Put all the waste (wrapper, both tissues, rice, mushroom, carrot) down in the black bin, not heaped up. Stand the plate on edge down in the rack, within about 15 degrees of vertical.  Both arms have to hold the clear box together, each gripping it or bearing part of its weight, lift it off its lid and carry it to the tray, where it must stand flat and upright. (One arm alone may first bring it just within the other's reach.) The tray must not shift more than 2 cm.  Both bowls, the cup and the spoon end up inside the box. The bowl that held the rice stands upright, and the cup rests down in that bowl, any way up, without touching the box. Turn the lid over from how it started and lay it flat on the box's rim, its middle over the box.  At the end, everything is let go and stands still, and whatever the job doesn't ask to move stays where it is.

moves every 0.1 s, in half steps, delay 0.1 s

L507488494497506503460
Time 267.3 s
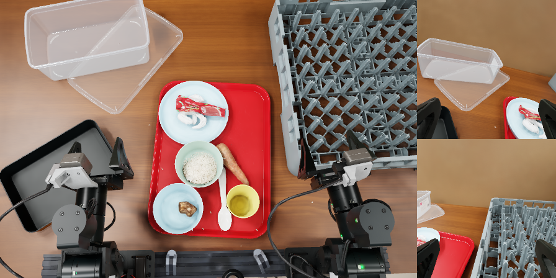C572 R558672308484502599599498516094 L442672308501509600597474501094

L514476486495514507460
L524472482491524512460
L536464480492534516475
L547476480486544520487
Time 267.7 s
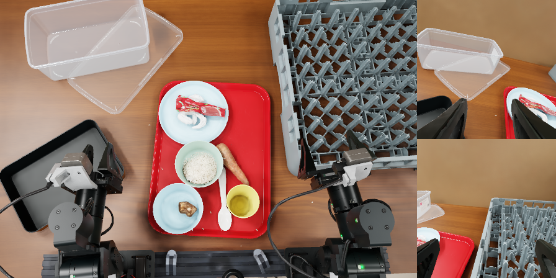C572 R558672308484502599599498516094 L443675306506518598597476499039

L553486480482548523500
L556484479484552524500
L556482479487552523500
L558482478489554523500
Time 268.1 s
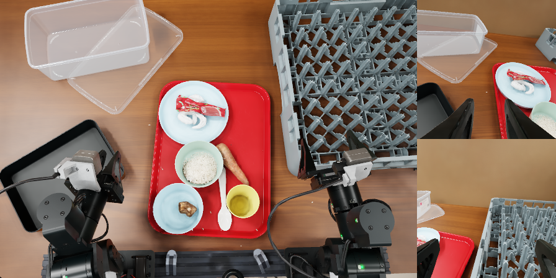C572 R558672308484502599599498516094 L449678303523536591597481483032

L563484477489554522500
L558484478489554523500
L553484480489554523500
L543488485488550525500
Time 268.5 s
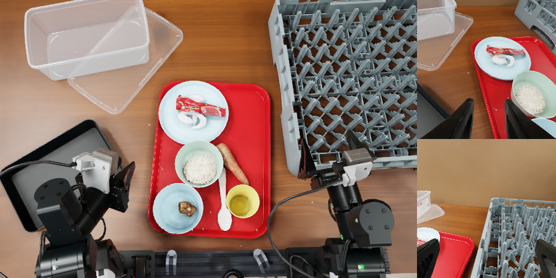C572 R558672308484502599599498516094 L458681299540552576591484463032

L535492488487548527500
L535492488488548525500
L535490488488548525500
L535492488489546523500
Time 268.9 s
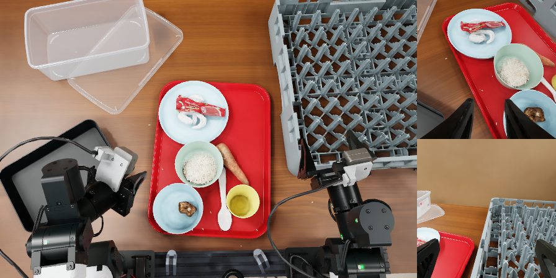C572 R558672308484502599599498516094 L464685294550567555581485444032

L533494492489544523500
L522490500496532516500
L518488503499528514500
L520488499497526514500
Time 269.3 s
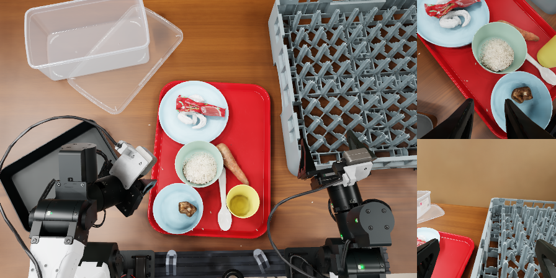C572 R558672308484502599599498516094 L470687291553577535570484430032

L519488501497524512500
L514488503499520508500
L514486503500518506500
L511490504501514503500
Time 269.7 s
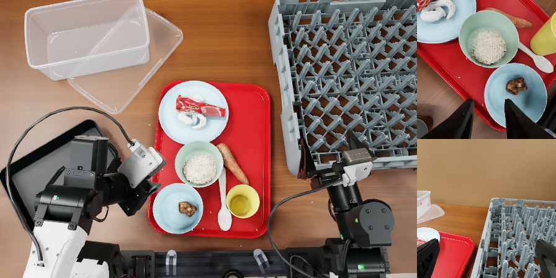C572 R558672308484502599599498516094 L472689289551582524563483424032

L508492507503508499500
L504496506503504497500
L504496506504502495500
L505496504504504495500
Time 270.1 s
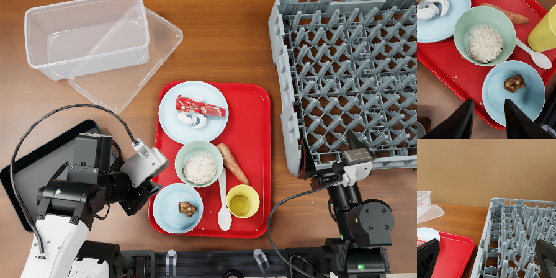C572 R558672308484502599599498516094 L473689288551583521561482423032

L505498504502504494500
L506498502501504496500
L506498502
L506498502
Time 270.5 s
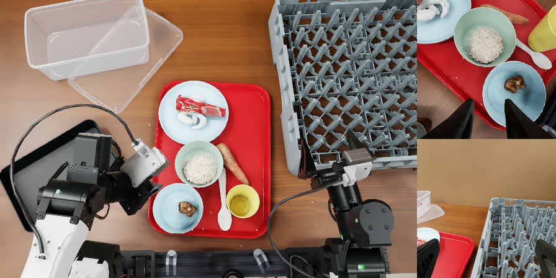C572 R558672308484502599599498516094 L473689289552583522561483422032

L506498502
L506498502
hold
hold
hold
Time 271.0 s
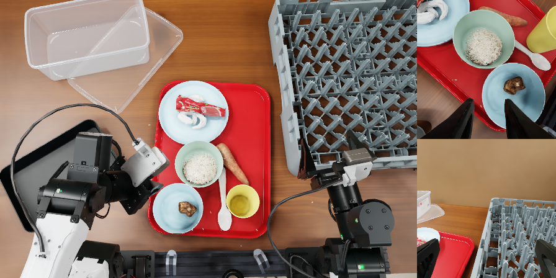C572 R558672308484502599599498516094 L473689289553582521560482422032

hold
hold
L506522500
L515544500500500504500
L521566495496498505500
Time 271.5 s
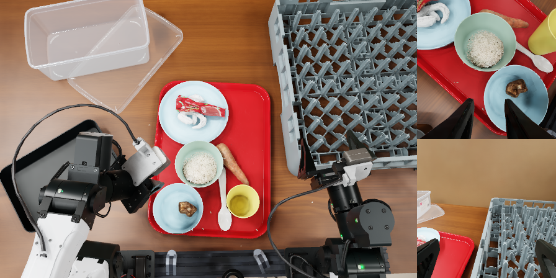C572 R558672308484502599599498516094 L474691290554581523559484421032

L524574494493496506500
L513554494491492505500
L505550493491492505500
L502548501494492504500
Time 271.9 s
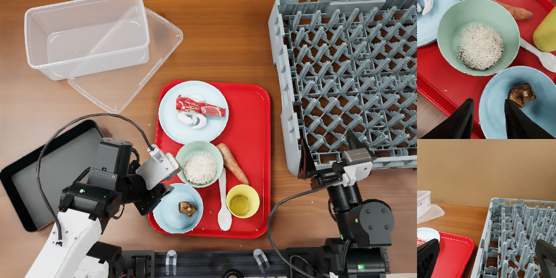C572 R558672308484502599599498516094 L478701289553582521557484420032

L503544499494494504500
L503540493493496502500
L505534493496496500500
L505530493
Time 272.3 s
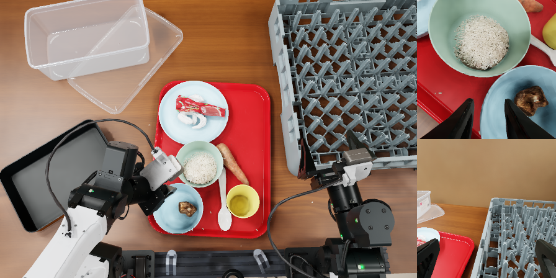C572 R558672308484502599599498516094 L479708290553582521558483420032

L505526493494498500500
L502516494494498500500
L499514497
L497512501498496499500
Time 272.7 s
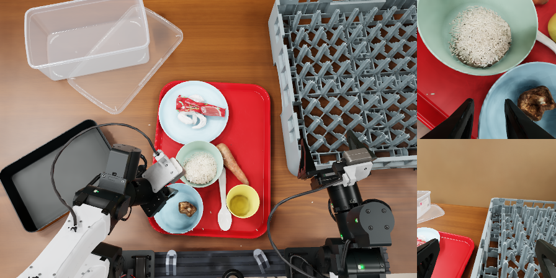C572 R558672308484502599599498516094 L480712289553582520558482420032

L496516500
L493516502
L492512503499496502500
L495506502
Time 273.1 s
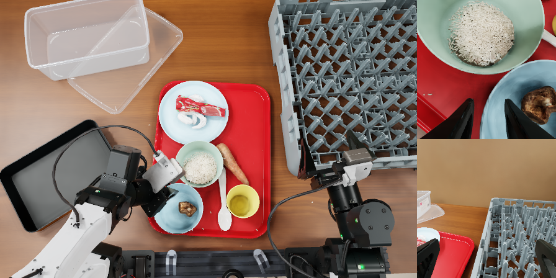C572 R558672308484502599599498516094 L479714289554582520558481421032

L497502503
L497502503
L497502503
L497502501
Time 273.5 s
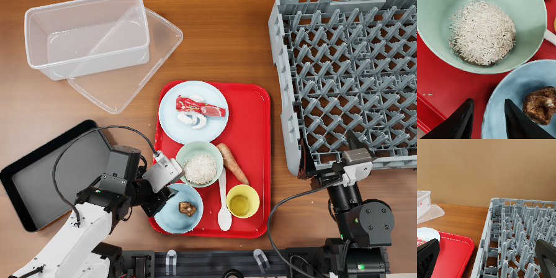C572 R558672308484502599599498516094 L479714290554582520558481421032

L496502500
L497502501
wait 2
L497500501500498500469
L500500500500498500469
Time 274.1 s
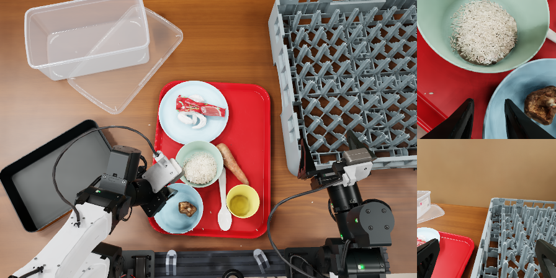C572 R558672308484502599599498516094 L479715290553582520559482421021

L500498500500498500490
L497500501500498500494
L497500501500500500494
L497500501500500500494
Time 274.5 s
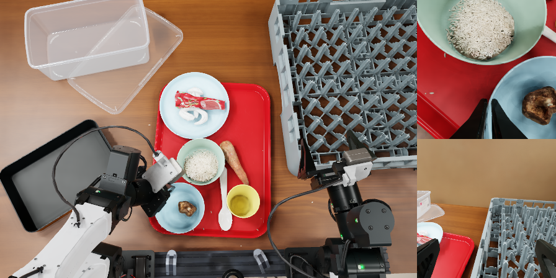C572 R558672308484502599599498516094 L479715290553582521559481422007

hold
hold
hold
hold
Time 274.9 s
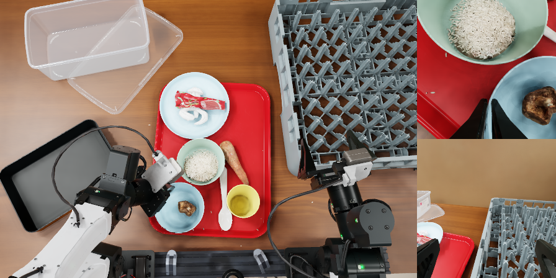C572 R558672308484502599599498516094 L479715290553582521560481422007

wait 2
L503482503510502497494
L503462508519502497494
L510422530533500492494
L518392552542500486494
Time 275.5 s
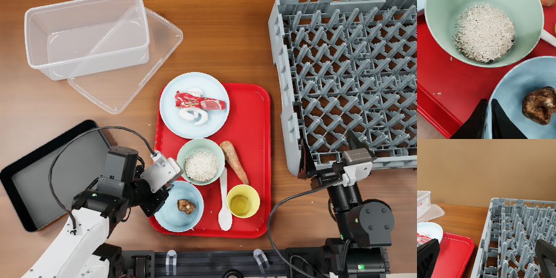C572 R558672308484502599599498516094 L479711291554580526560486421007

L515368543539502488494
L511348526535502488494
L487354521522500498494
L466368527510498508494
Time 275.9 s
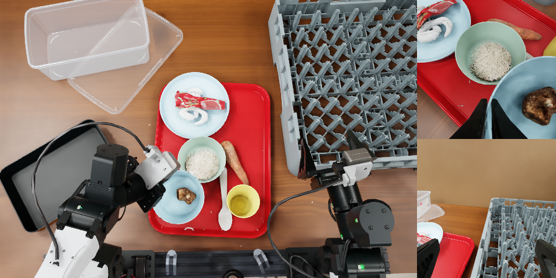C572 R558672308484502599599498516094 L479694294556573539560497420007

L446410539509498516494
L435446545511500521494
L428472540511502526494
L446476533511504521494
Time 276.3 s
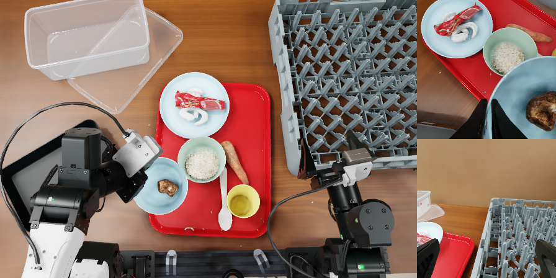C572 R558672308484502599599498516094 L468683299547578541565501424007

L444474534513504522494
L434476536509502525494
L423472543509502527494
L441474535508504523494
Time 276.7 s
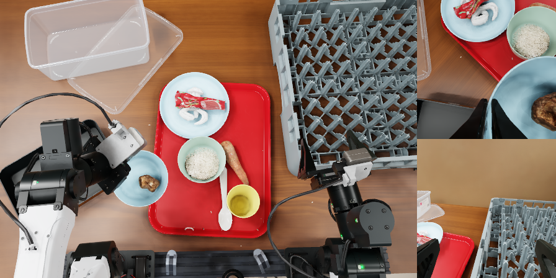C572 R558672308484502599599498516094 L457684303536584541566508425007

L439476534508504523494
L432478536508502524494
L419478541507500526494
L440478532506502522494
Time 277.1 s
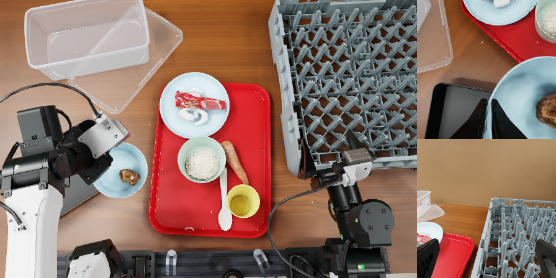C572 R558672308484502599599498516094 L446684307525588541565516426007

L439476534508502523494
L434474541509500525494
L421472548511498528494
L436472543510500523494
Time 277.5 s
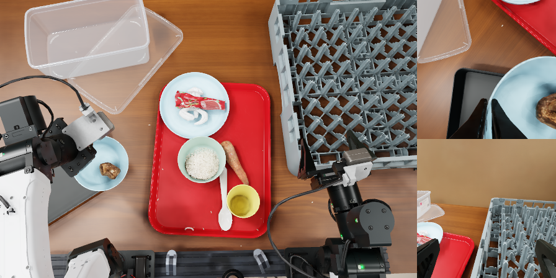C572 R558672308484502599599498516094 L435684311515590542564523427007

L432478542509498525494
L425482543508498524494
L413484545506496528494
L430482537506498524494
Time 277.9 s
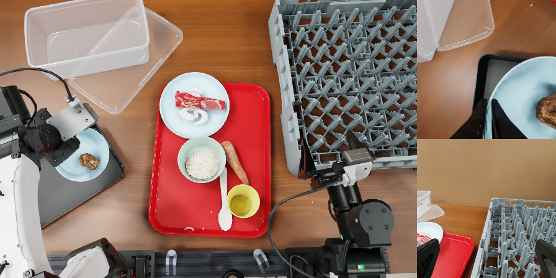C572 R558672308484502599599498516094 L424685317503590543562532428007

L432486536506498524494
L424490539505496526494
L414496543504496527494
L435494534504496523494
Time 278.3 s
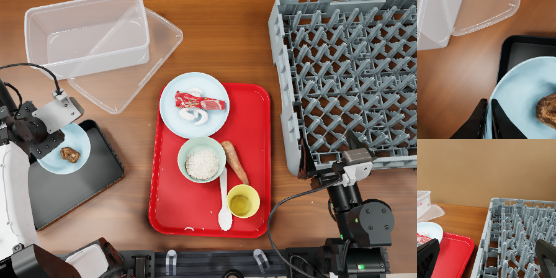C572 R558672308484502599599498516094 L413687321492590543560539430007

L460498525505500530494
L477502521508502540494
L498512506508500544494
L520514493508498546494
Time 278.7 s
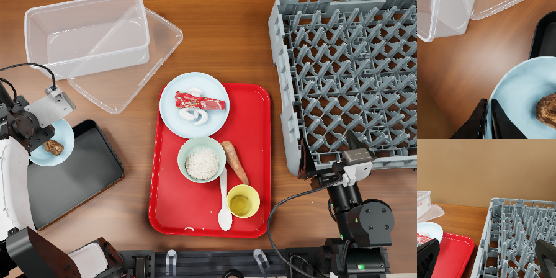C572 R558672308484502599599498516094 L405690325477585546553551432007

L525500491511496547494
L521496489512494550494
L520496487512492552494
L521498485512492552494
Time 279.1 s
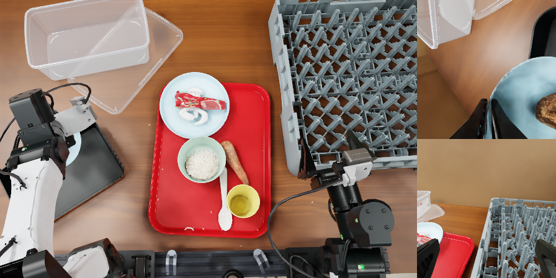C572 R558672308484502599599498516094 L410693325459574553536567435007

L520506482507492552494
L521514480503490553494
L521510478505490553494
L521502478507490554494
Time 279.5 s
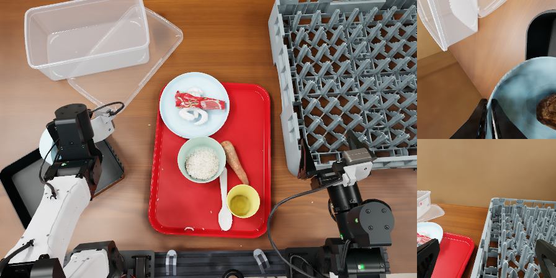C572 R558672308484502599599498516094 L416696325442557558517578440007

L521496474506488556494
L521494474505488553494
L510494476501488541494
L508494475501488537494
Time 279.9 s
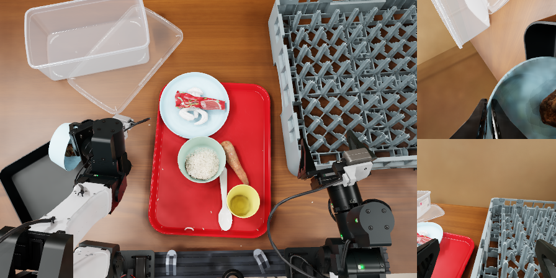C572 R558672308484502599599498516094 L420697323430537561497584446007

L510492480502490533494
L516496482501492530494
L508498484497494525494
L508498486496494522494
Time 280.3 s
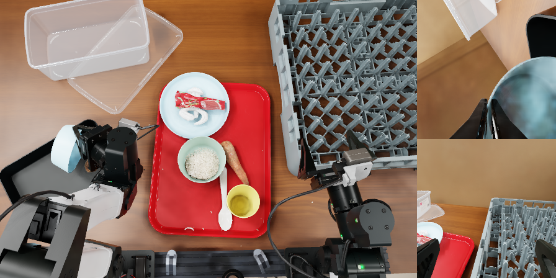C572 R558672308484502599599498516094 L422697322424523560486585449007

L511498487498496521494
L506502491497496514494
L497506492493498508494
L495502496
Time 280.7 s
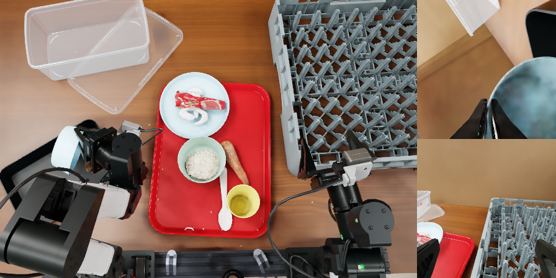C572 R558672308484502599599498516094 L422697321421517559480583449007

hold
hold
hold
hold
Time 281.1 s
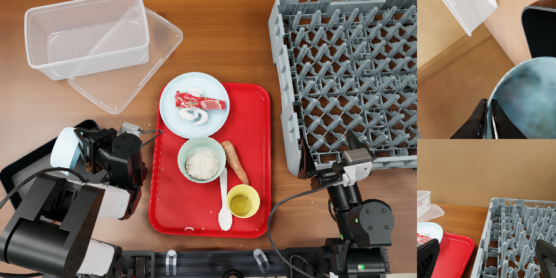C572 R558672308484502599599498516094 L422697321421517559479582447007

L500476500512498496494
L501452498523498492494
L503404508537498489494
L507372516547498484494
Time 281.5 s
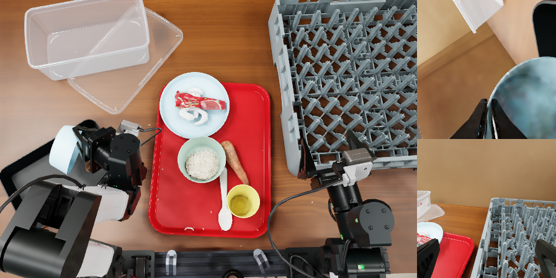C572 R558672308484502599599498516094 L422693321421515560480585452007

L505352519542498482494
L505340521534496479494
L504384540528494466494
L502432565527490455494
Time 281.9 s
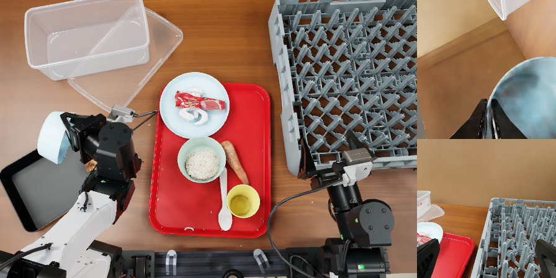C572 R558672308484502599599498516094 L422674323421514560485590459007

L503468579526488444494
L506474584532488440494
L507466585540486436494
L507466587538486436494
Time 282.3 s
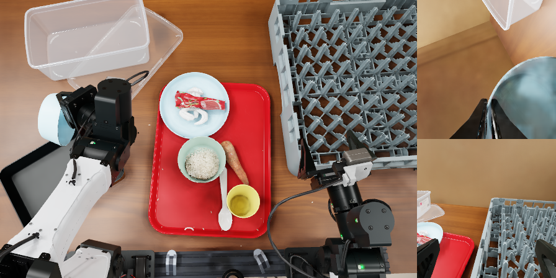C572 R558672308484502599599498516094 L422671333422531554507590458007

L507470585535486434494
L509472585532486435494
L511472586531486437494
L513474587529486438494
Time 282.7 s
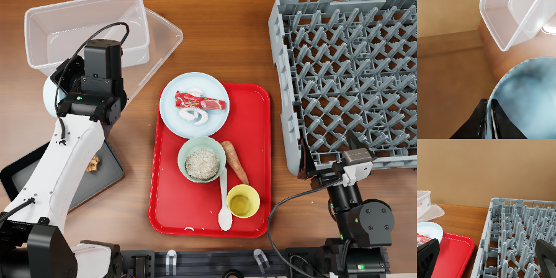C572 R558672308484502599599498516094 L422668345429549550535587466007

L511476586527486437494
L512476584524486439494
L512478584524486439494
L514478583522488440494
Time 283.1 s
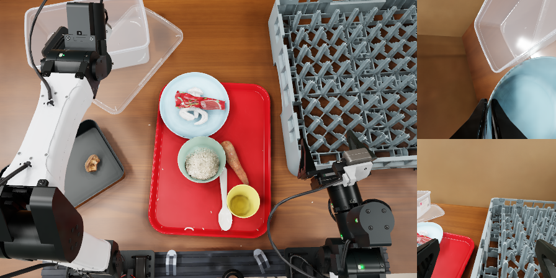C572 R558672308484502599599498516094 L422667358441564548561575474007

L516480584522488440494
L516482584520488439494
L518488585520488439494
L517496582522488440494
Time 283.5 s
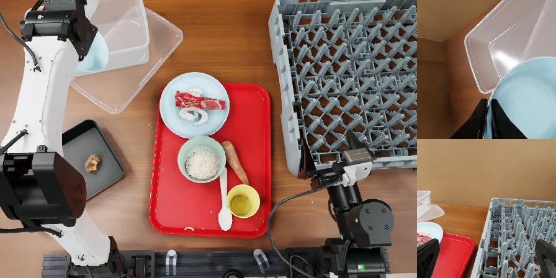C572 R558672308484502599599498516094 L422665370457576549580557483007

L520504581522490440494
L520510579520490439494
L520512579519490441494
L520514579519492441494
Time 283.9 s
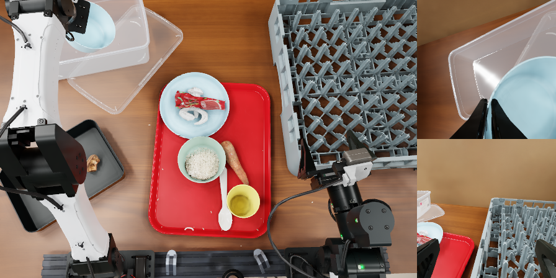C572 R558672308484502599599498516094 L421668383474581553594535492007

L522512582525494441494
L518510585530494441494
L520524575524496445494
L522542558516496448494
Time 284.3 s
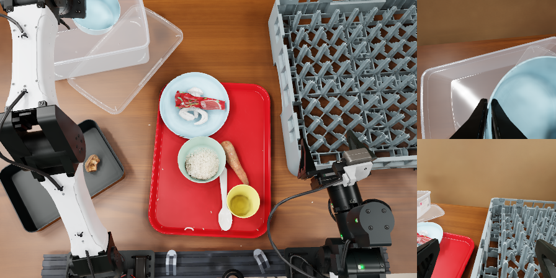C572 R558672308484502599599498516094 L421673396493579561600510499007

L523550546509498454494
L524560533504498463494
L521576523497500469494
L518576516494500476494
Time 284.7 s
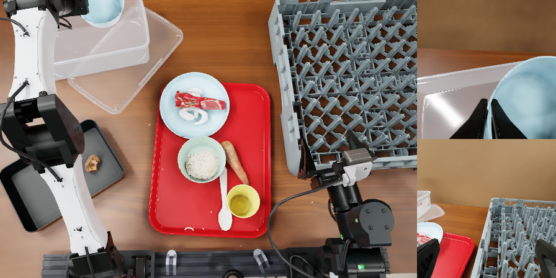C572 R558672308484502599599498516094 L421681403506575566600492501007

L507574516493498486494
L497566518493498495494
L497570512491498496494
L499566508489498496494
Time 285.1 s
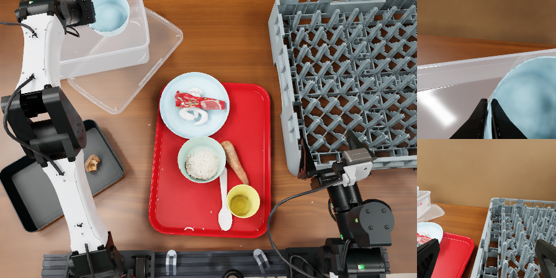C572 R558672308484502599599498516094 L422695405510578561599486502007

L500554506491498496494
L500542506494498498494
L500532506496498499494
L498526506
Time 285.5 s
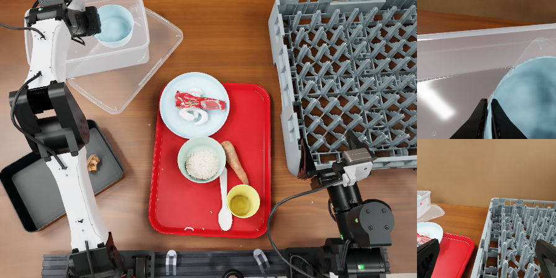C572 R558672308484502599599498516094 L422706404511583555599485503007

L500524506499498497494
L500524504
L500528500
L502524501
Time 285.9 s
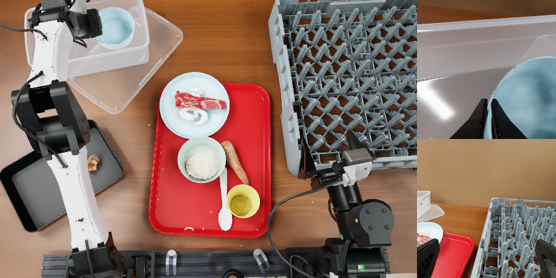C572 R558672308484502599599498516094 L422709405511583555599485503007

L504524500
L507526498498500495494
L511530500497502492494
L512530498497502492494
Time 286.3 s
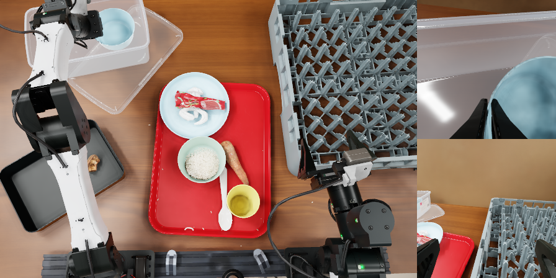C572 R558672308484502599599498516094 L422711405510582556599485503007

L511524500498502493494
L509512499498502493494
L509510499498500495494
L509510499498500495494
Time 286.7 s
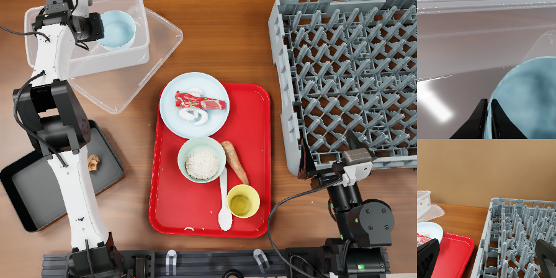C572 R558672308484502599599498516094 L422713405512582555599484503007

L509510499
L507510498
L507508498
L504508500
L503506499
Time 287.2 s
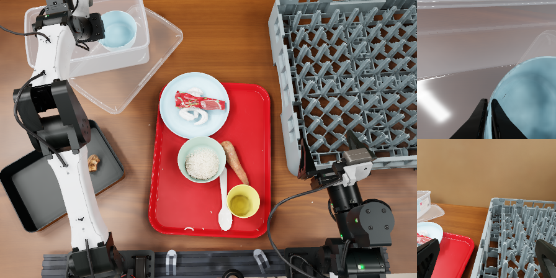C572 R558672308484502599599498516094 L423713405513582555598482503007

L500506500
L500504500
hold
hold
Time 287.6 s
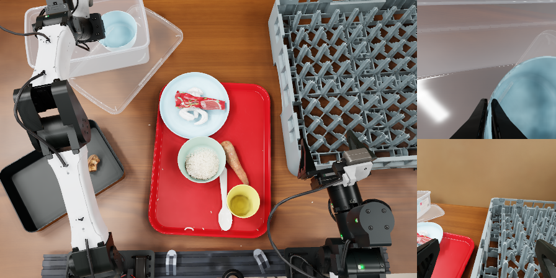C572 R558672308484502599599498516094 L423714405514582555598481503007

hold
hold
hold
L500502500499500502518
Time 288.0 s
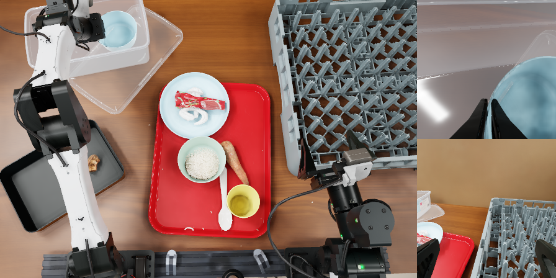C572 R558672308484502599599498516094 L423714405514582555598481503007

L500502500499500502518
L500500500502500501514
L500484504
L500478504
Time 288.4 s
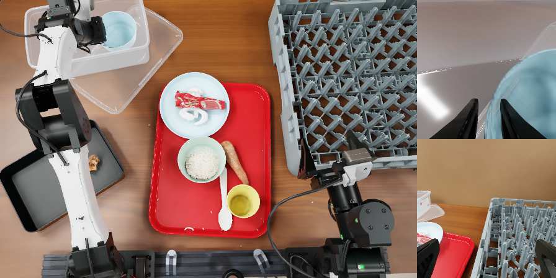C572 R558672308484502599599498516094 L423717404514584553598482504024

L502482501
L500436506512500503500
L497388512520502504500
L498352510524500505500
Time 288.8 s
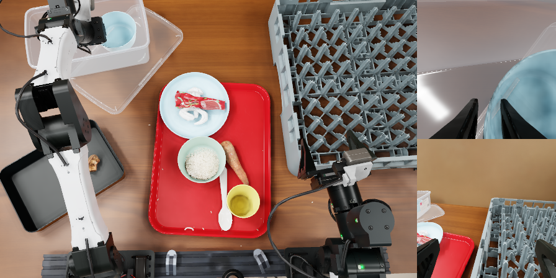C572 R558672308484502599599498516094 L423716404513583554598482504024

L500330506526500504500
L500322504530500505500
L499328504535500505500
L532352478528512507500
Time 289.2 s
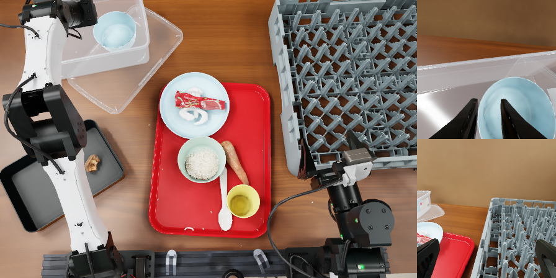C572 R558672308484502599599498516094 L423692406511575565599484501024

L565370455521522506500
L574414437514528508506
L578444432512534509506
L572476425505534509500
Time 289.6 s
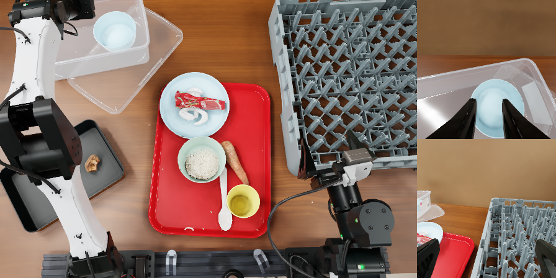C572 R558672308484502599599498516094 L429676399513569571599488492028

L548488448504526506500
L548486450507526505500
L553484441509528506500
L563484428506532507500
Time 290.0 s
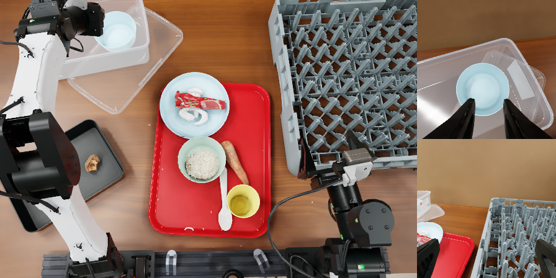C572 R558672308484502599599498516094 L436677389519570569598492481029

L552474450509526506500
L551474451509526506500
L553484441509528506500
L561490427506530507500
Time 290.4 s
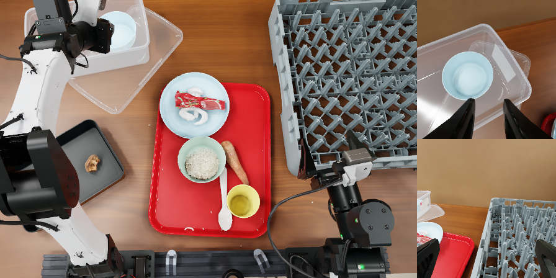C572 R558672308484502599599498516094 L443678379525570567595495470029

L548484448507526505500
L548482450509526506500
L551488441507528505500
L561492427506532507500
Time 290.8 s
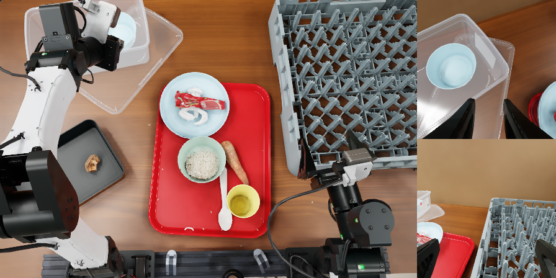C572 R558672308484502599599498516094 L449679369529571564591499460029

L550486449507526505500
L547490447505524504500
L547498437503526503500
L554504423500528504500
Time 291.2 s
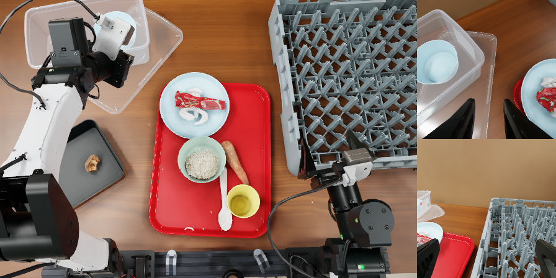C572 R558672308484502599599498516094 L455679359534572561586502449029

L548498437501526503500
L548496437501526503500
L551500432500528504500
L558504420502530505500
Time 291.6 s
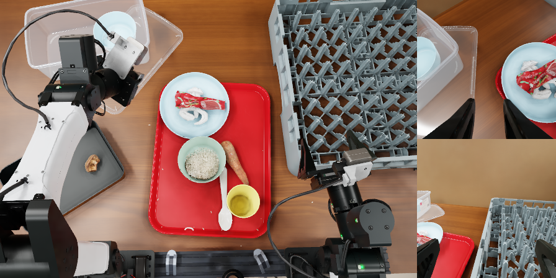C572 R558672308484502599599498516094 L462681349538574556580504440029

L546498443503524503500
L542500442502524505500
L544504433502524507500
L545508423503526510500
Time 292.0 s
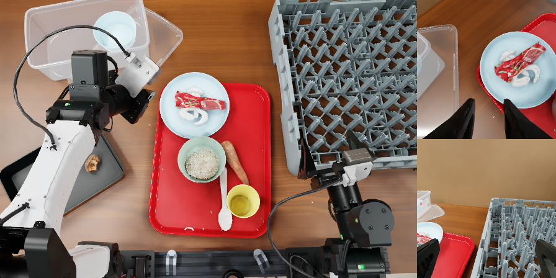C572 R558672308484502599599498516094 L469682338541575551572507431029

L545506423505528510500
L545508423503528510500
L549510420500528511500
L534506447502520507500
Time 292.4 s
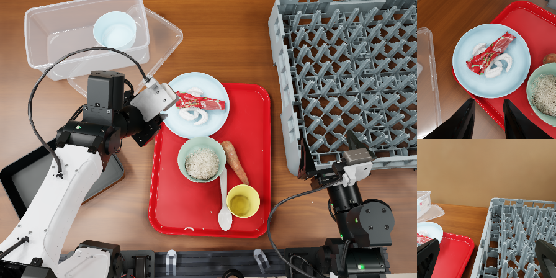C572 R558672308484502599599498516094 L477683325545577545561511421029

L531504448502518507500
L535510439502520507500
L545512423501526509500
L529506447500518506500
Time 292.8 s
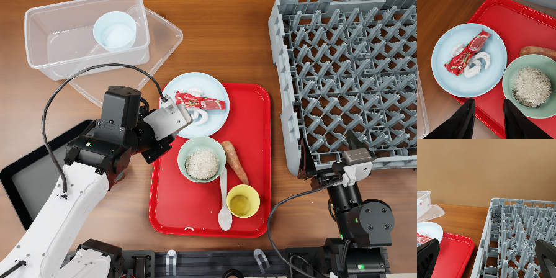C572 R558672308484502599599498516094 L483684315547578541550514415029

L529508449500516506500
L535510439500518506500
L543512423497522507500
L539510427498520506500
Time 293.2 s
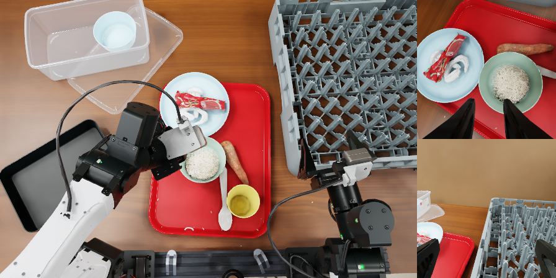C572 R558672308484502599599498516094 L489685305549580535539517409029

L533510438498516506500
L525512448498512506500
L519510458496508505500
L511508472
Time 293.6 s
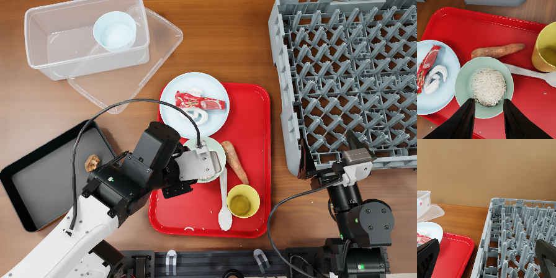C572 R558672308484502599599498516094 L496686295550581530527519405029

L510508476497502503500
L508506475
L508506475497502501500
L507506477496502500500
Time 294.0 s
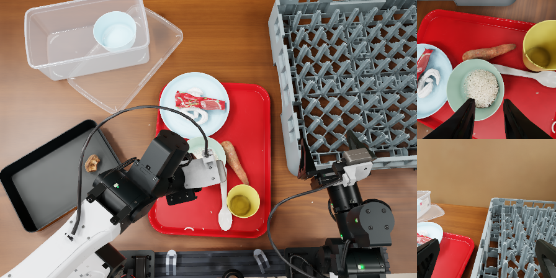C572 R558672308484502599599498516094 L498687292550582529523519405029

L505508483
L504510491494500500500
L503514499494498500500
L502514501492498499500
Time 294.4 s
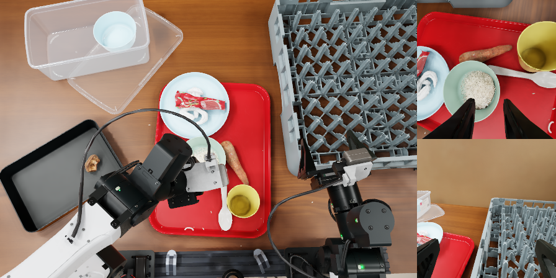C572 R558672308484502599599498516094 L498687290550582528522519404029

L503514499492500499500
L503508497494500498500
L503506497
L503504499
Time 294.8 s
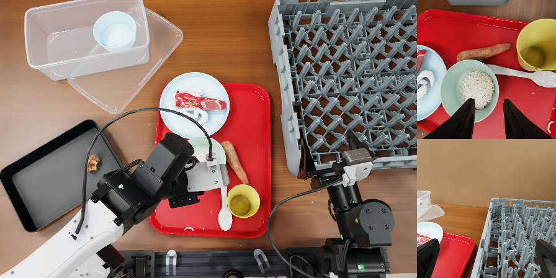C572 R558672308484502599599498516094 L499688290549583527522518404029

L501504498
L501504498
L501504498
hold
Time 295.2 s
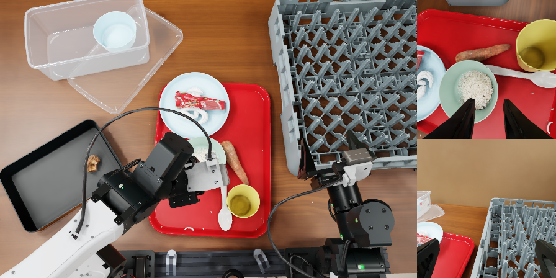C572 R558672308484502599599498516094 L499688290550583526521517404029

hold
hold
hold
L507522505500504500500
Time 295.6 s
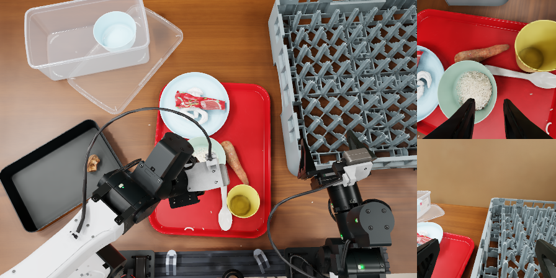C572 R558672308484502599599498516094 L499689290550583525522516404029

L514542508500508500500
L517566507499512504500
L517576505499518504500
L514576503499518504500
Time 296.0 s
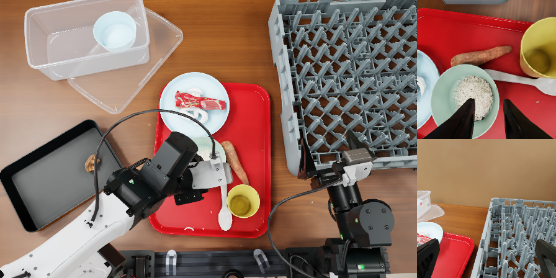C572 R558672308484502599599498516094 L502696292552582524520516403029

L509568499500516504500
L508548497501514503500
L503538497501510503500
L501532496502508501500
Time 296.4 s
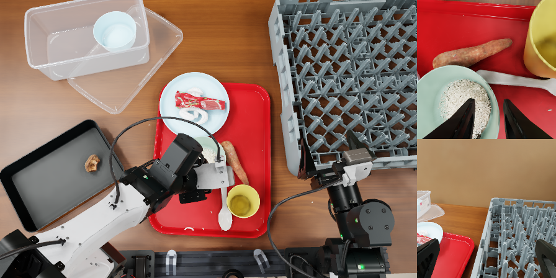C572 R558672308484502599599498516094 L504707293553583521515515402029

L500532496501506503500
L500528496501506503500
L499520497
L499516497
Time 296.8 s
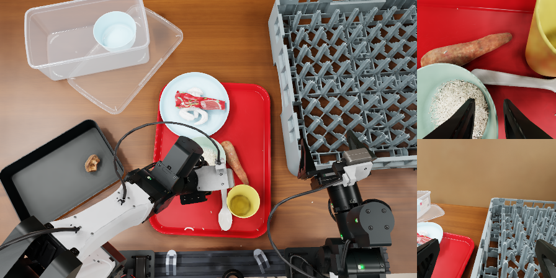C572 R558672308484502599599498516094 L504712293553583520514515402029

L501516498
L501518498
L499518497
L499512497
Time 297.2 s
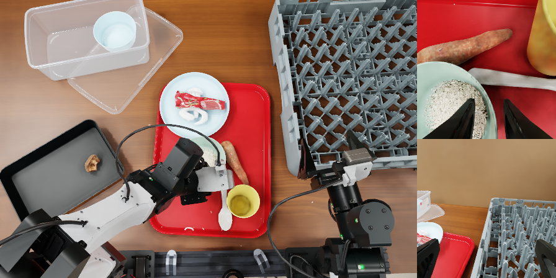C572 R558672308484502599599498516094 L504714293553582520514515402029

L499506497
hold
hold
hold
L500500500504504501471
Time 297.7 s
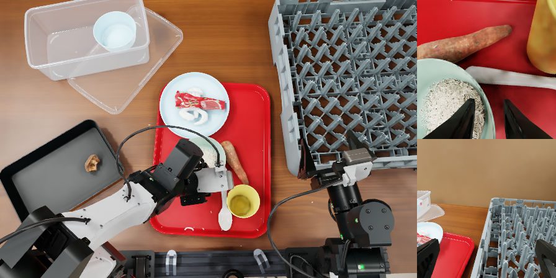C572 R558672308484502599599498516094 L504715293553583520514515402029

L500502500502504501471
L500502500502502501491
L500504496499502502495
L499502497497500501495
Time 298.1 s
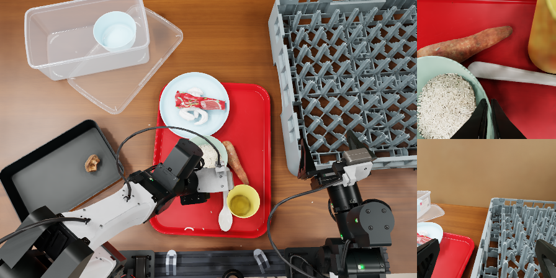C572 R558672308484502599599498516094 L504715293553582521512517402006

L499502497497500501495
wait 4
L504472501507500494495
L506442507514500486495
L518396520527500476495
L531358536538500468495
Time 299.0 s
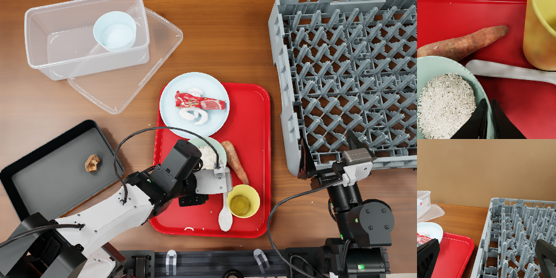C572 R558672308484502599599498516094 L503712292554581521512517402006

L516338536529490471495
L502324533516480476495
L504358534513482477495
L485414533507472477495
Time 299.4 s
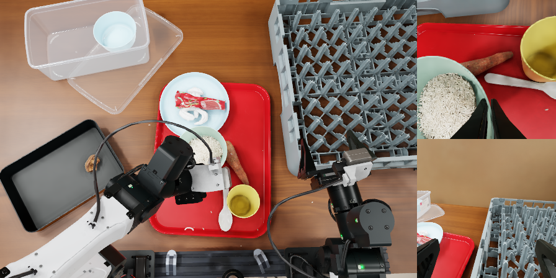C572 R558672308484502599599498516094 L503694293560575528517523404006

L455474517494462483495
L460490510493468486495
L458488509491464484495
L455480517493458480495
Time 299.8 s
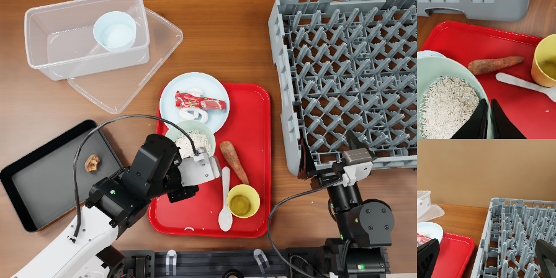C572 R558672308484502599599498516094 L498690296560572535532519407006

L443476518492452476495
L441474520491450475495
L441478520491450475495
L443478518491450475495
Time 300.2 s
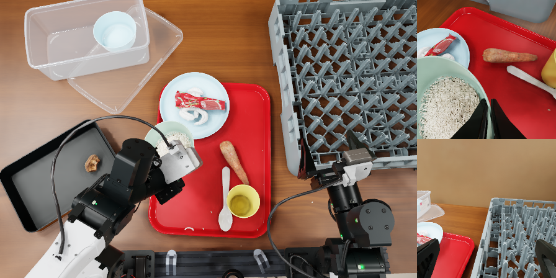C572 R558672308484502599599498516094 L488688298557569545555509417006

L443478518491450475495
L443478518489450474495
L441478518491450475495
L442478516491450475495
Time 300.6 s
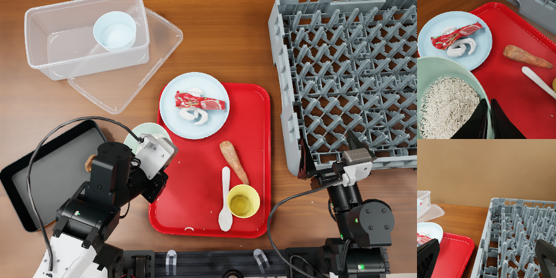C572 R558672308484502599599498516094 L478687301551568554575496434006

L444460523495450474495
L443440531502450473495
L443440531501452475495
L441438530503452475495
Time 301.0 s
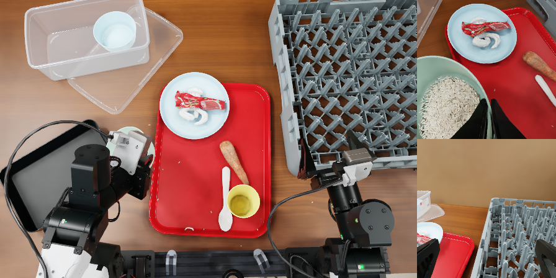C572 R558672308484502599599498516094 L468686304542567561589483457006

L441450530499452476495
L440462528496452477495
L440462528495452479495
L438458527495452479495
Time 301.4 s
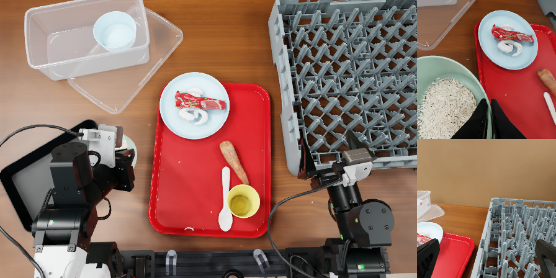C572 R558672308484502599599498516094 L457685306533569565594471483006

L431452529498450482495
L424452530501448486495
L424454528501448486495
L426456524500448485495
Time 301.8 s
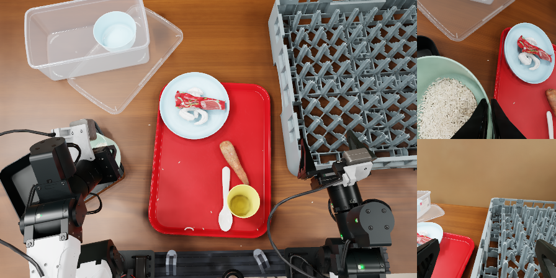C572 R558672308484502599599498516094 L446684309523572566592461511006

L426456524500446485495
L425454526499446487495
L423454526499446487495
L421456525498444488495
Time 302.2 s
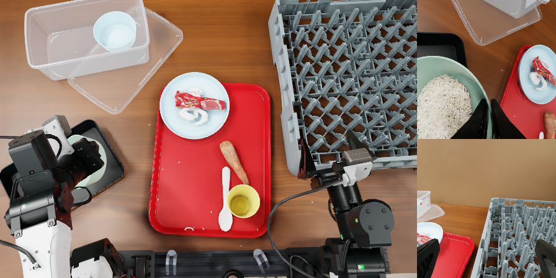C572 R558672308484502599599498516094 L435683311514575564581454536006

L420458522498444488495
L418456522498444488495
L417456521498442488495
L418458522497442490495
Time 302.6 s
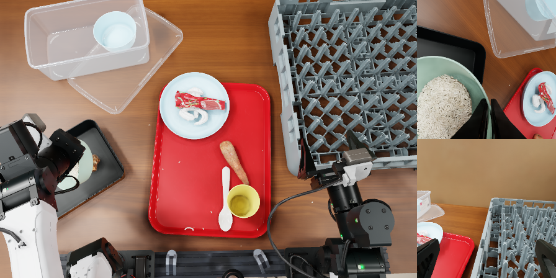C572 R558672308484502599599498516094 L424683313506580560563451560006

L419460520495442490495
L417460519495442490495
L411472525498444493495
L407482530501444496495
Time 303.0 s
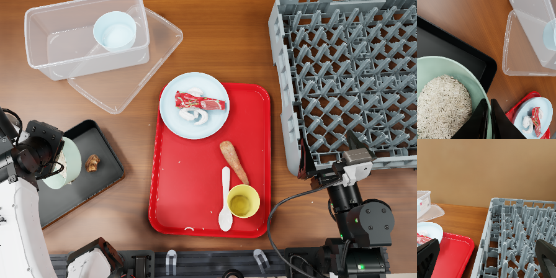C572 R558672308484502599599498516094 L414682314500585553540451578006

L424512519502450490495
L438530510503456486495
L454536501502466484495
L467530491513478477495
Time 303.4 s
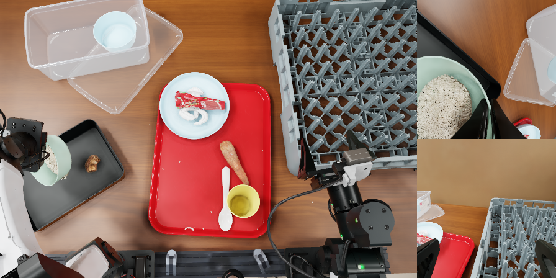C572 R558672308484502599599498516094 L403688316495587549517452586006

L473520487526488472495
L477504489536494469495
L483498493541500467495
L489496496545506468495
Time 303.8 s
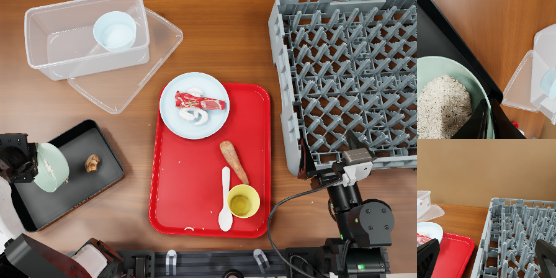C572 R558672308484502599599498516094 L397694311503582557498443582006

L490492494549508470495
L483478495550510470495
L473464498553510474495
L471462497554510476495
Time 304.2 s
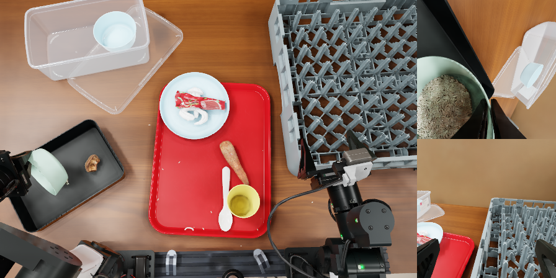C572 R558672308484502599599498516094 L393697307517567572482431570006

L465458497556508479495
L461458495557508482495
L458460492558506484495
L466462499548504499495
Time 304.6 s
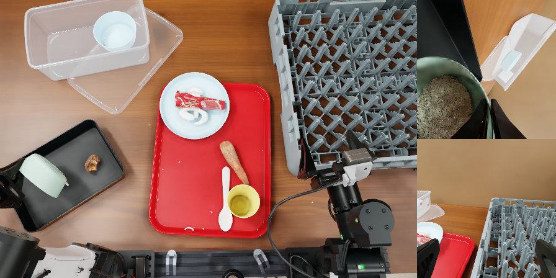C572 R558672308484502599599498516094 L390698304530546584463425555006

L461462500545502507495
L465462497540502503495
L461474495536500506495
L462482498533500515495
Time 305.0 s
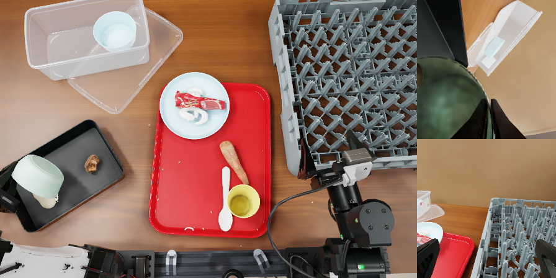C572 R558672308484502599599498516094 L388696302536526590451423542006

L465482497529498518495
L475488499522498520495
L485496500515498521495
L493498502510498519495
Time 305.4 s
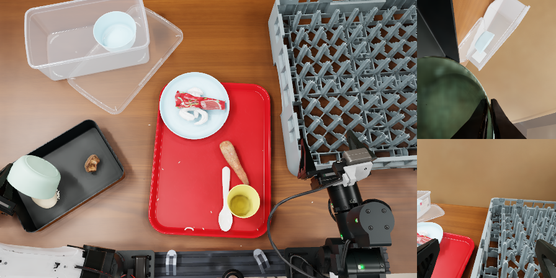C572 R558672308484502599599498516094 L386695301536516592450420533006

L498500499506498511495
L498498499505498509495
L498498499504498506495
L496498499502498505495
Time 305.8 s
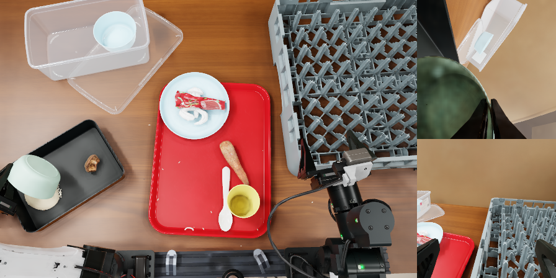C572 R558672308484502599599498516094 L386695301535515592453418532006

hold
hold
hold
L498496499
L497496501
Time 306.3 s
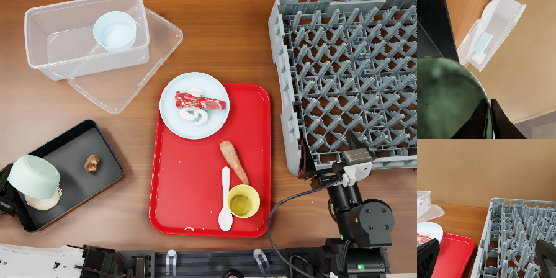C572 R558672308484502599599498516094 L386695301535515593453417531006

L497496501
L499494502
L500494500
L500494500
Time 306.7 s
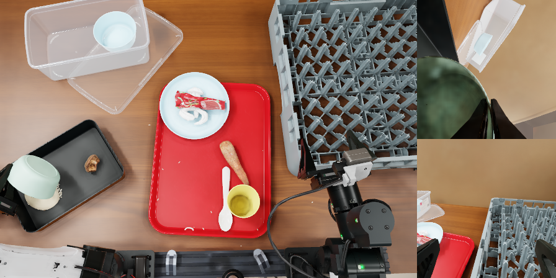C572 R558672308484502599599498516094 L385695301534515593454417530006

L500494500
L500496500
hold
hold
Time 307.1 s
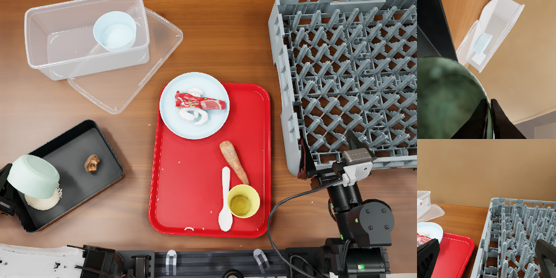C572 R558672308484502599599498516094 L385695301534515593455416530006

hold
L500472500504500512495
L500446500505500526495
L493412502509500538495
L487396501510500545495
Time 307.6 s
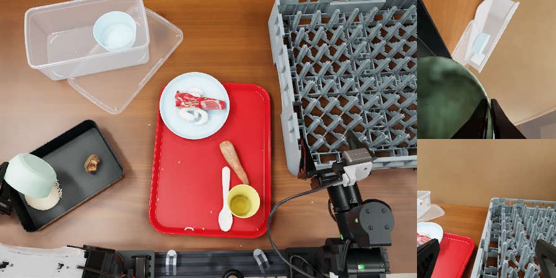C572 R558672308484502599599498516094 L385689301533516593462412529006

L486418503519500540495
L481442503528500539495
L496456500531498542495
L503456499533494552495
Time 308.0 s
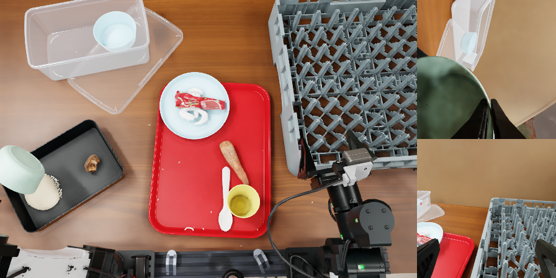C572 R558672308484502599599498516094 L386675301530513594476405521006

L503452514524504554495
L505446530515514555495
L503464542498524544495
L502478548482534534495
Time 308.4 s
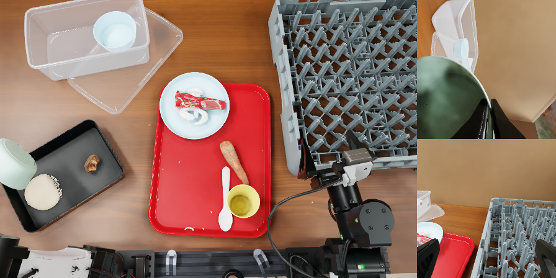C572 R558672308484502599599498516094 L387667302529511595500401511006

L502496548465532523495
L501508546455530521495
L503528546448528512495
L499538547447528509495
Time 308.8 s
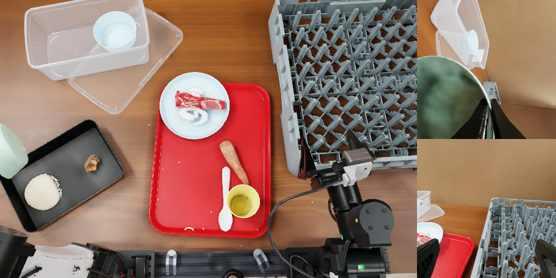C572 R558672308484502599599498516094 L388663310541528587519404522006

L495542550451528515495
L495538552456528524495
L493528555463528533495
L492524557468528537495
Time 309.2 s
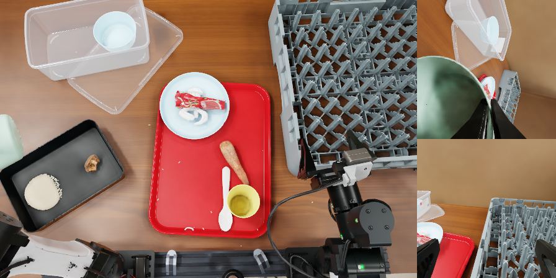C572 R558672308484502599599498516094 L389665320549549572533413537006

L487524566474528539495
L483526571479526543495
L483526575482526547495
L489524577483524547495
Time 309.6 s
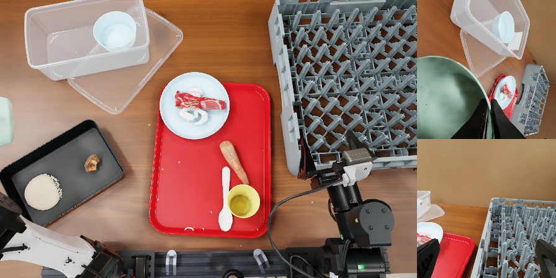C572 R558672308484502599599498516094 L389666331547565559556426538006

L488522584486526551495
L489522588486526551495
L487524561490516537495
L495526561486516535495
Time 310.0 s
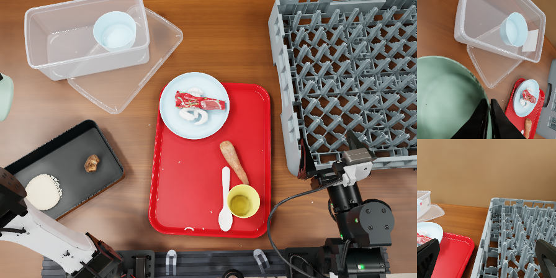C572 R558672308484502599599498516094 L390665344538577551576442531006

L501524569484518541495
L501522558487516533495
L503524563493514534495
L495520571501512537495
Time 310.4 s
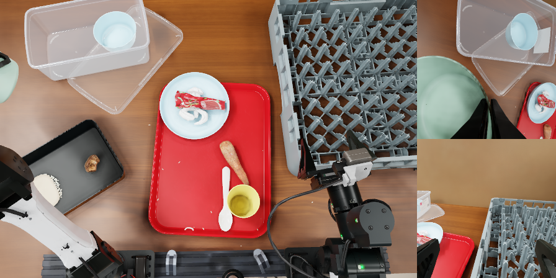C572 R558672308484502599599498516094 L393666353530584545586456526006

L488516573504510538495
L505516579506512539495
L512516584507512543495
L510516573504510538495
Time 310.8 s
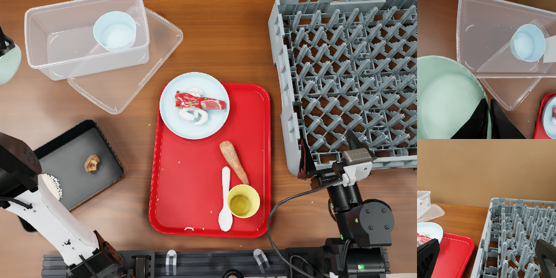C572 R558672308484502599599498516094 L394666364518586548594470518006

L515532570501510537495
L515548570501508537495
L519558572499508536495
L532566566493508534495
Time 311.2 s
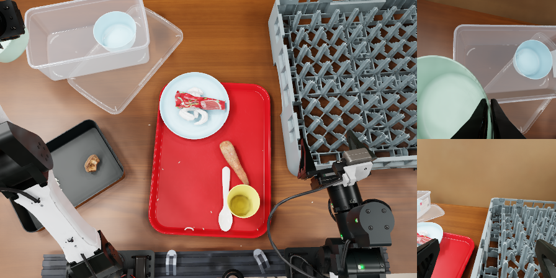C572 R558672308484502599599498516094 L398666375506584554598485512006

L535566570495508535495
L535564574499508536495
L524558554496504531495
L524550553497502529495
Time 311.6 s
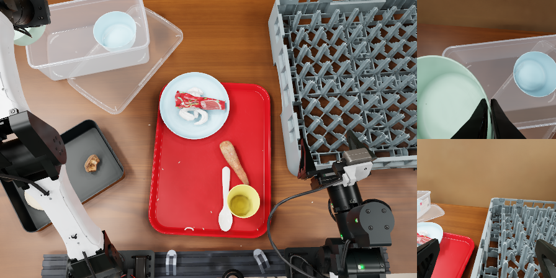C572 R558672308484502599599498516094 L406670387498582557600498506006

L527540562501502530495
L535534576506504535495
L528524565506504528495
L519542544501502524495
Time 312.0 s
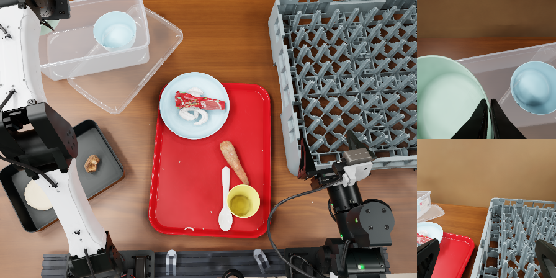C572 R558672308484502599599498516094 L413674395492580560600508503006

L505564530496500520495
L505594521490498520495
L509602510483500517495
L503612508483500510495
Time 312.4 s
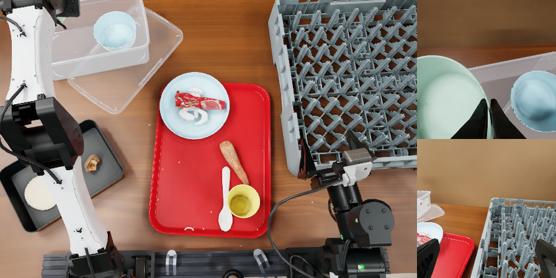C572 R558672308484502599599498516094 L415679400487578562599513503006

L489612506488500508495
L480612503489498506495
L486618499485500505495
L486612499485500505495
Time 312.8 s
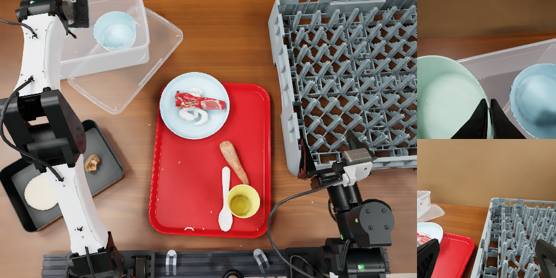C572 R558672308484502599599498516094 L415691401487580559599514502006

L486602499487498506495
L487584499489500506495
L489574500491500507495
L489568500493500508495
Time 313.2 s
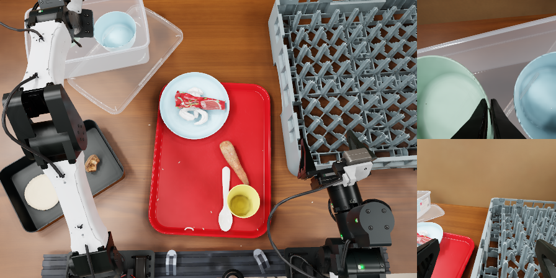C572 R558672308484502599599498516094 L415701400488582556599513502006

L490568498493500508495
L491568496491500507495
L491564496491500507495
L490560498493500508495
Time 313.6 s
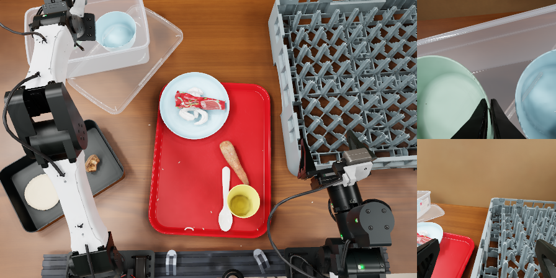C572 R558672308484502599599498516094 L415705401488582556599513502006

L490560498493500508495
L489560496493500508495
L489560496491500507495
L489554496491500507495
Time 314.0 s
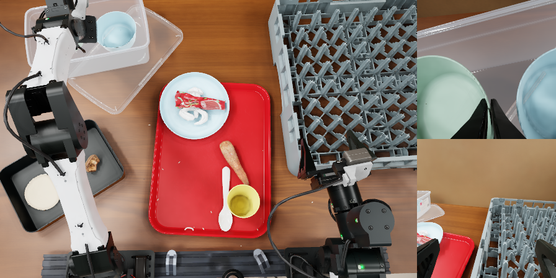C572 R558672308484502599599498516094 L415708401488581557599514502006

L491546496493500508495
L488540497493500508495
L488538497493500508495
L490538498493500506495
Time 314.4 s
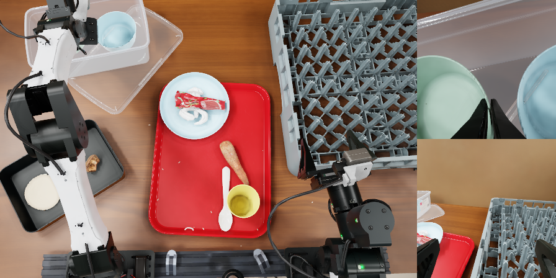C572 R558672308484502599599498516094 L415710401488582556599514502006

L490530498495498507495
L491514501
L493504502
L496504500
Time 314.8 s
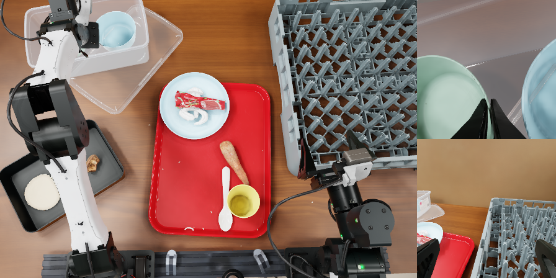C572 R558672308484502599599498516094 L414714400486583554599515501006

hold
hold
hold
hold
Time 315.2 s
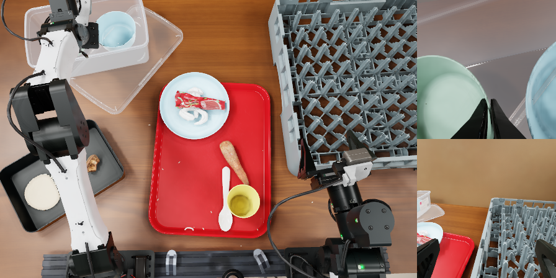C572 R558672308484502599599498516094 L414715400485583554599517502006

L502500501501500498519
L502500501501500498519
L502500501501500498514
hold
hold
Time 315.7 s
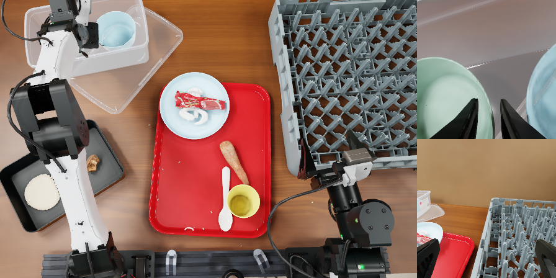C572 R558672308484502599599498516094 L414714400485583554599517502024

hold
L500456504508500501500
L498410510516500502500
L497362514522500504500
L498316516530500505500
L498330516528500505500
L499312514528500505500
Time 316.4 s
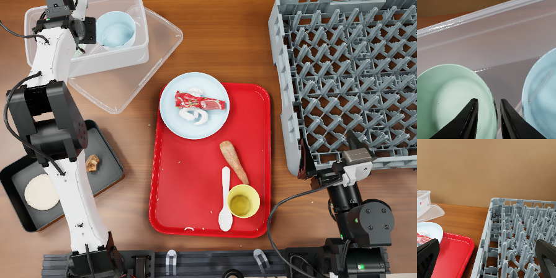C572 R558672308484502599599498516094 L413705401484580558598517503024

L500310504524500505500
L501344503520500504500
L523360492518506503500
L547382473513510501500
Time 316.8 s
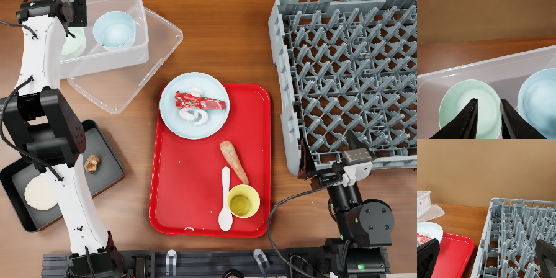C572 R558672308484502599599498516094 L413688402483576562598518504024

L565390461506514500500
L575410446506516500540
L584430439509520499540
L581448435509522499540
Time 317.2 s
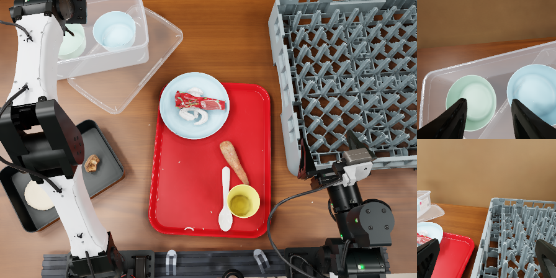C572 R558672308484502599599498516094 L419678396486576564598518501053

L577458431507522498532
L577464429504522500520
L578466428504522500505
L563464450504518500500
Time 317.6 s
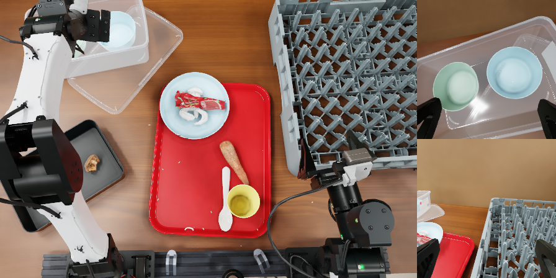C572 R558672308484502599599498516094 L429678384491576564598517493093

L561464449505518498500
L562470441505518498500
L573474430503520497500
L561468449505518498500
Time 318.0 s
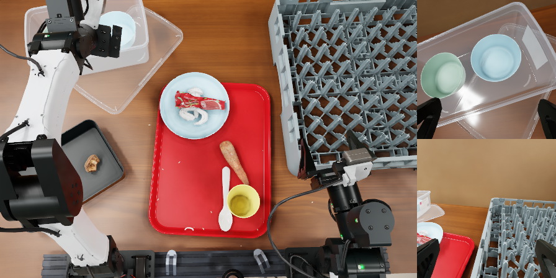C572 R558672308484502599599498516094 L436678375496577563598516486093

L558468450507518498500
L562474441505518498500
L572478427503520499500
L559472448505518498500
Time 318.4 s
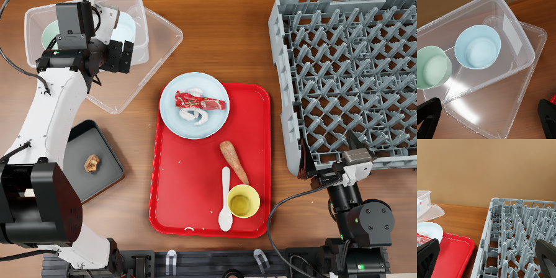C572 R558672308484502599599498516094 L444678366501578562597515480093

L554476446503516497500
L555486436500516496500
L565492422498518495500
L557486437498514495500
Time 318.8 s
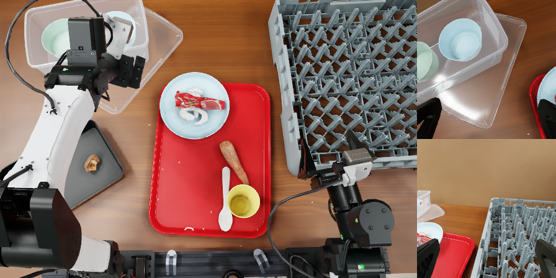C572 R558672308484502599599498516094 L451678358506579561595514473093

L554486435499514497500
L556490430501512498500
L558492420500512500500
L558490420501512498500
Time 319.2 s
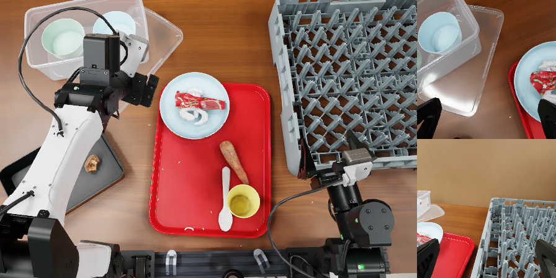C572 R558672308484502599599498516094 L460679348511580559593513465093

L557490421499512497500
L557494421497512497500
L540494443499508497500
L539494444501506496500
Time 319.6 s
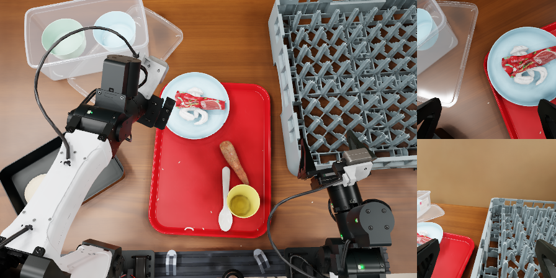C572 R558672308484502599599498516094 L470679336517581556589511457093

L545496436499508497500
L554496423499512497500
L537492444500508496500
L535494445500506496500
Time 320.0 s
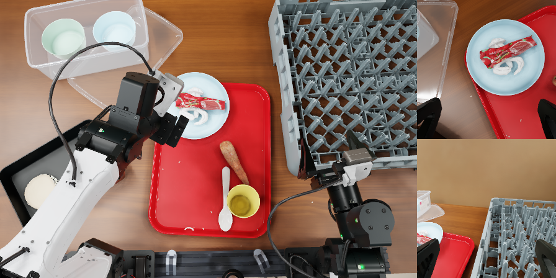C572 R558672308484502599599498516094 L477680327521581554586510451093

L540500436499508497500
L552502422497510497500
L533498444499506497500
L531496448500504496500
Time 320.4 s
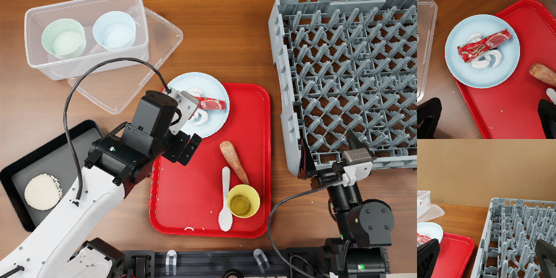C572 R558672308484502599599498516094 L485681318526582551583508444093

L537498439499506497500
L547500424497510497500
L530498445
L528500446499504497500
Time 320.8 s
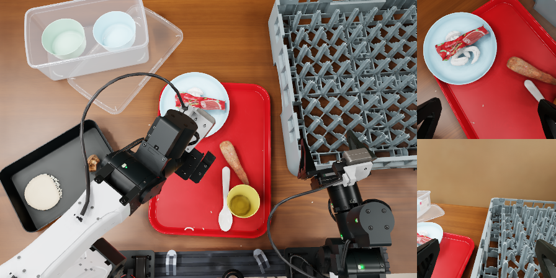C572 R558672308484502599599498516094 L493681309530582548579507439093

L534500440499506497500
L544502427497508497500
L527498448
L531494454500502496500
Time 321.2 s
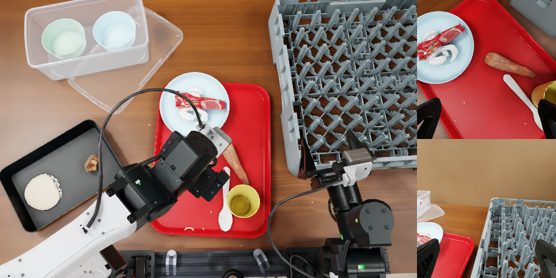C572 R558672308484502599599498516094 L500682300534583544574505433093

L541490452500504496500
L555488442500508496500
L544488459500504496500
L546480460501502492500
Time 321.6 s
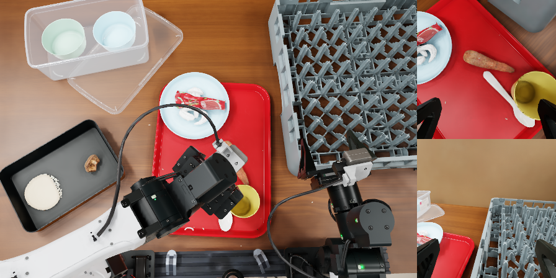C572 R558672308484502599599498516094 L508684291537584541570504429093

L551472458503504488500
L556470456503506486500
L543470472503502486500
L536472475503500488500
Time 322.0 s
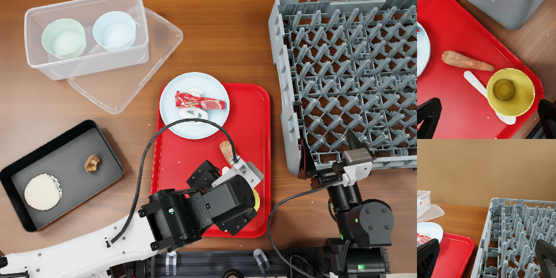C572 R558672308484502599599498516094 L515684283540583538566502425093

L531472476502500490500
L530474478504500491500
L518480488503500493500
L508486497502498494500
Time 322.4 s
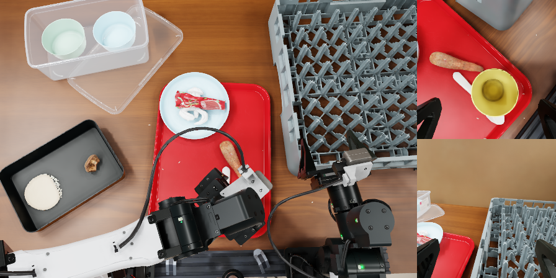C572 R558672308484502599599498516094 L518684279542583536565501424093

L500490500500498496500
L498494499
L494500498498498499500
L493504497
L491508496
L491508496
L493504497
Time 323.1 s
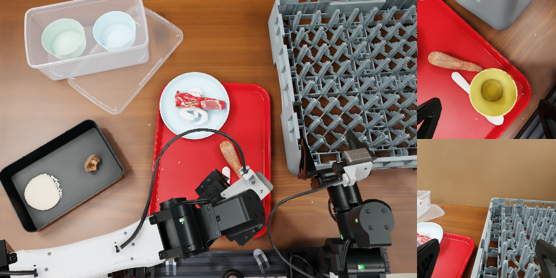C572 R558672308484502599599498516094 L518685279542583536565501424093

L494500498
L494498498
L494498498
L494498498
L494498498
L496496499
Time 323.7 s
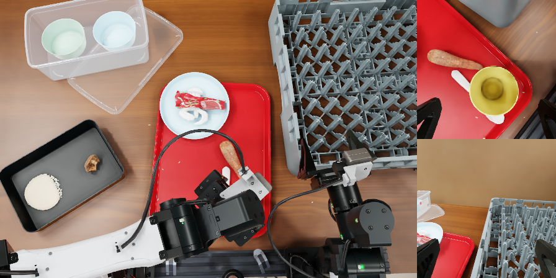C572 R558672308484502599599498516094 L518686279541584536565501424093

L498494499
L500496500
hold
hold
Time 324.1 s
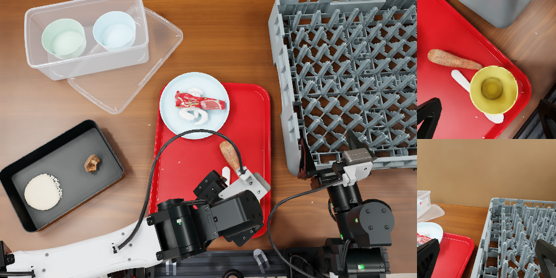C572 R558672308484502599599498516094 L518685279542583536566500424093

hold
L509514504499508502500
L517526507499514502500
L525546508500524504500
L528562505499530508500
L523570502500530511500
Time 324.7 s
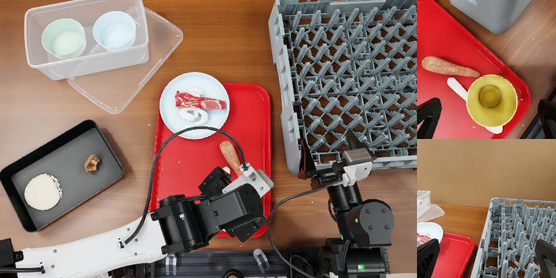C572 R558672308484502599599498516094 L521688281546582534563497422093

L518564498501526509500
L510552495499522508500
L505546493499516508500
L502540494500512506500
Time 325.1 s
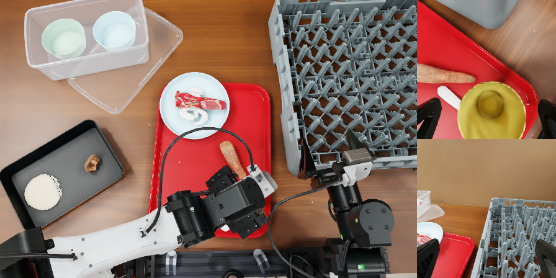C572 R558672308484502599599498516094 L524696282548583530555498417093

L500538494500510506500
L500534496500508506500
L501528498500506504500
L501526498500506504500
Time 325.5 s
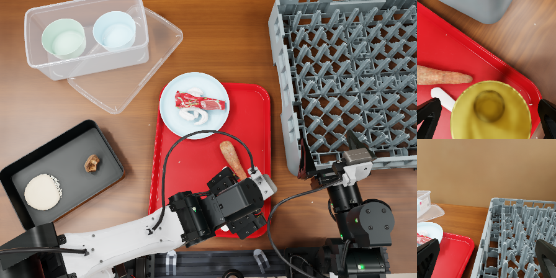C572 R558672308484502599599498516094 L524701281548583529553498415093

L499528497502504505500
L499530497502504507500
L497528497502504507500
L499520497500506506500
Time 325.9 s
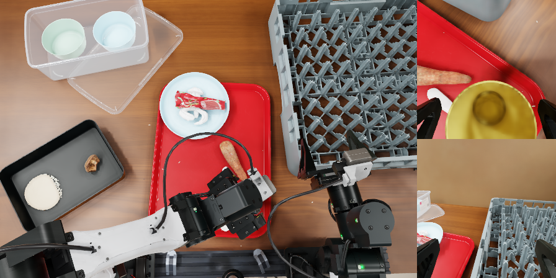C572 R558672308484502599599498516094 L524703281548583529553498415093

L500514496500506504500
L501512498500506504500
L501512498500504504500
L501512498500504504500
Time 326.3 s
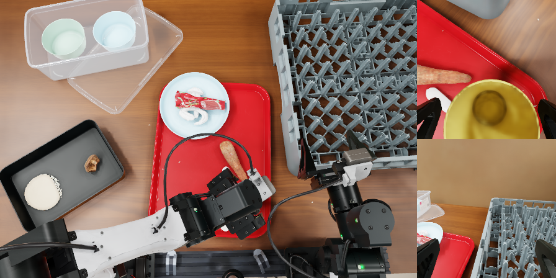C572 R558672308484502599599498516094 L524704281548583528553498415093

L501508498
hold
hold
L501500498500502500467
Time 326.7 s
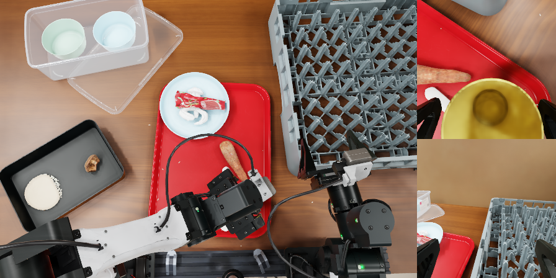C572 R558672308484502599599498516094 L524705281547584528552499415093

L501500498500500500467
L500500500500500500484
L500500500500500500487
L500500500500500500487
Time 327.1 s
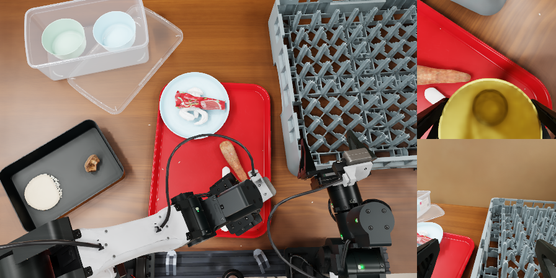C572 R558672308484502599599498516094 L524705281547584528552500414074

L500500500500500500487
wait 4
L500468500504500491490
L500436500507500483490
L509388506514500471490
L519356512517498462490
L493390528510492474490
L466426542504486489490
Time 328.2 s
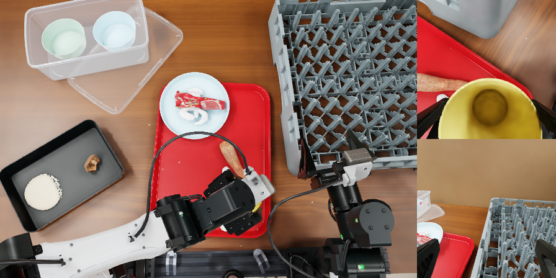C572 R558672308484502599599498516094 L524692282557576532552497414074

L443456553500482500490
L458462541501486498490
L471444547504488491490
L472430555507486488490
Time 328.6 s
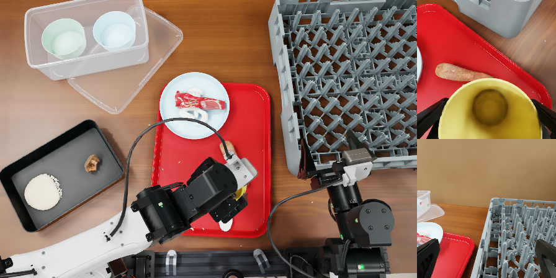C572 R558672308484502599599498516094 L514689289552577537560498420074

L468420565510484487490
L479426552510488487490
L470438548506488490490
L458448552505486493490
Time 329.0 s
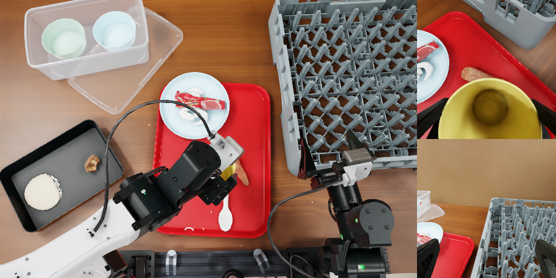C572 R558672308484502599599498516094 L508683298550576543568497427074

L448448561505484493490
L464448548507490492490
L462456547504490495490
L456464551501488496490
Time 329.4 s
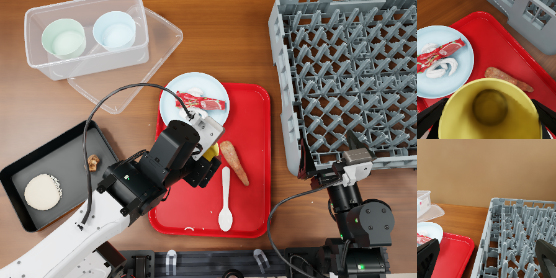C572 R558672308484502599599498516094 L499681306545576547575496434074

L447468563501484498490
L466474547501490498490
L465470544503490499490
L459462550503488499490
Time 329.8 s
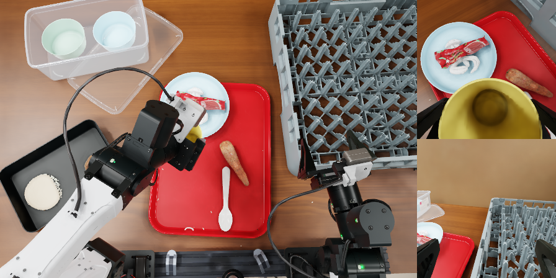C572 R558672308484502599599498516094 L490680315539578549581496442074

L447458563503484497490
L464462548505490498490
L463464545505490498490
L457462550503488499490
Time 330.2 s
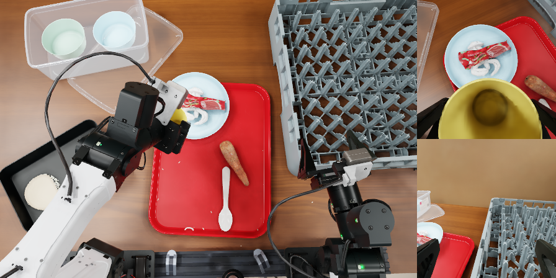C572 R558672308484502599599498516094 L482678323534579552586496450074

L443460563503484499490
L459462548505488498490
L460464547505488498490
L456462551503488497490
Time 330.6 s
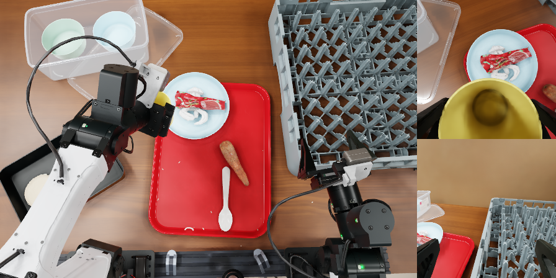C572 R558672308484502599599498516094 L473677331529579554591496458074

L443460563504484500490
L458464548504488500490
L456466545504486500490
L448464550504484501490
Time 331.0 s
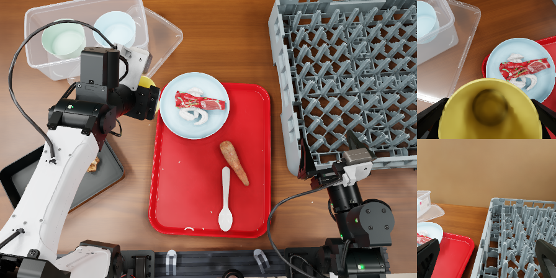C572 R558672308484502599599498516094 L465675339523580555594496466074

L435462560505478504490
L449466549505482504490
L446466550505482504490
L440466554503478503490
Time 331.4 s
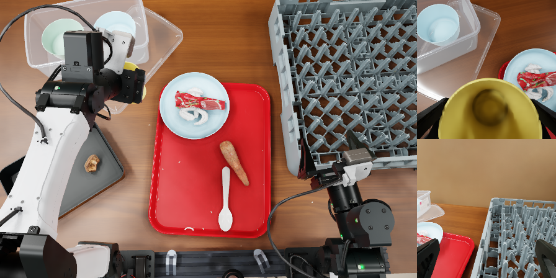C572 R558672308484502599599498516094 L456673347517581557597497475074

L429462565504476501490
L444466549502480501490
L442466548504478500490
L441466552504478500490
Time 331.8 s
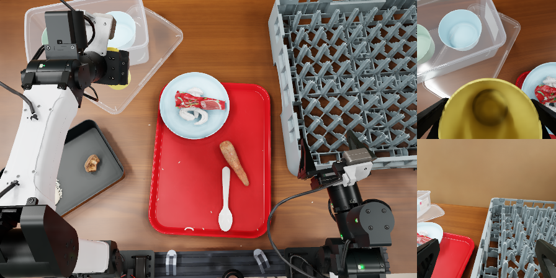C572 R558672308484502599599498516094 L447671355511581557599498484074

L431464561504474500490
L446470545502478501490
L446472545504478501490
L441470552506476500490
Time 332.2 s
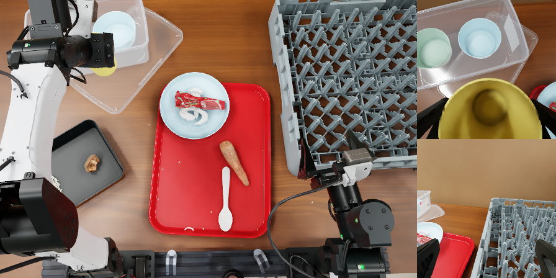C572 R558672308484502599599498516094 L438669363506582557600498493074

L428470562508472501490
L443474542506478500490
L444474543508478501490
L441470552513476501490
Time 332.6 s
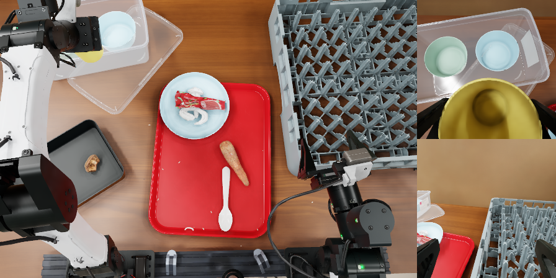C572 R558672308484502599599498516094 L430668371500581559600498502074

L430468563516474502490
L439474551514476501490
L439474551514476503490
L435472556516474502490
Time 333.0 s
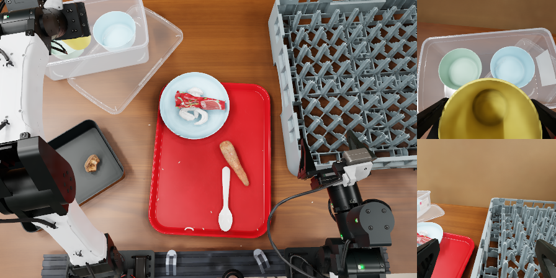C572 R558672308484502599599498516094 L421668379494578562599499511074

L423474564518472503490
L437478546513476501490
L436486543510474502490
L432486546510472502490
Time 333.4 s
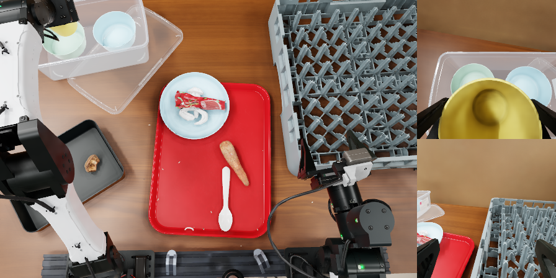C572 R558672308484502599599498516094 L412668388486574565598499521074

L427492549508472501490
L433520540503472499490
L441540535498476499490
L456540525496480499490
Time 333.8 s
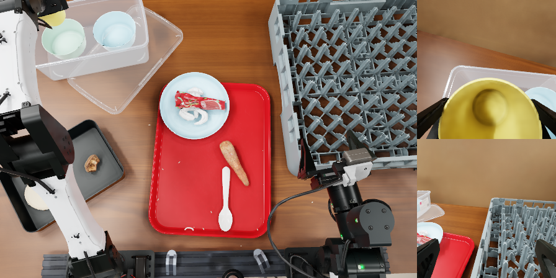C572 R558672308484502599599498516094 L402671396479573565595499531074

L474548516493488495490
L487552510492492493490
L493538506494494493490
L493546506492496493490
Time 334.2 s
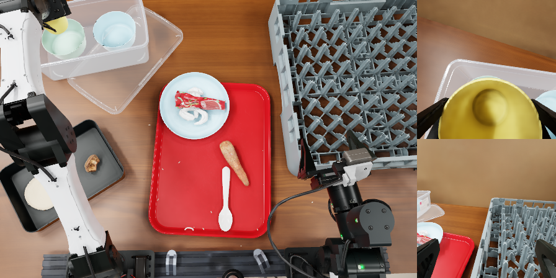C572 R558672308484502599599498516094 L400683399479578559594500534074

L493550506491498494490
L491544507493498497490
L492540503493498497490
L490530503
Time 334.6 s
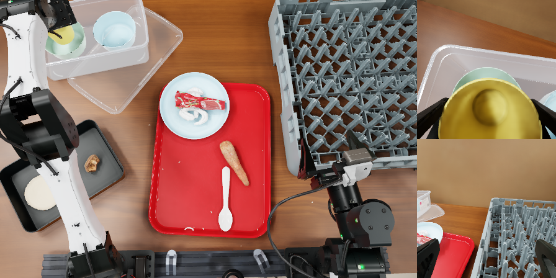C572 R558672308484502599599498516094 L400694399480583553594500535074

L492518503501496498490
L491518501
L493528495496496499490
L494528493494498498490
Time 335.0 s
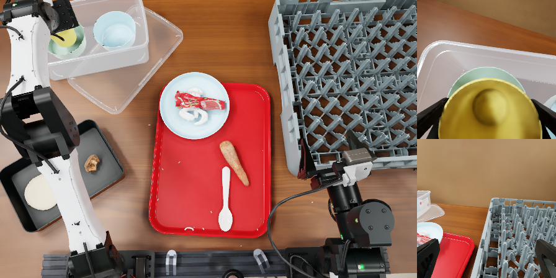C572 R558672308484502599599498516094 L400698399480583552594500535074

L493518495
L493520497
L493524497
L493530497
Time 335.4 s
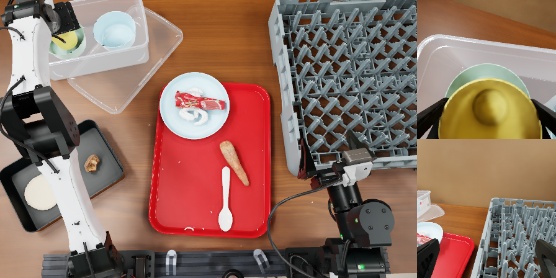C572 R558672308484502599599498516094 L400699399481583552594500535074

L493530495
L494524493
L495516496
L494512498
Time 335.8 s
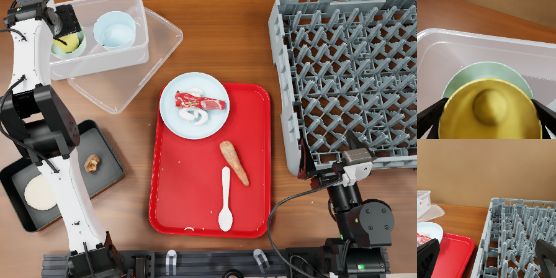C572 R558672308484502599599498516094 L400702399481584551594500535074

L494510498
L494508498
L494508498
L496508499
L498504499
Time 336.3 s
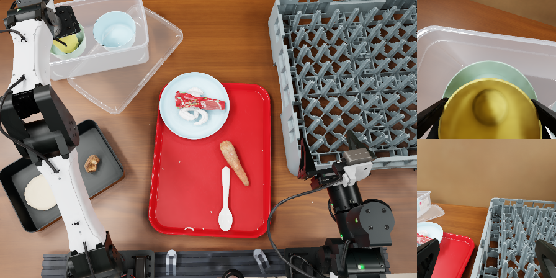C572 R558672308484502599599498516094 L399703399481584551594500535074

hold
hold
hold
L500498500501498498521
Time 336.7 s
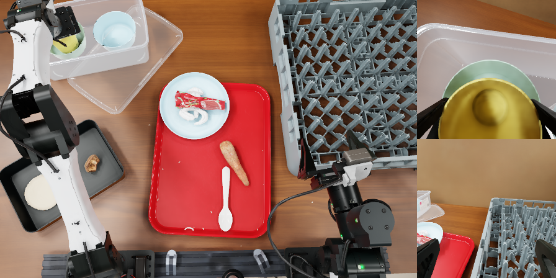C572 R558672308484502599599498516094 L399703399481584550594500535074

L500498500501498498520
L500498500500498500514
hold
hold
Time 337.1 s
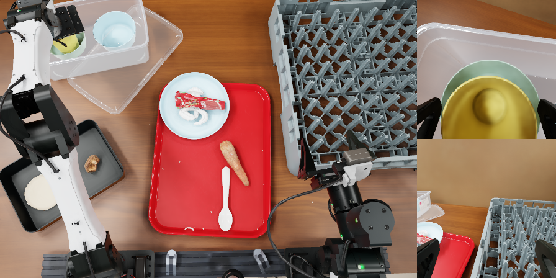C572 R558672308484502599599498516094 L399703399481584551593500536093

hold
L500452504509500504500
L500404506517500505500
L500358506526500506500
L500310506535500510500
L500328504531500508463
L524362488521500506463
L549402474509500504482
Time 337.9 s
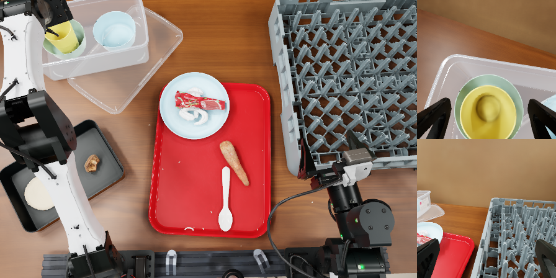C572 R558672308484502599599498516094 L398686399478578559593498536066

L565424461499500502500
L580442454496500500500
L586454450496500500500
L583468442494498500500
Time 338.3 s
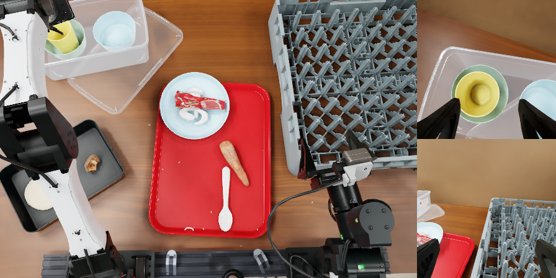C572 R558672308484502599599498516094 L407680394480580557593498536057

L556470456
L554470455497496501500
L559474448496496500500
L573474441494498500500
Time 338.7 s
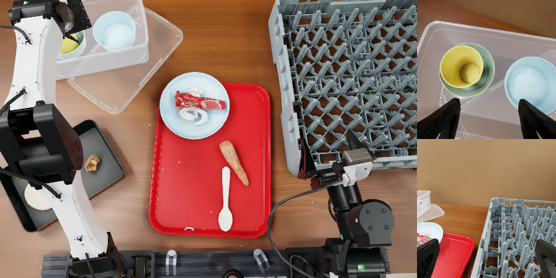C572 R558672308484502599599498516094 L416682387481583552593499537057

L558468456
L558468456500498500500
L559474448496496499500
L571480440494496500500
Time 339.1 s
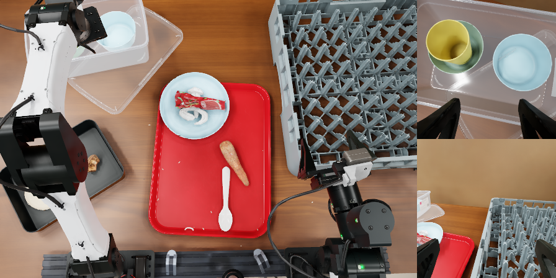C572 R558672308484502599599498516094 L426683380482586547593499537057

L556474456
L554474455498498499500
L555478447496496499500
L569482439494498498500
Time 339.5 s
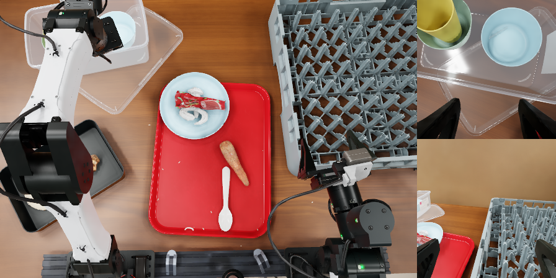C572 R558672308484502599599498516094 L435684373484589542593499538057

L556478456
L554478455498498499500
L555482449496496499500
L567484440494496498500
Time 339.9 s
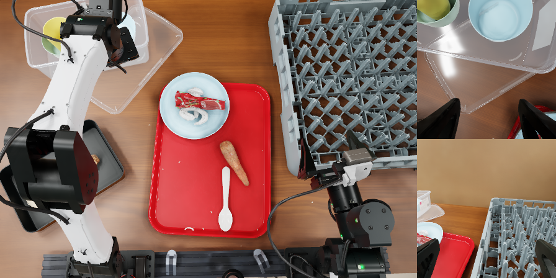C572 R558672308484502599599498516094 L445686366486592536593500538057

L553480454
L552480456497498497500
L556484451495498496500
L570488444494500493500
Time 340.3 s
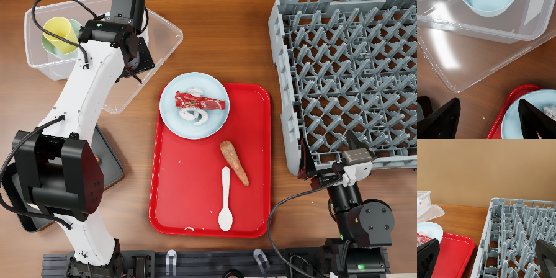C572 R558672308484502599599498516094 L454687359487594531592500538057

L561486453497500492500
L561484449497498492500
L563486443495498491500
L574490437492498493500
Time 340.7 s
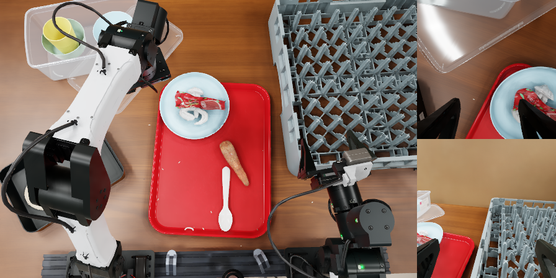C572 R558672308484502599599498516094 L463689352490596525592500539057

L560486451496498494500
L556496451493498495500
L556506445489496496500
L565516438484498496500
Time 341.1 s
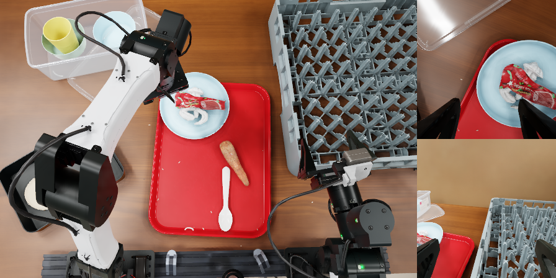C572 R558672308484502599599498516094 L473690345492598520592499539057

L557516449486498497500
L561510453490498494500
L569504456492498493500
L583496453493498491500
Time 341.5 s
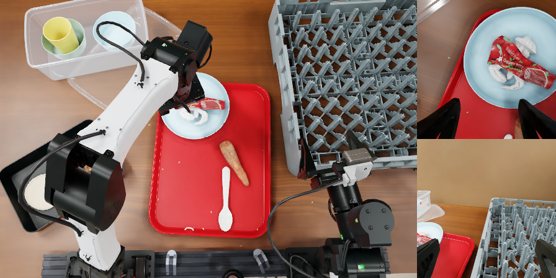C572 R558672308484502599599498516094 L482692338495599514592499540057

L566494464494498493500
L563494465494496493500
L566496459492496493500
L578500449490498492500
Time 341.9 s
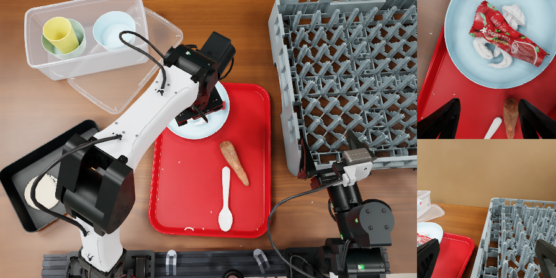C572 R558672308484502599599498516094 L492693332497600509591499541057

L564500458492500493500
L562500458492498493500
L559498459491498494500
L563498456491498494500
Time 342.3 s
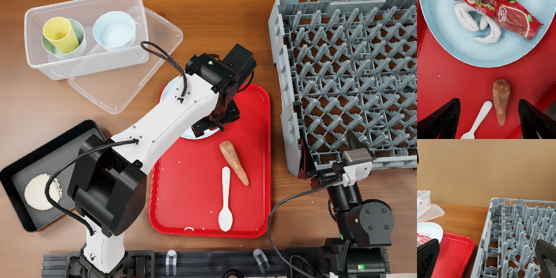C572 R558672308484502599599498516094 L502695325500600504591499541057

L553498465494498493500
L544496470496498494500
L538494474495500496500
L537494476
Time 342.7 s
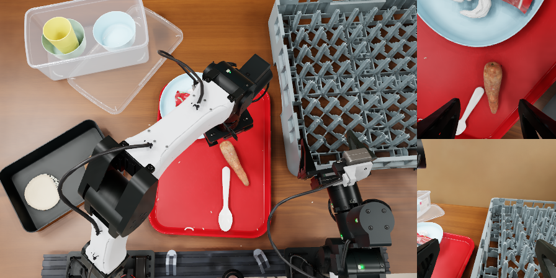C572 R558672308484502599599498516094 L509696320502600500591499542057

L529494481497502497500
L515496489
L504498495498500499500
L499502497
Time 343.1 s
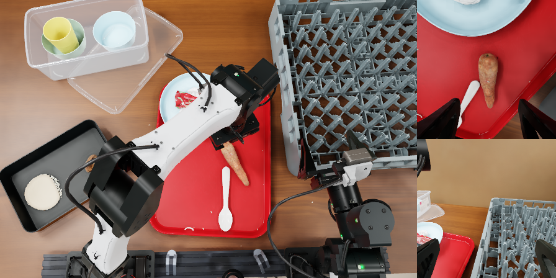C572 R558672308484502599599498516094 L511697318502600498591499542057

L494506498
L493510497497500501500
L489510496
L491508496
L491508496
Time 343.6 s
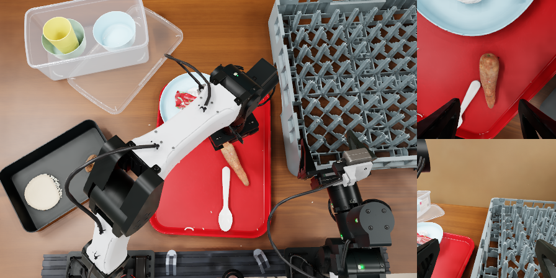C572 R558672308484502599599498516094 L511697318502600497590499543057

L493506495
L495506496
L495506496
L495506496
L495504496
hold
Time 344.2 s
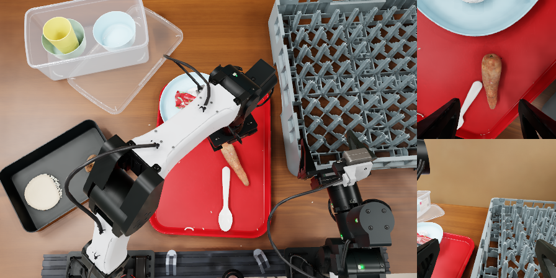C572 R558672308484502599599498516094 L510698317502600496590500543057

hold
hold
hold
L513520488
L525540475500504500500
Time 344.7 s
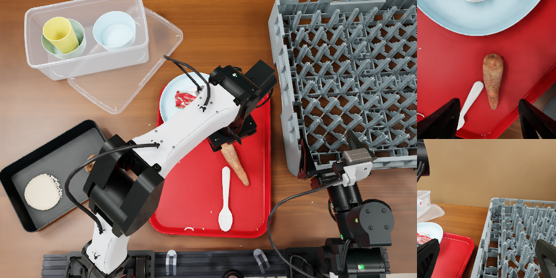C572 R558672308484502599599498516094 L510699317502600496590500543057

L526562467
L525572465496502500500
L516556470495500502500
L510552476494498504500
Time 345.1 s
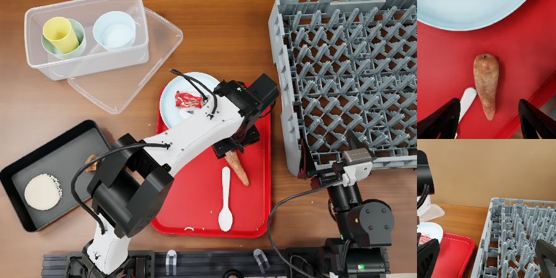C572 R558672308484502599599498516094 L513708315503600497591499541057

L513546484
L513548484
L503544486
L498534493
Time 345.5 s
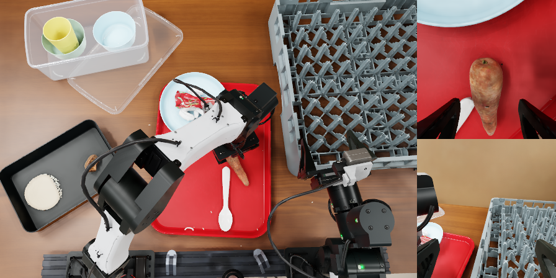C572 R558672308484502599599498516094 L514716314503600496591499541057

L497528497497498501500
L498524499
L496522499
L496518500
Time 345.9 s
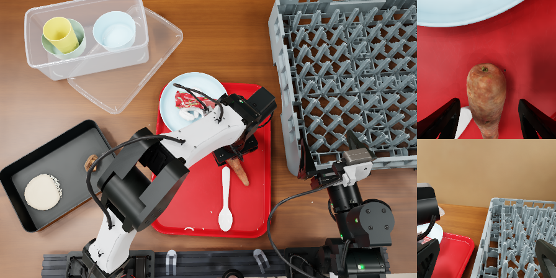C572 R558672308484502599599498516094 L514719314503600496591499541057

L496518500
L498520499
L497522497
L497518497
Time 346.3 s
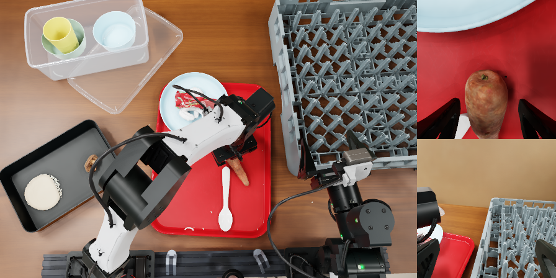C572 R558672308484502599599498516094 L513722314503600496591499542057

L497512497
L499508497
L499506497
L499506497
L499506497
L499506497
L498504499
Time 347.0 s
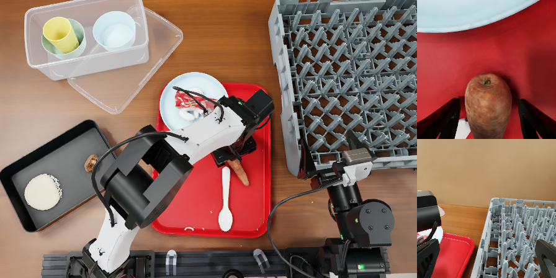C572 R558672308484502599599498516094 L513723314502600495591500542057

hold
hold
L500500500500498500495
L500500500500498500495
L500500500500498500494
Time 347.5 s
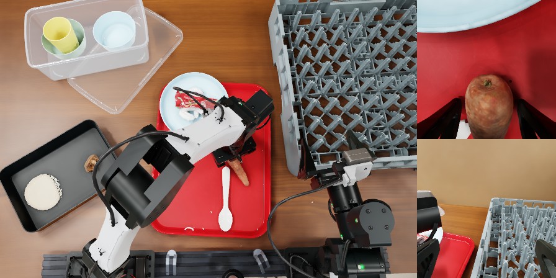C572 R558672308484502599599498516094 L513723314502600495591500542054

L500500500500498500494
L500500500500498500494
L500500500500498500494
L500500500500498500494
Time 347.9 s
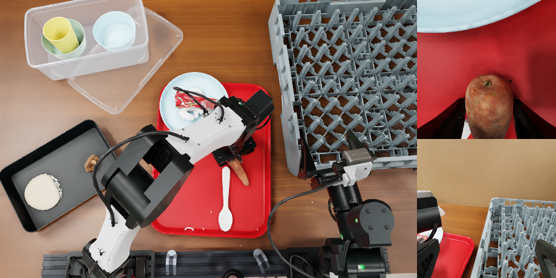C572 R558672308484502599599498516094 L513723314502600495591500542046

L500500500500498500494
L500500500500498500494
L500500500500500500494
L500500500500500500494
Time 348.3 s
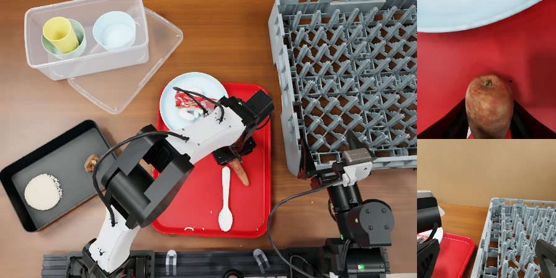C572 R558672308484502599599498516094 L513723314502600495591500542037

L500500500500500500494
L500500500500500500494
L500500500500500500494
L500500500500500500495
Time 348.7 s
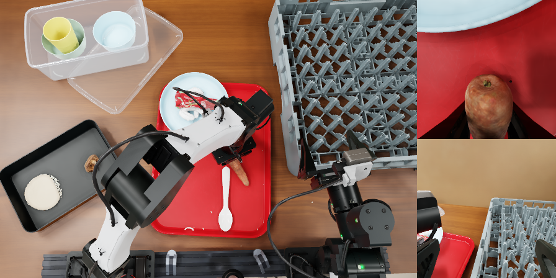C572 R558672308484502599599498516094 L513723314502600495591500542033

L500500500500500500507
hold
hold
hold
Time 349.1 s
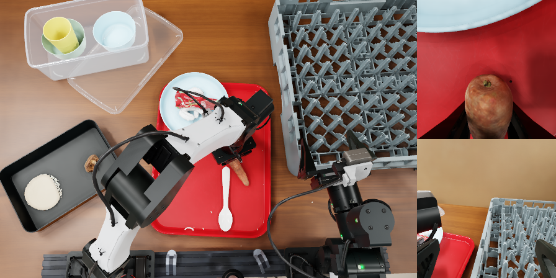C572 R558672308484502599599498516094 L513723314502600495591500542033

hold
L510462508507500492500
L518424516517500485500
L507390514518502481500
L496360511521506480500
L464388503517516483500
L437432497513526490500
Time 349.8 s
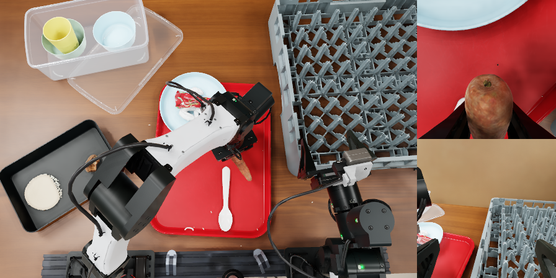C572 R558672308484502599599498516094 L513711315509600502590491542033

L418468489508534497500
L420478486504538500500
L425474483504540500500
L428470480505540498500
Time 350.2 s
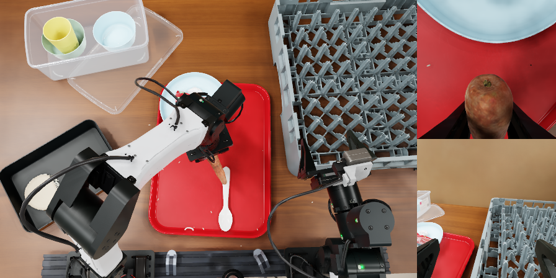C572 R558672308484502599599498516094 L498708313508600500594492533033

L446472483505536498500
L444474484505536498500
L436476483504536500500
L422476480504538500500
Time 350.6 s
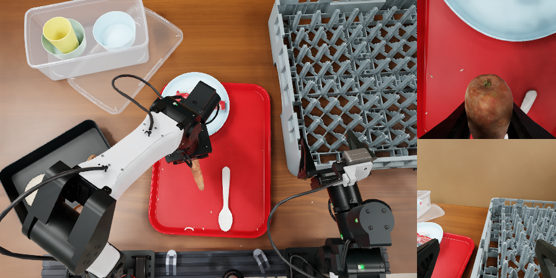C572 R558672308484502599599498516094 L488707310508600499598492520033

L439476487507534498500
L439478487506536500500
L432480486507538505500
L420482486506538507500
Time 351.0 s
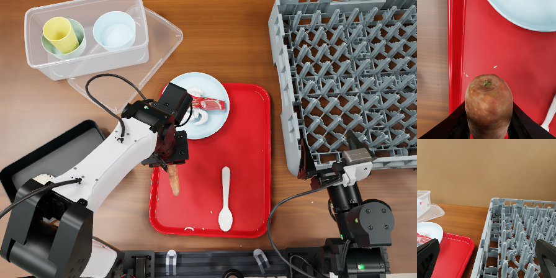C572 R558672308484502599599498516094 L476706307507600498599493508033

L437480490507534505500
L433482489507536505500
L428482487507538505500
L415482481504540506500
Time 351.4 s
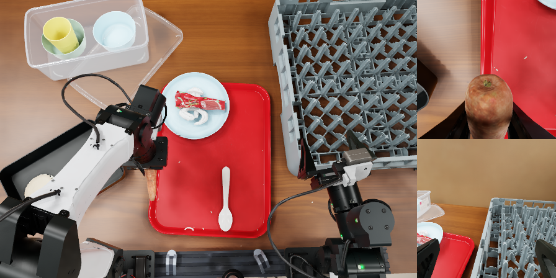C572 R558672308484502599599498516094 L465706304505600496600495496033

L434482487504538506500
L434484487504540506500
L427486482504540506500
L414484479504542506500
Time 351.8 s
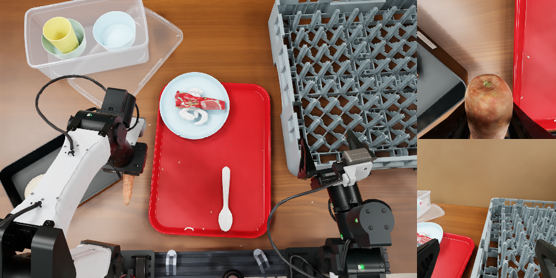C572 R558672308484502599599498516094 L453705301503600495599496484033

L433484484504538506500
L433484484504540506500
L428486480502542505500
L416484478502542507500
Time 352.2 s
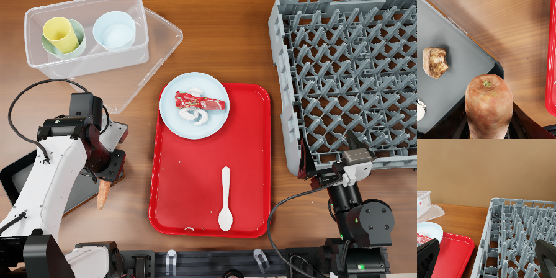C572 R558672308484502599599498516094 L441704298502600495596497473033

L434484482502540505500
L435484491503542508500
L426482501505542509500
L415478507507542509500
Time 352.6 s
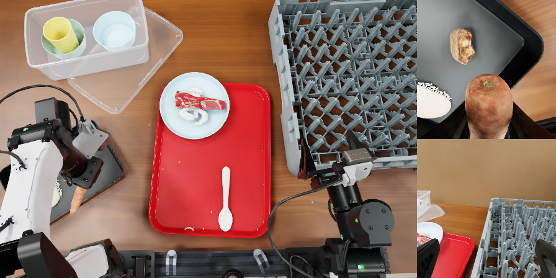C572 R558672308484502599599498516094 L430704295499600494592498461033

L431478511505538509500
L442502510503536508500
L452528501502532505500
L458544488497526503500
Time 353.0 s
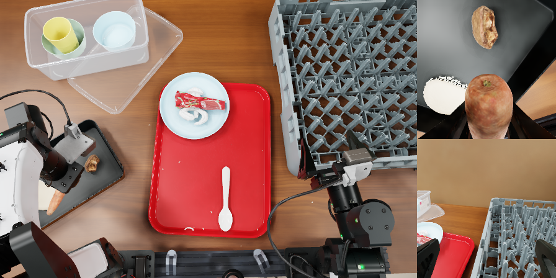C572 R558672308484502599599498516094 L419705294497600495586500450033

L473540476492522499500
L488536487496518499500
L496532500503514499500
L504532501501512498500
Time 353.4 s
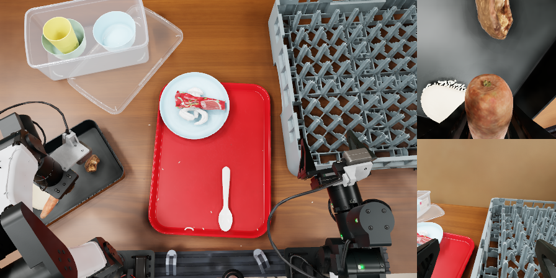C572 R558672308484502599599498516094 L415713292497600493583499444033

L506528502501508496500
L505522504503506497500
L505510504503506497500
L505508504503506497500
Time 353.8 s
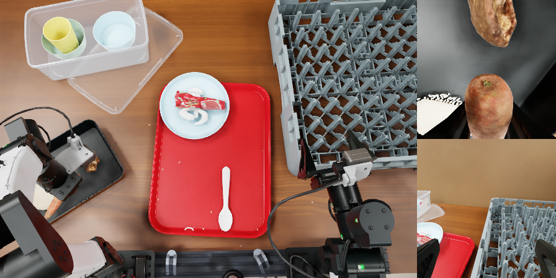C572 R558672308484502599599498516094 L415719292497600492582498443033

L502508505503506499500
L502512505503506499500
L502512505503506499500
L503510503503506499500
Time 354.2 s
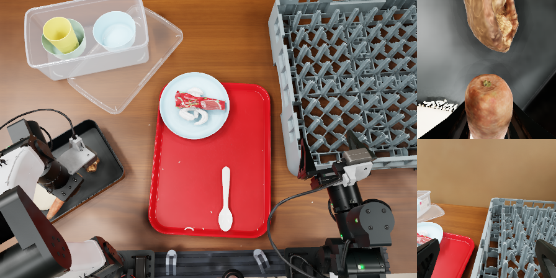C572 R558672308484502599599498516094 L415721292498600492582498442033

L503506503503506499500
L502500505503506499500
L502496507503506499500
L502496507503506499500
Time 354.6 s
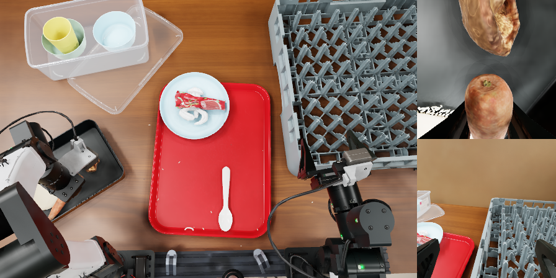C572 R558672308484502599599498516094 L416723291498600492582497442033

L502496507503506499500
L500494506504506500500
L500494506504504500500
L500494506
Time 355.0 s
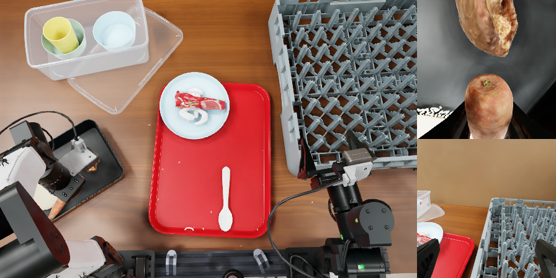C572 R558672308484502599599498516094 L416723291498600492581497441033

L500494506
L498494506
L498494506
L499496504
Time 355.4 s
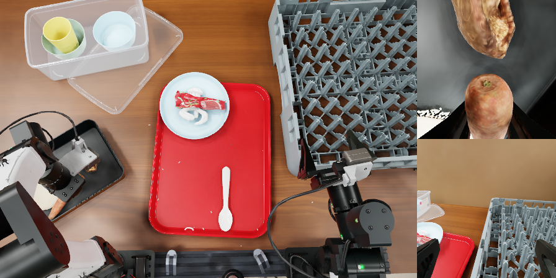C572 R558672308484502599599498516094 L416723292499600493580497441033

L497496503
hold
hold
hold
L499500502500500500514
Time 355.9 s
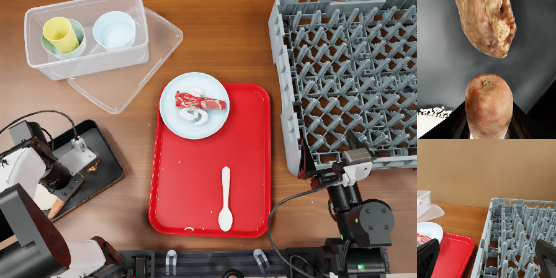C572 R558672308484502599599498516094 L416722292498600494580498440033

L499500502500500500514
L499500502500500500508
hold
hold
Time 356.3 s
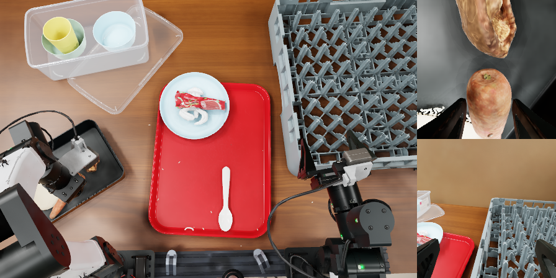C572 R558672308484502599599498516094 L416722292498600494580498440046

hold
L493476512510500506500
L487454523521500513500
L474416544533500520500
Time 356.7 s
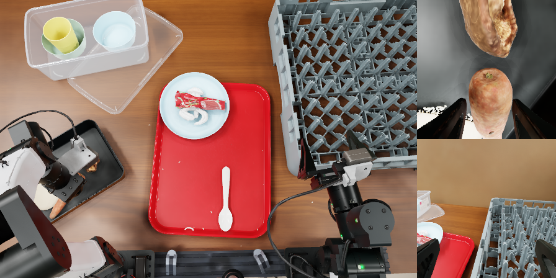C572 R558672308484502599599498516094 L415720293496600497580501440046

L467396556538500524500
L486378542530502516500
L510372517518504509500
L542410519502512505500
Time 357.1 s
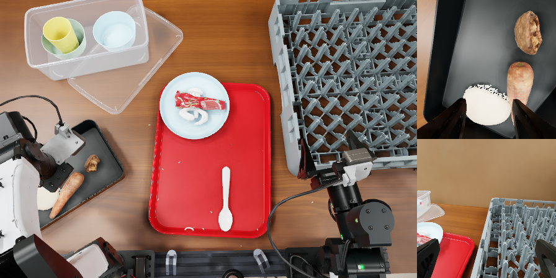C572 R558672308484502599599498516094 L411703299486598515579520442046

L561446535496520505500
L557480531490516503500
L555496528488514502500
L560502532491516501500
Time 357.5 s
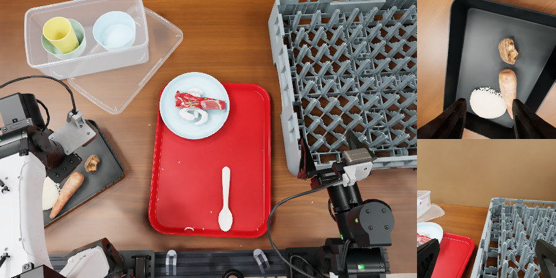C572 R558672308484502599599498516094 L421693304487598517571521432046

L569502538493518502500
L550502526495510502500
L552502527495510502500
L559502530493514502500
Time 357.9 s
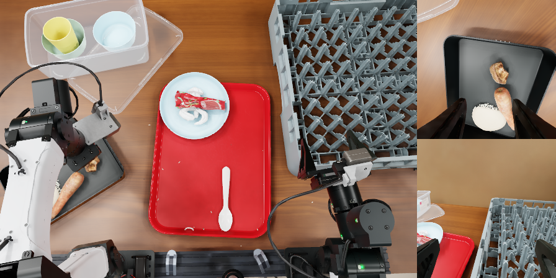C572 R558672308484502599599498516094 L431693309489598516562520424046

L571504537493518502500
L552504527493512502500
L552504525494512500500
L563504527494516498500
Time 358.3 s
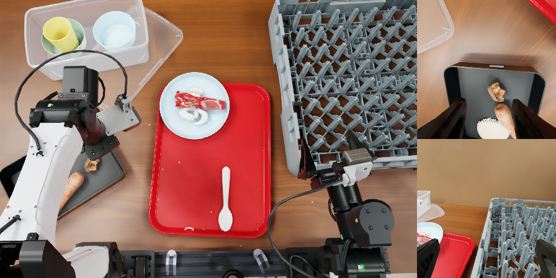C572 R558672308484502599599498516094 L442693314491598516553518417046

L577506533493520495500
L564506523493516495500
L566506524493516497500
L573504529492520499500
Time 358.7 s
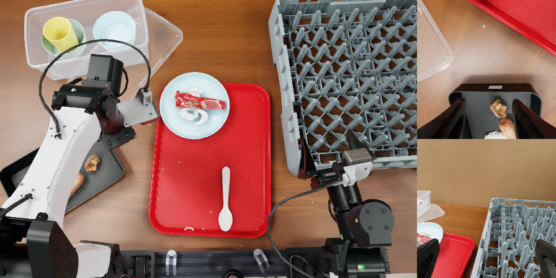C572 R558672308484502599599498516094 L452693319495599515543516411046

L585506536492524499500
L563508525492518499500
L564508523494518500500
L570508525492522499500
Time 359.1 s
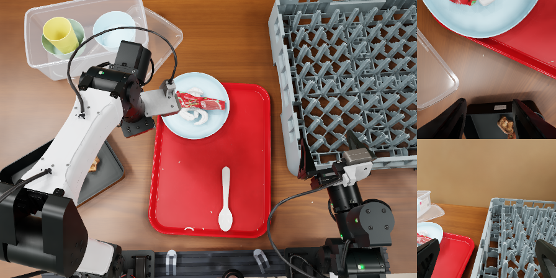C572 R558672308484502599599498516094 L463693325497599514533514406046

L584508531492526499500
L561510520494520500500
L561510520493522502500
L568508525491524501500
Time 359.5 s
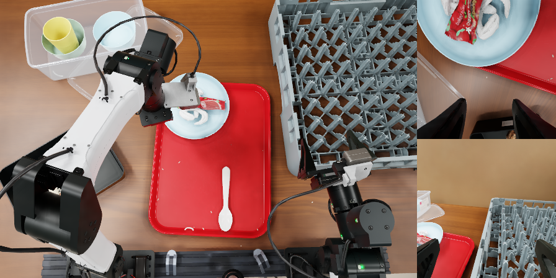C572 R558672308484502599599498516094 L473693330499599512522512403046

L584512533491530501500
L563514521494522500500
L562514518494524500500
L568510523493526502500
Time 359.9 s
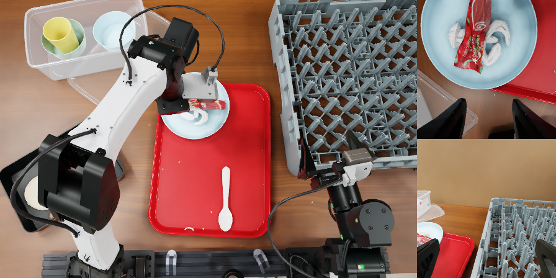C572 R558672308484502599599498516094 L483693335501599510511510401046

L585512529491530501500
L564516517493524502500
L561518515493524502500
L561514515493522502500
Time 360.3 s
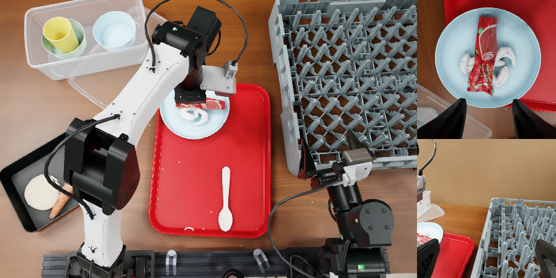C572 R558672308484502599599498516094 L493693340502600508499508400046

L567516520494524500500
L553520508493520502500
L543520504493518502500
L537516504493516502500
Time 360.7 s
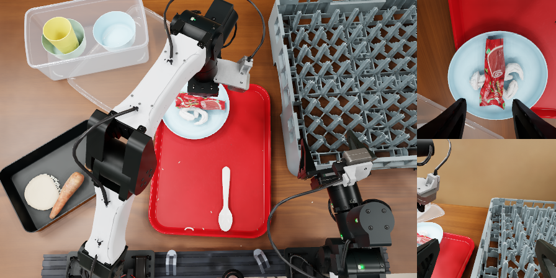C572 R558672308484502599599498516094 L501693344504600507489508401046

L537518504493514502500
L524524499493510502500
L510530495493504502500
L502530494492502503500
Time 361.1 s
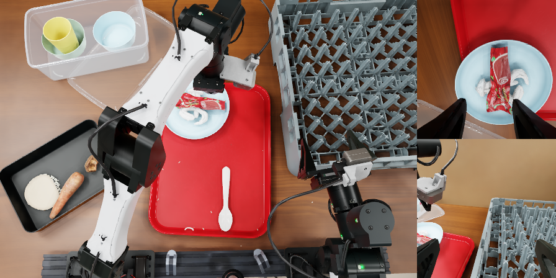C572 R558672308484502599599498516094 L504693346504600506485507401046

L495534491491500505500
L492536493490500505500
L492540493490500505500
L492538493490500505500
L492538493490500505500
L493538491490500505500
L495538491490500505500
L495536491491500505500
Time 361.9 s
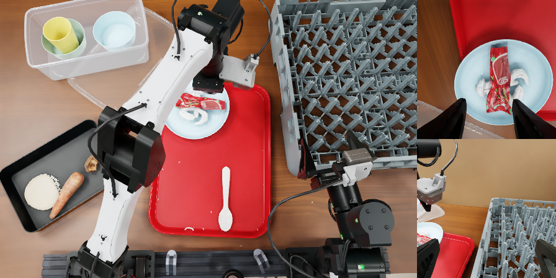C572 R558672308484502599599498516094 L504693346504600506485507401046

L495534491491500505500
L495530491491500505500
L497520497495500502500
L499508497
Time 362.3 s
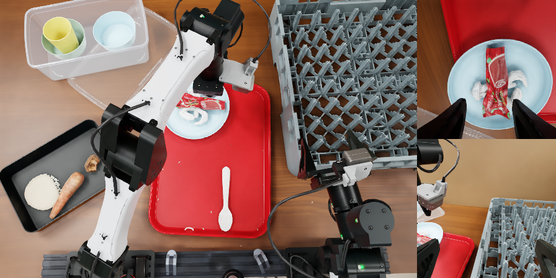C572 R558672308484502599599498516094 L503697345503600503485503401046

hold
hold
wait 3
L510492497509494504505
L518488492517488507505
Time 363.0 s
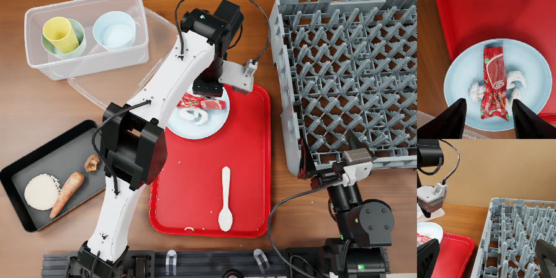C572 R558672308484502599599498516094 L503699345502600502485502401047

L517496490520478510500
L517492490524472510500
L516494493525466508500
L509498495522464509500
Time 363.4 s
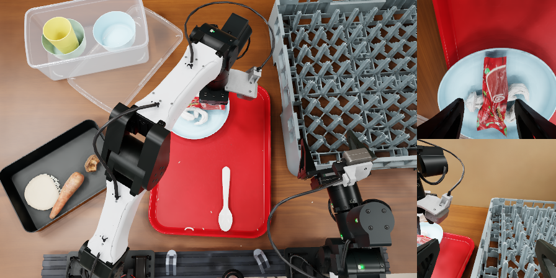C572 R558672308484502599599498516094 L506705344498600508492508401050

L504516495517466511500
L502524494515472510500
L501528496512478509500
L501520496510484508500
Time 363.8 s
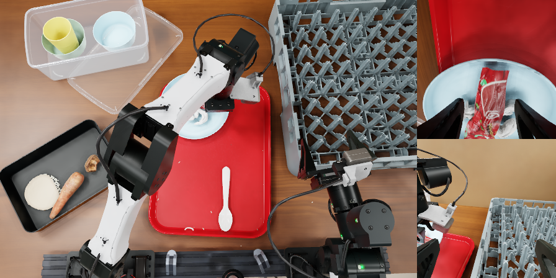C572 R558672308484502599599498516094 L506712343493599513505513401050

L499518502507486505500
L497520503503490503500
L495524502501492503500
L495526502499492502500
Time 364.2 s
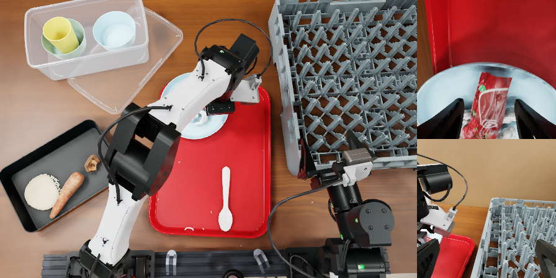C572 R558672308484502599599498516094 L506714343491599514510515402050

L494526500499492502500
L493520502499492502500
L493518502501494503500
L494520504
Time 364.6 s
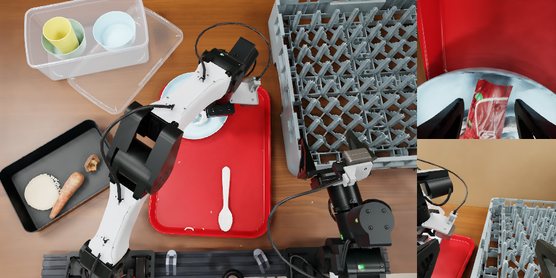C572 R558672308484502599599498516094 L506717343491599514511515402050

L496522500501498503500
L494518500
L494512500
L495508502
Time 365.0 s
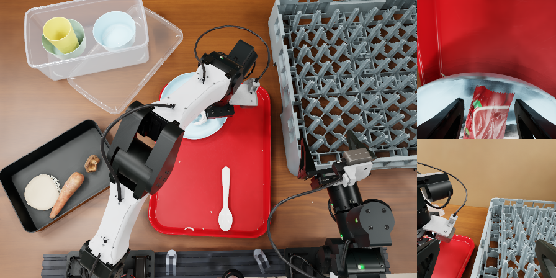C572 R558672308484502599599498516094 L506720343491599514511515402050

L495506502
L495506502
L495506502
L495506502
L497504503
hold
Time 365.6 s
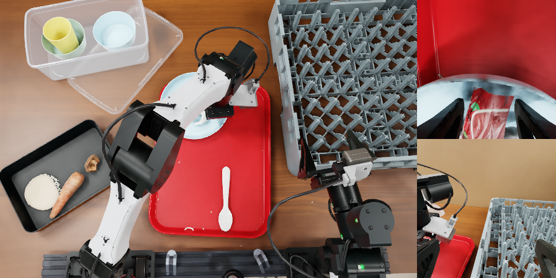C572 R558672308484502599599498516094 L506720343491599514511515402050

hold
L499496502
L499496502
hold
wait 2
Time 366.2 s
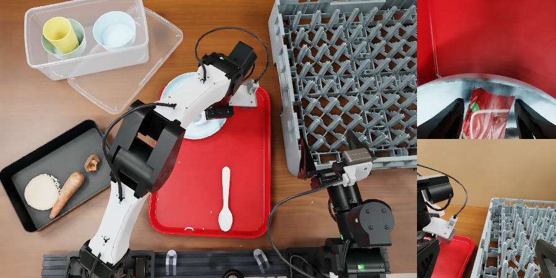C572 R558672308484502599599498516094 L506721343490599514511515402050

hold
L502498501500500500495
L502498501500500500495
L502498501500500500495
L502498501500500500495
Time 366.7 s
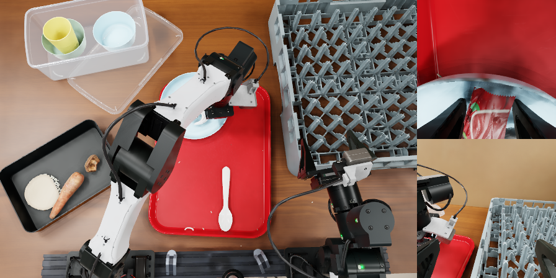C572 R558672308484502599599498516094 L506721343490599514512515402046

L501498503500500500495
L501498503500500500495
L501498503500500500495
L503496503500500500495
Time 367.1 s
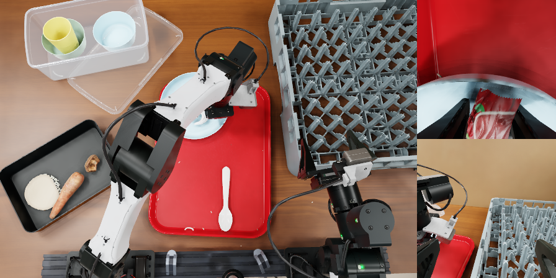C572 R558672308484502599599498516094 L506721343490599514512515402039

L501498503500500500495
L502498501500500500495
L500500500500500500495
L500500500500500500495
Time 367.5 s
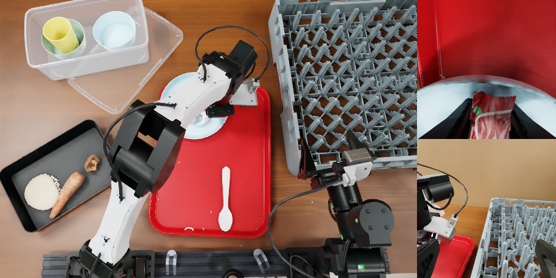C572 R558672308484502599599498516094 L506720344491599514512516402032

L500500500500500500495
L500500500500500500495
L500500500500500500495
L500500500500500500508
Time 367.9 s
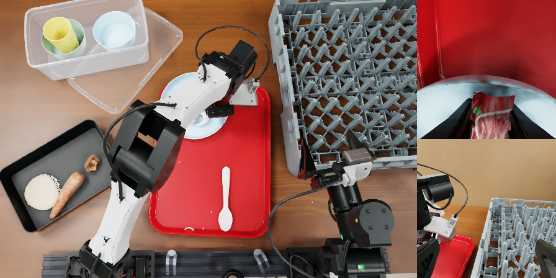C572 R558672308484502599599498516094 L506720344491599514512516402031

hold
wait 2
L506460507509500493500
L509418514518500488500
L512372518521500485500
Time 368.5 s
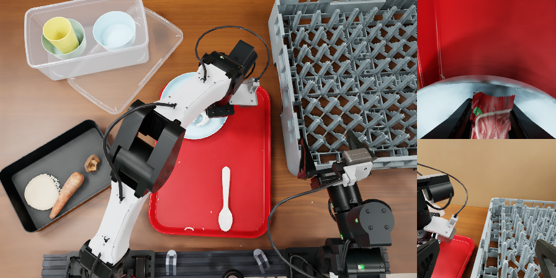C572 R558672308484502599599498516094 L506720344491598515512516402031

L515330521527500481500
L515358521524500482500
L484402502515496489500
L449446476501494498500
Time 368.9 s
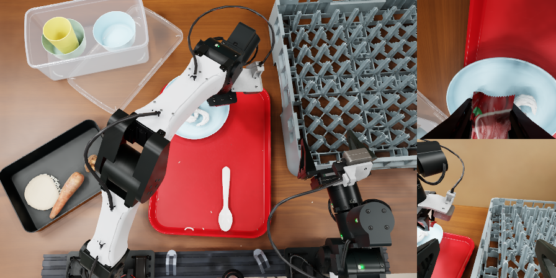C572 R558672308484502599599498516094 L508702347497597524514524404031

L426464460493490502500
L438470467493492502500
L438474471499492497500
L431482473501490496500
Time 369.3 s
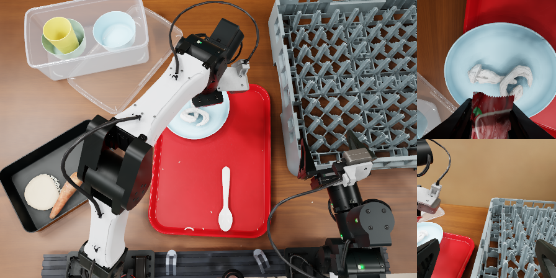C572 R558672308484502599599498516094 L498698344494598520518521404031

L419486472502488494500
L416486473502488494500
L418488468500490496500
L423490465498492495500
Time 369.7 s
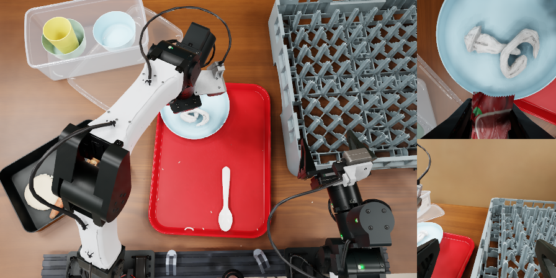C572 R558672308484502599599498516094 L484699340491598519527520406031

L446490472500498496500
L446492472500498496500
L440494468498496495500
L427494462498494495500
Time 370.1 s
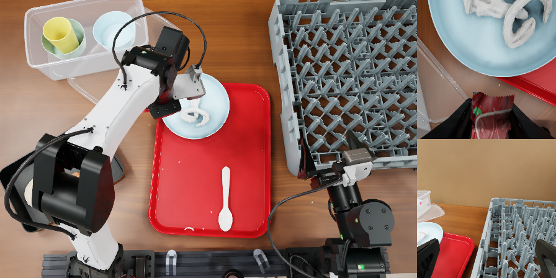C572 R558672308484502599599498516094 L472699337490598516534518408031

L445492472
L449492471500500496500
L443496469498498495500
L429498463497496497500
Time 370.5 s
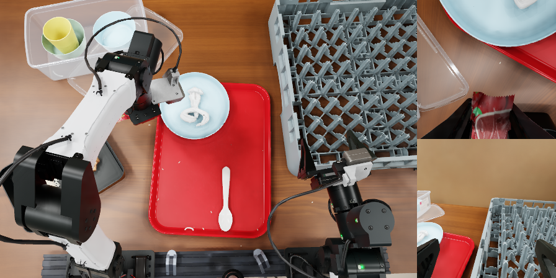C572 R558672308484502599599498516094 L460699333489599513540516410031

L445496470500498496500
L449496465497500497500
L444498461495498496500
L432502454493496497500
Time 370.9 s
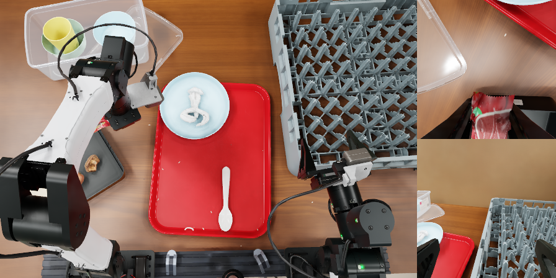C572 R558672308484502599599498516094 L449700330488599509546514412031

L448500458495498496500
L449500460495500496500
L445500459495500496500
L431500458495496496500
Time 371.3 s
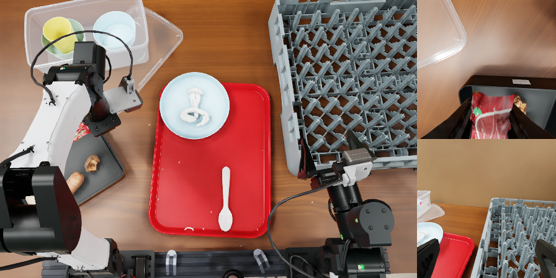C572 R558672308484502599599498516094 L437701326488599506552511415031

L450500463
L464524471497502497500
L474546479495504496500
L473560481495504496500
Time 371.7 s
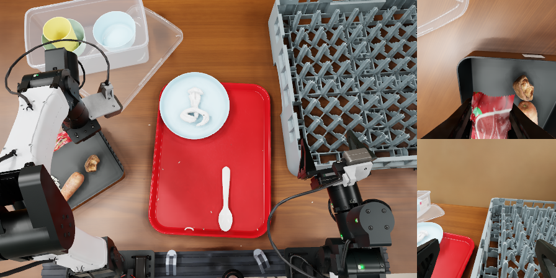C572 R558672308484502599599498516094 L427703322487599502557509418031

L481554482493504495500
L497554480493506495500
L506548485498508495500
L510548485498506495500
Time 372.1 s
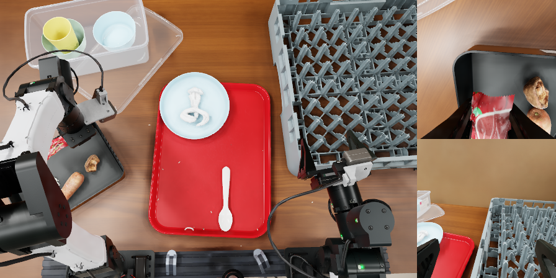C572 R558672308484502599599498516094 L423710322487599502558509419031

L509544482496506494500
L510538485496506494500
L510526485496506494500
L510524485496506494500
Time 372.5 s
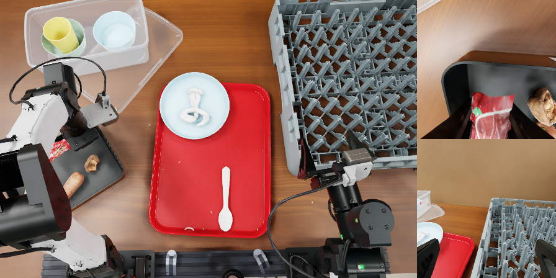C572 R558672308484502599599498516094 L422715322487599501557508419031

L510526485498506495500
L510530485498506495500
L511530483496504494500
L510528485498504495500
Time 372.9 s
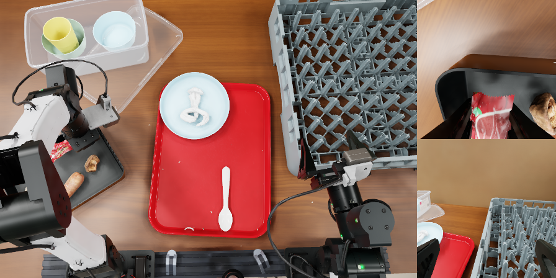C572 R558672308484502599599498516094 L422718322487599501557508418031

L510520485498504495500
L510516485498504495500
L510512485498504495500
L510512485498504495500
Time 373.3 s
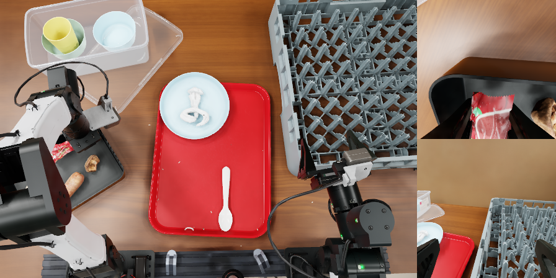C572 R558672308484502599599498516094 L422719322487599501557508418031

L510512485498504495500
L510512485498504495500
L509508488498504495500
L504502495
hold
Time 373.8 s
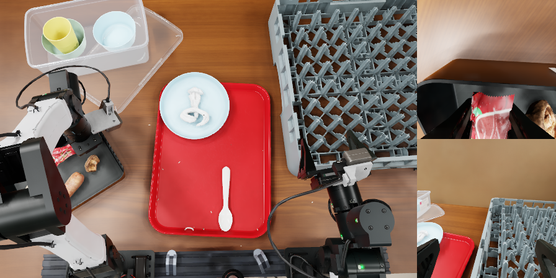C572 R558672308484502599599498516094 L424721320489599500557506418031

hold
hold
hold
hold
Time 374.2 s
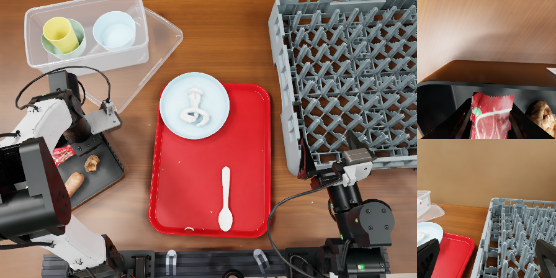C572 R558672308484502599599498516094 L424721320490599500556505417031

L500498500502500501515
L500498500502500501515
L499498502502500501508
L499496504
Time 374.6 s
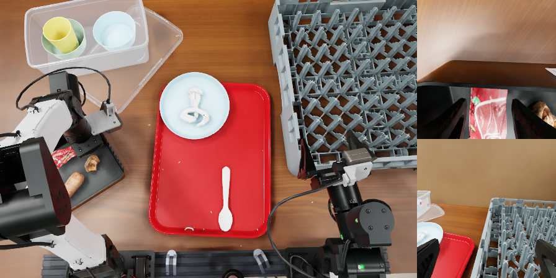C572 R558672308484502599599498516094 L424721319490600499556505417045

L499496504
L499496502
L497464512511500504500
L495432524523500507500
L492392536533500509500
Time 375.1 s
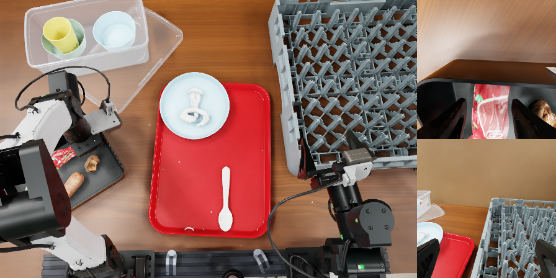C572 R558672308484502599599498516094 L424719320489599503556509417045

L491372539535500510500
L509362532522498509500
L526356526512494507500
L552406531505484504540
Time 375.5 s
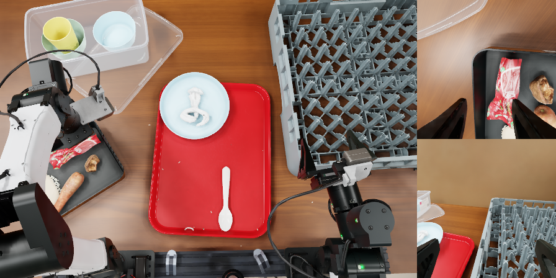C572 R558672308484502599599498516094 L423699323486598516555521419045

L570458536503474499540
L579500529495466496528
L555512519493468497510
L557510520495466496505
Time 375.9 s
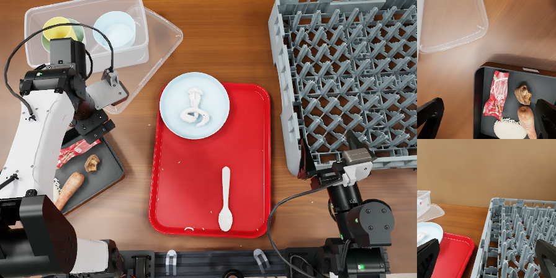C572 R558672308484502599599498516094 L435692327487598515561520423091

L564500523499464497500
L581500528500462496500
L558502523499468497500
L558502521498468495500
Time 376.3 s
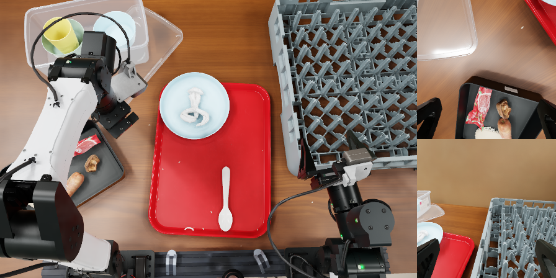C572 R558672308484502599599498516094 L446692330488599512571517431093

L567502520496466494500
L587504524495466490500
L574506520497470492500
L576506519497468492500
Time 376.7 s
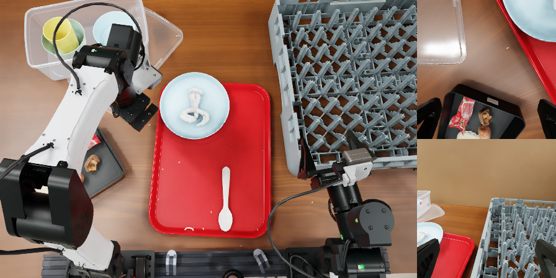C572 R558672308484502599599498516094 L456693333490599508579513441093

L583506520495464491500
L594506522495462491500
L571508517496470494500
L571508515496468494500
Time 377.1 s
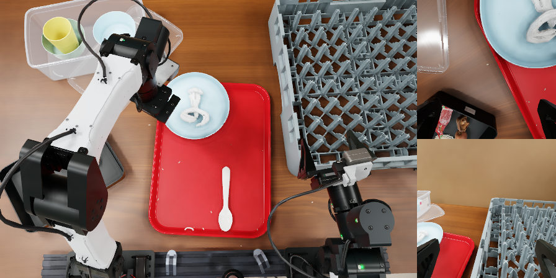C572 R558672308484502599599498516094 L467693335493600505587508452093

L578506516494466493500
L593508520494464493500
L597512517492462493500
L588512516494464493500
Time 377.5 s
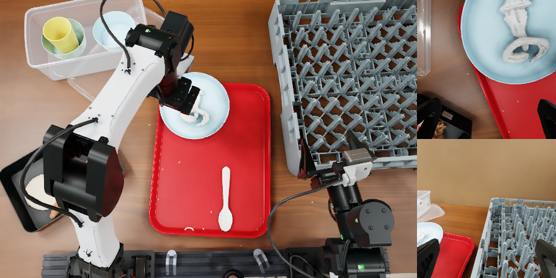C572 R558672308484502599599498516094 L479693338496600501593504464093

L577510513494466493500
L556508509495474496500
L549508506496478499500
L543510504496482499500
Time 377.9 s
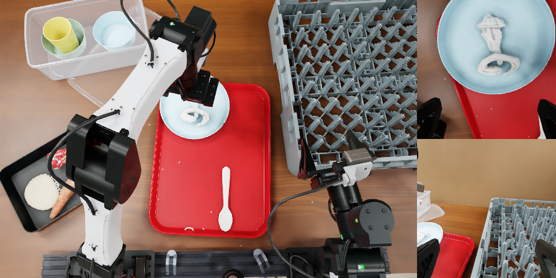C572 R558672308484502599599498516094 L489693340500600499597500477093

L543512504496484499500
L527516502496488500500
L513520501495490502500
L504522501494494504500
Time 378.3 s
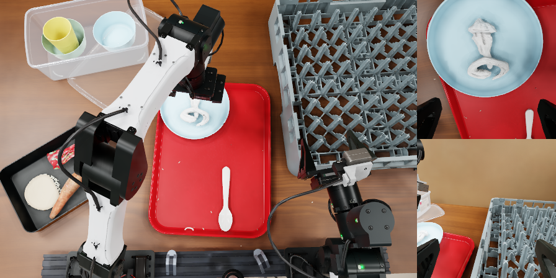C572 R558672308484502599599498516094 L492694341502600499598498483093

L499524502494494504500
L495528502494496504500
L496526500494496504500
L494526498493496506500
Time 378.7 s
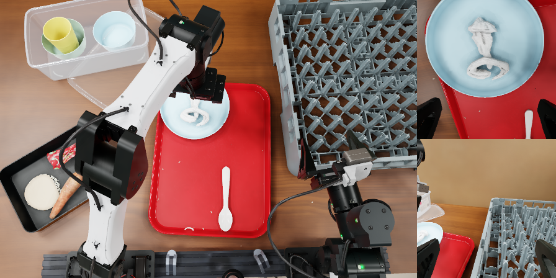C572 R558672308484502599599498516094 L492694341502600498599498484093

L494526498493496506500
L494526498493496506500
L494526498493496506500
L494526498493496506500
L496520499494496504500
L496512499
hold
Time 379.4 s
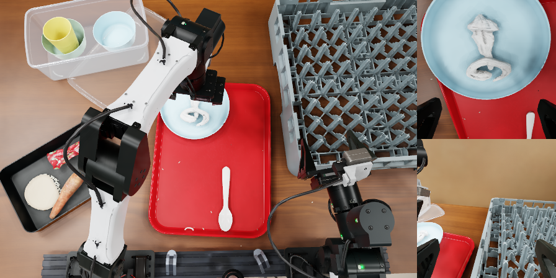C572 R558672308484502599599498516094 L492698341500600496599499485093

hold
hold
hold
L508504497508496501500
L514508493519490501500
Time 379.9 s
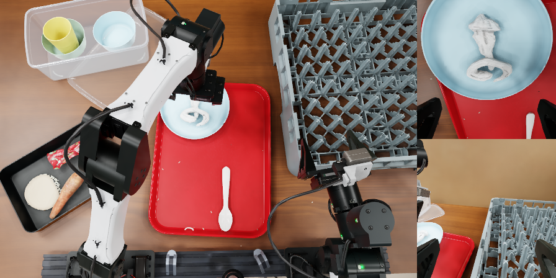C572 R558672308484502599599498516094 L492698341500600495599499486093

L509526488521482502500
L507524488524476499500
L506530490517480500500
L503536488510486502500
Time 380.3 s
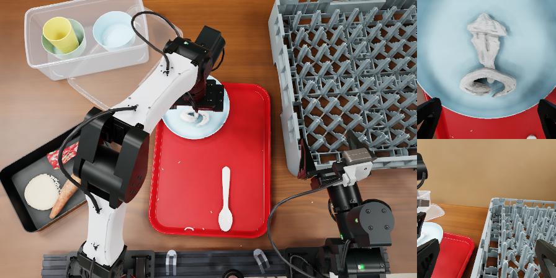C572 R558672308484502599599498516094 L492708340500600502600500496093

L504534491507490503500
L505528493505494504500
L503522497504498501500
L504522501
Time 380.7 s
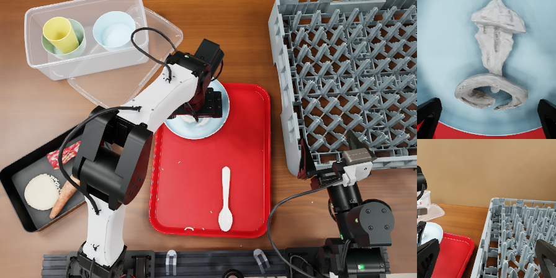C572 R558672308484502599599498516094 L491715339499600504600500503093

L501524498500500500500
L498522499
L500522500499502497500
L500522500
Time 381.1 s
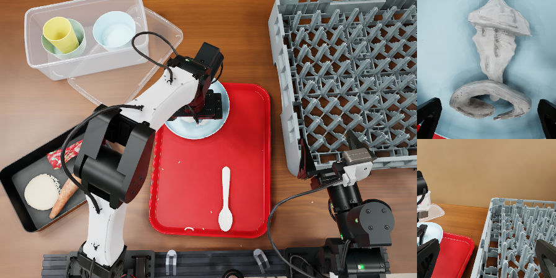C572 R558672308484502599599498516094 L491718340500600505600500503093

L501522498
L501520498
L501514498
L501508498
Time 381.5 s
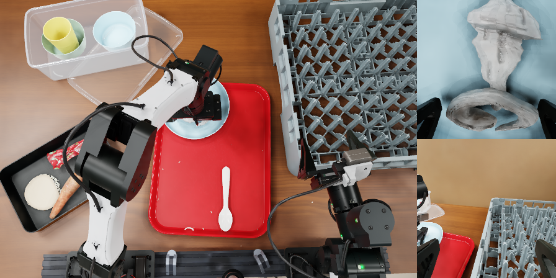C572 R558672308484502599599498516094 L490721340500600505600500504093

L501504498
L503504499
L502504501
L502504501
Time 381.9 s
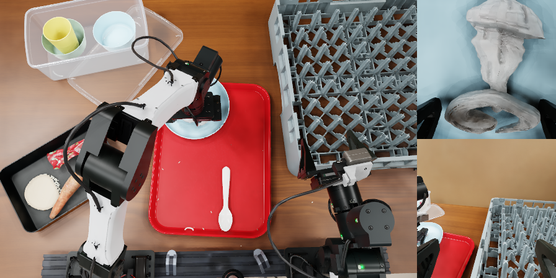C572 R558672308484502599599498516094 L491721340500600505600500504093

L501506498
L501506498
L501504498
L499504497499502502495
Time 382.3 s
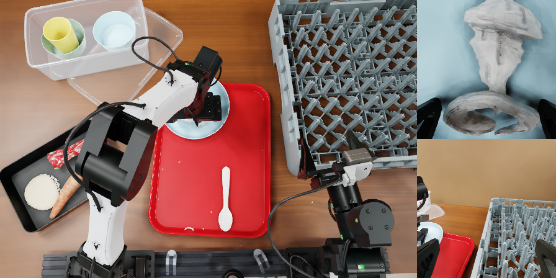C572 R558672308484502599599498516094 L491721340501600505600499503093

L501504498499502502495
L501504498499502502495
L501504498499500502495
L501504498500500500495
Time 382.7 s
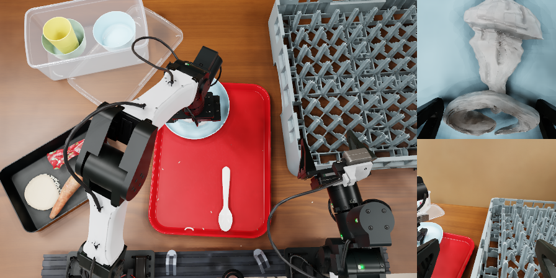C572 R558672308484502599599498516094 L491721340501600505600499503087

L501504498500500500495
L501504498498500499495
L501504498497500501495
L501504498497500501495
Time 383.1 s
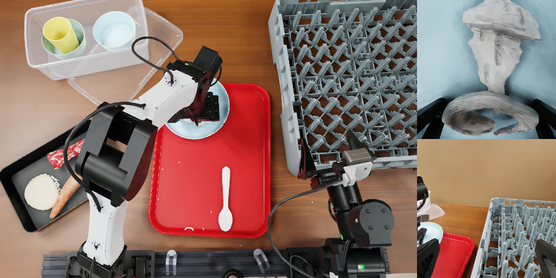C572 R558672308484502599599498516094 L491721340501600505600499503081

L499504497499500502495
L499504497499500502495
L499504497499500502495
L499504497497500501495
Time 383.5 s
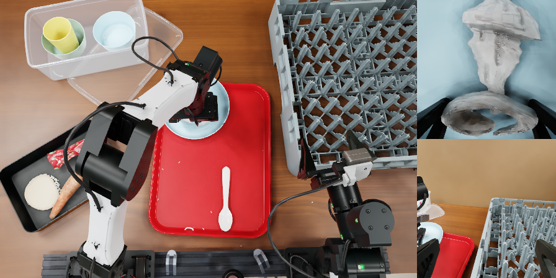C572 R558672308484502599599498516094 L491721340501600505600499503074

L499504497497500501495
L501504498497500501495
L501504498499500502495
L501504498500500500495
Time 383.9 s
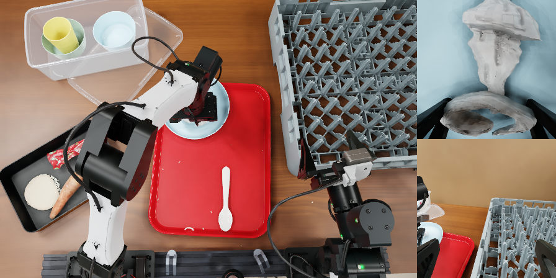C572 R558672308484502599599498516094 L491721340501600505600499503071

L501504498497500501509
L499504497
hold
hold
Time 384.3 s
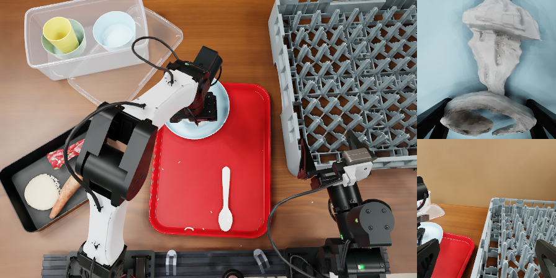C572 R558672308484502599599498516094 L491721340501600505600499503071

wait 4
L506464511510500495500
L512424520519500490500
L514378525527500487500
L519332533535500482500
L519350533533500483500
L491366507520490488500
L457386468502482494500
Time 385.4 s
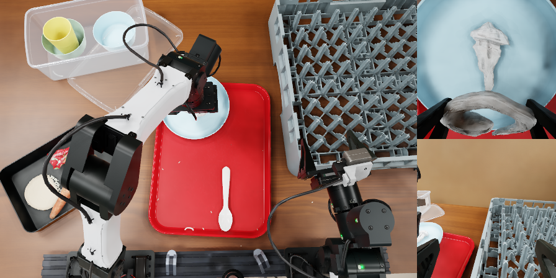C572 R558672308484502599599498516094 L492707341505599513600495503071

L436410460502472494500
L431430473513466490500
L429458468511464489500
L430474464507466492500
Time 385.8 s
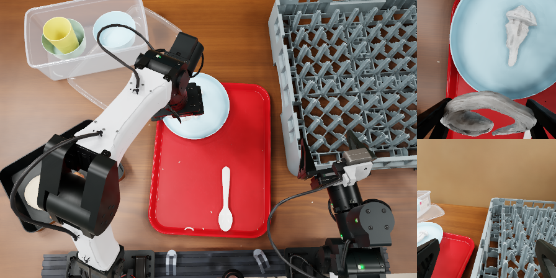C572 R558672308484502599599498516094 L481699334503599510599496514071

L431476462505466493500
L432476460505468493500
L450472474509474493500
L452474470507474494500
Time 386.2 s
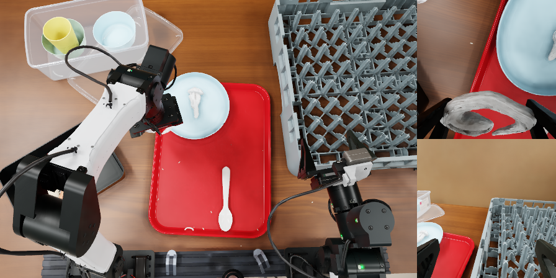C572 R558672308484502599599498516094 L468700326502600506595497530071

L449478465504474495500
L436482455501470496500
L449480465501474496500
L447480464503476497500
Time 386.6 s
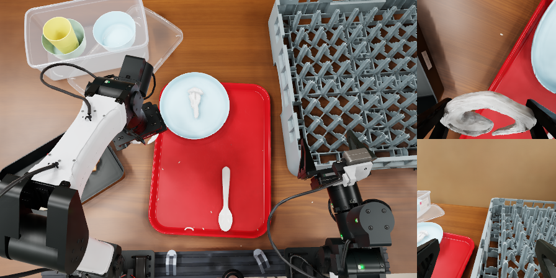C572 R558672308484502599599498516094 L459701320502600504591497541071

L443484460503476497500
L433486452503474497500
L447482464505480498500
L447484464503480497500
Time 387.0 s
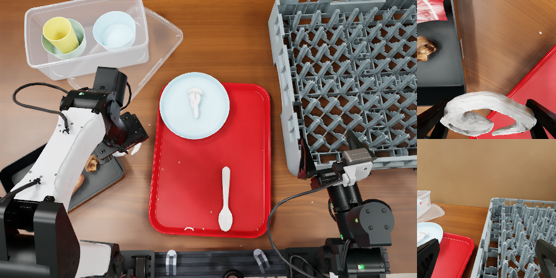C572 R558672308484502599599498516094 L448702313502600501585498553071

L443488460503480499500
L433490452503476499500
L449488465504484500500
L453506473504486500500
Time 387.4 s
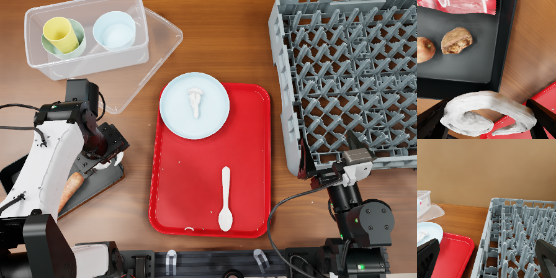C572 R558672308484502599599498516094 L438703306503600498576499565071

L453524477502486501500
L454534475502486501500
L468520488504492501500
L485524494
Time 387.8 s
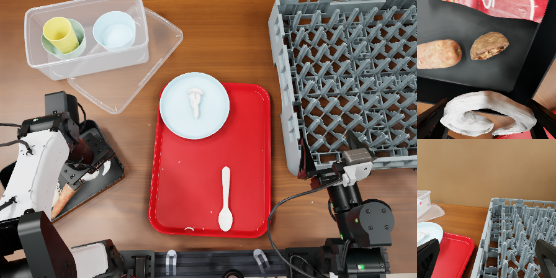C572 R558672308484502599599498516094 L430708301504600495570501571071

L492526503
L497530503
L496524499
L497516501
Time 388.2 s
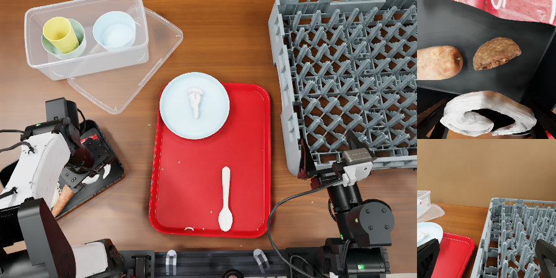C572 R558672308484502599599498516094 L429714301504600495570501571071

L497506503
L496504505
L496506505506500502500
L496508505
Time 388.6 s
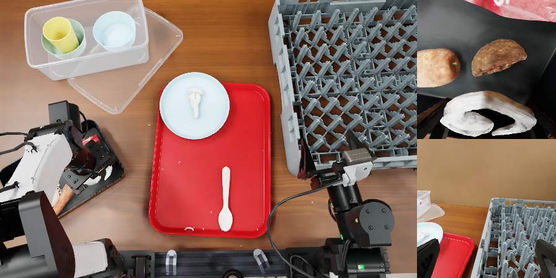C572 R558672308484502599599498516094 L429717301504600495570501571071

L497510503
L497508503506498502500
L497502503
L496496505506498502500
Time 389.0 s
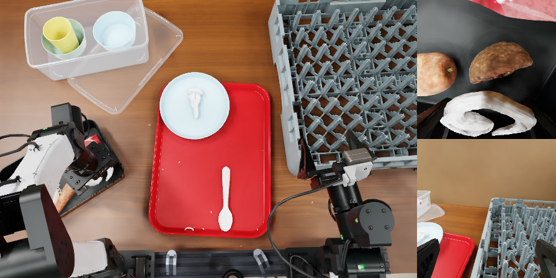C572 R558672308484502599599498516094 L429720300504600494570501571071

L495492507506498500500
L495492507506498500500
L495492507507500503500
L497492507507500503500
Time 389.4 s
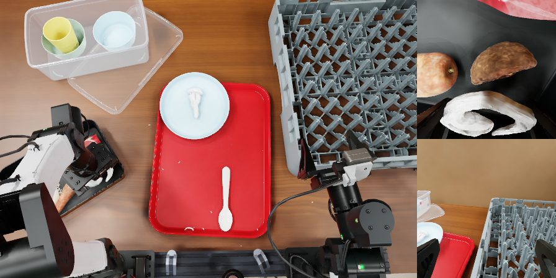C572 R558672308484502599599498516094 L429720300504600494570501572071

L498492506506500502500
L498490506
L498492506
L499494504
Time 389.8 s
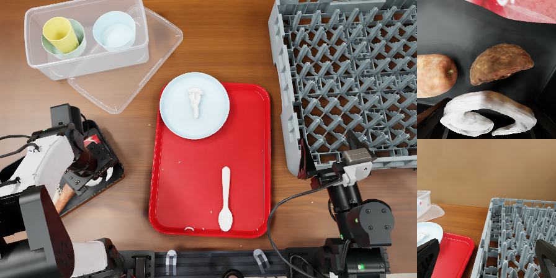C572 R558672308484502599599498516094 L429720301504600496570500572071

hold
hold
hold
hold
L500500500500500500514
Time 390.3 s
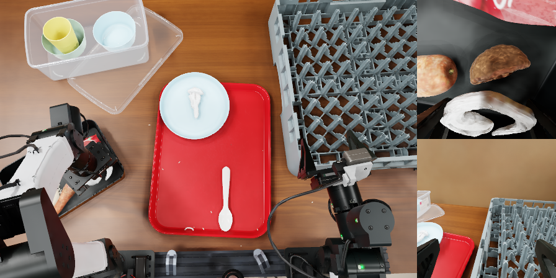C572 R558672308484502599599498516094 L429719301504600497570500572071

L500500500500500500514
L500500500500500500507
hold
hold
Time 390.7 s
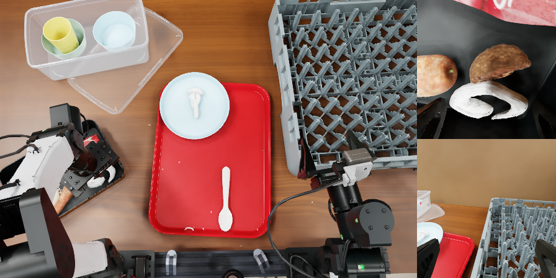C572 R558672308484502599599498516094 L429719301504600497570500572084

hold
L498476506510500502500
L496452509519500505500
L492414531533500509500
L487394549539500509500
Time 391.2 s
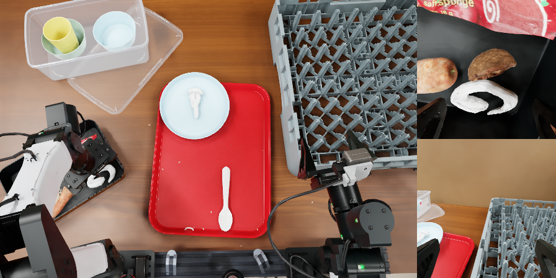C572 R558672308484502599599498516094 L428713303502600506570495571084

L505382553532506511500
L524374553525512512500
L548420553509520510495
L559466558500520506495
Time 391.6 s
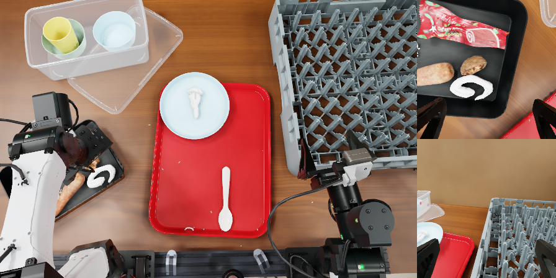C572 R558672308484502599599498516094 L430695309498598521574487566083

L565500558490520505495
L550508541490514505495
L551500546494516504495
L557494552496520505495
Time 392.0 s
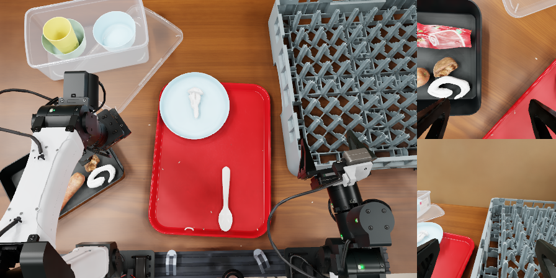C572 R558672308484502599599498516094 L441695317499598518583491555076

L569494559496524505495
L555498545496520505495
L555498545496520505495
L560496549495522507495
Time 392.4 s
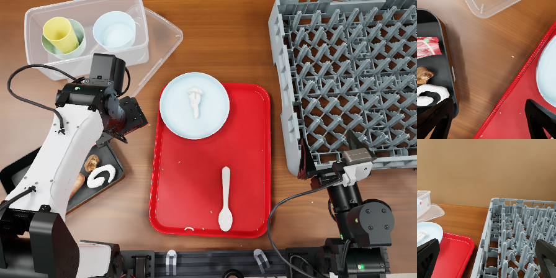C572 R558672308484502599599498516094 L450694324500599516589493545069

L572496558495526507495
L557498546496522505495
L558500544495522502495
L567500544493526502500
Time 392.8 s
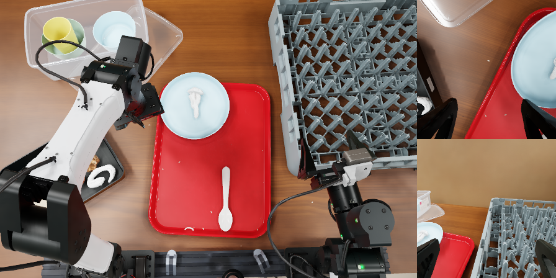C572 R558672308484502599599498516094 L460694332500599514594495534062

L581502551494530500500
L569504538494526498500
L569504538494526498500
L573502544494528500500
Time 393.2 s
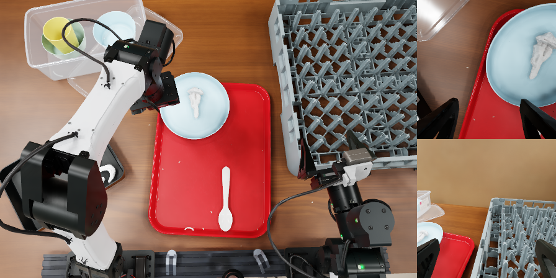C572 R558672308484502599599498516094 L470694339501599511597496522060

L585504553493530502500
L572508541495526502500
L571508539496526500500
L569506538495526502500
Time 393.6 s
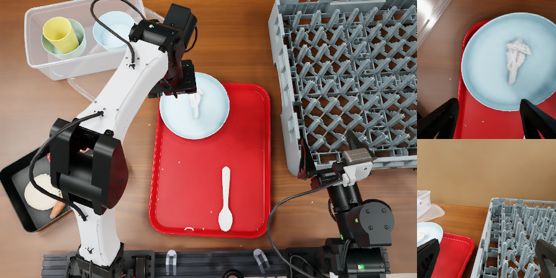C572 R558672308484502599599498516094 L481694346501600508600498510060

L570508541496526500500
L557512529496522500500
L549512524496520500500
L544510519496516500500
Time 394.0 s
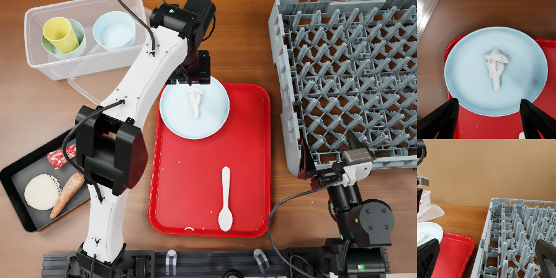C572 R558672308484502599599498516094 L489693352501600506600499499060

L545512518496516500500
L535514510496512500500
L522520504496508499500
L508522501496504500500
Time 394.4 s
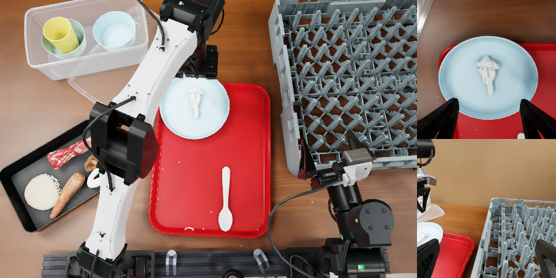C572 R558672308484502599599498516094 L493693355501600506600499494060

L503524499493502502500
L498528499493500502500
L498532499493500502500
L494534498493498502500
L494532498493498502500
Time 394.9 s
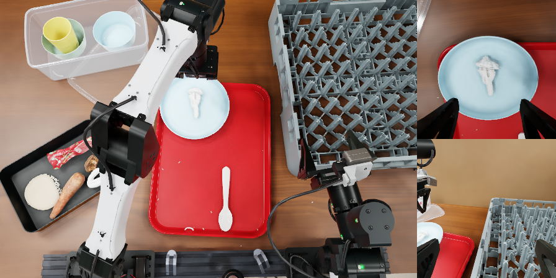C572 R558672308484502599599498516094 L493694355501600505600500493060

L496528499493498502500
L500520500
L501520498
L501520498
L501520498
L501520498
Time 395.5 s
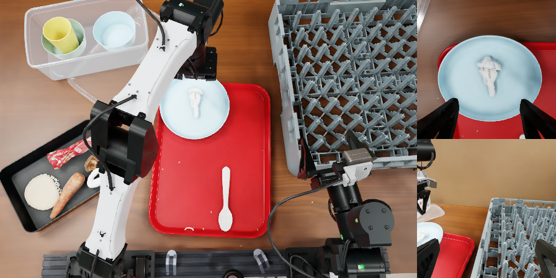C572 R558672308484502599599498516094 L492695355500600504600500493060

L500518500
L500510500
hold
hold
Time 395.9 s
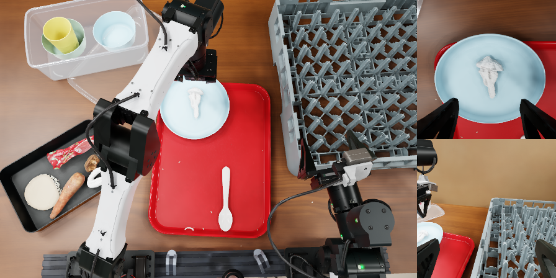C572 R558672308484502599599498516094 L492698355500600502600500493060

hold
L510500502511502500500
L518504503519502501500
L514522497521502502500
L512522498523500501500
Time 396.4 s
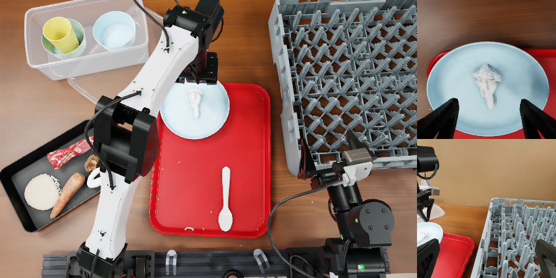C572 R558672308484502599599498516094 L493704356501600505600499493060

L509524495516502502500
L504526489509500506500
L504524491504500506500
L507518494505500504500
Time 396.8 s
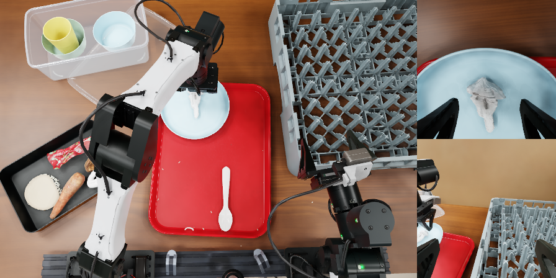C572 R558672308484502599599498516094 L493712356501599511600500493060

L509510495
L502512494
L500514496501500503500
L497516497500500500500
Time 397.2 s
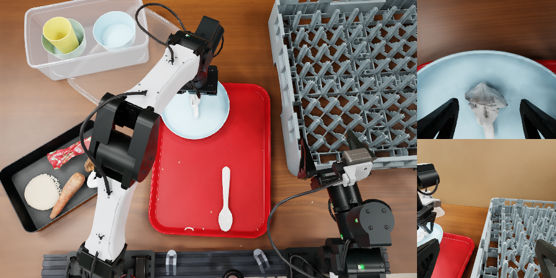C572 R558672308484502599599498516094 L493715357501599512600500494060

L494516498
L497518497
L497520497
L495522496
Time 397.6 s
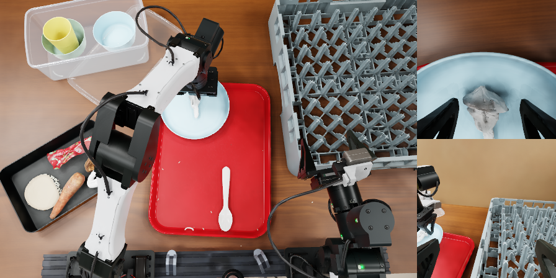C572 R558672308484502599599498516094 L493717357502599513600499494060

L496524494
L496518494
L498512495
L498508495
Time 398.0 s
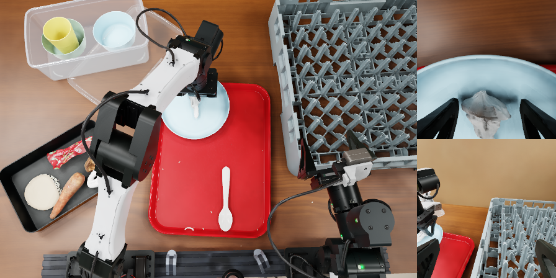C572 R558672308484502599599498516094 L493719357501599513600499494060

L498508495
L498508495
L497506497
L499504497
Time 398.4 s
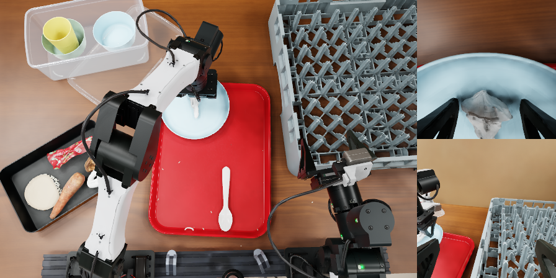C572 R558672308484502599599498516094 L493719356501599512600500494060

hold
hold
L500500500498502499495
L500500500498502499495
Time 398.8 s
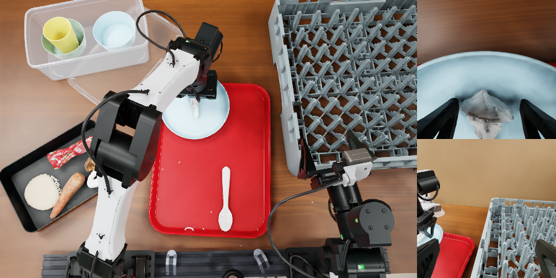C572 R558672308484502599599498516094 L493720356501599512600500494059

L500500500500500500495
L499500502500500500495
L500500500500500500495
L500500500500500500495
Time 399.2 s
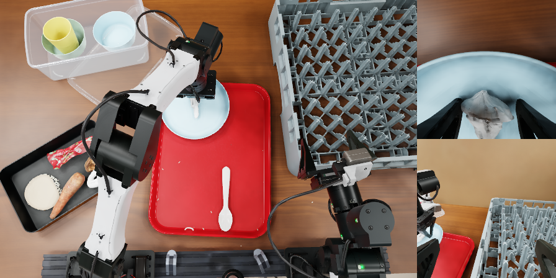C572 R558672308484502599599498516094 L493720356501599512600500493052

L500500500500500500495
L499500502500500500495
L499500502500500500495
L500500500500500500495
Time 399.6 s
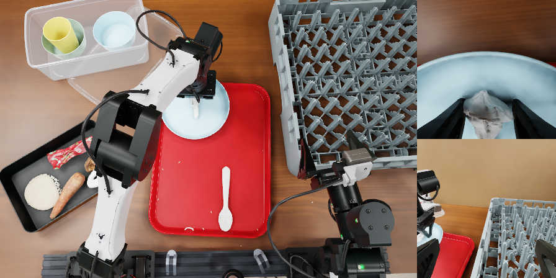C572 R558672308484502599599498516094 L493720356501599512600500493045

L500498500500500500495
L500498500500500500495
L500498500500500500495
L500500500500500500495
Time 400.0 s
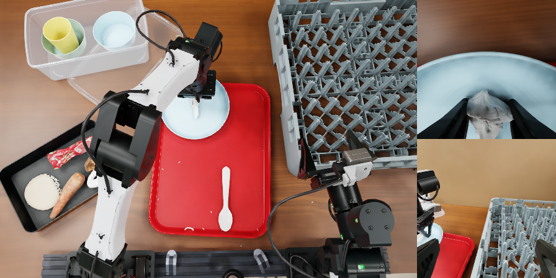C572 R558672308484502599599498516094 L493720356501599512600500493038

L500500500500500500495
L500498500500500500495
L500498500500500500495
L500500500500500500495
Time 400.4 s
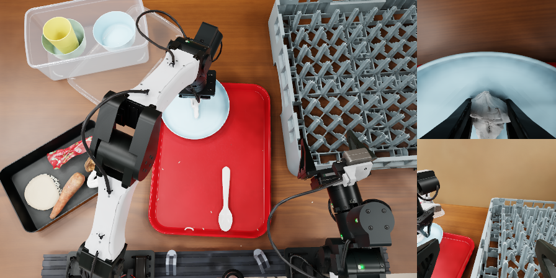C572 R558672308484502599599498516094 L493720356501599512600500493031

L500500500500500500495
L500500500500500500495
L500500500500500500495
L500500500500500500509
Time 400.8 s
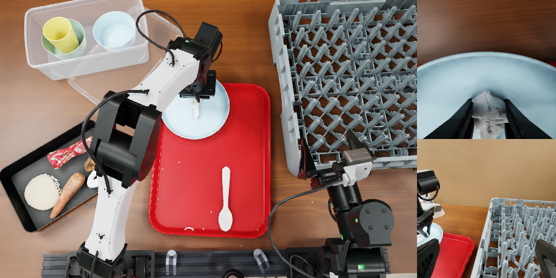C572 R558672308484502599599498516094 L493720356501599512600499493029

hold
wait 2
L503458508509500495500
L509418516518500492500
L510372523526500489500
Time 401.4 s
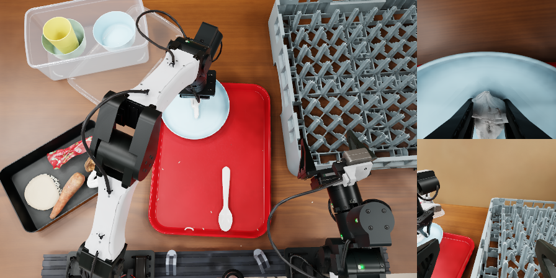C572 R558672308484502599599498516094 L493720356501599512600499493029

L512326529532500485500
L514348529529500486500
L494354515523504490500
L466366489512510496500
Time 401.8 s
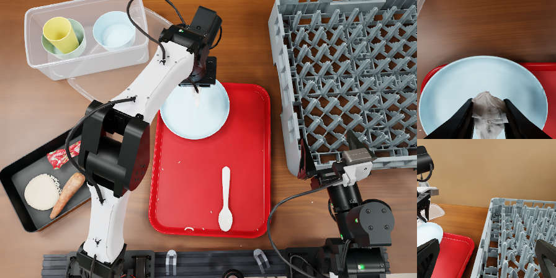C572 R558672308484502599599498516094 L494703359506598521600496493029

L445404476507514498500
L441432481512518496500
L435468468507522498500
L450490468502520501500
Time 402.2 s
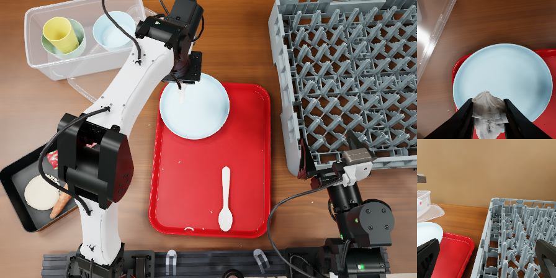C572 R558672308484502599599498516094 L484693355506598520599497488029

L449492465502522501500
L445486465506524500500
L432478460507524498500
L448472473509520499500
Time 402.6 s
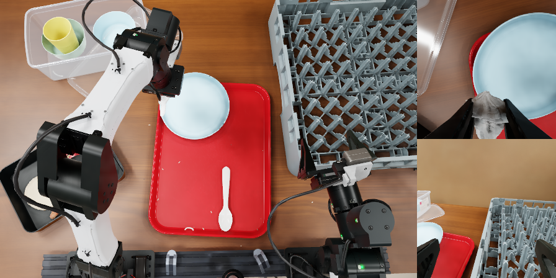C572 R558672308484502599599498516094 L474697348505599516598498479029

L451476472507522498500
L448482469506524500500
L434484461504526501500
L454480475508520501500
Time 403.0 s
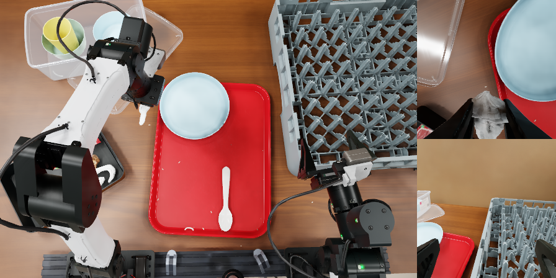C572 R558672308484502599599498516094 L463697342506599514596498471029

L457480472506522500500
L453486462503524499500
L437488453500524500500
L451486461502522501500
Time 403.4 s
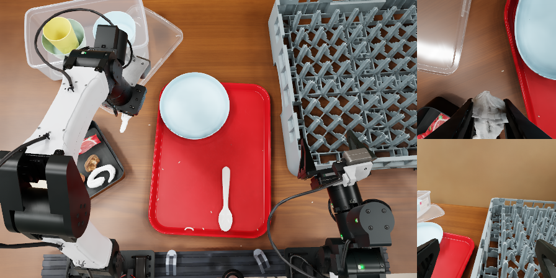C572 R558672308484502599599498516094 L453698337506599511593499463029

L453486462502524501500
L447488460502526501500
L434490455502528501500
L457488468504522500500
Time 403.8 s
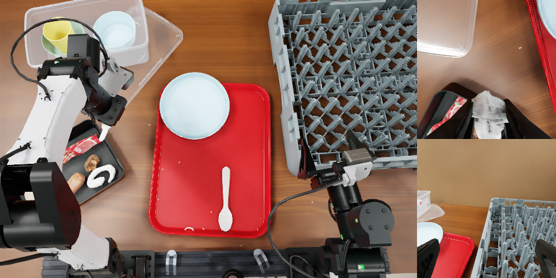C572 R558672308484502599599498516094 L443698331506599509589499455029

L459488469504524500500
L452490464504526501500
L436492455504528501500
L457488468504524501500
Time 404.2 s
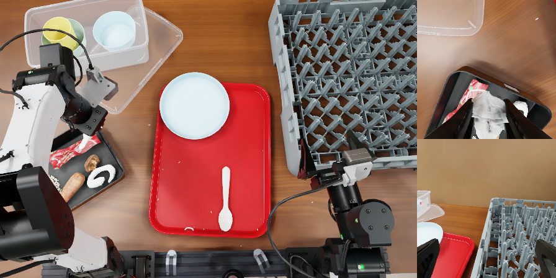C572 R558672308484502599599498516094 L433699325506600507585499448029

L459490469503524503500
L451492466502524505500
L433492456500524506500
L447490464502522507500
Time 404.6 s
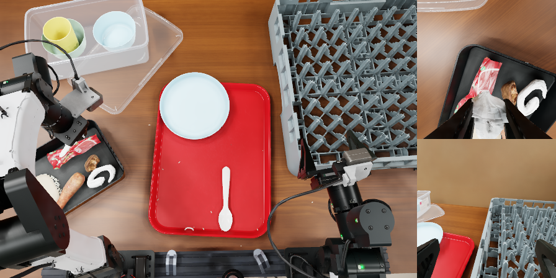C572 R558672308484502599599498516094 L423700320505600504580498440029

L443490471502526507500
L436492472502526507500
L422492474502526507500
L439492485502524507500
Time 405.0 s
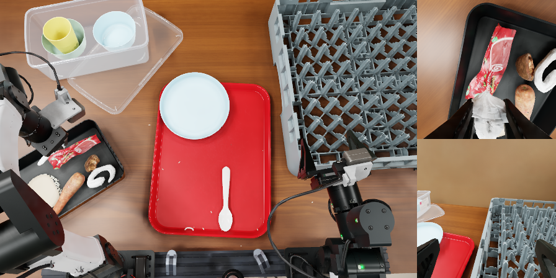C572 R558672308484502599599498516094 L412700314504600503575499434029

L440494483500526506500
L434494476500526506500
L422496469499526508500
L442494479500524506500
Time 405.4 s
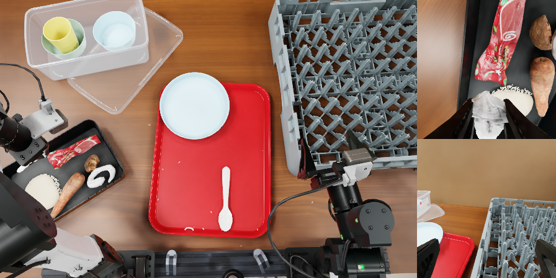C572 R558672308484502599599498516094 L402702309503600500569498427029

L463518485500522504500
L477542489499518504500
L483558483497512501500
L494554476494510498500
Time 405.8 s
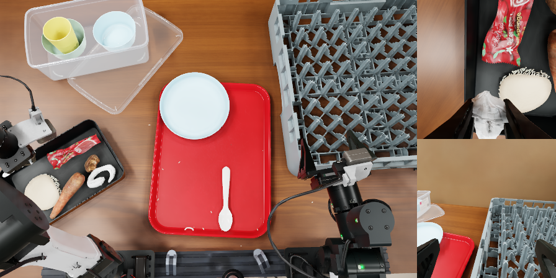C572 R558672308484502599599498516094 L395706306501600500562499422029

L501546486497506497500
L503538497
L509536499503502497500
L509532499
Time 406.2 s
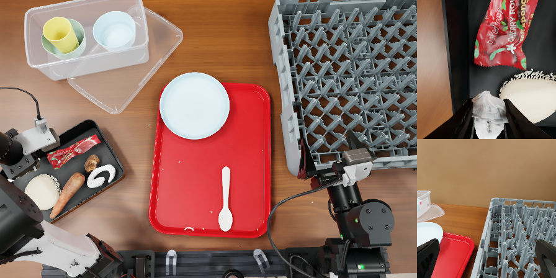C572 R558672308484502599599498516094 L394714304502600498560497420029

L511526500
L510522502
L511520500
L509520499
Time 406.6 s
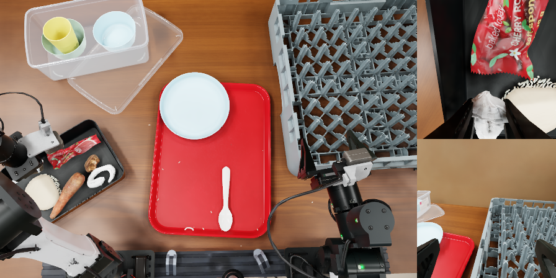C572 R558672308484502599599498516094 L394718304502600498560497420029

L509520499
L509516499
L509510499
L508506501
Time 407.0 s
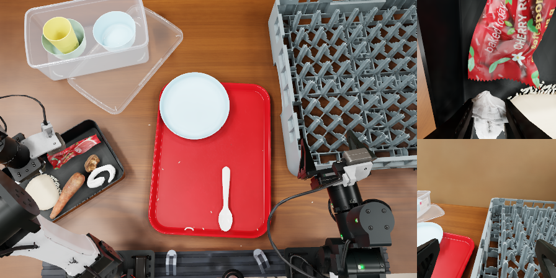C572 R558672308484502599599498516094 L394720304503600498560497420029

L508504501
L508504501
L508504501
L506502500
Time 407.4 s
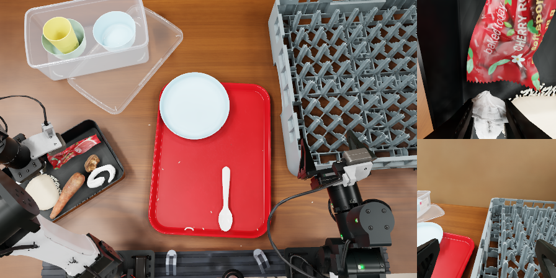C572 R558672308484502599599498516094 L395721304503600498560497420029

L504498501
hold
hold
hold
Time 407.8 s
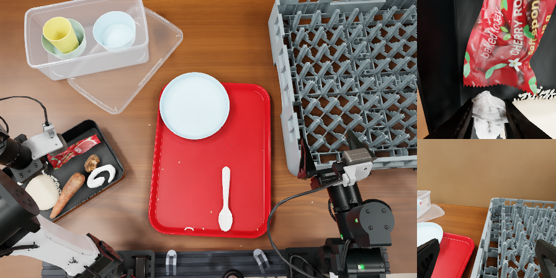C572 R558672308484502599599498516094 L395721304504600499560497420029

R491482505497500501460 L499498502502500501514
R485464511494500504460 L499498502502500501512
R475468525483500506460 L493468508508500507505
R473476535473502509473 L489438513516500515500
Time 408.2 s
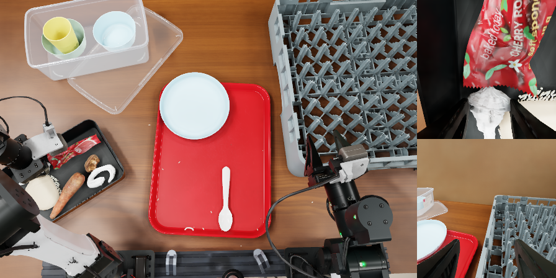C572 R555671309481506598598499519048 L395721304504600499560497420041

R485492528477506508485 L488438515518500516500
R485500526476508508500 L486430514519500516500
R481504527474506507500 L489430511519502516500
R480502529474506507500 L492432510518502516500
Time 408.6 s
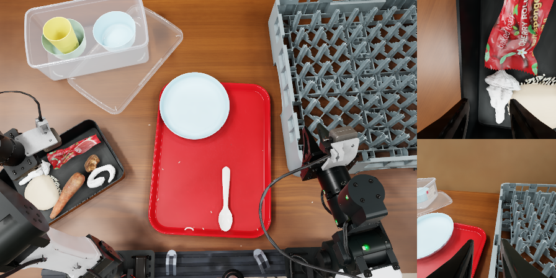C572 R551672314480522595598504520028 L393712307496599509559510420041

R481502527476506508500 L485424516519500518500
R479496526476504508500 L482422519519500518500
R476494529475504509500 L477414525522500520500
R480488522482504508500 L477424525519500518500
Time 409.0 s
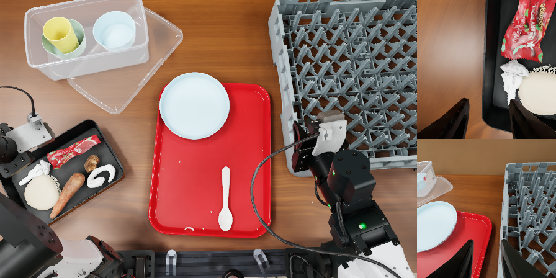C572 R547676318480539590598509518028 L392702309487597519557523421041

R466492525477500510500 L479430522518500516500
R453496531469496514500 L484436518516500515500
R445500541460496514500 L496474505504500506500
R443502540457496515500 L504510495497500497500
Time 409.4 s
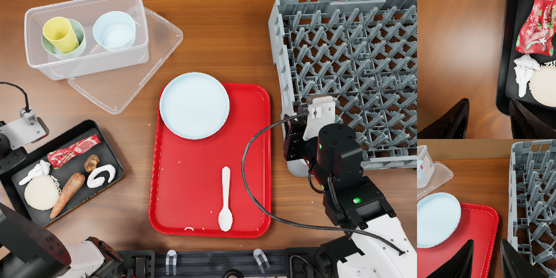C572 R542679322479555581598514516028 L390695310482595525556531423041

R441500539459496516500 L504518495493500495500
R441496541461498517500 L504516495495500496500
R439500540461498517500 L504512495
R437506540458498518500 L504510495
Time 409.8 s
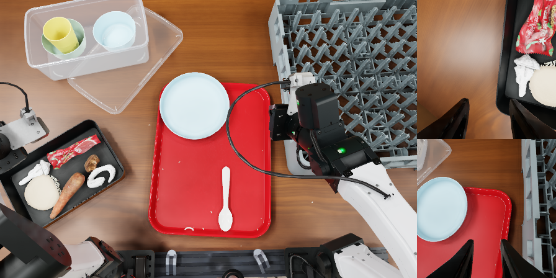C572 R535683328476575562597521512028 L390695310482595525556531423041

R448510544458500518500 L501508496
R457512550458504518500 L501506498
R455514549458502518500 L501506498
R454516546459502516500 L501506498
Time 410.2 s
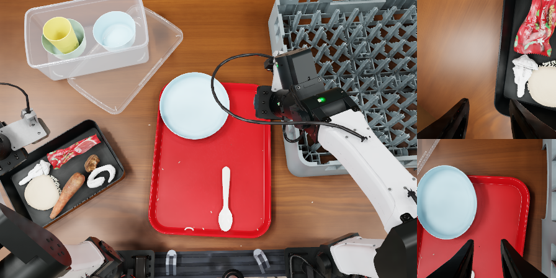C572 R527687334473587540596528505028 L391696310483595525556530423041

R463508533473502515500
R465506529475502514500
R468504526476500512500
R469506529480500512500
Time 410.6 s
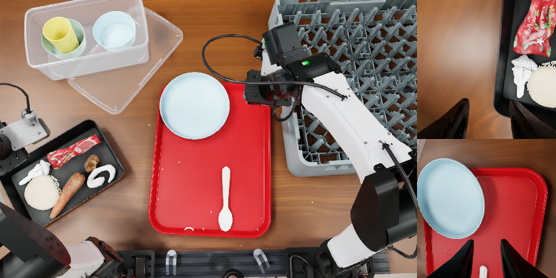C572 R522690339469592523595532499028 L391696310483595524556530423041

R475510520483500510500
R478506517484502509500
R482506512489502506500
R487508506492500503500
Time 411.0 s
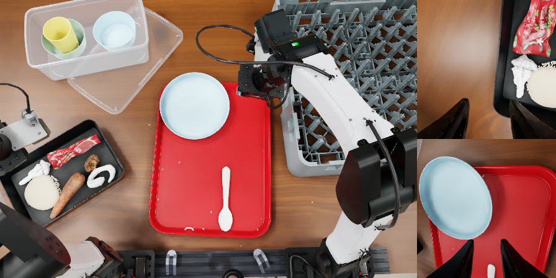C572 R519692342467593514594534497028 L391696310483596524556530423041

R491512496
R489512496498498499500
R490516494
R492518493496498499500
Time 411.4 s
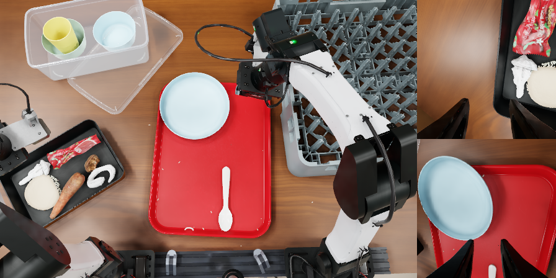C572 R518693342466593513594534496028 L391696310483596524556530423041

R494518489494498498500
R495516490494500498500
R495516490494500498500
R495516490494500498500
R497516490494500498500
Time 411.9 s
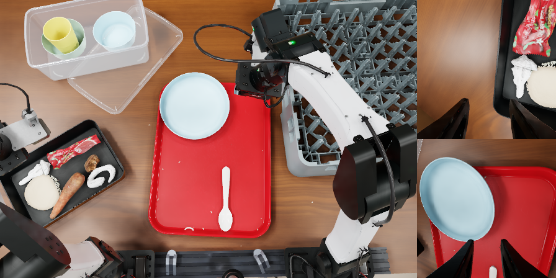C572 R518693342466593514594535497028 L391696310483596524556529423041

R499516491494500498500
R500514494
R500508496
R501504498
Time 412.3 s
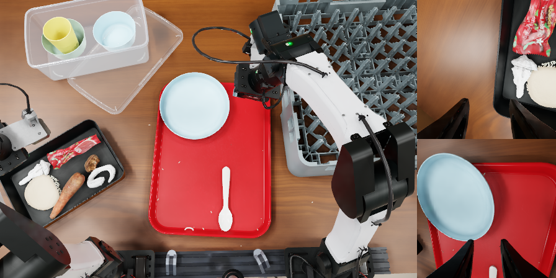C572 R517695341467594512594534496028 L391696310483596524556529423041

hold
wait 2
R490522503499492502500
R481542505498482506500
R471552525503476508500
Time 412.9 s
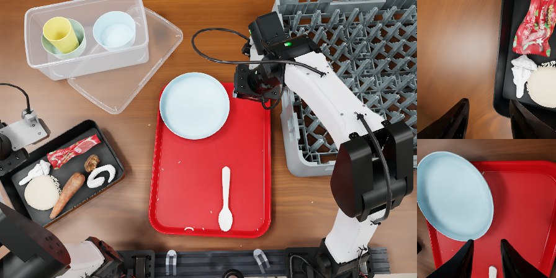C572 R517697341467594510594534496028 L391696310483596524556529423041

R463550539510470508500
R466546525508474507500
R471536512504480506500
R476526506504486506500
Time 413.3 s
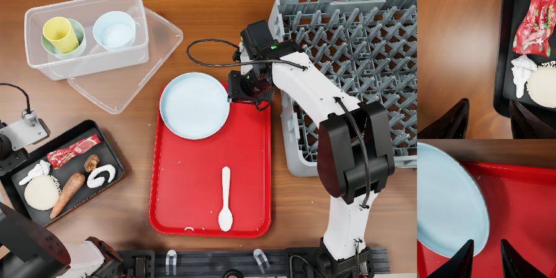C572 R514709344466594505594534504028 L391696310483596524556529423041

R482522502502488505500
R487524501501492503500
R488524502501494503500
R489520506504496501500
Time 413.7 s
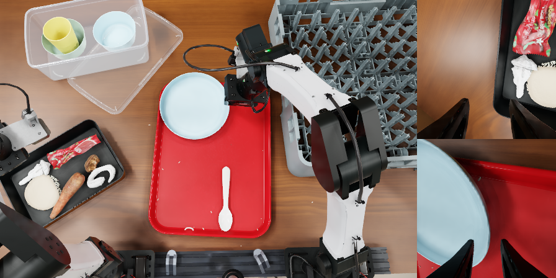C572 R512714344466594504594534507028 L391696310483596524556529423041

R491516505
R493512506503498499500
R493514506
R491514507
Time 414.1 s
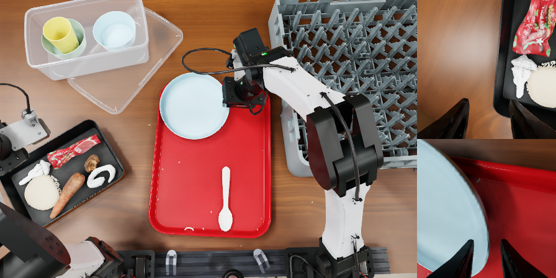C572 R512717344466594504594533508028 L391696310483596524556529423041

R490512509
R493506508
R495502507
R495500507
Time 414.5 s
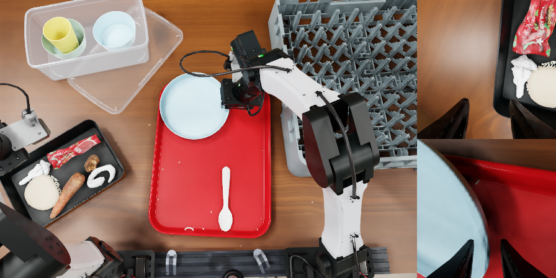C572 R511719344467594504594533509028 L391696310483596524556529423041

R495500507
R495500507
R498498506
R499498504
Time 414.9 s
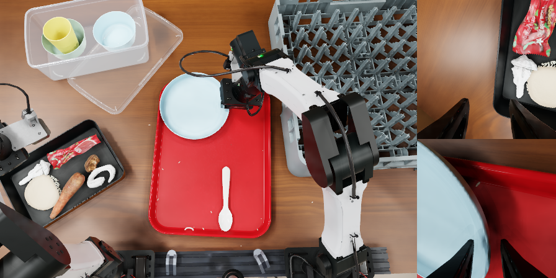C572 R510720344467594505594533509028 L391696310483596524556529423041

R499498504
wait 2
R499498502501500503473
R499498502501500503473
R500498500499500502493
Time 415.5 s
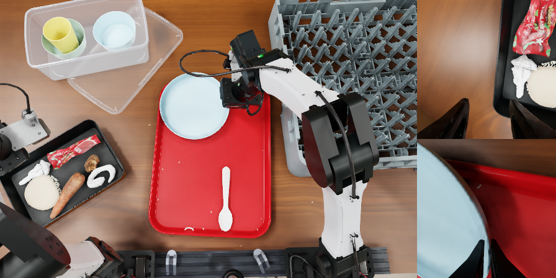C572 R510719345467594505594533509006 L391696310483596524556529423041

hold
hold
hold
hold
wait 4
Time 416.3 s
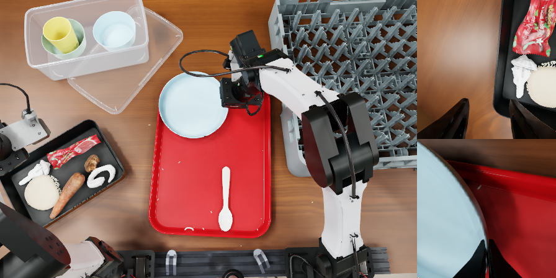C572 R510719345466594505594533509004 L391696310483596524556529423041

hold
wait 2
R497458507511500504497
R493418517520500508497
R502374529529502509497
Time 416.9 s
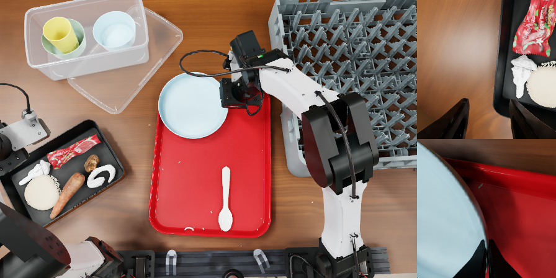C572 R510719345466594505594534509004 L391696310483596524556529423041

R509334542537504510497
R509364538531502508497
R535368548535504492497
R562372544537506478497
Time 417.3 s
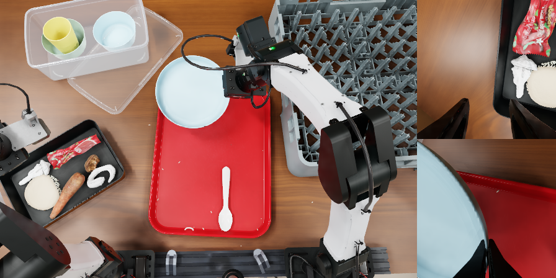C572 R511703347463592515593536511004 L391696310483596524556529423041

R580368547544506466497
R589358557551506462497
R595362555553508459497
R599370548550508455497
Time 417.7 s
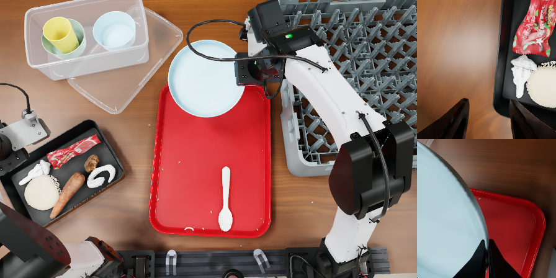C572 R521689351476593527597521513004 L391696310483596524556529423041

R602376542549510453497
R603372543550510451497
R605364546551510451497
R604356547553512452497
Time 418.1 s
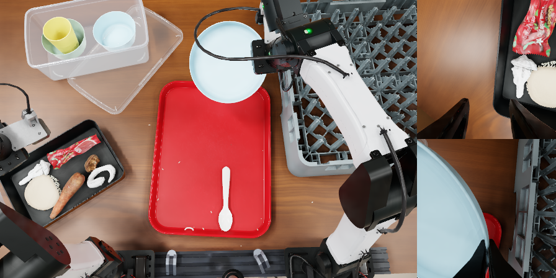C572 R533677356496590544599498513004 L391696310483596524556529423041

R579384535542510465497
R580400525536510463497
R590414518532510457497
R601406521538512453497
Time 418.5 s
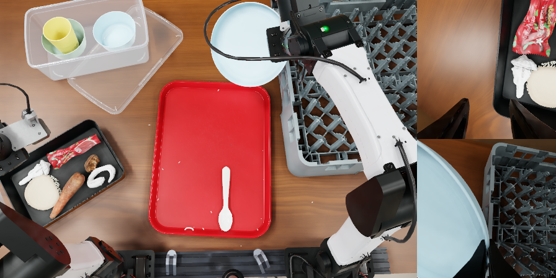C572 R543666361512581557598480509004 L391696310483596524556529423041

R609402517540514449497
R611412514538514446497
R610424511537514446497
R611438507532516446497
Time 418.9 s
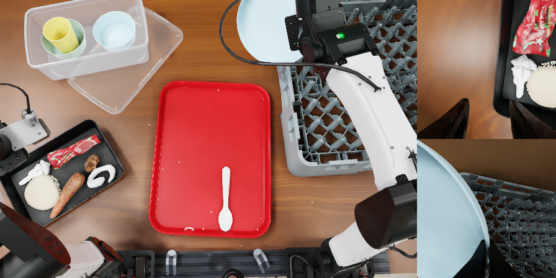C572 R556656368528563572592460499004 L391696310483596524556529423041

R608446504530516445497
R606452503528516446497
R601454499526516446497
R596478501521516448497
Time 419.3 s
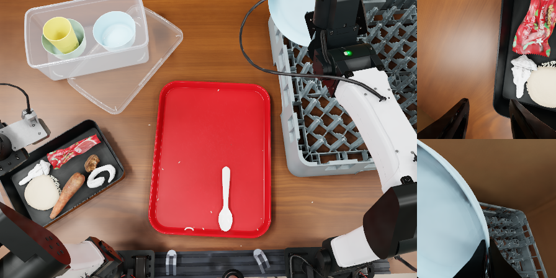C572 R570652374543539581580442485004 L391696310483596524556529423041

R588502505513516451497
R563508497503514465497
R553516502502510468497
R548516510510506470497
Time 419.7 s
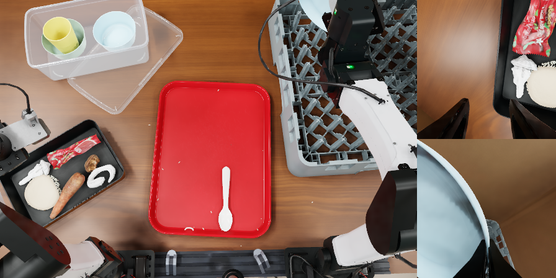C572 R581651376552520583567430475004 L391696310483596524556529423041

R554516511512506470497
R551526507505508472497
R541524505501506477497
R531516504502504479497
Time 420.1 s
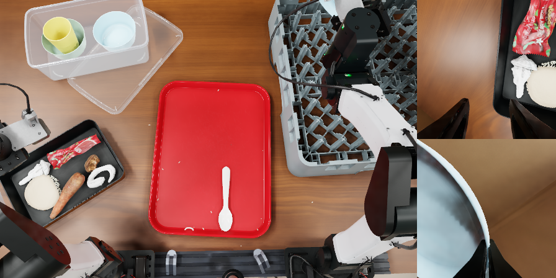C572 R589653379556505583557425466004 L391696310483596524556529423041

R527508502504504484497
R525506501503506486497
R520506499502506490497
R509504495501504496497
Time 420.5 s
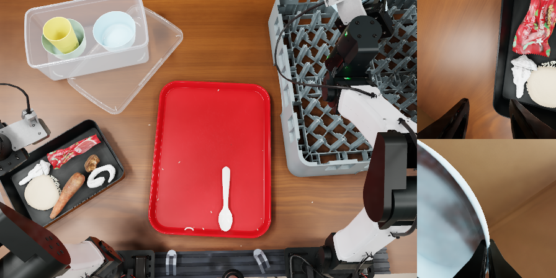C572 R592655380557498582550421464004 L391696310483596524556529423041

R498500493
R494496493504504501497
R494494493504506501497
R497494492504506501497
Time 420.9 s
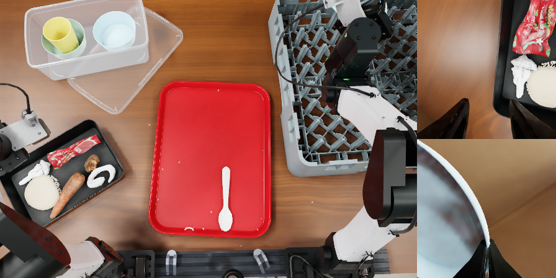C572 R592656380556498583549421465004 L391696310483596524556529423041

R497492492506506502497
R500492494504506501497
R503494493504506501497
R503492493506506502497
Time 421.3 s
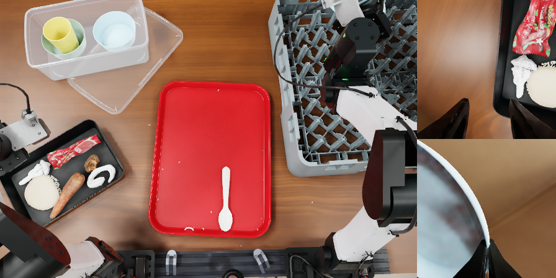C572 R591656381556498583550421465004 L391696310483596524556529423041

R503492493504506501497
R502494494504506501497
R502496494
R501496496
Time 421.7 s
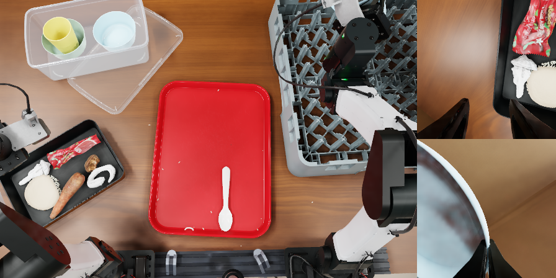C572 R592656380558498582549421463004 L391696310483596524556529423041

hold
hold
hold
hold
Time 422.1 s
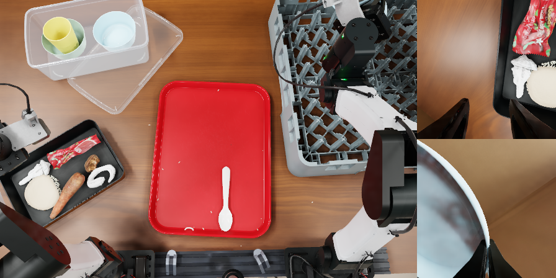C572 R592655380559497581549421462004 L391696310483596524556529423041

R501496496502496501497
R506494491
R507490488504494500497
R510478487506494500497
R510468485509492499497
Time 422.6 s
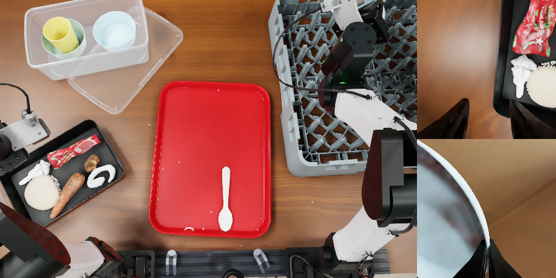C572 R592658379558499581549421464004 L391696310483596524556529423041

R514460482509492499497
R514458486509494499497
R507468488507492498497
R503478486506492500497
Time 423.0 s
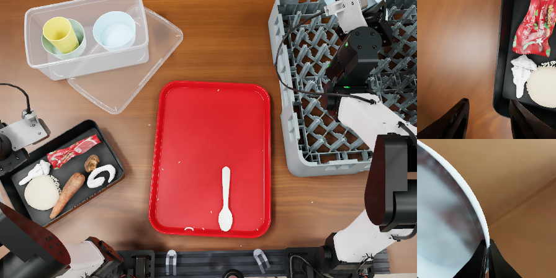C572 R593657377556497583550421464004 L391696310483596524556529423041

R504486484504490500497
R504484484504490500497
R505478487506492500497
R501478492507494498497
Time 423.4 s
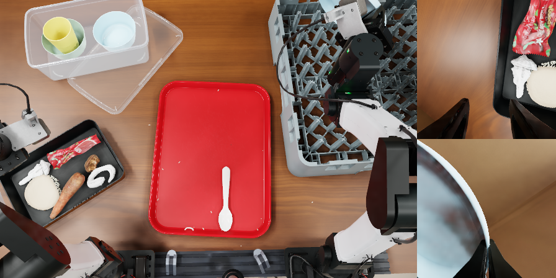C572 R592659375553499585551421466004 L391696310483596524556529423041

R497480497507494498497
R497488497503494497497
R494494500501494498497
R493498502501494498497
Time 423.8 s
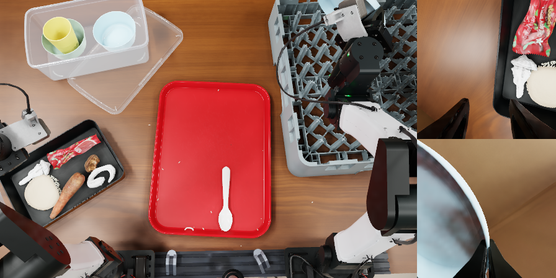C572 R592659375552497585552422466004 L391696310483596524556529423041

R493498502501496496497
R493504502500496496497
R491512505495494496497
R489520506493494495497
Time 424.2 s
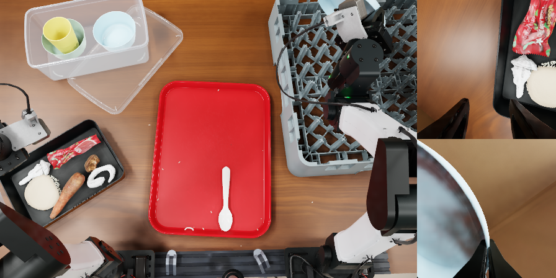C572 R592659374552496585552422465004 L391696310483596524556529423041

R486522507493494495497
R486524509493494495497
R490522505494496493497
R496522500496498494497
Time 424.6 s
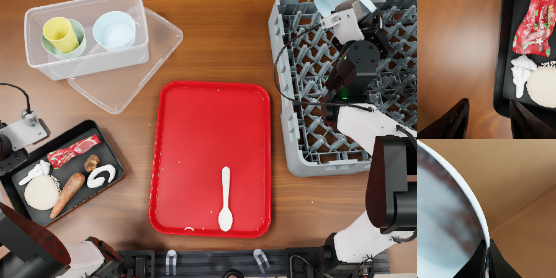C572 R591661374551497586552422466004 L391696310483596524556529423041

R500524500496500494497
R500524500496502494497
R498524499496502494497
R495522496497500492497
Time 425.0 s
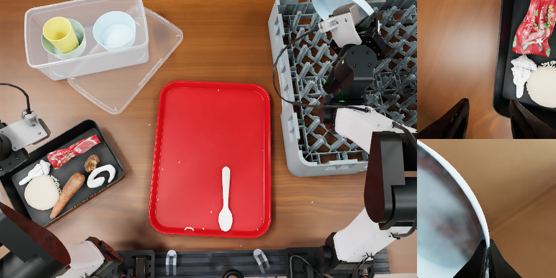C572 R590663374551495586552422465004 L391696310483596524556529423041

R493524495497500492497
R497522497494500493497
R493520495494500493497
R492514493496502494497
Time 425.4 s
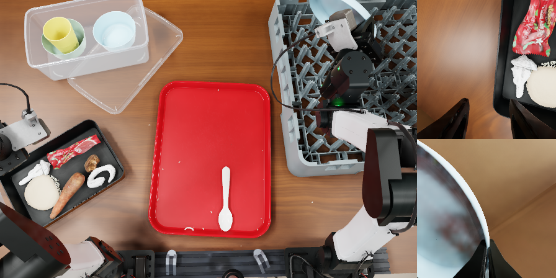C572 R589666373551494586551422465004 L391696310483596524556529423041

R490514492496502494497
R491514494494500493497
R491520494493500495497
R490524494493500497497
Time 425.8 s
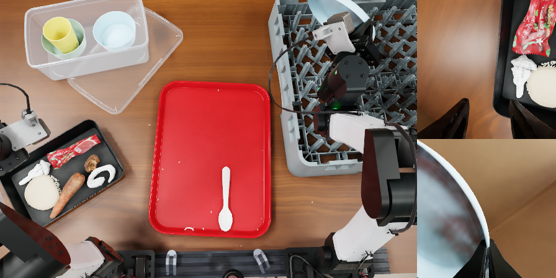C572 R588665372551492585550422463004 L391696310483596524556529423041

R488528491492500499497
R496526499492498499497
R502524505490498498497
R507524509489498500497
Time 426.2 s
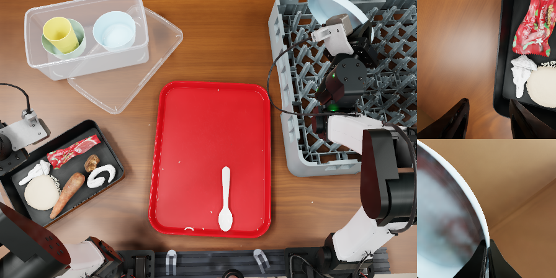C572 R588665371552491585550423462004 L391696310483596524556529423041

R512522513491498501497
R515520517491498501497
R514520519491498501497
R512526520488498502497
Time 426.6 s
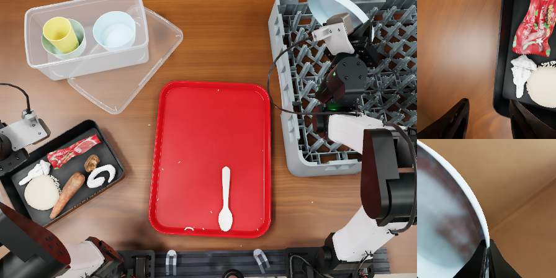C572 R588665371552492585551423462004 L391696310483596524556529423041

R512530520488498502497
R512536518488496502497
R510536517487496501497
R510540517486498503497
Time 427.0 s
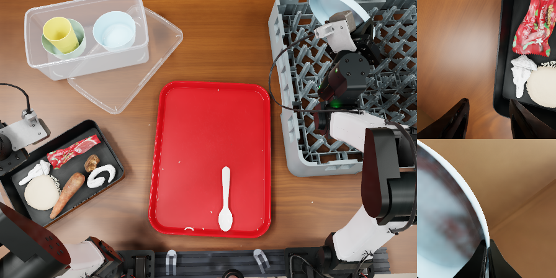C572 R589666373552494585553424462004 L391696310483596524556529423041

R512544518484498502497
R513546516483498504497
R516550515481498503497
R516548515483498504497
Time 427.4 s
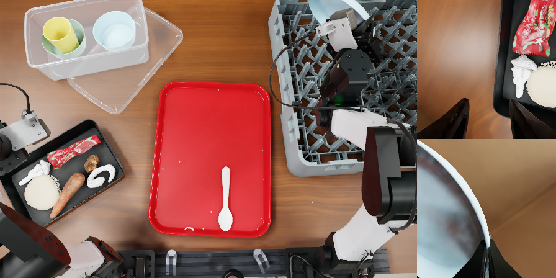C572 R590669374552499586554423466004 L391696310483596524556529423041

R509524514491498505497
R508512518495496507497
R507510520495496507497
R505508521498496506497
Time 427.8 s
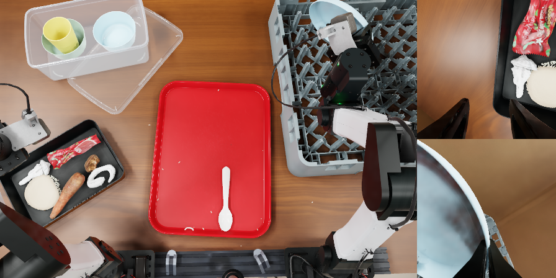C572 R592674374553506585555422471004 L391696310483596524556529423041

R506508522497494507497
R508508524494494509497
R508504523495494507497
R508500524497494507497
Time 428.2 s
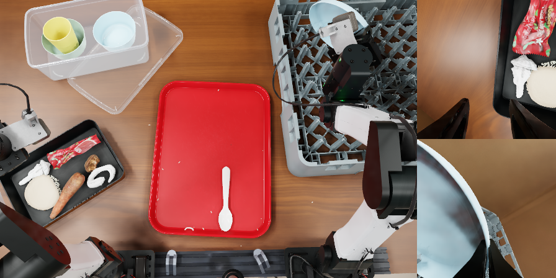C572 R593677375553510584558423474004 L391696310483596524556529423041

R509500525496494509497
R508498524496496509497
R508498524496496509497
R509496525496496509497
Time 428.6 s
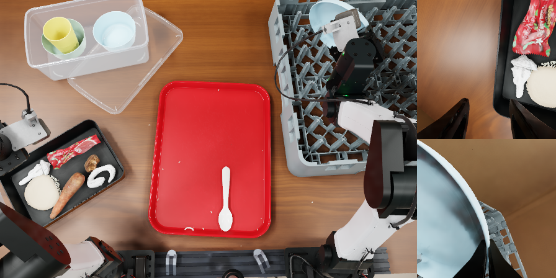C572 R595678377552516584560424477004 L391696310483596524556529423041

R510496523496494509497
R510496523496494509497
R511498526496494509497
R508494523499496508497
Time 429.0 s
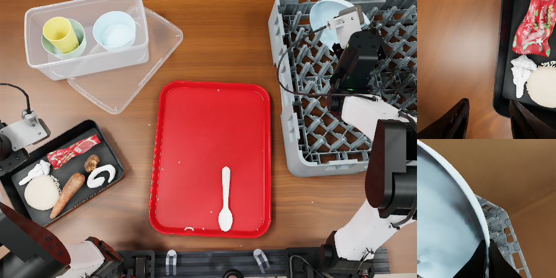C572 R596679378551521583563425480004 L391696310483596524556529423041

R502498518500496506497
R496500511
R492504510
R491508505
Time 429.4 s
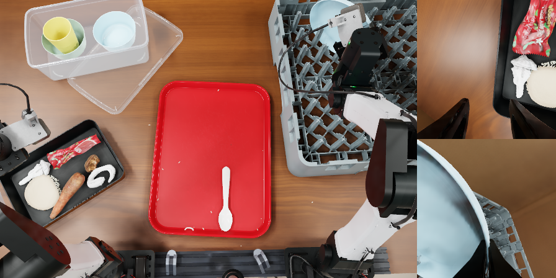C572 R597680379551523583565426481004 L391696310483596524556529423041

R490512503499496502497
R487516501
R487516501
R488516502
R488516502495496502497
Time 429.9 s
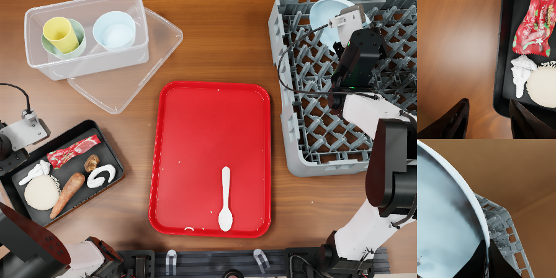C572 R596680379551522583565426480004 L391696310483596524556529423041

R488516502495496502497
R488516502495496502497
R488516502495496502497
R490514503
R488514502
R490514503
R490512503
R490510503
R490510503
R490510503
R494488500502498501524 L528492494497494501493
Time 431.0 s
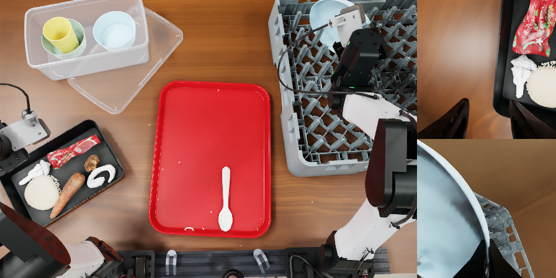C572 R596680379551522583565426480004 L391696310483596524556529423041

R496468499506498500524 L556484490495490502493
R507456498512502498516 L553482491497490503500
R525464497510506497500 L559482493501486503500
R527478498508506497500 L567490488500480500500
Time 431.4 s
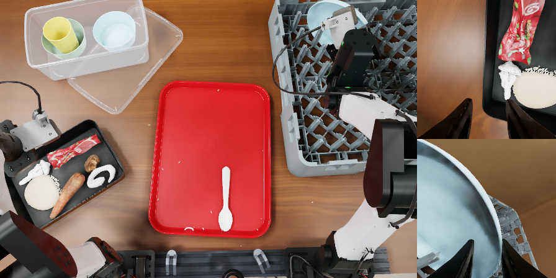C572 R592682379548526584567427485027 L397695308483596521558527423034

R527488498506508496500 L579496484499478497500
R522472487508508497500 L579494484501474498500
R518458477510508495500 L579496486501470498500
R511444466512508496500 L583496486501470496500
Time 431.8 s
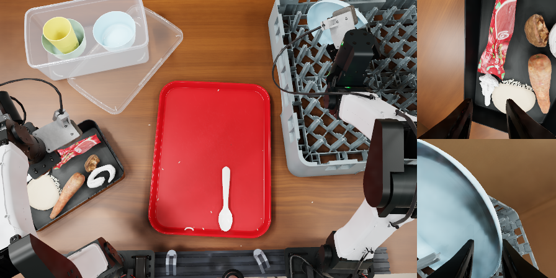C572 R592683379547526584567427485028 L411695306483597517563524426034

R514444471513508494500 L554496489503474499500
R514444469512508496500 L552496488503474499500
R517446464510510495500 L563496486503474499500
R513446456509510495500 L581496485501472496500
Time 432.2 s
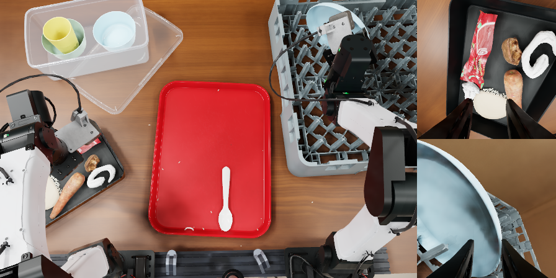C572 R589682375546527585568428487028 L421695305483597515570522432034

R517444468510512495500 L554496489503476497500
R520430467511512494500 L552488499508472497500
R520416461513514494500 L561482503510474497500
R516400455515514495500 L579474507512472496500
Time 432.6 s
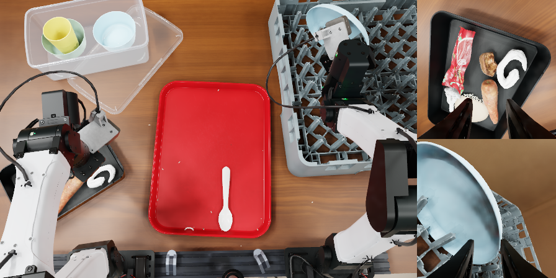C572 R586681371545530584568427490028 L433695303485598513576520438034

R520406465517514494500 L555474509512474496500
R524398471519514495500 L555480509510472497500
R524396473517514494500 L564486506506472496500
R519376473521514495500 L580492504502472494500
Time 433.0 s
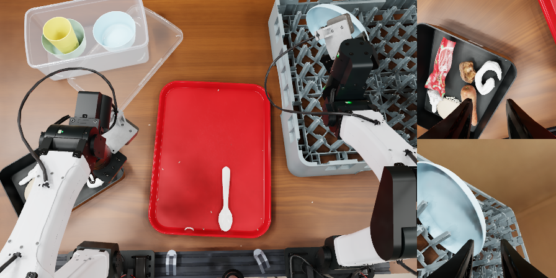C572 R584673367545529585568427489028 L444695302486598511581518444034

R521374480526514495500 L560494506501474496500
R525382486526514495500 L562490505505474493500
R528400483521514495500 L572488503504474491500
R527408481519514497500 L589486498503474488500
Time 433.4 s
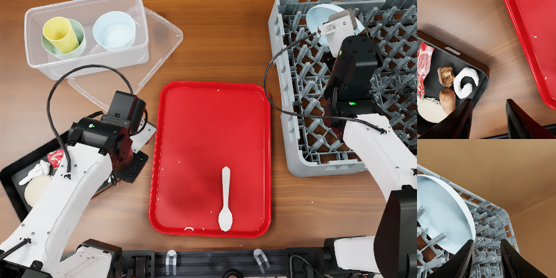C572 R582665364545527585568428488028 L454696301487599507586515450034

R527410485521514495500 L573488501503476488500
R528428489519514497500 L575488500504474489500
R531456493513514494500 L583488496502474490500
R531476493509512495500 L595488494502472490500
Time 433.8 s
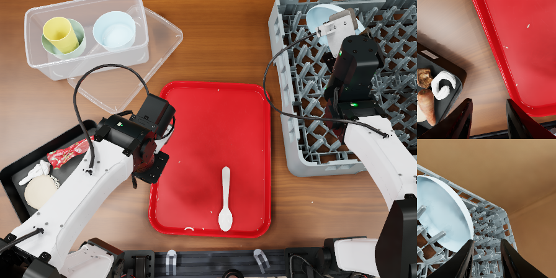C572 R582663363545528585568428487028 L466696299490599505590511458034

R531480493509512495500 L577490496502474490500
R531480493509512495500 L577490496502474490500
R531482493507512494500 L584488494502474490500
R531482493507512494500 L596488491500474489500
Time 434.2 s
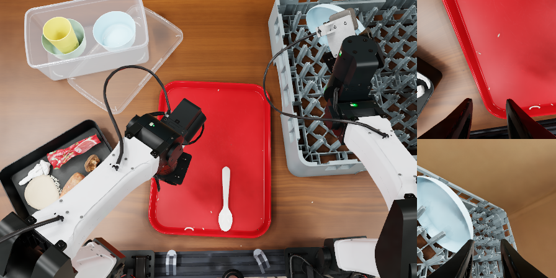C572 R582663363545527585568428487028 L478696298492600503594508466034

R531480493507512494500 L574488493501476492500
R531478493507512494500 L574490493499476491500
R531478493507512494500 L581490491499476491500
R529482492506510496500 L595490488499474491500
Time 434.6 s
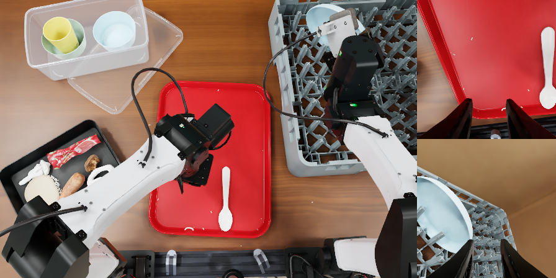C572 R582663363546526585568428485028 L489696296495600501597505474034

R520486493504508495500 L573490490499478491500
R516490493501506496500 L571490489499478491500
R510492495 L572490492499478491500
R505492498 L577490490498482493500
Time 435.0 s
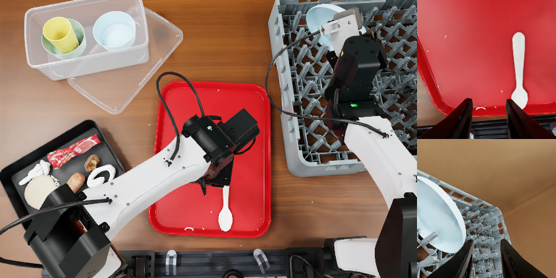C572 R585662362550524583566427482028 L500697294497600499599502483034

R503492499 L560492489498484493500
R500492500 L550490492500486494500
R500492500 L545490494500486494500
R498492499 L545490494500490494500
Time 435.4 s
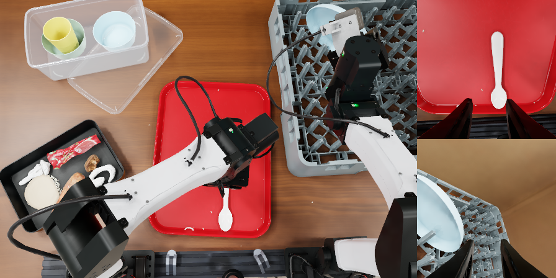C572 R585662362550524583565426482028 L508697293500600497599500490034

R498494499 L535492494500492496500
R498494499 L522494498501494498500
L512498503
L506502502
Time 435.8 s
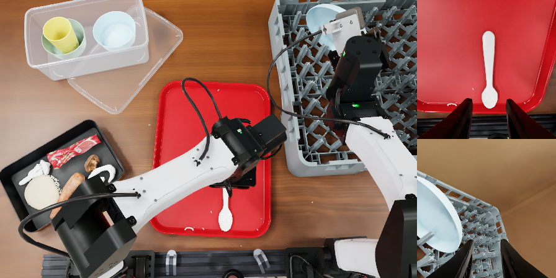C572 R585661362550524583565426481028 L511697292500600496600499494034

L502504505501498498500
L497508503499496502500
L497510501
L497508501
L497508501
L497508501
L497508501
L497508501
L499506502
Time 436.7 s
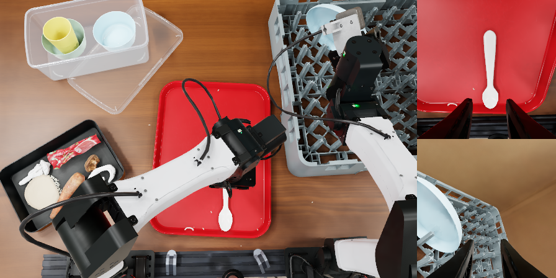C572 R585661362550523583565427481028 L511698292500600495600500494034

L499504502
hold
hold
hold
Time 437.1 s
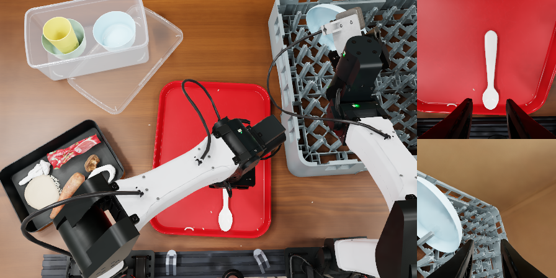C572 R585661362550524583565426481028 L511698292499600495600500495034

hold
L504522495504502501500
L506544491507504503500
L503564486507504505500
L501572486506504507500
L501550487504504506500
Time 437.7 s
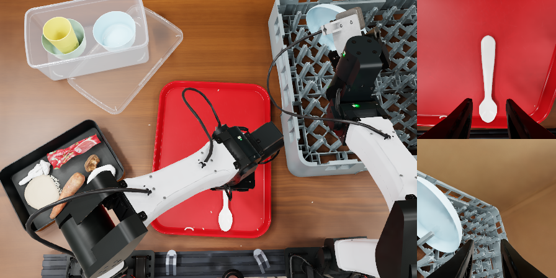C572 R585661362550524583565426481028 L512706293501600498600499496034

L498544488502504505500
L503538493
L503540493
L498536493501502503500
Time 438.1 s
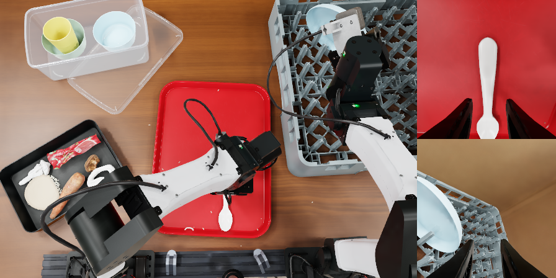C572 R585661362550524583565426481028 L511715292500600499600500496034

L500528496499502502500
L499522497
L501520498498502499500
L500516496
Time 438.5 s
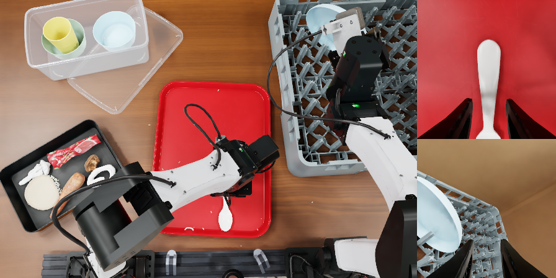C572 R585661362550524583565426481028 L511720292500600499600500496034

L500514496
L501516498
L501516498
L500510496
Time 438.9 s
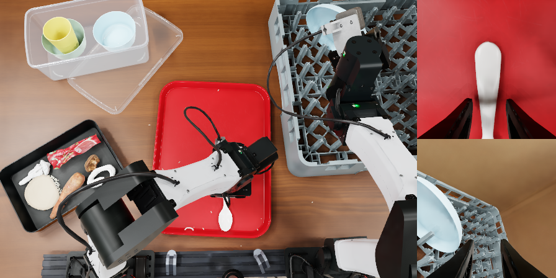C572 R585661362550524583565426481028 L511722292500600499600500496034

L500504496
hold
hold
L503500499498502499495
L503500499498502499495
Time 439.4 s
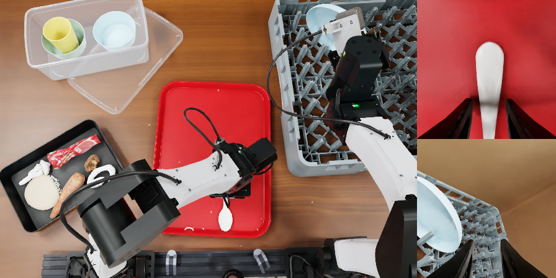C572 R585661362550524583565426481028 L511723291500600498600500496033

L503500499498502499495
L502498501498502499495
L502498501500502500495
L501498503500502500495
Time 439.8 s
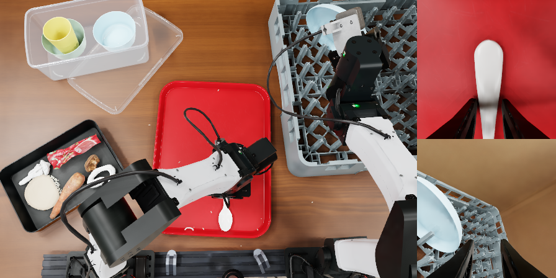C572 R585661362550524583565426481028 L511723291500600497600500496026

L502498501500502500495
L502498501500500500495
L501498503500500500495
L503498503501500498495
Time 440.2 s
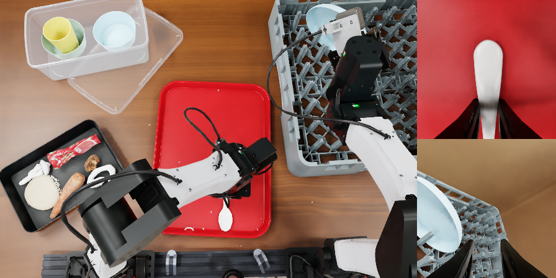C572 R585661362550524583565426481028 L511723291500600497600500495019

L503498503501500498495
L501498503500500500495
L502498501500500500495
L504498501501500498495
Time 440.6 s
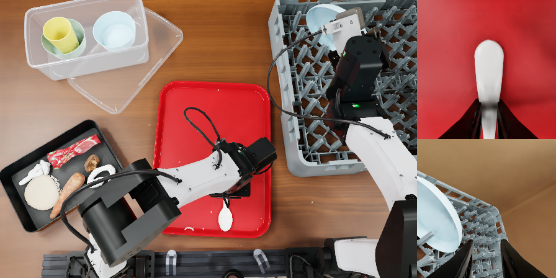C572 R585661362550524583565427481028 L511723291500600497600500495016

L504498501501500498508
hold
hold
hold
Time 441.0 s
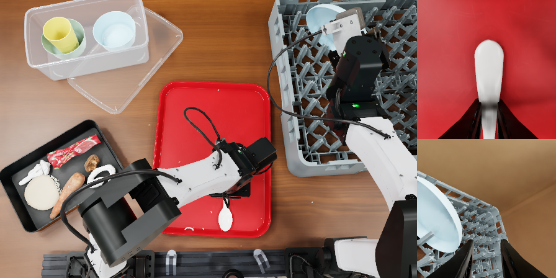C572 R585661362550524583565427481028 L511723291500600497600500495016

L512464509508500490500
L522430515514500480500
L534384524521500469500
L540352529525500465500
L514376542523494475500
L481414553520488487500
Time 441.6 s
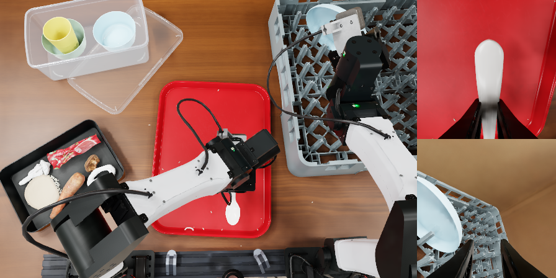C572 R585661362550524583565427481028 L516707295514599506599487495016

L452444561516482498500
L459460550514486501500
L463456556516486498500
L462454564519486495500
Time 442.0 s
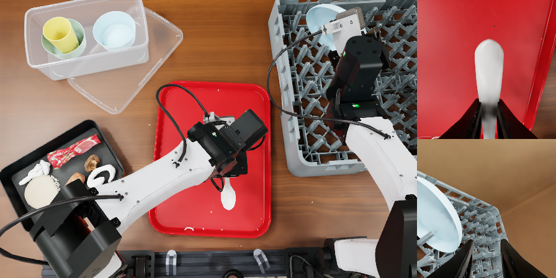C572 R585661362550524583565427481028 L510700303515598512599485503016

L451454575520482493500
L461458560519486495500
L461458560519488495500
L458458563517488496500
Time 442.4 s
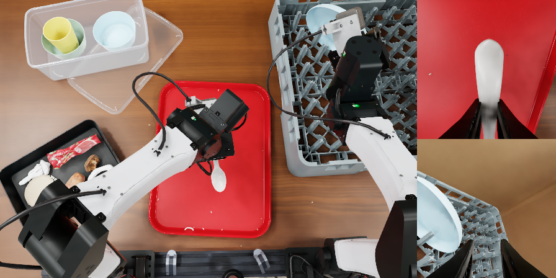C572 R585661362550524583565427481028 L502697312515597518598483511016

L448454572519484497500
L460458557517488496500
L456468556515488500500
L452472561513486499500
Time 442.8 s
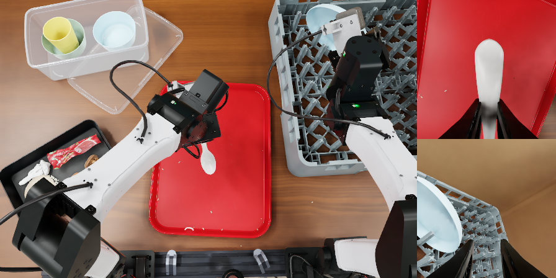C572 R585661362550524583565427481028 L495694322514596523596481519016

L443476572513482501500
L462482554510488502500
L464484553509488499500
L460480557510486497500
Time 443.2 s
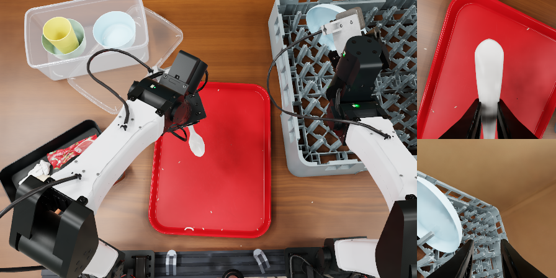C572 R585661362550524583565427481028 L486691331512595528594480527016

L452474567511484494500
L451474569511484494500
L454474568510484495500
L454474568510484495500
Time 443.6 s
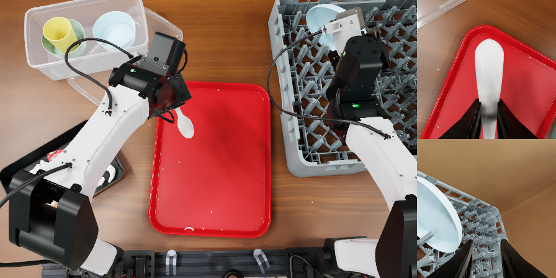C572 R585661362550524583565427481028 L477688341511594534590476536016

L468480550510488497500
L463482545507486498500
L456482551505484498500
L445480558505480498500
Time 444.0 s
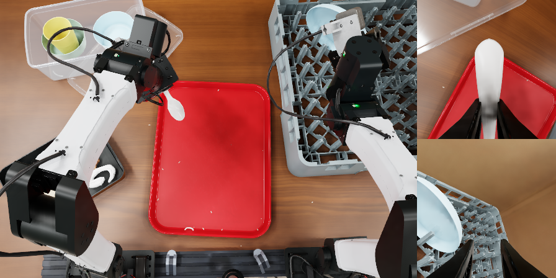C572 R585661362550524583565427481028 L470685350509592538586473543016

L441480556507478498500
L443480557508478501500
L442478559508478501500
L452484546506480502500
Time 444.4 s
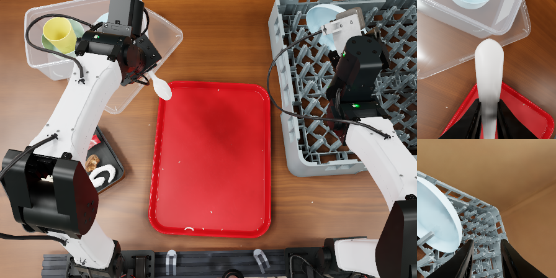C572 R585661362550524583565427481028 L460681360506590543581471551016

L449484547506478502500
L447480552508478501500
L441476563509476499500
L453484542506480500500
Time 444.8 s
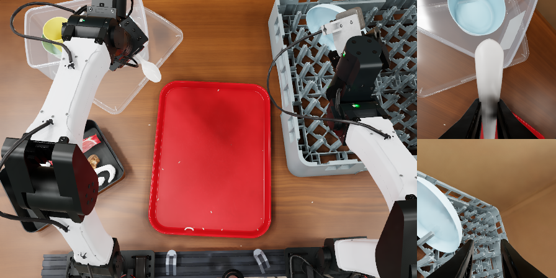C572 R585661362550524583565427481028 L452678369502589546576469557016

L455486543507480498500
L454486551509478499500
L443482563512474498500
L455490543507480498500
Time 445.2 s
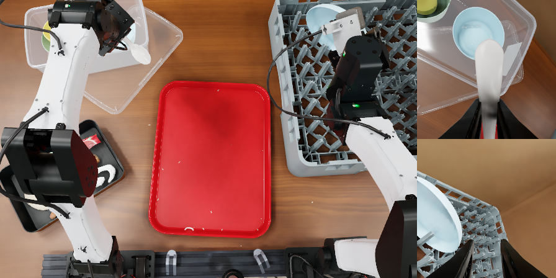C572 R585661362550523583565427481028 L444675378499586551570465562016

L455490543512480498500
L454486551516478498500
L446480567520476497500
L453486554518478498500
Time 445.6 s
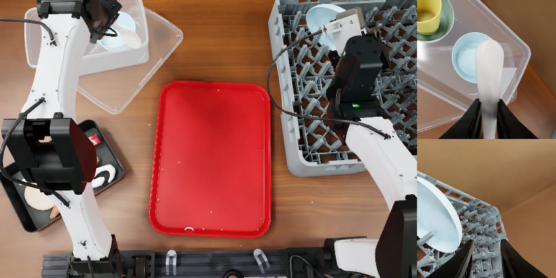C572 R585661362550523583565427481028 L437674386495583556564460565016

L451490554518478498500
L449490557520476497500
L439490566524474499500
L453498544516478498500
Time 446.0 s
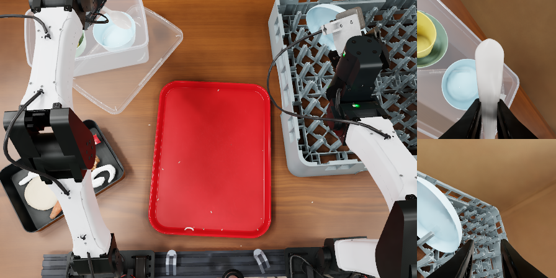C572 R585661362550523583565427481028 L429672396491576564558451566016

L455514543512480498500
L454524551512480496500
L453528553514480497500
L469556531500484496500
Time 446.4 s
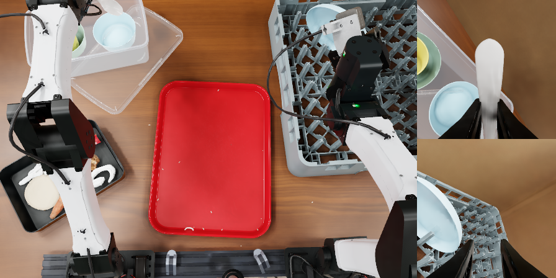C572 R585661362550523583565427481028 L422674404486571569552446566016

L487570512490490494500
L499568504488494493500
L501574503485496494500
L501572503486498497500
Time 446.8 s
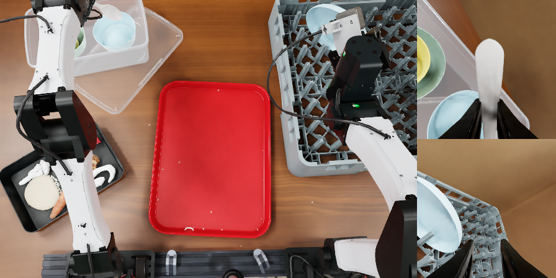C572 R585661362550523583565427481028 L419685407485575564548449571016

L500562504488500497500
L500556500491498496500
L499544502
L500536500496498499500
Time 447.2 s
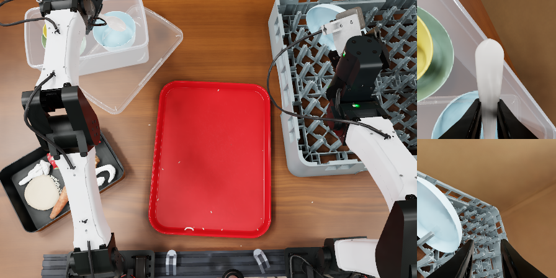C572 R585661362550523583565427481028 L420696407486579559548453574016

L500542496494498498500
L499550491492498499500
L499554491492498499500
L499548491493498497500
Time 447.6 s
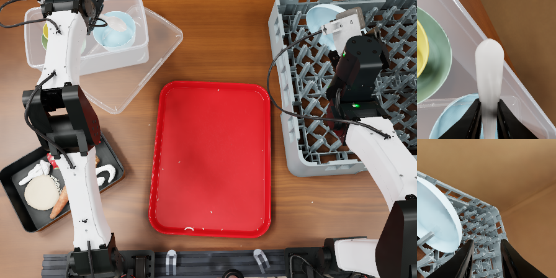C572 R585661362550523583565427481028 L420697407486579559548453574016

L499546491493498497500
L498544493494498498500
L500546494
L501544492494498498500
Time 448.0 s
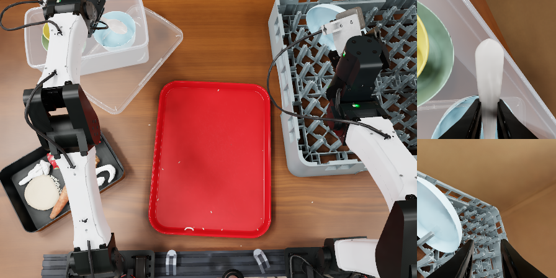C572 R585661362550523583565427481028 L419700407486580559548453574016

L501538492494498498500
L501534492494498498500
L501530492494498498500
L501530492494498498500
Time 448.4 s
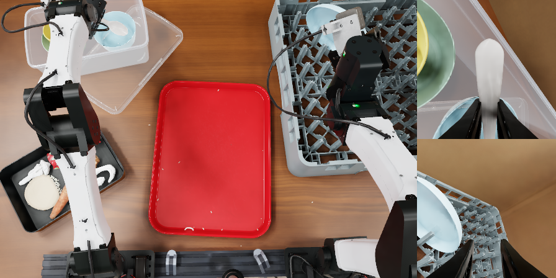C572 R585661362550523583565427481028 L419702407486580559548453574016

L500526494
L500516496
L501506498
hold
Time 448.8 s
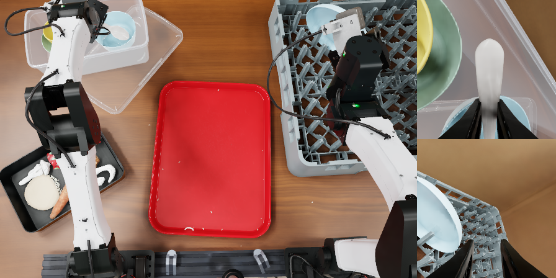C572 R585661362550523583565427481028 L420706406487581557547455576016

hold
hold
R478496496497490501525 L499498502500500500514
R455490489494478504525 L499498502500500500514
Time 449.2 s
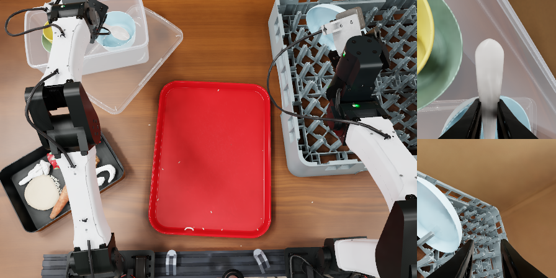C572 R585661362550524583565426482034 L420706406487581557547455576019

R439478491496472505511 L499466504506500502508
R425470498500468506500 L498436506512500503500
R422472506500468506500 L497406507516500502500
R444482506498478506500 L498408506516500502500
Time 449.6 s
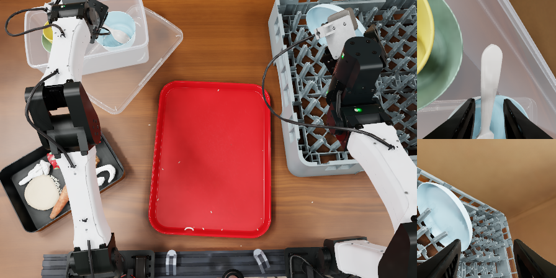C572 R577658360540528588568428492052 L420706406487581557547455576029

R445494502496478505500 L499380508522500504500
R441504496493476506500 L499358508526500504500
R430510492490472505500 L498346506528500505500
R440504494493476506500 L499364504525500503500
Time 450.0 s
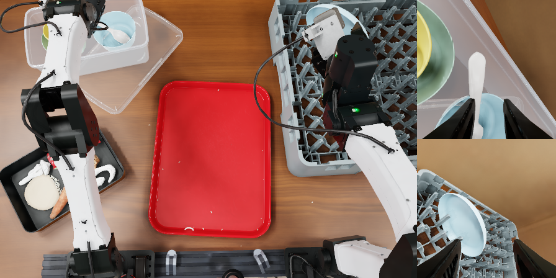C572 R569658360529532590570429503052 L419697407486578561547451573029

R439502495494476504500 L506366500522498504500
R438504495492474503500 L512366496521496506500
R428508493488472502500 L517352494523494507500
R440506494491476501500 L515352495525494508500
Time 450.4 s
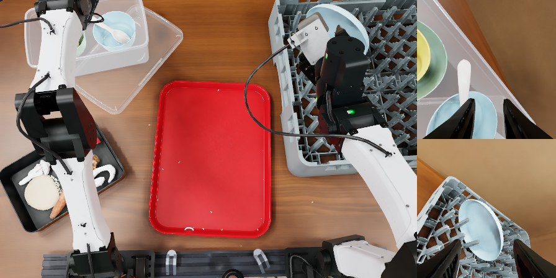C572 R560660358517538591571431516052 L419687407485575565546447571029

R435516496488474502500 L509376478517486507523
R428530497484470502500 L501414455504478506523
R422540497482468502500 L492444445496474505511
R413542498480464503500 L486462438493468506500
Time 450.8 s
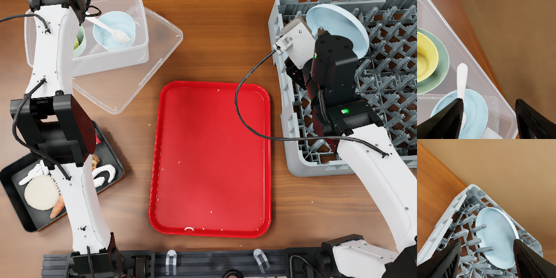C572 R550661357505544590569434529052 L418678403479573565542447574052

R406544493478460502500 L482470437491464507500
R419532494482466502500 L485466447495468507500
R418526491484464502500 L471458448499466508500
R414528490482464502500 L457458440497464507500
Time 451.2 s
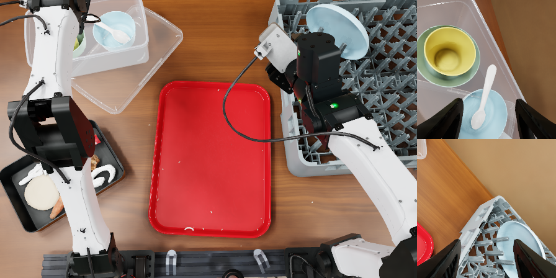C572 R538665356489552585565439546052 L414681394468579553530455584052

R418530491484466502500 L454456441498466506500
R412532489482462502500 L458460449499464508500
R409536486480460501500 L457466451497458507500
R420532490484464502500 L463466462501462509500
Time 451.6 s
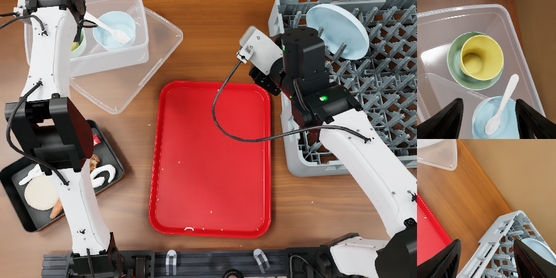C572 R526666354475558577558445560052 L409683385460582541516463591052

R415532486484462502500 L464464466503462510500
R412534484481460503500 L462484455496462509500
R420532486484464502500 L466490461494466509500
R416534484484462502500 L465492463496466509500
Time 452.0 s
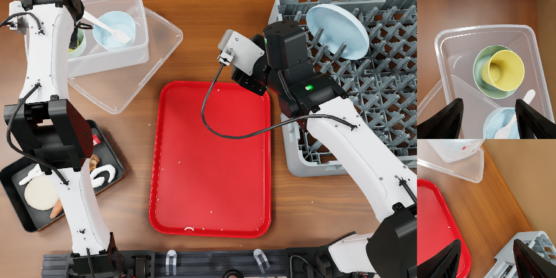C572 R514669352461563567549452573052 L405682378453583529501468595052

R410534482482460502500 L465492463496466509500
R419532483484464502500 L469488469499472508500
R417534480483462504500 L473486476501476509500
R414534479483460504500 L478484480499480508500
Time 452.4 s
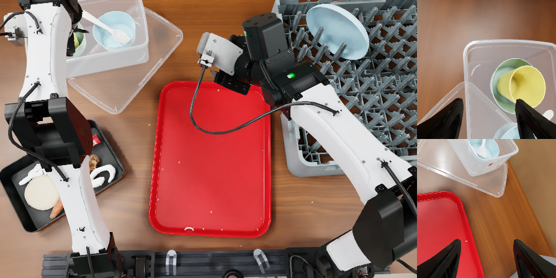C572 R503671350450567555537459584052 L402684371448584517487473595052

R421532482486464503500 L482484484500486506500
R416536478483462504500 L490496494500492504500
R413536476481460503500 L497508497499498502500
R422532480485464505500 L500512496496500500500
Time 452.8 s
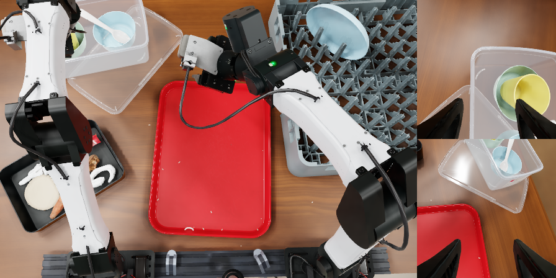C572 R491673348440569541524467591052 L400684369447584513481473595052

R419536477485460505500 L498510493
R413536474481458505500 L500502496
R423534478485462505500 L498500495
R426536475485464505500 L498500495
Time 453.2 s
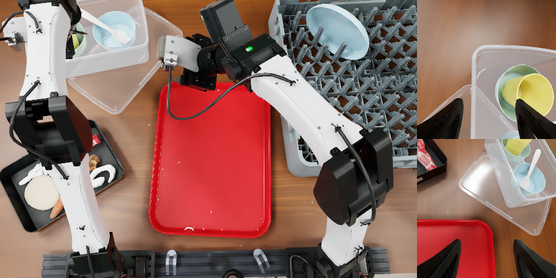C572 R479674347433570525510475596052 L400685369448584513481474595052

R435532474487466506500 L498500495
R437530479487468506500 L498500495
R454532480490476505500 L498500495
R460532482492478503500 L497500497
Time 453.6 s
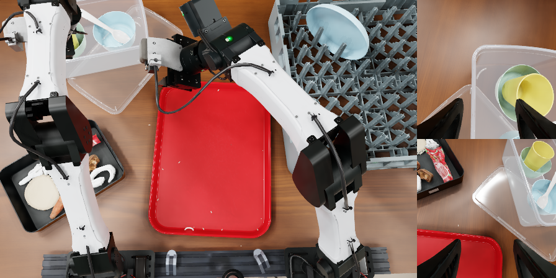C572 R471676345429570511497481598052 L400685369448584513481474595052

R464532482490480503500
R467532485493482502500
R477540487492486499500
R487546489493490497500
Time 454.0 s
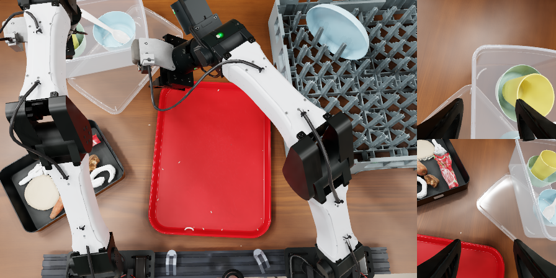C572 R467676344428569506492483598052 L400685369448584512481474595052

R491548490493494495500
R495550491493494495500
R495556491493496495500
R495556490494496493500
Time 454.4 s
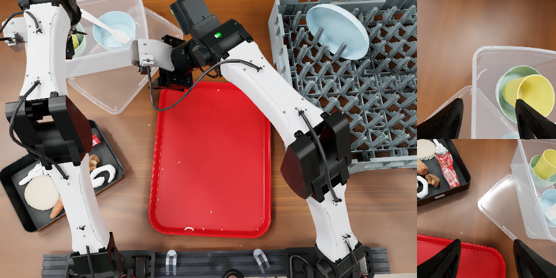C572 R466677344428569505492483598052 L400685369447584512481475595052

R499560487490496492500
R499556487490496492500
R499554487490496492500
R499554487490496492500
R499554487490496492500
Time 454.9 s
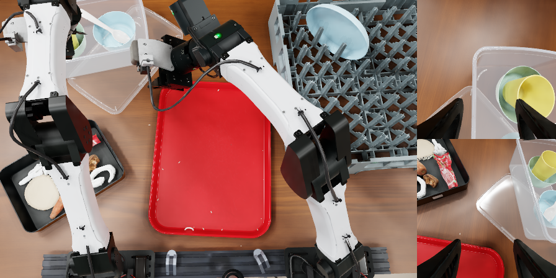C572 R466677344427569506492483598052 L400685369447584512481475595052

R499550487492496493500
R499536491495496496500
R500514496
hold
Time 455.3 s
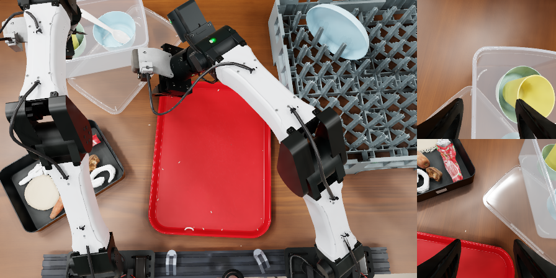C572 R466684342430571502490488599052 L400685369447584512481475595052

R499496502
R499496502
R499496502
hold
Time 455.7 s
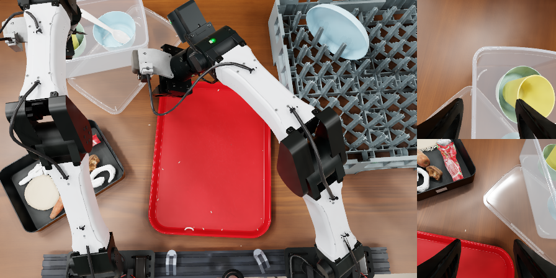C572 R466684342430571502489487599052 L400685369447584512481475595052

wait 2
L493502497496500499500
L487504495491498496500
L481526495485498494500
L479544498484498492500
L489538500490500494500
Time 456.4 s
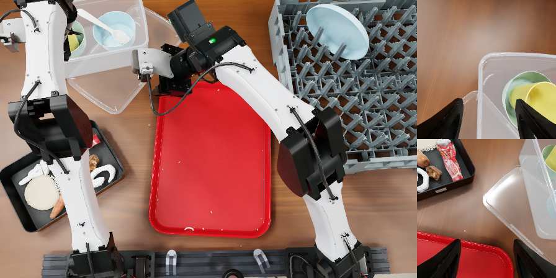C572 R466684343430571502489487599052 L397688367448585504479482596052

L498536506
L505530509506502496500
L508522501
L508506497
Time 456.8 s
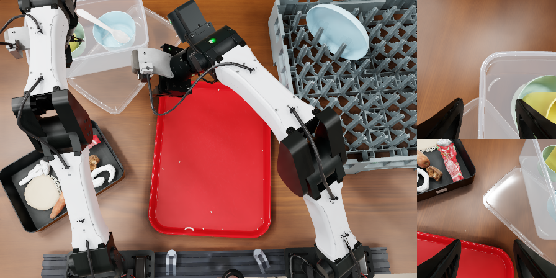C572 R466684342429571501489487599052 L396699367449586499479488597052

L506486502510502497500
L505478504512502498500
L504478500507500498500
L504478500505500498500
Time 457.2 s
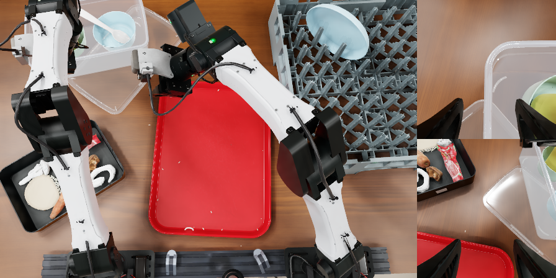C572 R466684342429571501489487599052 L396703367449586499479489597052

L504482501
L505488504505500498500
L504494500
L504498500501500496500
L504496500
L504494501
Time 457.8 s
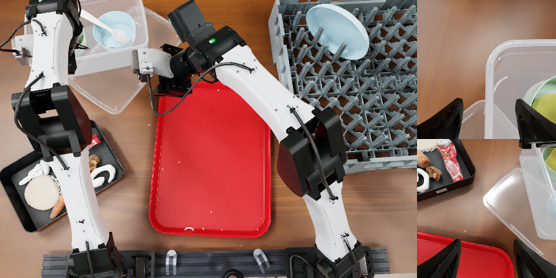C572 R466684342429571501489487599052 L396704367449586498479490597052

L505494504
L505492504
L505492504
L505492504
L505492504
L503492503
L501492503
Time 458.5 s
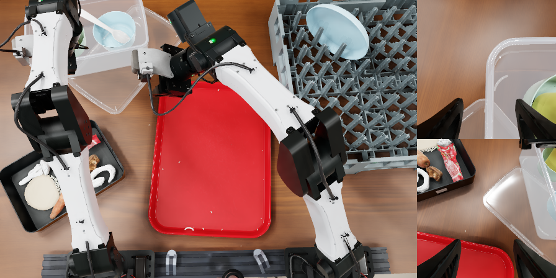C572 R466684342429571501489487599052 L396704367450587499479490597052

L501492503
L499492502
L499492502
L499492502
L499492502
L499492502
L499492502
L499492502
L499492502
L500494500
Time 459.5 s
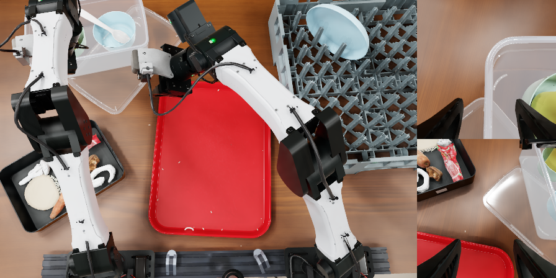C572 R466684342429571501489487599052 L396704367451587499479489597052

L500496500
L500496500
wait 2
L500498500502500501460
L500500500500500500460
L500502496497500501469
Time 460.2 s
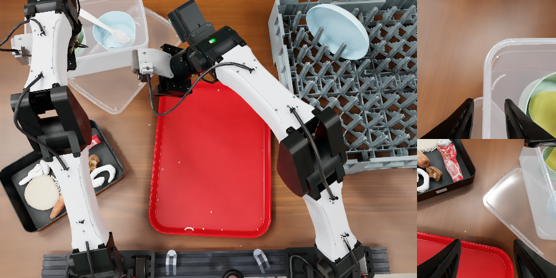C572 R466684342429571501489487599052 L396703367451587500479488597022

L501508496497500501487
L501508498
L501508498
L501508498
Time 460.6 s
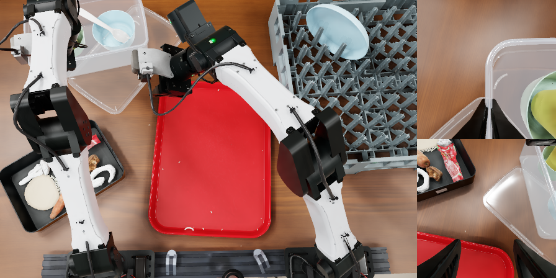C572 R466684342429571501489487599052 L396702367451587499480489597005

L501508498
L501506498
L500506500
L500506500
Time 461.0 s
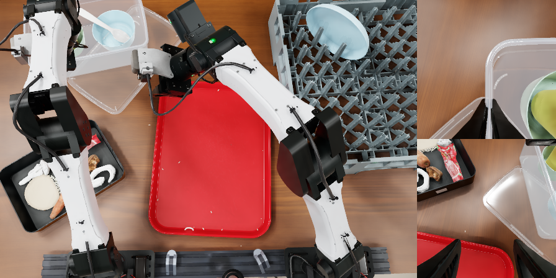C572 R466684342429571501489487599052 L396702367451587500480489597005

L500506500
L500506500
L500506500
L502506501
L502506501
L500506500
L500506500
L500506500
L502506501
L502506501
L500506500
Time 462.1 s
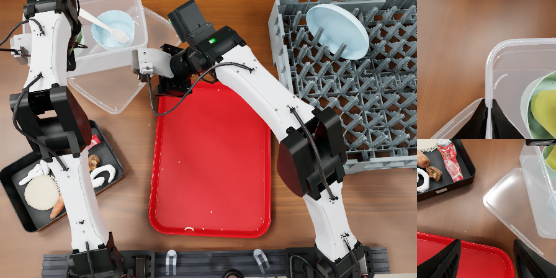C572 R466684342429571501489487599052 L396702367450587499479489597005

L500506500
L500504500
L500504500
L500504500
L502504501
L502504501
L500504500
L500504500
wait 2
L501484492506502500496
L502462484513504501496
L503466465511508500496
L504466452506512500496
L503468437501516498496
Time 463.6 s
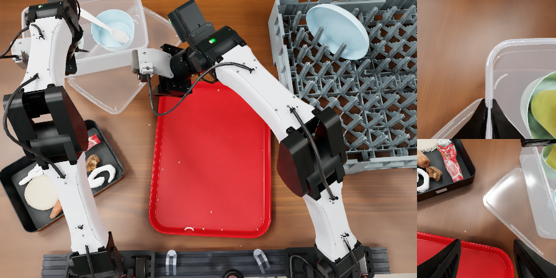C572 R466684342429571501489487599052 L396702365449586505480483596005

L503468432499518497496
L501468432499518497496
L501468432499520497496
L502470434497520497496
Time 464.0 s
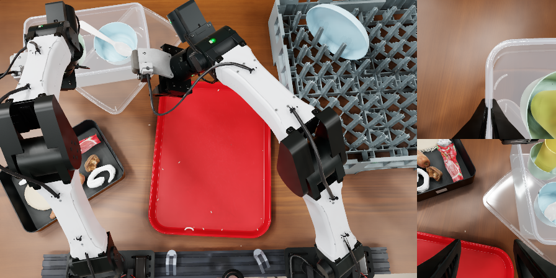C572 R466684342429571501489487599052 L397702355448585508485482597005

L502472436497520497496
R486512503500504500500 L501474449497518497496
R473524504500510500500 L502474456495516496496
R458524509500512500500 L503488471493514497496
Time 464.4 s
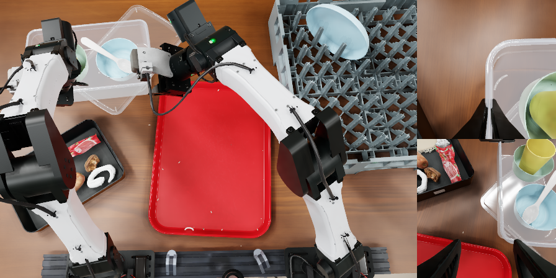C572 R465684344428570503490485598052 L398703347449586509491485598005

R447522509500514500500 L503500482493512497496
R445532513498512499500 L501500486495510496496
R451546515497510497500 L502500484495508496496
R457554515495508496500 L502500484495506496496
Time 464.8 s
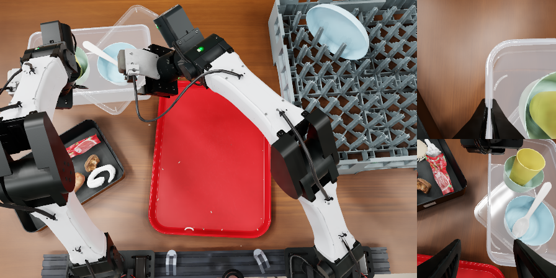C572 R457685344426567507493482598052 L398703346450586509494486599005

R460552514497508497500 L502500484495506496496
R461544512499506497500 L502500484495506496496
R461540511499506497500 L502500484495506496496
R462536509 L502498484495506496496
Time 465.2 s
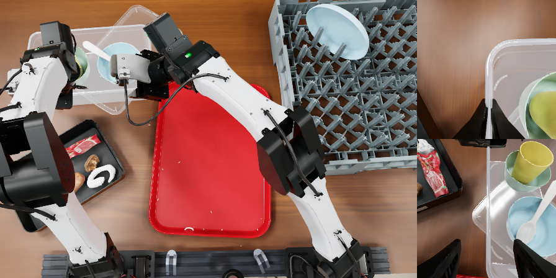C572 R452691345427568508495483598052 L398703346450586509494486599005

R464538509 L503498488494506498496
R466538510 L503498493496506499496
R468538511 L503498497
R476532508 L503498497
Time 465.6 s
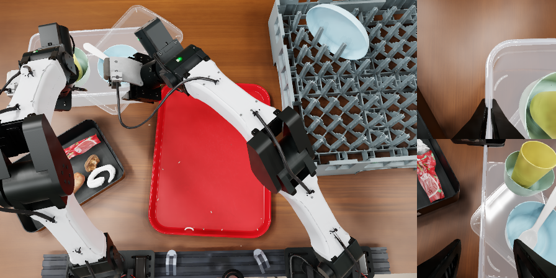C572 R447695346427568508495483598052 L397703345450586509496487599005

R485530505497504497500 L503498497
R490528503495504496500 L503498497
R495532502496504494500
R496534499496504494500
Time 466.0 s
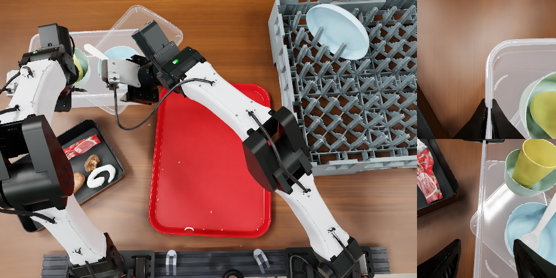C572 R446697346427568508495484599052 L397703344450586509497488599005

R499538497494504493500
R500544496492504493500
R500544496492504493500
R500542496492502493500
R500542496495502491500
R500542496494502493500
R500540496494502493500
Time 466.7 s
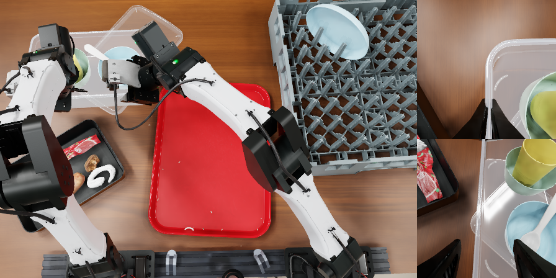C572 R446698345428569507495484599052 L398703344450586509497488599005

R500540496494502493500
R500536496494502493500
R499522497498502495500
R498506499
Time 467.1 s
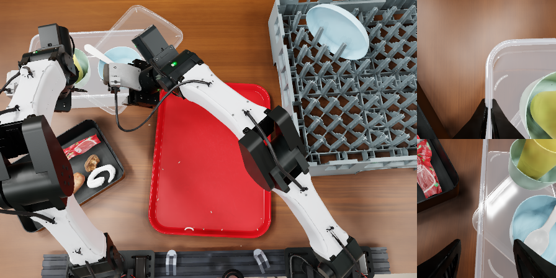C572 R446703345430571506495487599052 L398703344450586509497488599005

R497494501
R499494502
R499494502
R499494502
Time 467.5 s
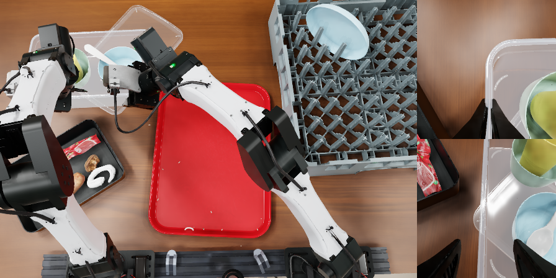C572 R446703345430571506496487599052 L398703344450586509497488599005

R499494502
R499494502
R499494502
R499494502
R499494502
R499494502
R499494502
R499494502
R499494502
R499494502
R499494502
R499494502
R500496500500500500460
R500496500500500500460
R500498500500500500470
R500498500500500500487
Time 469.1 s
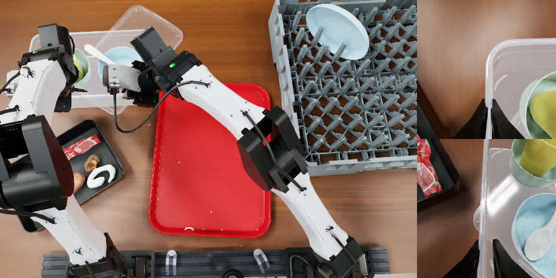C572 R446703344431572505495487599009 L398702344451586509497488599005

R499496508
R499496508
R500496506
R498496506
R498496506
R498496506
R498496506
R498496506
R499496504
R499496504
R499498504
R499496504
R499496504
R497448501504500506496 L499454504506500500496
R494398498510500508496 L498408506512500503496
R497374492510500508496 L497386501512500503496
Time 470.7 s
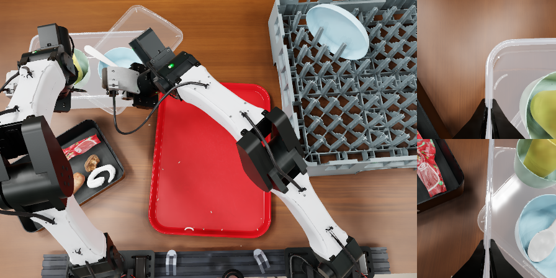C572 R446702343431572504494489599005 L397701343451587508497489599005

R497360492512502509496 L496376505516502504496
R509378482509508506496 L515386506514510501496
R518404471507512503496 L534398507513518501496
R532430452504522501496 L548438504507528498496
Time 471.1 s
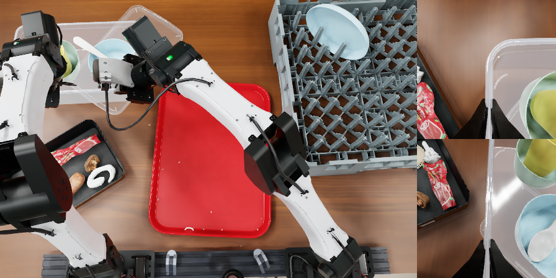C572 R445689340429570505493487599005 L397687340449585509496487599005

R542454442500532500496 L558474501505536498496
R549472436498538499496 L565496498501542496496
R549482431494542498496 L567506494497546497496
R549480436496544500496 L571500500496548499496
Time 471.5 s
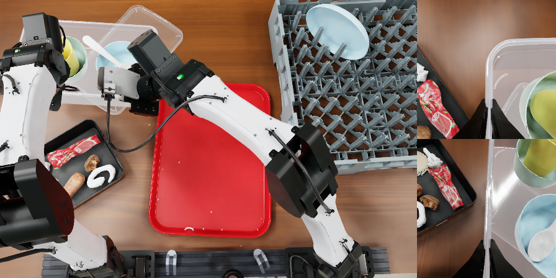C572 R450685333430570515506484599005 L402682339450585517509485598005

R548476439497544501496 L571496505498548499496
R547474441499544504496 L574492508500548500496
R544476442499544504496 L575494506500548500496
R544478444499544504496 L579496507500548500496
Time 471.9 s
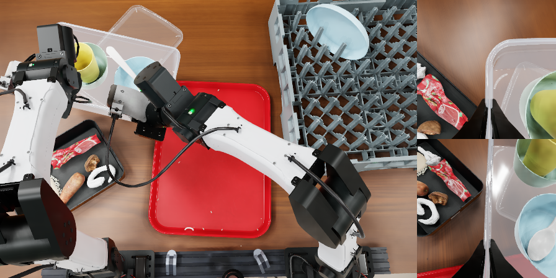C572 R456685323435571527525486596005 L410683338455585525527486595005

R543478446500544504496 L581496508501550498496
R543478450500542504496 L582494509501550498496
R543478450502542505496 L585494508501550498496
R547484452501542503496 L589494509503550499496
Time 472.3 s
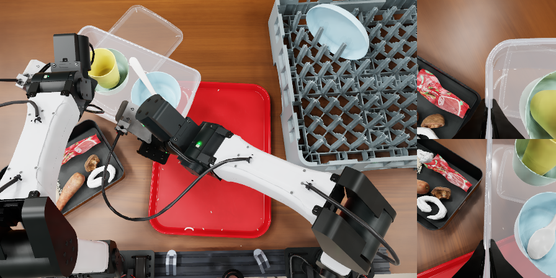C572 R461686314443572539544487589005 L419684338460586533545487588005

R551490451502542501496 L591494508503550499496
R550490455502540501496 L594494507501548496496
R551492458502540501496 L594494507501548496496
R550492462504540500496 L596494508503548497496
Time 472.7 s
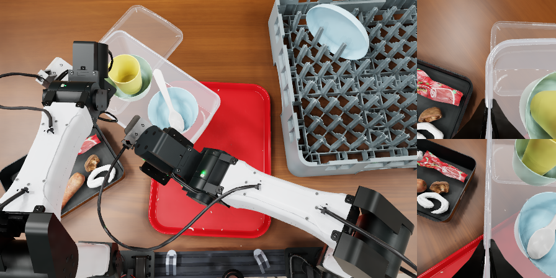C572 R467686306452573549561488578005 L430684338467586539562489578005

R551492464506540500496 L599494505503548497496
R552492467506538500496 L602492504503548497496
R553492469506538500496 L602492504504548495496
R543478474507538503496 L604504503500546496496
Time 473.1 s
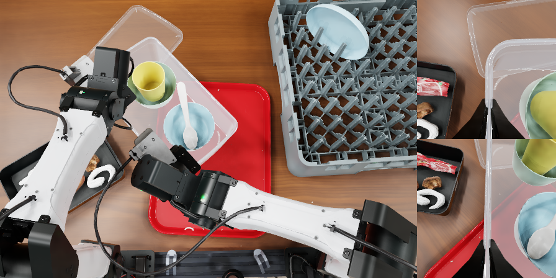C572 R472686300463573557576489564005 L442684338475586545576489564005

R532462478510538508496 L605518501495546496496
R533472483511536504496 L608500510500544496496
R529484488510534502496 L607486518505542493496
R524486494511526500496 L593480521507536492496
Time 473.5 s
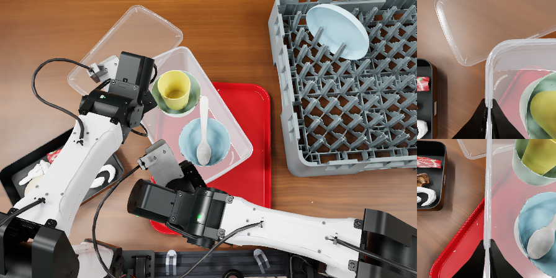C572 R477686294474574562587490549005 L455685337483586547587490548005

R526486495512528498496 L598478519507536492496
R531486493512530498496 L608480515507540492496
R540510490511530494496 L605506505503538493496
R546534492511526489496 L594530496498536495496
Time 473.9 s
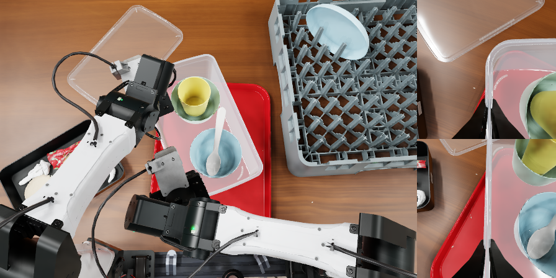C572 R481686291484574565593490534005 L466685337491586550594491533005

R543538495510518487496 L574538493495528496496
R531548497509510488496 L556552490494520493496
R525556503510504491496 L543558493497514492496
R525560512507502488496 L529560498497508492496
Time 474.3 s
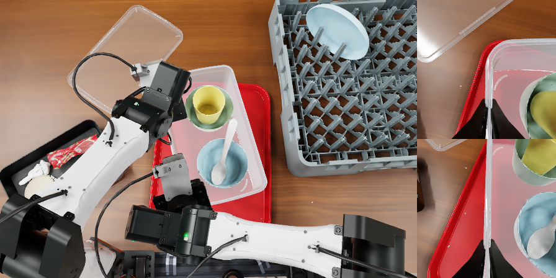C572 R482692290490574567597491524005 L473691337495586550597492523005

R530556516503502486496 L521554502495504491496
R531542514503500486496 L518542503495502490496
R533538515502498484496 L518538503495502490496
R535534516502498484496 L520534504494502487496
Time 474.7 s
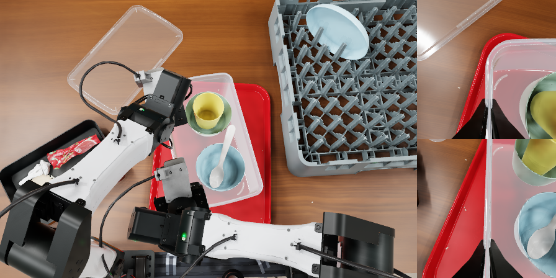C572 R482699290490574566597493523005 L473698337494587550597493523005

R535528516504498484496 L522528504496502488496
R535528514504498484496 L523526502495502490496
R534528511502500484496 L523528501494502489496
R532530511502500484496 L522532500494502489496
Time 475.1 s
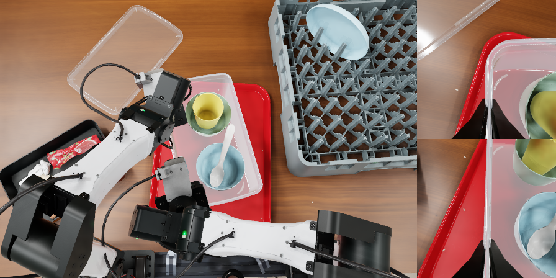C572 R482701291490574566597492524005 L473701338495587550597492523005

R528524505503498486496 L520530497493502491496
R525520497505498487496 L517528494492502493496
R524516494505496487496 L517526494490502492496
R524516494505498487496 L517526494492502493496
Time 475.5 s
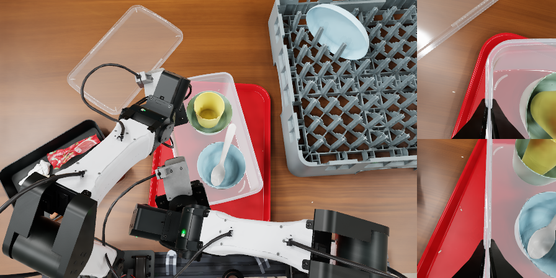C572 R482702291491574567597491523005 L473701339496586550597491523005

R525516497505498487496 L517526494492502493496
R525516497505498487496 L518526492490502492496
R525514497504498489496 L516524491492502493496
R525514497504498489496 L516524493492502493496
R523514496504498489496 L514522493492502493496
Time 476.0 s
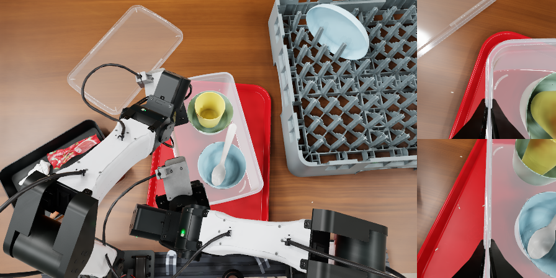C572 R483703292492574567597490523005 L474702339497586550597490522005

R520510497504498491496 L510520491493502495496
R517508496503498493496 L508518490493502497496
R514508497503498493496 L507518492493502497496
R514506497503498493496 L507518492494502498496
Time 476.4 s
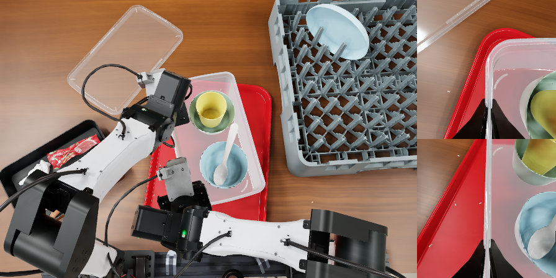C572 R483703292493573568597488523005 L475702339498587550597489522005

R514506497500498494496 L507518492494502498496
R514506497500498494540 L506518491494502498540
R514506497500498494540 L506518491494502498540
R512504496500498494526 L501512496497502503527
R507500498 L495496507503500508500
R504500500 L492490510505500509500
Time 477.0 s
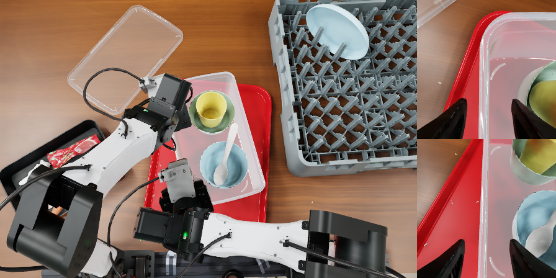C572 R485704291494572569596487523045 L477706337503589545596485522045

L492490510506500507500
L492490510506500507500
L494490509504500506500
R500476500 L495470507
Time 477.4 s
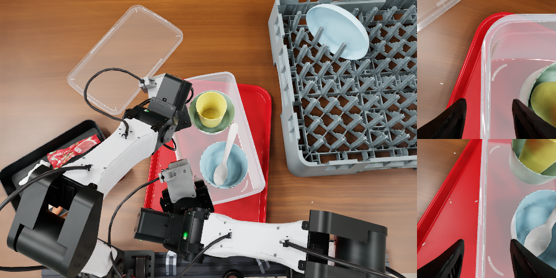C572 R485704291494572569596486523046 L476706337501589546596487523046

R500454500 L498448506
R493430502 L505424510
R479412505500498511500 L507404516510502495500
R505406515499490513500 L509380516513502494500
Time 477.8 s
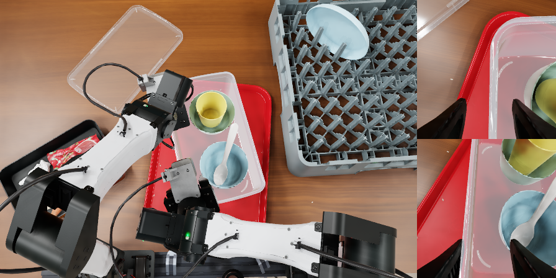C572 R488699291498573568595481523046 L475702336498591542597491523046

R535408527496484511500 L507368514511502494500
R558424532493478508500 L499390519507508498491
R568450529491476501500 L489420522504514501491
R563470521489472496500 L479448520498520506494
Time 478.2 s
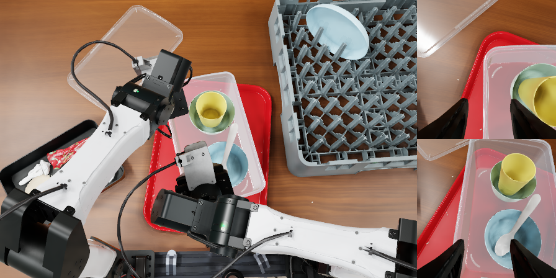C572 R495683295488572568596490528046 L475686337498590543597492521040

R536486512491474494500 L481466516497518503500
R536486512491472496500 L480484518494520504500
R545486516489472496500 L478502517489524506500
R556476522489470500500 L473510519486526509500
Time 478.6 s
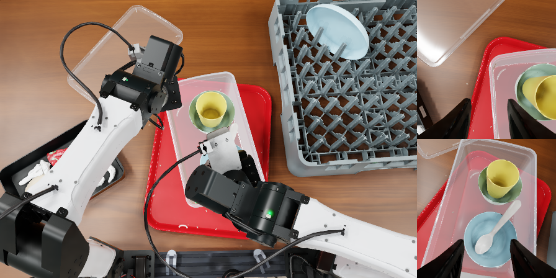C572 R505678299482574565593490537046 L472681339498591541599497513037

R536482512492472499500 L480504518490522505500
R536490508490470498500 L480502518491524505500
R545498511488468497500 L476502518489524506500
R557492518487466499500 L470506521486526507500
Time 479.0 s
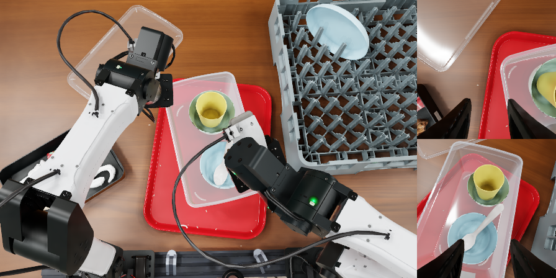C572 R516673303477575561590492544046 L468684341496594535600504502037

R533492509490466503500 L478504517490522505500
R527492508490462503500 L477508519490524505500
R534490511490462505500 L472514521489528506500
R537484515491464507500 L470518522488528508500
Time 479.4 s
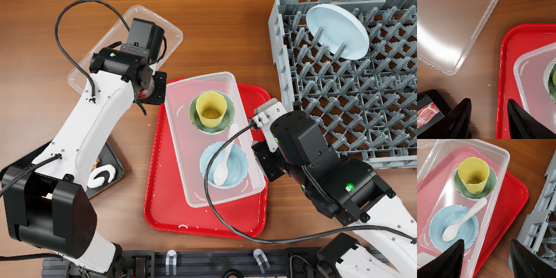C572 R528672307474579555586493551046 L464686343494596528599509491037

R522470515497462512500 L461534521483532510500
R510462517501462513500 L457544526481538514500
R494466515504470512500 L452558528479540515500
R481474510505476510500 L454560525481538514500
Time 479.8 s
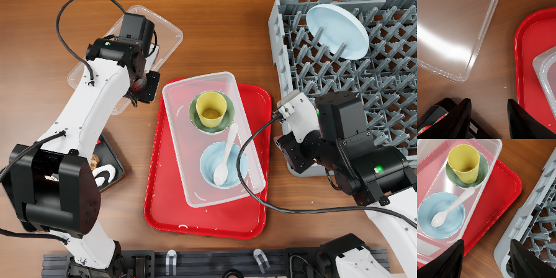C572 R537672309469582548581496559046 L458694346490597520595515474037

R476478506503482510500 L461546521487532512500
R482480508503488508500 L465534523492528510500
R485480511502492507500 L471526525494522509500
R487480512502494507500 L472522523495518507500
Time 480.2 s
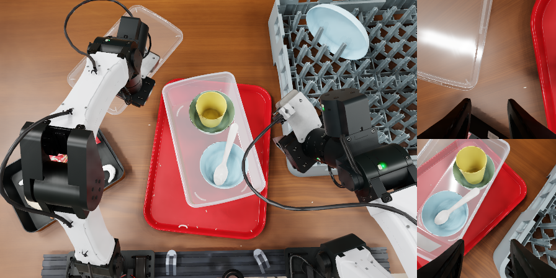C572 R536671308464581547576497564046 L453703347485598512589518458037

R490484509502496507500 L475520520496514505500
R492492503 L477514519499512504500
R496496500 L482508519499508502500
R497498501 L484506518499506502500
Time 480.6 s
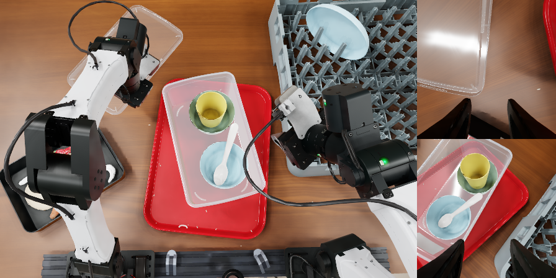C572 R535669309461580546575499566046 L451707348483598509584520450037

R499498502 L483508517500504500500
L481510516499504502500
L481512516499504502500
L485508516
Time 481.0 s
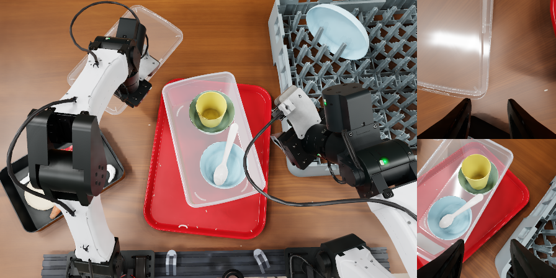C572 R535669309461580546575499566046 L450709348481598508582520446037

L488502515
L488498515
L490498515
L490498513
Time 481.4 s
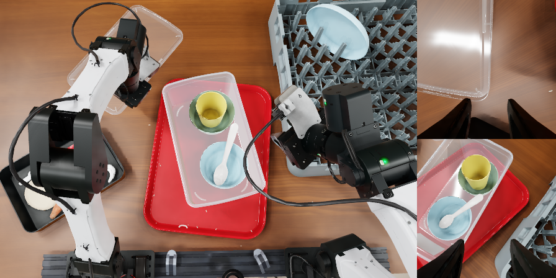C572 R535669309460579546575499566046 L449710348480598507580521444037

L490498513
L492498510
L498500506
hold
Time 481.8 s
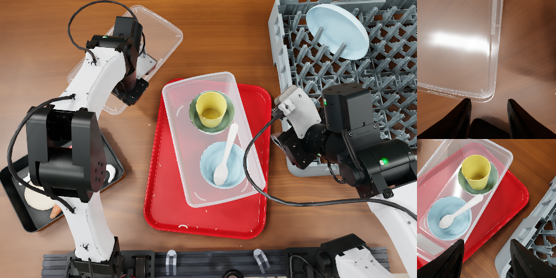C572 R534669309460579546575499566046 L447710350480598509581521446037

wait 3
L502520505501504498500
L502540507
L501540498
L498548482491502501500
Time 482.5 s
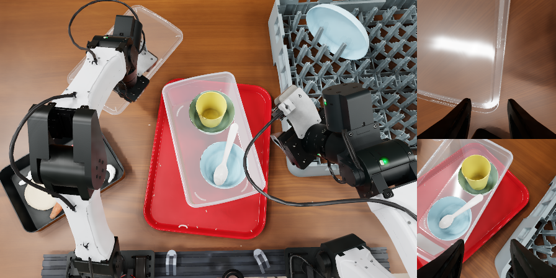C572 R534669309460579546575499566046 L448712354481597513581523446037

L498550478491502501500
L496548477491502501500
L497546475489500500500
L497540475491500501500
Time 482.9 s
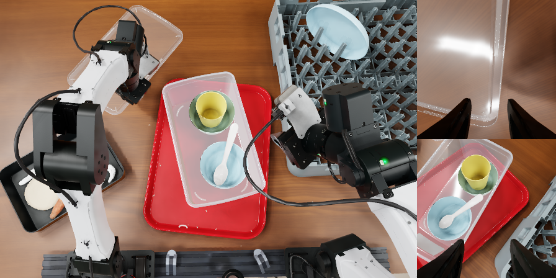C572 R535669309461579546575499566046 L448717354481597513580523445037

L497538475491500501500
L497536475491500501500
L497536475491500501500
L497530475491500501500
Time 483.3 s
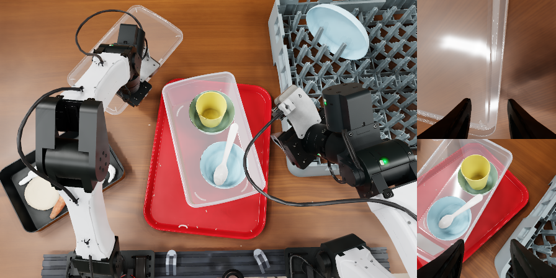C572 R535669309461579546575499566046 L448720355481597513580523445037

L497530475491500501500
L497530475491500501500
L497528475491500501500
L498524473491500501500
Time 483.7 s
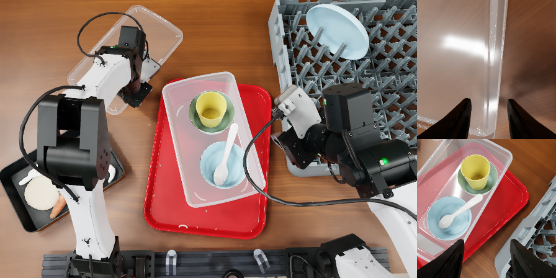C572 R535669309461579546575498566046 L448722355481597512580523445037

L497520475493500502500
L497518475493500502500
L497516475493500502500
L496516477493500502500
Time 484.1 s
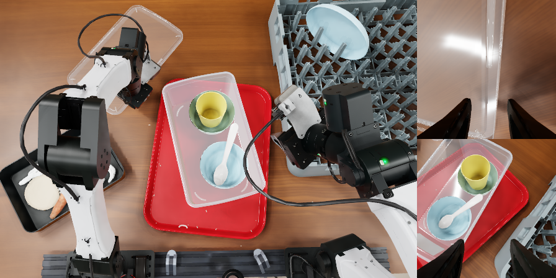C572 R535669309461579546575498566046 L448724354481597512580522445037

L497512481494500500500
L497512480494500500500
L491500496
L483490510498500499500
L474488526504502501500
L471486536508504501500
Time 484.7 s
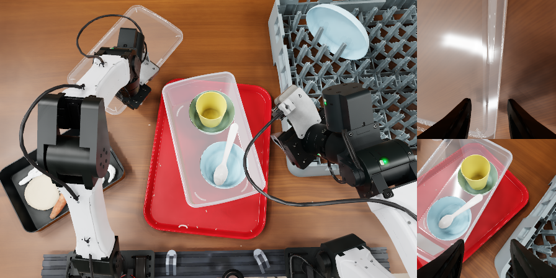C572 R535669309461579546575498566046 L446724354481598511580522444037

L464484520506512502500
L458482507506518502500
L455482506505524504500
L456482502502526505500
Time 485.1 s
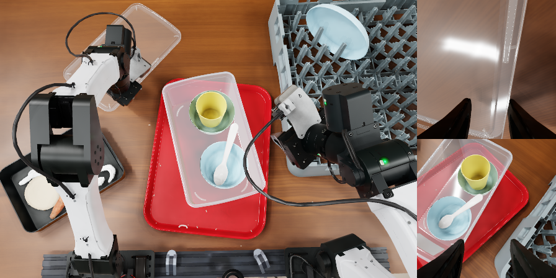C572 R535669309461579546575498566046 L440724357481597514578523441037

L455484517504528506500
L453486531506528507500
L453486531506528507500
L456486530504528506500
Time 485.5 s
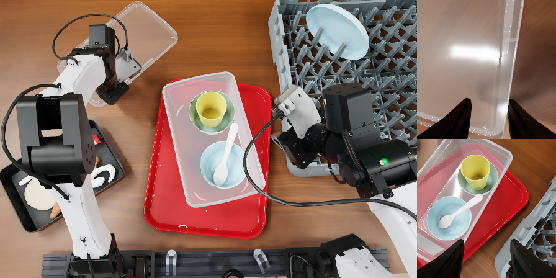C572 R535669309461579546575498566046 L433723358481597517570526433037

L460488531505528504500
L461488534507530505500
L461488534507530503500
L463488535506530502500
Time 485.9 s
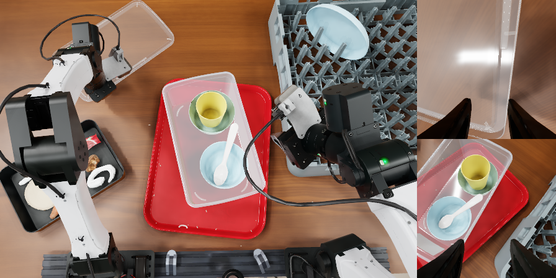C572 R535669309461579546575498566046 L425723361481596521560528425037

L463488535506528502500
L464488537507528503500
L465486540507530503500
L465486540507530503500
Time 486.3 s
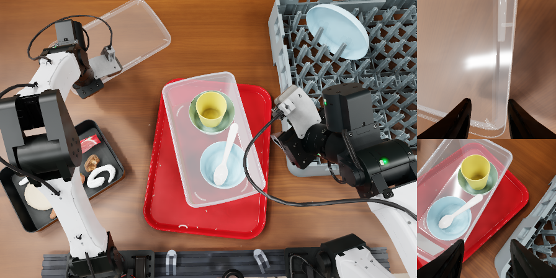C572 R535669309461579546575498566046 L418723364483595524550530419037

L467488534504530501500
L471492529502530501500
L472492532502528501500
L474492533502528501500
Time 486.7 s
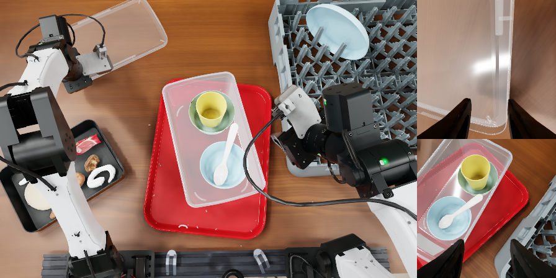C572 R535669309461579546575498566046 L412723368485595528539531413037

L473492537504528501500
L473494535504528500500
L475494537504530500500
L476494538504530500500
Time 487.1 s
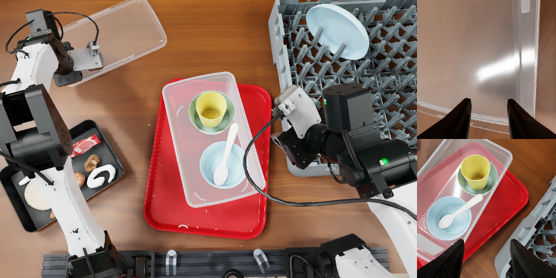C572 R535669309461579546575498566046 L406722373487594531527533410037

L478494539504530500500
L480494539504528500500
L481490538504528500500
L482488536504526500500
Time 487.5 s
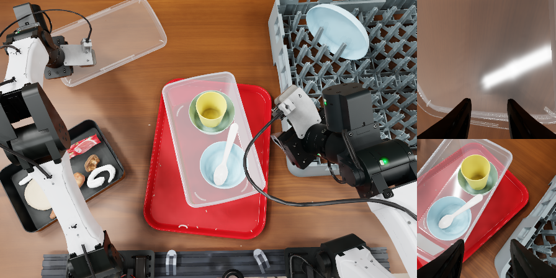C572 R535669309461579546575498566046 L401722378491594533515534407037

L491440522509520499500
L498396510513514501500
L531398497508510501500
L558398495506508502500
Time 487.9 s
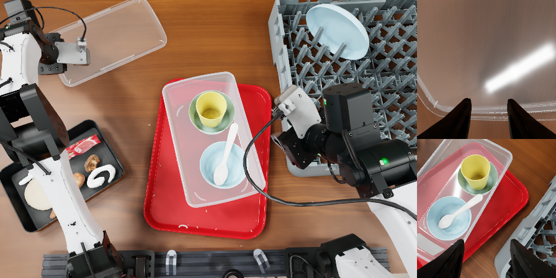C572 R535669309461579546575498566046 L400720379495595532507532406037

L560410496505504504500
L582436500506506502500
L594456503506504502500
L590462506508502501500
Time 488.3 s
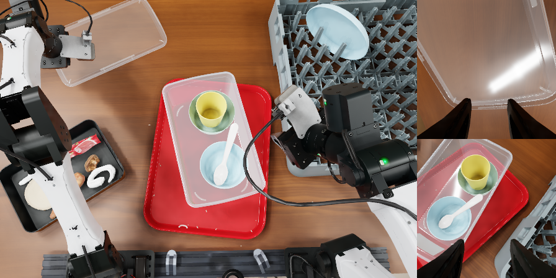C572 R535669309461579546575498566046 L408712378495594533503533406037

L586454506508500501500
L576450504508498501500
L561450503508498501500
L552452503508498501500
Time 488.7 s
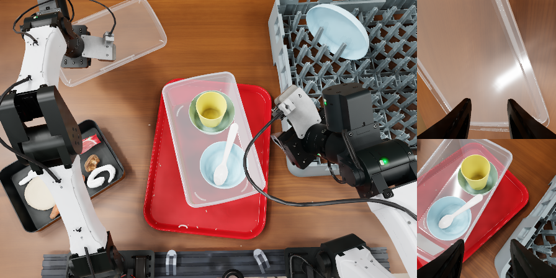C572 R535669309461579546575498566046 L420711378496594533500533406037

L547456501508498501500
L536458501508496501500
L522466500507496498500
L508472501505496498500
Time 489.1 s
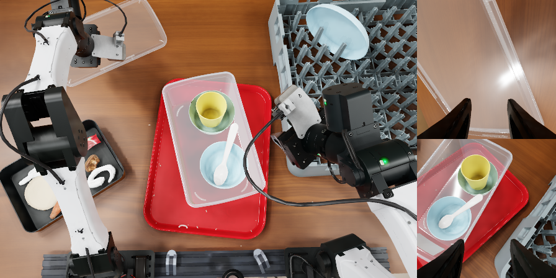C572 R535669309461579546575498566046 L426711378496594534499534406037

L503476499505496498500
L503480499503496497500
L503486497
L501490498502498494500
L499492497502498494500
L501490498502498494500
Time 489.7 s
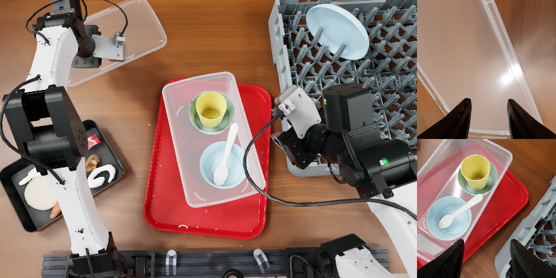C572 R535669309461579546575498566046 L426711378496594534499534406037

L503490499
L505490498
L505490498
L505490498
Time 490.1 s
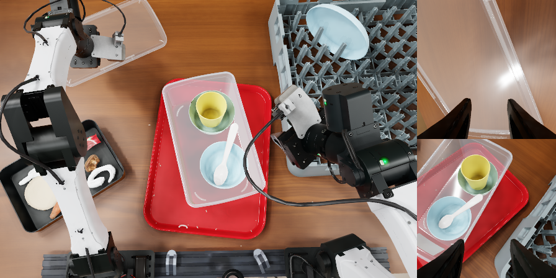C572 R535669309461579546575498566046 L425711378496594534500534406037

L504488500
L502488501
L500486500
L500488500
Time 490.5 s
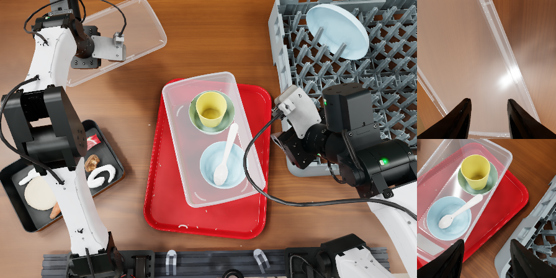C572 R535669309461579546575498566046 L426712378498594533500533406037

L499486502
L499486502
L499488502
L499494502
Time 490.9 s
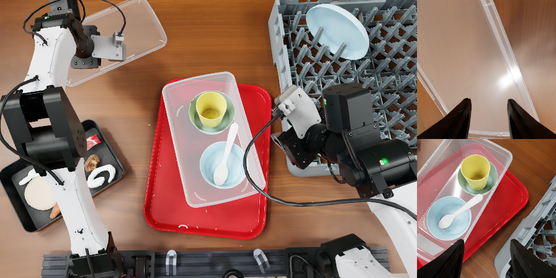C572 R535669309461579546575498566046 L426710378498594534501534406037

hold
hold
hold
L520484482504502501500
L541466467506502500500
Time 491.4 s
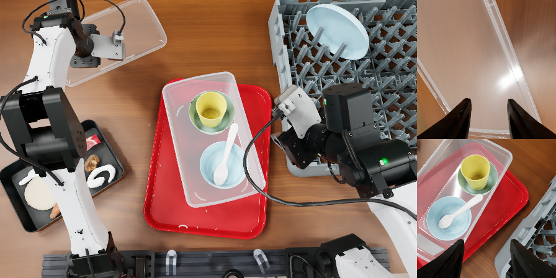C572 R535669309461579546575498566046 L426710377498594535501535406037

L541488462506502500500
L534514475506502500500
L515558478496502500500
L502578479487500501500
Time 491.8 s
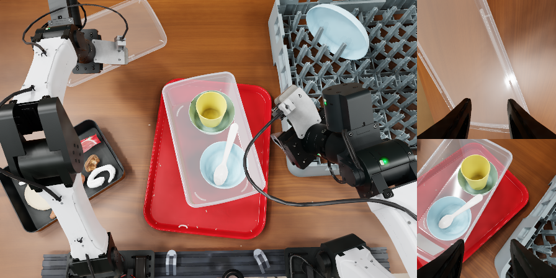C572 R535669309461579546575498566046 L429707373498592540501540408037

L494572487488500502500
L494574489487500501500
L493574484485502500500
L495572485487502501500
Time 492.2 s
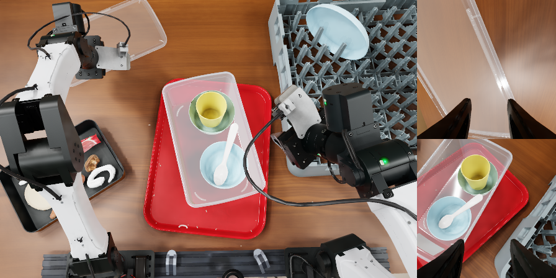C572 R535669309461579546575498566046 L429712372498592539502539408037

L496566488488502502500
L500566489489502500500
L501562487488502502500
L501560487488502502500
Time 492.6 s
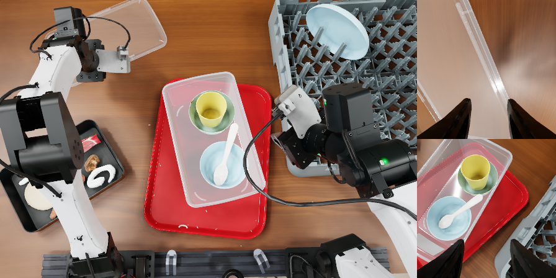C572 R535669309461579546575498566046 L428715372498592539502539408037

L501560487489502500500
L500558489491502501500
L501562486488502502500
L501562486488502502500
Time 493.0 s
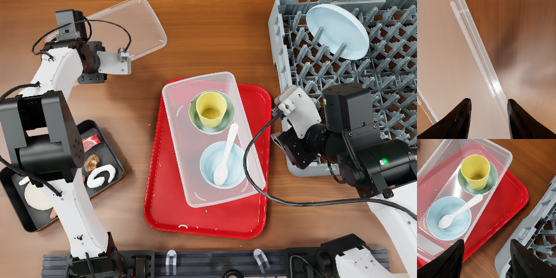C572 R535669309461579546575498566046 L428717372498592539502539408037

L501556487488502502500
L501552487488502502500
L501548487488502502500
L501546487488502502500
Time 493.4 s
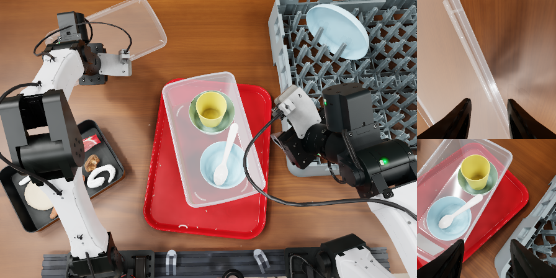C572 R535669309461579546575498566046 L428719372498592539502539408037

L501546487488502502500
L500538489491502501500
L500518496
L500512496
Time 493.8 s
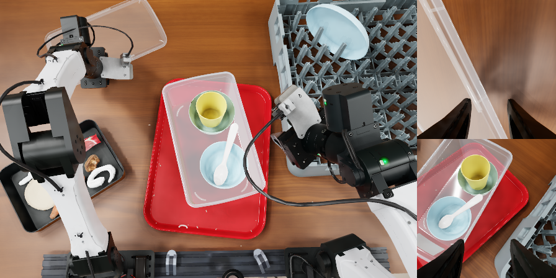C572 R535669309461579546575498566046 L428723371498593536502536407037

L497498518506500502500
L495484541512498503500
L497486546513498501500
L497486546513500501500
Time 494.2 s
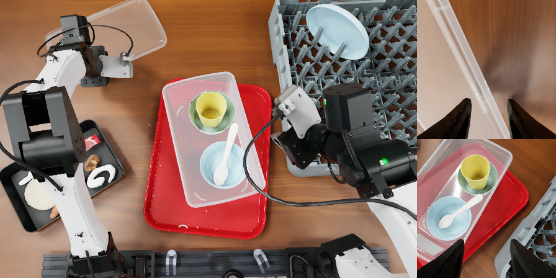C572 R535669310461579546575498566046 L428723373497593538502538407037

L493488540510502502500
L489486539510502502500
L483490528507502503500
L476492518504502501500
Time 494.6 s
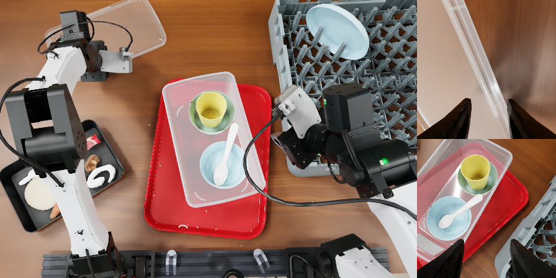C572 R535669310461579546575498566046 L427723377497591541502541409037

L469492518
L466492521
L469492520504504500500
L471492519504504500500
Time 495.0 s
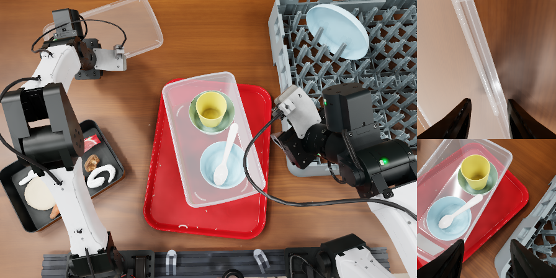C572 R535669310461579546575498566046 L422723379496591541502541409037

L471492519504504500500
L473492519504504500500
L473492519506504500500
L472492521507504498500
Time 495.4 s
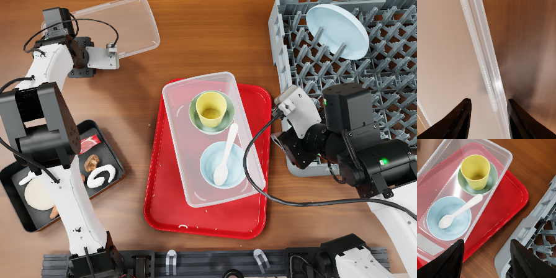C572 R535669310461579546575498566046 L418723380496590542502543410037

L472492523507504498500
L471492525507504498500
L473492524506504500500
L473492524506504500500
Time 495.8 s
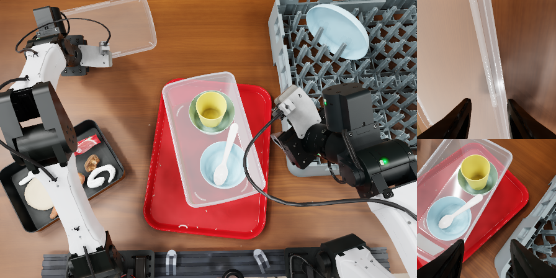C572 R535669310461579546575498566046 L413723382496589545503545411037

L476490523504504500500
L474492522504504500500
L474490522507504498500
L474492522507504498500
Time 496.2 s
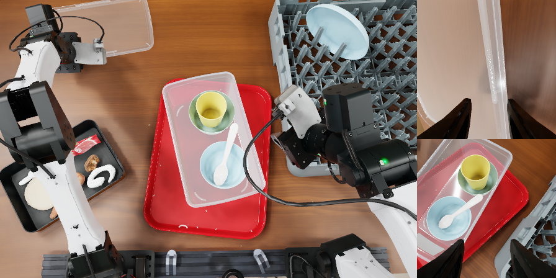C572 R535669310461579546575498566046 L409723385496589546502546411037

L473492524507504498500
L473492524504504500500
L476492523504504500500
L475490525504504500500
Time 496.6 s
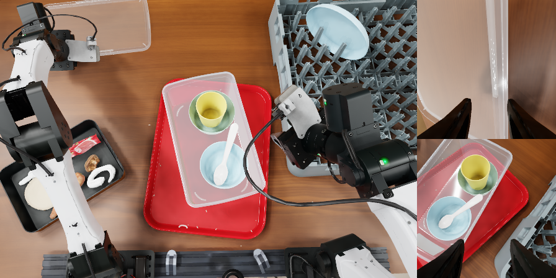C572 R535669310461579546575498566046 L404723387496588548502548412036

L477492525504504500500
L477490525506504500500
L477490525506504500500
L478492523505504498500
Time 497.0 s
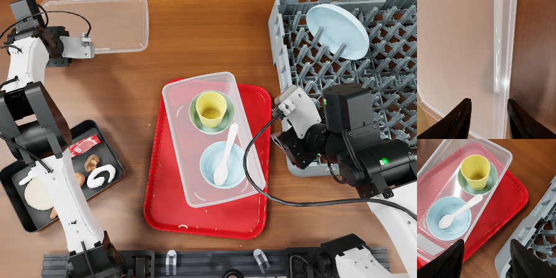C572 R535669310461579546575498566046 L400723390495587549502549413036

L479492526505504498500
L481490527505504498500
L489490523504504500500
L490490526506504502500
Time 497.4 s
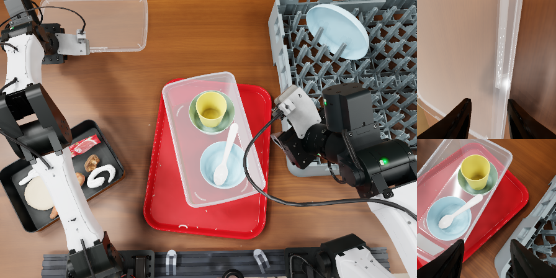C572 R535669310461579546575498566046 L398723392497588548503548412036

L490482513509502504500
L491476501513502505500
L514478497512502507500
L538480498508502507500
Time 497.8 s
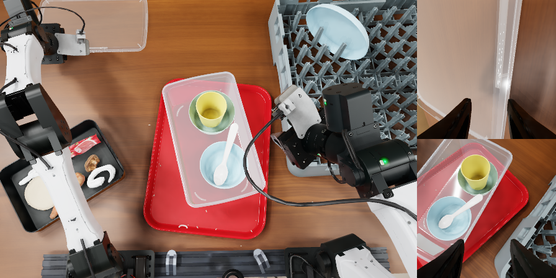C572 R535669310461579546575498566046 L398723392497587549502549413036

L550480498502502505500
L558480499
L568480503
L569480504
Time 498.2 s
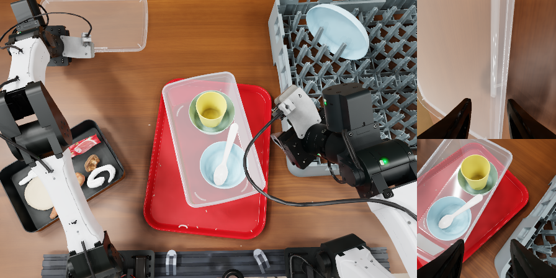C572 R535669310461579546575498566046 L402723391495586551500551414036

L559488513
L548494521499500497500
L534494528
L520492536
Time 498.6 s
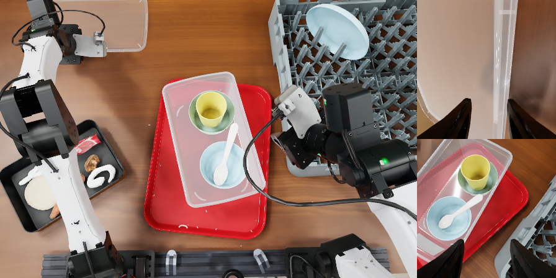C572 R535669310461579546575498566046 L409723392495587549499549413036

L515492543
L515490549509500499500
L511496543511500500500
L508500540513500501500
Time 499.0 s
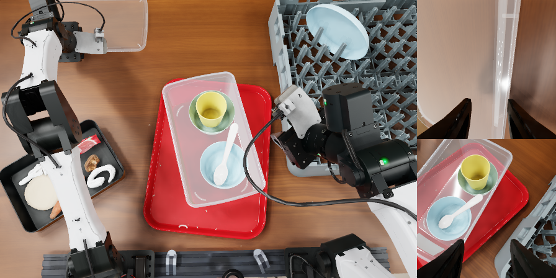C572 R535669310461579546575498566046 L409723392496590544501544410037

L505504536513500499500
L501508535513500499500
L498512532513500499500
L497516529512502498500
L501516530512502498500
L503516531512502498500
L503516531512502498500
L503514531512502498500
L503516531512502498500
L503514531512502498500
L503514531512502498500
L503514531512502498500
L499500534515502500500
L498486538517502500500
L495474541519502501500
L493460545521502502500
L492448548525502503500
L490434552526502504500
L487420555528502505500
L484406558532502506500
L486400557532502506500
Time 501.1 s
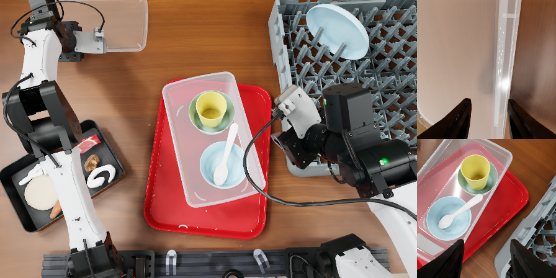C572 R535669310461579546575498566046 L409723392497590544501544410037

L487394555530502505500
L487386555530502505500
L488384553528502505500
L488388551528502505500
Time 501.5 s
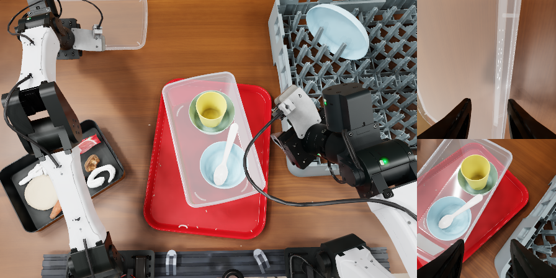C572 R535669310461579546575498566046 L409719392497590543501543410037

L489392549530502505500
L492406548528502505500
L492406546528502505500
L492410546528502505500
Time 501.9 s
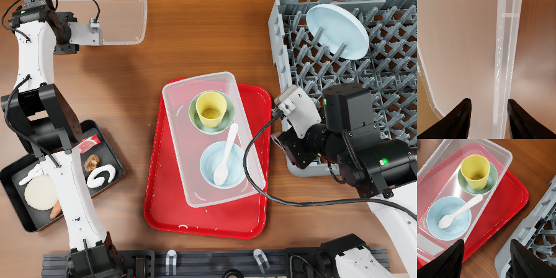C572 R535669310461579546575498566046 L409714393497590544501544410037

L491424544526502504500
L491426544526502504500
L491430544526502504500
L492436542526502506500
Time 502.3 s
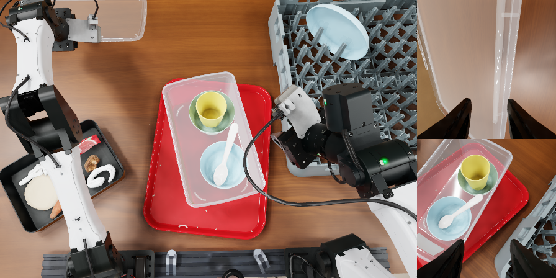C572 R535669310461579546575498566046 L409711394497589545501545411037

L492436542526502506500
L492436542524502505500
L492436542524502505500
L492436542526502506500
L493446540524502505500
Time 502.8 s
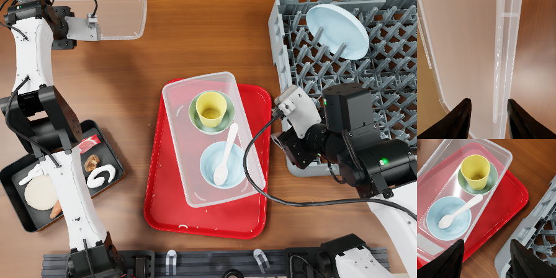C572 R535669310461579546575498566046 L409710394497589546501546411037

L493450538522502504500
L493448538522502504500
L494446536522510511500
L497444535521518517500
L497446535520522525500
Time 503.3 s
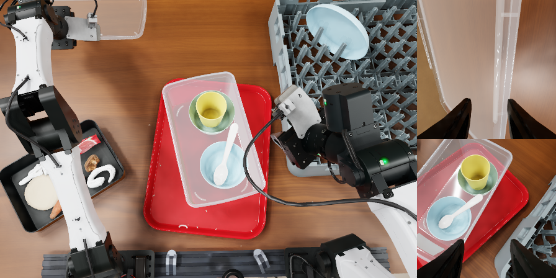C572 R535669310461579546575498566046 L409710394497589546500546411037

L499446536517524533500
L499448536514514542500
L496446537513506548500
L495446539514494553500
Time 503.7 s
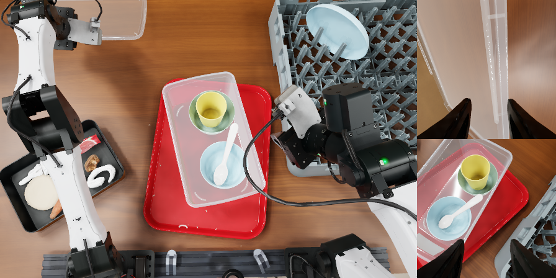C572 R535669310461579546575498566046 L409711394492589544489543411037

L493446538514486553500
L492444538518480546500
L492444538522478537500
L490448535525476529500
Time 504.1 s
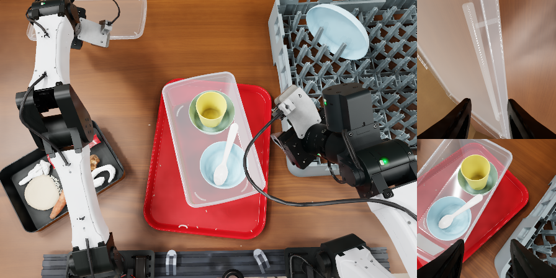C572 R535669310461579546575498566046 L409711394470587540483536408037

L492446536528474526500
L492446536532472521500
L492442536536470518500
L492440536539468515500
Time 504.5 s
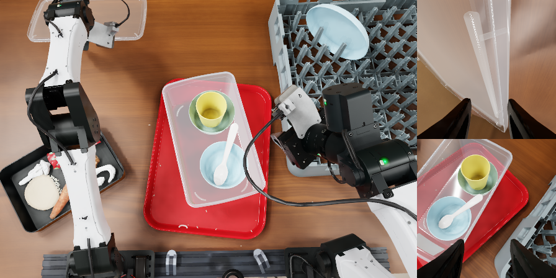C572 R535669310461579546575498566046 L408713394455581536488535407037

L492434538542468514500
L490432535543468511500
L493434534543470506500
L496436531542470504500
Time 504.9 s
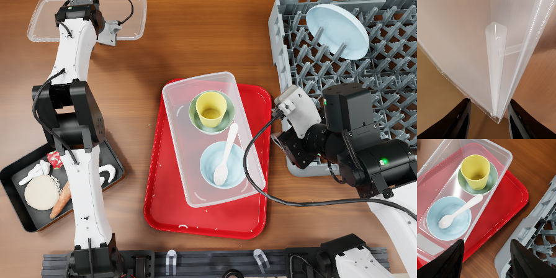C572 R535669310461579546575498566046 L408712394445576535497540408037

L495430530545466505500
L493430528549462502500
L493432528552458499500
L495430530547466489500
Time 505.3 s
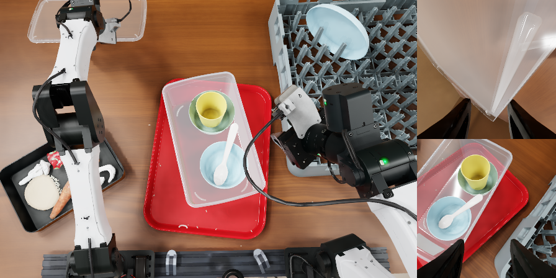C572 R535669310461579546575498566046 L407713394443575534506545411037

L495428535543476478500
L499432540534496468500
L502434544530512458500
L504440545527524455500
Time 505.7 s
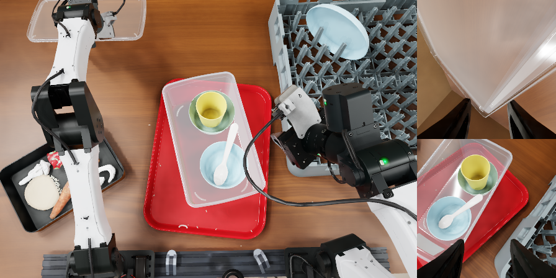C572 R535669310461579546575498566046 L406711394445576533518550415037

L506436545527530455500
L509420549529534460500
L512406552532538463500
L515400555535538471500
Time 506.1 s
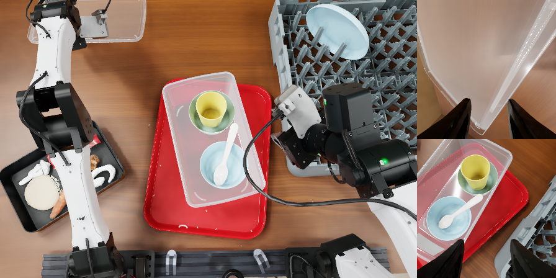C572 R535669310461579546575498566046 L406712394468587537521545413037

L516398558538538474500
L519414555541532484500
L523422552544528492500
L523418552555528498500
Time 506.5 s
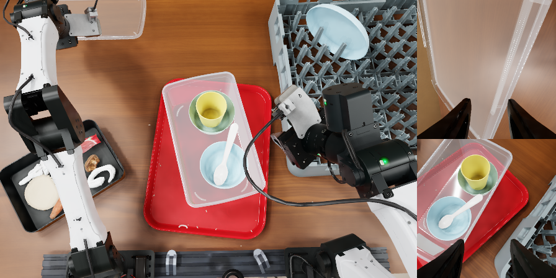C572 R535669310461579546575498566046 L406710394485588544517546413037

L522402554564528502500
L520394553568530503493
L518384552571530505493
L517378554567528505485
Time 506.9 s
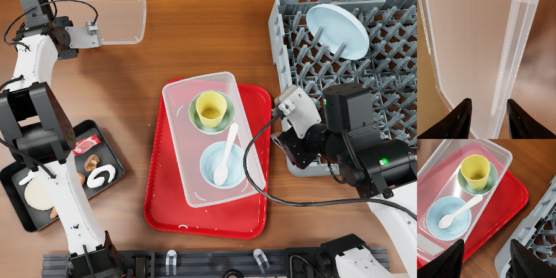C572 R535669310461579546575498566046 L406715393490581557511558419034

L518368559558522506487
L517352565552516505493
L515340570551514507500
L515338570549512506500
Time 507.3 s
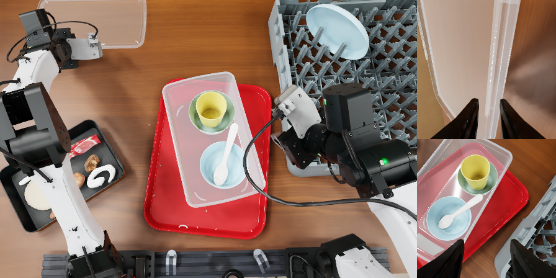C572 R535669310461579546575498566046 L406719391495578563508563423023

L515338570548512508500
L515338570548512508500
L515338570548512508500
L515338570548512508500
L515338570549512506500
L515338570549512506500
L515338570548510508500
L515338570548510508500
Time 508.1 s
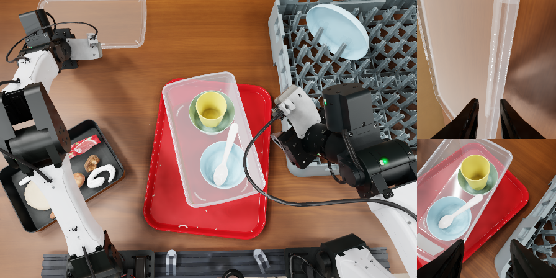C572 R535669310461579546575498566046 L406719391495578563508563423023

L515338570548510508500
L500500500500500500500
hold
L500490504
L506488507
L505488509
L505486509
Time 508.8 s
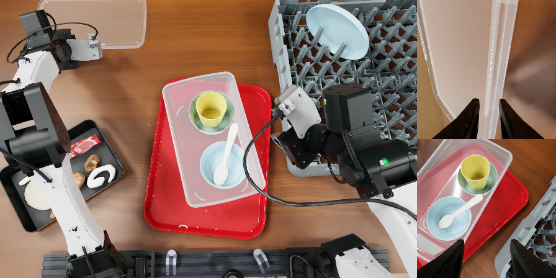C572 R535669310461579546575498566046 L407719391495578563508563423022

L505486509
L504480512504504501500
L502472518505508504500
L502478516502510505500
L504484517500512506500
L522468515501512509500
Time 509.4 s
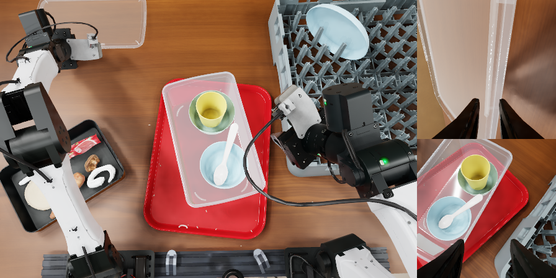C572 R535669310461579546575498566046 L407719391495578562506563422022

L539452515500512511500
L548456508496508509500
L549456506493504506500
L540478507492500503515
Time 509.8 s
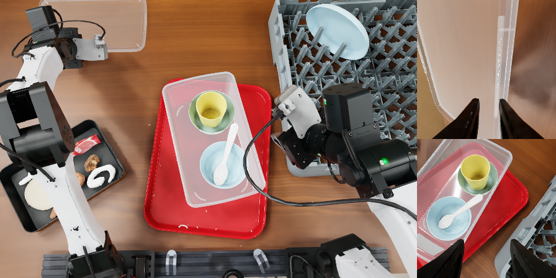C572 R535669310461579546575498566046 L412720390497581558501558419021

L532496511492498503515
L522498511495496502508
L523508511491496501500
L525516512489496500500
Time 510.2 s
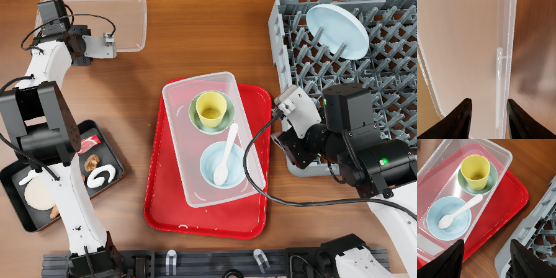C572 R535669310461579546575498566046 L417718390496584555499555416036

L520512521494496500500
L515506527
L507502531
L505500530
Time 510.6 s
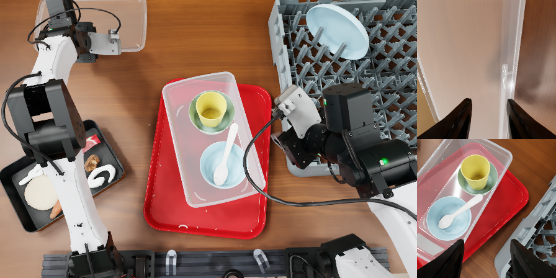C572 R535669310461579546575498566046 L419720393496585552499552415036

L506502528
L509502527
L505508515
L502512505496498499500
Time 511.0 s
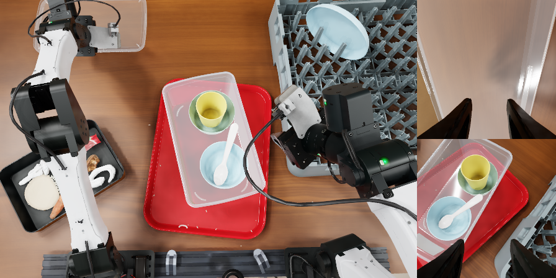C572 R535669310461579546575498566046 L419720397496585552499552415036

L499516497
L495518496494500498500
L491520494
L492522493495500496500
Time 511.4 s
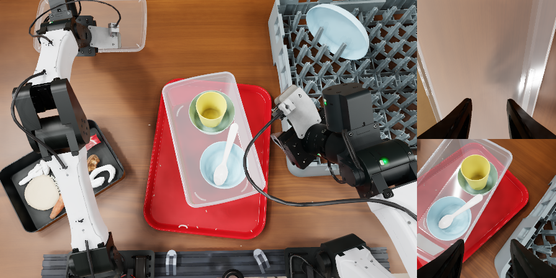C572 R535669310461579546575498566046 L419721397496585552499552415036

L494516493
L496514494
L493514495
L493514495
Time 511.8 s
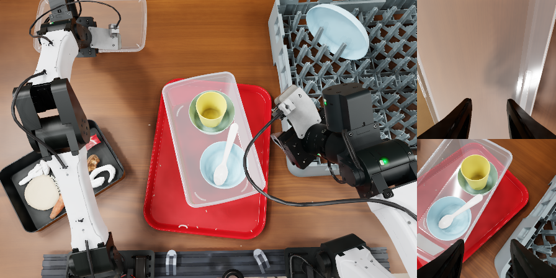C572 R535669310461579546575498566046 L419722397496586551500552414036

L496514494
L495514496
L495512496
L495510496
L495510496
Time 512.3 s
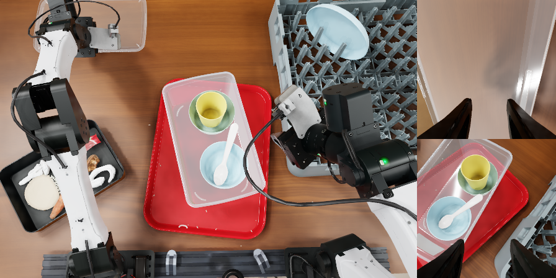C572 R535669310461579546575498566046 L419722397497586552500552414036

L498510495
L498510495
L498510495
L498510495
L498510495
L498510495
L497510497
L497510497
L497508497
L499460504506500502500
L498410510514500503500
L497390503510498506500
L493370497507498509500
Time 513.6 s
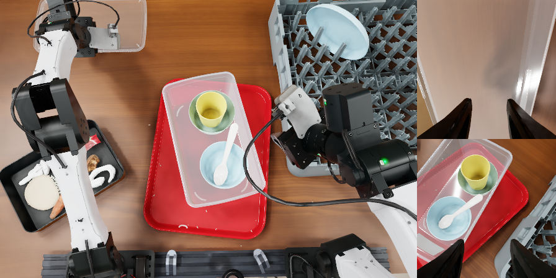C572 R535669310461579546575498566046 L419722396498587550500550413036

L492376493507498509500
L491382494508498507500
L497416490504500506500
L498442493504500506500
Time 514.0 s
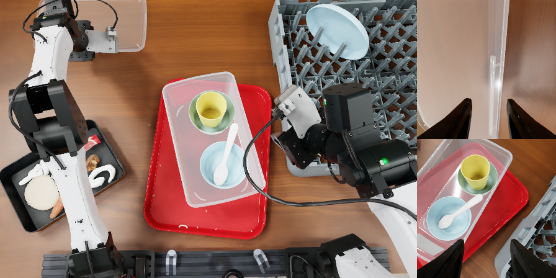C572 R535669310461579546575498566046 L418720389496592539502539408036

L503458499505502504500
L505470493501502503500
L507476492499502502500
L509480504506502500500
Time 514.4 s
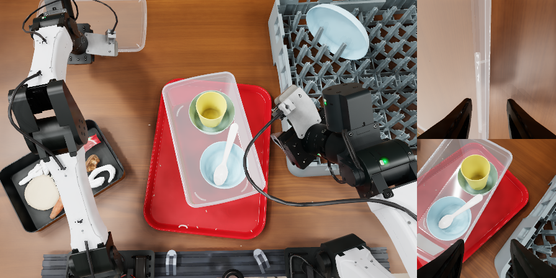C572 R535669310461579546575498566046 L417721387495594535502535406036

L510484513512504498500
L512486518512504496500
L514478519512504496500
L514484514510504495500
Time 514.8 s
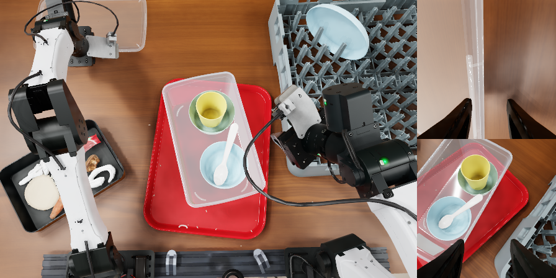C572 R535669310461579546575498566046 L417723386495593535502535406036

L515490512510504497500
L514496508508504497500
L514502503503504497500
L515502500501504496500
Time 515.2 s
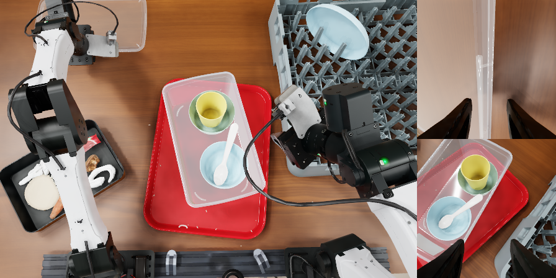C572 R535669310461579546575498566046 L417723388495592539502539408036

L515502500
L515502500
L515502500
L515502500
L515502500
L515502500
L515502500
L514502503503504497500
L513500510508504497500
L512502513510504497500
L511502511508504497500
L511482511510502495500
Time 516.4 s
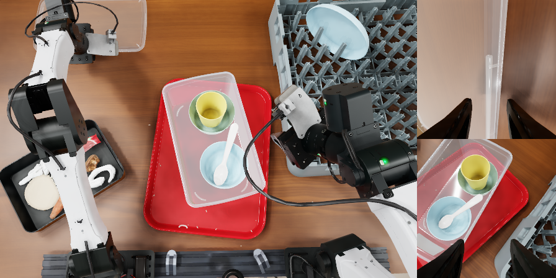C572 R535669310461579546575498566046 L417723390495590542501542409036

L510462517515502495500
L511462515516502498500
L512464513516502498500
L513464511514502497500
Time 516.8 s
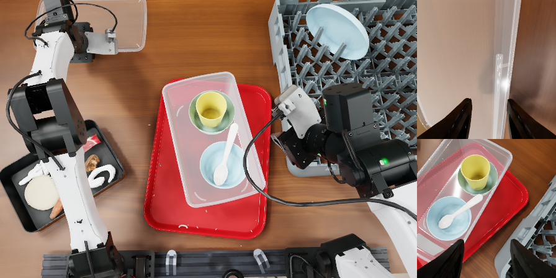C572 R535669310461579546575498566046 L416723392495589546501546411036

L514464514514502497500
L512470524512502496500
L512478530510502495500
L511478532512502496500
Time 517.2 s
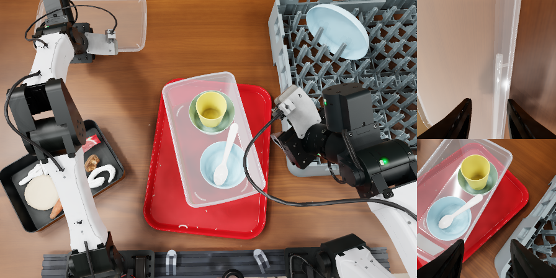C572 R535669310461579546575498566046 L416723392495588547501547412036

L511476539512502496500
L513476544514502497500
L512482541513502499500
L513488537515502500500
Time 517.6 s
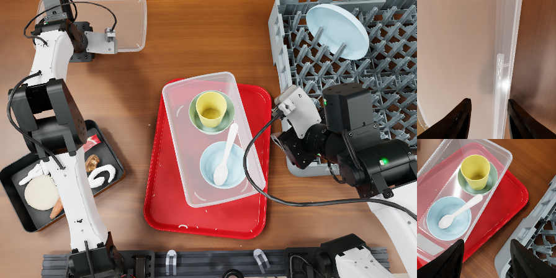C572 R535669310461579546575498566046 L416723392496589545502545411037

L514492536515504500500
L514498531513504499500
L514502531513504499500
L514502531513504499500
L514502531513504499500
L514502531513504499500
L514502531513504499500
L514502531513504499500
L514502529513504499500
L514502531513504499500
L514502529513504499500
L512488535517504500500
L508474540519504501500
L507460543521504502500
L504448549525504503500
L500432554528504505500
L499420558531504504500
L497406563535504505500
L494392569536504506500
L494386564535504505500
L497380563535504505500
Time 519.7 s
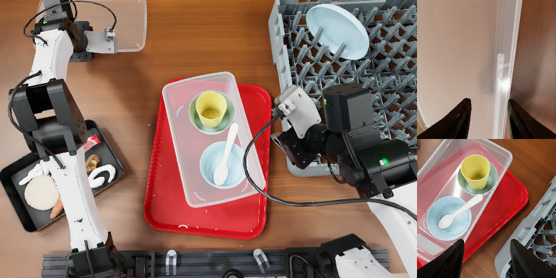C572 R535669310461579546575498566046 L416723392496590544502544410037

L495370561535504505500
L496364559535504505500
L498370559535504505500
L498370559535502505500
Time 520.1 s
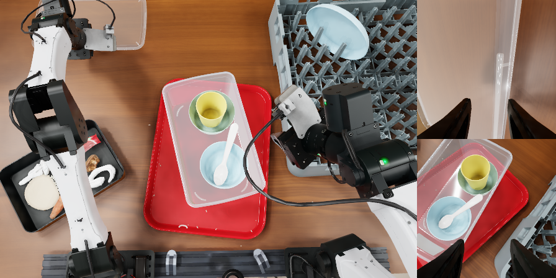C572 R535669310461579546575498566046 L416720393497590543501543410037

L499368558535502505500
L499370558535502505500
L500376556535502505500
L500386554535502505500
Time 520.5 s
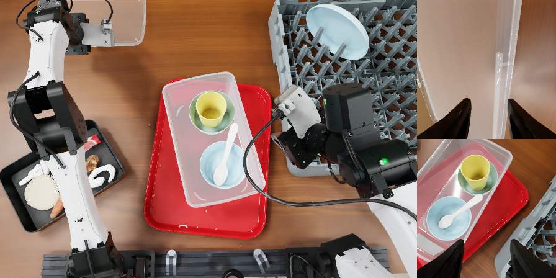C572 R535669310461579546575498566046 L416715393497590543501543410037

L501396552535504505500
L501398552533504504500
L501398552533502504500
L500398554535502505500
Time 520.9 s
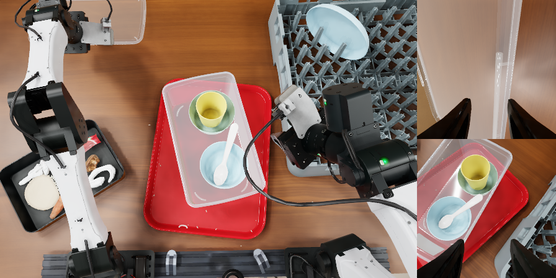C572 R535669310461579546575498566046 L416714393497590543501543410037

L499402551533502504500
L499402551533502504500
L501402552533504504500
L501396552532512511500
L504392551532520517500
L505396552531524525500
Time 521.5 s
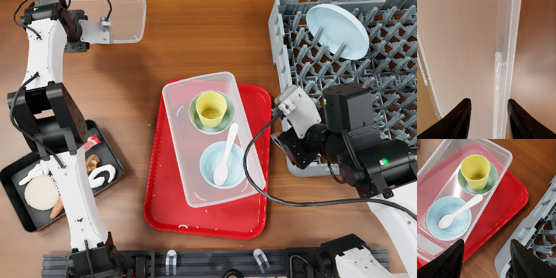C572 R535669310461579546575498566046 L416713393497590544500544410037

L506404550528524533500
L506404550526516543500
L504406551524506548500
L502406550525494551500
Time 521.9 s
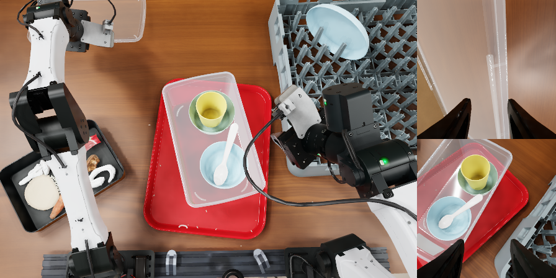C572 R535669310461579546575498566046 L416713393492590543488542410037

L501406552527484552500
L502408550532480545500
L500412549535476535500
L499418545537474527500
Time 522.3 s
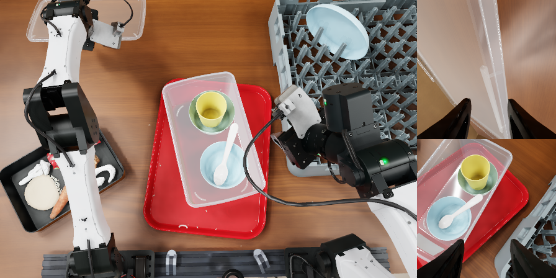C572 R535669310461579546575498566046 L416712394470587540482536408037

L499416547540474524500
L501416546544472519500
L501416546545470516500
L503414546549470513500
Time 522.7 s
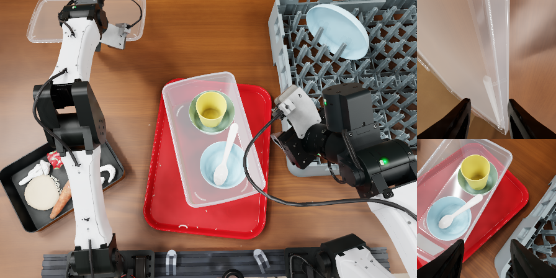C572 R535669310461579546575498566046 L416713394454580538487536408037

L505414547551468512500
L505418543551470507500
L506420539551470503500
L505422536551468501500
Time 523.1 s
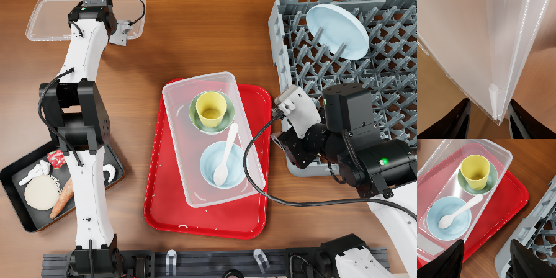C572 R535669310461579546575498566046 L415712395445575538495542409038

L501416535554464504500
L501414535558462501500
L499414534559458498500
L498414538555466485500
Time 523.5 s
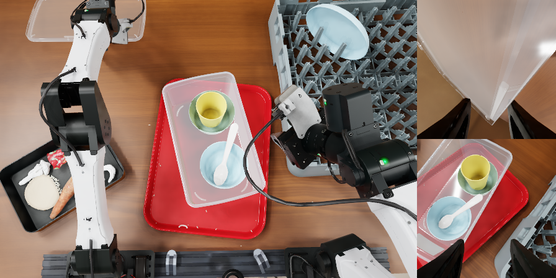C572 R535669310461579546575498566046 L415712394442573536505547412038

L498414542550476477500
L502414548541496467500
L505416552534512458500
L507414552529522453500
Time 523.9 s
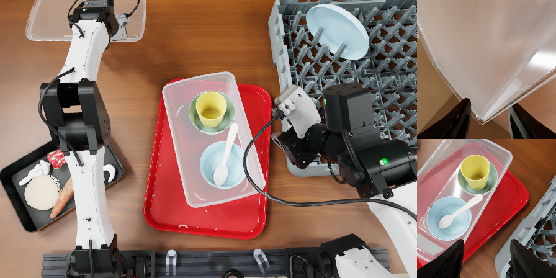C572 R535669310461579546575498566046 L414712394445575536517552416038

L511408554529530453500
L523406550528538457500
L531414540524542462500
L535412537523542468500
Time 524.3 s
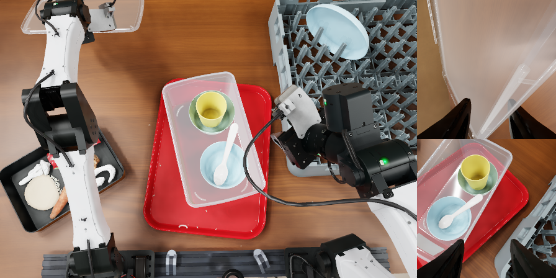C572 R535669310461579546575498566046 L411708398466583544521552417037

L535406537527542474500
L532414532524532484500
L532422528521522491500
L528420526521514495500
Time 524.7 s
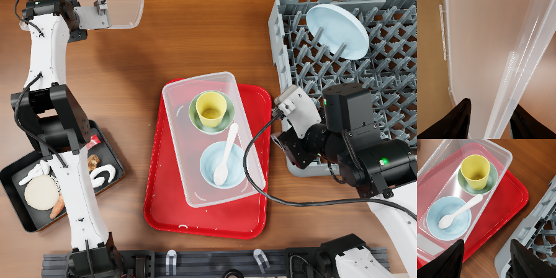C572 R535669310461579546575498566046 L413705399483585550516552416037

L525428523519510497500
L523430522518508498500
L522428521518508498500
L519434518515506500500
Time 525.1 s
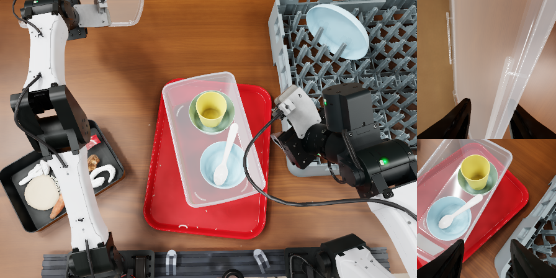C572 R535669310461579546575498566046 L414704400486584552515554417037

L512444513513504499500
L510452508511502500500
L507462505508502501500
L505474504
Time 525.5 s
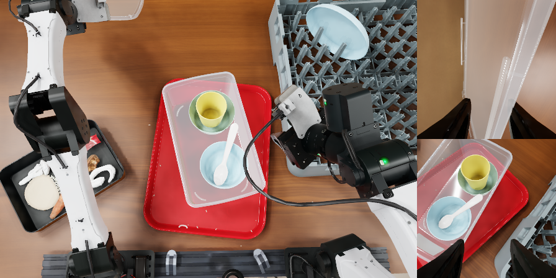C572 R535669310461579546575498566046 L414699402488582556514558419037

L504492500
L504506500
L503508499
L503508499
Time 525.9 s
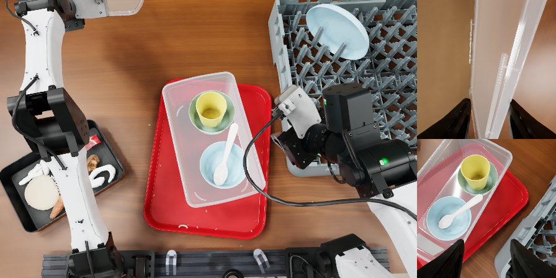C572 R535669310461579546575498566046 L415695402488580558514560421037

L501508498
L499508497
L499508497
L499508497
L499508497
L499508497
L499508497
L499508497
L499506497
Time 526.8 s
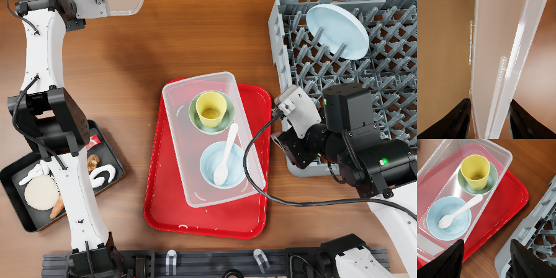C572 R535669310461579546575498566046 L415696403488580558513559421037

L498504499
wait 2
L502478507512504503500
L506452513522508504500
L506458511526512504500
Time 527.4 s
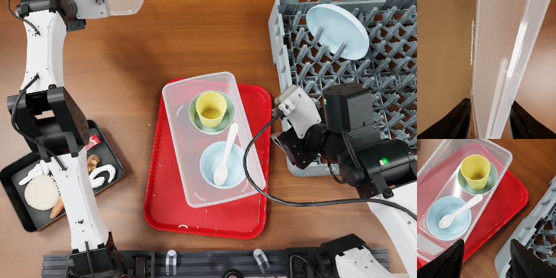C572 R535669310461579546575498566046 L415696404487578561512562423037

L507466509531516504500
L507490503527518502493
L506514496523520501493
L505524493520520499487
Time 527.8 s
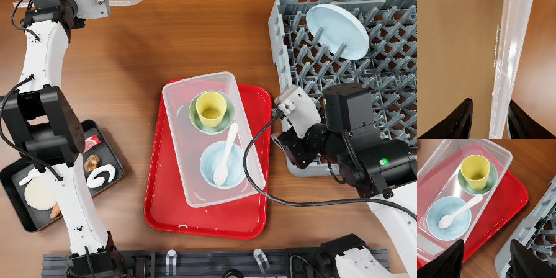C572 R535669310461579546575498566046 L416691407489564576504577436033

L500522489518518498490
L493512486514512497486
L490502487510508497490
L489494489508504497490
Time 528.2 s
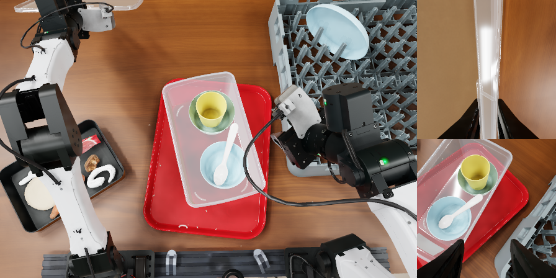C572 R535669310461579546575498566046 L418697406495557582499582443015

L488492491505502498494
L488498493501502496493
L487496499503502497495
L488496504
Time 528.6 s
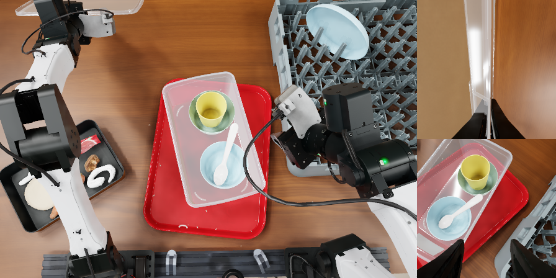C572 R535669310461579546575498566046 L418700404496558582500582442005

L488502504503502499500
L488506504
L488512504501502498497
L488516504
L488514504
L488514504
L488514504
L488516504
L488514504
L488514504
L488514504
L488514504
L489478489
L490440477503502499497
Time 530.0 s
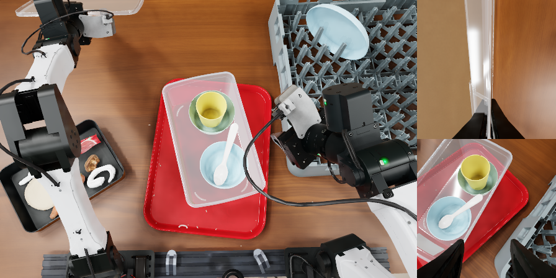C572 R535669310461579546575498566046 L418700404496558581500582442004

L491406462511502500497
L491370458522504500497
L493366446532508500497
L497380432535510499497
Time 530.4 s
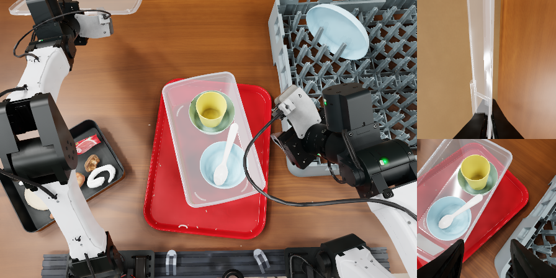C572 R535669310461579546575498566046 L420688398497554584499584446004

L504404418536514495497
L512414415538516491497
L515422418536518491497
L516426422533518492497
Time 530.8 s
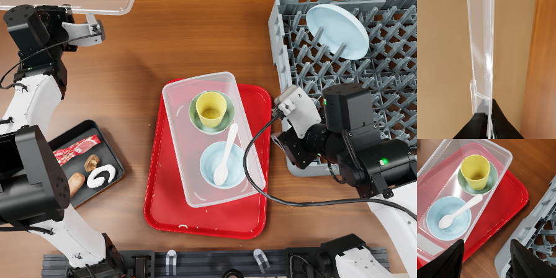C572 R535669310461579546575498566046 L421671385502532595495595468004

L511442440527514491497
L508458454519512490497
L501486477508506484497
L495504490500502478497
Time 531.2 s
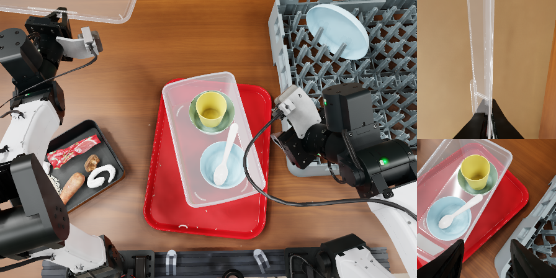C572 R535669310461579546575498566046 L424661376509517598495599484004

L490514498496500477497
L489516500497498475497
L487522501497498475497
L486528503492498476497
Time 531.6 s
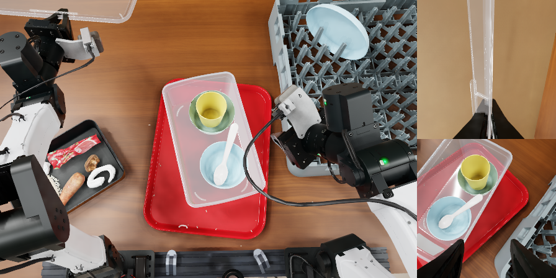C572 R535669310461579546575498566046 L425661376510515598503599485004

L485530505491496464497
L485528505487494452497
L485528505487492441497
L483526504486490437497
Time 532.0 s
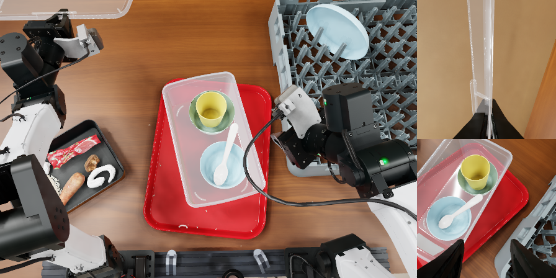C572 R535669310461579546575498566046 L425661376511515598517597483004

L483526504485490434497
L483526504485490434497
L483526504485490434497
L483524504485490434497
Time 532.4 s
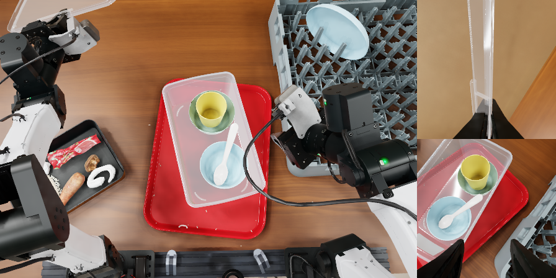C572 R535669310461579546575498566046 L426660376511516598544588481004

L483524504486490432497
L483524504486490432497
L483522504486490432497
L483522504486490432497
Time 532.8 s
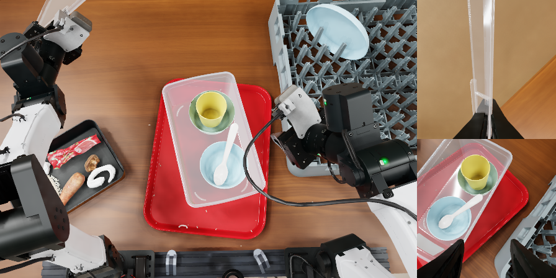C572 R535669310461579546575498566046 L425659376512516598568570480004

L483522504486490432497
L483522504485490434497
L483522504487490435497
L483520504487490435497
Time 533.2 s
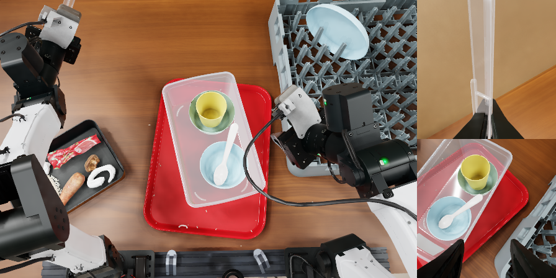C572 R535669310461579546575498566046 L425659376512517598586547481004

L483520504488490433497
L483520504488488433497
L483520504488490433497
L483520504487490435497
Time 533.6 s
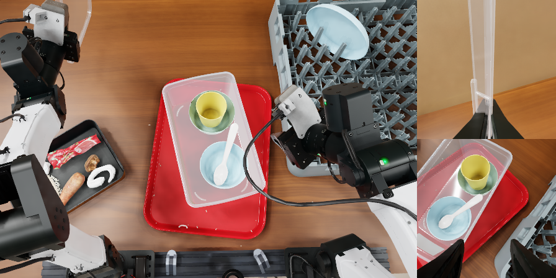C572 R535669310461579546575498566046 L425659376513517598597519484004

L483520504489492451497
L483520504491494468497
L483520504493496480497
L483520504494496487497
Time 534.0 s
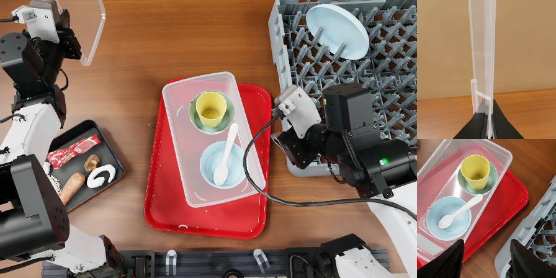C572 R535669310461579546575498566046 L424658376513517598599498487004

L483520504495498491497
L483520504494498493497
L485518505495498496497
L492510503
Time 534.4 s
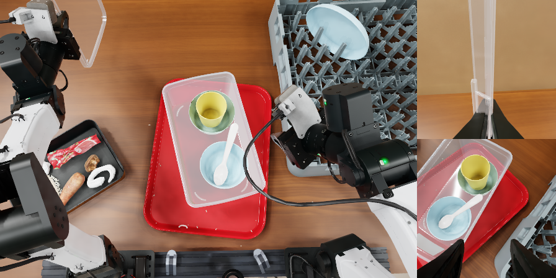C572 R535669310461579546575498566046 L423660376513518598599494488004

L497500503
L499494504
L499494502
L499494504
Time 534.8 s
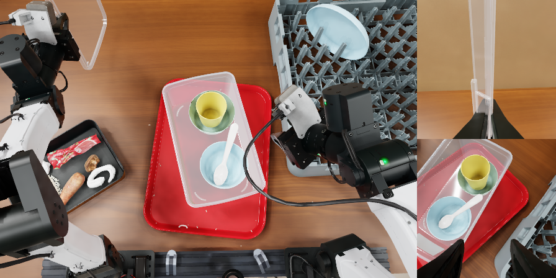C572 R535669310461579546575498566046 L422661376513519597599493488004

L499492504
L499492504
L499492502
L499494502
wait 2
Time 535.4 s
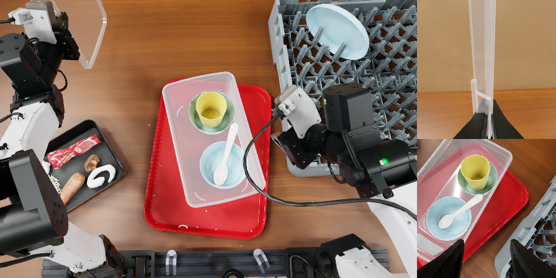C572 R535669310461579546575498566046 L422661377513519597599493488004

hold
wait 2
L500500500495494457497
L500500500491488415497
L500500500485482380497
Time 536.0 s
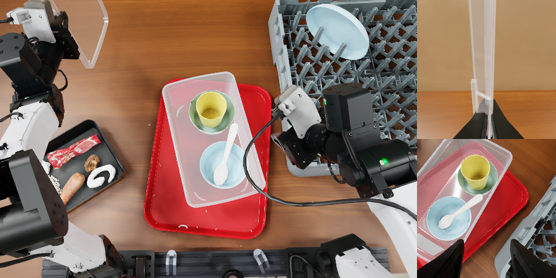C572 R535669310461579546575498566046 L422661377513519597598485490004

L500502500483478362497
L500500500482478355497
L500502500482476351497
L500502500482476349497
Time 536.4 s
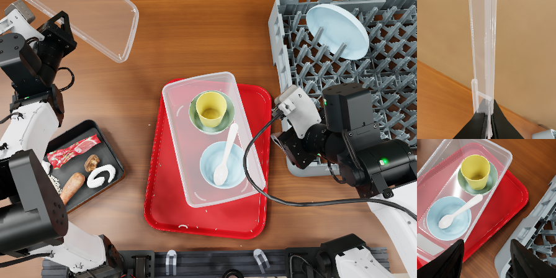C572 R535669310461579546575498566046 L420660377514518597570429503004

L501502498482476349497
L501502498488482390497
L501502498492490432497
L503502499496494466497
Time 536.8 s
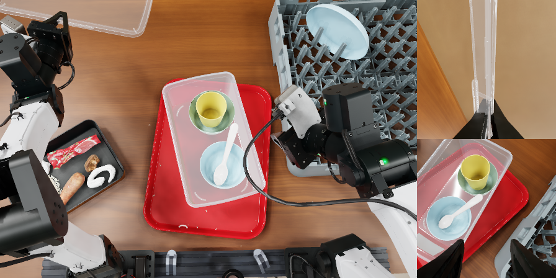C572 R535669310461579546575498566046 L418661377513516598513402515004

L503502499498498482497
L503502499499498491497
hold
hold
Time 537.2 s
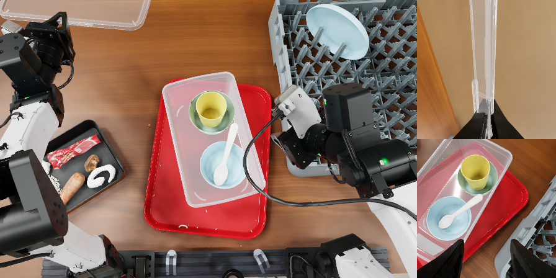C572 R535669310461579546575498566046 L418662377513516598502401516004

hold
hold
L501504498
L501504498
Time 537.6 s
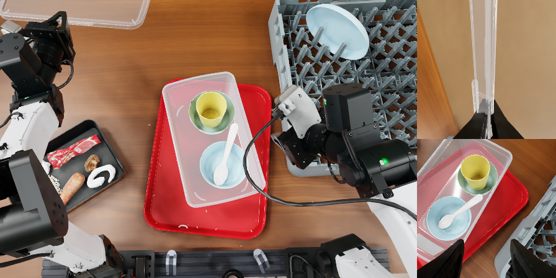C572 R535669310461579546575498566046 L418661377513516598501401516004

L503504499
L503506499
R484482513497504497461 L516492481504508501497
R469464524496508494461 L532478463507516503497
R451458543490514492484 L552484445506528502497
R445462551489520489500 L568478437507538505497
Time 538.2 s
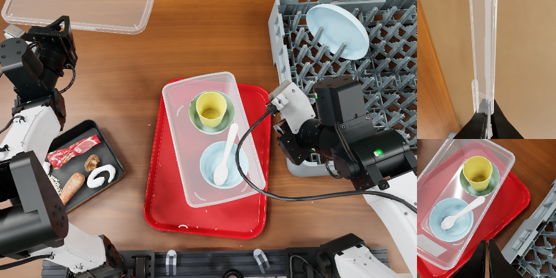C572 R531666311462582544575499566005 L420663375516516597501401516004

R456478545489522489500 L561480444509536506497
R462482541489522489500 L563492443507538505497
R464478542489522489500 L565500438505540504497
R464476542493520491500 L562500441505538504497
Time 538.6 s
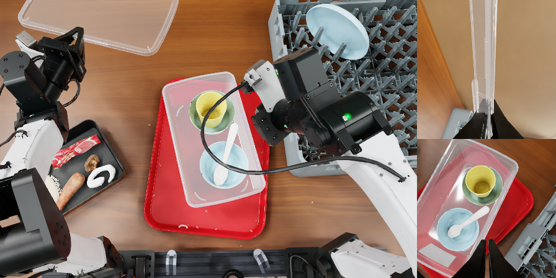C572 R522663317470587538578500562005 L430663367532515594503401514004

R472484534496518494500 L567496440505538504497
R480486524498516495500 L573498441505538504497
R484486519498512495500 L581504437503538503497
R487488516500510496500 L567504449503532503497
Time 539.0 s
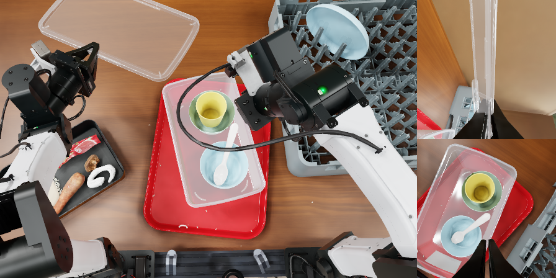C572 R517661322475590536582500557005 L438665359547515587505401514004

R493502512500508496500 L571504444503538503497
R497514507499506497500 L573506436503542503497
R500518504 L571504435504542501497
R499516502 L575504431506544502497
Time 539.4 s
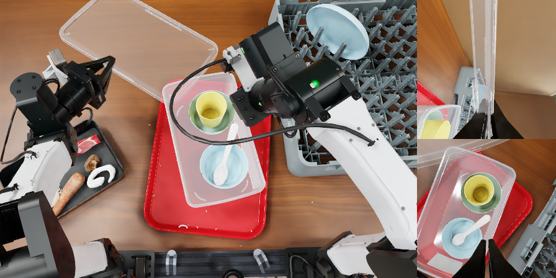C572 R516661323477590536584500555005 L447667352559515579507401514004

R503518499498502495500 L577506425504546501497
R502512501 L571504429504544501497
R502512501 L572502427508546501497
R502512501 L573504424508546501497
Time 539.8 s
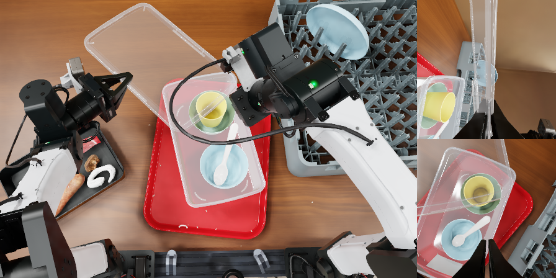C572 R516662323477591536584500555005 L457669344573515566509401513004

R502512501 L570506427506542500497
R500512500 L571504425508544501497
R500510500 L569504422509544499497
R500506500 L563504428509542499497
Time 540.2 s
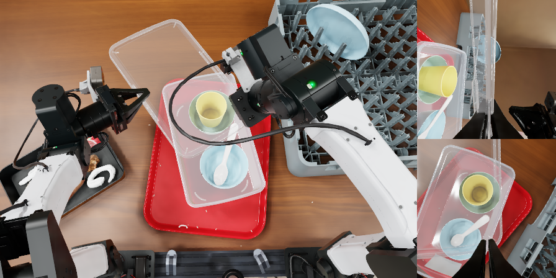C572 R516663323479591536584498555005 L467672335584515551511401511004

L564504426509542499497
L567504423509544499497
L561502427510542497497
L550522438510536495497
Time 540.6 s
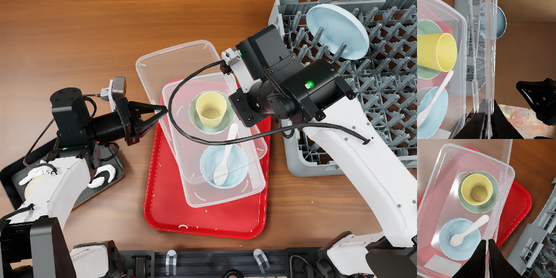C572 R516663323479591536584498554005 L477674326592516535513401510004

L545544447510532495497
L534546458504526495497
L513548473498516493497
L496544488501506492497
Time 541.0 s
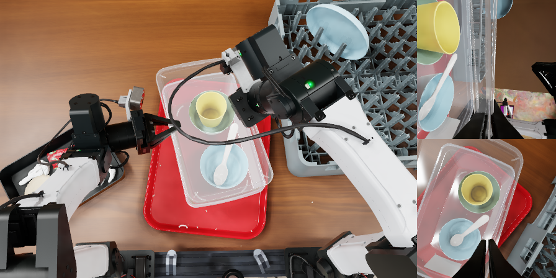C572 R516663323479591536584498554005 L483680320596515524514401505004

R501510498503500503500 L494550487497504492497
R501520496507500505500 L498554484488504491497
R506542491 L498542484490506492497
R506546491 L498534484488506491497
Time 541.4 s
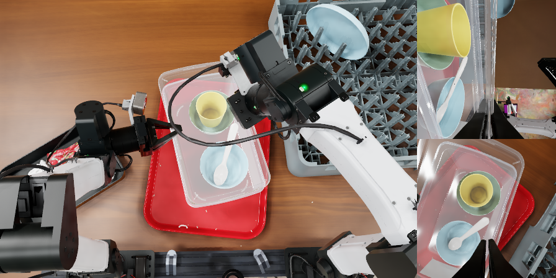C572 R516669324479591536584498554005 L484688320596512523512401500004

R503556493501500503500 L498522484490506492497
R502564494496500499500 L498518484490504492497
R501558496 L498514484492504493497
R501556498 L497512486491504494497
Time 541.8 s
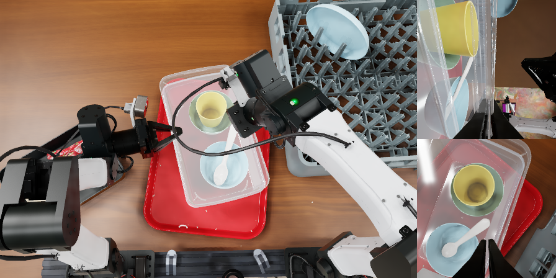C572 R516680324478590537584498554005 L483691320597510523510401500004

R501558498 L499510487493504497497
R501548496 L499506487
R501538496 L499506487
R501530498 L498504488
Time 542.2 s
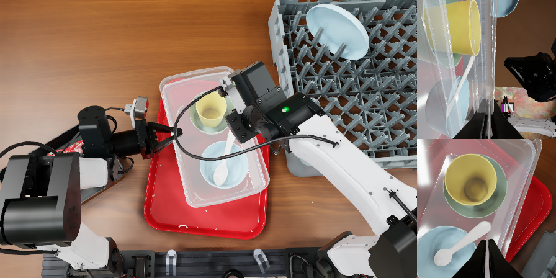C572 R516689324479591536584498554005 L483692320597510523510400502004

R501524498 L498504488
R501522496 L498504488
R501518498 L498504493
R501512498 L500502494
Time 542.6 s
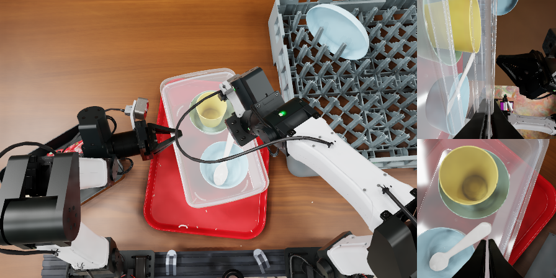C572 R516693324479591536584498554005 L483692319597509521509400502004

R500512500 L500502496
R500514500
R500516500
R501518498
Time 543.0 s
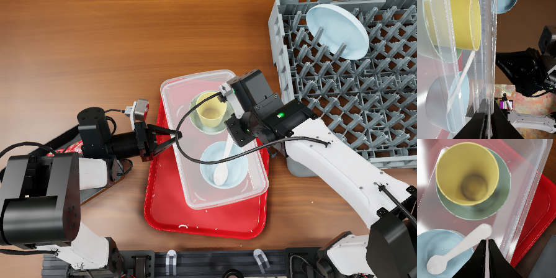C572 R516695324479591537584498554005 L483692318597509521509400502004

R501512498
R502510494
R505510493
R505510493
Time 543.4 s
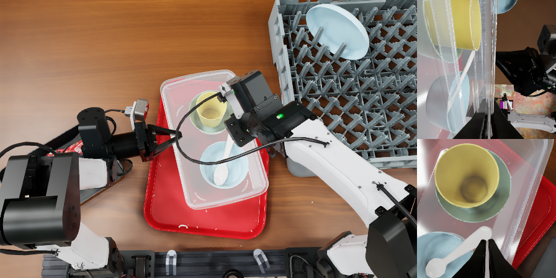C572 R515696324478590538584498554005 L483692318597509521509400502004

R505512493
R505510493
R505510493
R505510493
R495494507500500500500 L500494500502500501514
R487478521503500503500 L500486500503500499507
R494494510500500500500 L500482506504498501511
R501508498496500499500 L499478513506494502505
R503508497 L487476516512490503505
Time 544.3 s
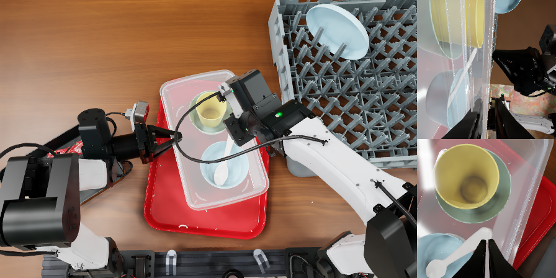C572 R515696325478590537584498554005 L483693318597510521508401507015

R501508496 L474480518516484504500
R501508496 L463484518516482504500
R503508497 L459486516516480504500
R501506496 L459486516516482504500
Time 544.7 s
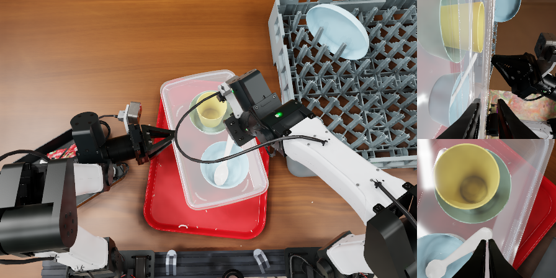C572 R515696325478590537584498554005 L479693318595510528508401508018

R501506496 L460486514514482503500
R503506497 L456468534519480505500
R503504499 L452454550521480506500
R503504499 L464456548521484506500
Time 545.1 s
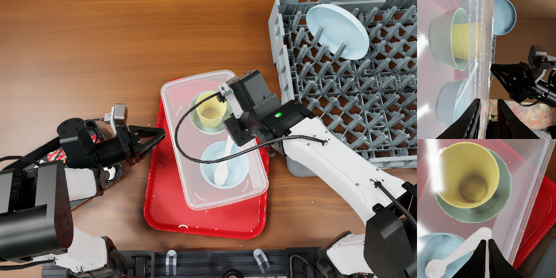C572 R515697325479590537584498554005 L472692320592510538508401507018

R503504499 L464444553517482505540
R503504499 L463436554509480504540
R503470499507500505500 L465412561512478503531
R502434501515500510500 L468398565514476503513
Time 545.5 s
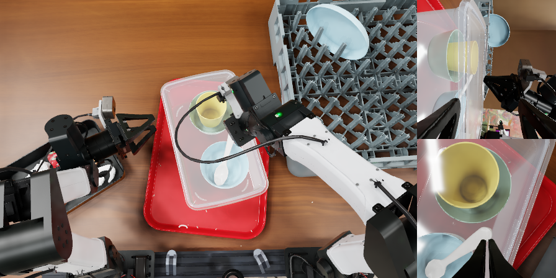C572 R515697325479590537584498554005 L467686325589509545507400506061

R499406502523500513500 L476410555511480504506
R494380509529500518500 L479426548509482504500
R492372514531500519500 L482440540513486505500
R500374500526500517540 L491470522509492504500
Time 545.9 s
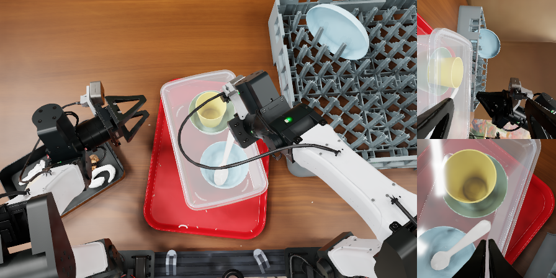C572 R517690323476588540584498554005 L464677331585509552506400507069

R505374493522500515540 L497492507507498503500
R506380491522500515540 L501502503507500503500
R501388496522500515526 L501502503507500503500
R503402497521500513514 L499500502506500502500
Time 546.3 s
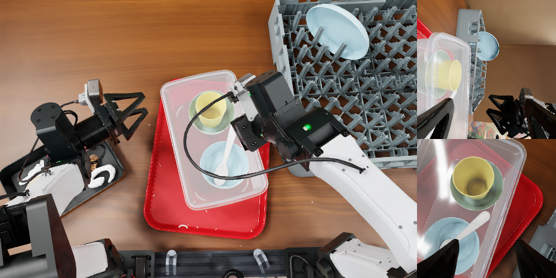C572 R519680319475587542584498554062 L464676331584509553506400508069

R499416502519500512500 L500494504507500503500
R494436509517500511500 L500492504507500503500
R493450512513500510500 L500492504507500503500
R493460512512500509500 L500492504507500503500
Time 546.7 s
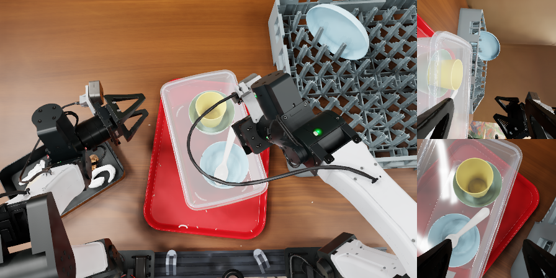C572 R520676317475587543584498554070 L464677331584509553506401508069

R493464512512500507500 L500494504507500503500
R493472512510500506500 L500496504506500502500
R493478512509500506500 L499498504
R493484512509500506500 L499498502
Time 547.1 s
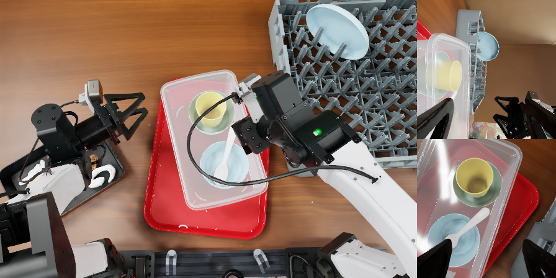C572 R520677317475587543584498554070 L464676331584509553506400506069

R494482510509500506500
R494480509509500506500
R494476509509500506500
R494476509509500506500
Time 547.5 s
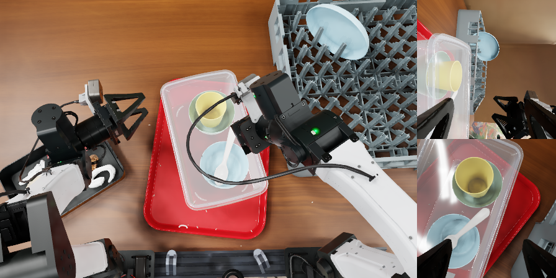C572 R520678317475587543584498554070 L464676331584509553506400506069

R494474509509500506500
R494474509509500506500
R494474509509500506500
R497476507507500505500
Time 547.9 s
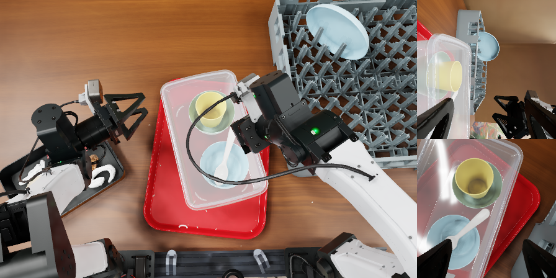C572 R520677318474586543584498554070 L464676331584509553507400505069

R498478506507500505500
R499478504505500504500
R499482504
R497486503
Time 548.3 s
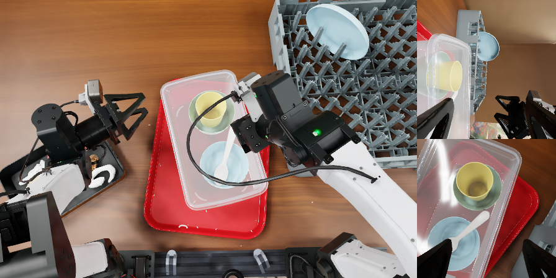C572 R520676318473585545584498554070 L464676331584509553507400505069

R497492501
R499496502
R500498500
hold
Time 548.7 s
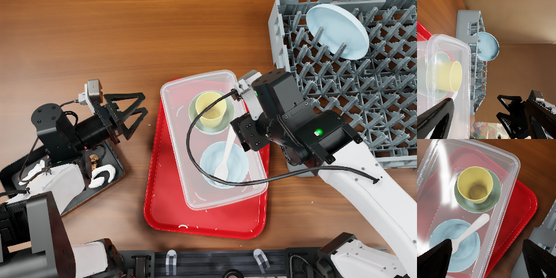C572 R519675319473584546584498554070 L464676331584508553507400505069

hold
hold
hold
hold
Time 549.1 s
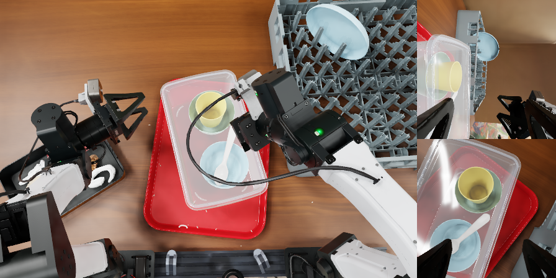C572 R519674318472585546584498554070 L464676332584508553507400505069

hold
hold
hold
hold
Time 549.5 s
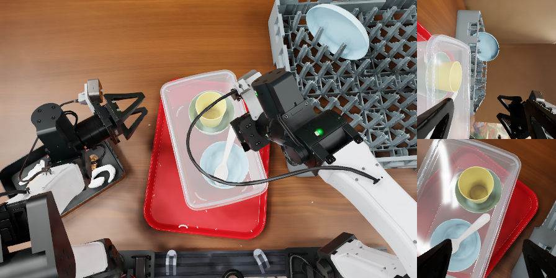C572 R519674318472585546584498554070 L464676332584508553507400505069

hold
hold
hold
hold
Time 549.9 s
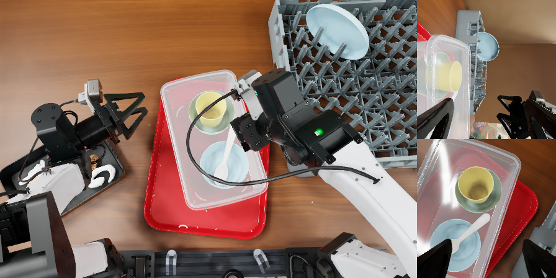C572 R519674318472585546584498554070 L464676332584508553507400505069

hold
hold
hold
hold
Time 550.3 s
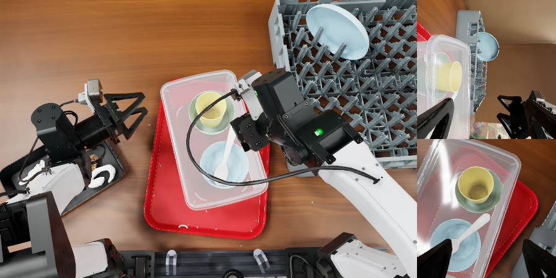C572 R519674318472585546584498554070 L464676332584508553507400505069

done
